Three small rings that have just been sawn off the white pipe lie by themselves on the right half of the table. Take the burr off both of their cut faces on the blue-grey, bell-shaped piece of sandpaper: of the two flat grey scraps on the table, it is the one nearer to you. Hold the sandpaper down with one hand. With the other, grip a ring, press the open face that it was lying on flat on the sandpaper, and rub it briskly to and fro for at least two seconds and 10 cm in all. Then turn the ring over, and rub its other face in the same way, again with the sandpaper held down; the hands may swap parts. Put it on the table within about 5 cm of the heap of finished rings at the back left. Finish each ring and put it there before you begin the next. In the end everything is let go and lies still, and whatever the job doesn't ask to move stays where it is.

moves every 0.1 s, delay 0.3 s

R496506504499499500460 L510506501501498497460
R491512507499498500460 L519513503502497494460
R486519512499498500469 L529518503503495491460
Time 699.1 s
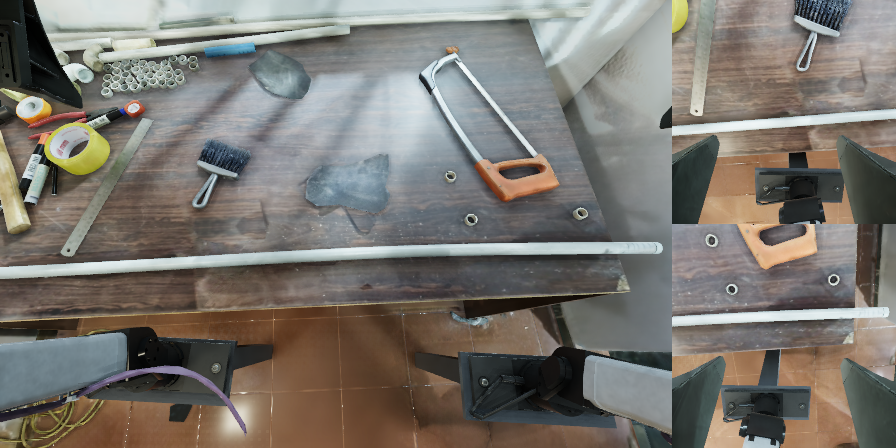C569 R590562302503588548600501491087 L417562313502588548600500495087

R484522513499498501491 L536517501504493489460
R483522512499499500495 L539516500504492488460
R483521512499499500500 L539517501504491487480
R483521512499499500500 L537518501503490486500
R484521512499500500500 L537519501502490486500
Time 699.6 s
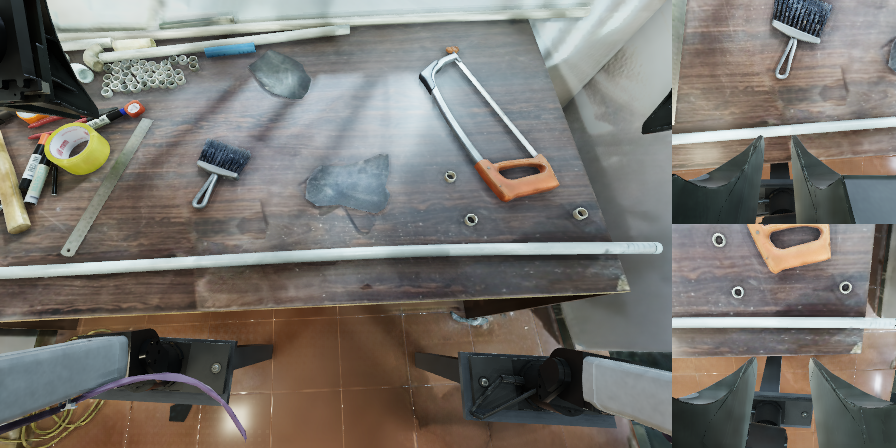C569 R585570307500589545600502497039 L427571315508587550600492498000

R484523512498500500500 L537519501501491485500
R484525513497500500500 L537519501501491485500
R485526514497499500500 L537519501500491485500
R485526514 L538518501500492484500
R485526513498499499500 L538518501500492484500
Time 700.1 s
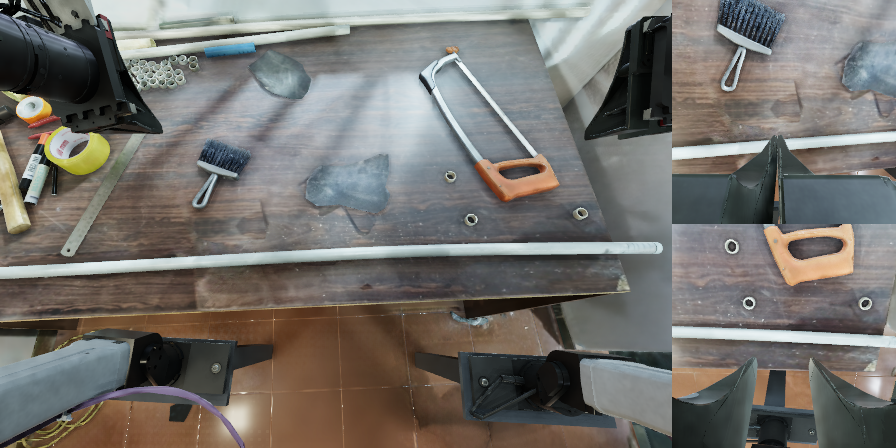C569 R578580313498590544600502501039 L441582317516584552597477507000

R484526512498499499500 L538519500499492484500
R485527512498499499500 L538519499498493484500
R485527512498499500500 L538519500498493484500
R485527512497499500500 L538520501497494484500
R485527512497499499500 L538523501496494484500
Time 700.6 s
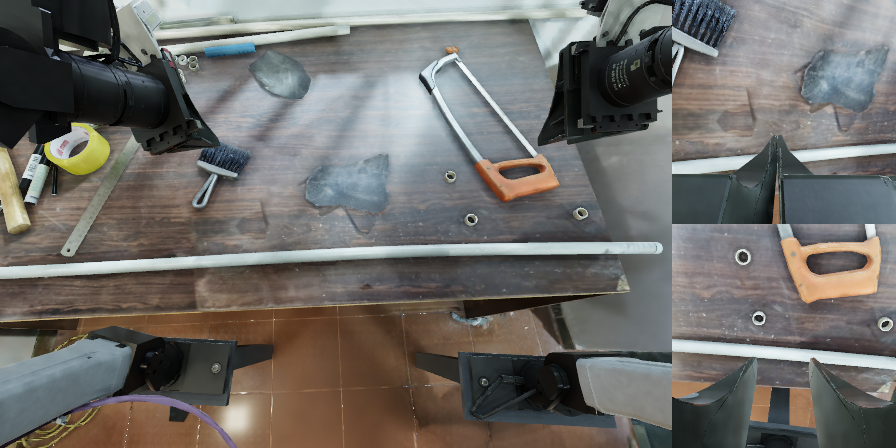C569 R571592319496591541600502506039 L457594319526580554590460515000

R485528512498498499500 L537526501494494484500
R485528512498498499500 L537529499492494484500
R486528511498499499500 L536529499492495484500
R486528511497499499500 L536529499492495485500
R486529510497499499500 L536530499491496485500
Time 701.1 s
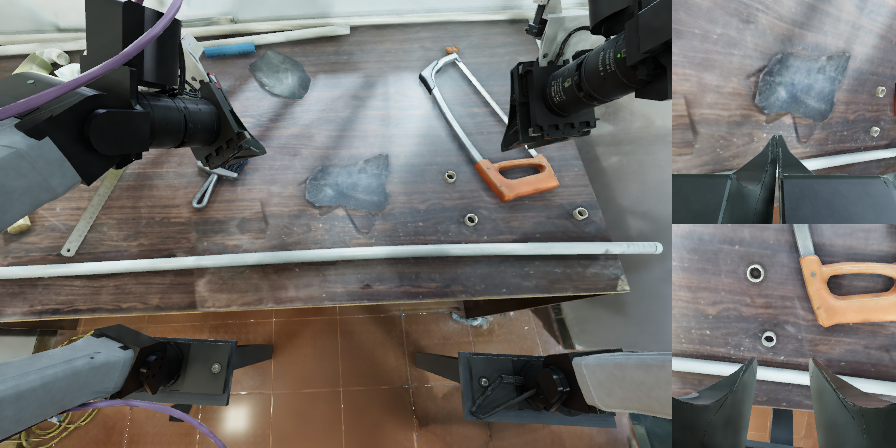C569 R565602324495592538600502510039 L470602321536575555581446521000

R486529511498498499500 L536530499491496485500
R487530510498498499500 L534531498490496485500
R488530508498498499500 L532531497490497486500
R492521505 L523522496491498490500
R494519503498499498500 L520520495492498491500
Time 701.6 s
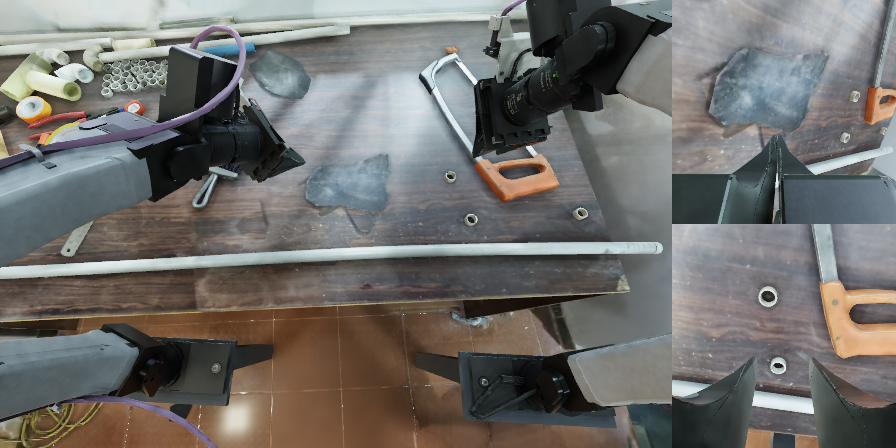C569 R559615329494593535599501514039 L485616324547571552568433530000

R495516505 L519516497494498491500
R495518505 L518518496494499492500
R495517503499499499500 L514518494493500493500
R497514501 L512514495494500494500
R497511501 L510512496495500494500
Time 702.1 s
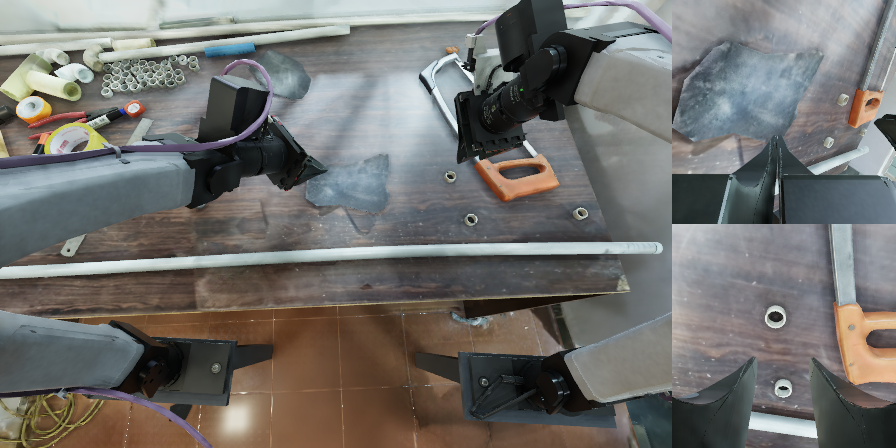C569 R557622331494594533599501516039 L491623324552570549560429537000

R497510501 L509511495496501495500
R497510501 L508511494496501496500
R498510501499499499500 L507510494496501496500
R498510500 L508510495497501496500
R498509501 L507509495497501496500
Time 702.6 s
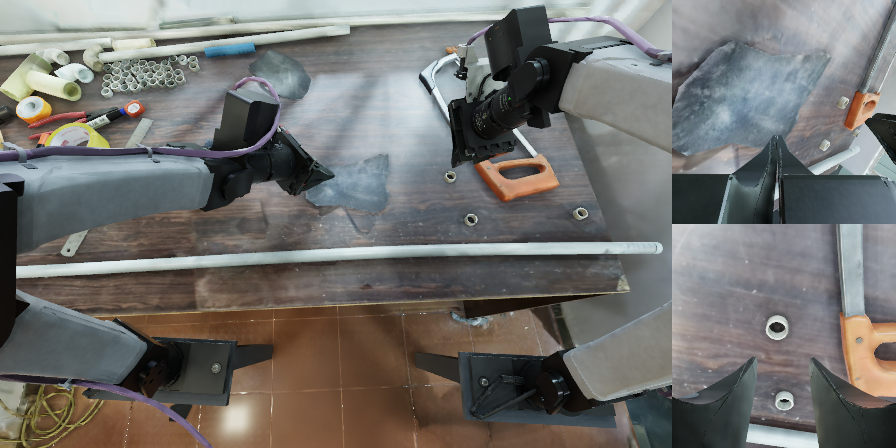C569 R556625331494594533599501517039 L493628324555569547556428541000

R498506501 L506507494497501497500
R498504501 L505504494497501498500
R498503501 L505502495498502498500
R498503501 L505502496
R498503501 L504502496
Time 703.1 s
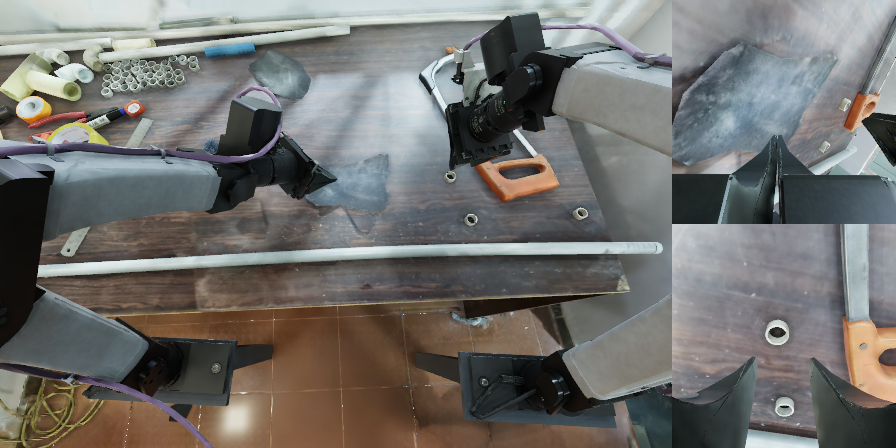C569 R556627331494595532599501517039 L494630324556569546554427543000

R498503501 L504501497
L503500498
L501500498
hold
hold
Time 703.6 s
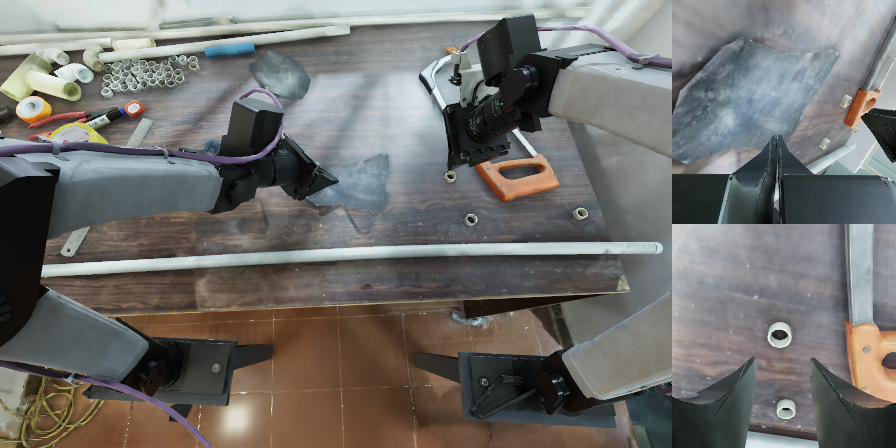C569 R555628332494595532598500517039 L495631323558569544554427543000

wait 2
R499507500 L492509501499498502500
R498514500 L486516502497497504500
R498513498 L486516502497498504500
R499513497 L487519503497497505500
R499511499 L488519503498497505500
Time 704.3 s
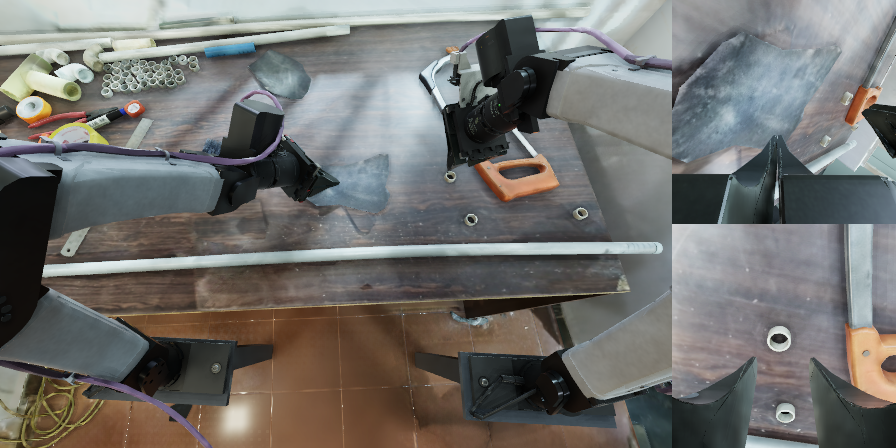C569 R555630332494594533598500517039 L495632322558569543554428544000

R499511500 L488521503498497505500
R499510498 L489517504499497505500
R499507499 L490513506500497504500
R499505500 L491511507501498503500
R499504500 L491513506501498503500
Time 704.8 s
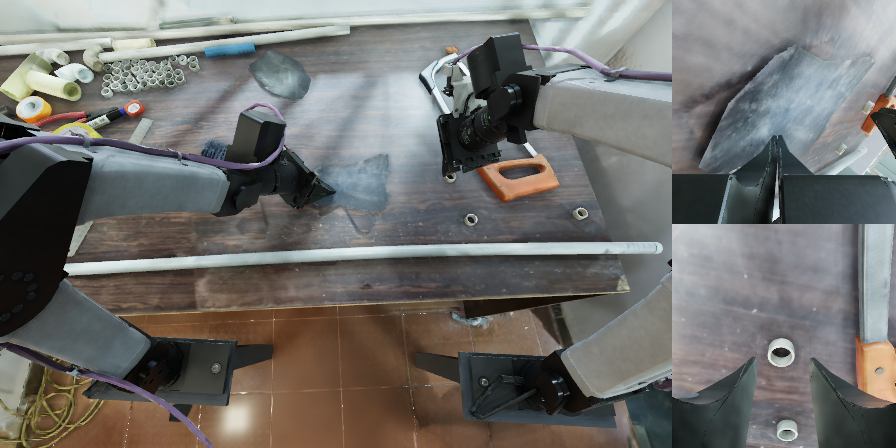C569 R555635332494594532598500518039 L493639321555573540556432548000

R499505499 L490515505500498504500
R500505499 L489518503500497504500
R500504499 L489520503500497505500
R500503500 L487520501498497506500
L487519501498497506500
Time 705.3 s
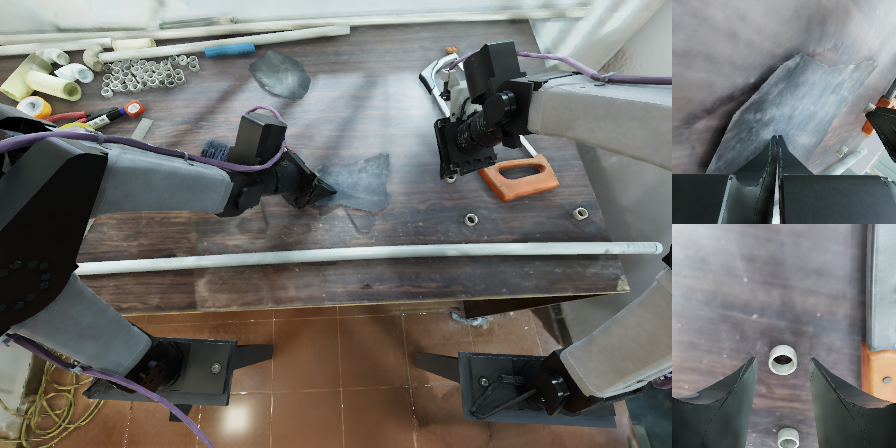C569 R554637332494594532598500518039 L494639322557571541554430546000

L486519501498497507500
L486519500497497507500
L486519501498497507500
L486519501498497507500
L486519501498497507500
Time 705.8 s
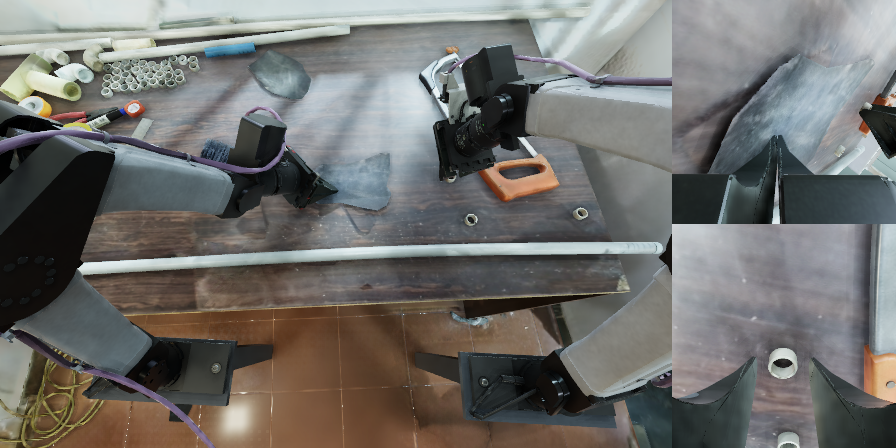C569 R554638332494595532598500518039 L494640323558570542554429545000

L486519501498496507500
R500499500500500500461 L486519501498497507500
R500499500500500500461 L486519500497497507500
R500499500500500500481 L486519501498497507500
R500499500500500500481 L486519501498497507500
R500499500500500500481 L486519501498497507500
R495490501500498500490 L486519501498497507500
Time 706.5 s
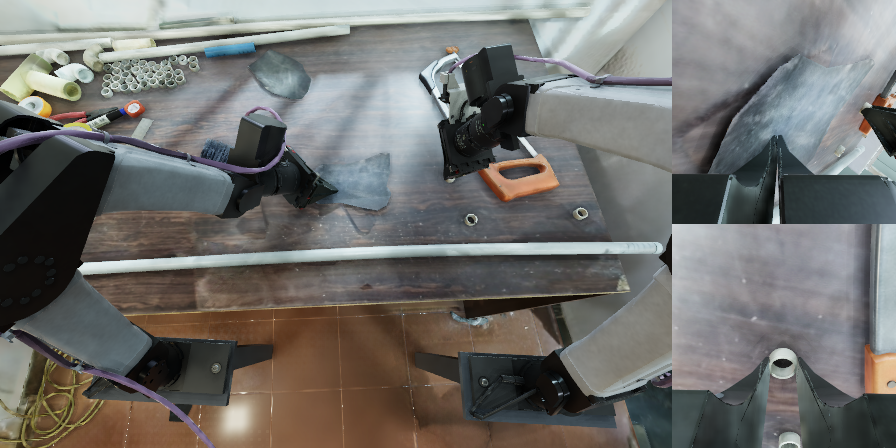C569 R554638332494595532598500518020 L494640323558570542554429545000

R489481501500496500490 L486519501498497507500
R477475504501493500490 L486519501498496507500
R466469511504492501490 L486519501498496507500
R460471514505491502490 L486519501498497507500
R459477512504492501490 L486519500497497507500
R458485511503492501490 L486519501498496507500
R458491509502493501490 L486519501498497507500
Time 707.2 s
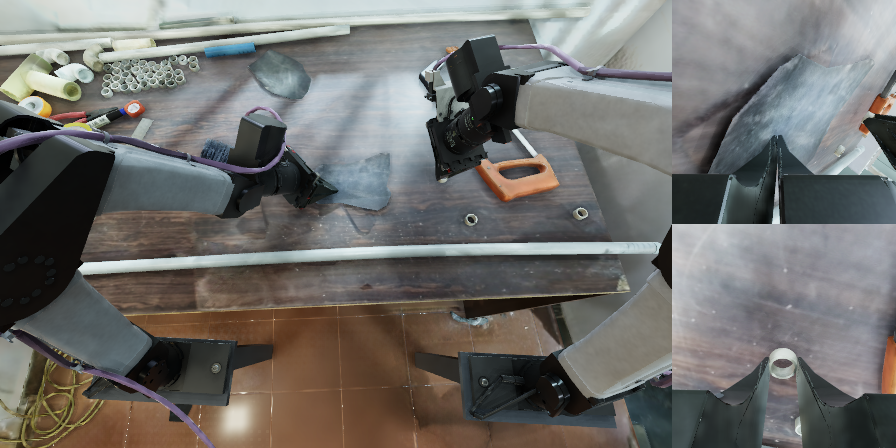C569 R545632330492595529597500526020 L495640323558570542554429545000

R458494509502493501490 L486519501498497507500
R458494509502493501490 L486519501498497507500
R458496509502493501490 L486519500498497507500
R458498509502493501490 L486519501498496507500
R472498507502495501490 L486519501498496507500
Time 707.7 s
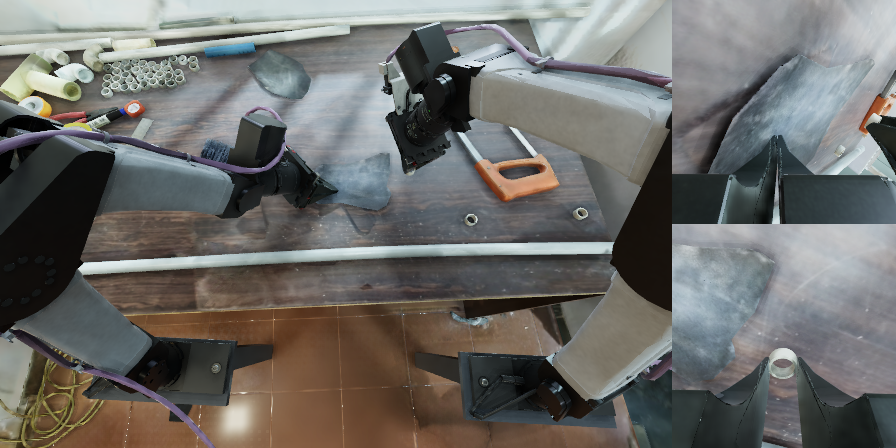C569 R528631332488595528593500538020 L495640323558570542554429545000

R476501507502496501490 L486519501498497507500
R478502508502496501490 L486519500497497507500
R476503508502496501490 L486519500498497507500
R481500506502497501490 L486519501498497507500
R485500507502497501490 L486519501498497507500
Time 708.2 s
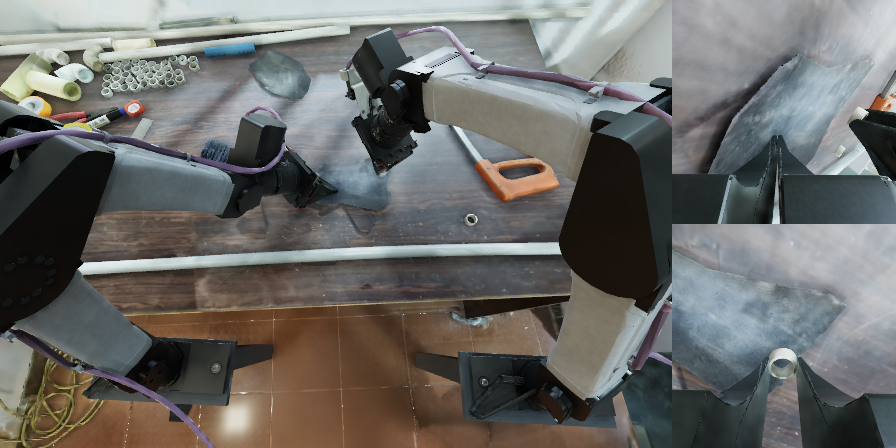C569 R516634333486595527589500545020 L495640323558570542554429545000

R488500509503498502490 L486519501498497507500
R489502509503497502490 L486519501498496507500
R490503507502497501490 L486519501498496507500
R491503505502497501490 L486519500497497507500
R491502506502497501490 L486519501498497507500
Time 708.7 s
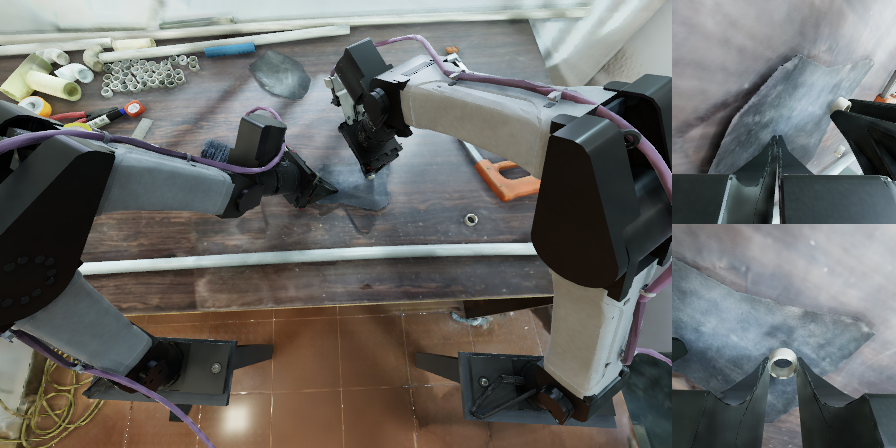C569 R512637334485595527588500548020 L495640323558570542554429545000

R492504504501497501490 L486519501498497507500
R494507502500497500490 L486519501498497507500
R495507501 L486519501498497507500
R495507502 L486519501498497507500
R494507502 L486519501498496507500
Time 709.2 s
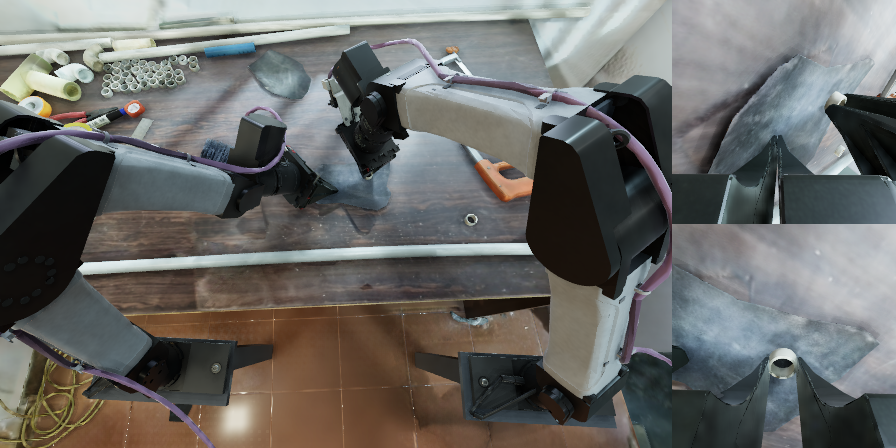C569 R511638334486595527587499548020 L495640323558570542554429545000

R494507501 L486519500498496507500
R495507501 L486519500497497507500
R495507502 L486519500497497507500
R495506501 L486519501498496507500
R495506501 L486519501498496507500
R495506501 L486519500497497507500
R485506491497497502490 L486519500497497507500
R475506481495496503490 L486519501498496507500
R464505474495496503490 L486519501498496507500
R453505467494497504490 L486519500497496507500
R462506471494498504490 L486519500497497507500
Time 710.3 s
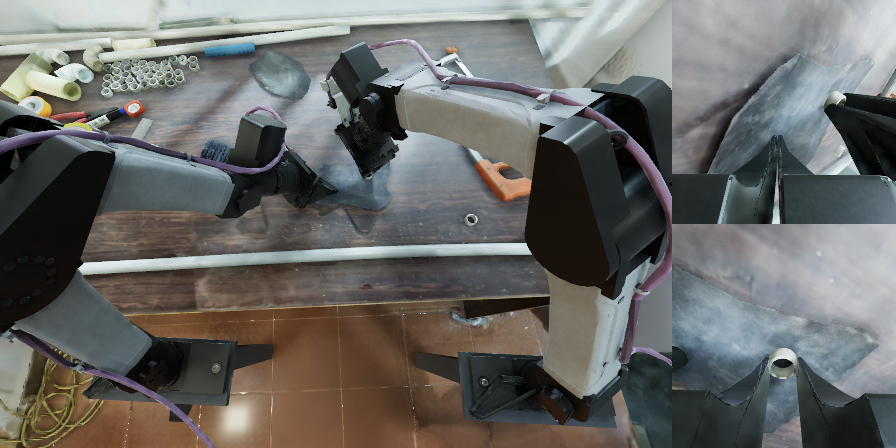C569 R511638334487595528587497549020 L495640323558570542554429545000

R490507488496501501490 L486519501498497507500
R516507505498504498490 L486519501498496507500
R529507514499505495490 L486519500497497507500
R539507520499504495490 L486519500497497507500
R550507527500504495490 L486519501498496507500
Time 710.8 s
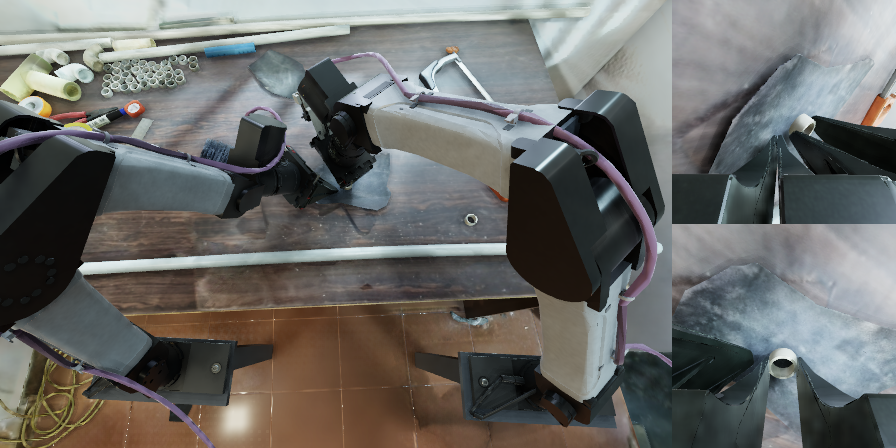C569 R500638328484595528585499553020 L495640323558570542554429545000

R558506531501503493490 L486519500498497507500
R567506535502504491490 L486519500497497507500
R569505533502503490490 L486519500497497507500
R555504524502502491490 L486519501498497507500
R527504505500499494490 L486519501498496507500
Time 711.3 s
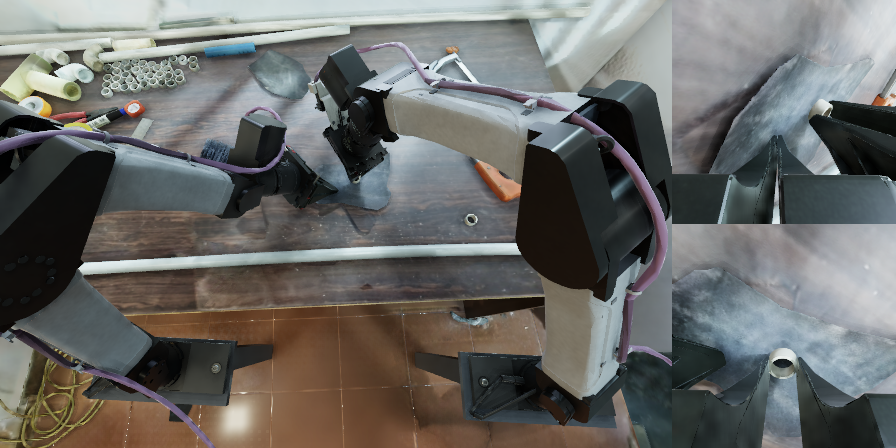C569 R508638334481595525586504551020 L495640323558570542554428545000

R499505489497497498490 L486519500497497507500
R483505480495496500490 L486519500497497507500
R473505473495497501490 L486519500497496507500
R463505467495497502490 L486519500497497507500
R458505463494498503490 L486519500497496507500
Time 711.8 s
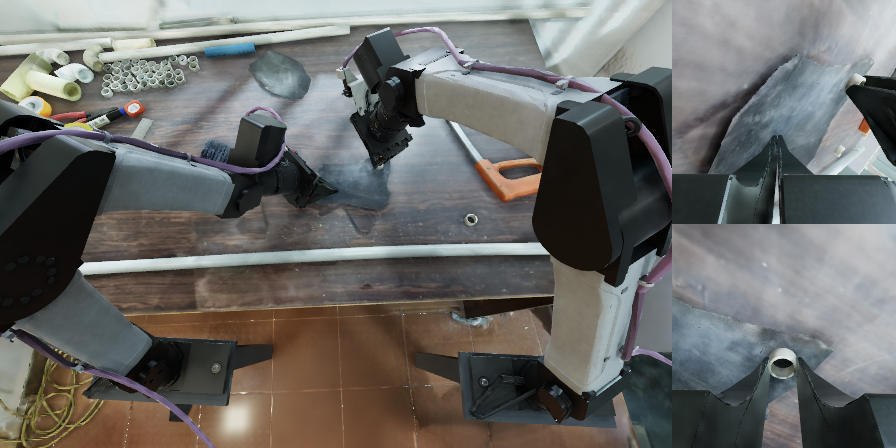C569 R517638339485595528587499550020 L495640323558570542553428545000

R452505458493498505490 L486519501498496507500
R449504456492498505490 L486519500497497507500
R462503464492499505490 L486519500497496507500
R491504486495502502490 L486519500497497507500
R517506507498505499490 L486519500497497507500
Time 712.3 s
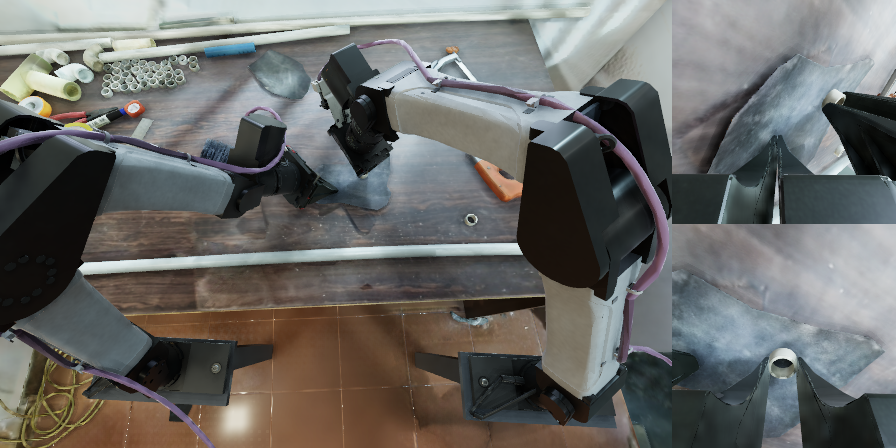C569 R504638331486595529585497552020 L495640323558570542553428545000

R529506515500505496490 L486519500498497507500
R540506522500504495490 L486519500498496507500
R552506529501504494490 L486519500497496507500
R559505532501504493490 L486519500497496507500
R567505536502504491490 L486519500497497507500
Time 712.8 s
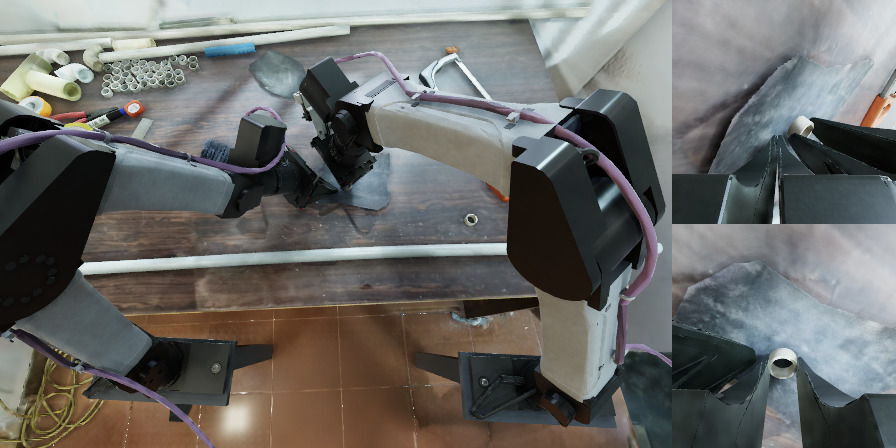C569 R500638328482595525585502553020 L495640323558570542553428545000

R568504533502503491490 L486519500497497507500
R555503524502502491490 L486519500498497507500
R526502505500499494490 L486519500498497507500
R497503488498497498490 L486519500497497507500
R483503480496496501490 L486519500497497507500
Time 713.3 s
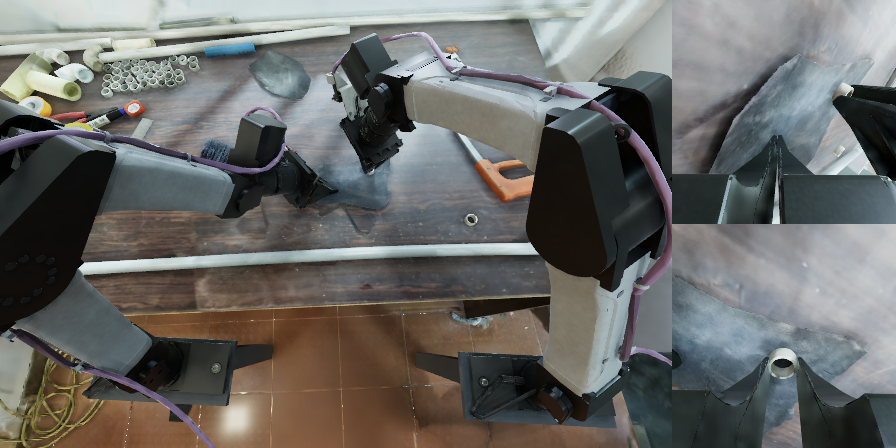C569 R516638339483595527587502549020 L495640323558570542553428545000

R472504473496497501490 L486519500497497507500
R463503466495497502490 L486519500497497507500
R459503464495498502490 L486519500497497507500
R453502459494498505490 L486519500497497507500
R451502458493499505490 L486519500497497507500
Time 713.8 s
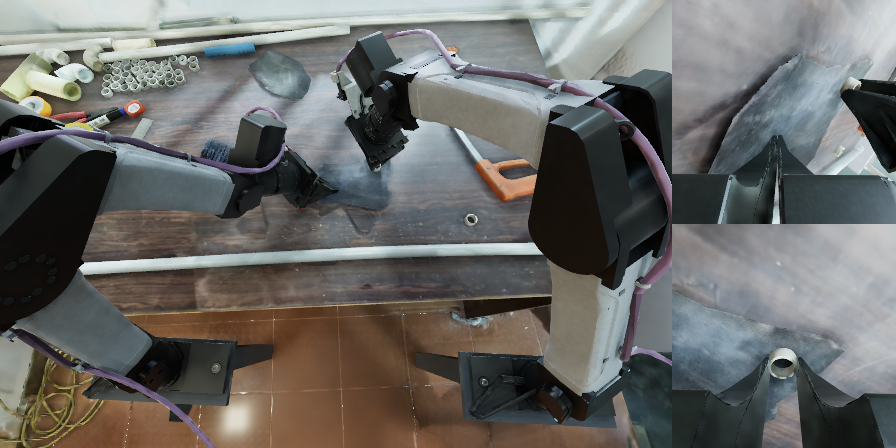C569 R514638337487595529586496550020 L495640323558570542553428545000

R464503467493500505490 L486519500497497507500
R496502489496503501490 L486519500497497507500
R520503509498505498490 L486519500497497507500
R532503517500505495490 L486519500497497507500
R543503523500504495490 L486519500497497507500
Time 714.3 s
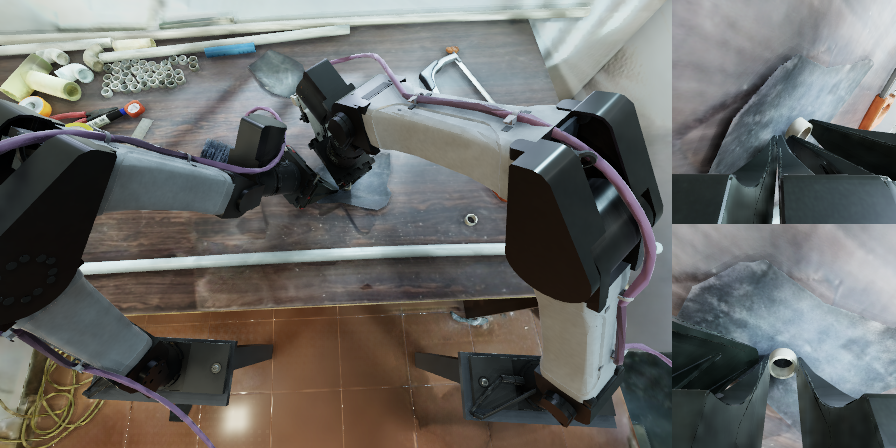C569 R499638327484595527585499553020 L495640323558570542553428545000

R553503529501504494490 L486518500498497507500
R560502533502504493490 L486519500497497507500
R568501535503504491490 L486519500497497507500
R567501533503503491490 L486519500497497507500
R550500521502501492490 L486519500497497507500
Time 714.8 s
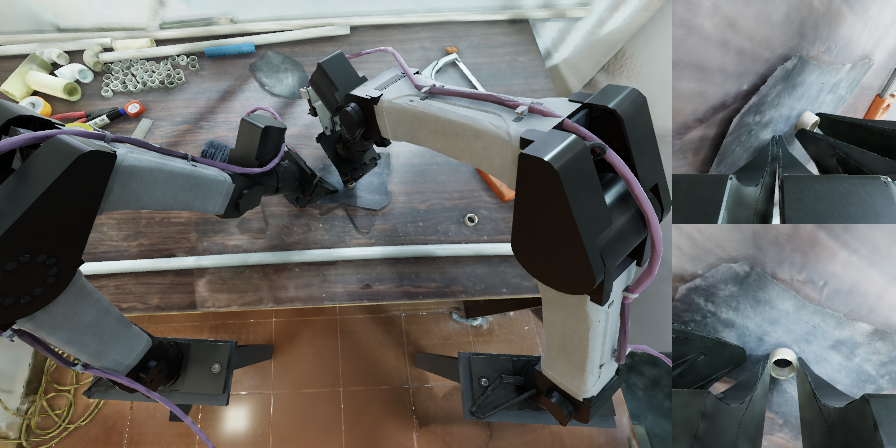C569 R507638333481595525586504551020 L495640323558570542553428545000

R523501505501498494490 L486519500497497507500
R503501494499498497490 L485519500497497507500
R485501483497497501490 L486519500497497507500
R473502476497497501490 L486519500497497507500
R464502470496498502490 L485519500497497507500
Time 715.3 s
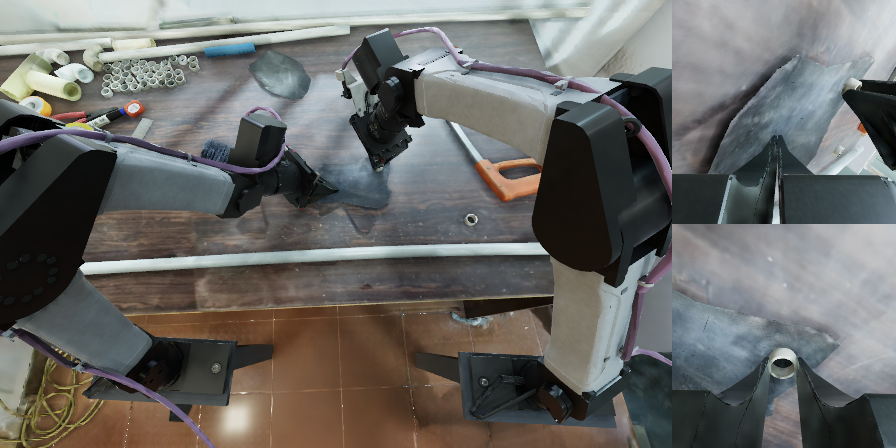C569 R517638338484595526587501550020 L495640323558569542553428545000

R462502468496499502490 L485519500497497507500
R456501464495499504490 L486519500497497507500
R453501461494499505490 L486519500497497507500
R463501468494500505490 L486519500497497507500
R490500486496502502490 L486519500497497507500
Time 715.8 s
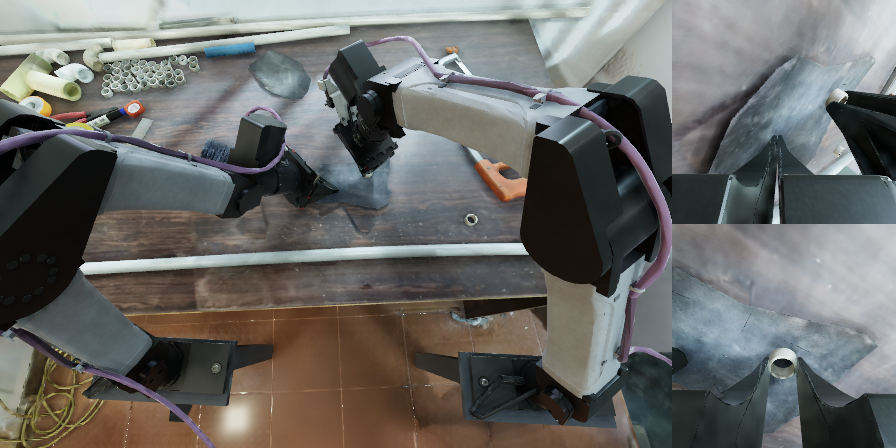C569 R508638333487595528586496552020 L495640323558569542553428545000

R518501508499505498490 L486519500497497507500
R532502518501505496490 L485519500497497507500
R542502524501505495490 L486519499497497507500
R552501529501504495490 L486519500497497507500
R558501531502503493490 L485519500497497508500
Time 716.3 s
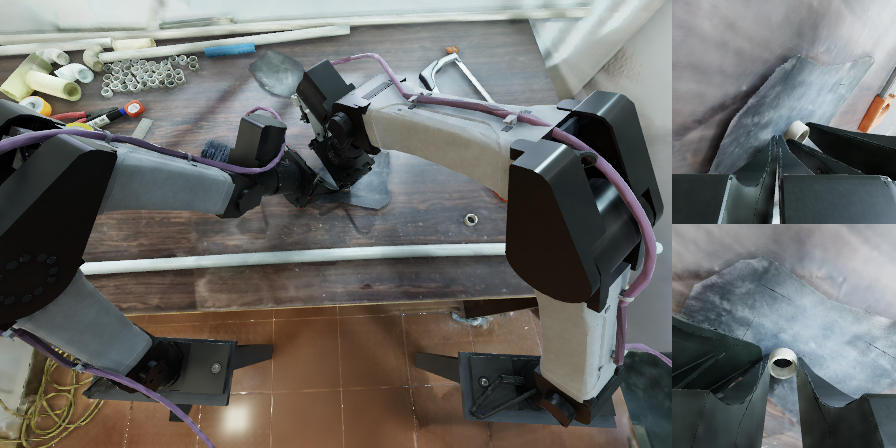C569 R500638327484595526585501552020 L495640323558569542553428545000

R563500533503503492490 L486519500497497507500
R558501529503502492490 L486518500498497507500
R547499520502500493490 L485519500497497508500
R526499508501499495490 L485519499497497508500
R512500499500499496490 L486519500497497507500
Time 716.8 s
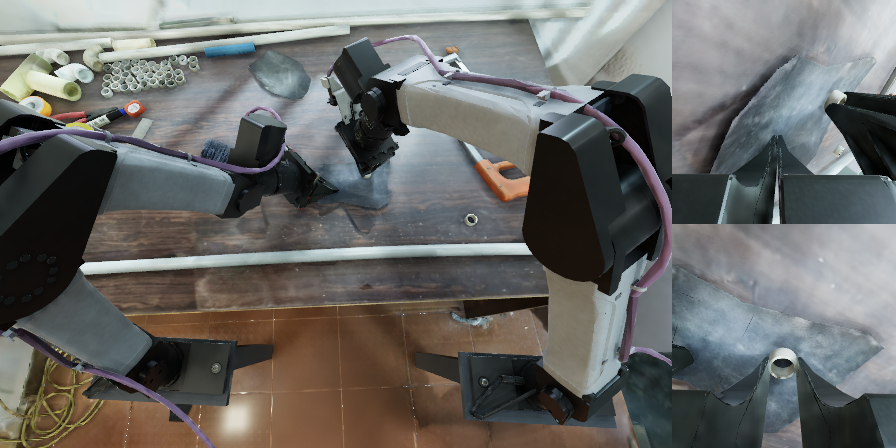C569 R515638337485595526587501549020 L495640323559569542553428545000

R504500494500499497490 L486517500498497507500
R501501493 L486517500498497507500
R500501492499500498490 L486518500498497507500
R498501491 L486518500498497507500
R495501490498499500490 L486518499497497507500
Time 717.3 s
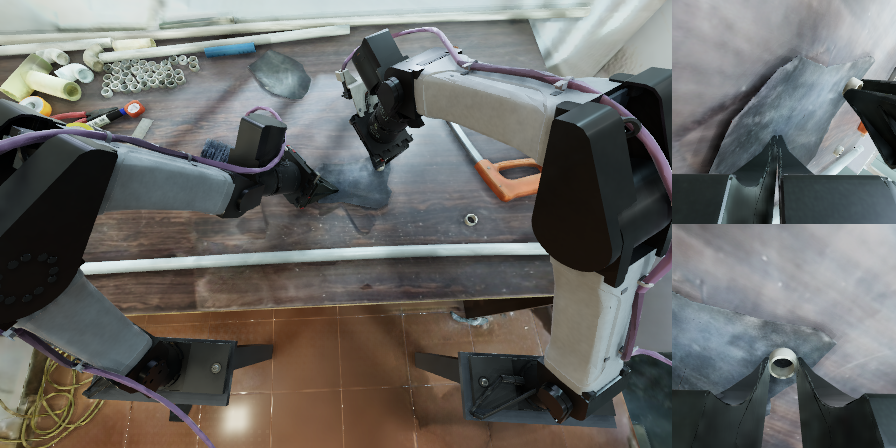C569 R517638339486595527587498550020 L495640323559569542553428545000

R493502489 L486518499497497507500
R491502488497499501490 L486518500498497507500
R492503488497500502490 L486517500498497507500
R493503489496500502490 L486518499497497507500
R494503489496500502490 L486518499497497507500
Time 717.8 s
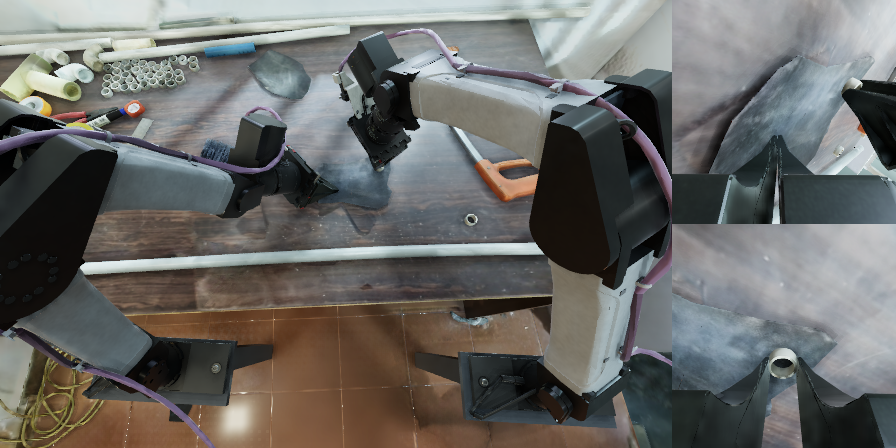C569 R517638338488595528587496550020 L495640323559569542553428545000

R494503490496499502490 L486518500498497507500
R494503490496499502490 L486517500498497507500
R500500500500500500490 L486518500498497507500
R500500500 L486518500498497507500
L486518499497497507500
L486518499497497507500
L486518500498497507500
L486517500498497507500
L486518499497497507500
L486518499498497507500
L486518500498497507500
L486518499497497507500
L486518499497497507500
L486518500498497507500
R496487507 L486518500498497507500
R492475514 L486518499497497507500
R490473517 L486518499497497507500
R492468516508502505490 L486518500498497507500
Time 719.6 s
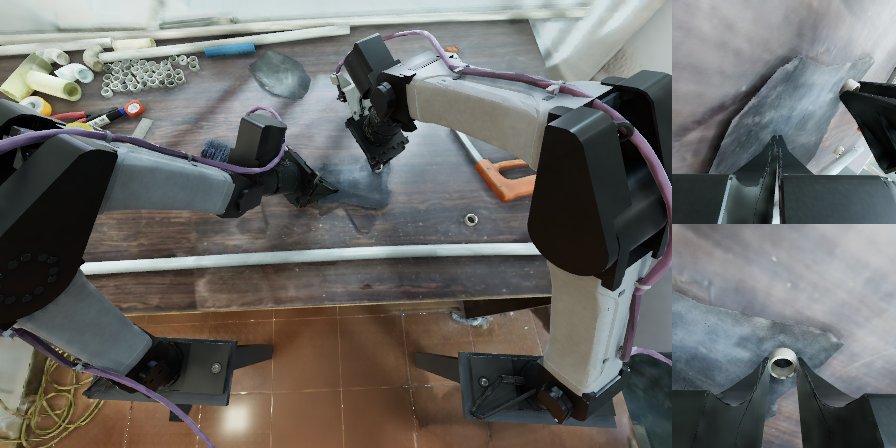C569 R516638337489596527587496550020 L495640323559569542553428545000

R498465507510504507490 L486517500498497507500
R501462500513506511490 L491505505497497507500
R501452496517508514490 L496492512498497507500
R501451499516507513490 L497487514499497506500
R501451496516508515490 L495480516501499505500
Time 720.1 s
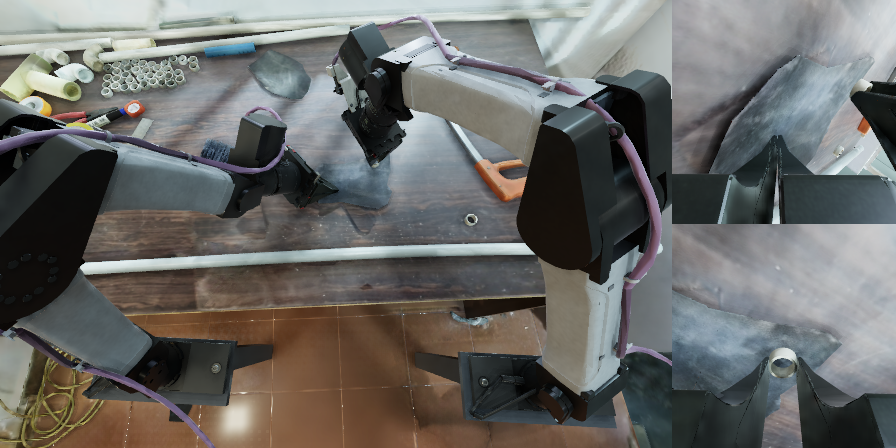C569 R515635338487595529588497548020 L495640323558570541554429546000

R500456494516509516490 L493473517502501503500
R501456488516510518490 L492464518501506501500
R499453489517510520490 L492455520500511497500
R498453488517509521490 L497445521501515493540
R499455487516509522490 L502441520501518489540
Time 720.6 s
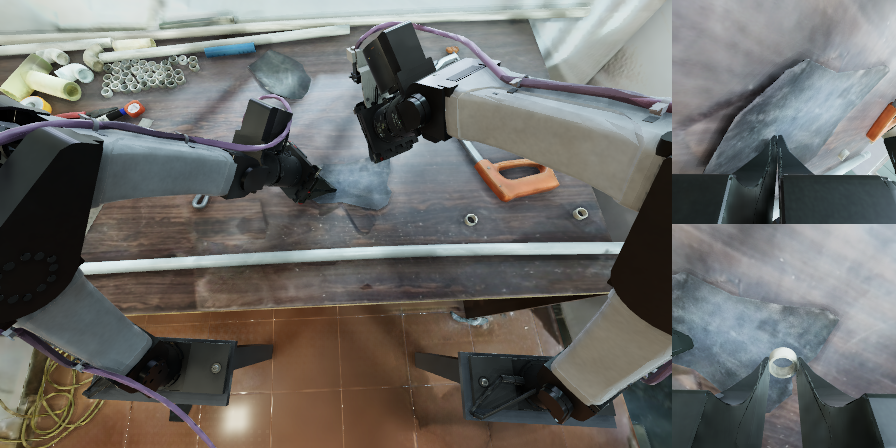C569 R515622335473581552592507538020 L491638324550581529561443555000

R499458486514508522490 L504444515500519488534
R498459486513508522490 L504449512498519487509
R497459487513507523490 L503453509498519486505
R497460487513507524490 L503453509498518484500
R498461487512506524490 L503452508499517483500
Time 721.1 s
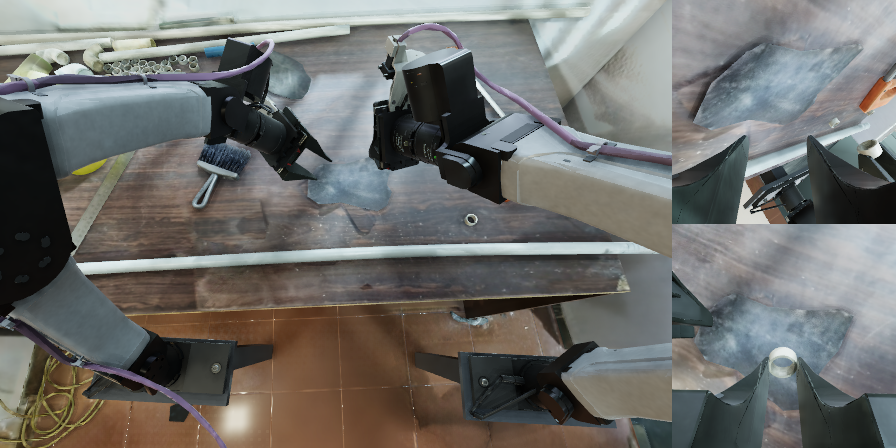C569 R514611329459559570591525532020 L488622328559580510566445552047

R498463486511505524490 L503451508499515482500
R497463487511504524490 L504451507499514480500
R496464487511504525490 L504451507500513479500
R496465487510503525490 L504452505500511478500
R497466487509503525490 L505452503500510477500
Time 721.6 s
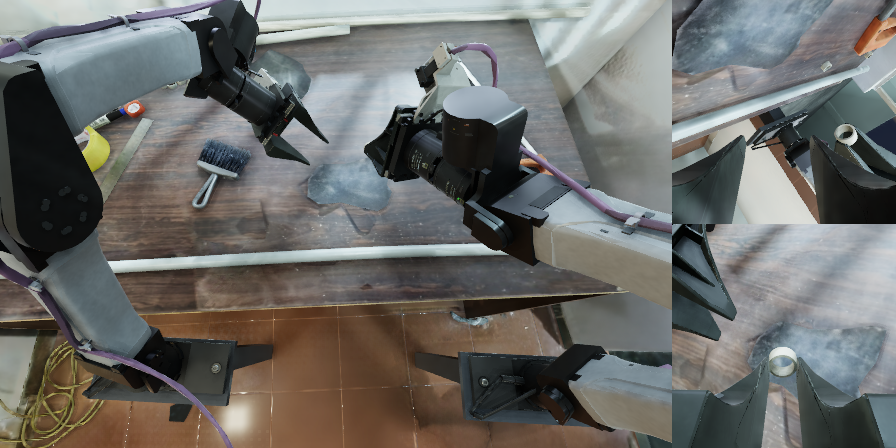C569 R512601325450534579583545533020 L487610328569572489566444549047

R496466489509502525490 L507452501500508476500
R496466490509502525490 L509452500501506475500
R495470493508501524490 L512456497501504476500
R494479496506501523490 L514458494501502476500
R495490500503502517490 L513467494501501481500
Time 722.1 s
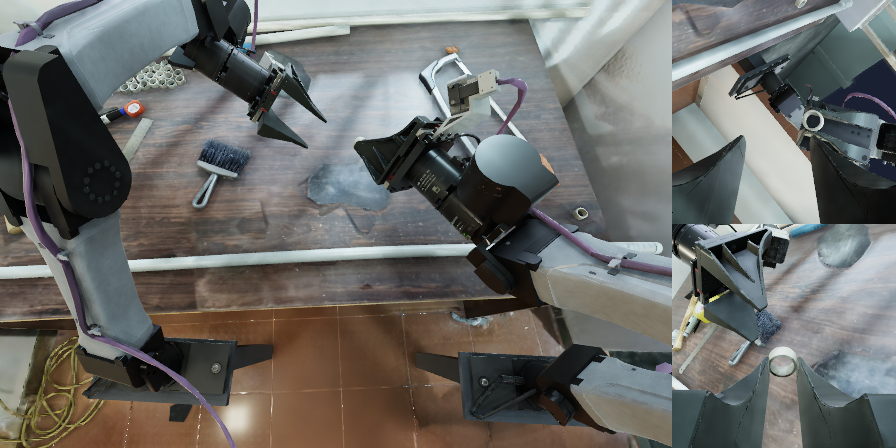C569 R507589319442502582563564544020 L489598327580554474559436549047

R497496503501502513490 L512473493501501486500
R499494506501503511490 L511477493502501490500
R499493507502502510490 L511477491502501492500
R500492507502502508490 L510477491502500494500
R501492507501503506490 L507475493503500494500
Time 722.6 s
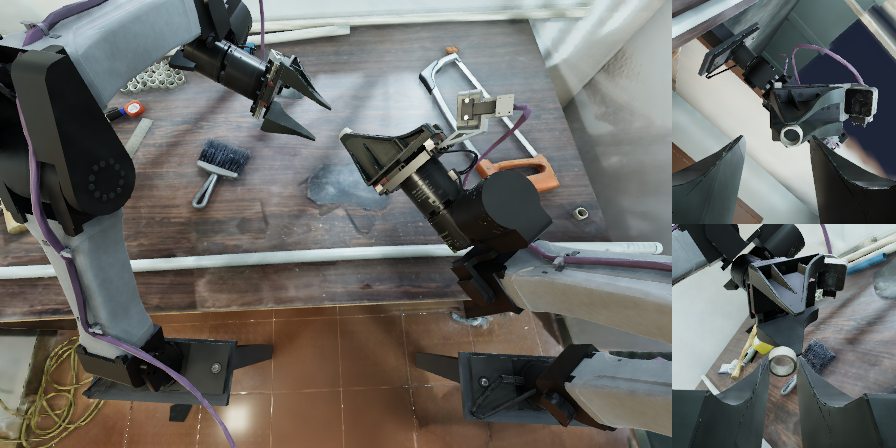C569 R503585317442481579545574551020 L492593326588540472548428550047

R502489506502503504490 L504472494503499494500
R503486505502503504490 L503471495504500494500
R504485506503504503490 L503472495504500495500
R504485506503504503490 L503473495504500495500
R504486506503504503490 L502476496504500495500
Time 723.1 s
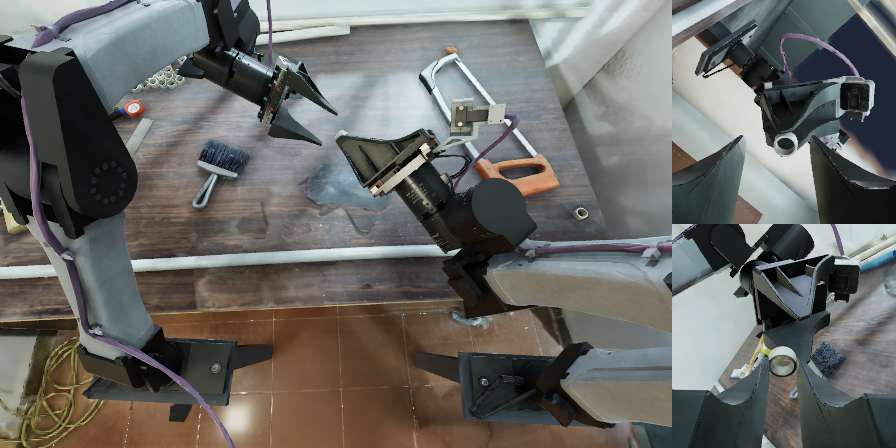C569 R502587317442480579542576550020 L493594325588539472548429551047

R503486505503503503490 L502483497503500496500
R502486504503502502490 L501494499
R501488503503501502490
R501490501 L500503501
R502493501 L500503501
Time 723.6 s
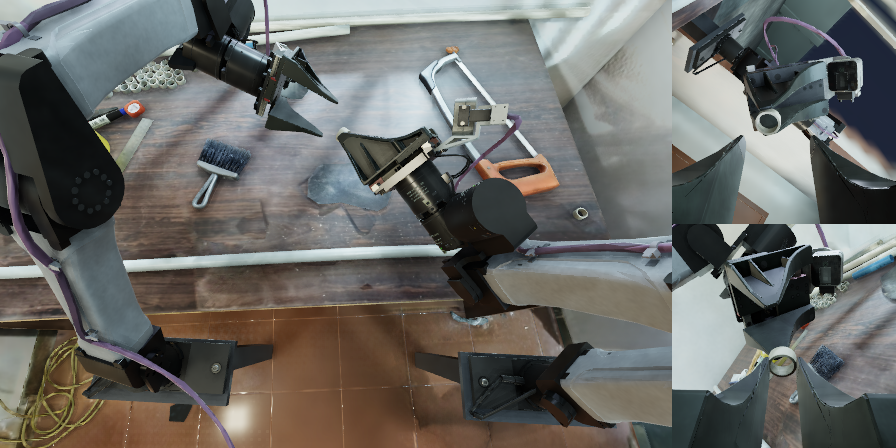C569 R503586318444479580542576549020 L494586324590535473544424548047

R502494500 L500503501
R501495500 L500503501
R500496499 L500503500
L500503501
L500503500
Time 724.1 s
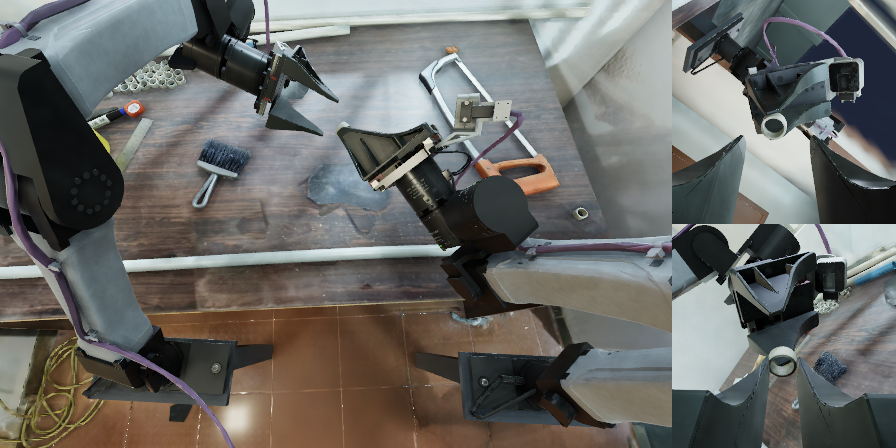C569 R503584318445477580541576550020 L494586324590535473544424548047

L500503500
L500503500
L500502500
L500502500
L500502500
L500502500
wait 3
L503501498
L506501495499500501500
L507499493
L506495493
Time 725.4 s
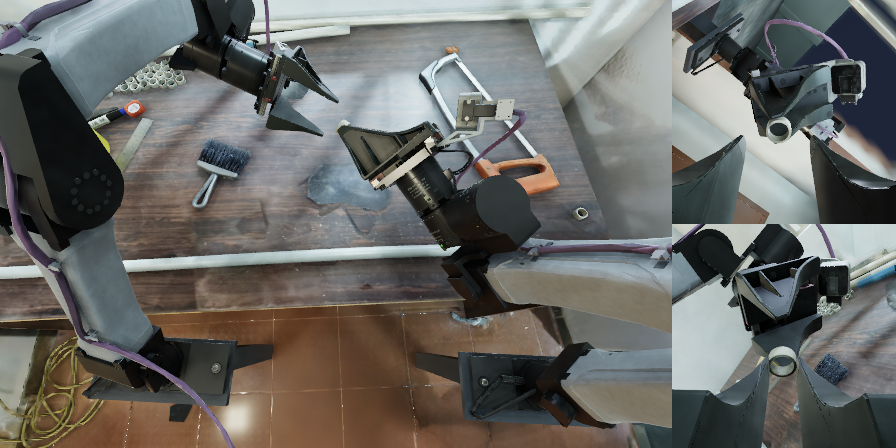C569 R503583318445476580541576551020 L494587324590535474544424548047

L505492493
L505489493
L505487492
L503488494
L501489496
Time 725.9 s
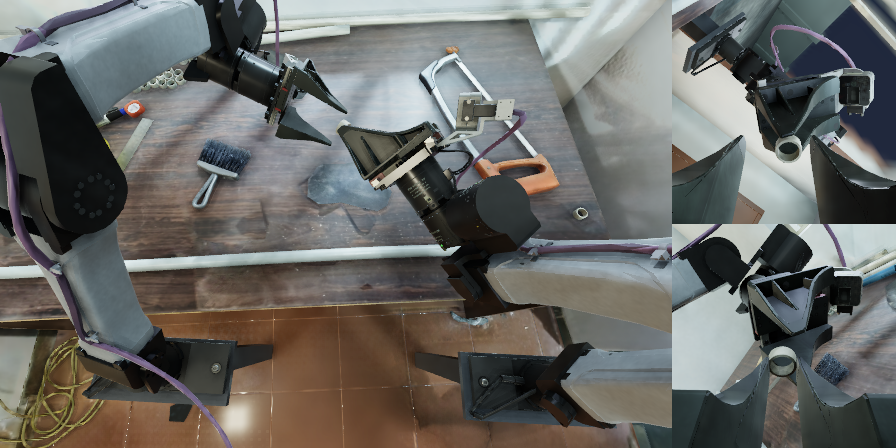C569 R503583318445476580541576551020 L498590321589535472545426550047

L499490498
L499490498
L499490499503500500500
L499490498503500500500
L499491499503500500500
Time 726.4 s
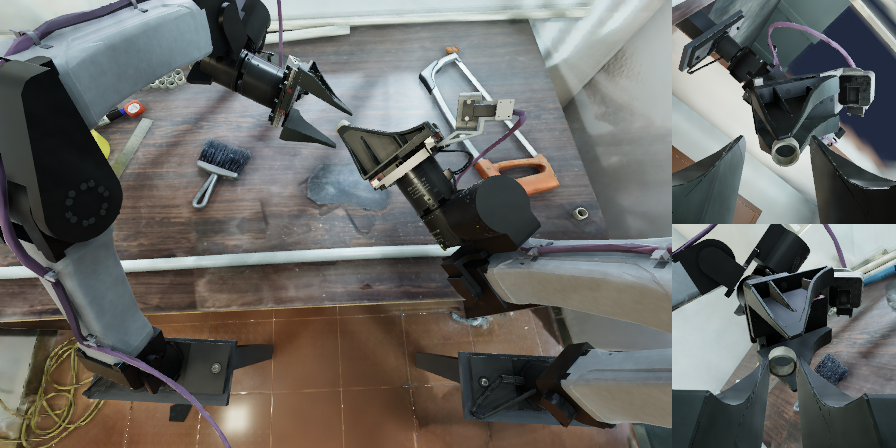C569 R503583318445476580541576551020 L498589321589535472545427551047

L499493499
L499496500
hold
hold
hold
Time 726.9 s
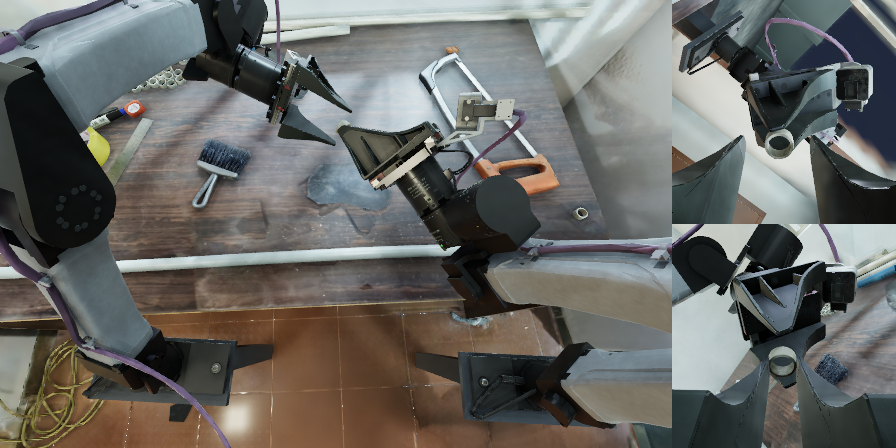C569 R503583318445476580541576551020 L498587320589535473545425549047

hold
hold
hold
hold
hold
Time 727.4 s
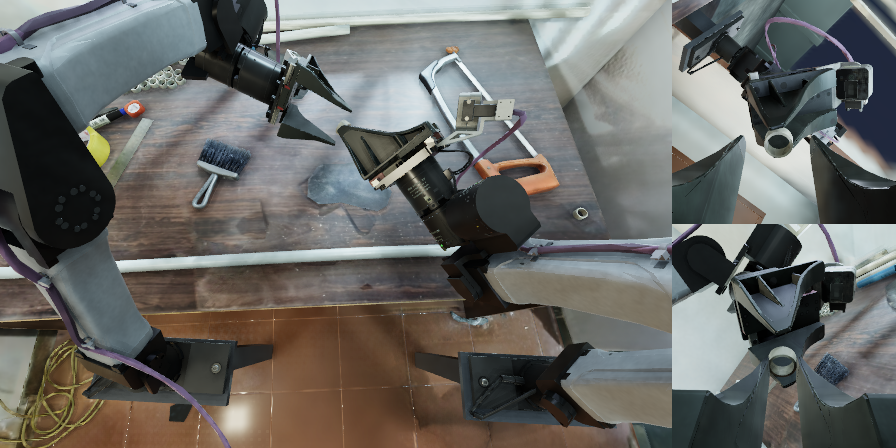C569 R503583318445476580541576551020 L498586320589536473545425549047

hold
L500501501500500500460
L500502501500500500460
L500502500500500500471
L500501500499500500481
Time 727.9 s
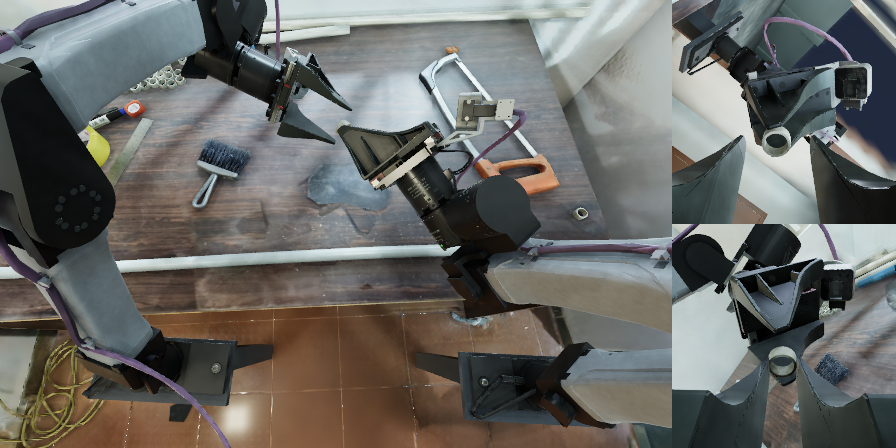C569 R503583318445476580541576551020 L498586320589536473545425549029

L500501500499500500481
L500501500500500500481
R500501500500500500520
R500501500500500500520
R500501500500500500517
hold
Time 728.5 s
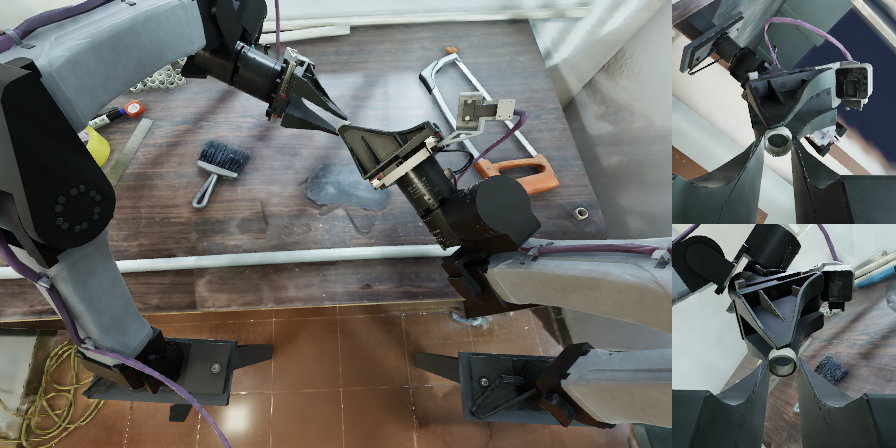C569 R503583318445476580541576551021 L498586320589536473545425549020

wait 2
R500502500
R505503496 L495501504
R510503492 L490501508
R515508488494499497500 L488505514504501502490
R520511486489498496500 L484513521508502503490
R520515488486497496500 L487523521514504507490
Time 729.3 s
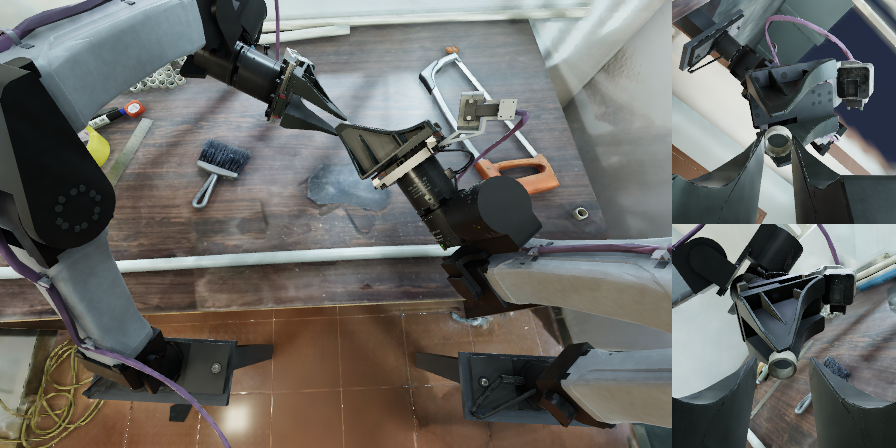C569 R504583317445476580541576551038 L497585320589536472546426549020

R518521490484497497500 L490529518519507510490
R513530493482496497461 L494532514521508513490
R511533495481496497461 L496534512522509514490
R508533497480496498482 L498536510521509515490
R507531497480497498500 L500537509521509515490
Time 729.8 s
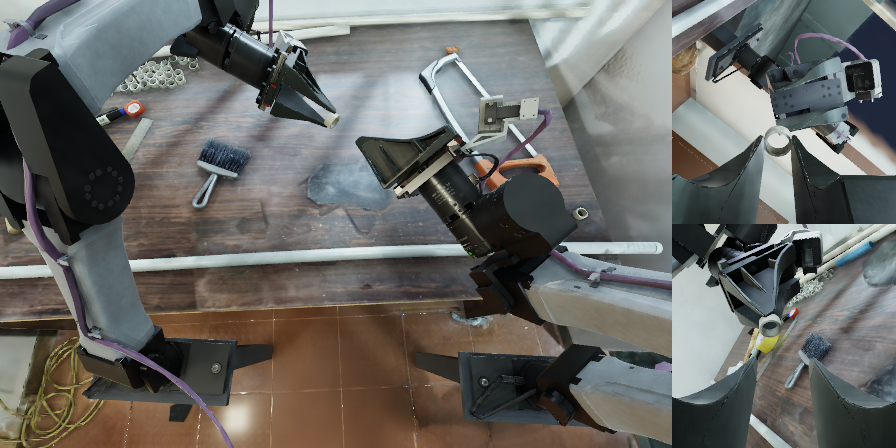C569 R511588315444494582546580538018 L494589326585546474553422534020

R505528499481497500500 L502537508522509515490
R503522502482498501500 L502537507521509516490
R501520505482499502500 L500537504520508516490
R500521506482499502500 L499535502520508516490
R500524507481500501500 L498531501521508516490
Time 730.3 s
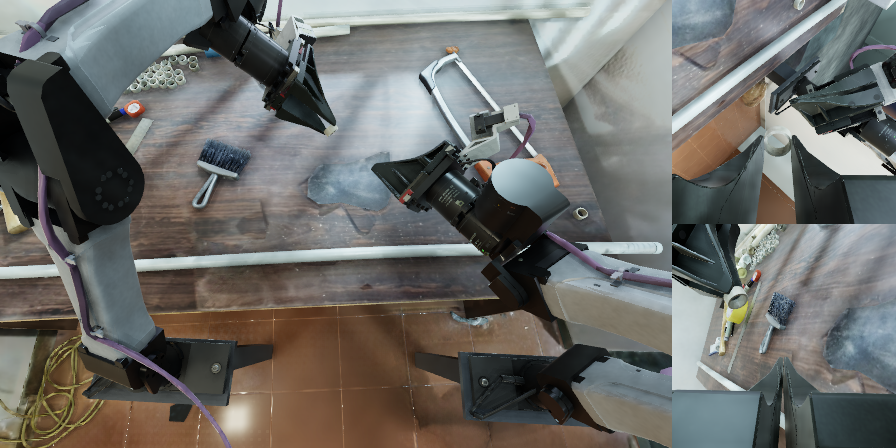C569 R515603315443520579551585515000 L494599329574565482567426505020

R500527507480500501500 L498524501523508516490
R499526508480501502500 L499520501524508515490
R499526508480501502500 L498520501524508515490
R499527507480502502500 L497523501523507516490
R499527507480503502500 L496524501523506516490
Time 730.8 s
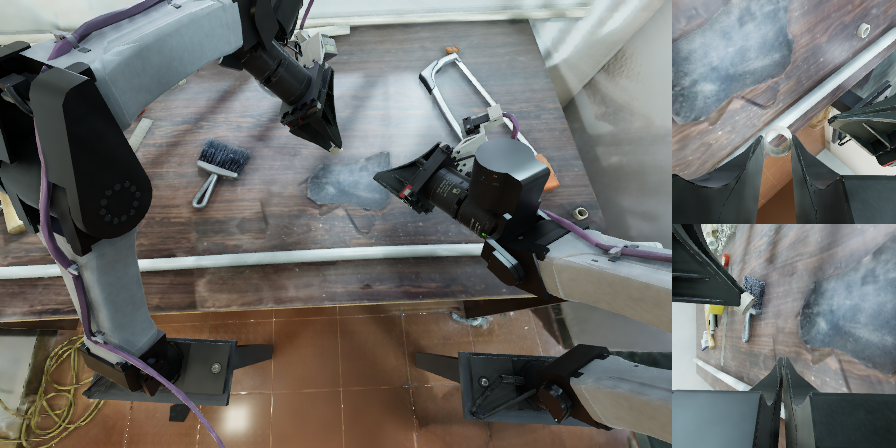C569 R516614317444540572552585493000 L497612330560580493577440479020

R499527507480503502500 L496524501523506516490
R499527507480504503500 L495524502523506516490
R499526506480504503500 L495523502523505517490
R499527505479504503500 L494524502524505517490
R499526504483504503500 L493524502524504517490
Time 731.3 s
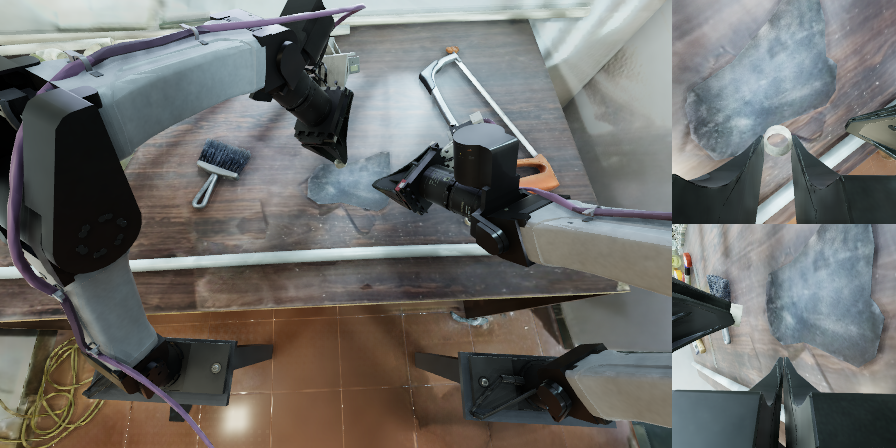C569 R517625320446558562552580470000 L499623329548587512581462455020

R498525503488503503500 L492522502523503517490
R499519501491502502500 L490514503517501513490
R499517502495502502500 L489511504513500510490
R499515503497502502500 L490508506510499507490
R500518501497501501500 L492509504509499506490
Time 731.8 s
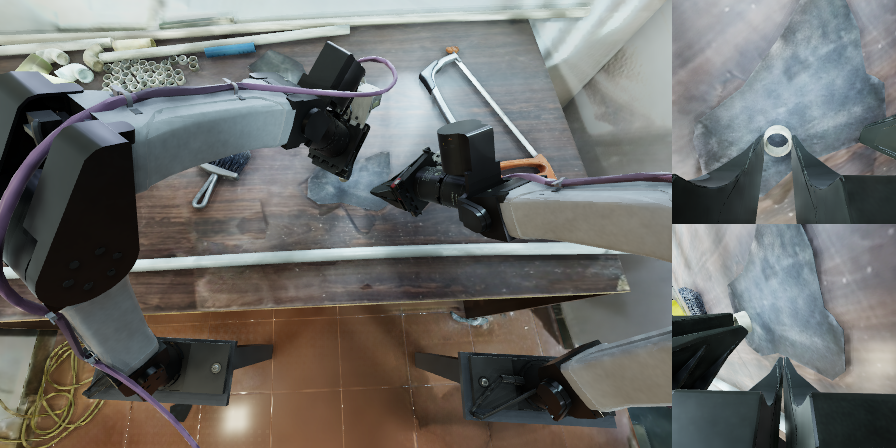C569 R517635320448568551549573453000 L501634328535588531580489441020

R501518498495501500500 L495506501506499504490
R502517497496501500500 L495505499504499504490
R502517498496501500500 L494506498502499503490
R502519497496501500500 L493507498501499503490
R503521495495501499500 L493508497501498503490
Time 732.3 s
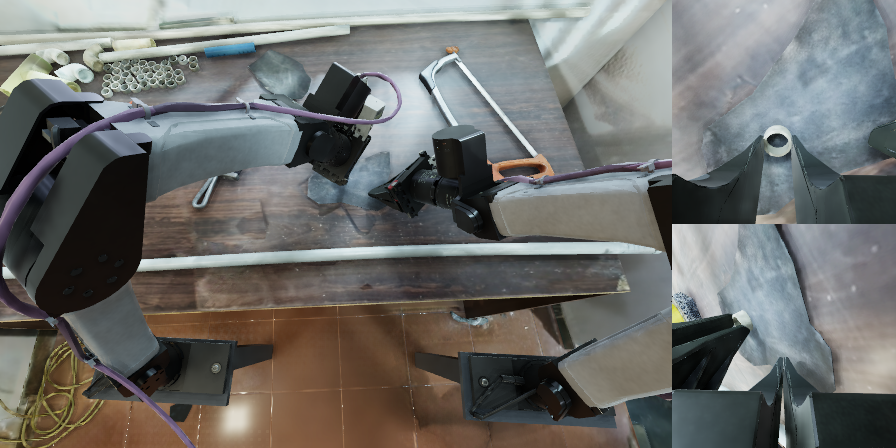C569 R516638322447567553548575454000 L499637329532587538580497440020

R503520495495501500500 L492509497501498504490
R503520494495501500500 L492509496500499504490
R504519493495501499500 L492509496500499504490
R505518492494501498500 L492509496500498504490
R506518491494501498500 L492509497500498504490
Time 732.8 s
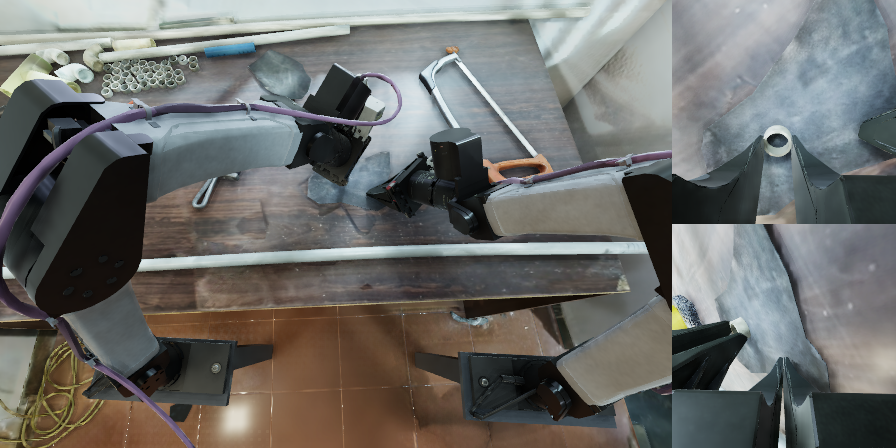C569 R515640323446565554547576455000 L499637329532587538580497440020

R506518492494501498500 L492509497500499504490
R506518492494501498500 L492509496500499503490
R505517491494501498500 L493508497500499503490
R505516491495501497500 L493508497499499503490
R505516491495500497500 L493508497499499503490
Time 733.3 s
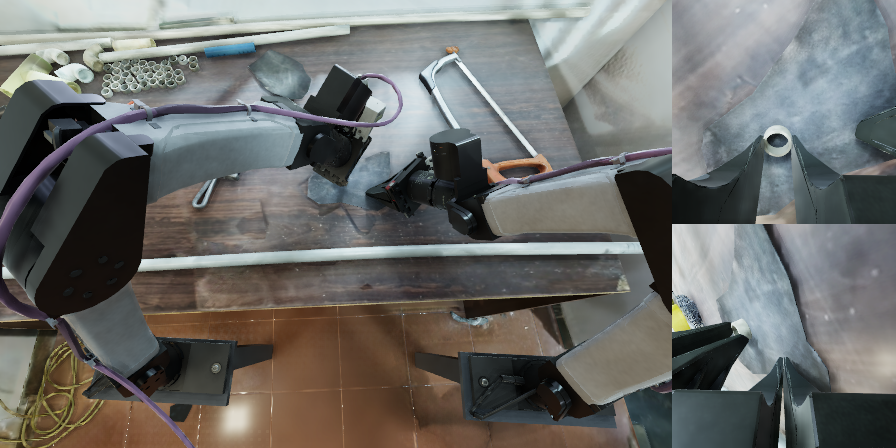C569 R515640323445565553546576454000 L499637329532587539580498440020

R505516491495500497500 L493508497499499503490
R505516491495500497500 L493508497499499503490
R505516491495500497500 L505502493499500500490
R505516492496500497500 L516497490499501497490
R505516491496500497500 L527497481499501497490
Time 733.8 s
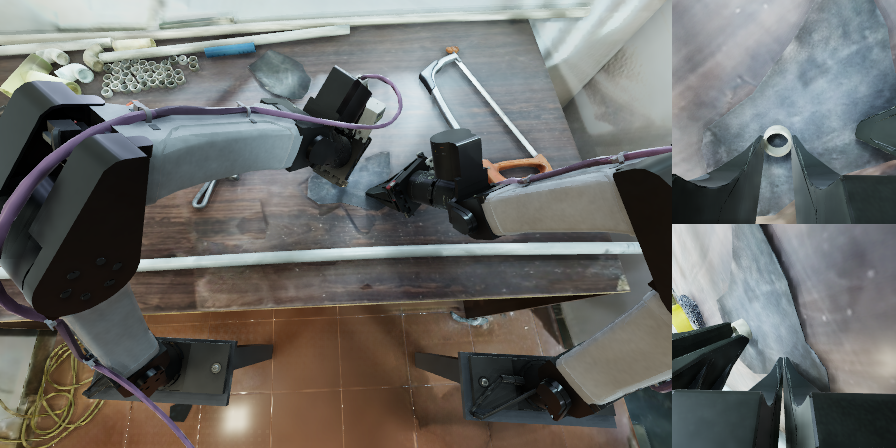C569 R515640323445565553545576454000 L499637329531586540580498440020

R505516491496500496500 L537497474498501496490
R505516491496500496500 L524497484498500497490
R505516492496500496500 L508499495498498497490
R505516492496500496500 L489500511499496499490
R505516492496500496500 L478500519499496499490
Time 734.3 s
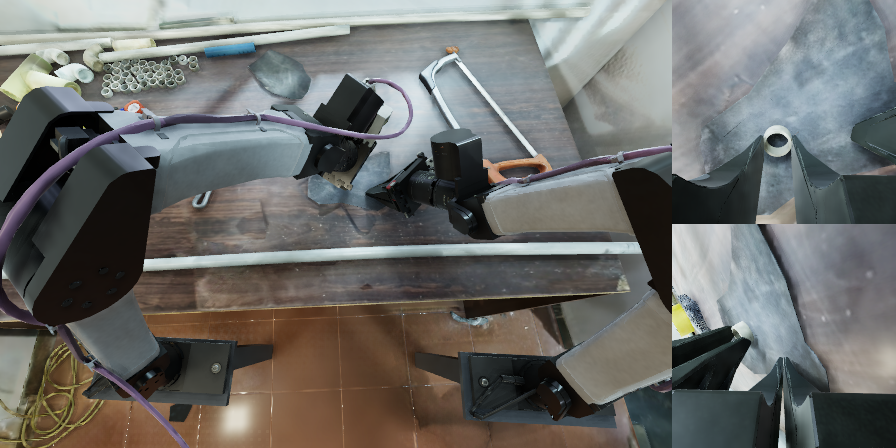C569 R515640323445564553545576454000 L503637326527586544580505440020

R505516492496500496500 L467500526499497499490
R505516492496500496500 L457500533500497500490
R505516492496500496500 L453499535
R505516492496500496500 L478499514500501500490
R506516492496500496500 L505499495498504497490
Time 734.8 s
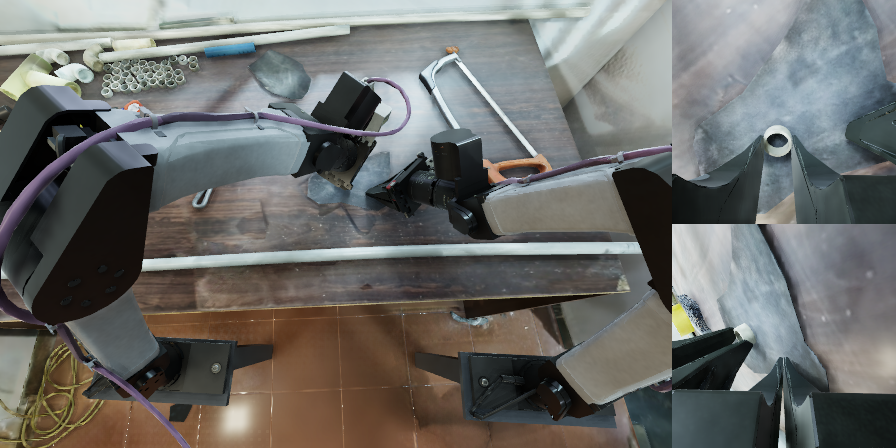C569 R515640323445564553545576454000 L498637331529586542581501442020

R506516492496500496500 L522500484497506496490
R505516492496500496500 L531500477497504496490
R505516491496500496500 L541499471497504495490
R505516492496500496500 L550499464496504494490
R505516492496500496500 L553499461495502493490
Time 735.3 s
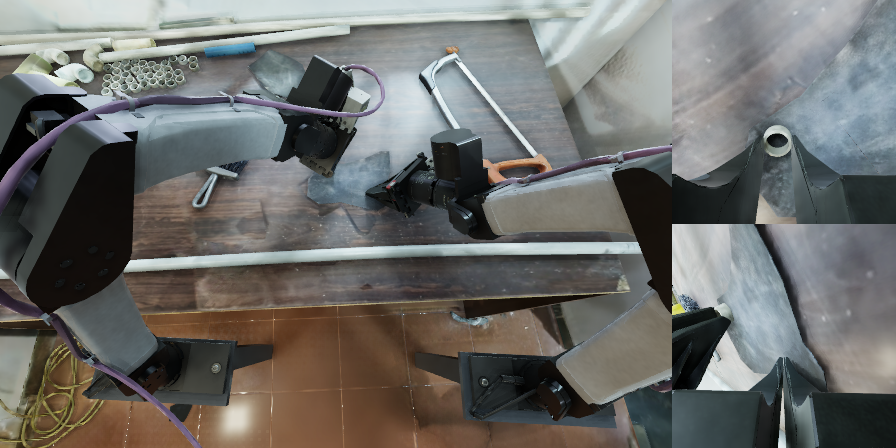C569 R515640323445564553545576454000 L494637333527586543581504441020

R505516492496500496500 L527500482497498496490
R505516492496500496500 L498501507500494499490
R505516492496500496500 L480503524502492502490
R505516492496500496500 L469503532502493502490
R505516492496500496500 L462503535501494502490
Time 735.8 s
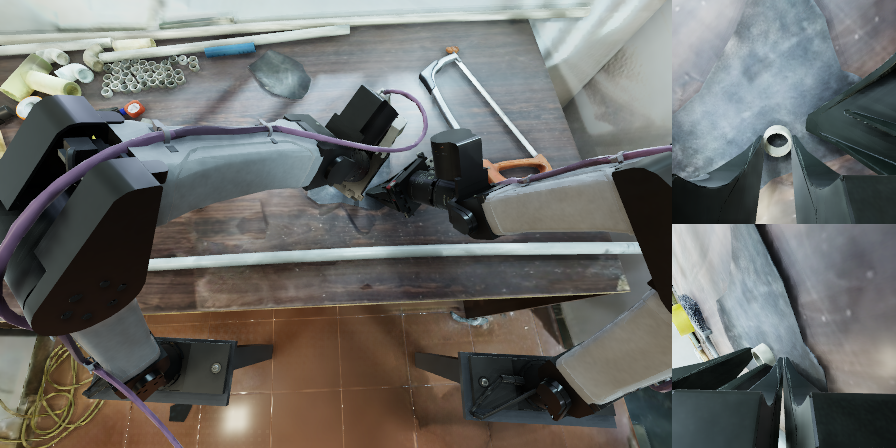C569 R515640323445564553545576454000 L505637324531586541578502437020

R505516492496500496500 L457503536501497502490
R505516492496500496500 L458504535
R505516492496500496500 L485505515499502499490
R506516492496500496500 L510505496497505496490
R506516492496500496500 L524505486496506495490
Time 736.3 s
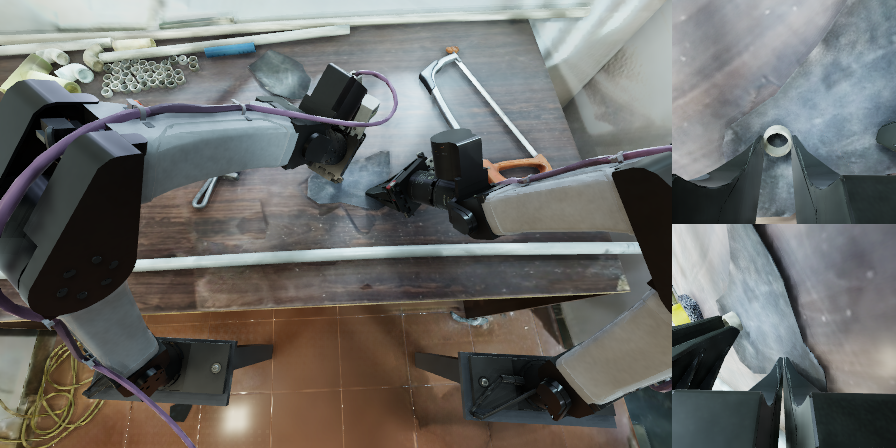C569 R515640323445564553545576454000 L493637334527586543582503443020

R505516492496500496500 L533505480496504495490
R505516492496500496500 L542505473497503495490
R505516492496500496500 L549505469497502495490
R505516492496500496500 L549506468496500495490
R505516492496500496500 L521506490498496498490
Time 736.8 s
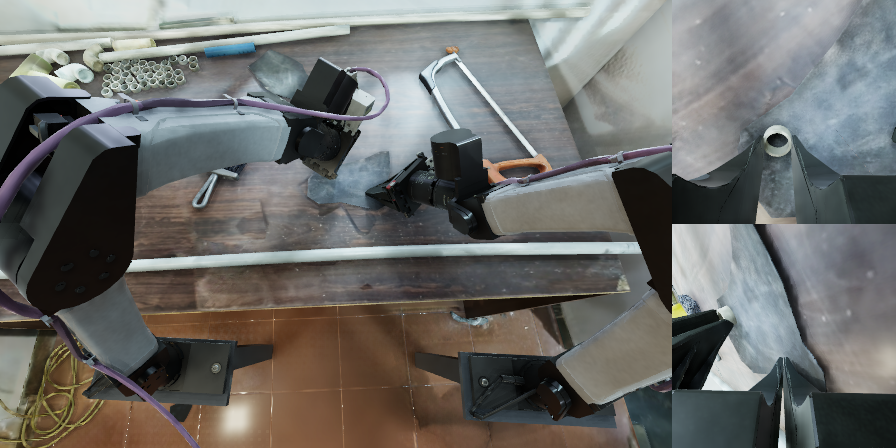C569 R515640323444564553545577454000 L497637332530586542580502439020

R505516492496500496500 L498506508499494500490
R505516492496500496500 L484507519500493502490
R505516492496500496500 L475506525500495501490
R505516492496500496500 L464506533500495501490
R505516492496500496500 L453506539501495503490
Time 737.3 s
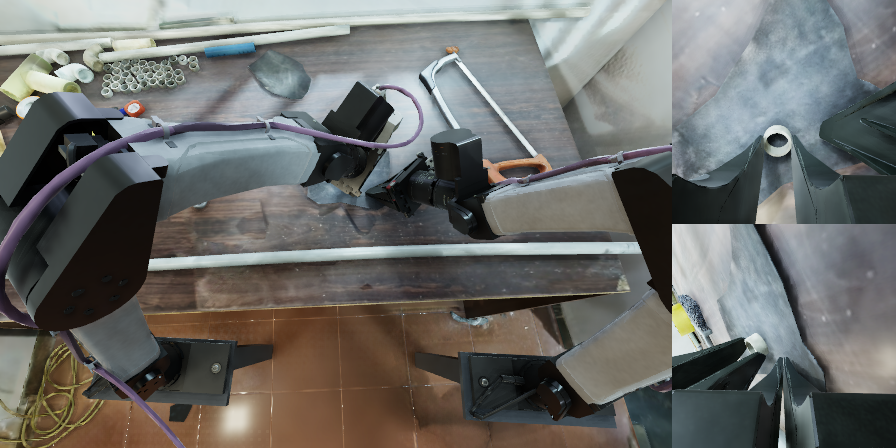C569 R515640323444564553545577454000 L505637325530585542579502438020

R505516492496500496500 L446505541502496504490
R505516492496500496500 L477505516499501501490
R505516492496500496500 L507506494497505498490
R505516492496500496500 L522506484496505496490
R506516492496501496500 L531506478496504496490
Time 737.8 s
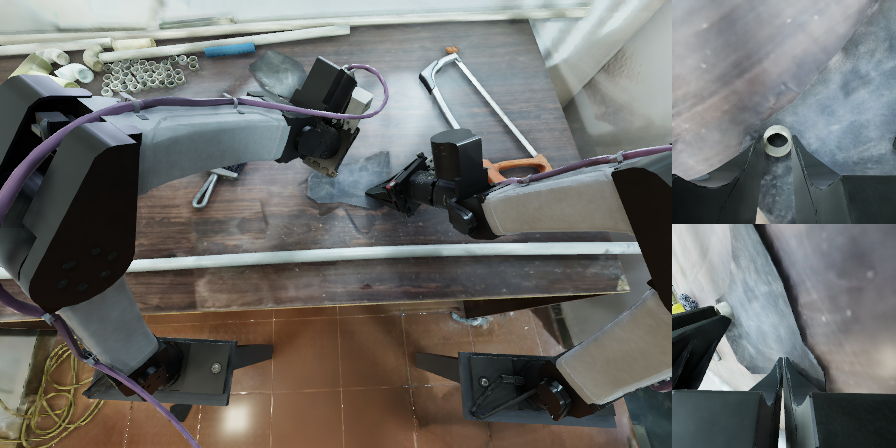C569 R515640323444564553545577454000 L493637336530585543582501442020

R506516492496500496500 L540506471496503496490
R506516492496500496500 L548506465495502496490
R505516492496500496500 L552506462494501495490
R505516492496500496500 L526506483496498497490
R505516492496500496500 L499507505498494500490
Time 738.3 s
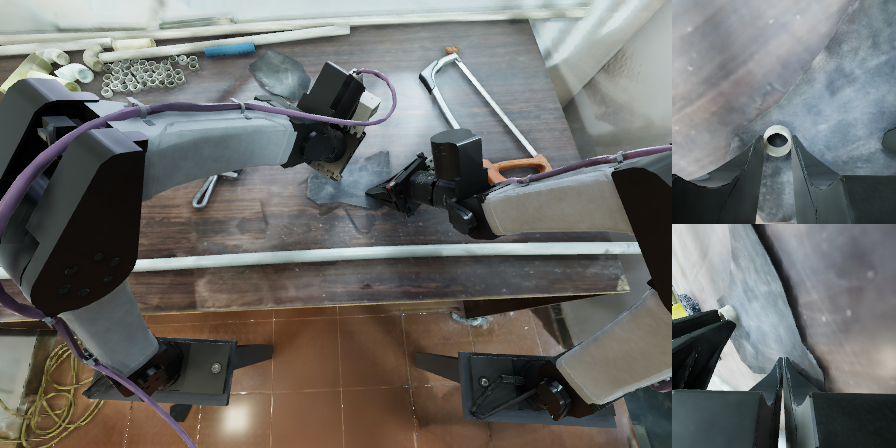C569 R515640323444564553545577454000 L500637330530585543579503439020

R505516492496500496500 L481508518500493502490
R505516492496500496500 L471507525500494502490
R505516492496500496500 L461507532500495502490
R505516492496500496500 L453506536500495503490
R505516492496500496500 L453507533501496504490
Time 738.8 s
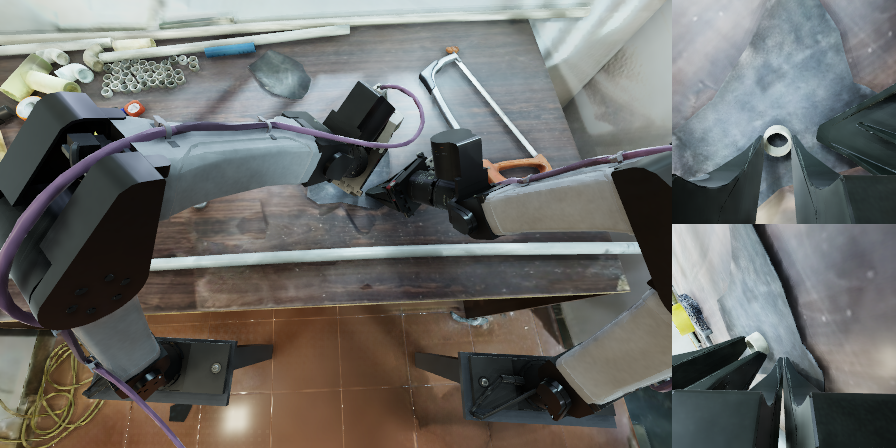C569 R515640323444564553545577454000 L505637326532585542579501438020

R506516492496501496500 L463506524500499504490
R506516492496500496500 L474506515500500504490
R506516492496500496500 L487506506500501502490
R505516492496500496500 L495506501
R505516492496500496500 L498506499499499502490
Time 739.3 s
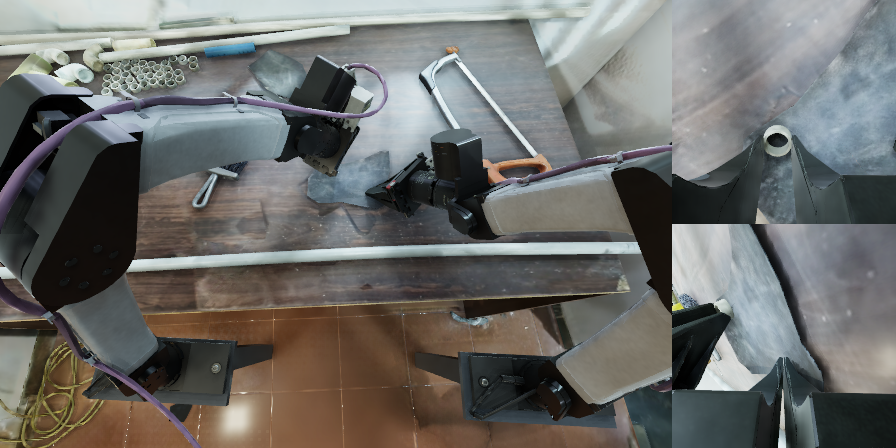C569 R515640323444564553545577454000 L494637336530585543581501441020

R505516492496500496500 L500506498499500501490
R505516492496500496500 L502506497
R505516492496500496500 L504507496498500501490
R505516492496500496500 L505507495
R505516492496500496500 L508507494497500499490
R505516492496500496500 L508508494497500499490
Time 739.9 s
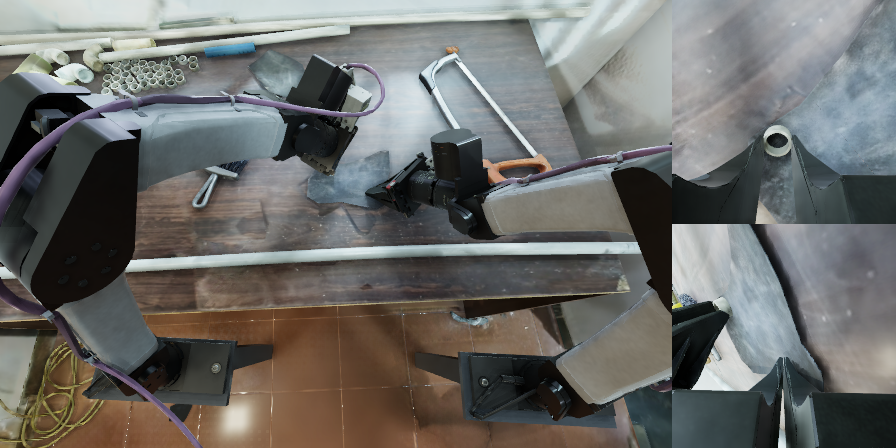C569 R515640323444564553545577454000 L494637336530585543581502441020

R505516492496500496500 L508508494497500499490
R506516492496501496500 L507508494497500499490
R506516492496500496500 L507508495497500498490
R506516492496501496500 L507509495496500498490
R505516492496500496500 L500500500500500500490
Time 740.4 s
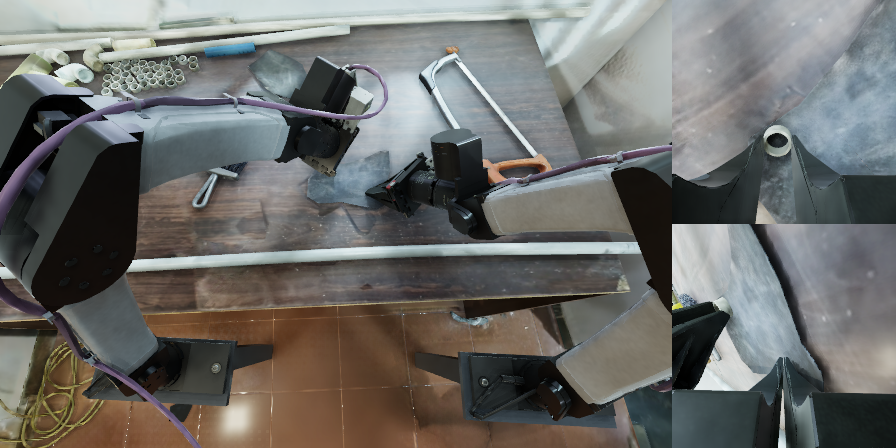C569 R515640323444564553545577454000 L494637336529585545581504441020

R505516492496500496500
R506516492496501496500
R505516492496500496500
R506516492496500496500
R506516492496500496500
R505516492496500496500
R505516492496500496500
R505516492496500496500
R505516492496500496500
R505516492496500496500
R505516492496500496500
R505516492496500496500 L505488506
R505516492496500496500 L510475513
R505516492496500496500 L511473516
R506516492496501496500 L501466522504498497490
R506516492496501496500 L487462522504496497490
R506516492496500496500 L483462520504495496490
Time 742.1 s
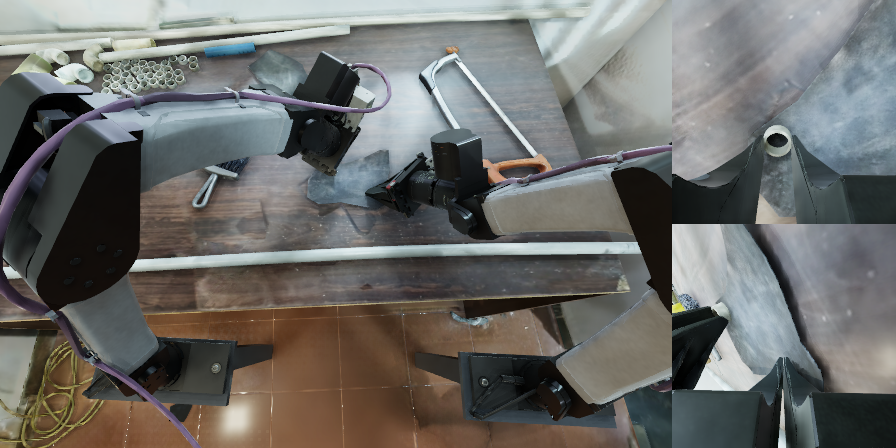C569 R515640323444564553545577454000 L494634336526587541580504441020

R501506499496501496500 L474458528507493495490
R495495505496500496500 L470455531509492493490
R491484513497501496500 L467453531510491493490
R497475512501501497500 L463458528509491494490
R502466509504501498500 L460465525508492495490
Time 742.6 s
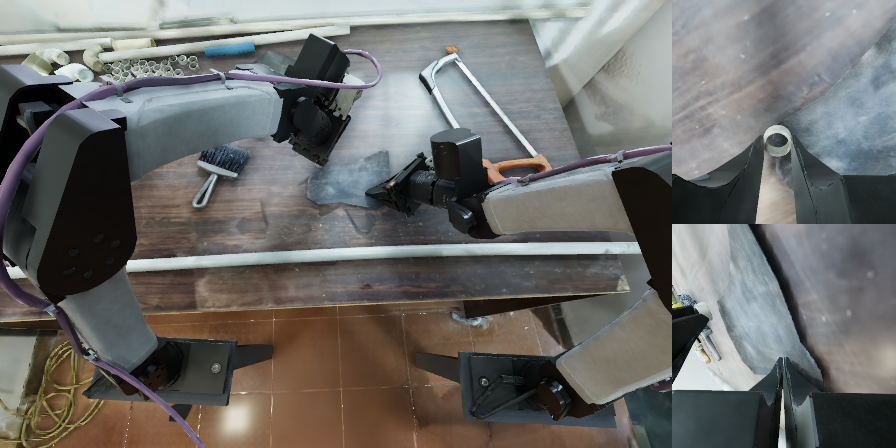C569 R515640323445567550545574451000 L486631339522589541584504447020

R506458507507500499500 L459471522507492496490
R508454509510498496500 L458474522506492497490
R510454510513496494500 L459473523507492496490
R512457512515494492500 L460472523508493496490
R515460512515493490539 L459472523508493496490
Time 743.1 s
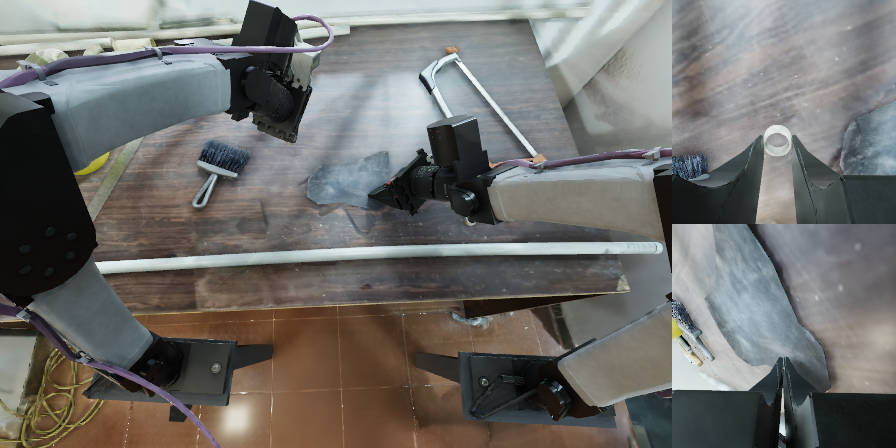C569 R517637320449575543550566445000 L471626348518586547591503459020

R517462511515492488539 L459473524508493497490
R518463511515492488526 L459474523508493497490
R519464511516491488500 L459473525509492497490
R520466511515490488500 L458473527510492497490
R520468510514490488500 L459474528510492498490
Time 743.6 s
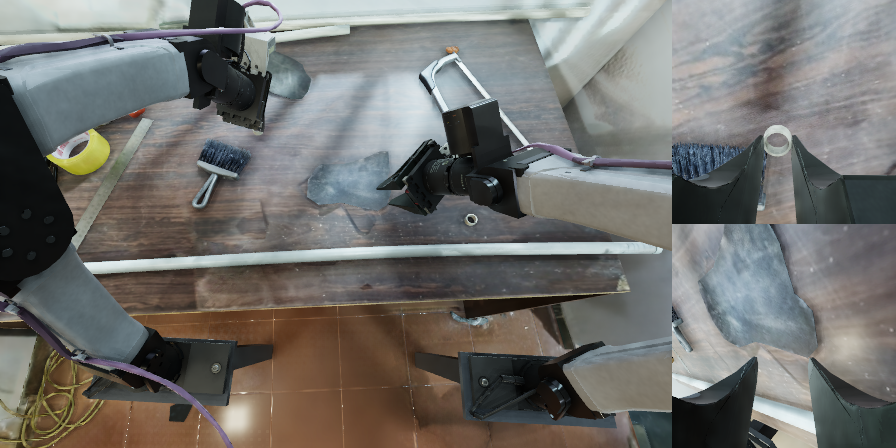C569 R524630317458580542566559453038 L452625354513586550596502472020

R520469510514490488500 L458475529509492498490
R520470509514489488500 L458476531509492498490
R520471509513489488500 L458479533509493498490
R521472509512489488500 L457485531508493499490
R522474509512489488500 L457488530507492499490
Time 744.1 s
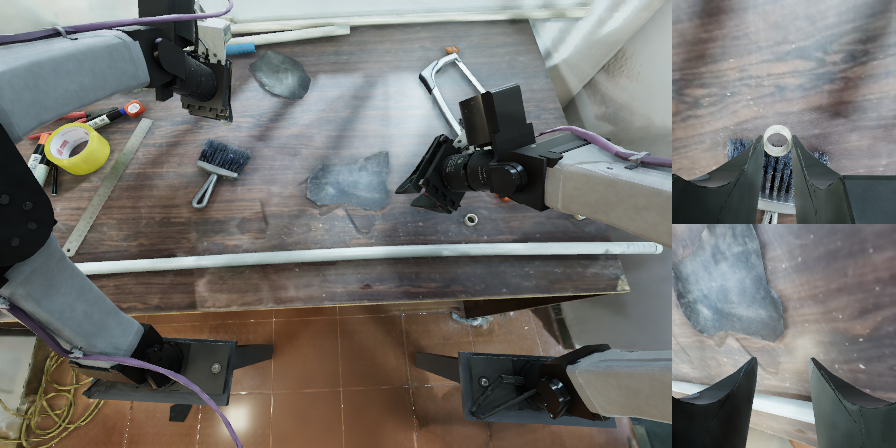C569 R532628315465585540579549464038 L438623360507584554599502484020

R521474509512489488500 L457486530507492499490
R521476508511488488500 L457485532508492499490
R522477508511488488500 L456486531508492500490
R522478508511488488500 L456487530508492500490
R522479508510487488500 L455488531508492500490
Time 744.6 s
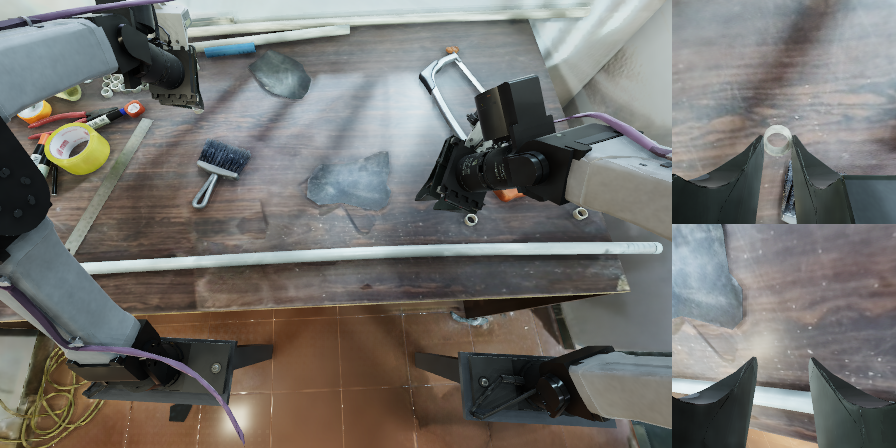C569 R540627312474589536590536476038 L422624367501582557600501496020

R522481508509487488500 L454488532508491500490
R521481508509487489500 L454488531508491500490
R521483508508487489500 L455490531507491500490
R521485508508487489500 L454492531507490500490
R520486508508487489500 L456493529506490500490
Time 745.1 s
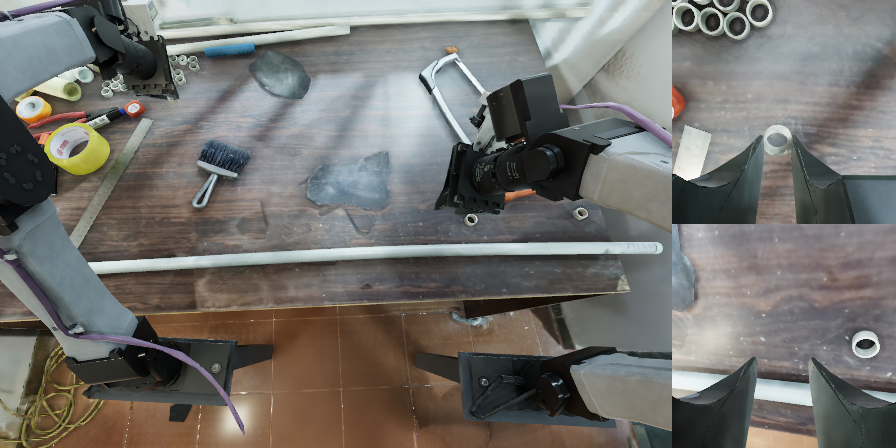C569 R549628309483593532597521491038 L406626376495581559600501507020

R514485510508490492500 L467492520505492500490
R514489508506490492500 L473493519505492500490
R514492506505491493500 L476492520505493500490
R514494505504491493500 L476493521505493501490
R512496504504492493500 L476495517505492501490
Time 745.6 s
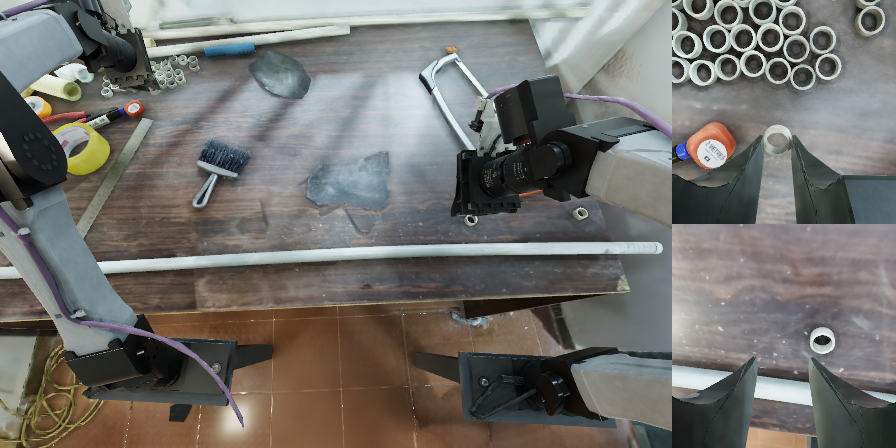C569 R555629307489595531599509506038 L395630385490579561599500516020

R510497503503494494500 L478493513504493501490
R508500502502496496500 L481489511504494501490
R507502501502497497500 L483485509505495501490
R507505501501498497500 L484484507505496501490
R506507500501498498500 L484485506504496501490
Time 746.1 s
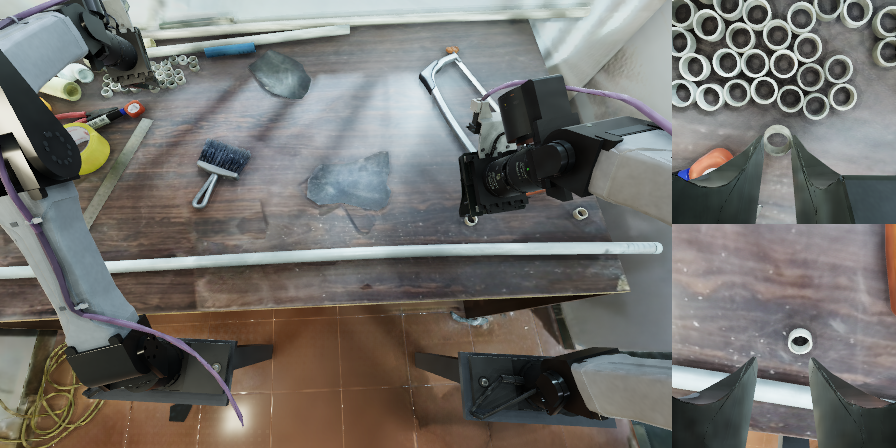C569 R558629308492595531599503515038 L392633389488579560598500520020

R506507500 L485485507504496501490
R505506500501499498500 L485485507505496501490
R504503501 L488488505504497501490
R503501502 L492493502
R503499502 L497493503
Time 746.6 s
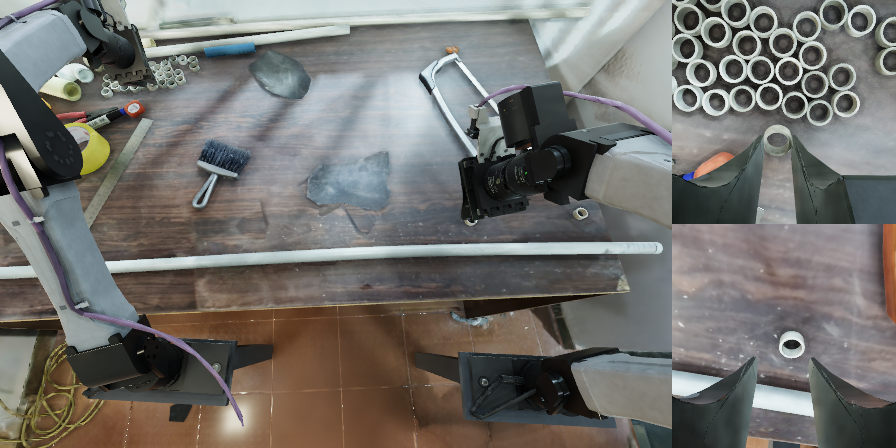C569 R560632307493595531599502517038 L390631390487577562598499522020

R502498502 L500493504
R502498502 L500494503
R502498502 L501496502
R502499501 L501497501
R501498501 L501498500
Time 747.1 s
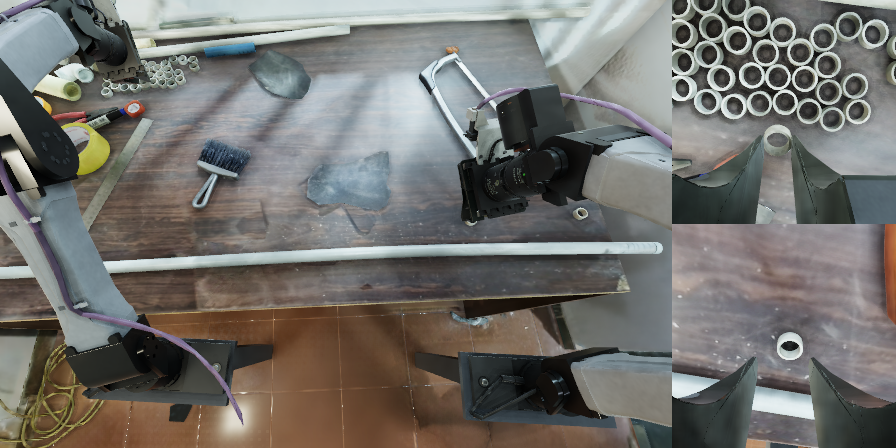C569 R560633307494595530598501517038 L388630390485577563597499524020

R501498501 L501498500
R500497501 L501498500
R500497501
R500497501
R500497501 L501498500
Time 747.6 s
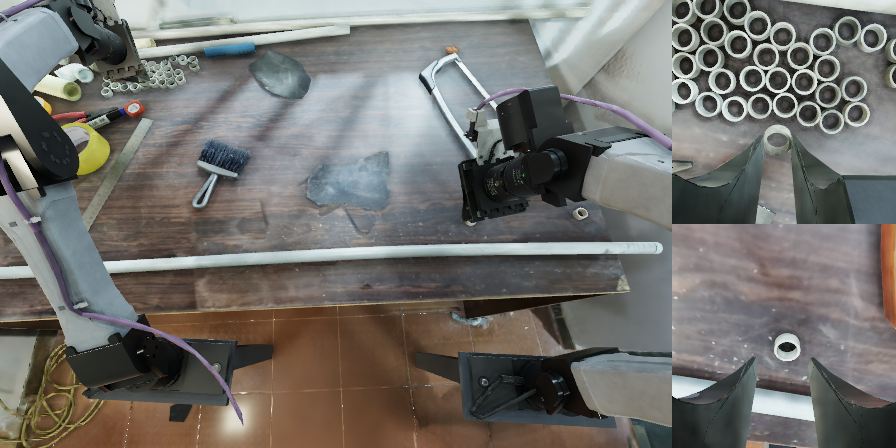C569 R561633308495595531599500517038 L388630390485576563597499524020

R500497501
R500498501
R500498501
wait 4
R500506500 L500504498499500500490
R501511501 L500509496
R501512499 L500510495
R501513497 L501515492497500499490
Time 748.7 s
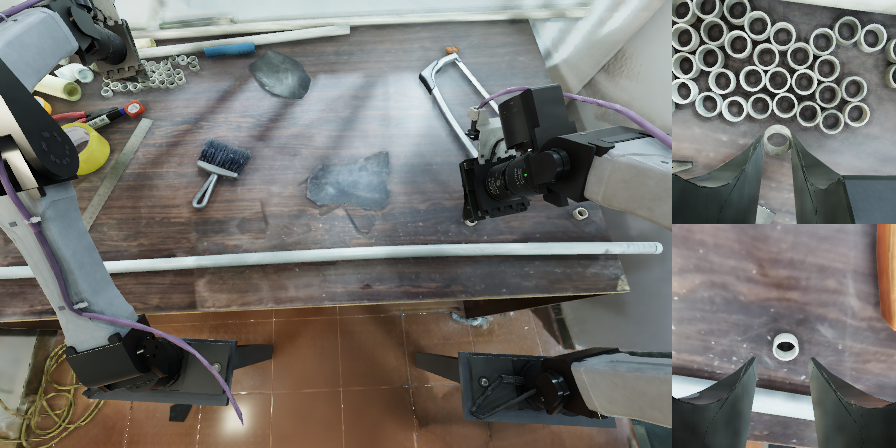C569 R561633308494594532598500517038 L388630390485576563597499524020

R501514496 L501514492496500499490
R501515496497500500500 L500512494497500500490
R501515495496500500500 L500513494497500500490
R500513495496500500500 L500516493497500499490
R500512495496500500500 L500519493496499499490
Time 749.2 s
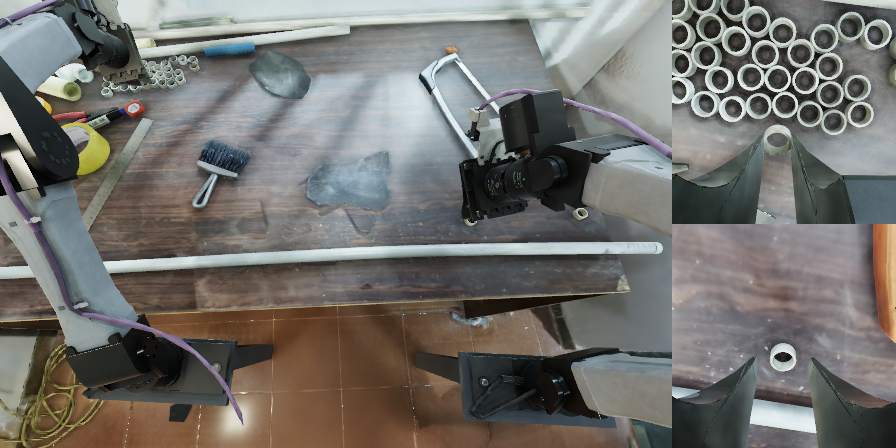C569 R561635309494593536599500517038 L388632390485576563597499524020

R499511495496500500500 L500519493496499499490
R499510495496500500500 L500518494496499499490
R499510496496499500500 L500518494496500499490
R499508496496499500500 L500517494496500499490
R499505498 L500517494496499499490
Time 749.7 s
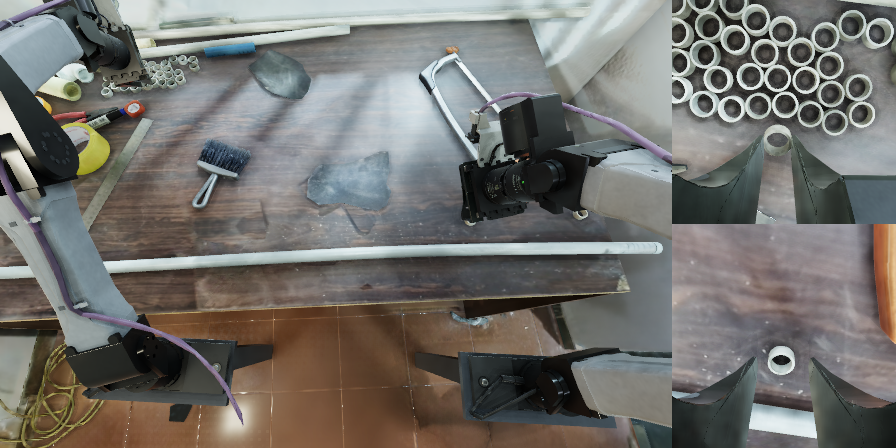C569 R561636309494594535599500517038 L388632390485576563597499524020

L500517494496500499490
L500517494496500499490
L500517494496500499490
L500517494496500499490
L500516494496500499490
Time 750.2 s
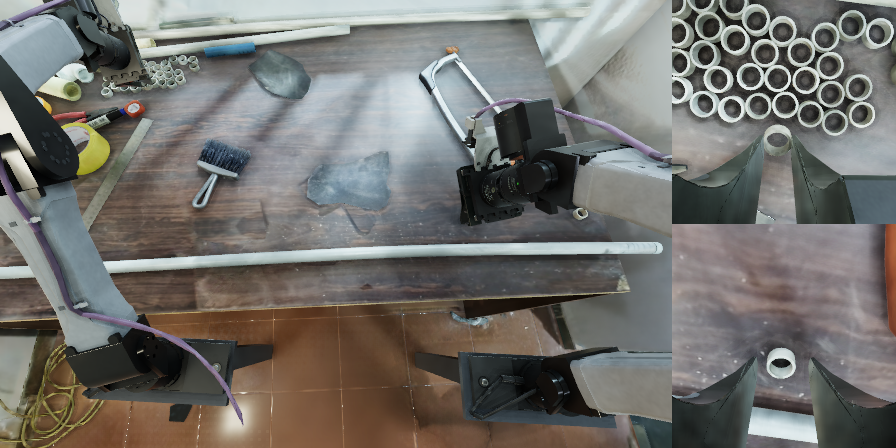C569 R561638308495595532599500517038 L388632390485576563597499524020

L500513495
L499507497
R499498501
R499498502
R499498502
R499498502
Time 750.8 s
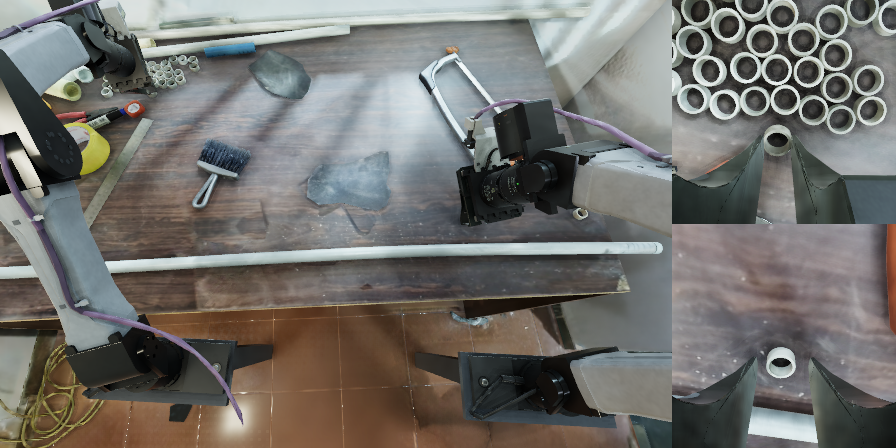C569 R561638308495595531599500517038 L389637389486578560597499524020

R500498502
R500498502
R500498502
R500498502
R500498502
R500498502
R500499502
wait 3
L500498501501500501514
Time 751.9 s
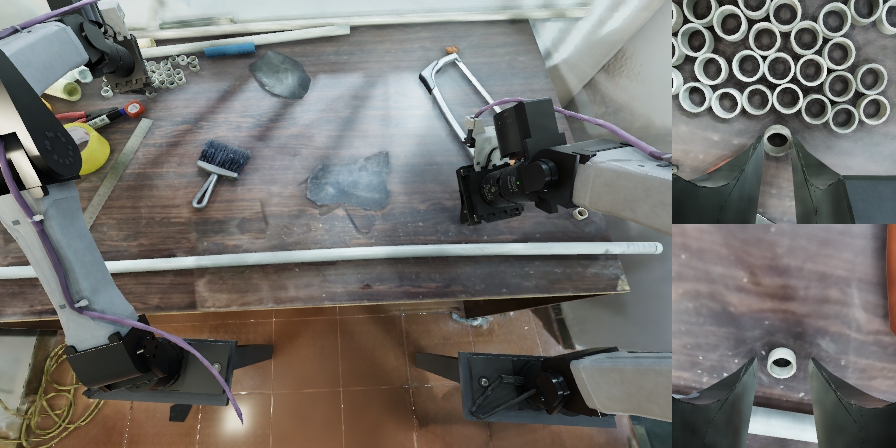C569 R561638308494595532598500517038 L388637388486579560597499524020

L500498501501500501509
L501499500501500500507
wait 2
L500496502
L500495502
L503486498501499498500
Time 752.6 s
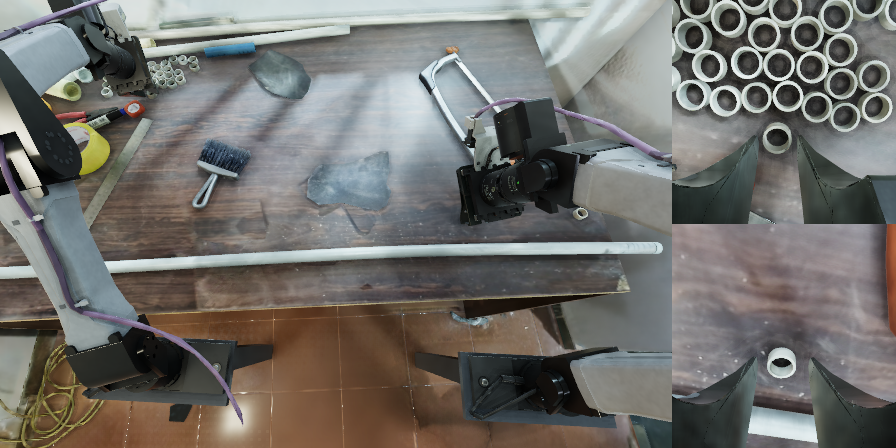C569 R561638308494595532598500517038 L388638388486579560597499524028

L506476494502499496500
L515469487503499493500
L522460483504499491500
L530455484506499489500
L535457485507499489500
L540466483506499488500
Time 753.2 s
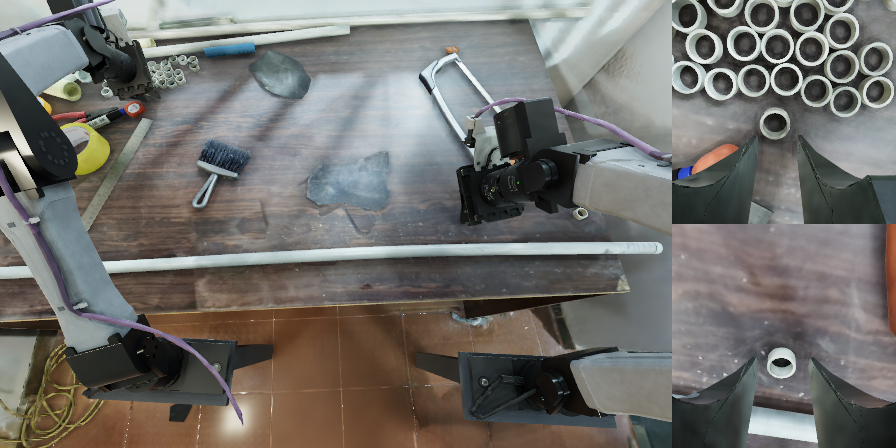C569 R561638308494595532598500517038 L391636383488581558597496525028

L544473484505500487500
R500500500501500500461 L548477484504500487500
R500500500501500500461 L547477484504500487500
R500500499500500500481 L546477484504500487500
R500500498500500500481 L546477484504499487500
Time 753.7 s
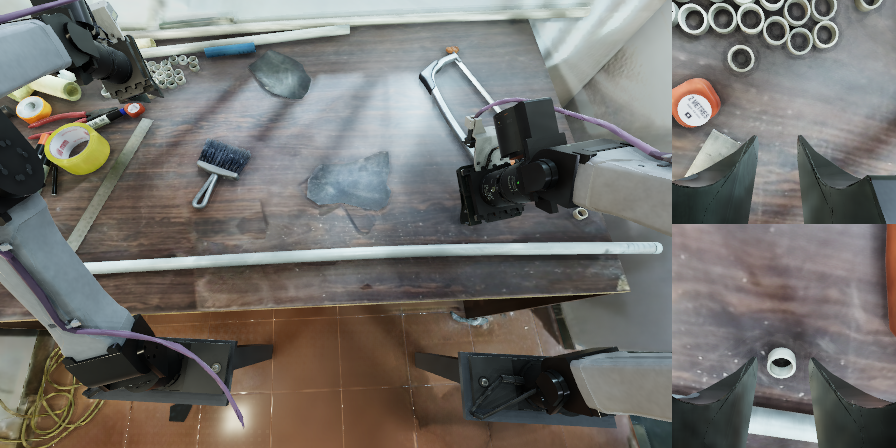C569 R561638308494595532598500517019 L401628374496580560595484528028

R500500498500500499481 L546479484504499487471
L546481483503499487471
R498493500500499500490 L546483482502500487488
R495486501500498500490 L546484482502499487500
R488479507500496500490 L546485482502499487500
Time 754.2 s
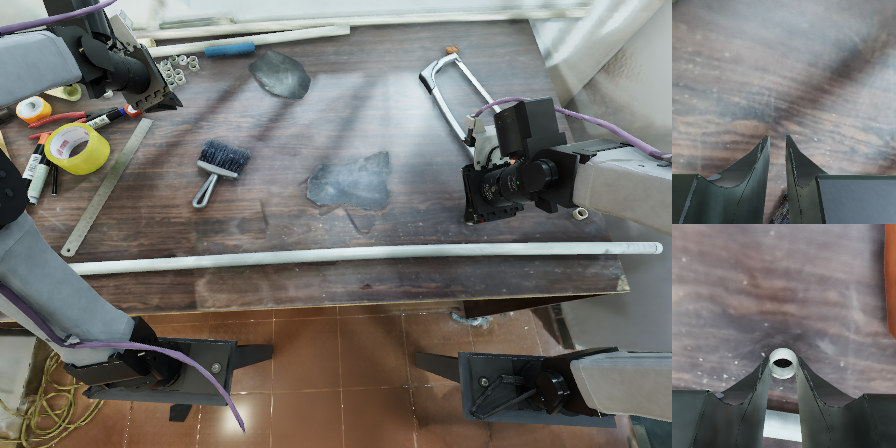C569 R561638308494595532598500517019 L416625366506580560591471529000

R481474515503495500490 L546486482502499486500
R474476518504494500490 L545487482501499486500
R472483516502495500490 L545487481500499486500
R472489514500496500490 L545488481500499487500
R472495514499497500490 L546488481500499487500
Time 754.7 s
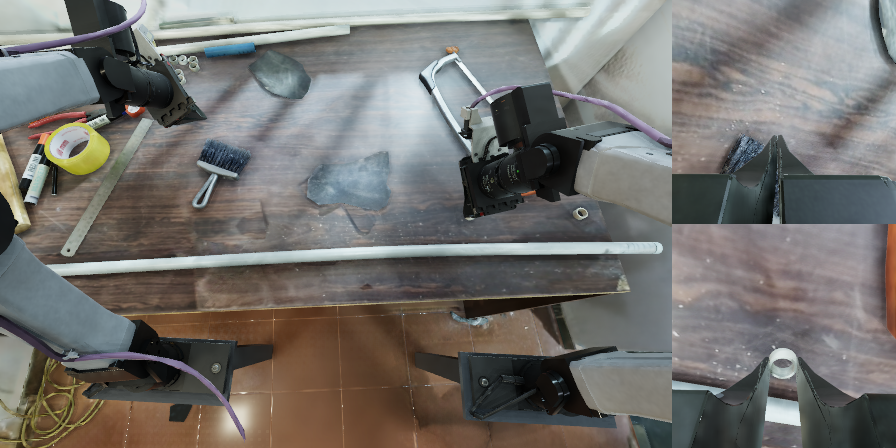C569 R556630311492594532597500523020 L433625356516579559586459531000

R472498513498497499490 L545489481499499487500
R472498513499497499490 L545491480498499487500
R472499514499497499490 L544492480498499487500
R473500514499497498490 L544492480498499487500
R472502514499497498490 L544492480497499487500
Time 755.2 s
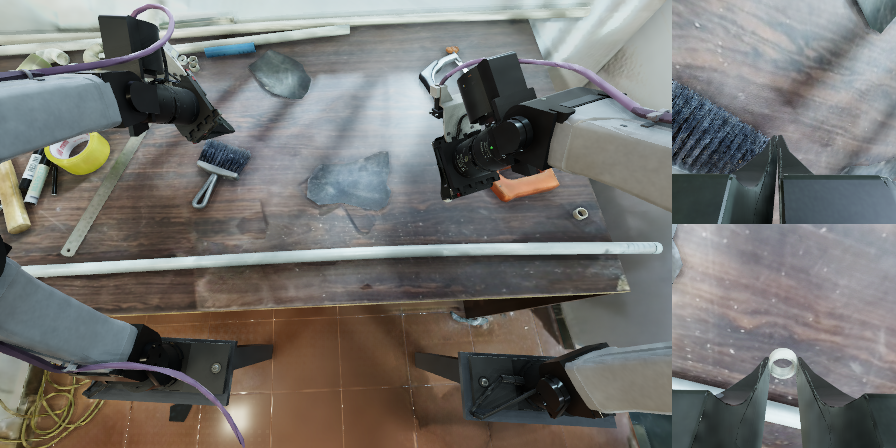C569 R545627317489594532595501530020 L447625349525578557580450533000

R472503514499497498490 L544493480497499487500
R472504514499497498490 L543494480496498487500
R473505514499497498490 L543495479496498487500
R473506514499497498490 L543496479495498488500
R473507513499497498490 L543496479495499488500
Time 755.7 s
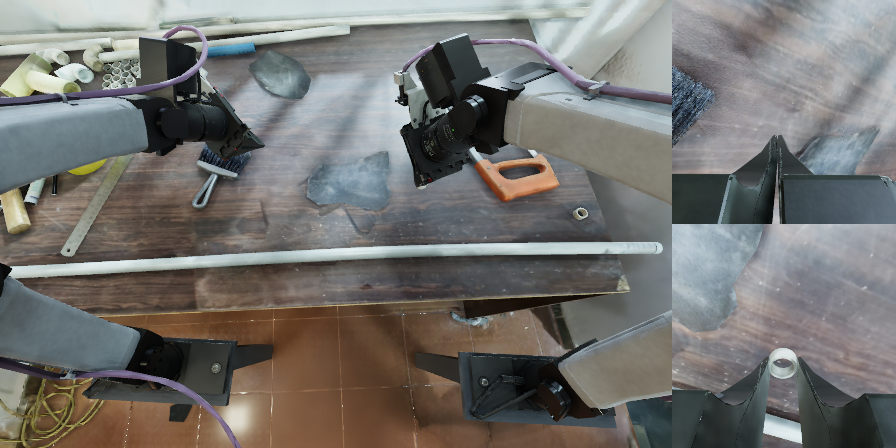C569 R533627324487594531593501537020 L462627340534578553573443537000

R472509513499497498490 L542497479495499488500
R472510513499497498490 L541498479494498488500
R473512513499497498490 L541501478493498488500
R473514512499497498490 L541503478493498489500
R474517511499496498490 L536512479492498490500
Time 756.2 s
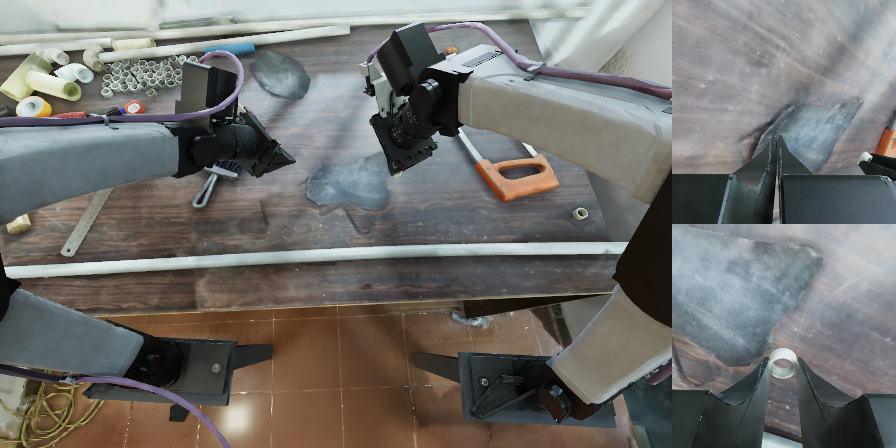C569 R522628330485594530590501543020 L477629332542576549566437541000

R477519509499496498490 L530519481491499491500
R484517505499497498490 L520521486491499494500
R490517503499498498490 L512524488492499496500
R492516502499498498490 L508521492495500497500
R492516503500497498490 L506521492496501498500
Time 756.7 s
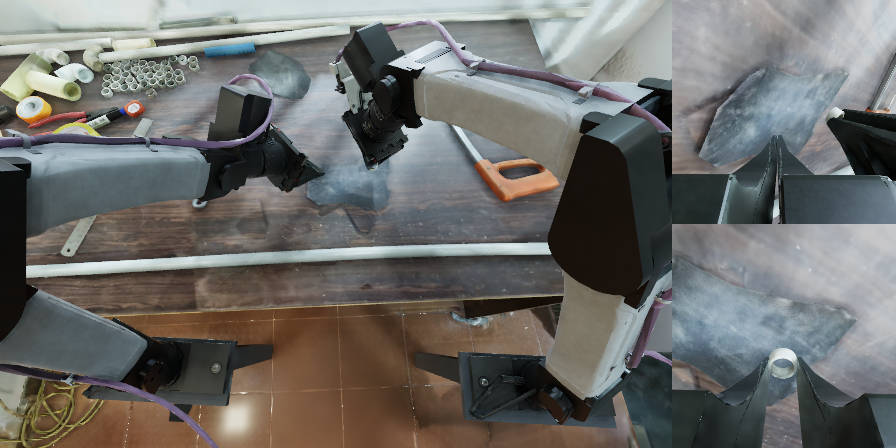C569 R512632335483594529588501547020 L489632327550574546558433546000

R492514502500497499490 L505519491496501499500
R494512500 L505516492496501500500
R496510499499499498490 L505514493496502499500
R497510497 L505514494497502499500
R498512496498499498490 L505514493497502499500
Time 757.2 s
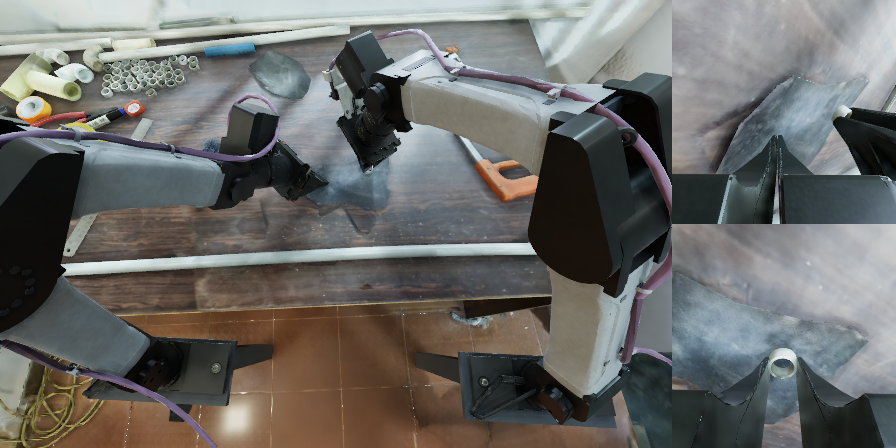C569 R511636336483594529587501549020 L490638326550574545556432548000

R498512496498499498490 L504516492497501500500
R499512495498499497490 L503517492496501501500
R499512495498499497490 L502517491495501501500
R499511496498499498490 L501517490495501502500
R499511496498499498490 L501517490495501502500
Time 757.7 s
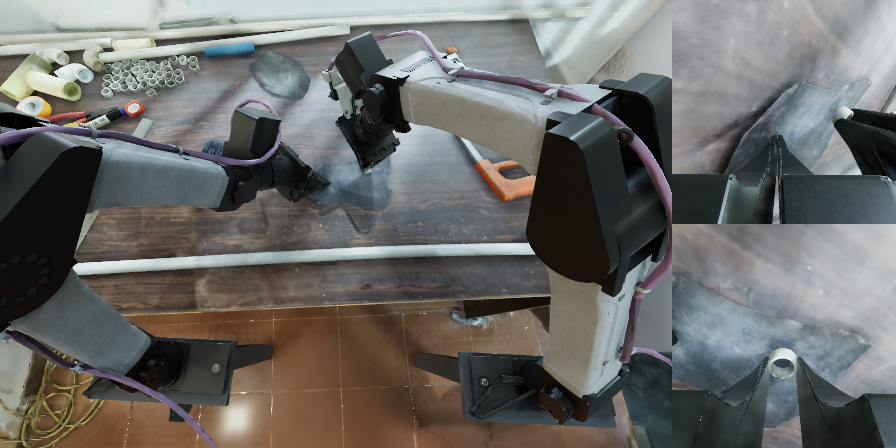C569 R511636336483594529587501549020 L491640327552572546555430546000

R499511496498499498490 L501517490495501502500
R498509496 L501517490495501502500
R499506497 L500517490495501502500
R499506498 L500517490495501502500
R499505498 L500517490495501502500
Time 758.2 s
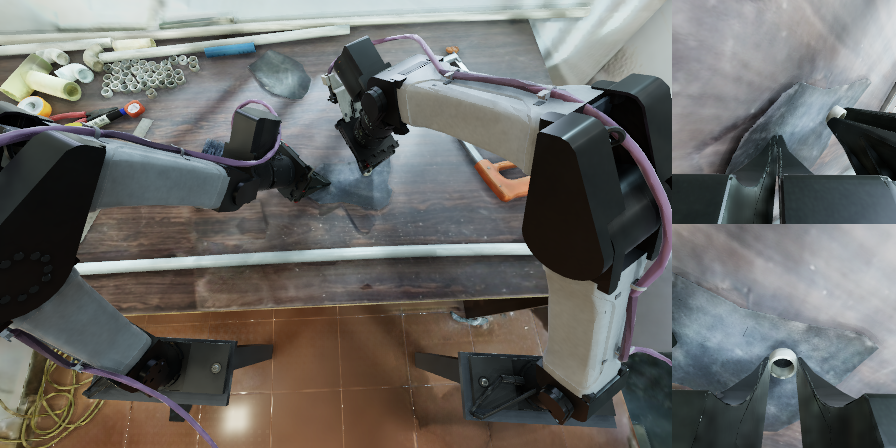C569 R511638336484595528587500549020 L491640327553571546554430546000

R499505498 L500516490495501503500
R499504498 L500517490495501503500
R499504498 L500516490495501502500
R500504498 L501516490495501502500
R489503490497499501490 L501516490495501502500
R477501482496498503490 L500517490495501503500
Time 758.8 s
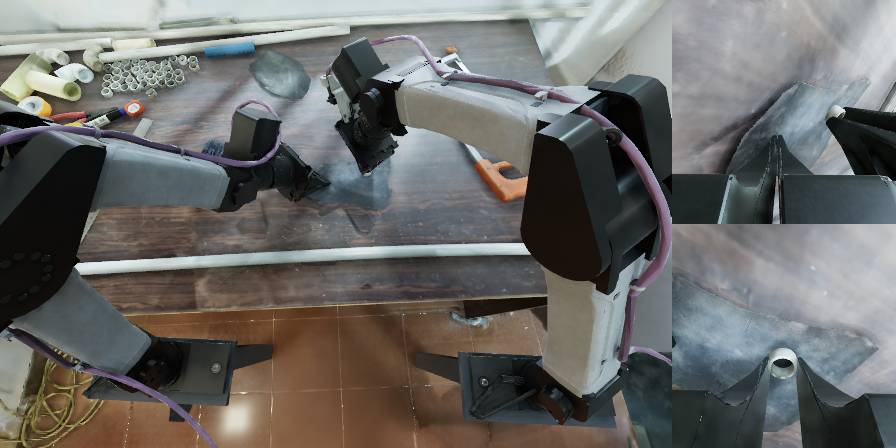C569 R511638336485595528587499549020 L491640327553571546554430546000

R465500475496498503490 L500516490495501503500
R456501468496499504490 L501516490495501502500
R467502474496500504490 L501516490495501502500
R495503493497503501490 L501516490495501502500
R520504510499506498490 L501516490495501503500
R532504518501507496490 L500516490495501503500
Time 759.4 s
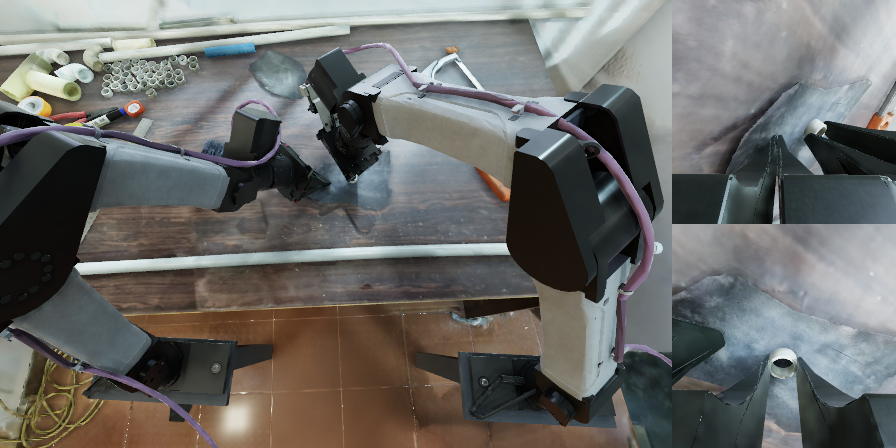C569 R500638329484595528584499554020 L491640327553571546554430546000

R542503524501506496490 L501516490495501502500
R554503530502506495490 L501516490495501502500
R561502534503505494490 L501516490495502502500
R571501539504505491490 L500516489495502503500
R568501534506506488490 L499516489495502504500
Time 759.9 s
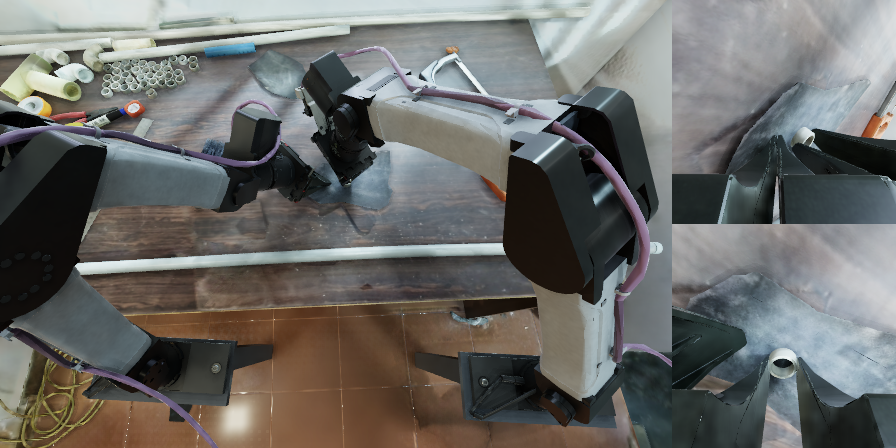C569 R500638330479595524585505553020 L491640327553571546553429546000

R574501536506507486490 L498516490495501504500
R553500521504504488490 L498514491496501503500
R523500503501501494490 L498514491496501503500
R500500490499499498490 L498515491496501504500
R486500483497498501490 L498515490496501504500
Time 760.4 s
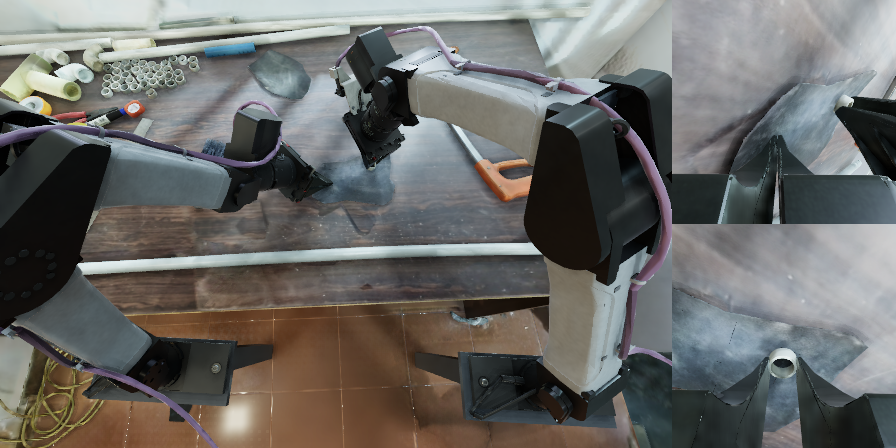C569 R516638340482595527587503550020 L492640327554570546553429546000

R475502476497499501490 L498515491496501504500
R466502470497499502490 L498515491496501504500
R461501467496500503490 L498515491496501504500
R458501464495501504490 L498515491496501504500
R456501462495501505490 L498515491496501504500
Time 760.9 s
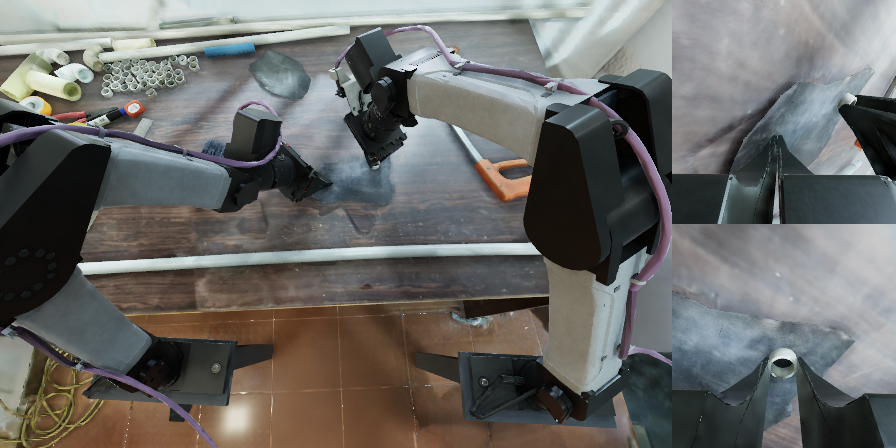C569 R511638338485595529586498552020 L492640327554570546553429546000

R467500470495502505490 L498514491496501504500
R493501488496504502490 L498514491496501504500
R519501506499506498490 L498514491496501504500
R532503516501506496490 L498514491496501503500
R544503523501506496490 L498514491496501503500
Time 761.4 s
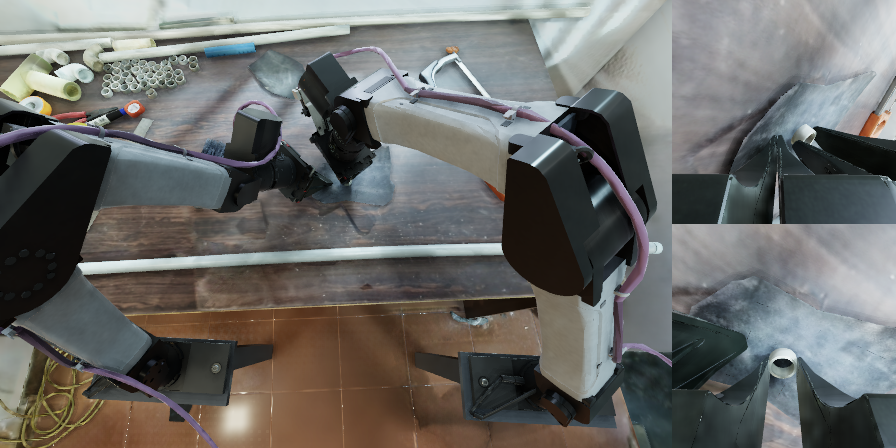C569 R499638329483595528584499554020 L492640327554570546553429546000

R555502529501506495490 L498515491496501504500
R562502532502505493490 L498515490496501504500
R568501533503505492490 L498515491496501504500
R570500533503504491490 L498515491496501504500
R558499525503503491490 L498515491496501504500
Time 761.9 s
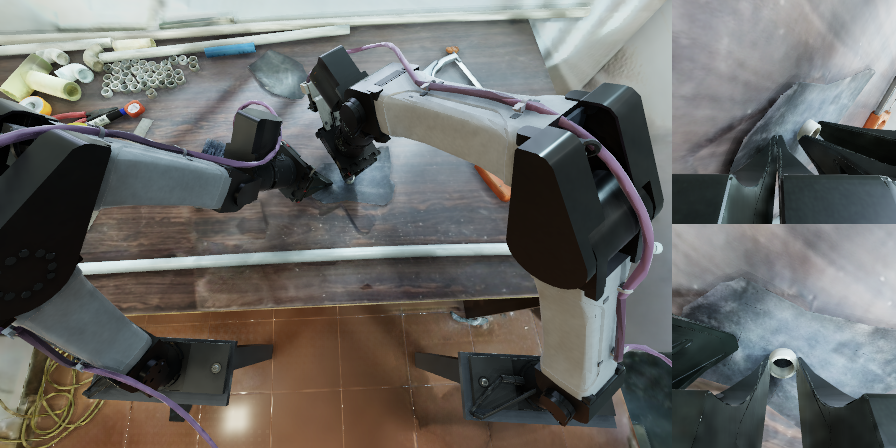C569 R504638333480595525585505552020 L492640327554570546553429546000

R531499508501501494490 L498515491496501504500
R503500491499499498490 L498515491496501504500
R486501482497498501490 L498514491496501504500
R474501475497498502490 L498514491496501504500
R465501469496499502490 L498514491496501504500
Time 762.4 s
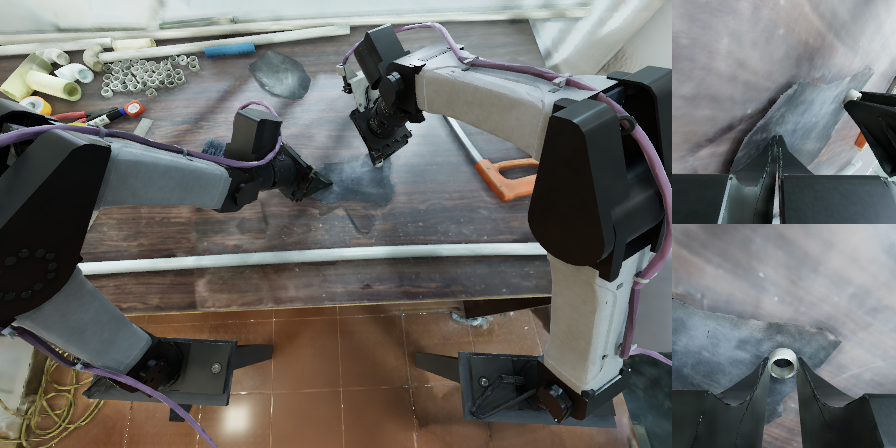C569 R517638341483595527587501550020 L492640327554570546553429546000

R463501467496501503490 L498514491496501504500
R459500464496501503490 L498514491496501504500
R457500463495502504490 L498514491496501504500
R468499470495502504490 L498514491496501504500
R493501488496503502490 L498514491496501504500
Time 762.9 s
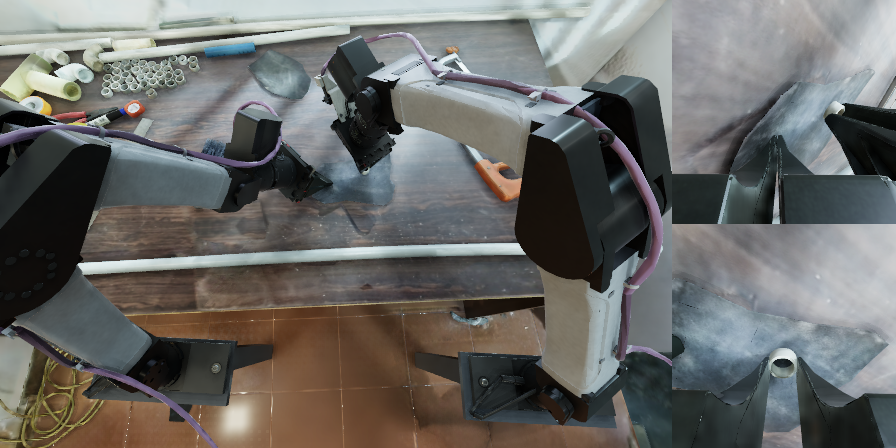C569 R507638335485595529585497552020 L492640327554570546553429546000

R519502508499506499490 L498514491496501504500
R533502518501507496490 L498514491496501504500
R544502524501506496490 L498514491496501504500
R555502530502506495490 L498514491496501504500
R561501533503505493490 L498514491496501504500
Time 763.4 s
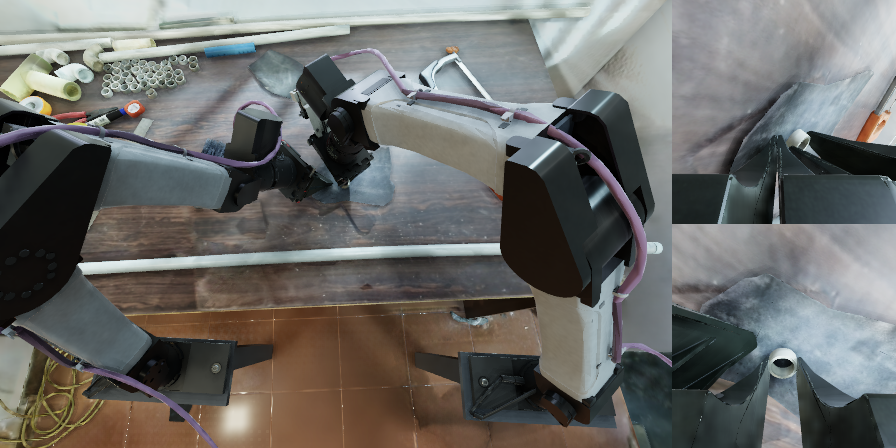C569 R499638329482595526585502553020 L492640327554570546553429546000

R569500535503505492490 L498514491496501504500
R570499533503504491490 L498514491496501504500
R556499524503503491490 L498514491496501504500
R526498505501501495490 L498514491496501504500
R497499489499498499490 L498514491496501504500
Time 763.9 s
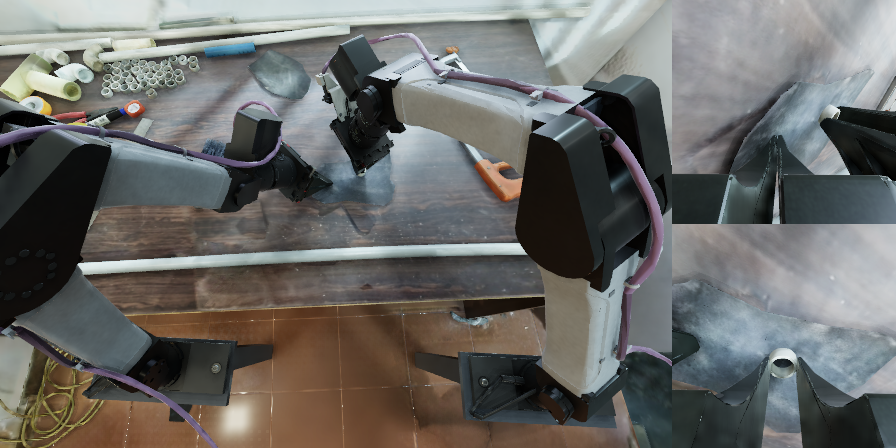C569 R514638340482595527587502550020 L492640327554570546553429546000

R482501480497497502490 L498514491496501504500
R471501473496498503490 L498514492496501504500
R465501469496499503490 L498514492496501504500
R463501468496501503490 L498514491496501504500
R460500466496501503490 L498514492496501504500
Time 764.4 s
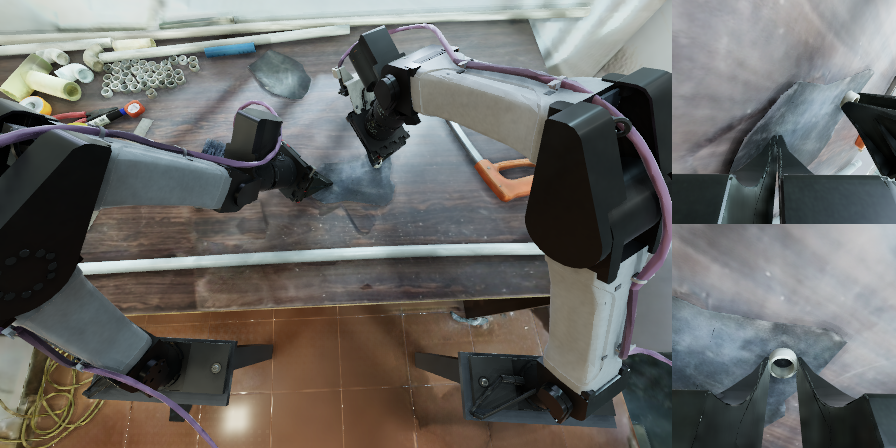C569 R514638339484595528586499551020 L492640327554570546553429546000

R459499465496502504490 L498514491496501504500
R470499472496502504490 L498514491496501504500
R497500491498504501490 L498514492496501504500
R522501509500507498490 L498514492496501504500
R535502518501507495490 L498514492496501504500
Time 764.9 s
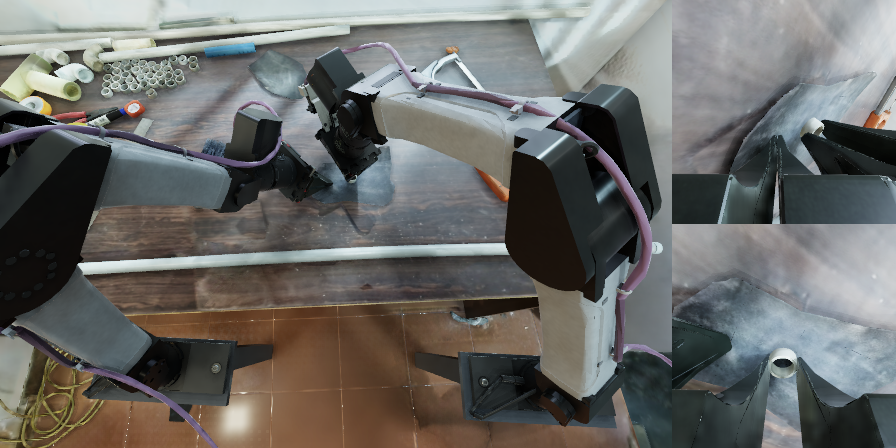C569 R499638329483595527584499554020 L492640327554570546553429546000

R545502524501506495490 L498514492496501504500
R554502529501506495490 L498514491496501504500
R556501529501504495490 L498514492496501504500
R563500531503504493490 L498514492496501504500
R563500530503504492490 L498514491496501504500
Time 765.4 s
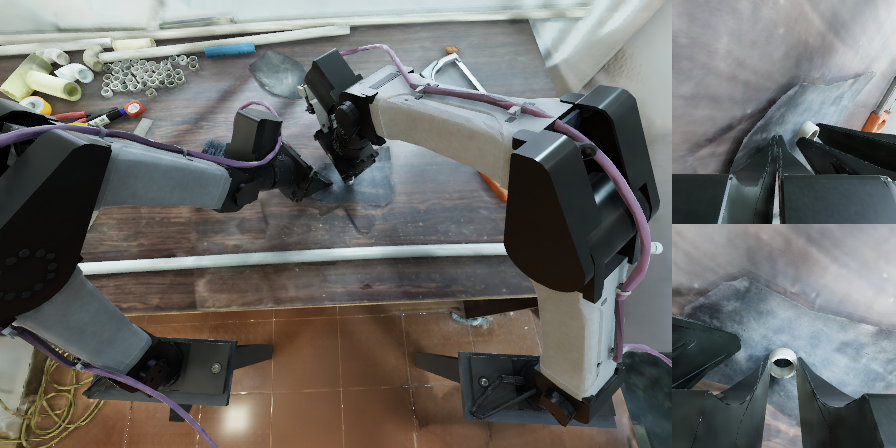C569 R502638332481595526585503552020 L492640327554570546553429546000

R557499525503503492490 L498514491496501504500
R538499513502502493490 L498514492496501504500
R522499504502501494490 L498514492496501504500
R514499500502502495490 L497514492496501504500
R510500497501502496490 L497514492496501504500
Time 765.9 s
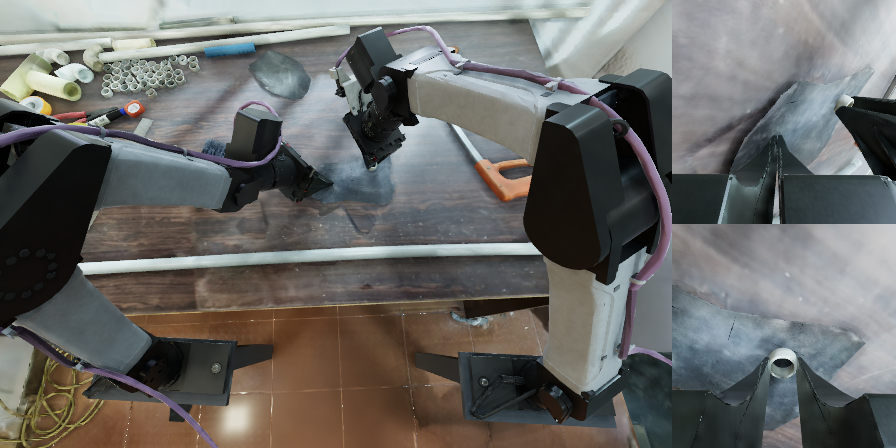C569 R514638339481595526586503551020 L492640327554570546553429546000

R507500496501502497490 L498514491496501504500
R506500496500502497490 L498514491496501504500
R504501494500502498490 L497514492496501504500
R501501493 L497514492496501504500
R499502491 L497514492496501504500
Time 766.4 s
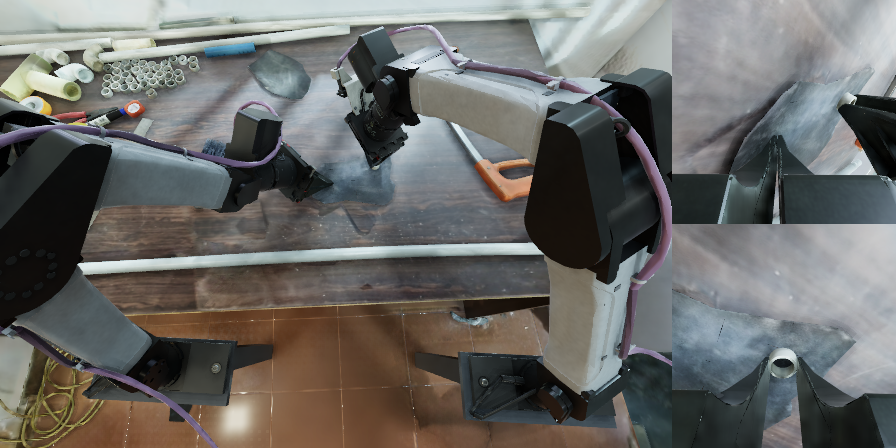C569 R515638340484595527586500551020 L492640327554570546553429546000

R499502492 L498514491496501504500
R500502492 L498514491496501504500
R500502492498502501490 L497514492496501504500
R500502492498502501490 L497514492496501504500
R500502493498502501490 L497514492496501504500
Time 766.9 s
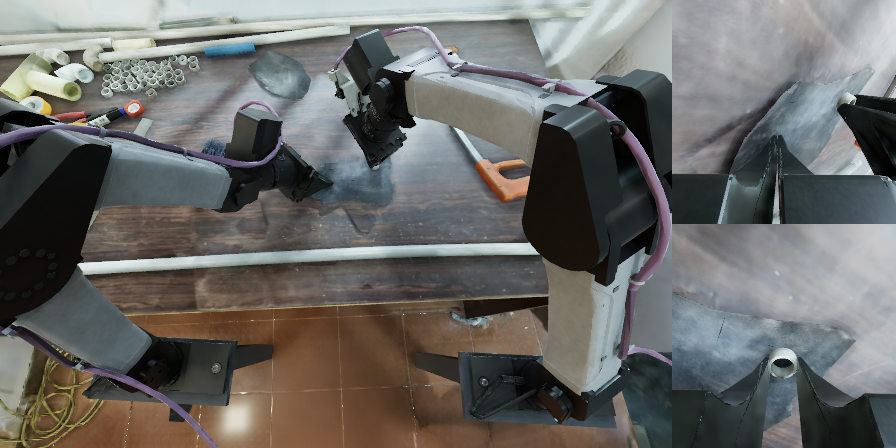C569 R515638340486595528586497551020 L492640327554570546553429546000

R500500500500500500490 L497514492496501504500
L497514492496501504500
L498514492496501504500
L498514492496501504500
L497514492496501504500
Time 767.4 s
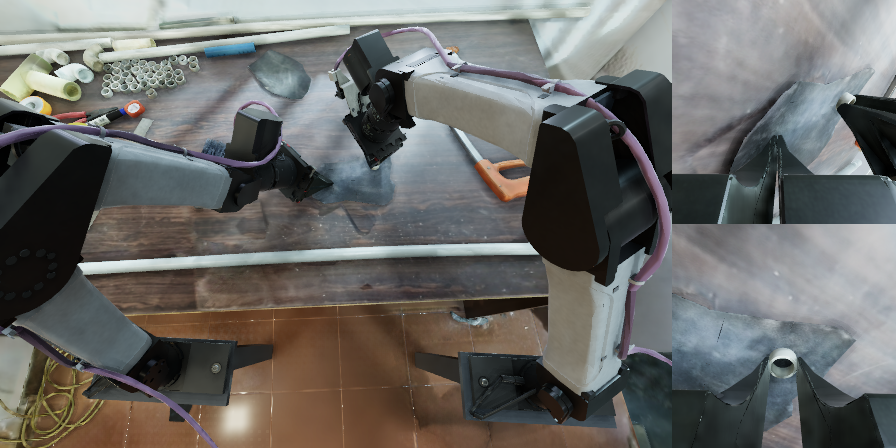C569 R515638340486595529586497551020 L492640327554570546553429546000

L498514491496501504500
L497514492496501504500
L497514492496501504500
L498514492496501504500
L498514491496501504500
L497514492496501504500
L497514492496501504500
R496487507 L498514491496501504500
R492475514 L498514492496501504500
R491473516 L497514492496501504500
R494467513507503505490 L497514492496501504500
R499463505510504508490 L497514492496501504500
R503460498513507511490 L502501497496501504500
R504450493516510515490 L506487502496501504500
R503449495515509514490 L507484503498501503500
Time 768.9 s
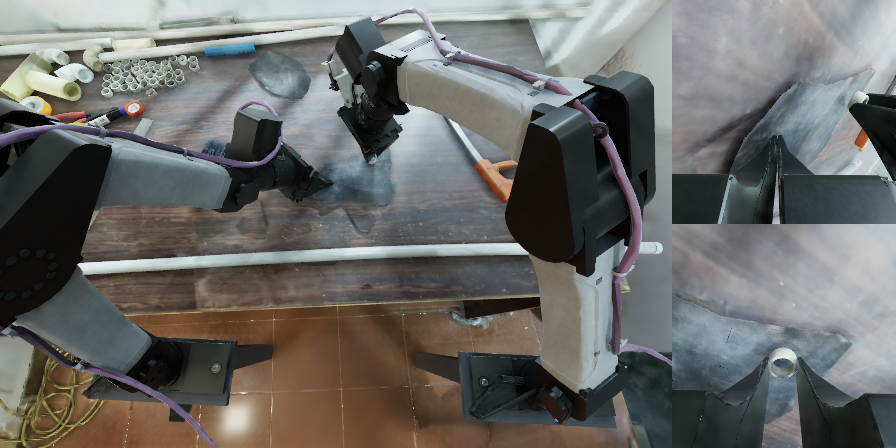C569 R513636342487595527586497551020 L492640327554570546553429546000

R502450492514510515490 L504477505500503501500
R502455490515511517490 L501470506500505499500
R502456485515511519490 L500460509499510497500
R502453484515511521490 L501451513499514494500
R502453485515511522490 L501442519500517491540
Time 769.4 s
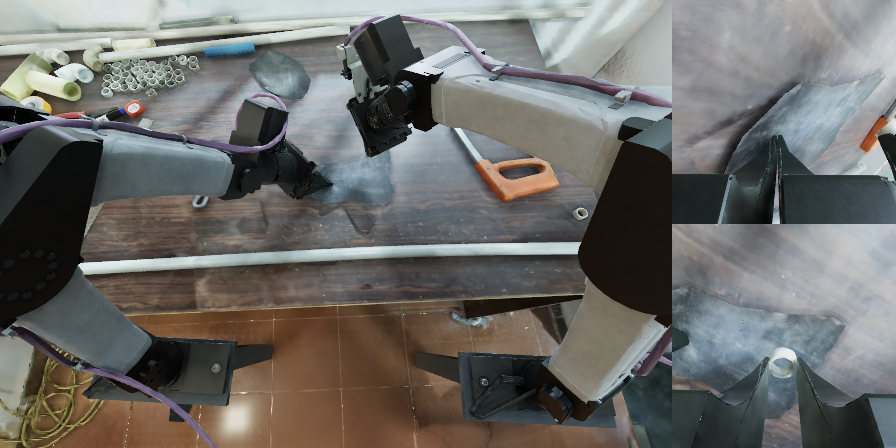C569 R513626339475585546590503543020 L492639326549579537558439553000

R501455484514511523490 L504439519501518488540
R501458483512510523490 L505442515500519487534
R501460482512509524490 L504449511498519486509
R500460483511508525490 L503452510497518485505
R500461482511508525490 L503452509498517484500
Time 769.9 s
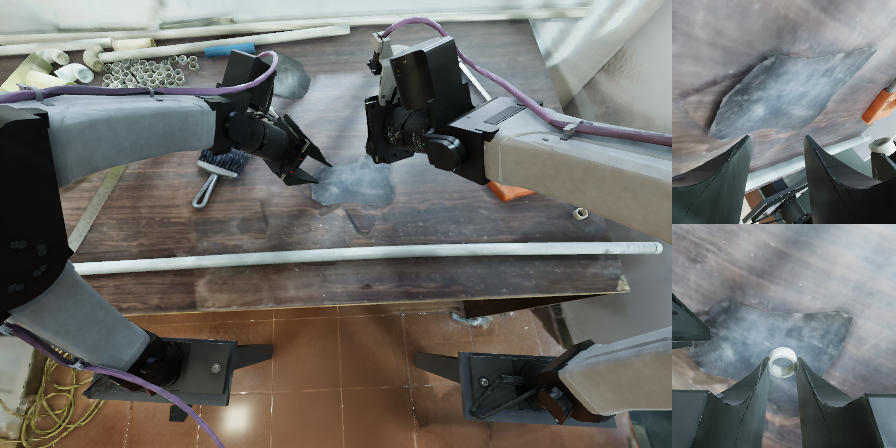C569 R513614333462565566592518535020 L489626327556581518565444552043

R500462482510507525490 L504450509499516482500
R500463482510506525490 L504449508499515481500
R500464484509506526490 L504449507499514480500
R500465484509505526490 L504450507500512479500
R500466484508504526490 L505450505500511477500
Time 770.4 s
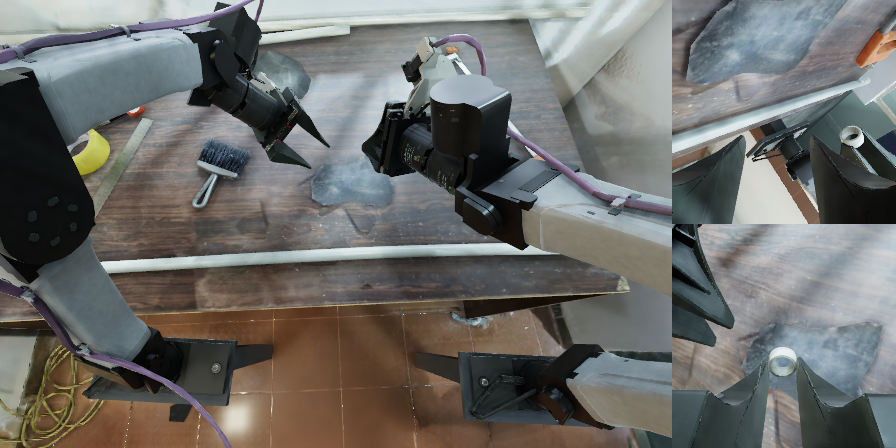C569 R511603327451539578585539534020 L488613328566574494567445549047

R500467485508503526490 L505450503500509477500
R500467487508503526490 L507451501500508476500
R499469487507503526490 L509452500501506475500
R498473490506502525490 L512456497501504475500
R497479493505501525490 L514459494501502475500
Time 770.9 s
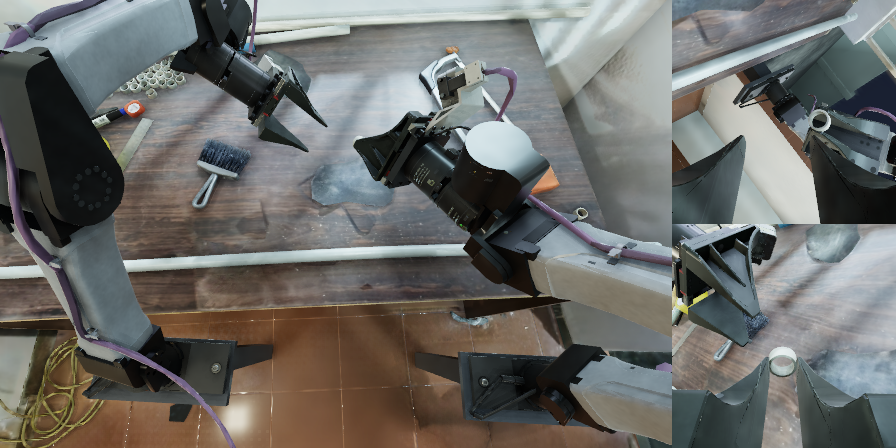C569 R507591320443505582567561543020 L489598326579557476560437549047

R498491498501501519490 L513466494501501481500
R500497501499501514490 L512473493500501486500
R501495503499502512490 L510476493502500490500
R501493504501502511490 L511477492503500492500
R501493504500502510490 L509475491502500493500
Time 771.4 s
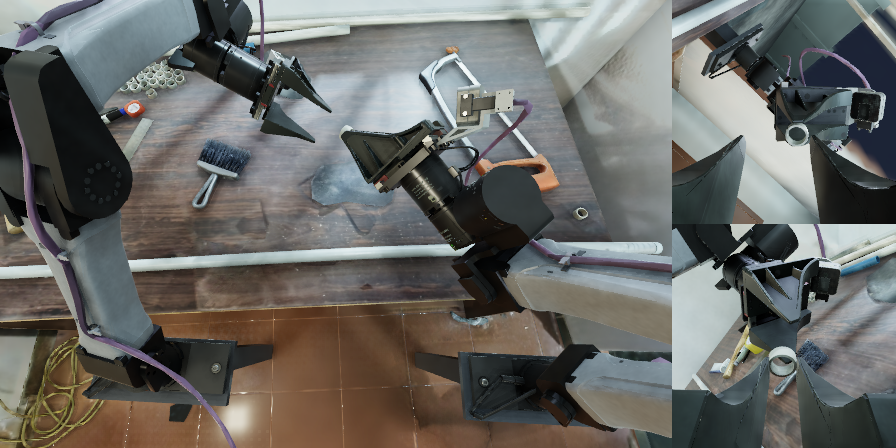C569 R503585318442483580549571551020 L491592325587541472550429551047

R504493504500502507490 L506470493503500494500
R505490504500503505490 L504469495504499493500
R506488504501503504490 L503470496504499494500
R506488504501503504490 L503471496504500494500
R506488503501503504490 L502472496504500494500
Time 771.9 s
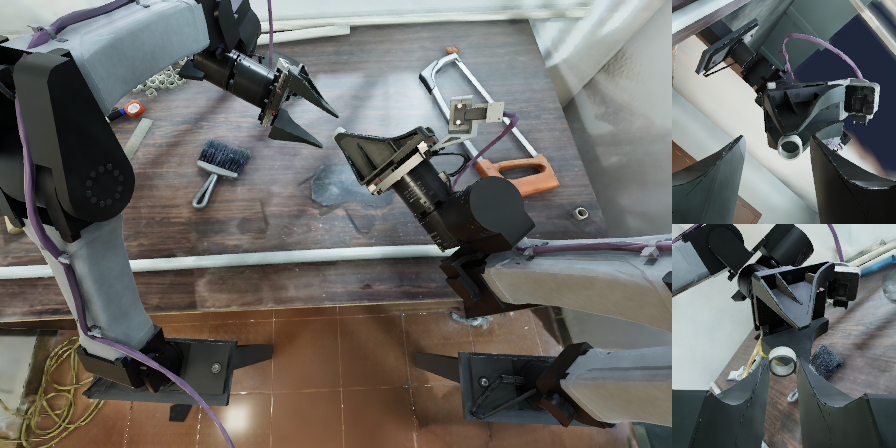C569 R502586318443479579543575551020 L494594324587539472548429551047

R506488503501503504490 L502475497504500495500
R505488503502502503490 L502482498503500496500
R505489502502502503490 L501491500
R504489501502501503490 L501498501
R503490501
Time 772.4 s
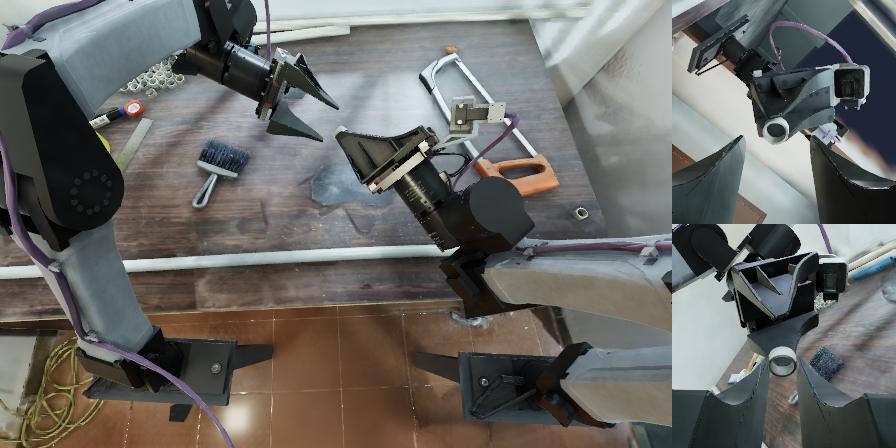C569 R502586318444479580543576550020 L494587323589536473545425549047

R502492500
R501494500
R500496500
L500502501
L500502501
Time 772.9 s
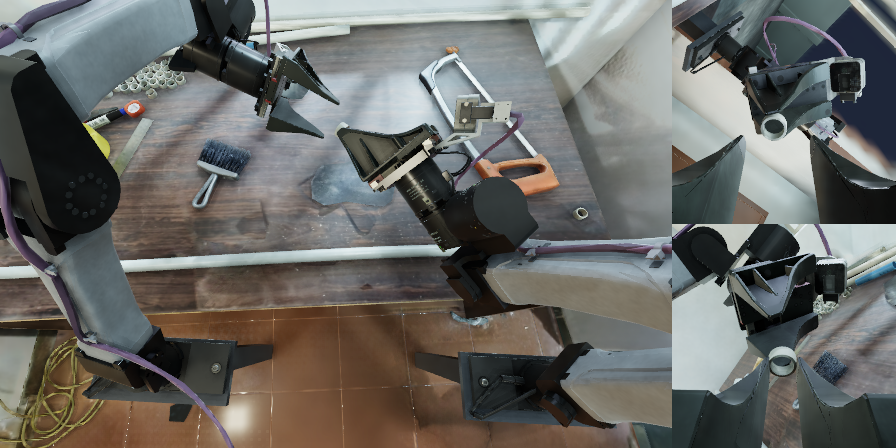C569 R503584318445477580541576550020 L494586323590535473544424548047

L500503501
L500503501
L500503500
L500503500
L500503500
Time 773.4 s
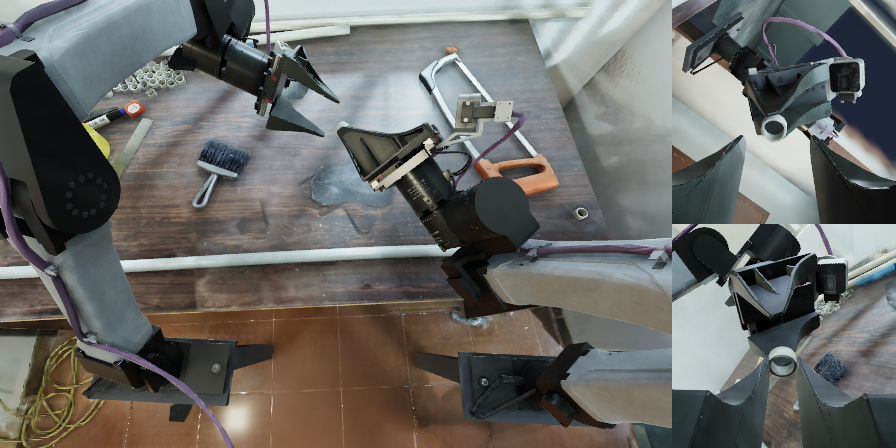C569 R503583318445476580541576551020 L494586323590535474544424548047

L500503500
L500503500
L500503500
L500503500
L500503500
L503503497
L505504495
L506504493
L505502492
L504498492499499501500
L504494491
L504492490
L502490492
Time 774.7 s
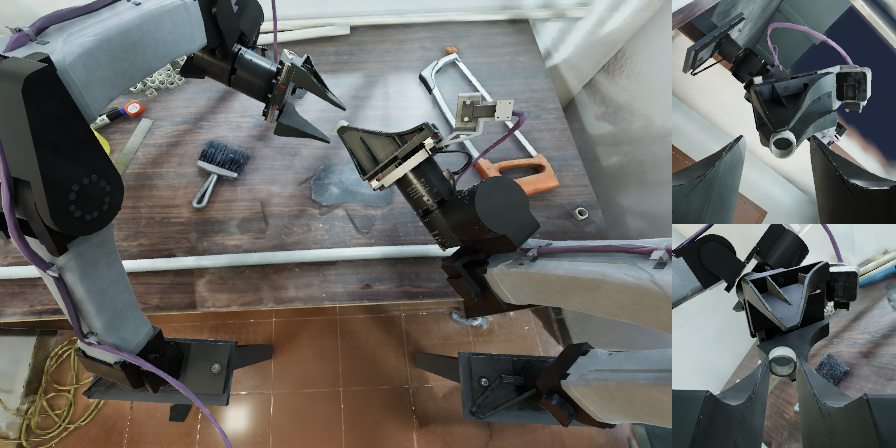C569 R503583318445476580541576551020 L497589322590535472544426550047

L500490494
L498492496
L498492496
L498492496503500500500
L498493497503500500500
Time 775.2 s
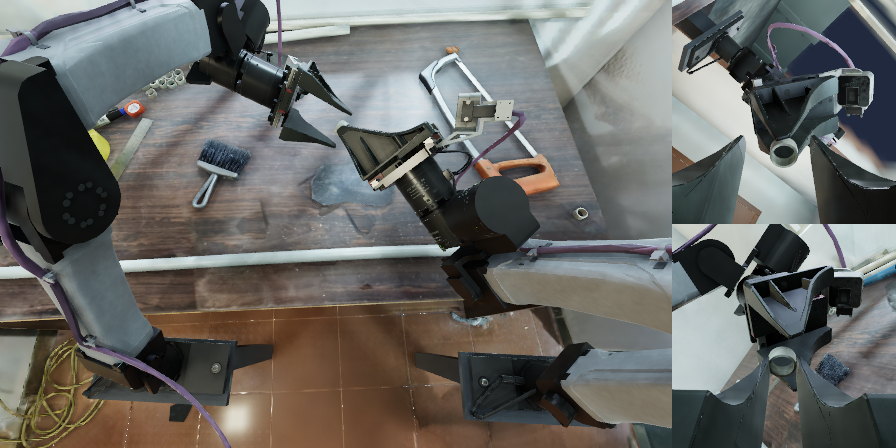C569 R503583318445476580541576551020 L498589321589535472545427551047

L499496498
hold
hold
hold
hold
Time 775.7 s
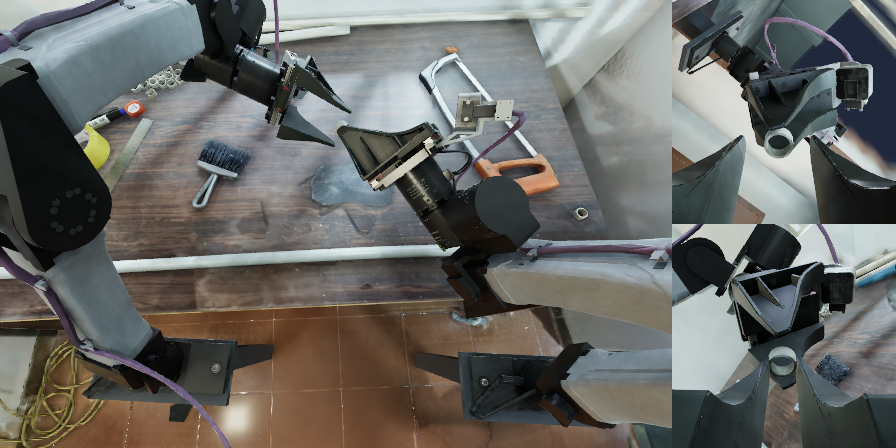C569 R503583318445476580541576551020 L498587319590536473545425550047

hold
L500500500500500500460
L500500500500500500460
L500500500500500500471
L500501500500500500481
L500501500500500500481
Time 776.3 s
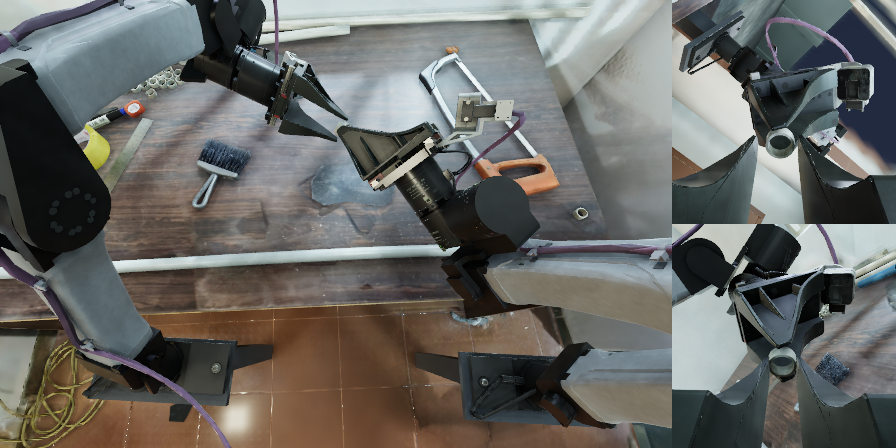C569 R502583318445476580541576551020 L498587320590536473545426550020

L500501500500500500481
R501500501500501500520
R501500501500501500520
R501500501500501500517
hold
hold
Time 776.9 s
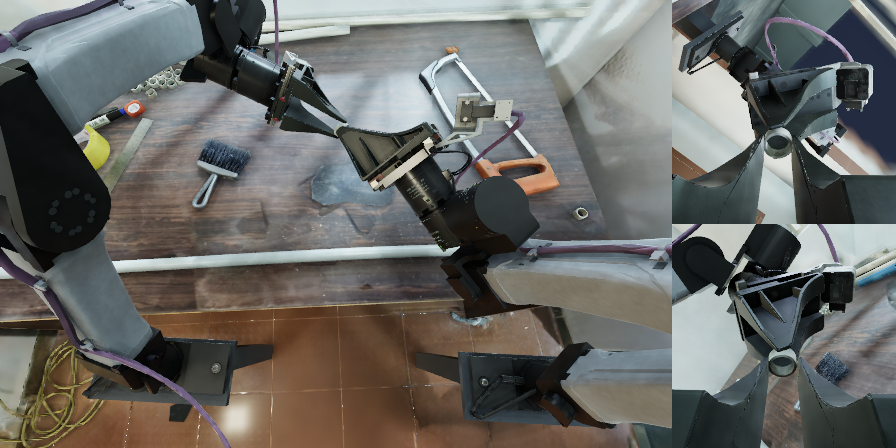C569 R503583318445476580541576550038 L498587319589536473545426550020

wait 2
R505500495 L495499505
R510501491 L490498509
R516506488495499498500 L487502514504502502490
R520518486489498494500 L485510522509503503490
R520528487484497493500 L488524524515505507490
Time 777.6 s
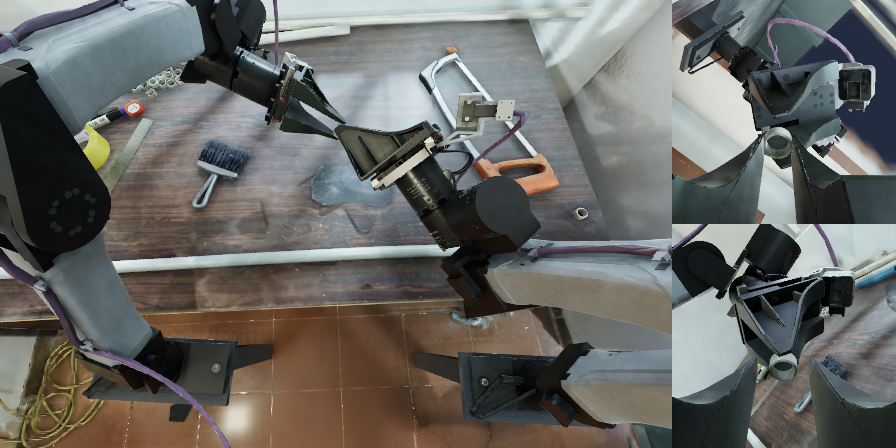C569 R504580318446474580540576551038 L497585319589536472546427550020

R518531488482496494500 L492532522518507510490
R514538490480495495461 L496534517520508512490
R512541492479495496461 L498535515521509514490
R509543493478495497482 L500537512520509515490
R508543493478495497500 L503538511521510515490
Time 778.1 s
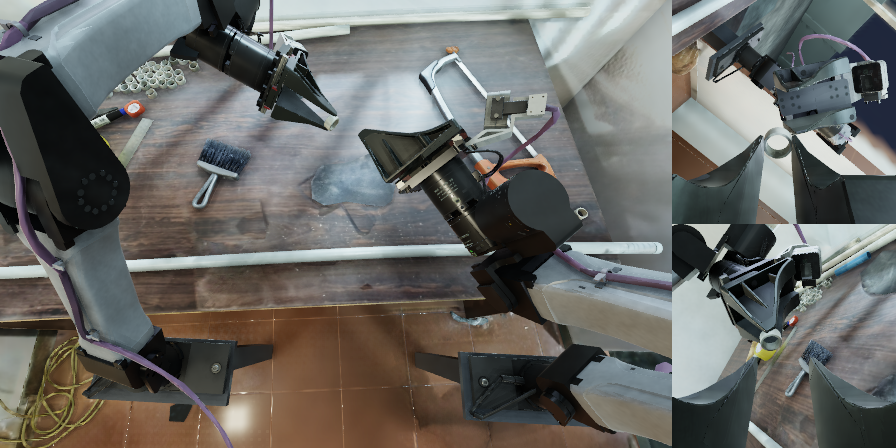C569 R512586317447492584547580537018 L494589325585547474553423535020

R507540494479495498500 L504539510521510515490
R505536496479496499500 L503538510521510516490
R503533498479497500500 L503538509520509516490
R501529501480497501500 L502538507520509516490
R500530503480498502500 L500538504519508517490
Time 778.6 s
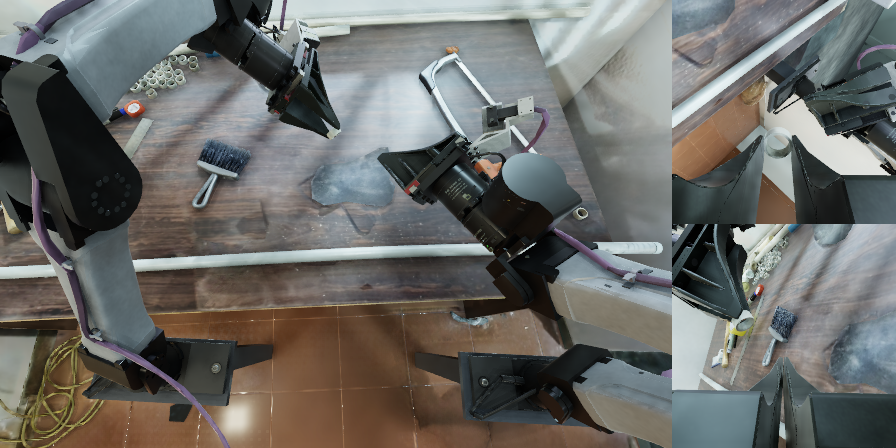C569 R518601317446519582551585514000 L496598327573566482567426506020

R500535502478498501500 L499534503520508517490
R500538501477499501500 L499528503522508516490
R500535502478500502500 L499523504523508515490
R500535502478500502500 L498522504523508515490
R500536502478501503500 L498524504523508516490
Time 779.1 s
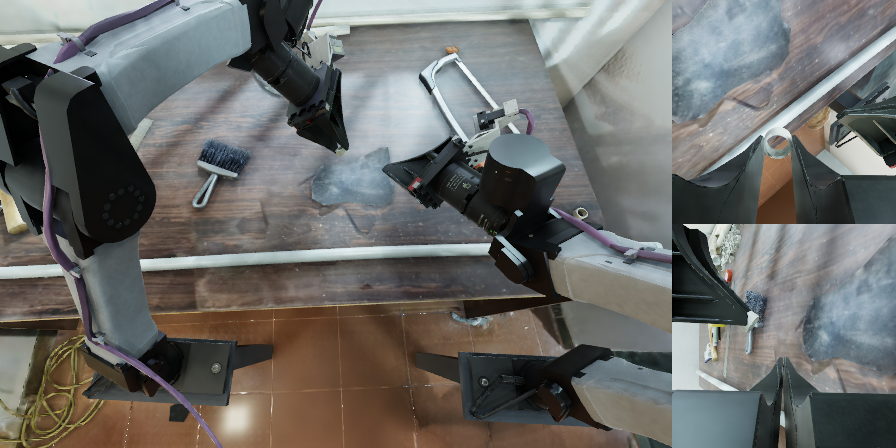C569 R520611319448539576552585492000 L500613329559580493578441479020

R500535501478501503500 L497527503522507517490
R500536500477502503500 L496527503522507517490
R499535500478502503500 L495527504523506517490
R498535499478503504500 L494526505524505517490
R498535497481502503500 L493525505523505517490
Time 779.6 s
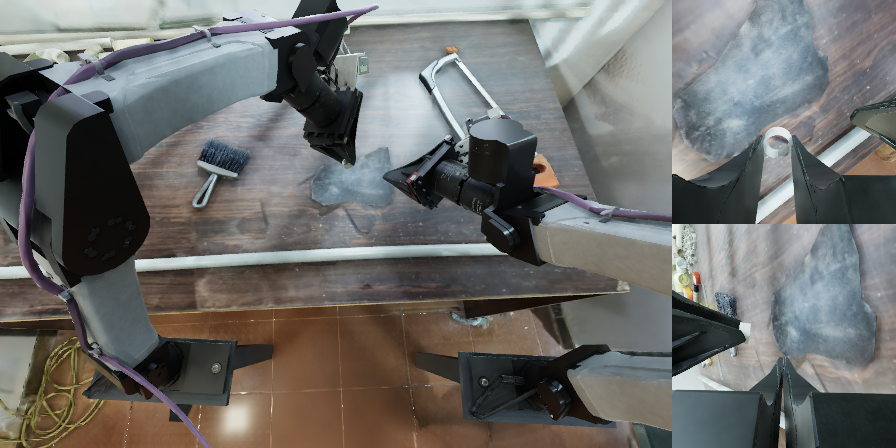C569 R522624323451558565549580466000 L503624328546588514582465454020

R498534495485502503500 L492524504523504517490
R498527494489500502500 L490516505517502514490
R498525493492500502500 L489514505512501511490
R498523495494499502500 L491511508509500508490
R499525494494499501500 L492511507507500506490
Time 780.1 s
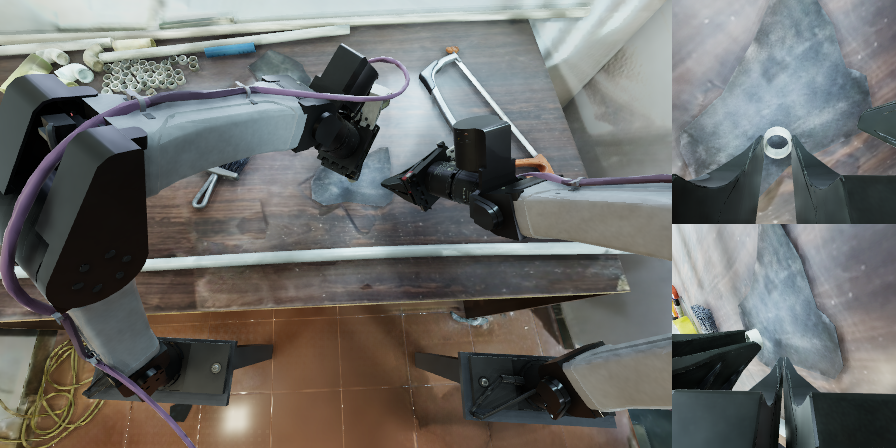C569 R522633324452567557546575452000 L504635327535588533580490441020

R500524491493499501500 L494510503505500506490
R500522491494499501500 L494509501503500505490
R500523490494499501500 L494509500501500505490
R501526488493499500500 L493509500501500504490
R502528487493499499500 L494509500500499504490
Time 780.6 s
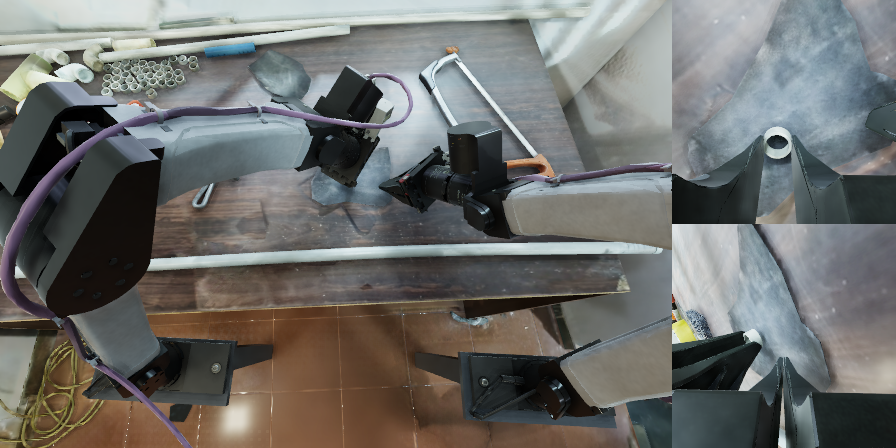C569 R521636325451565558544576452000 L503637328532586539580497441020

R502528486493499500500 L493510499500499505490
R502527485493499499500 L493510499500499505490
R503526483491499499500 L493510499500499505490
R503524483491499499500 L493510499499499504490
R503523483492499499500 L493510499499500504490
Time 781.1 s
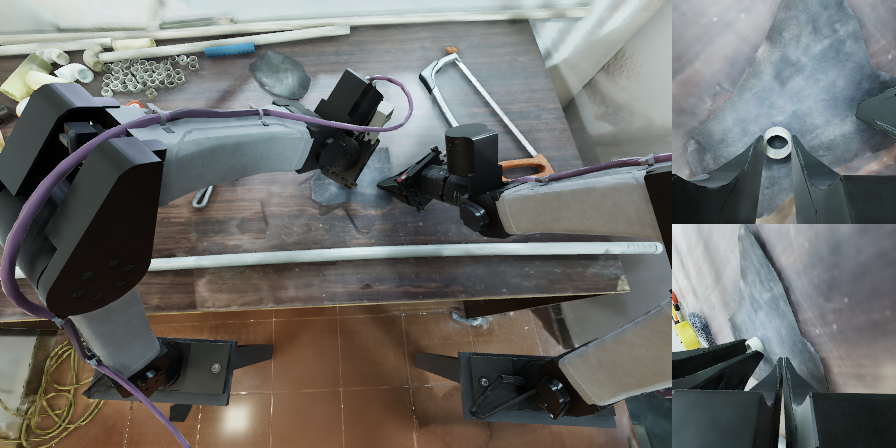C569 R521638326450564559544577453000 L503637328532586539580497441020

R503523483492499499500 L493510499499500504490
R503523483492499499500 L493510499499500504490
R502519485493499499500 L494509500499499504490
R502517486494498499500 L494509499499499504490
R503516486494498498500 L495509499499500503490
R503516487495498498500 L495509499499500503490
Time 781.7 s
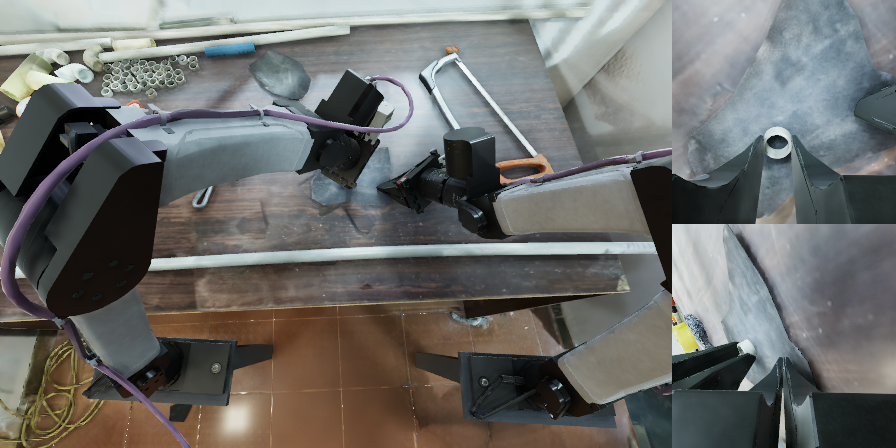C569 R521640326450565558543576451000 L503637328531586540580498440020

R503516487495499497500 L496508499
R503516487495499497500 L497508498
R504515488495499497500 L497507498
R504515489495499497500 L497507498
R503514489496499497500 L497507498
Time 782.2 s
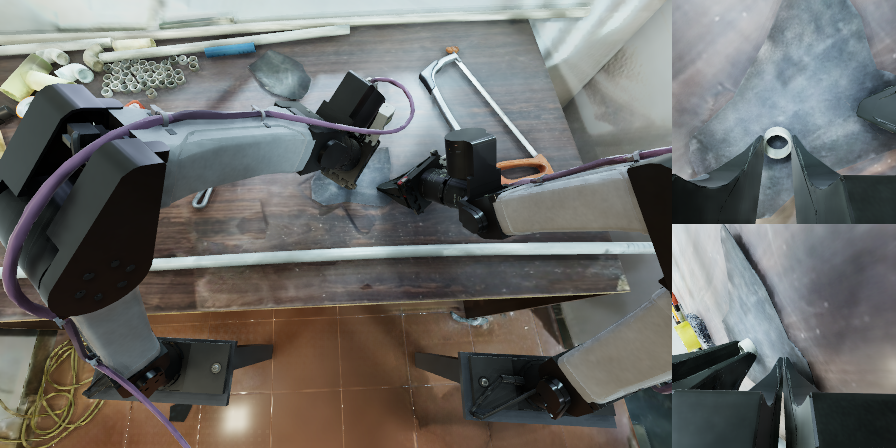C569 R521640326449564557542577451000 L503637328530586540580500440020

R503514489496499497500 L497507498
R503514489496499497500 L497507498
R504515489495499497500 L497507498
R504515488495499497500 L497507498
R503514489496499497500 L497507498
R503514489496499497500 L497507498
R504514489496499497500 L497507498
R504514489496499497500 L510502495499501498490
R504514489496499497500 L521497492499502495490
R504515488495499497500 L531497484499501495490
R504515488495499497500 L542497476498501495490
R503514489496499497500 L527497487499500496490
R503514489496499497500 L512498498498499495490
R503514489496499497500 L502498505498498495490
R504515489496499497500 L491498513498499494490
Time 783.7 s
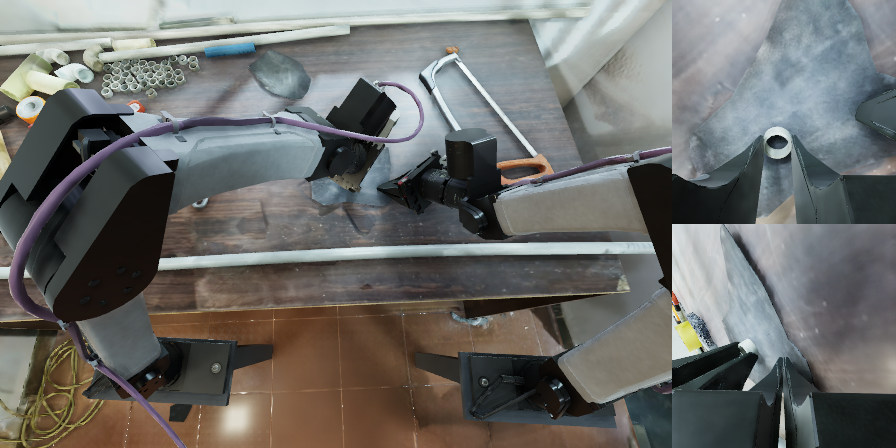C569 R521640326449564557542577451000 L504637328523586546581509442020

R503515489496499497500 L481498519497500494490
R504515488495499496500 L470498526498500495490
R504515489495499496500 L459496532
R503514490496499497500 L474495519501499499490
R503514490496499497500 L493496503500501498490
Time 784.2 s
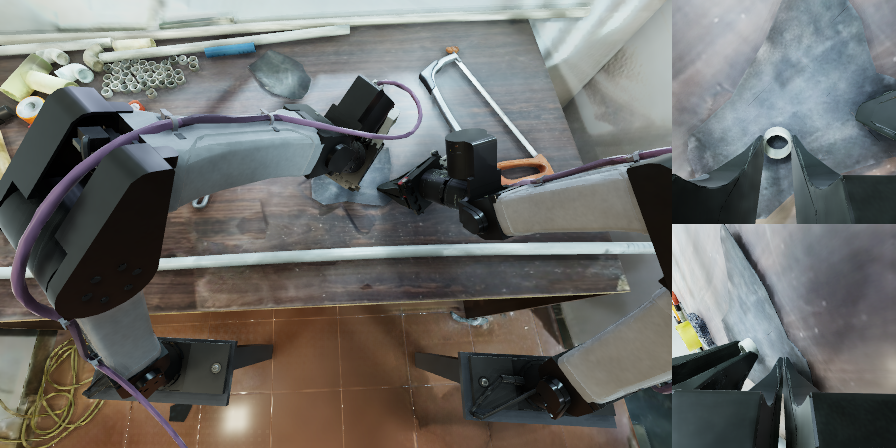C569 R521640326449564557541577451000 L502637330530586540580500440020

R503514490496499497500 L517495485498504495490
R503514489496499497500 L528495477498503495490
R503514489496499496500 L538494470498503495490
R503514489496499496500 L548494463497503494490
R503514490496499497500 L557495457495503491490
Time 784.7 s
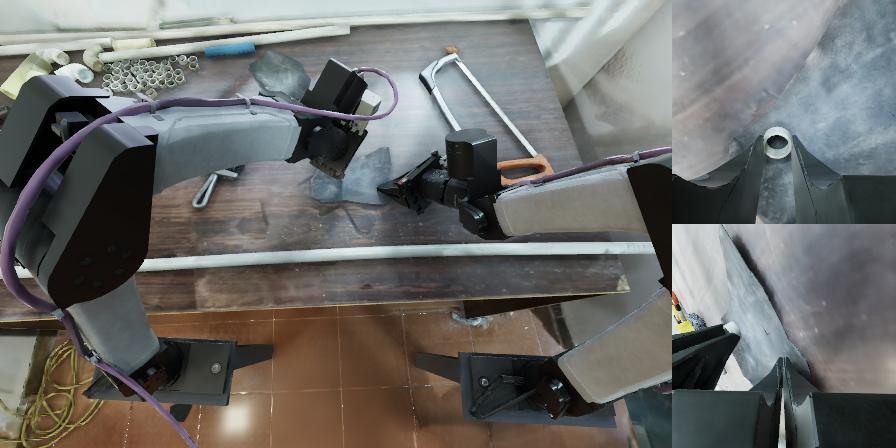C569 R521640326449564557541577451000 L498637334528586543581503441020

R503514490496499497500 L534495475495500493490
R503514490496499496500 L511496496497497494490
R503514490496499496500 L493497512499495497490
R503514490496499496500 L482497519499497497490
R503514490496499496500 L472497526499497496490
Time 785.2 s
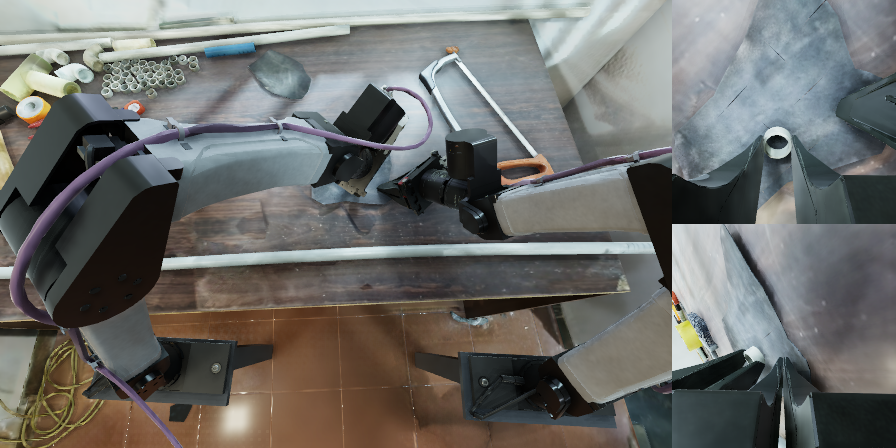C569 R521640326449564557541577451000 L506637325526586544580507440020

R503514490496499496500 L462496533500497498490
R503514490496499496500 L451496538502497500490
R503514490496499496500 L466495525503498501490
R503514490496499496500 L496494502500502498490
R503514490496499496500 L520494484499505496490
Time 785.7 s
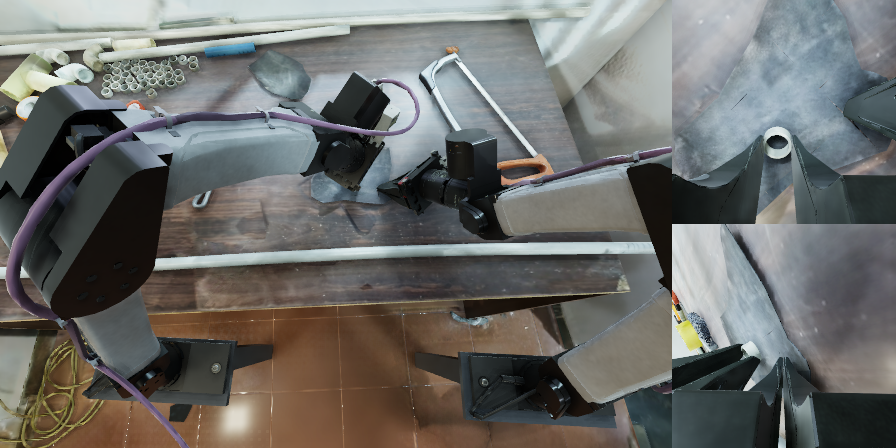C569 R521640325449564557541577451000 L500637331530586540580499440020

R503514490496499496500 L530493478499503495490
R503514490496499496500 L539494470498503495490
R503514490496499496500 L549493463497503493490
R503514490496499496500 L557493458495503491490
R503514490496499496500 L534494476496500493490
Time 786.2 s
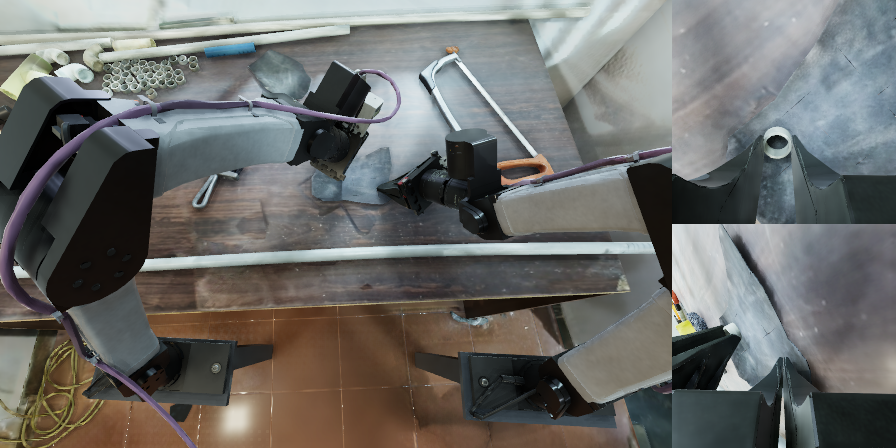C569 R521640325449564557541577451000 L500637331526586544581506441020

R503514490496499496500 L510495497497497494490
R503514490496499496500 L493495512499495496490
R503514490496499496500 L482495520499496496490
R503514490496499496500 L472495527499497496490
R503514490496499496500 L463494533500497497490
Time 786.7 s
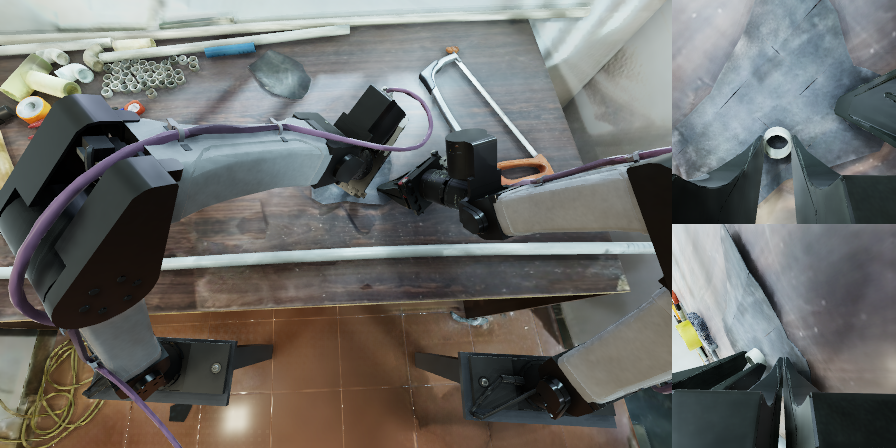C569 R521640325449564557541577451000 L506637325526586544580506440020

R503514490496499496500 L452494538503497500490
R503514490496499496500 L476494519501500499490
R503514490496499496500 L504494496499504496490
R504514490496499496500 L522493484499505494490
R504514490496499496500 L532493477498504494490
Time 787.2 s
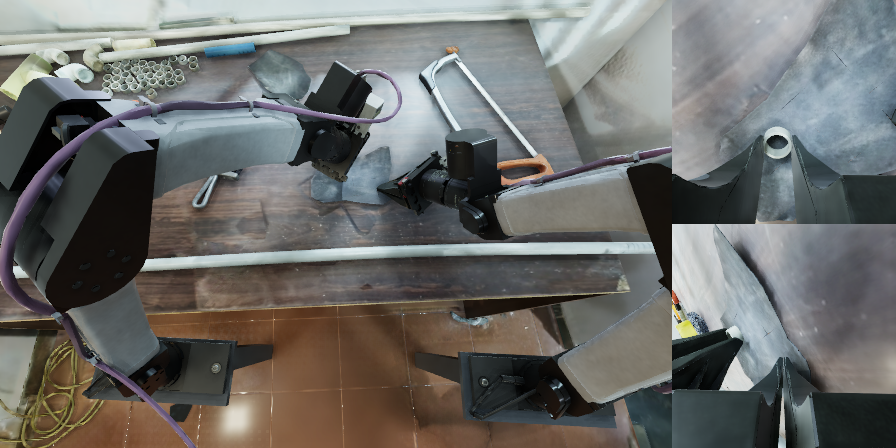C569 R521640325449564557541577451000 L497637334529586541582501442020

R503514490496499496500 L541493470498503494490
R503514490496499496500 L551493463497503493490
R504514490496499496500 L559493457495503490490
R503514490496499496500 L535493476496500493490
R503514490496499496500 L507493500498496495490
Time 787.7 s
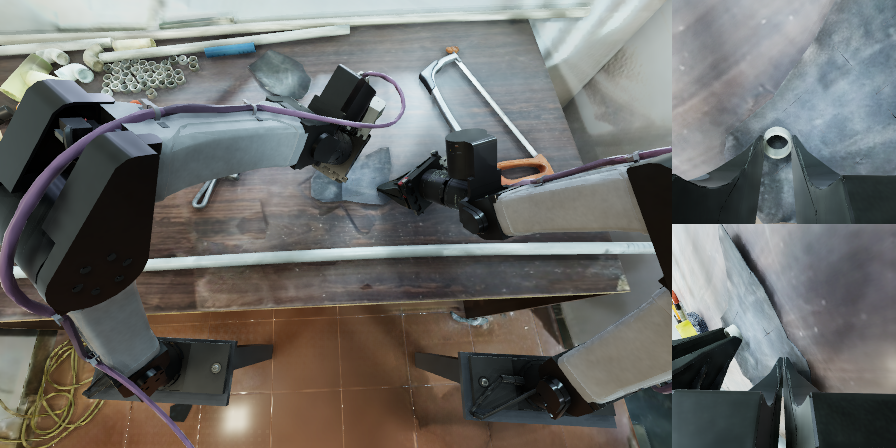C569 R521640325449564557541577451000 L503637328526586544580507440020

R504514490496499496500 L488494517500494497490
R504514490496499496500 L477494525500495497490
R503514490496499496500 L467493532501496498490
R503514490496499496500 L459493536502496499490
R503514490496499496500 L458492534503497501490
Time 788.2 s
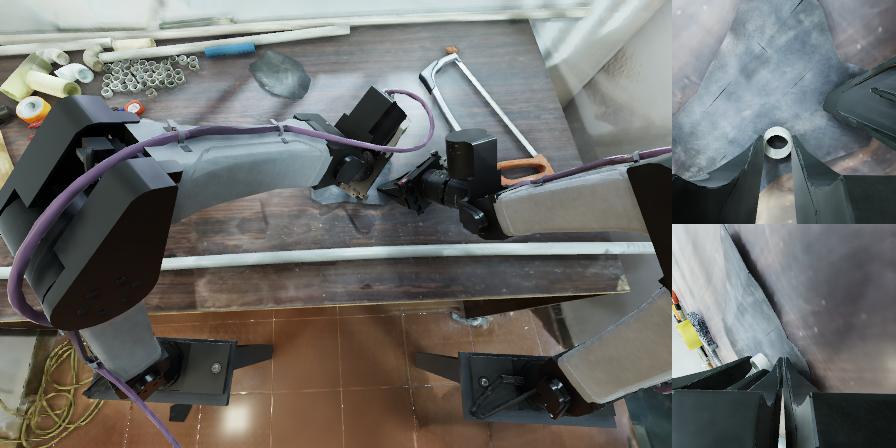C569 R521640325449564557541577451000 L507637324529587541579502439020

R503514490496499496500 L465491526503499501490
R504514490496499496500 L482491513503501500490
R504514490496499496500 L495491504502501498490
R504514490496499496500 L502491499
R504514490496499496500 L504491497501500497490
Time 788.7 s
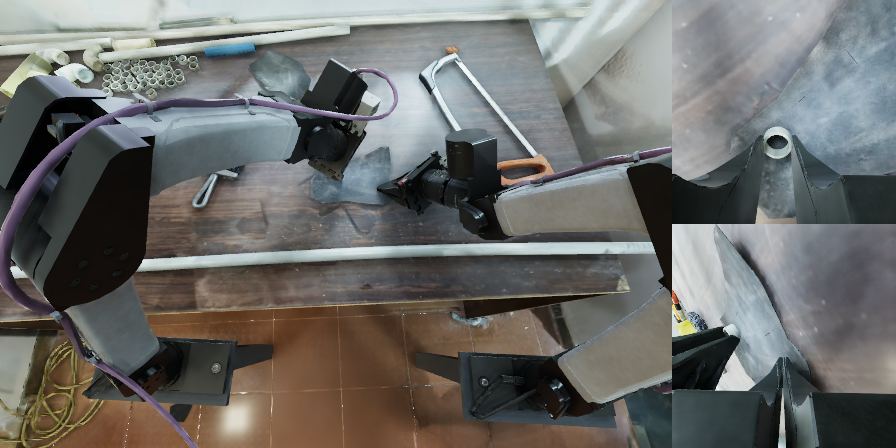C569 R521640325448564557541577451000 L496637334527587541581502442020

R503514490496499496500 L507491496501501497490
R504514490496499496500 L509491495501501496490
R504514490496499496500 L510492495500500496490
R503514490496499496500 L512492493500501495490
R503514490496499496500 L513492493500501495490
R504514491496499496500 L512492493499501495490
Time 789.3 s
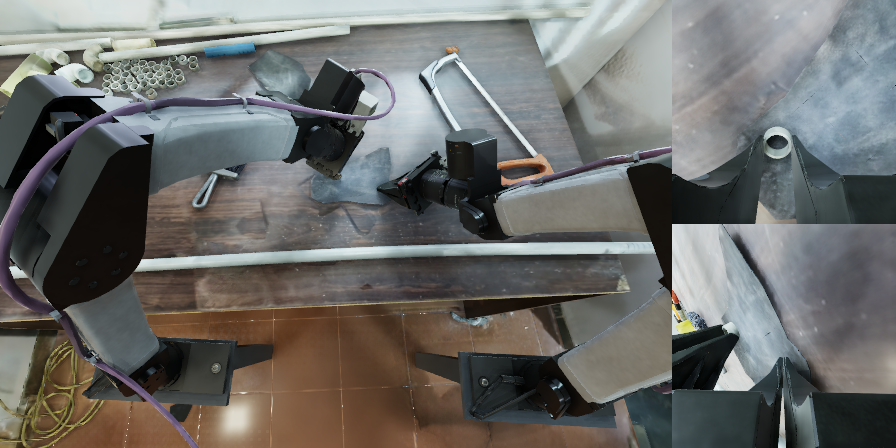C569 R521640325448564557541577451000 L496637334527587542581504441020

R504514490496499496500 L512492494499501495490
R503514490496499496500 L512492494499501494490
R504514491496499496500 L512492494499501494490
R504514490496499496500 L500500500500500500490
R503514490496499496500
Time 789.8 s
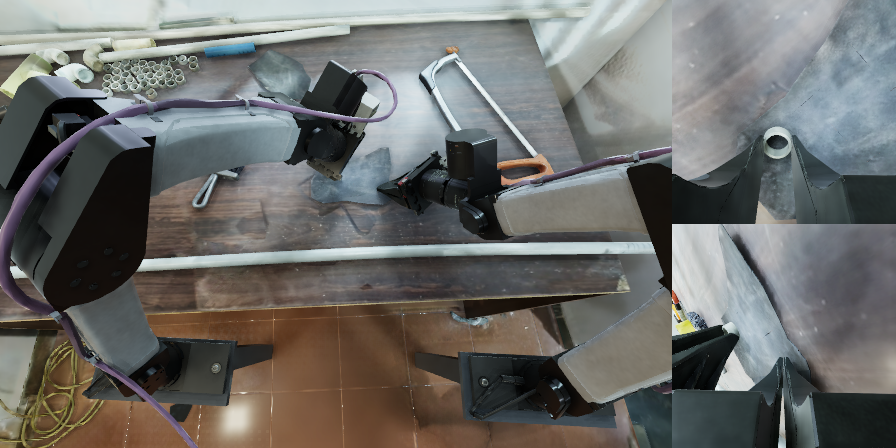C569 R521640325448564557541577451000 L496637334526587543581505442020

R503514491496499496500
R504514490496499496500
R504514490496499496500
R504514490496499496500
R504514490496499496500
R504514490496499496500
R504514490496499496500
R504514490496499496500
R504514490496499496500
R504514490496499496500
R503514491496499496500 L505487506
R504514490496499496500 L510474513
R504514491496499496500 L513472516
R504514491496499496500 L504466523505498496490
R504514491496499496500 L490462523505496496490
R503514490496499496500 L486463521504495496490
R499503498496499496500 L478458529507493494490
R494492505496499496500 L472455533508492493490
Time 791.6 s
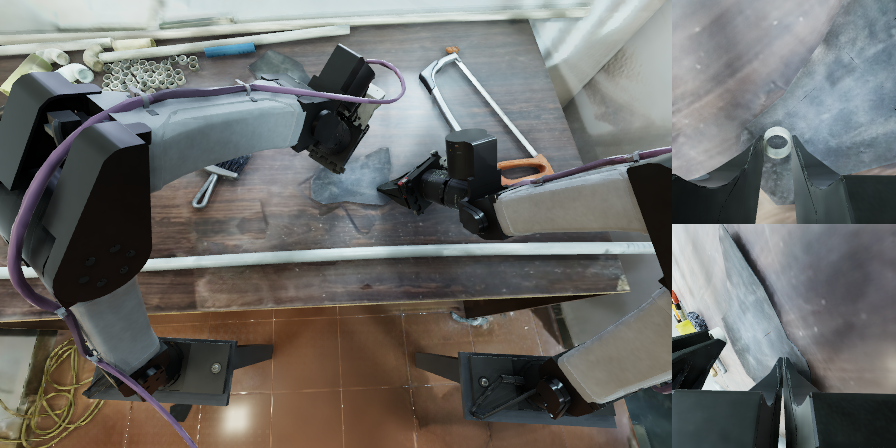C569 R521640325448564557541577451000 L495634333522590538581505441020

R491484510498499497500 L469454531509491493490
R499474508 L466458530508492494490
R506464506504499499500 L464463528508492495490
R511458506506499500500 L464468525507493496490
R520455509510499498500 L462471524507492496490
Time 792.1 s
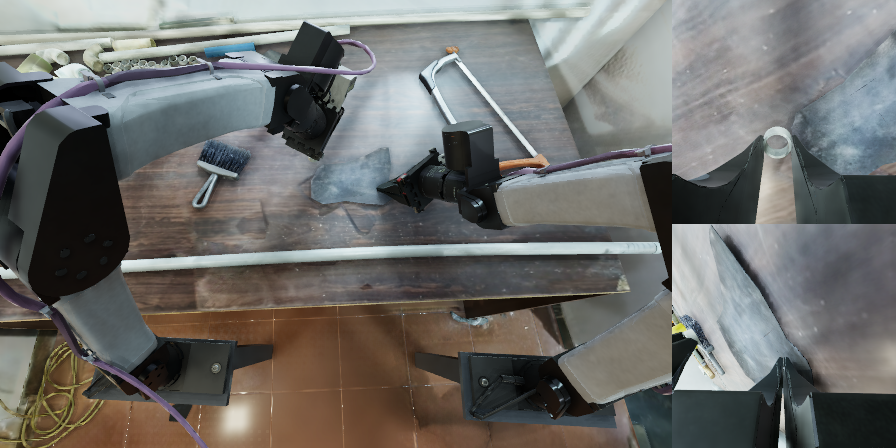C569 R522640324451572550544570443000 L482628341518589542588504452020

R527452512512499497500 L460473523506492496490
R528454511513499496500 L462474522506493496490
R532460509514499492539 L460475523506493496490
R535464506513499488539 L460475523507493497490
R538467505513499486526 L461474523507493497490
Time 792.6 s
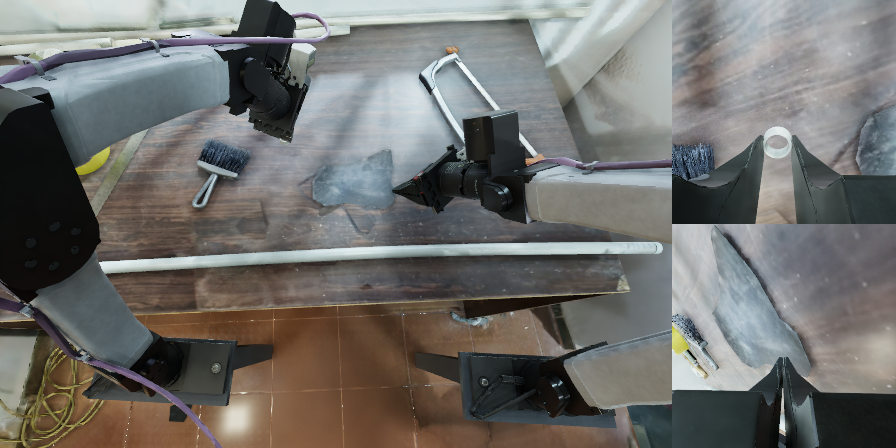C569 R531633322455576548548565441000 L468626348514588545593504463020

R541470506513499485500 L461474524507493497490
R544472507512499483500 L460474526508493497490
R544474506511499483500 L461474527508493497490
R545474508511499483500 L460475529508493498490
R546472511511498482500 L460476532509492498490
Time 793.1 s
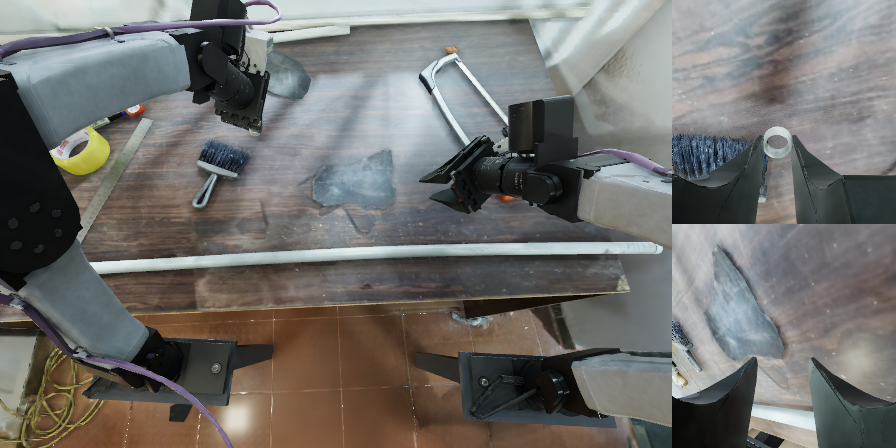C569 R545628318466580549558559443038 L453626353510588546596503474020

R545472512511498483500 L462480530508493498490
R546470515511497482500 L460486529506493498490
R548468516511497482500 L459489530506493498490
R547468517510497482500 L460488530506493499490
R548470516509496482500 L459488530506492499490
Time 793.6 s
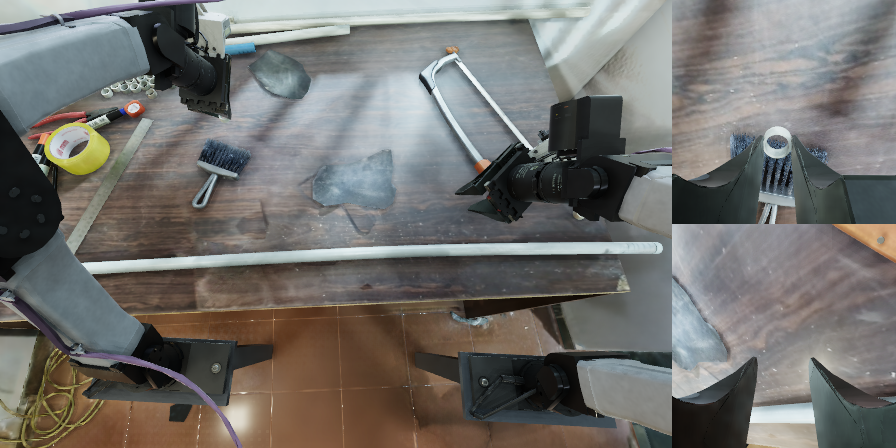C569 R562629312480587544568545442038 L438623359506587550599502485020

R550472516508496482500 L458488531506492499490
R549473515507496483500 L458489529506492499490
R550477513505495483500 L457491529505492499490
R551481512503494483500 L457492529505492500490
R550484511502494483500 L459492529506492500490
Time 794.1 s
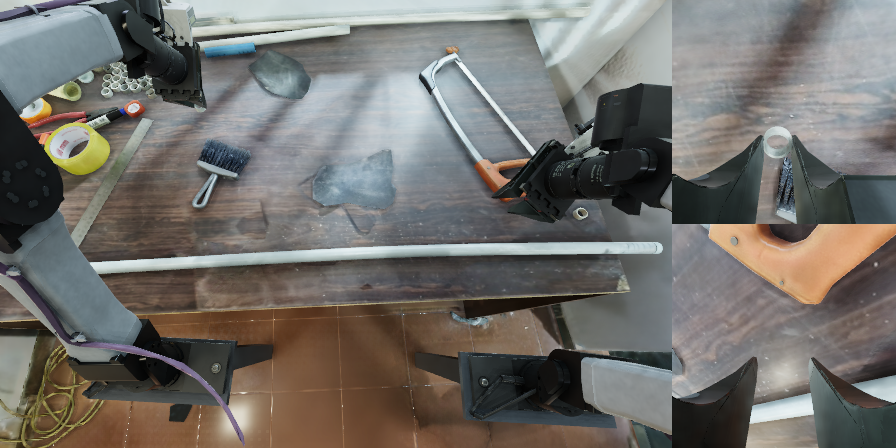C569 R578627311493591541576531443038 L423624368500586552600501497020

R551486510500494484500 L458493529506492500490
R553487510499494484500 L456494530506491500490
R552488511499494484500 L457495530505491500490
R548491510500494485500 L464497527505492500490
R543491510500495487500 L472497524505492500490
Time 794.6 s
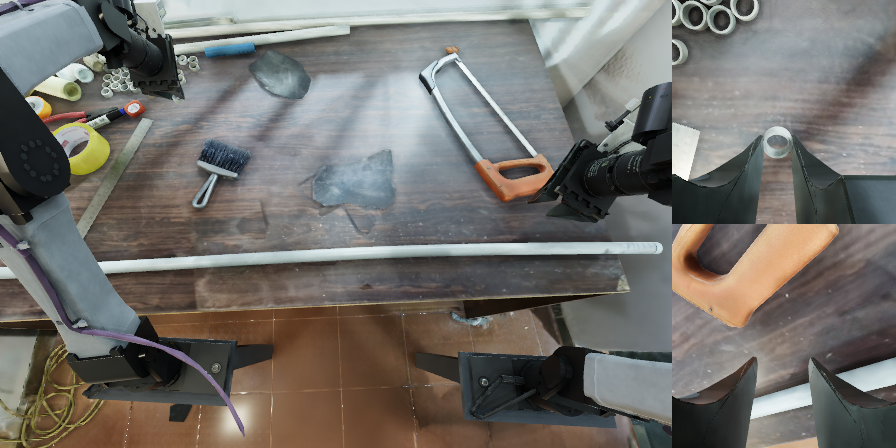C569 R596628308504595532583515446038 L408628377495585553600501508020

R539491511500496489500 L478496522505493500490
R534489513501496490500 L480494519505494500490
R529487513502497490500 L480492516505494500490
R525488513504498491500 L482489512505495500490
R522489514505499493500 L484488510505495501490
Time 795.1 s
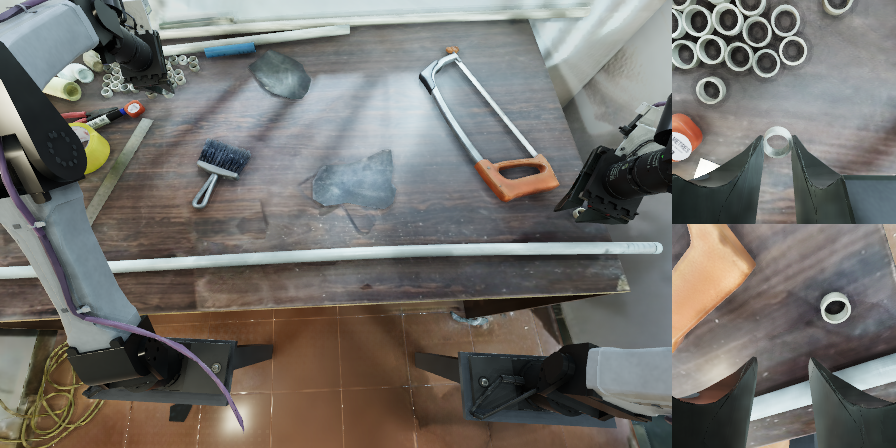C569 R606632307509596525586505450038 L403632383493585553599500513020

R521490514506500494500 L486487509504496501490
R519490514506500494500 L486487509504496501490
R518491514506500494500 L486487510505497501490
R517492513506500495500 L486488509505497501490
R515492512505500495500 L488490507504497501490
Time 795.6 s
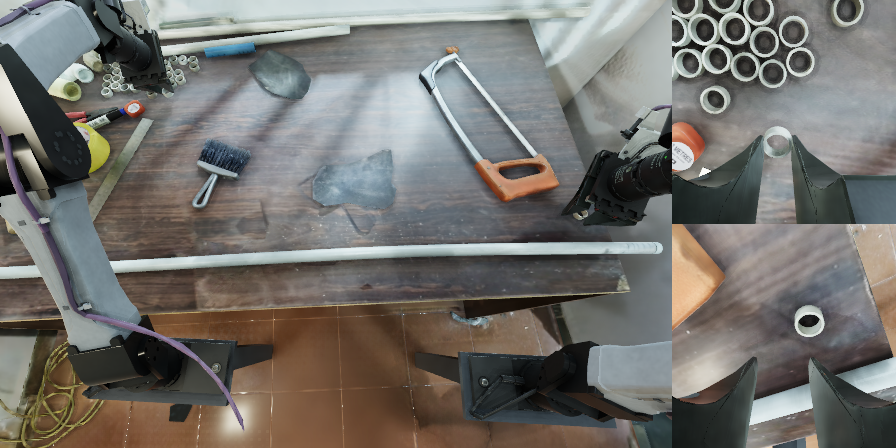C569 R610634306511597524587502451038 L402632384493585553599500515020

R512491510505500496500 L491492505503498501490
R510489511505500496500 L496495504
R510489510505501496500 L499498503
R510489510505501496500
R510489510505501496500
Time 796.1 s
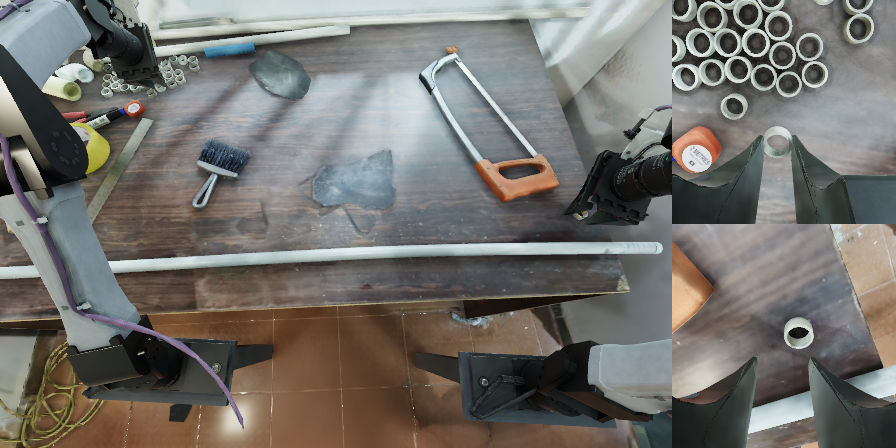C569 R612635307512596525588501452038 L398629386490583555598500518020

R508489509504501496500
R507490508503500497500
R506490507503500497500
R505490507503500497500
R504493505502500498500
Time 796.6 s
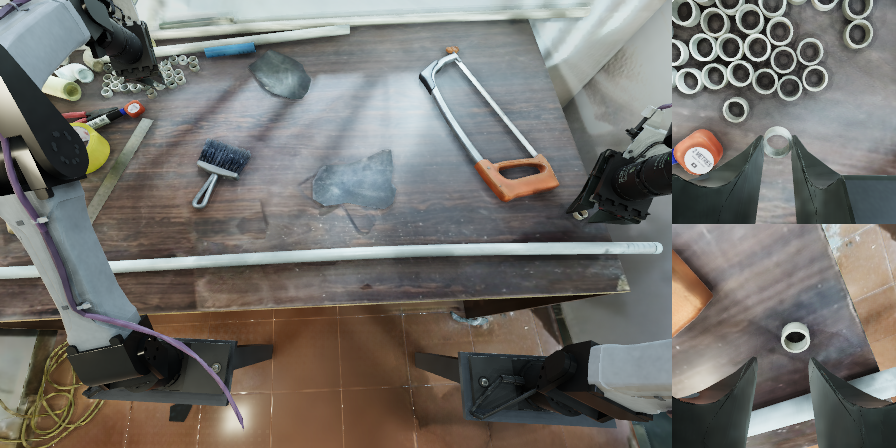C569 R613635307513596526588501452038 L398629386490582556598500518020

R503494504
R502495503
R500496501
R500497501
hold
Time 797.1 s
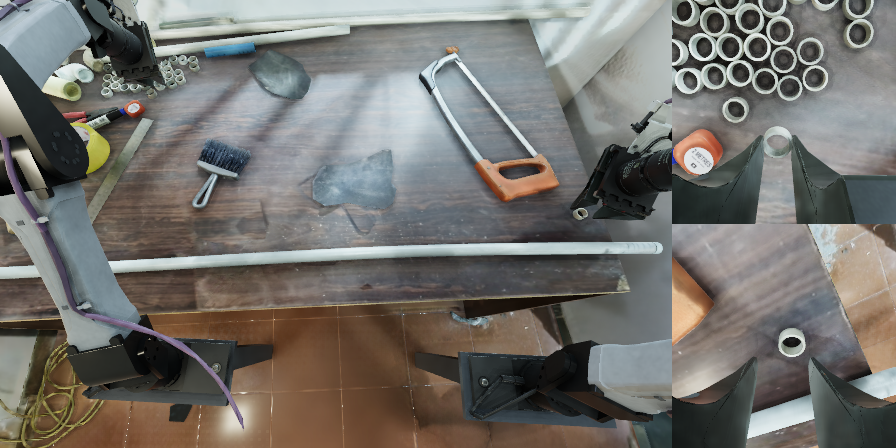C569 R615633309515595527588500452038 L398629386490583556598500518020

hold
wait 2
R503506500 L500507501
R505511500 L500512502
R505512500 L500513500
R502516497 L501516498
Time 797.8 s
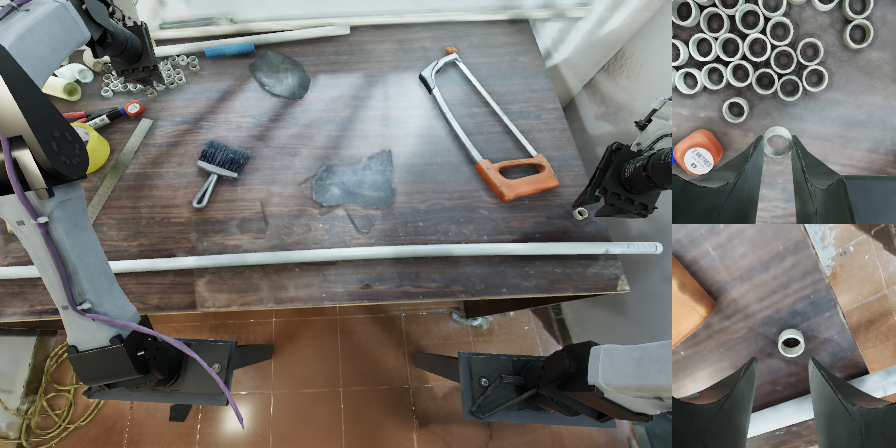C569 R615632309516595528588500452038 L398629387490582556598500518020

R499519496497500502500 L501516497
R498522494497500503500 L501516497
R497524492495500503500 L501516495497500499490
R495524489494500504500 L501518494497500499490
R493524488494500504500 L502519494497500499490
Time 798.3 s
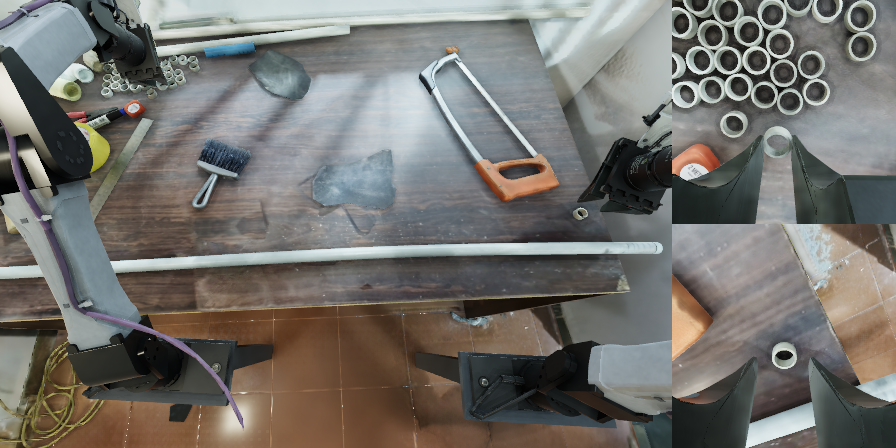C569 R618632312519592533587500452038 L398632389490581558598500518020

R493522488494500504500 L502518493497500499490
R493522488494500504500 L502518491496500499490
R492522487494500504500 L502517490495500499490
R492522487494500504500 L502515490495500499490
R493518488494500504500 L502513491496500499490
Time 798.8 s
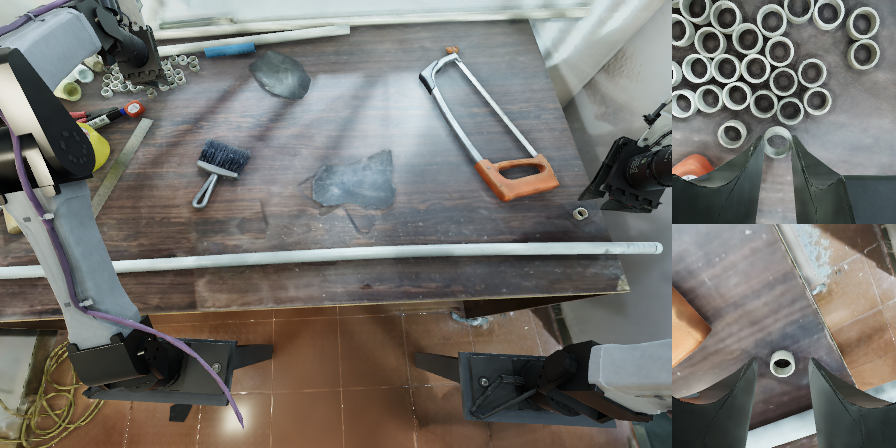C569 R619632313519592534587499451038 L397634390490580559598500518020

R496510494497500503500 L502512491496500499490
R498504497 L502511491496500499490
R498502498 L502509492497500499490
L502507494
L501503496
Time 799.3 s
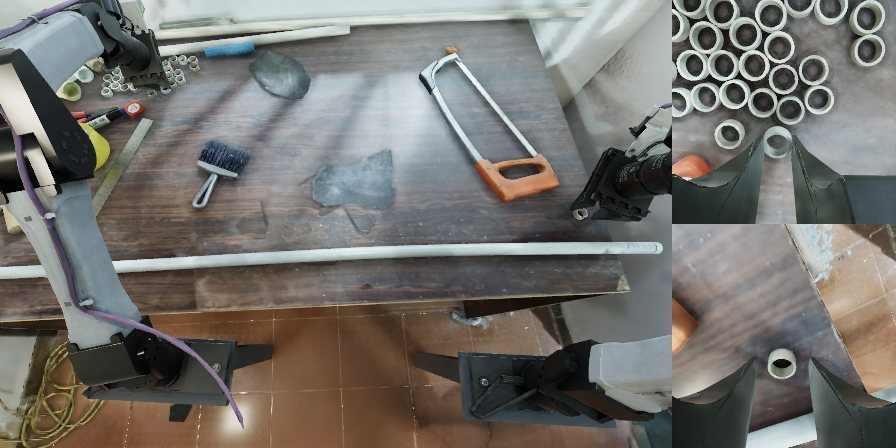C569 R617638310517594528587499451038 L398636389490581558598500518020

hold
hold
L500499499500500500514
L500499499500500500509
L500499499500500500507
L500496502
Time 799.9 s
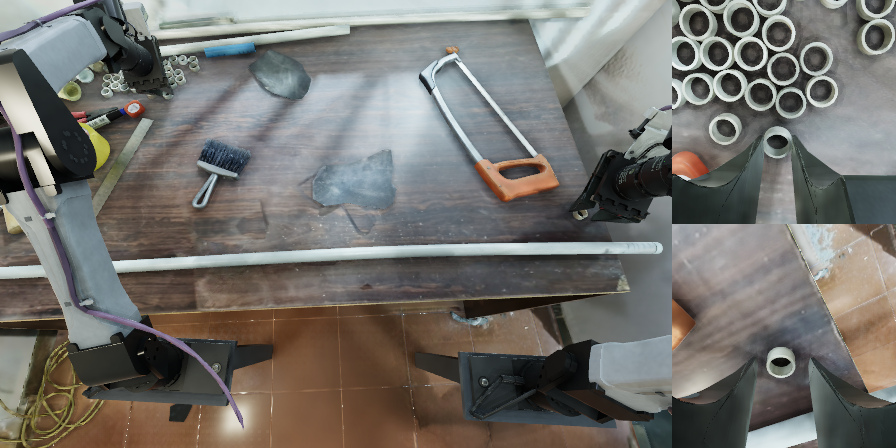C569 R617638309516595528587500451038 L398638388490582556598500518021

L500495502
L499495502
L499496502
L502486498501499498500
L505476494502499496500
L514468487503498493500
L521461483504497491500
L529457483506498489500
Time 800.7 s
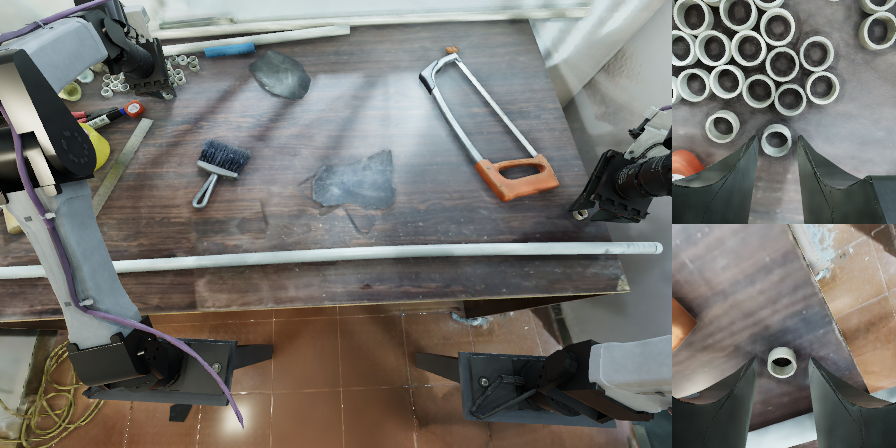C569 R617638309516595528587500451038 L398639386491583554598499518029

L535457485507498488500
R500500500500500500461 L539464485507498488500
R500500500500500500461 L545469486507499487500
R500500500500500500481 L548474484506500487500
R500500500500500500481 L547476483505500487500
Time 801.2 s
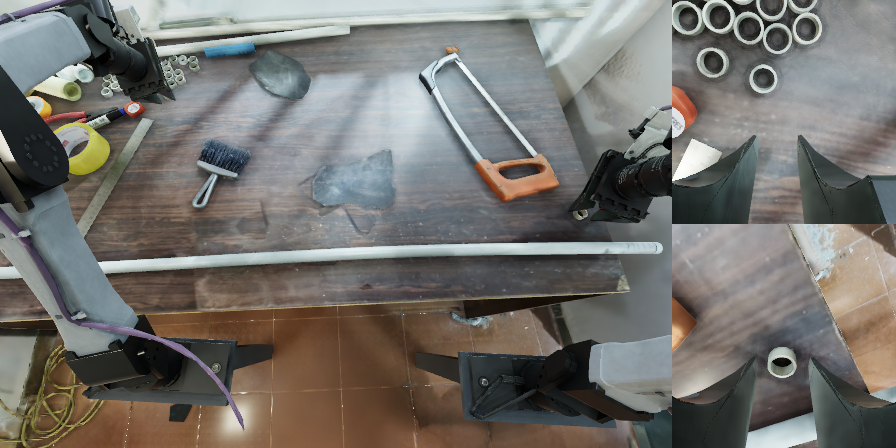C569 R617638309516595528587500451019 L405630376496584554596489524029

R500500500500500500481 L546476483505499487500
L545477484504499487500
R497489501500497499490 L546478484504499487471
R493478502500493500490 L546480484504499487471
R485469506501490499490 L546481483503499486488
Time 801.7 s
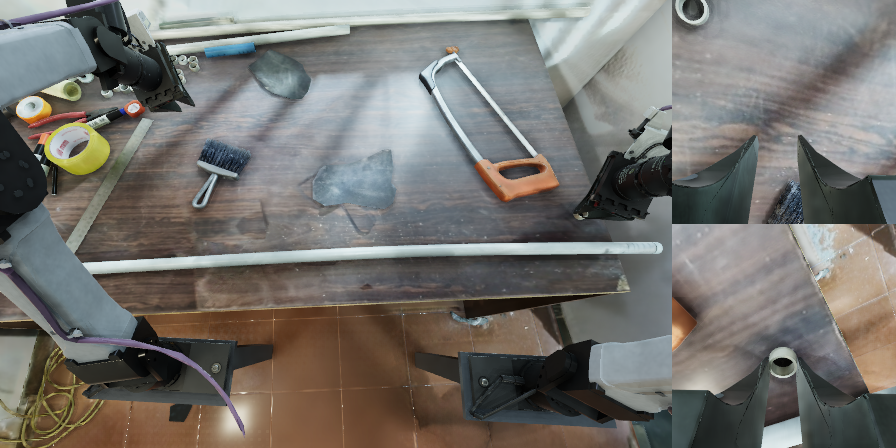C569 R617638309516595528587500451020 L420627367506583555594476526029

R479461515504488498490 L546482482503499486500
R473457526508486496490 L546483482503499486500
R471459527509487496490 L546484481502499486500
R467465525508487497490 L546485481501499486500
R466470522507488498490 L546486481501498487500
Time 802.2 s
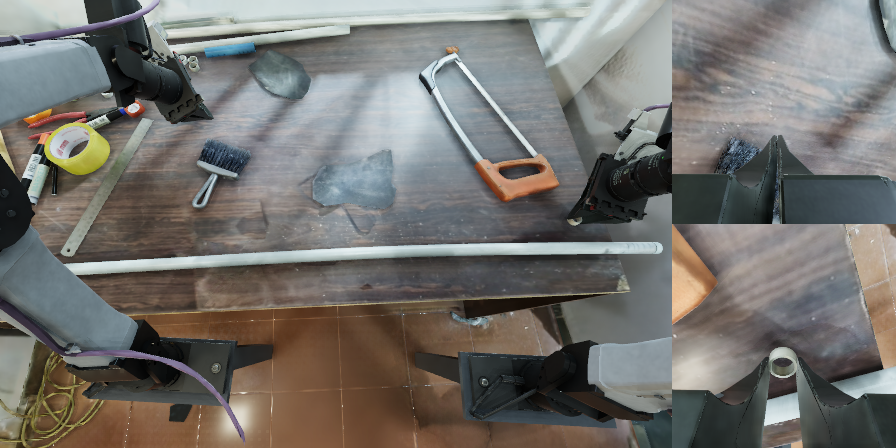C569 R607633308510597524593500463020 L436626357517582555588463529000

R465472523507489498490 L546487481500498487500
R464473523507489498490 L546488481500499487500
R463474523507490498490 L544488481500499486500
R463475522507490499490 L544489480499498486500
R462477522507491499490 L544490479498498486500
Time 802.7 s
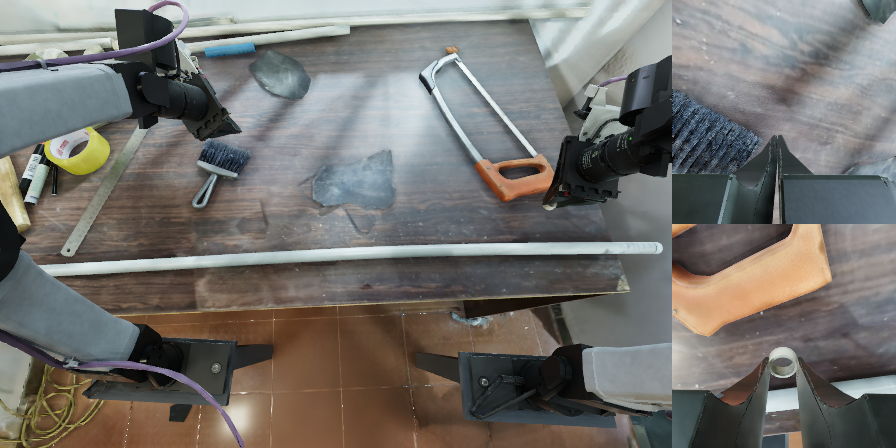C569 R591629313505596526598500482020 L451626348526581553582453532000

R462479522507491499490 L545491480498499486500
R461483521506491499490 L545492480498499487500
R462486520505491499490 L544493479497499487500
R462490520503491499490 L544493479497498487500
R461493519502491499490 L543493479496498487500
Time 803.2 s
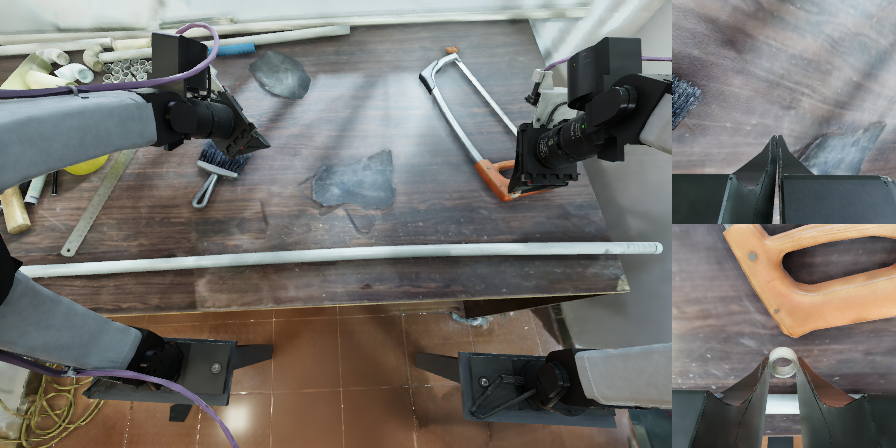C569 R575625318500595530600501497020 L465627340534579551575445536000

R461494519503491499490 L543494479496498487500
R461493518503491499490 L543495479495499487500
R461494519504491499490 L542498478495499487500
R461494520504491499490 L542500478494499488500
R460496519503491499490 L538509479493499489500
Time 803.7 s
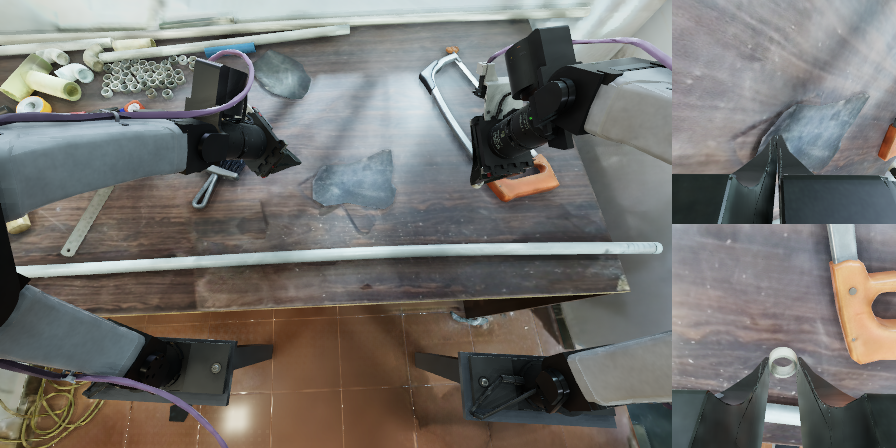C569 R557626323494595529599502515020 L481629331543577547567438541000

R459496520504490499490 L534517481492499489500
R459497519504490499490 L521529486492499493500
R460498518503490499490 L512536487492499496500
R460499519503490499490 L507535491495500498500
R459500518503489499490 L506534493497501499500
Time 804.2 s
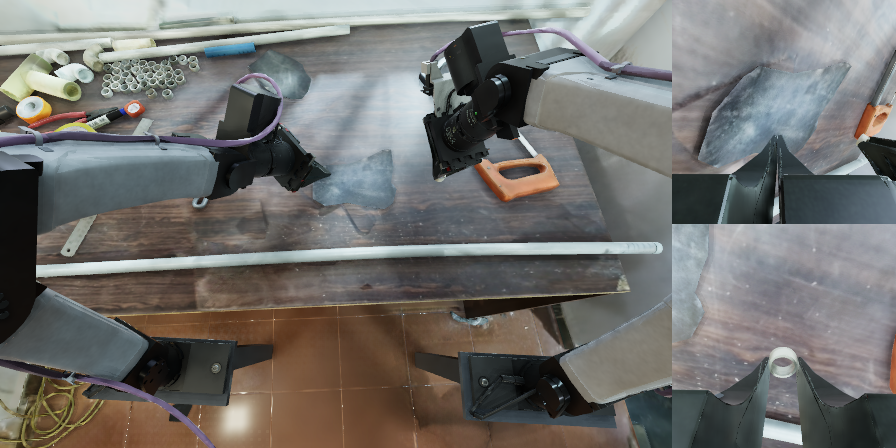C569 R540628327489595528595502530020 L492635326551574544558432545000

R459502517504488499490 L506524492497502499500
R458503517504488500490 L503520490495502501500
R472500514503491500490 L501519488495502502500
R474500514503492500490 L501519488495502503500
R475500514503492500490 L500519488495502503500
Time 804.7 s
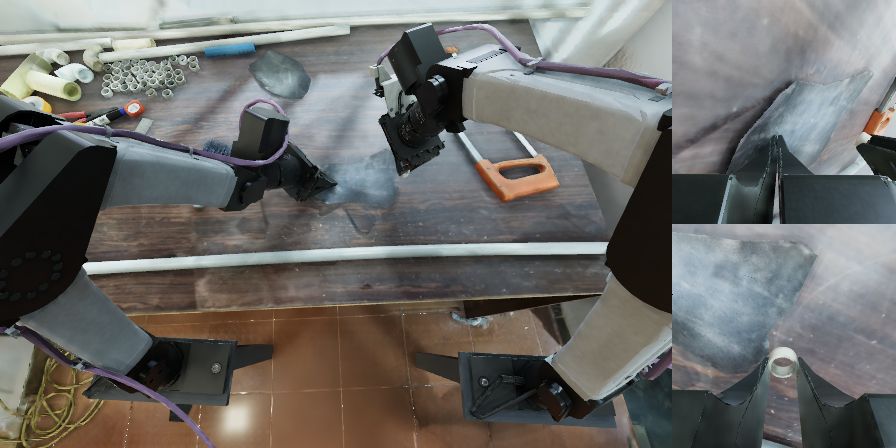C569 R525632331486595527590501543020 L494640327554571545555429545000

R472501513503492501490 L500519488495502503500
R479500508502494500490 L501519488495502503500
R483501507502495501490 L501519488495502503500
R485501509503495501490 L500519488495502503500
R485502509503495501490 L500519488495502503500
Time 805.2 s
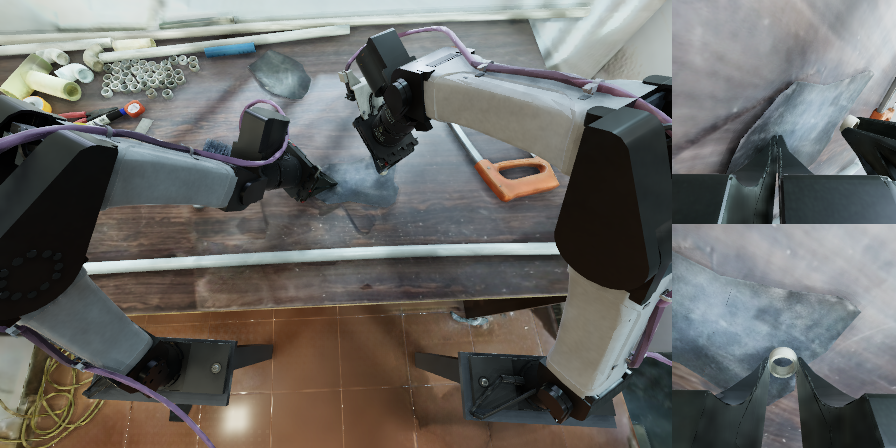C569 R517635334485595526586500551020 L494640327554571545555429545000

R484501509503495502490 L500519488495502503500
R484500509503495502490 L500519488495502503500
R485500508503496502490 L501519488495502503500
R487502506502496501490 L501519488495502503500
R489505504501497501490 L501519488495502503500
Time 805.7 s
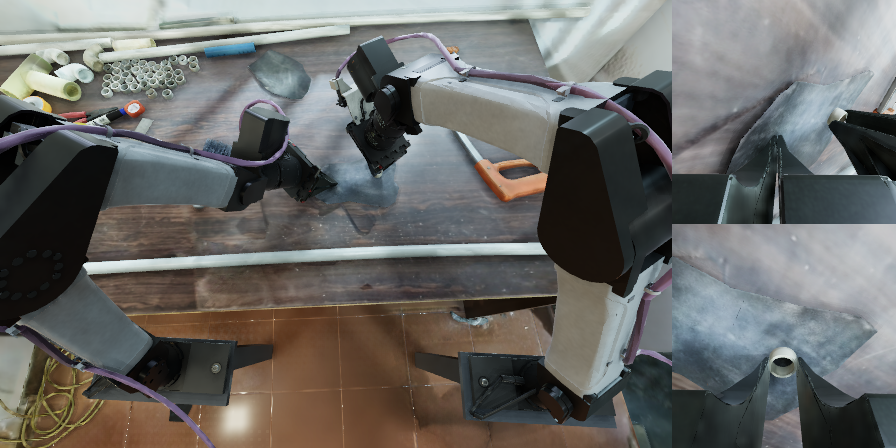C569 R516638335484595525584499554020 L494640327554571545555429545000

R490506503 L500519488495502503500
R490505503 L501518488495502503500
R490505503 L500519488495502503500
R490505503 L500518488495502503500
R490505503 L501519488495502503500
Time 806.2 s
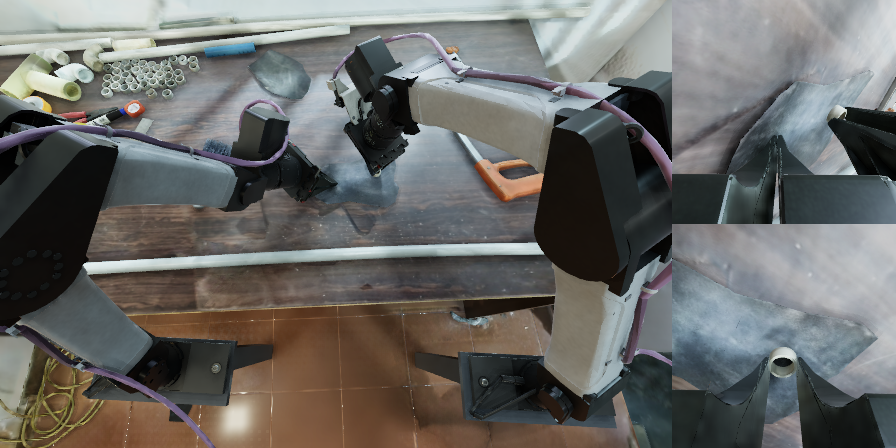C569 R515638335484595526583499556020 L494640327554571545554429545000

R490505503 L501519488495502503500
R490505502 L500519488495502503500
R491505502 L500519488495502503500
R491505502 L501518488495502503500
R482505491497498502490 L501519488495502503500
R473505479495497503490 L500519488495502503500
R461504471495497503490 L500519488495502503500
R451504463494497504490 L500519488495502503500
R458505465493497505490 L501519488495502503500
R488505486496501501490 L501518488495502503500
R516505507498505498490 L500519488495502503500
R528505517501506495490 L500519488495502503500
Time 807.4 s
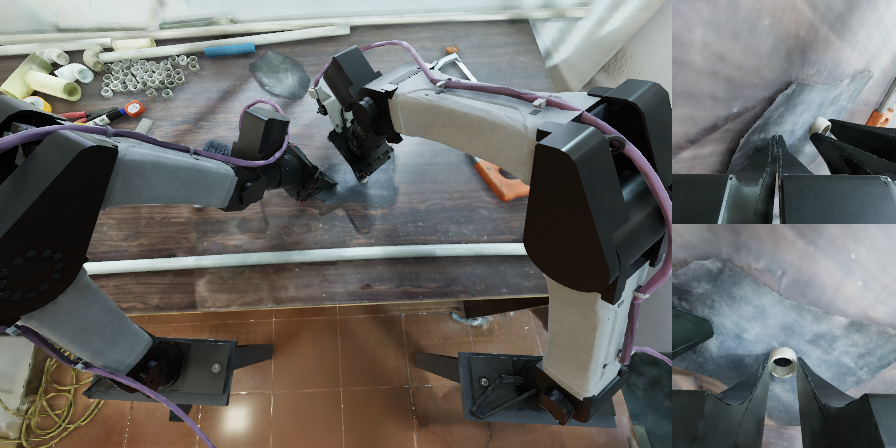C569 R504638328482595525580499560020 L494640327554571545554429545000

R539506525501505495490 L500519488495502503500
R549505532502505493490 L500518488495502503500
R556505536503505492490 L500518488495502503500
R557505537503504492490 L500518488496503503500
R552504533502501492490 L500518488496503503500
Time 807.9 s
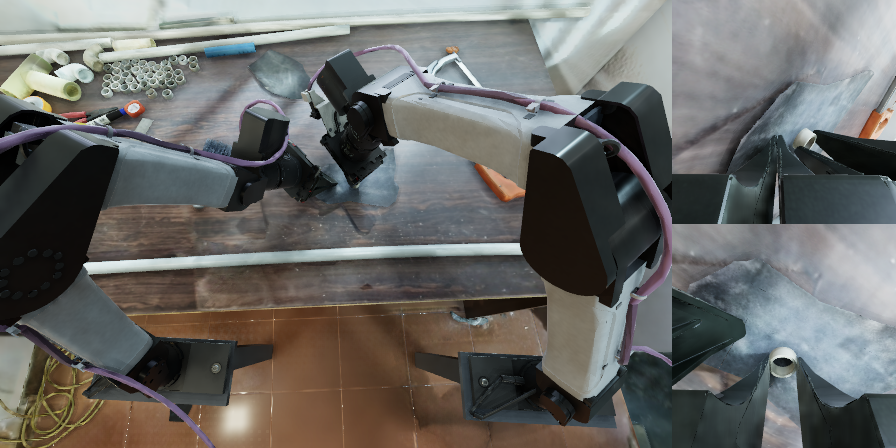C569 R507638331479595523581504558020 L494640327554571545554429546000

R538504524501500493490 L500518488496503503500
R515505507499499496490 L499518488495502504500
R494505493498498499490 L499518488495502504500
R482505484497497500490 L499518488495502504500
R473505477497498500490 L499518488495502504500
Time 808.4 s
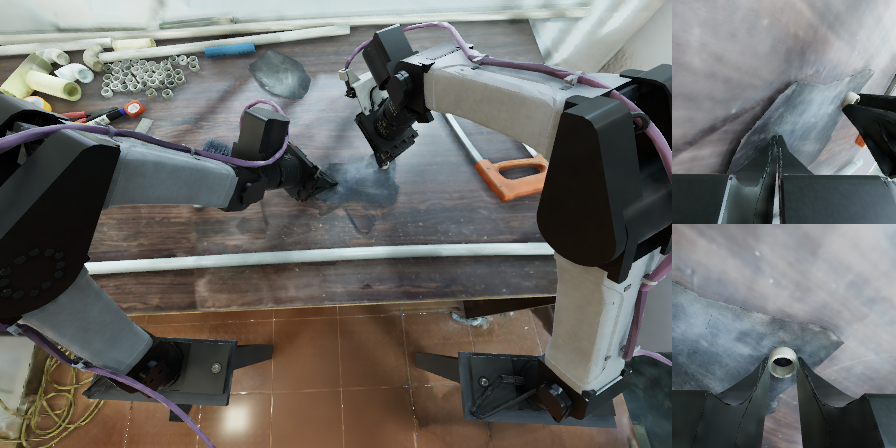C569 R520638340481595524583502556020 L495640327555570545554429545000

R463505469496498501490 L499518488496502504500
R457505463495499503490 L499518488496502504500
R450504456494498505490 L499518488495502504500
R449504452493499505490 L499518488495502504500
R464503459493500504490 L499518488496502504500
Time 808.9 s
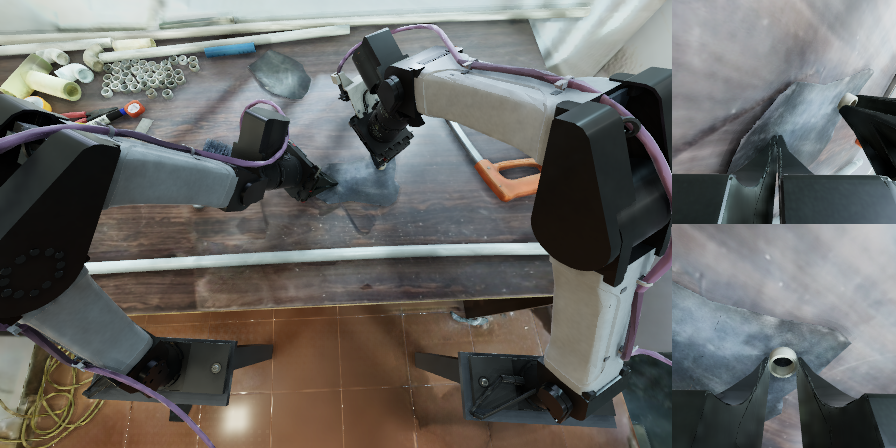C569 R515638338485595527582496557020 L495640327555570545554429545000

R491503479495502501490 L499518488496502504500
R515502496497504498490 L499518488495502504500
R528501507499505496490 L499518488495502504500
R537501514499504496490 L499518488496502504500
R548501522499504495490 L499518488496502504500
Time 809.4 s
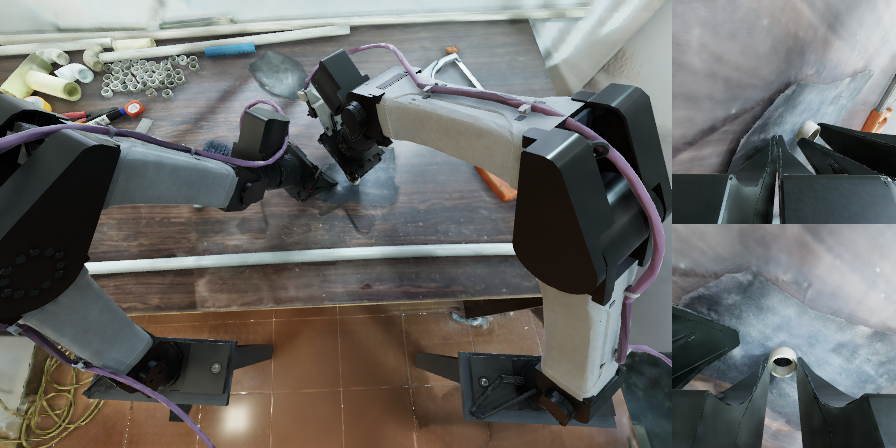C569 R504638330483595526581498559020 L495640327555570545554429545000

R555500527501504494490 L499518488495502504500
R561500532502504492490 L499518488495502504500
R563499533502503491490 L499518488496502504500
R548499524502502491490 L499518488496502504500
R516500508501499495490 L499518488495502504500
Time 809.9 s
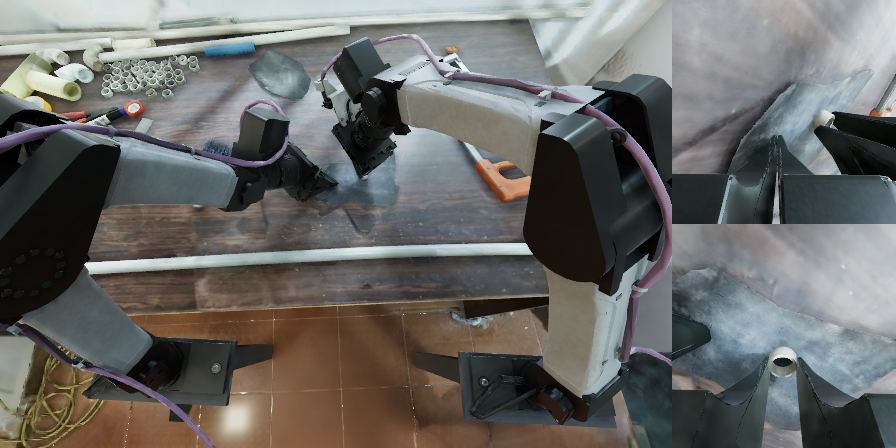C569 R513637336479595523582504557020 L495640327555570545554429545000

R492500494500497498490 L498519488495502504500
R481501487499497500490 L498518489495502504500
R472501479498497500490 L498518489495502504500
R463501471498498501490 L498518489495502504500
R457500466497499503490 L498518489496502504500
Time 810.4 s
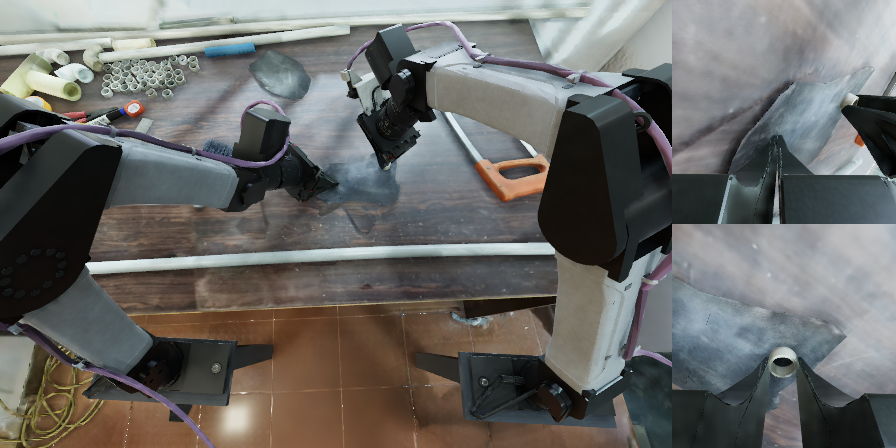C569 R520638339482596523583502556020 L495640327555570545554429545000

R451500459495499505490 L498518489496502504500
R453499455494499505490 L498518488495502504500
R467498464494500504490 L497518489495502504500
R493498483497502501490 L497518489495502504500
R516498501499504498490 L498518489496502504500
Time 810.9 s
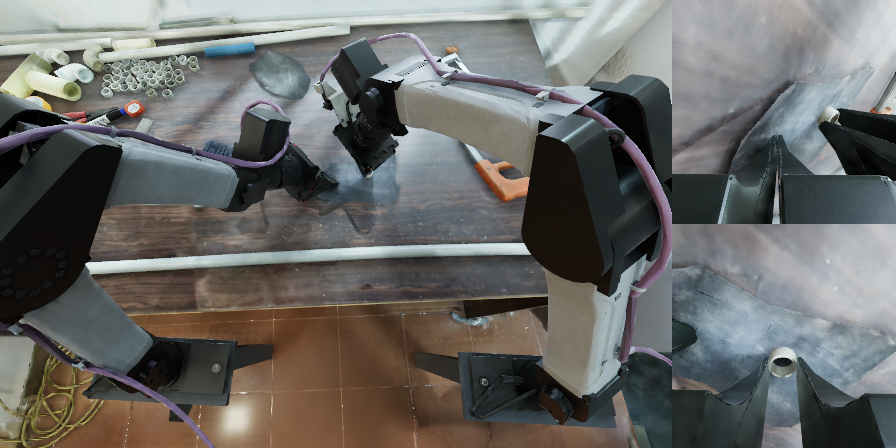C569 R508638332483595525581499559020 L495640327555570545554429545000

R529498511501506496490 L498518489496502504500
R539498518501505496490 L498518488495502504500
R549497526502504495490 L498518488495502504500
R556497531503504493490 L498518489496502504500
R559497532503504492490 L498518489496502504500
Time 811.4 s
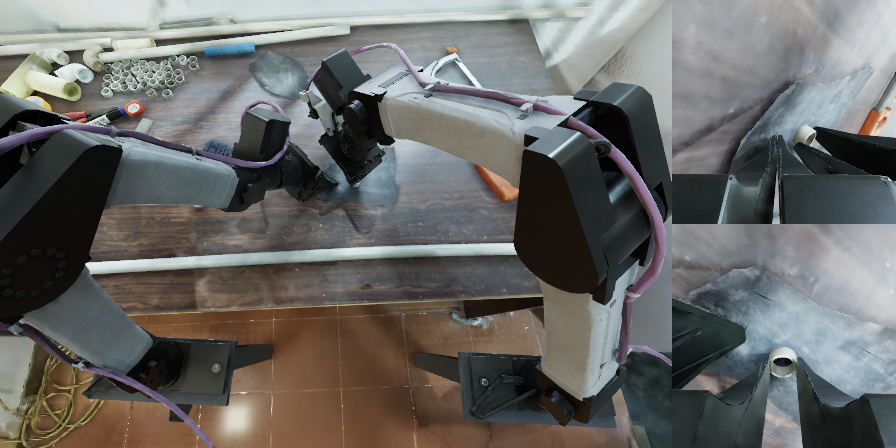C569 R504638329480595522581503559020 L495640327555570545554429545000

R555497530503502493490 L497518489495502504500
R539497522502500494490 L497518489495502504500
R513497506500499497490 L498518489496502504500
R491499493499497499490 L497518489496502504500
R480501487498497501490 L497518489496502504500
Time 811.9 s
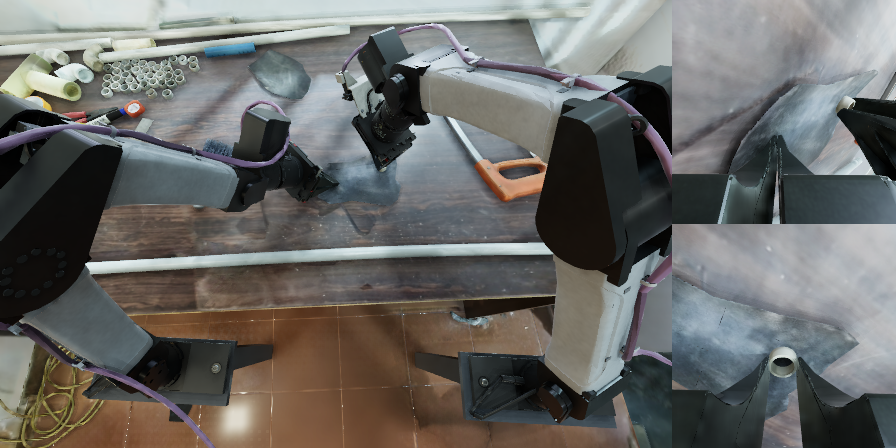C569 R521637339482596523583502555020 L495640327555570545553429545000

R471502480 L497518489496502505500
R464502474 L497518489496502505500
R465503472 L497518489496502504500
R466503469 L497518489496502504500
R465502466497502501490 L497518489496502505500
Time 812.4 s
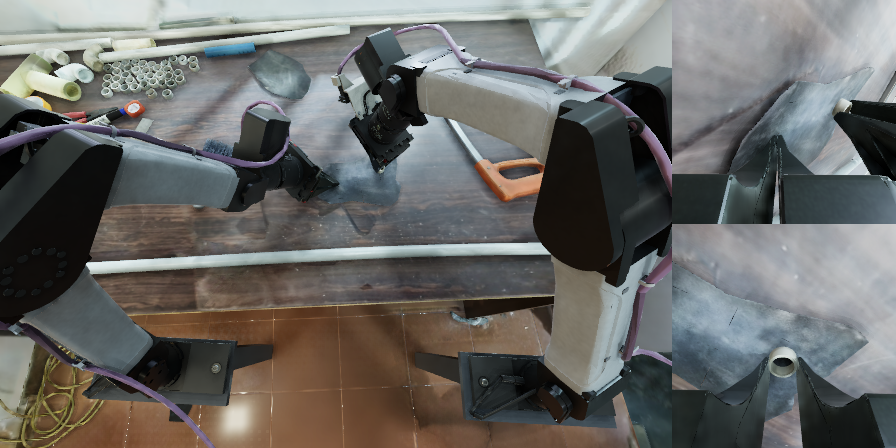C569 R514637335481596522581502559020 L495640327555570545553429545000

R473502470496502502490 L497518489496502505500
R493501484497502500490 L497518489496502504500
R515501499499504498490 L497518489496502504500
R527501509500505495490 L497518489496502505500
R537500516500504495490 L497518489496502505500
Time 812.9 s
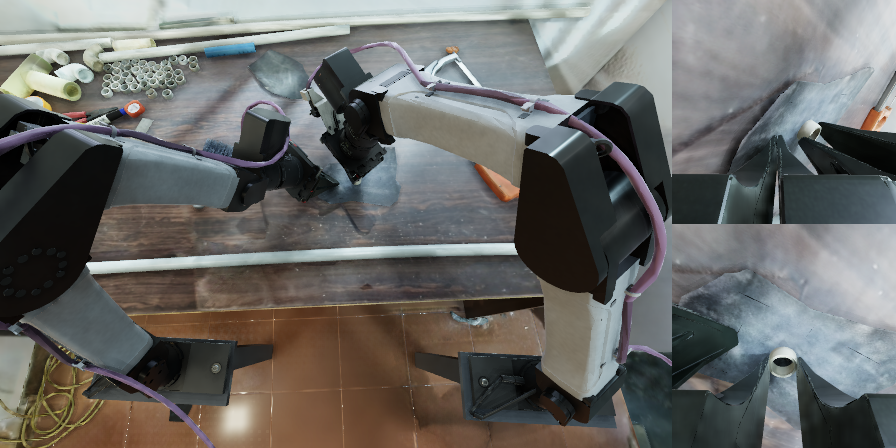C569 R504638330483595525581499559020 L495640327555570545553429545000

R547500524501504495490 L497518489496502504500
R555499529502504494490 L497518489496502504500
R562500533503504491490 L497518489496502505500
R558499531503503491490 L497518489496502505500
R547498524502501491490 L497518489496502504500
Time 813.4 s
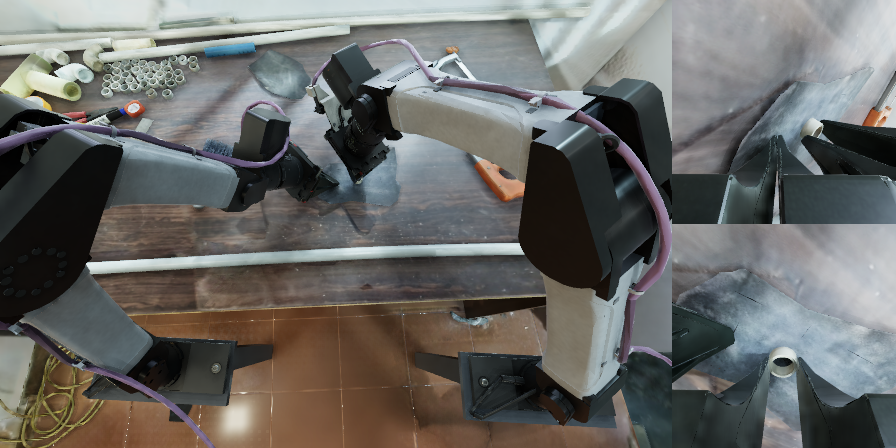C569 R509637333478595523581505558020 L495640327555570545553429545000

R524498512502500494490 L497518489496502504500
R505498504502499496490 L497518489496502505500
R501499501502499496490 L497518489495502505500
R499499499502500496490 L497518489496502505500
R498501499501500497490 L497517490496502504500
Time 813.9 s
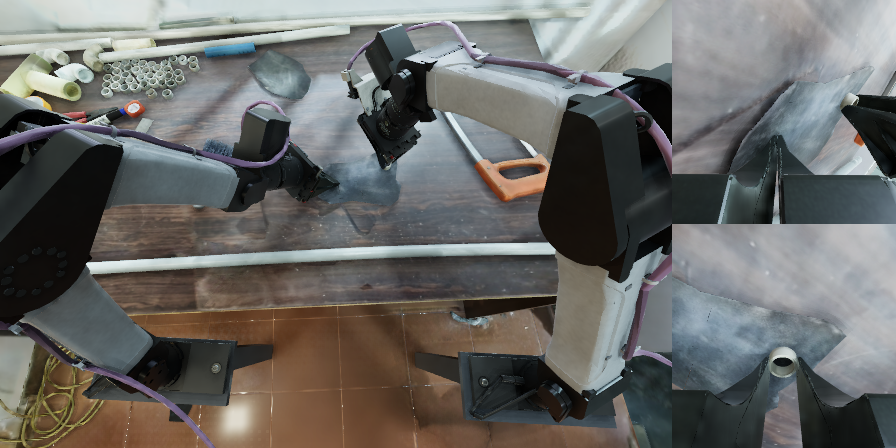C569 R521638339482596523583502556020 L495640327555570545553429545000

R496502498 L497517489496502504500
R494502496 L497518489496502505500
R492503495 L497518489496502505500
R490503494500500500490 L497518489496502505500
R492504494 L497518489496502505500
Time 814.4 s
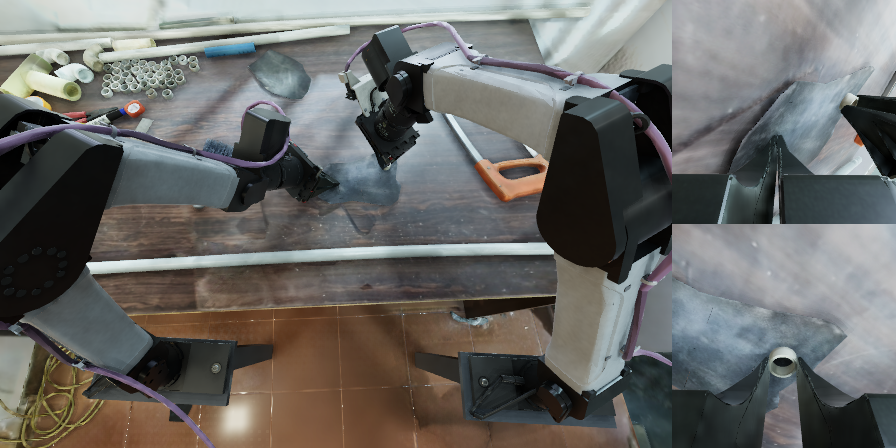C569 R520638339484596524582500557020 L495640327555570545553429545000

R496504494 L497518489496502505500
R498506495 L497518489496502505500
R498506495 L497518489496502505500
R498506495 L497518489496502505500
R500500500500500500490 L497518489496502505500
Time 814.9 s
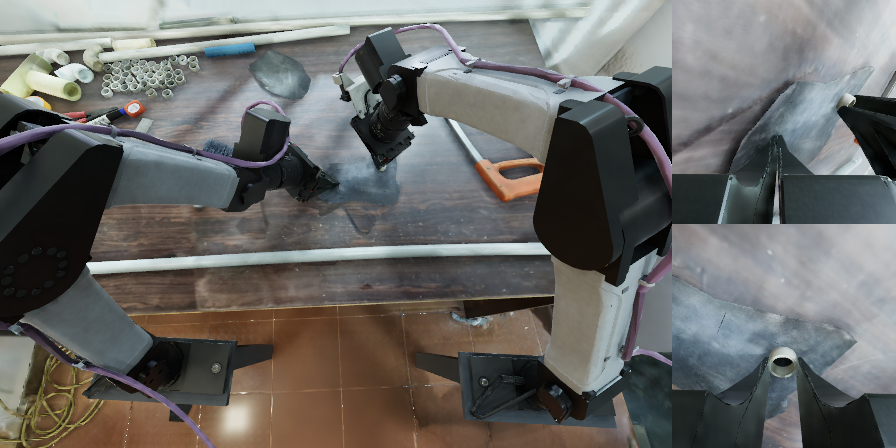C569 R518638338484595525582499557020 L495640327555570545553429545000

L497518489496502505500
L497518489496502505500
L497518489496502505500
L497518489496502505500
L497518489496502505500
L497518489496502505500
L497518489496502505500
L497518489496502505500
L497518489496502505500
L497518489496502505500
L497518489496502505500
R496487507 L497518489496502505500
R492475514 L497518489496502505500
R490473517 L497518489496502505500
R492468513507502505490 L497518489496502505500
R498466503510504507490 L497518489496502505500
R500461494513508510490 L497501490496502505500
R501450489517511514490 L499484491496502505500
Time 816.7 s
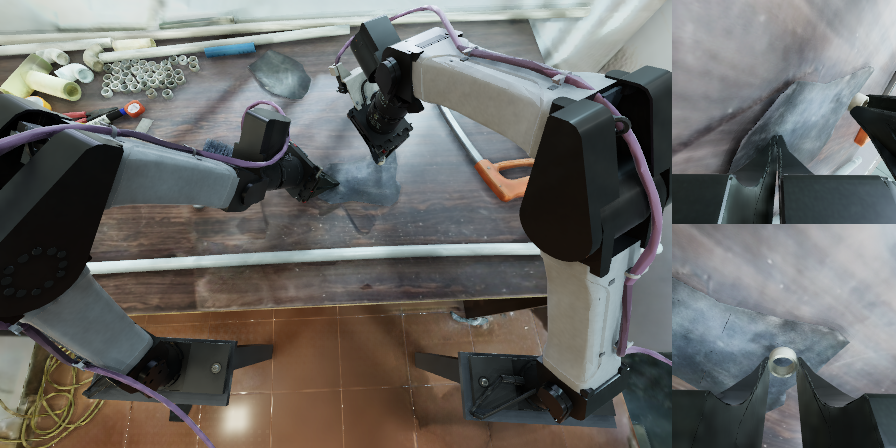C569 R517634341484596523582500557020 L495640327555570545553429545000

R498442489520512518490 L497476494496504504500
R499445487518513518490 L498469502499506501500
R499452484516513519490 L500461511500510498500
R499458483514513519490 L500452516499514495500
R498460482513512520490 L502443520500517491540
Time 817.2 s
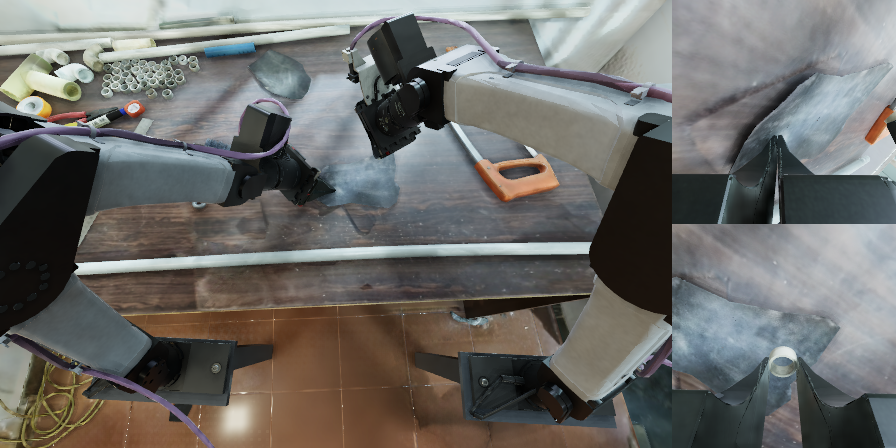C569 R517624338472585545587503549020 L493639322550579535559439552000

R497459483513511521490 L504441519500519488540
R497460483513511522490 L505445514499520487534
R498461483512510523490 L504451511498520486509
R498462483511510524490 L504455509497519486505
R497464483511509524490 L503455509497518485500
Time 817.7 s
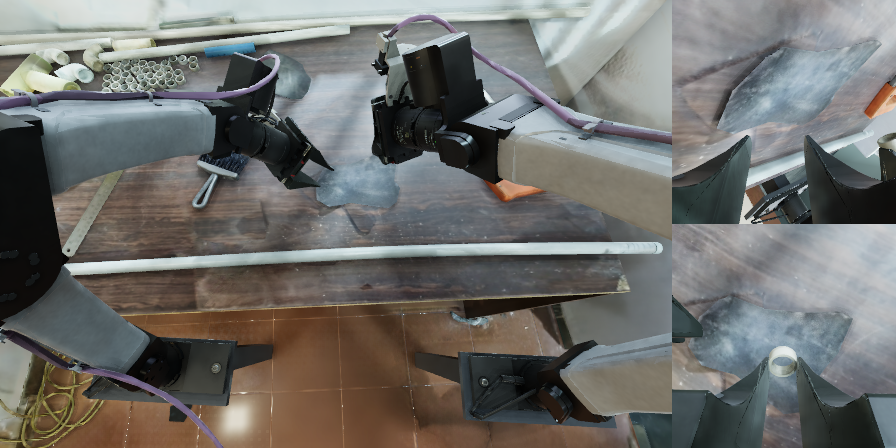C569 R515613332460565564590517540020 L489625325556581517565444551042

R496465483510508524490 L504454509498516483500
R496466483509507525490 L503453509499515481500
R497467484508507525490 L503453507498514480500
R498468485508506525490 L503453507499513479500
R497468486508506526490 L505454506500511478500
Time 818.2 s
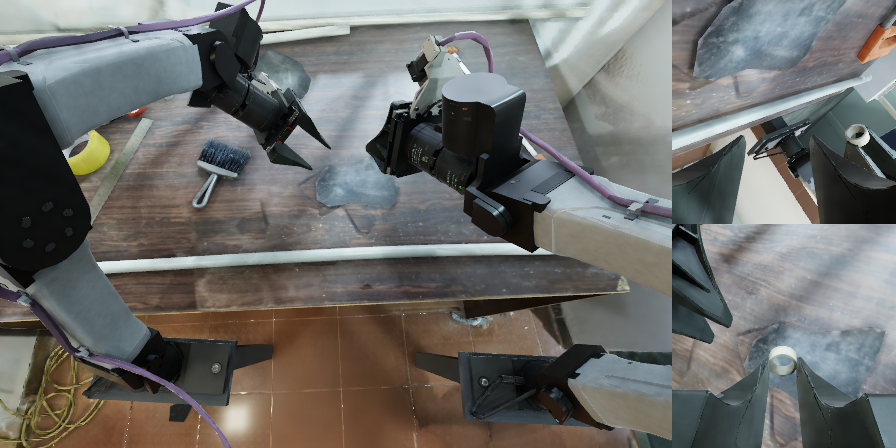C569 R512602326448538577584538538020 L488612327567574494567444549047

R497470487507505526490 L505453505500510477500
R497471488506504526490 L507453502500508476500
R497472489505503526490 L508454501500506475500
R494476491505502525490 L512457497500504475500
R492484494503502524490 L515460495500503476500
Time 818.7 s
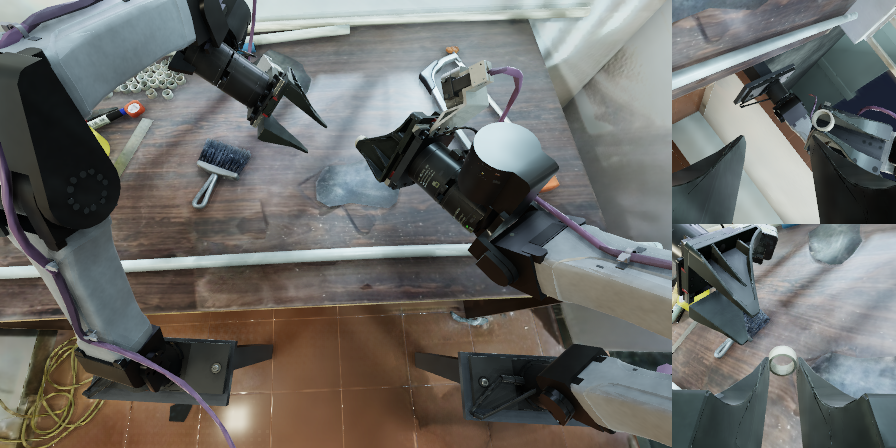C569 R508590319442504581566560545020 L488598326579557476560436548047

R493495499500502519490 L514468495500502481500
R496499502498502514490 L513475494501501486500
R498498504498502512490 L511481493501501490500
R498495505500501511490 L512482491500501492500
R499495504500501509490 L510478492501500493500
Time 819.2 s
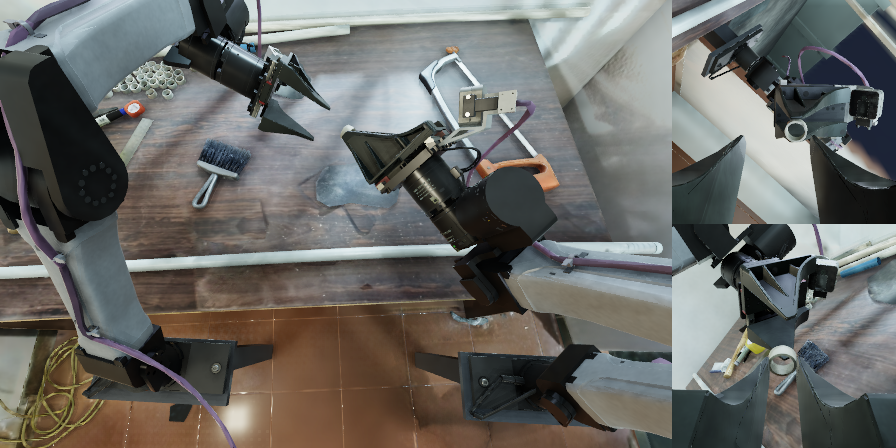C569 R503585317442482580548572551020 L491591325587541473549428549047

R500495504499502506490 L507477493502500494500
R501491503500502504490 L505474494502500494500
R502490503501503504490 L504473495503500494500
R503490504501503503490 L504474495504500494500
R503490504501503503490 L504474495504501494500
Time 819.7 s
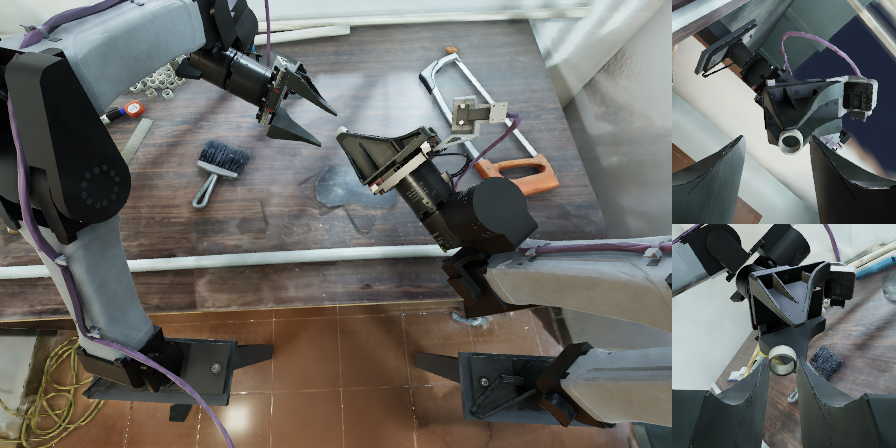C569 R502586318443479579542575551020 L493593324588539472548429551047

R503491504501502503490 L503478496504501495500
R502491503501502503490 L502487498502501496500
R502491503 L501494500
R501491502 L501496501
R500492501 L500498501
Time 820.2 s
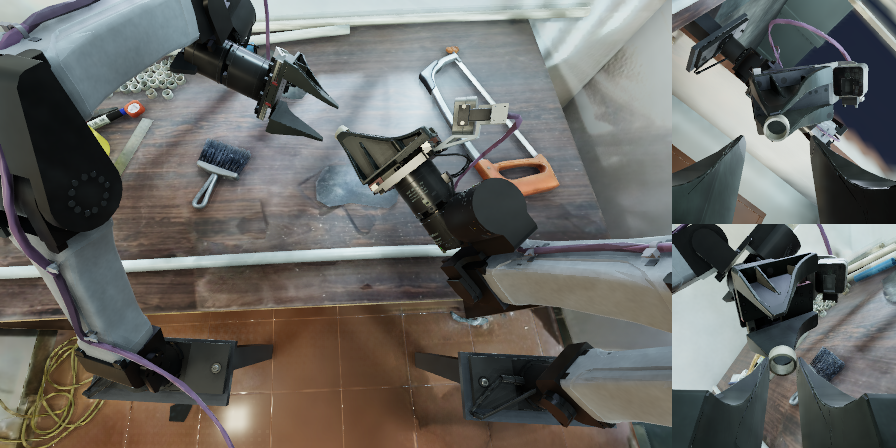C569 R503586318444478580542576550020 L494587323589536473545425549047

R500492501
R500494500
R500495500
R501496499
R501496499
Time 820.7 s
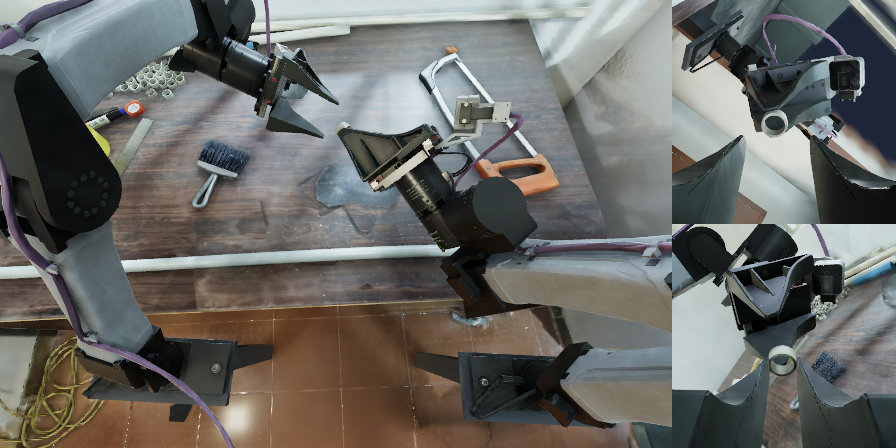C569 R503584319445477580542576550020 L494586323590535473544424549047

R500497499
R500497499
R500499500
hold
hold
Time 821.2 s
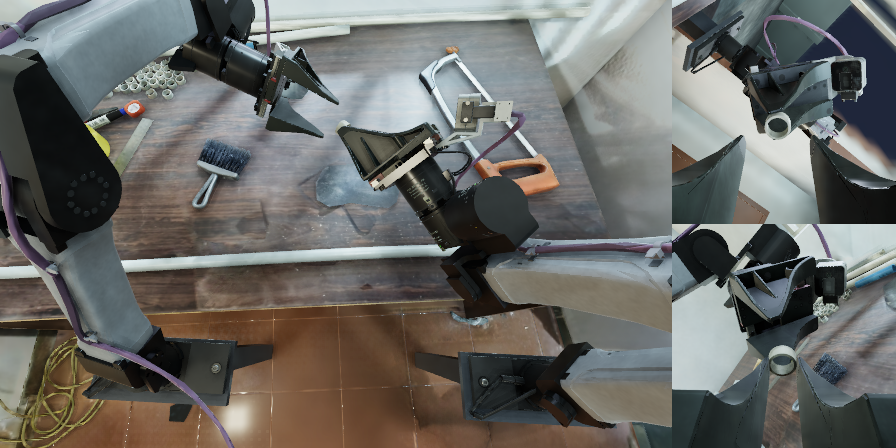C569 R503584319445476580541576550020 L494586323590535473544424548047

hold
L503502499
L506502497
L508503495499499501500
L507503494498499502500
L506501492495498503500
L505501492496498502500
L505502492496498502500
L503502493496498503500
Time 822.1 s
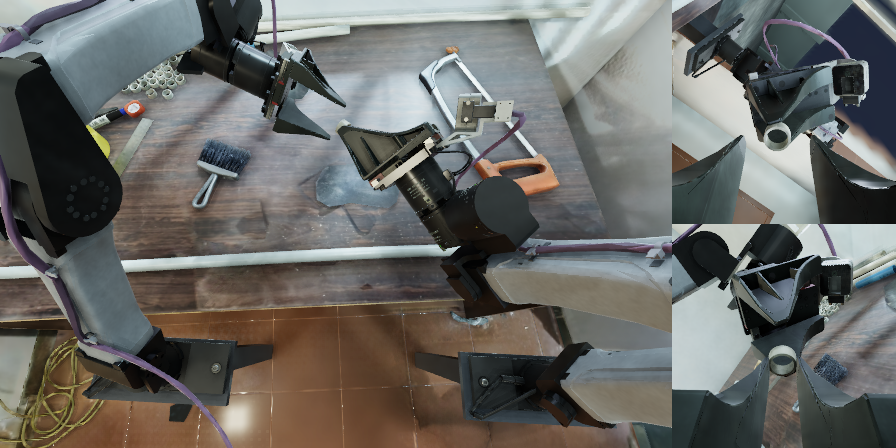C569 R503584319445476580541576551020 L497587322590535473544423546047

L501502495496499503500
L499502496497499502500
L499502497498499502500
L499502497498499502500
L499502497498499502500
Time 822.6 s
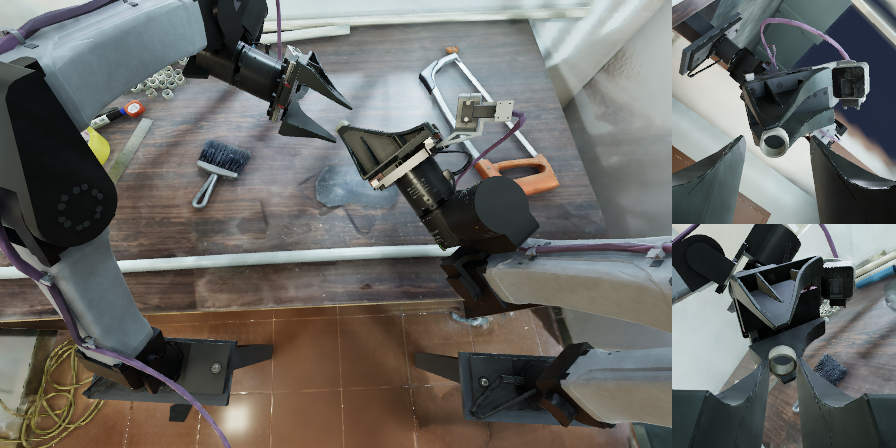C569 R503584319445476580541576551020 L498586321590535473544424547047

L498502497
L499501498
hold
hold
hold
hold
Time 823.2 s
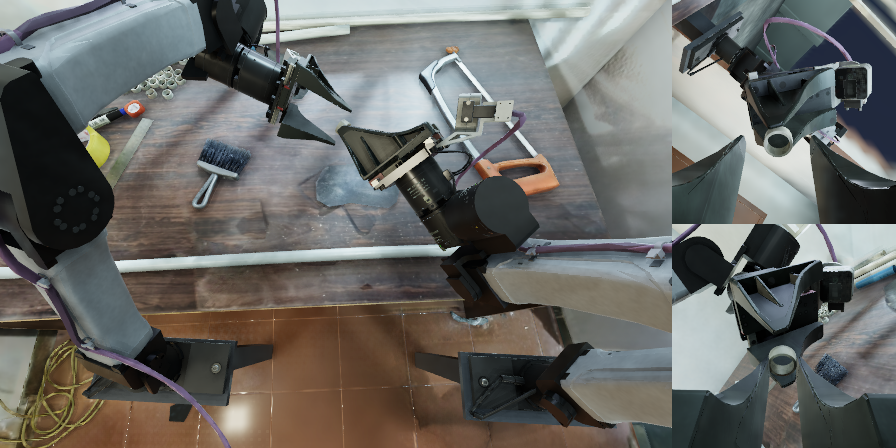C569 R503584319445476580541576551020 L498587320589536473545425549047

hold
L500500500500500500460
L500500500500500500460
L500500500500500500471
L500501500500500500481
L500501500500500500481
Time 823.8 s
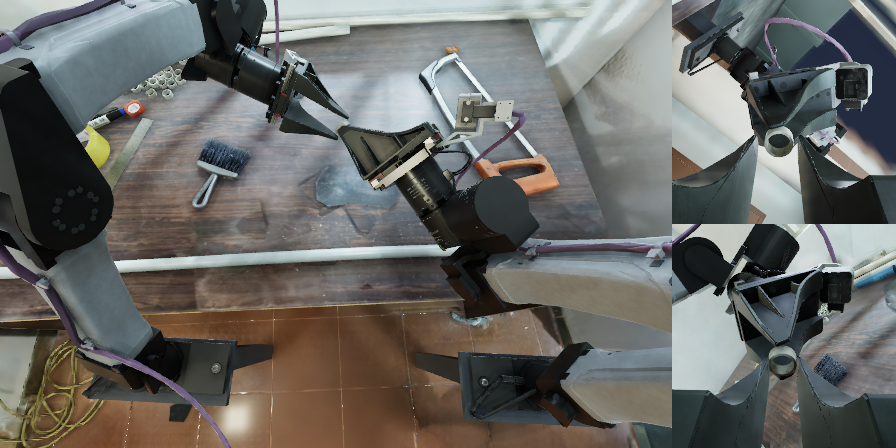C569 R503584318445476580541576551020 L498587320589536473545425549020

L500501500500500500481
R500500500500500500520
R500500500500500500520
R500500500500500500517
hold
hold
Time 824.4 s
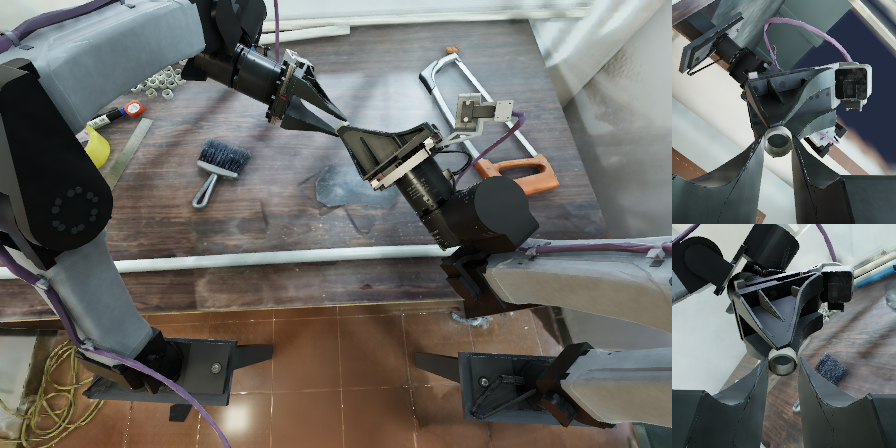C569 R503583318445476580541576551038 L498587320589536473545425550020

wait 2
R505501496 L495499504
R510501492 L490499509
R516505487495499498500 L487503514504501502490
R522514485489499495500 L486510523509502503490
R524524487484498494500 L489524525513504508490
R523528489483498494500 L493533522517507511490
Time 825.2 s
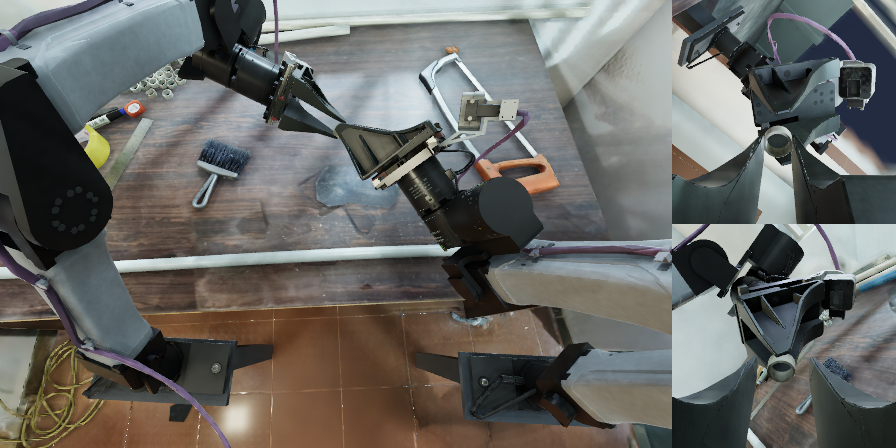C569 R505582317445477581541576550038 L496584320589537472546426548020

R519536492481497495461 L497536518520508514490
R516539494480497495461 L499536515520509515490
R514541495479497496482 L501537512519509516490
R513540495479497497500 L504538510519510516490
R512537497479498498500 L505540511520509517490
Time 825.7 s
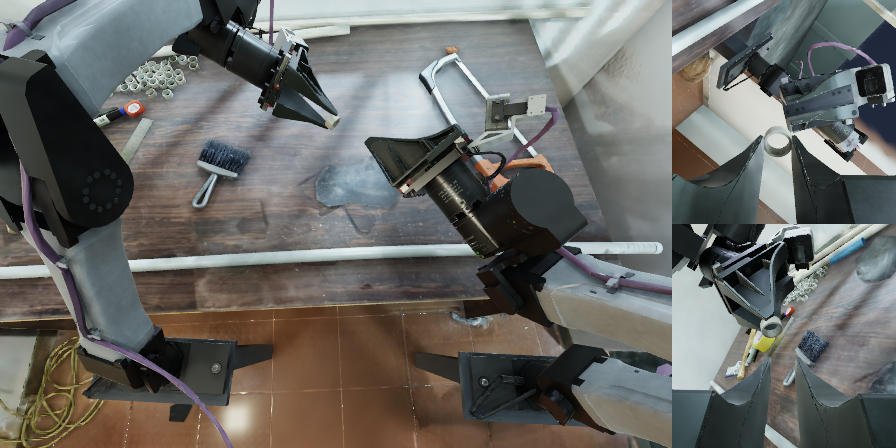C569 R514590316445500583548582531000 L495591326581554476559424528020

R510535498479498499500 L505539512521509517490
R508530500480499500500 L503539511520508517490
R506526503482500501500 L502538508519508517490
R505527504481500502500 L501539506519508517490
R506532505479501501500 L500536504520508517490
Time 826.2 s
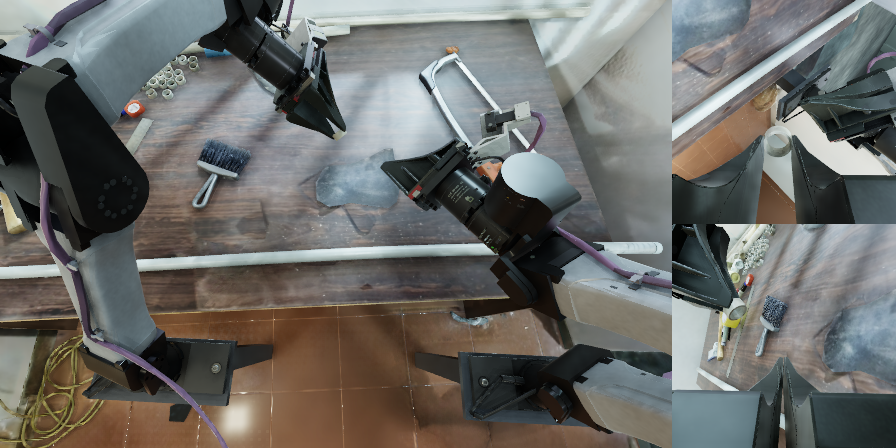C569 R519604316446525580552585509000 L498600328569570485572430502020

R505535504478501501500 L499531504521507517490
R504533504479501501500 L499525504522507517490
R504533504479502502500 L499522505523507517490
R505534503479502502500 L498524505523507517490
R504534503479503502500 L497526505523506517490
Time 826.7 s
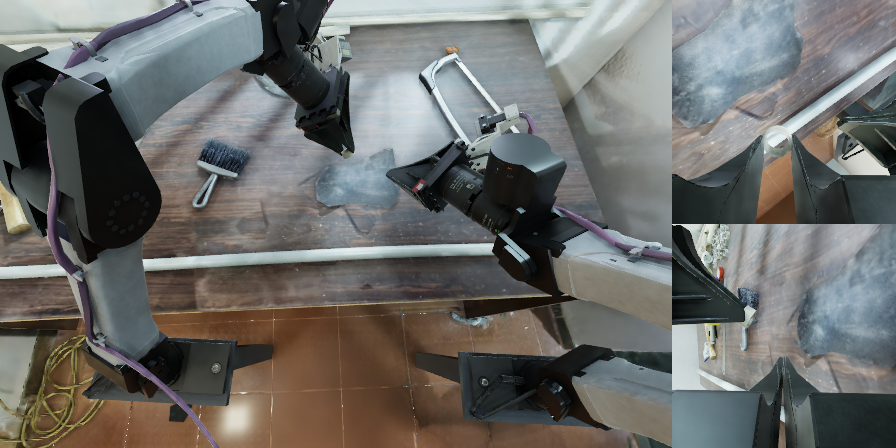C569 R522614319448543574551585486000 L502614329554584498582446479020

R504534503479503502500 L495527505523505517490
R503534502479504503500 L495527505523505517490
R503534502479504503500 L494526505523504518490
R502534499482504503500 L493526506523504518490
R501532498486503503500 L492525506522503518490
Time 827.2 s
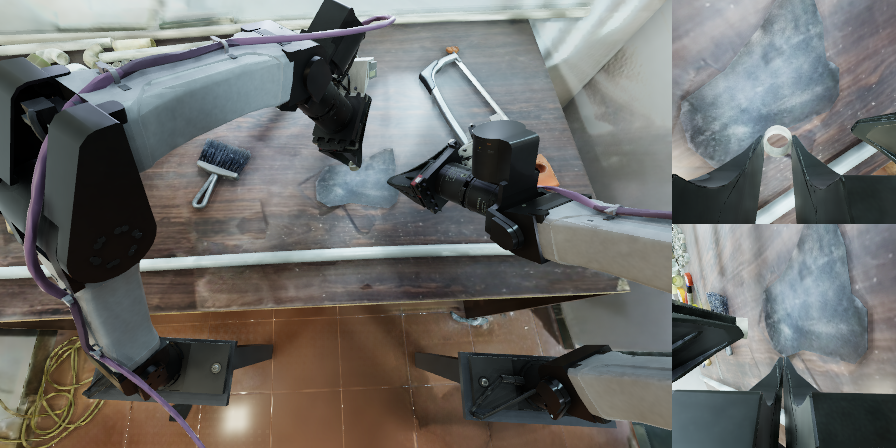C569 R524626321451561562548578460000 L506626328541589521585471456020

R501525496490502502500 L490517506517501514490
R501522497494501501500 L489513507512500511490
R500520498496500501500 L490511508509499508490
R501523496496500500500 L492511508508500507490
R502523494495500500500 L493510504505500506490
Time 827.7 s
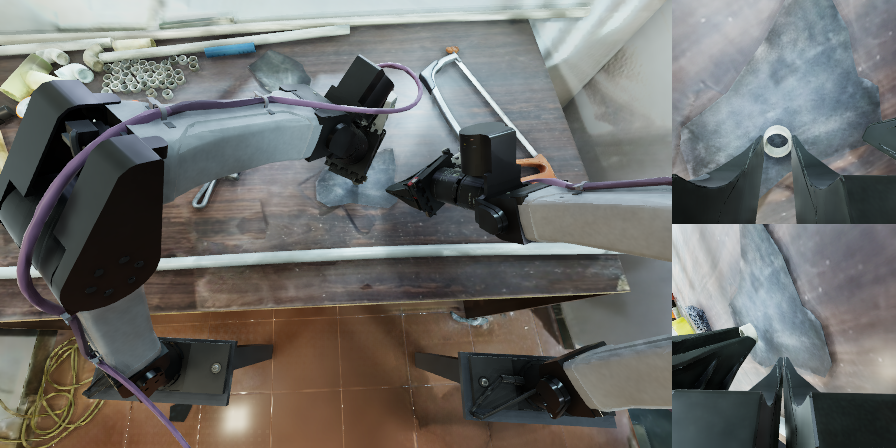C569 R524634322451567556545574450000 L507635327531588537585492448020

R503522493495500500500 L493509502503500506490
R503524491494500499500 L493508502502500505490
R504526489493500499500 L493509501501500505490
R504526489493500499500 L493510500500500504490
R504526489494500499500 L494510500500500504490
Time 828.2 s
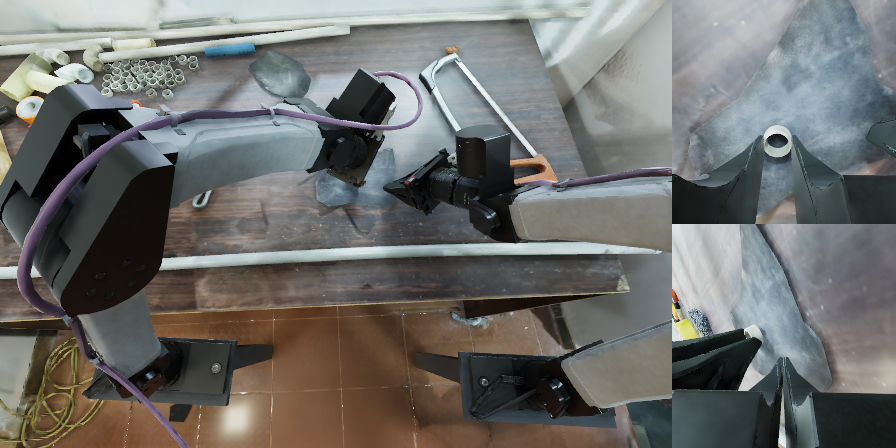C569 R524636324451565558544576452000 L506636328528586542586497448020

R504524488494500499500 L494510500500500504490
R505522487493500499500 L494510500500500504490
R505521486493500499500 L494509500500500504490
R505520486493500499500 L494509500500500504490
R505520486493500499500 L494509500500500504490
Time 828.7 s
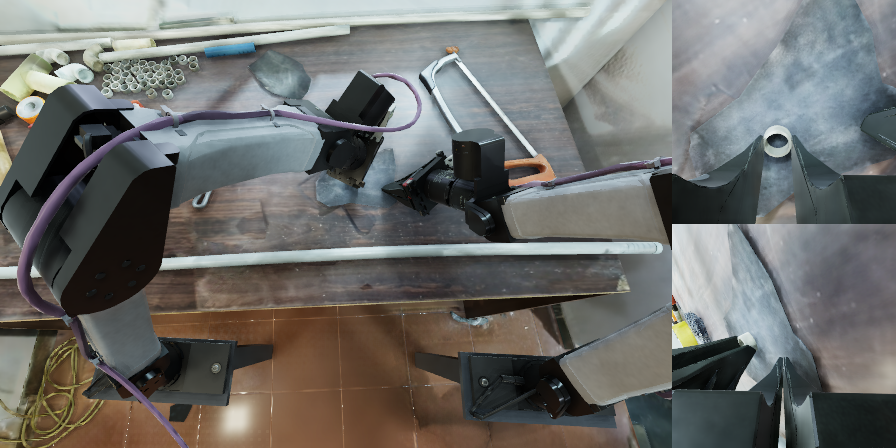C569 R524639324450565558543576452000 L505637328528587542586497448020

R505520486493500499500 L494509500500500504490
R505517487494500499500 L494509500500500504490
R505516488495500498500 L495508500500500504490
R504515488495499497500 L495508500499500503490
R504515489495499497500 L495508501
R504514490496499497500 L496508500
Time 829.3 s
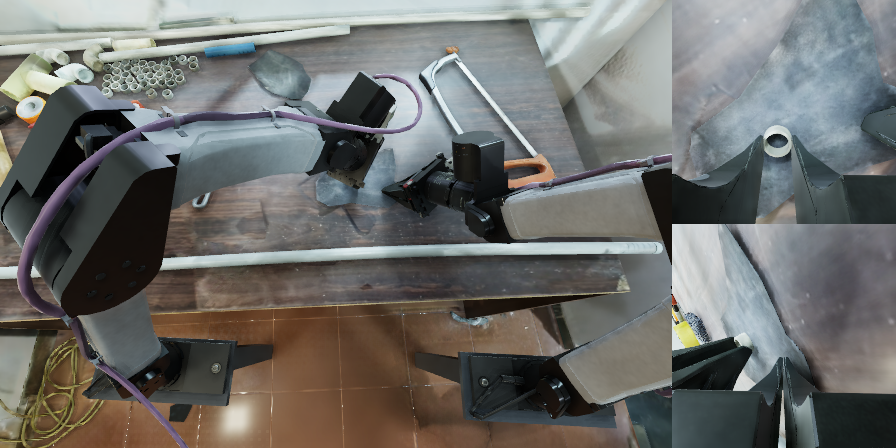C569 R524640324450565557542576451000 L505637328527586543585499448020

R504513491496499497500 L497507499
R504514490496499497500 L497507499
R503513490496499497500 L497506499
R504514490496499497500 L497506499
R504514490496499497500 L498506499
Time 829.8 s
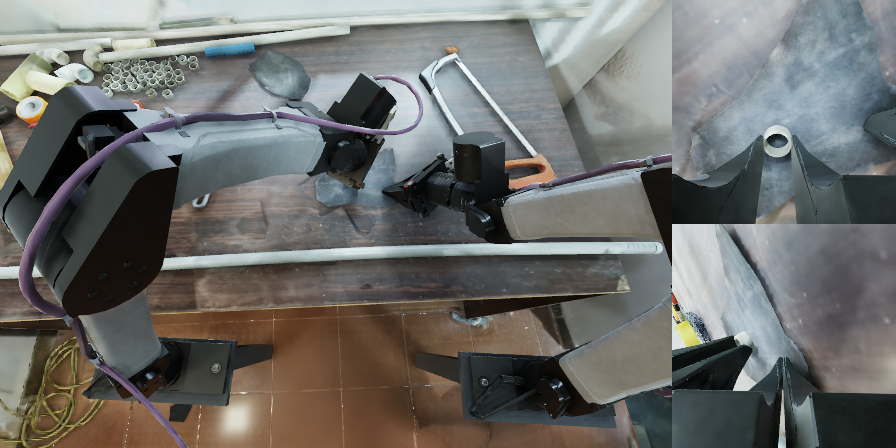C569 R524640324449565557541576450000 L505637328527586543585500447020

R504514490496499497500 L509501495499501499490
R504514490496499496500 L521496492499502496490
R504514490496499496500 L532496486499501496490
R503513491496499496500 L543496479498501495490
R503513491497499497500 L528497489499499496490
R503513491497499497500 L513498497498498495490
R503513491496499496500 L501498504498498495490
R504514490496499496500 L489498511497499494490
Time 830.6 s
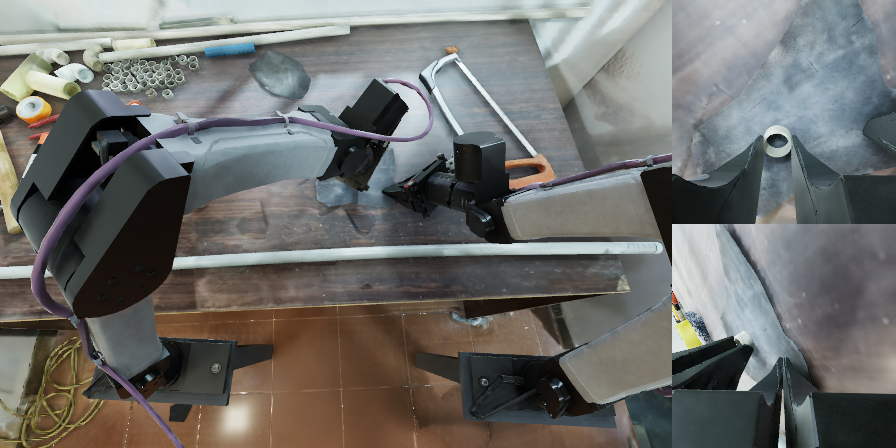C569 R524640324449565557541576450000 L506637328519586548586510449020

R504513491497500496500 L479498516497499494490
R503513491497499496500 L467497521498499495490
R503513491496499497500 L456496526
R504513491496499497500 L471495516500499499490
R503513491496499497500 L492495502499501498490
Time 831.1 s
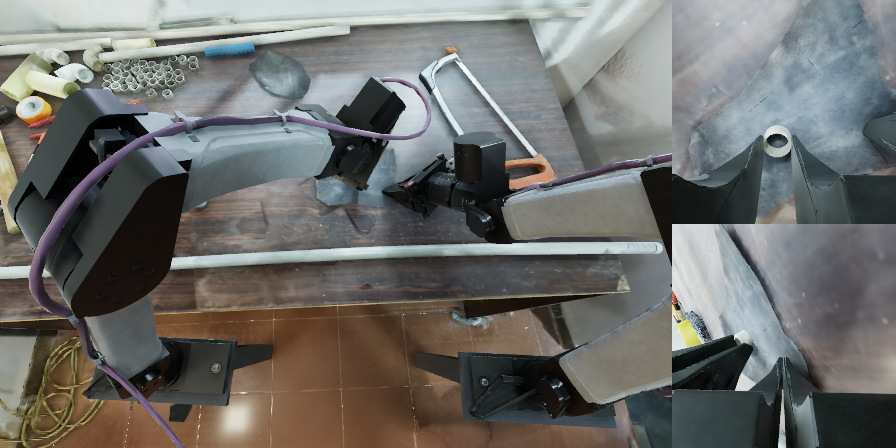C569 R524640324449565557541576450000 L506637329526586544585501447020

R503513491497499496500 L516494486497504496490
R503513491497500496500 L529494479498504496490
R503513491497500496500 L540494473498503496490
R504513491496500496500 L549494468497502495490
R505514491496500496500 L556495466495502493490
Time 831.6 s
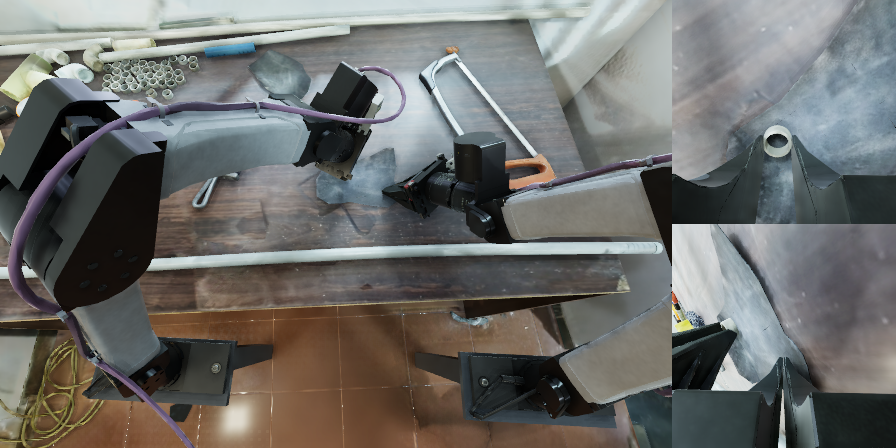C569 R524640324449565557541576450000 L501637332524586546586504448020

R504513492497500497500 L530497487497498495490
R504513492497500497500 L503498504499495497490
R504514491496499496500 L485498515500493499490
R504514490496499496500 L475498519499495499490
R503513491496499496500 L464498525499495499490
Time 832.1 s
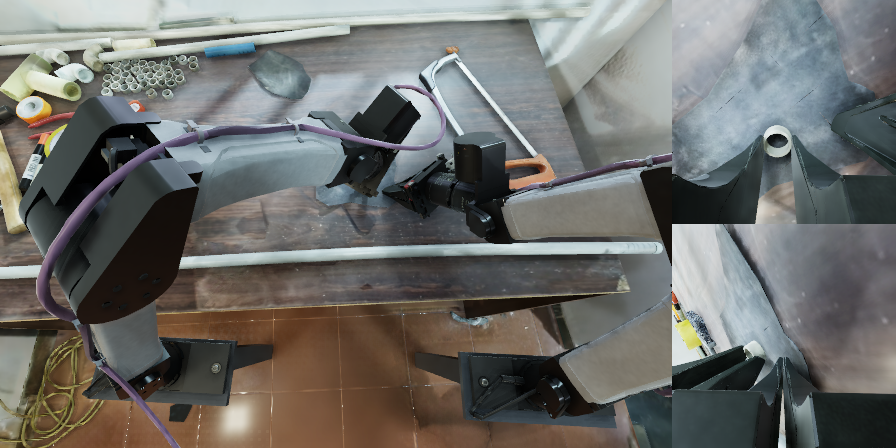C569 R524640324449564557541577450000 L510637325524586545584505446020

R503513491496499496500 L453498530500496500490
R504512492497499496500 L445497531501496501490
R504512492497499497500 L470496513500500500490
R503513491497499496500 L497496495498503498490
R503513491496499496500 L519495483497505495490
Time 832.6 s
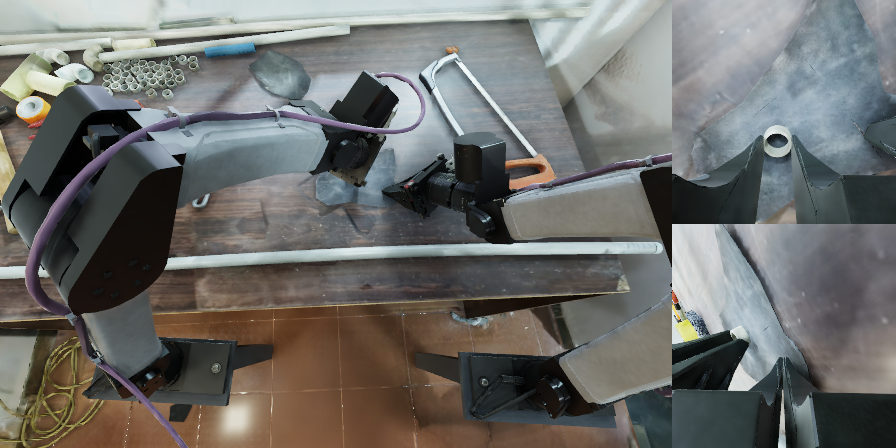C569 R524640324449564557541577450000 L502637332526586545586501449020

R503513491496499496500 L531495477497504495490
R504512492497499496500 L542495471497503495490
R503512492497499496500 L552495466496503494490
R503512491497499496500 L558496464495502492490
R503513491497499496500 L530496484496498494490
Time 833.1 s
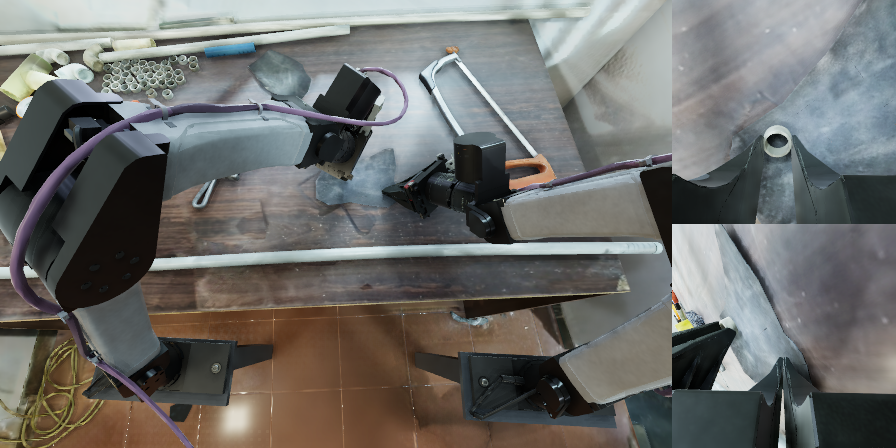C569 R524640324449564557541577450000 L501637332523585547586505449020

R504513492497500496500 L504498501498496497490
R504513492496500496500 L485499513499494499490
R505513492496500496500 L475498518499496499490
R504513492497500496500 L464498524499496499490
R504513492497500496500 L453498529500496500490
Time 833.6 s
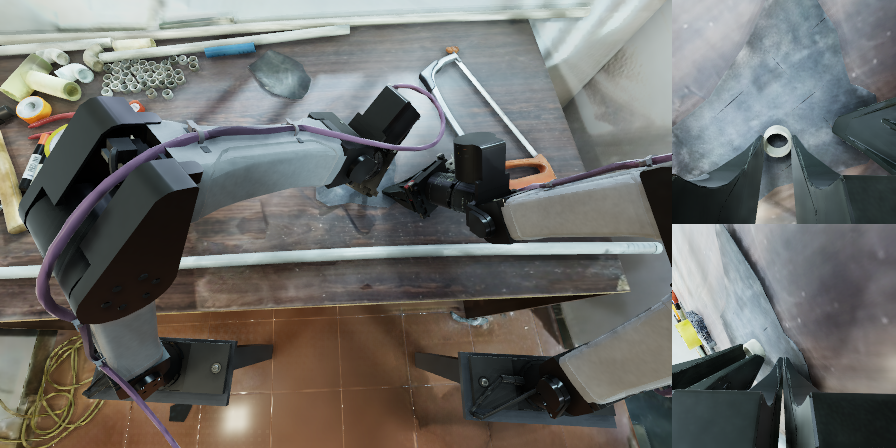C569 R524640324449564557541577450000 L510637326524586546584504447020

R504513492496500496500 L445498531500497502490
R505513492496500496500 L470496513499500500490
R504513492497500496500 L499496495498503498490
R504513492497500496500 L518495484497505496490
R504513492496500496500 L529495478497504495490
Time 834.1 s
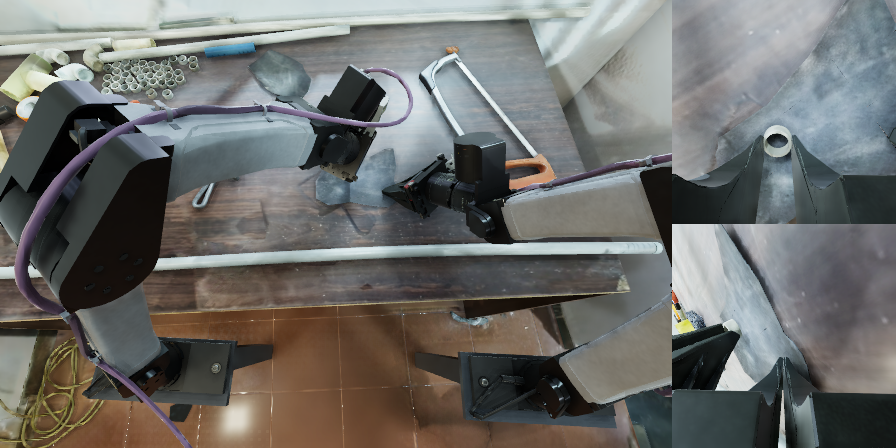C569 R524640324449564557541577450000 L500637333526586545586501449020

R505513492496500496500 L540495472497503495490
R504513492497500496500 L550495467496503494490
R504513492497500496500 L558495464495502493490
R504513492497500496500 L531498484497498495490
R505513492496500496500 L504498502498495497490
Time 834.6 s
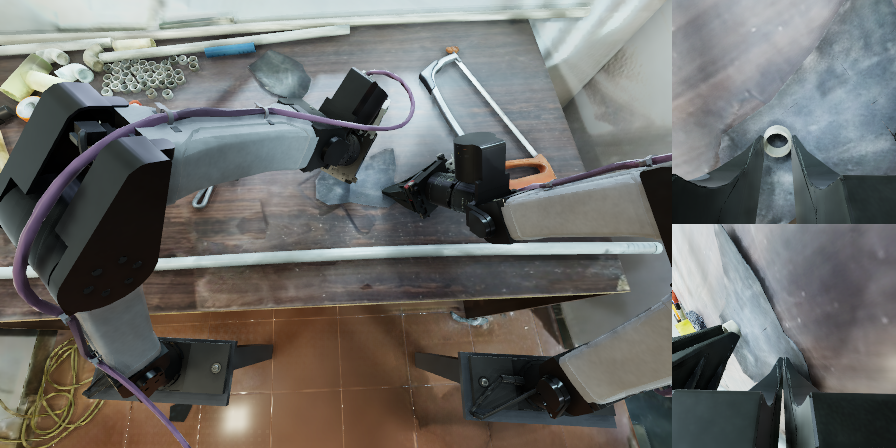C569 R524640324449564557541577450000 L505637329524586546585505447020

R505513491496500496500 L485499513499494499490
R504513492497500496500 L475499519499495499490
R504513492497500496500 L464499524499496499490
R504513492497500496500 L455498528500496500490
R505513492496500496500 L449498530501496502490
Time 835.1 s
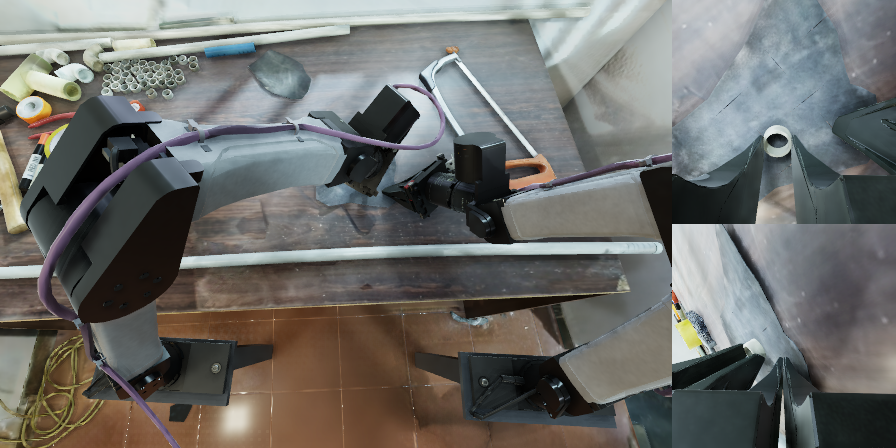C569 R524640324449564557541577450000 L510637326525586545584504446020

R505513492496500496500 L454497523501497503490
R504513492497500496500 L468496513501499503490
R504513492497499496500 L484495503
R504513492497500496500 L494495498500500501490
R504513492496500496500 L499494496
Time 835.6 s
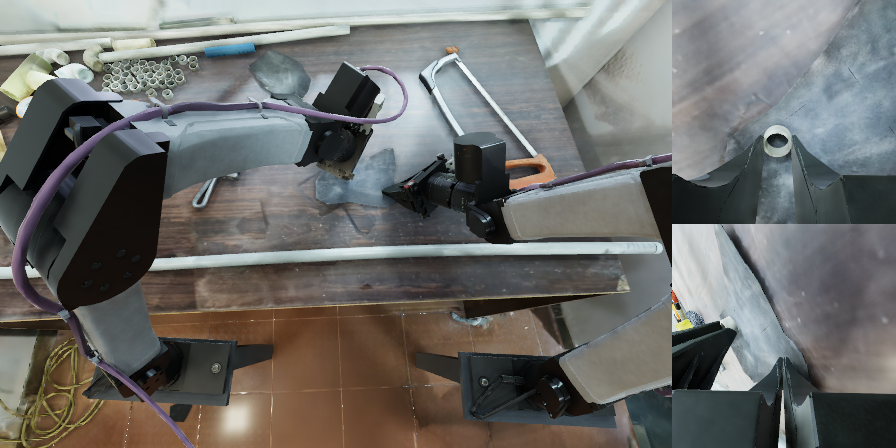C569 R524640324449564557541577450000 L499637334525586545586502449020

R504513491496499496500 L502494495500500499490
R504513492497500496500 L504494494
R504513492497500496500 L505495494499500498490
R504512492497500496500 L508495493
R504513492496500496500 L511495491498501497490
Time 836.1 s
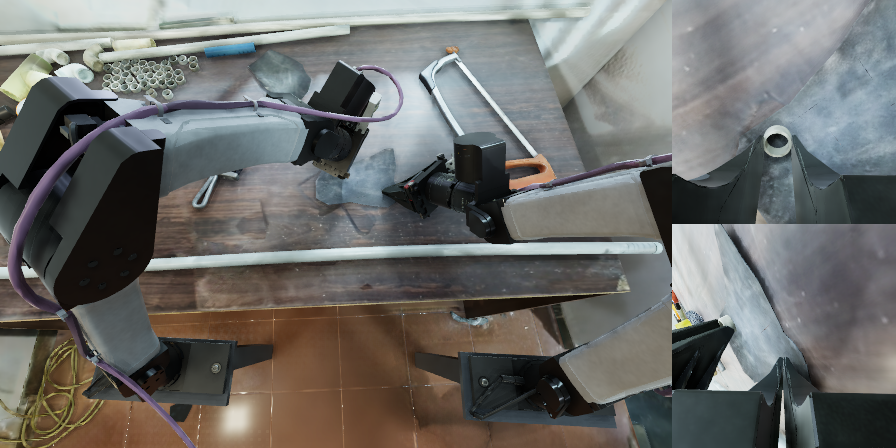C569 R524640324449564557541577450000 L498637334524586545586503449020

R504513492496500496500 L511496492498501496490
R504512492497500496500 L511496492498501496490
R504512492497500496500 L511496492497501496490
R505513492497500496500 L511497492497501496490
R505513492497500496500 L512498493497501495490
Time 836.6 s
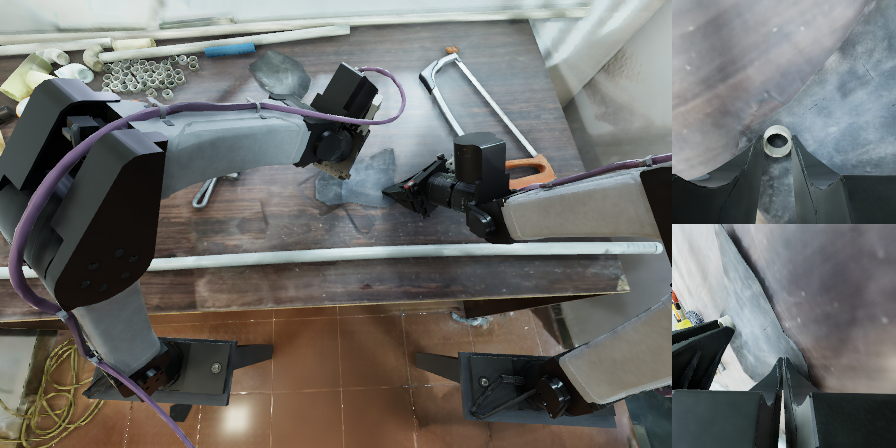C569 R524640324449564557541577450000 L498637334523586546586505449020

R504513492496500496500 L500500500500500500490
R504513491496500496500 L500500500
R504512492497500496500
R505513492497500496500
R505513492497500496500
R504513492496500496500
R504513491496500496500
R504512492497500496500
R504513492497500496500
R505513492497500496500
R505513492496500496500
R505513492496500496500
R504512492497500496500
R504513492497499496500 L506487506
R504513492497500496500 L511474512
R504513492497500496500 L513472515
R504513491496499496500 L504464521504498495490
R504513491496500496500 L491458523505497494490
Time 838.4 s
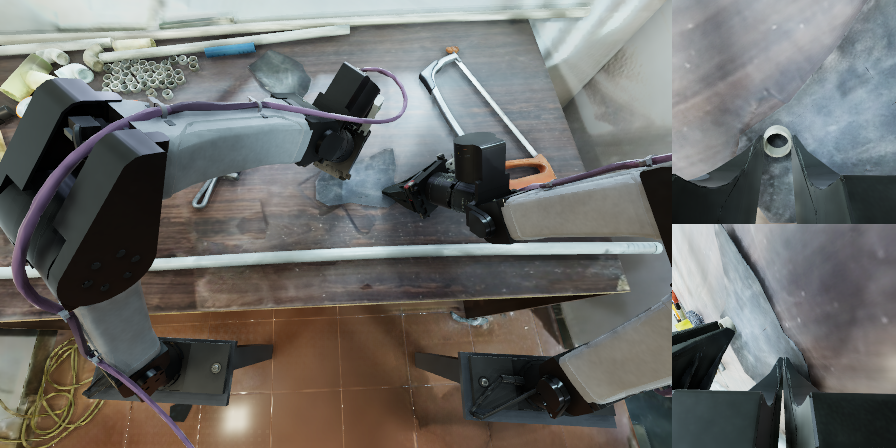C569 R524640324449564557541577450000 L498637333519588543585506449020

R504512492497500496500 L487458522505496494490
R500513491497500496500 L477455529507494493490
R496513490497500496500 L472452533509493492490
R494513488496500496500 L469450533509493492490
R491514487496500496500 L465453532509494493490
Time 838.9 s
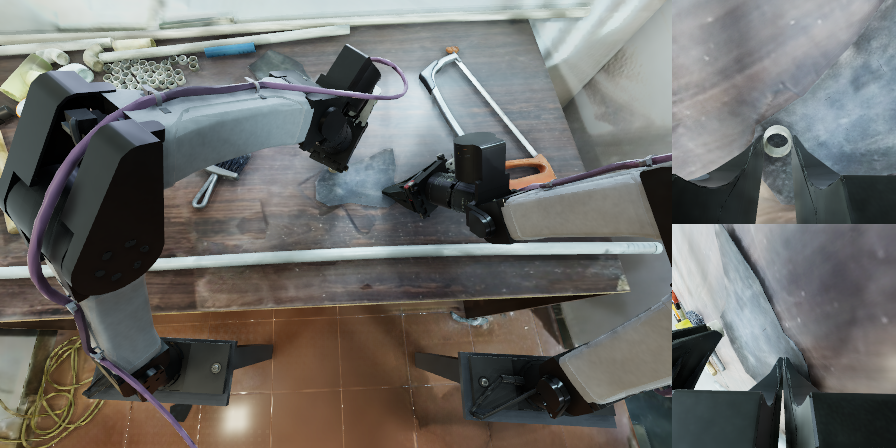C569 R524640324449564557541577450000 L494634336516590541587507452020

R487513486497499496500 L464458531509494494490
R485514484497498495500 L464462529508495494490
R487514484496498496500 L463464528508494495490
R489514484496497496500 L462466528508494495490
R489513484496497497500 L462466527509494495490
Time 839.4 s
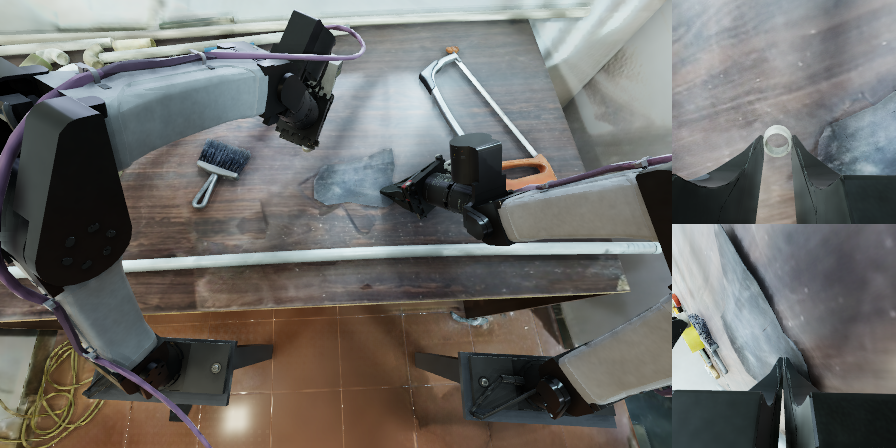C569 R522640324450564558540576449000 L479628345513589544593505462020

R488503493496496497500 L462466528509495495490
R488493501496496497500 L461466529509495495490
R487484509498496497500 L462466530510495495490
R489472506501495498500 L462467532511495496490
R491461502504496499500 L462467534511494496490
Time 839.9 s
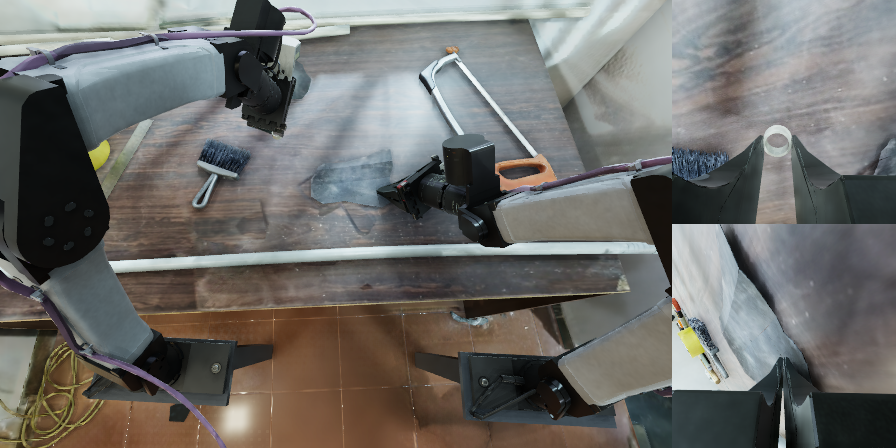C569 R521640324452567556540574446000 L464628352510589545596503473020

R493452500506496501500 L464468536511495496490
R495442500509497502500 L462471537511494497490
R498434500511498504500 L461479535509494497490
R500432500512498504500 L461485533508495498490
R503437496511498504539 L460486534508495498490
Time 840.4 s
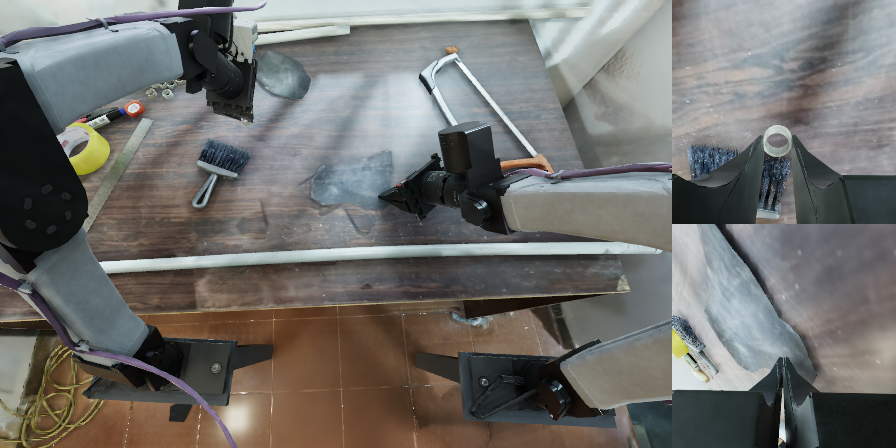C569 R522636319455576547545565439000 L448624360507587550599502483020

R505443492510498504539 L460485535508494498490
R506446492510498504526 L460483535509494498490
R506453493509499503500 L459484535509494499490
R505461493508499503500 L459486534508494499490
R505465494508499503500 L459487534508495499490
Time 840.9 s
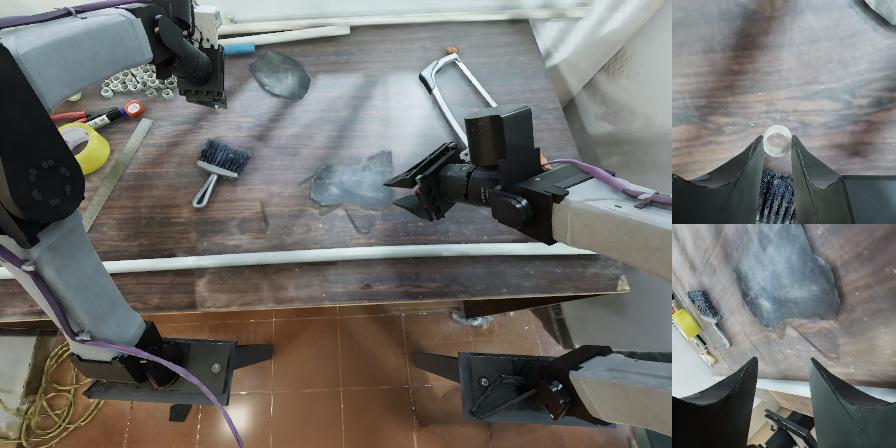C569 R525619312453573549545568442038 L432627370502586552600501494020

R503471498508499502500 L460489533507495499490
R500476502507499502500 L462489531507495500490
R499480503507499502500 L466489529507495500490
R499481504507499502500 L471488525506496500490
R499480504507499502500 L479485519506498500490
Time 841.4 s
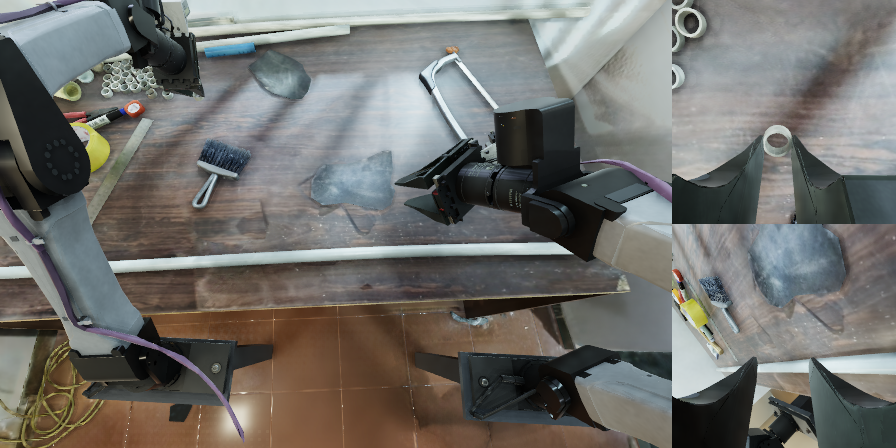C569 R527614309453572550545569443038 L418629380498584554600500504020

R498480504507499502500 L482485518506498500490
R498483504506499502500 L484486518507498500490
R498488504504500502500 L484487519507498500490
R499492504 L484488517506497500490
R499493504 L484486518506497500490
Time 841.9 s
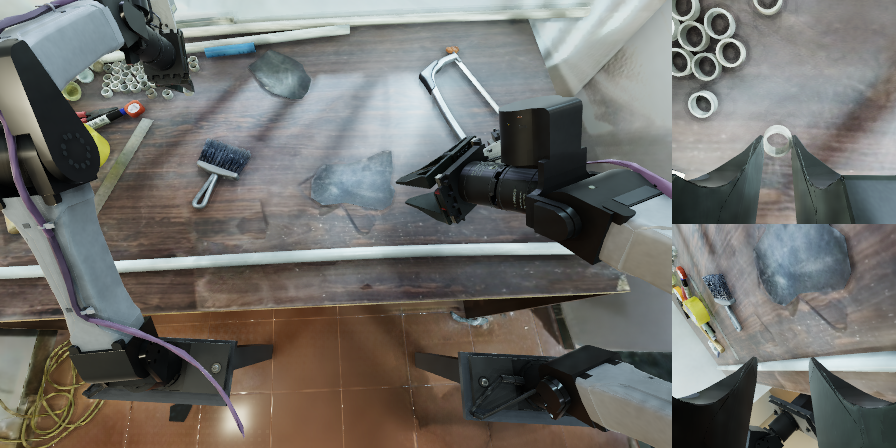C569 R527611309452570552545571446038 L414632385496584554600500507020

R499494503 L484485518506497500490
R499495503 L484485516506497500490
R499495503 L483486515506496500490
R499496502 L484485513506497500490
R499496502 L486484511506497500490
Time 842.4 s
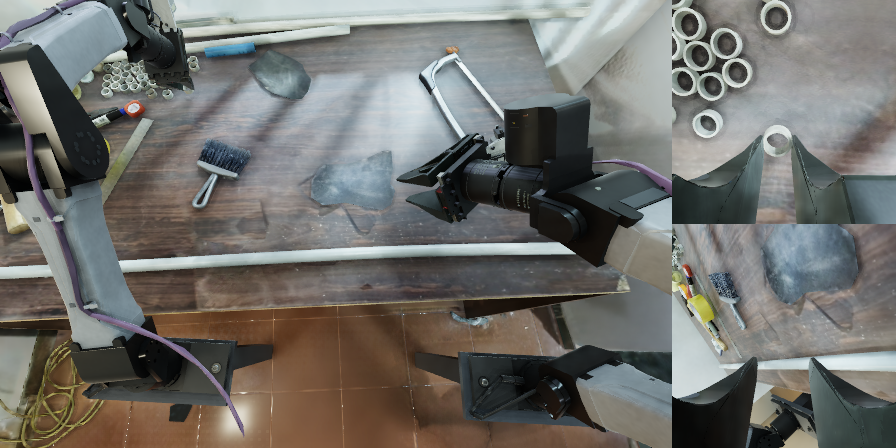C569 R527610310451569553544572447038 L412634388495583555600500508020

R499496502 L487482510506497500490
R499497502 L488482510506497500490
L488482510506497500490
L488482510506497500490
L489484508505498500490
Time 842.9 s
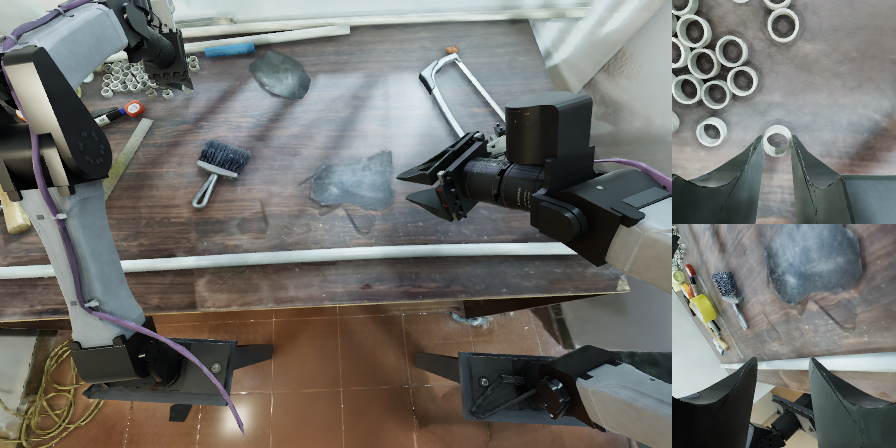C569 R527609310451569554544573448038 L411634388495584555600500509020

L493488506504499500490
L498491504
L501493503
L502494502
L502494502
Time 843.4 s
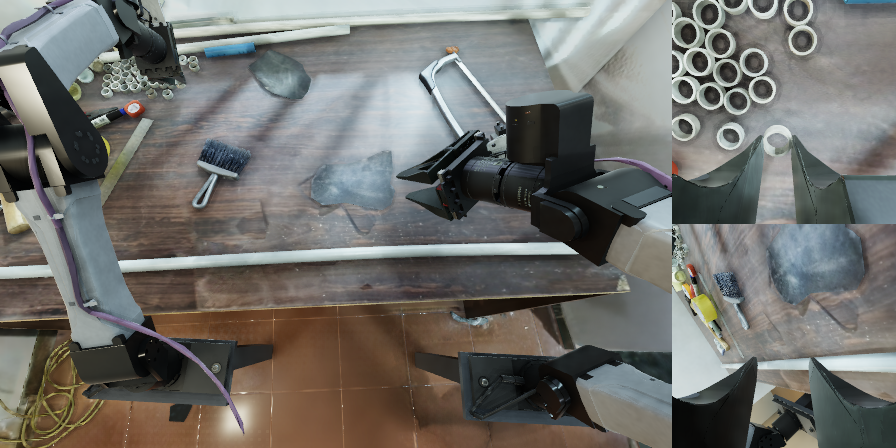C569 R527609310451568554544573448038 L408632390494582558599500511020

L502494502
L502495501
L502495501
L502497500
L502497500
L501497500
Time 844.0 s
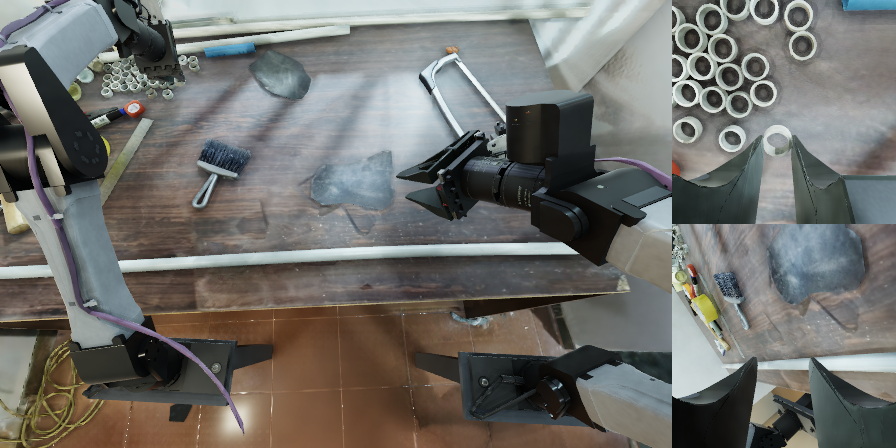C569 R527609310451568554544573447038 L408631391494581558599499511020

L501497500
L501497500
L501497500
L500497500
L500497500
L500497500
L500497500
L500497500
L500504500
L500509501
L500511500
L500516497
L500520495497500500490
L501524494496500500490
L501525493495500500490
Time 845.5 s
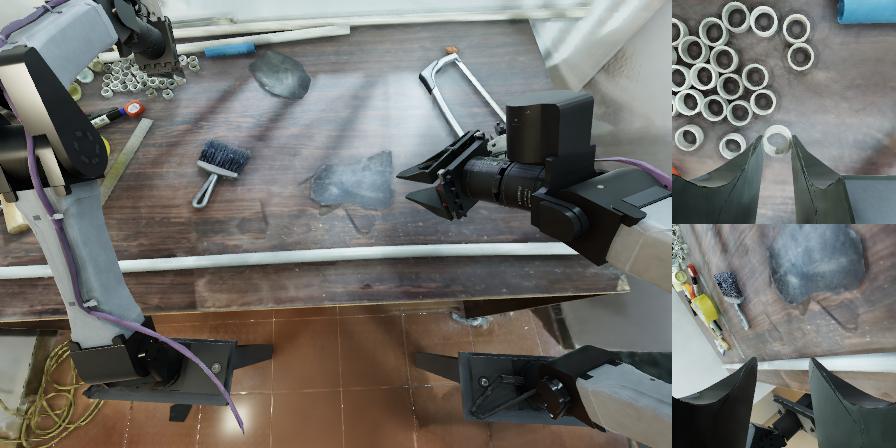C569 R527609310451568554544573447038 L408630393494579561599499511020

L500527493495499500490
L500530493495499500490
L500531492495499500490
L500531491494499500490
L499529490494499500490
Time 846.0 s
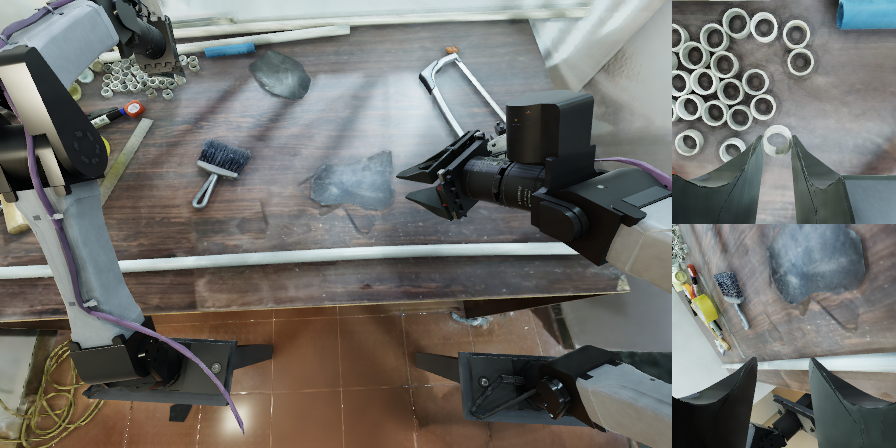C569 R527609310451568554544573447038 L408630394494578563599499511020

L499527491494499500490
L499527491494499500490
L499526491494499500490
L499525492495499500490
L499521494496499500490
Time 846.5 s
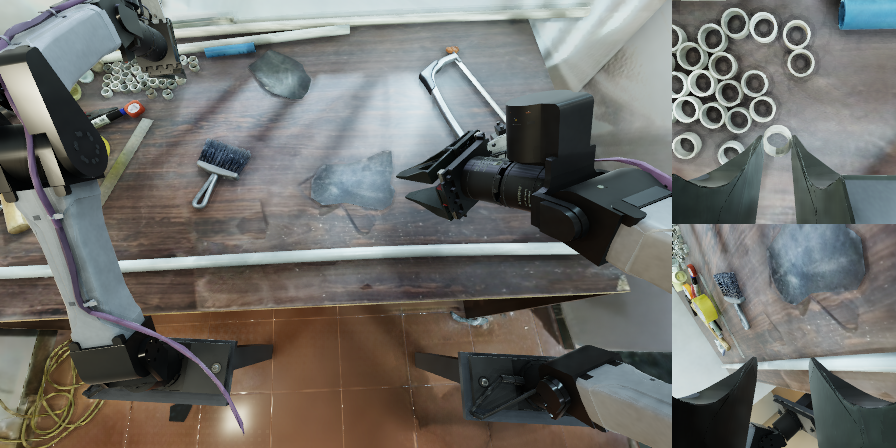C569 R527609310451568554544573447038 L408632393494578562599499511020

L500517496496500500490
L500512498
L500506499
hold
hold
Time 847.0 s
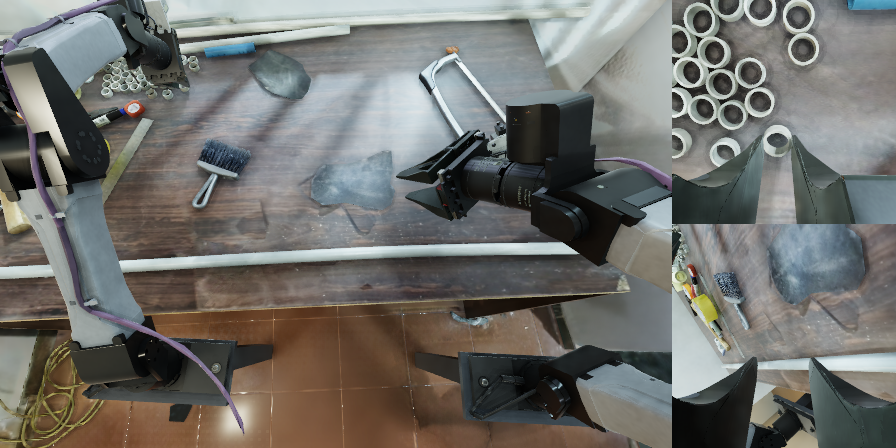C569 R527609310451568554544573447038 L408638391494580559599499511020

L500501500500500500514
L499500500500500500509
L500500500500500500507
hold
L500496502
L499496502
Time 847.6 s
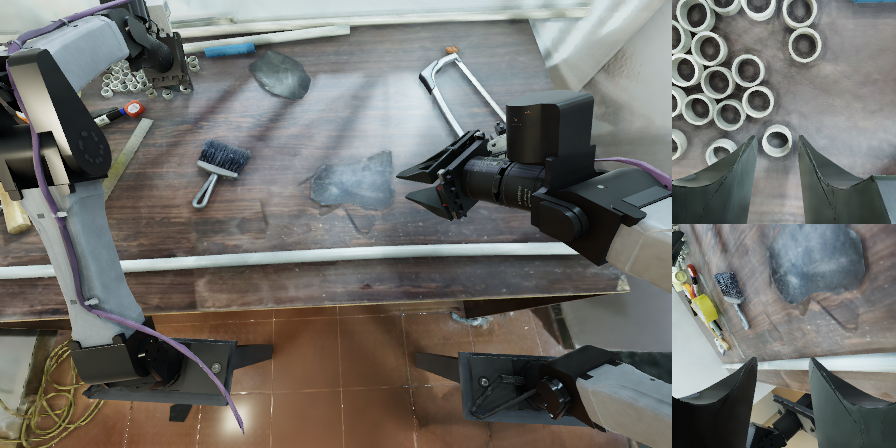C569 R527609310451568554544573447038 L408639391494581558599499511029

L499496502
L500485500
L501475498
L501463493
L501451490503500500500
L502441485505500500510
L503434482507500501510
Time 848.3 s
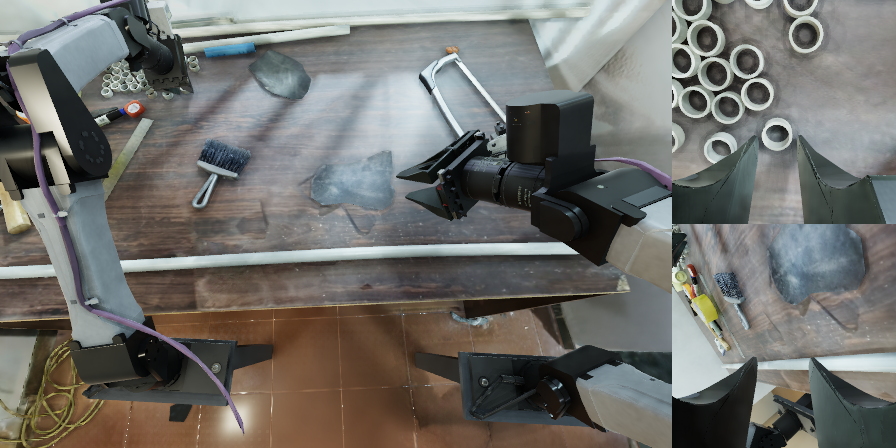C569 R527609310451568554544573447038 L408639389494583555599499511028

L503438476506500501507
L504446471504500500500
L504457470
L504464472
L503473481
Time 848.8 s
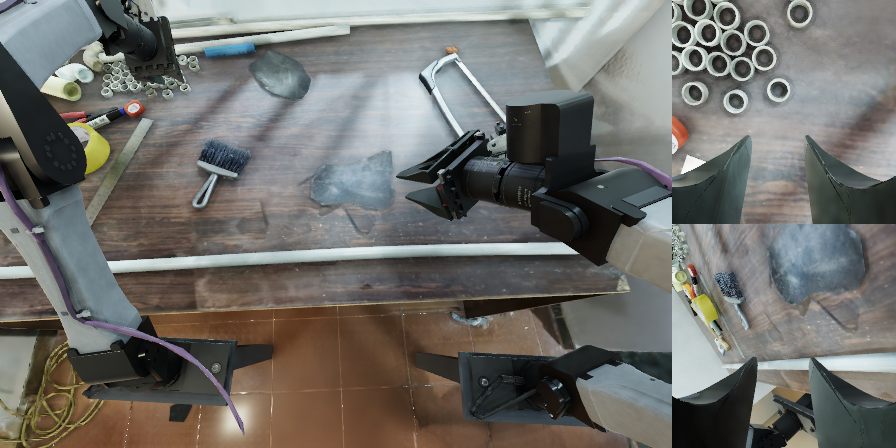C569 R527609310451568554544573447038 L409622382494582557599499511039

L502479488
L501484492
L501487493
L501486494
L501485494
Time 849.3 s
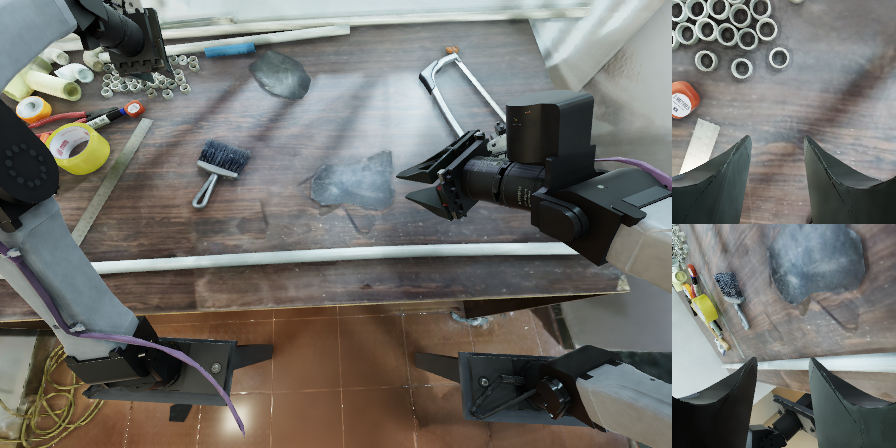C569 R527609310451568554544573447038 L410616376494582557599499511039

L500485496
L500489498
L500496499
L500502499
L500504499
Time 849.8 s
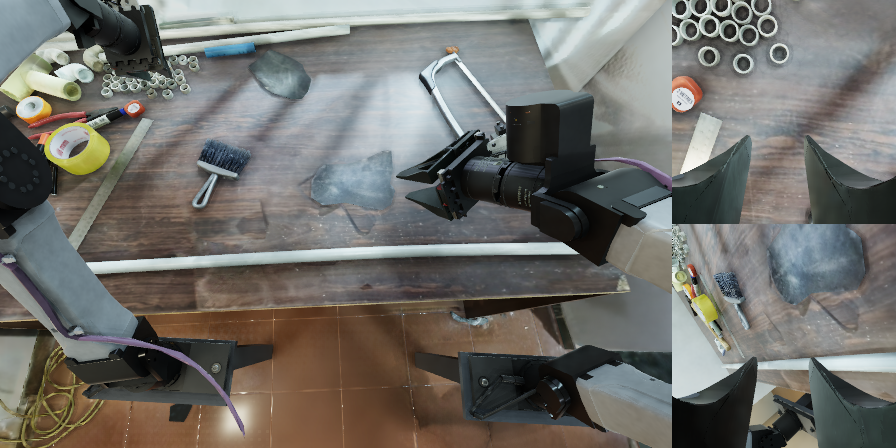C569 R527609310451568554544573447038 L410612375494580559599499511039

L500503500
L500503500
L500503500
L500503500
L500503500
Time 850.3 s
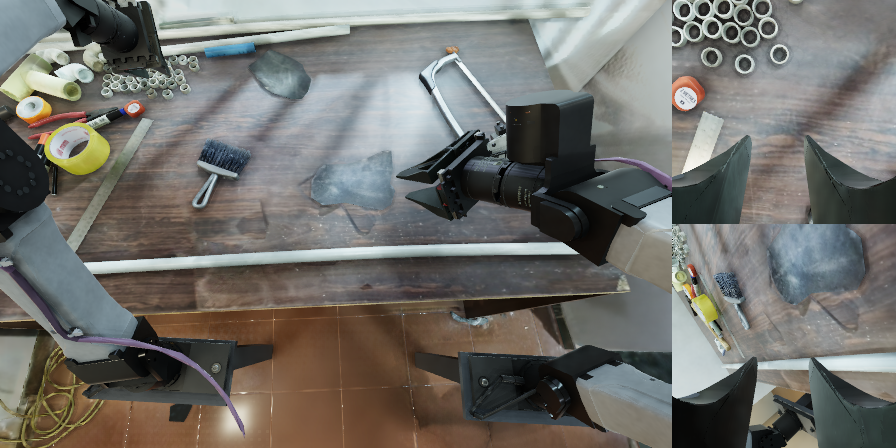C569 R527609310451568554544573447038 L410612375494580559599499511039

L500503500
L500502500
L500502500
L500502500
L500502500
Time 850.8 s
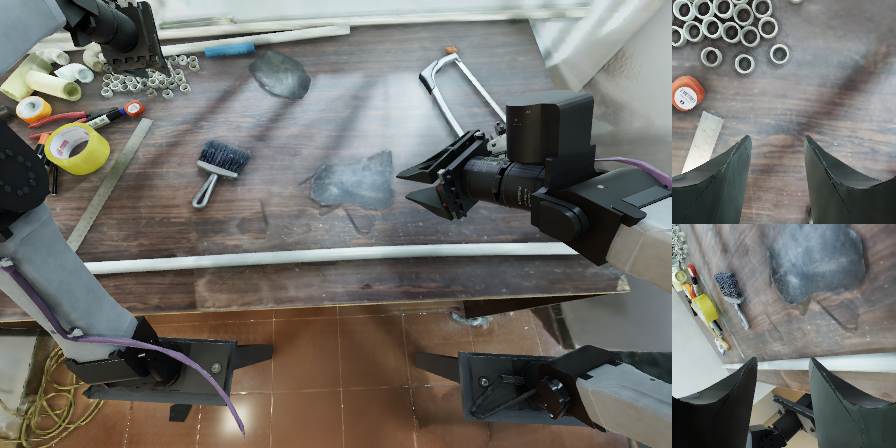C569 R527609310451568554544573447038 L410612375494580559599499511039

hold
L500502500
hold
hold
hold
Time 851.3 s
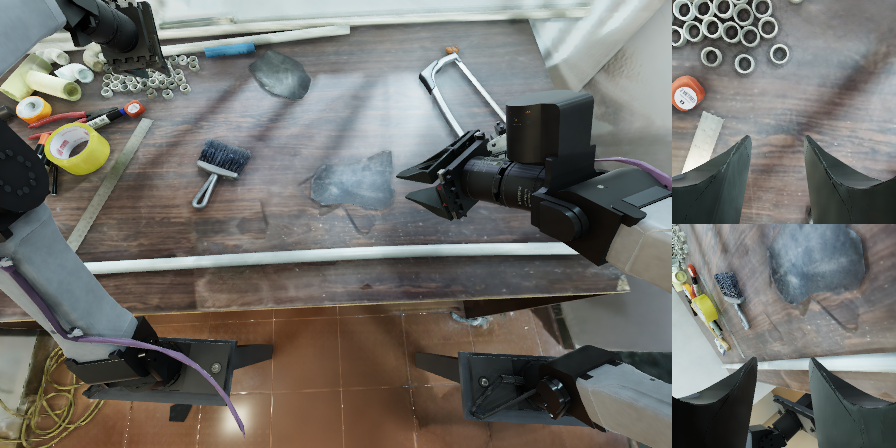C569 R527609310451568554544573447038 L410612375494580559599499511039

done
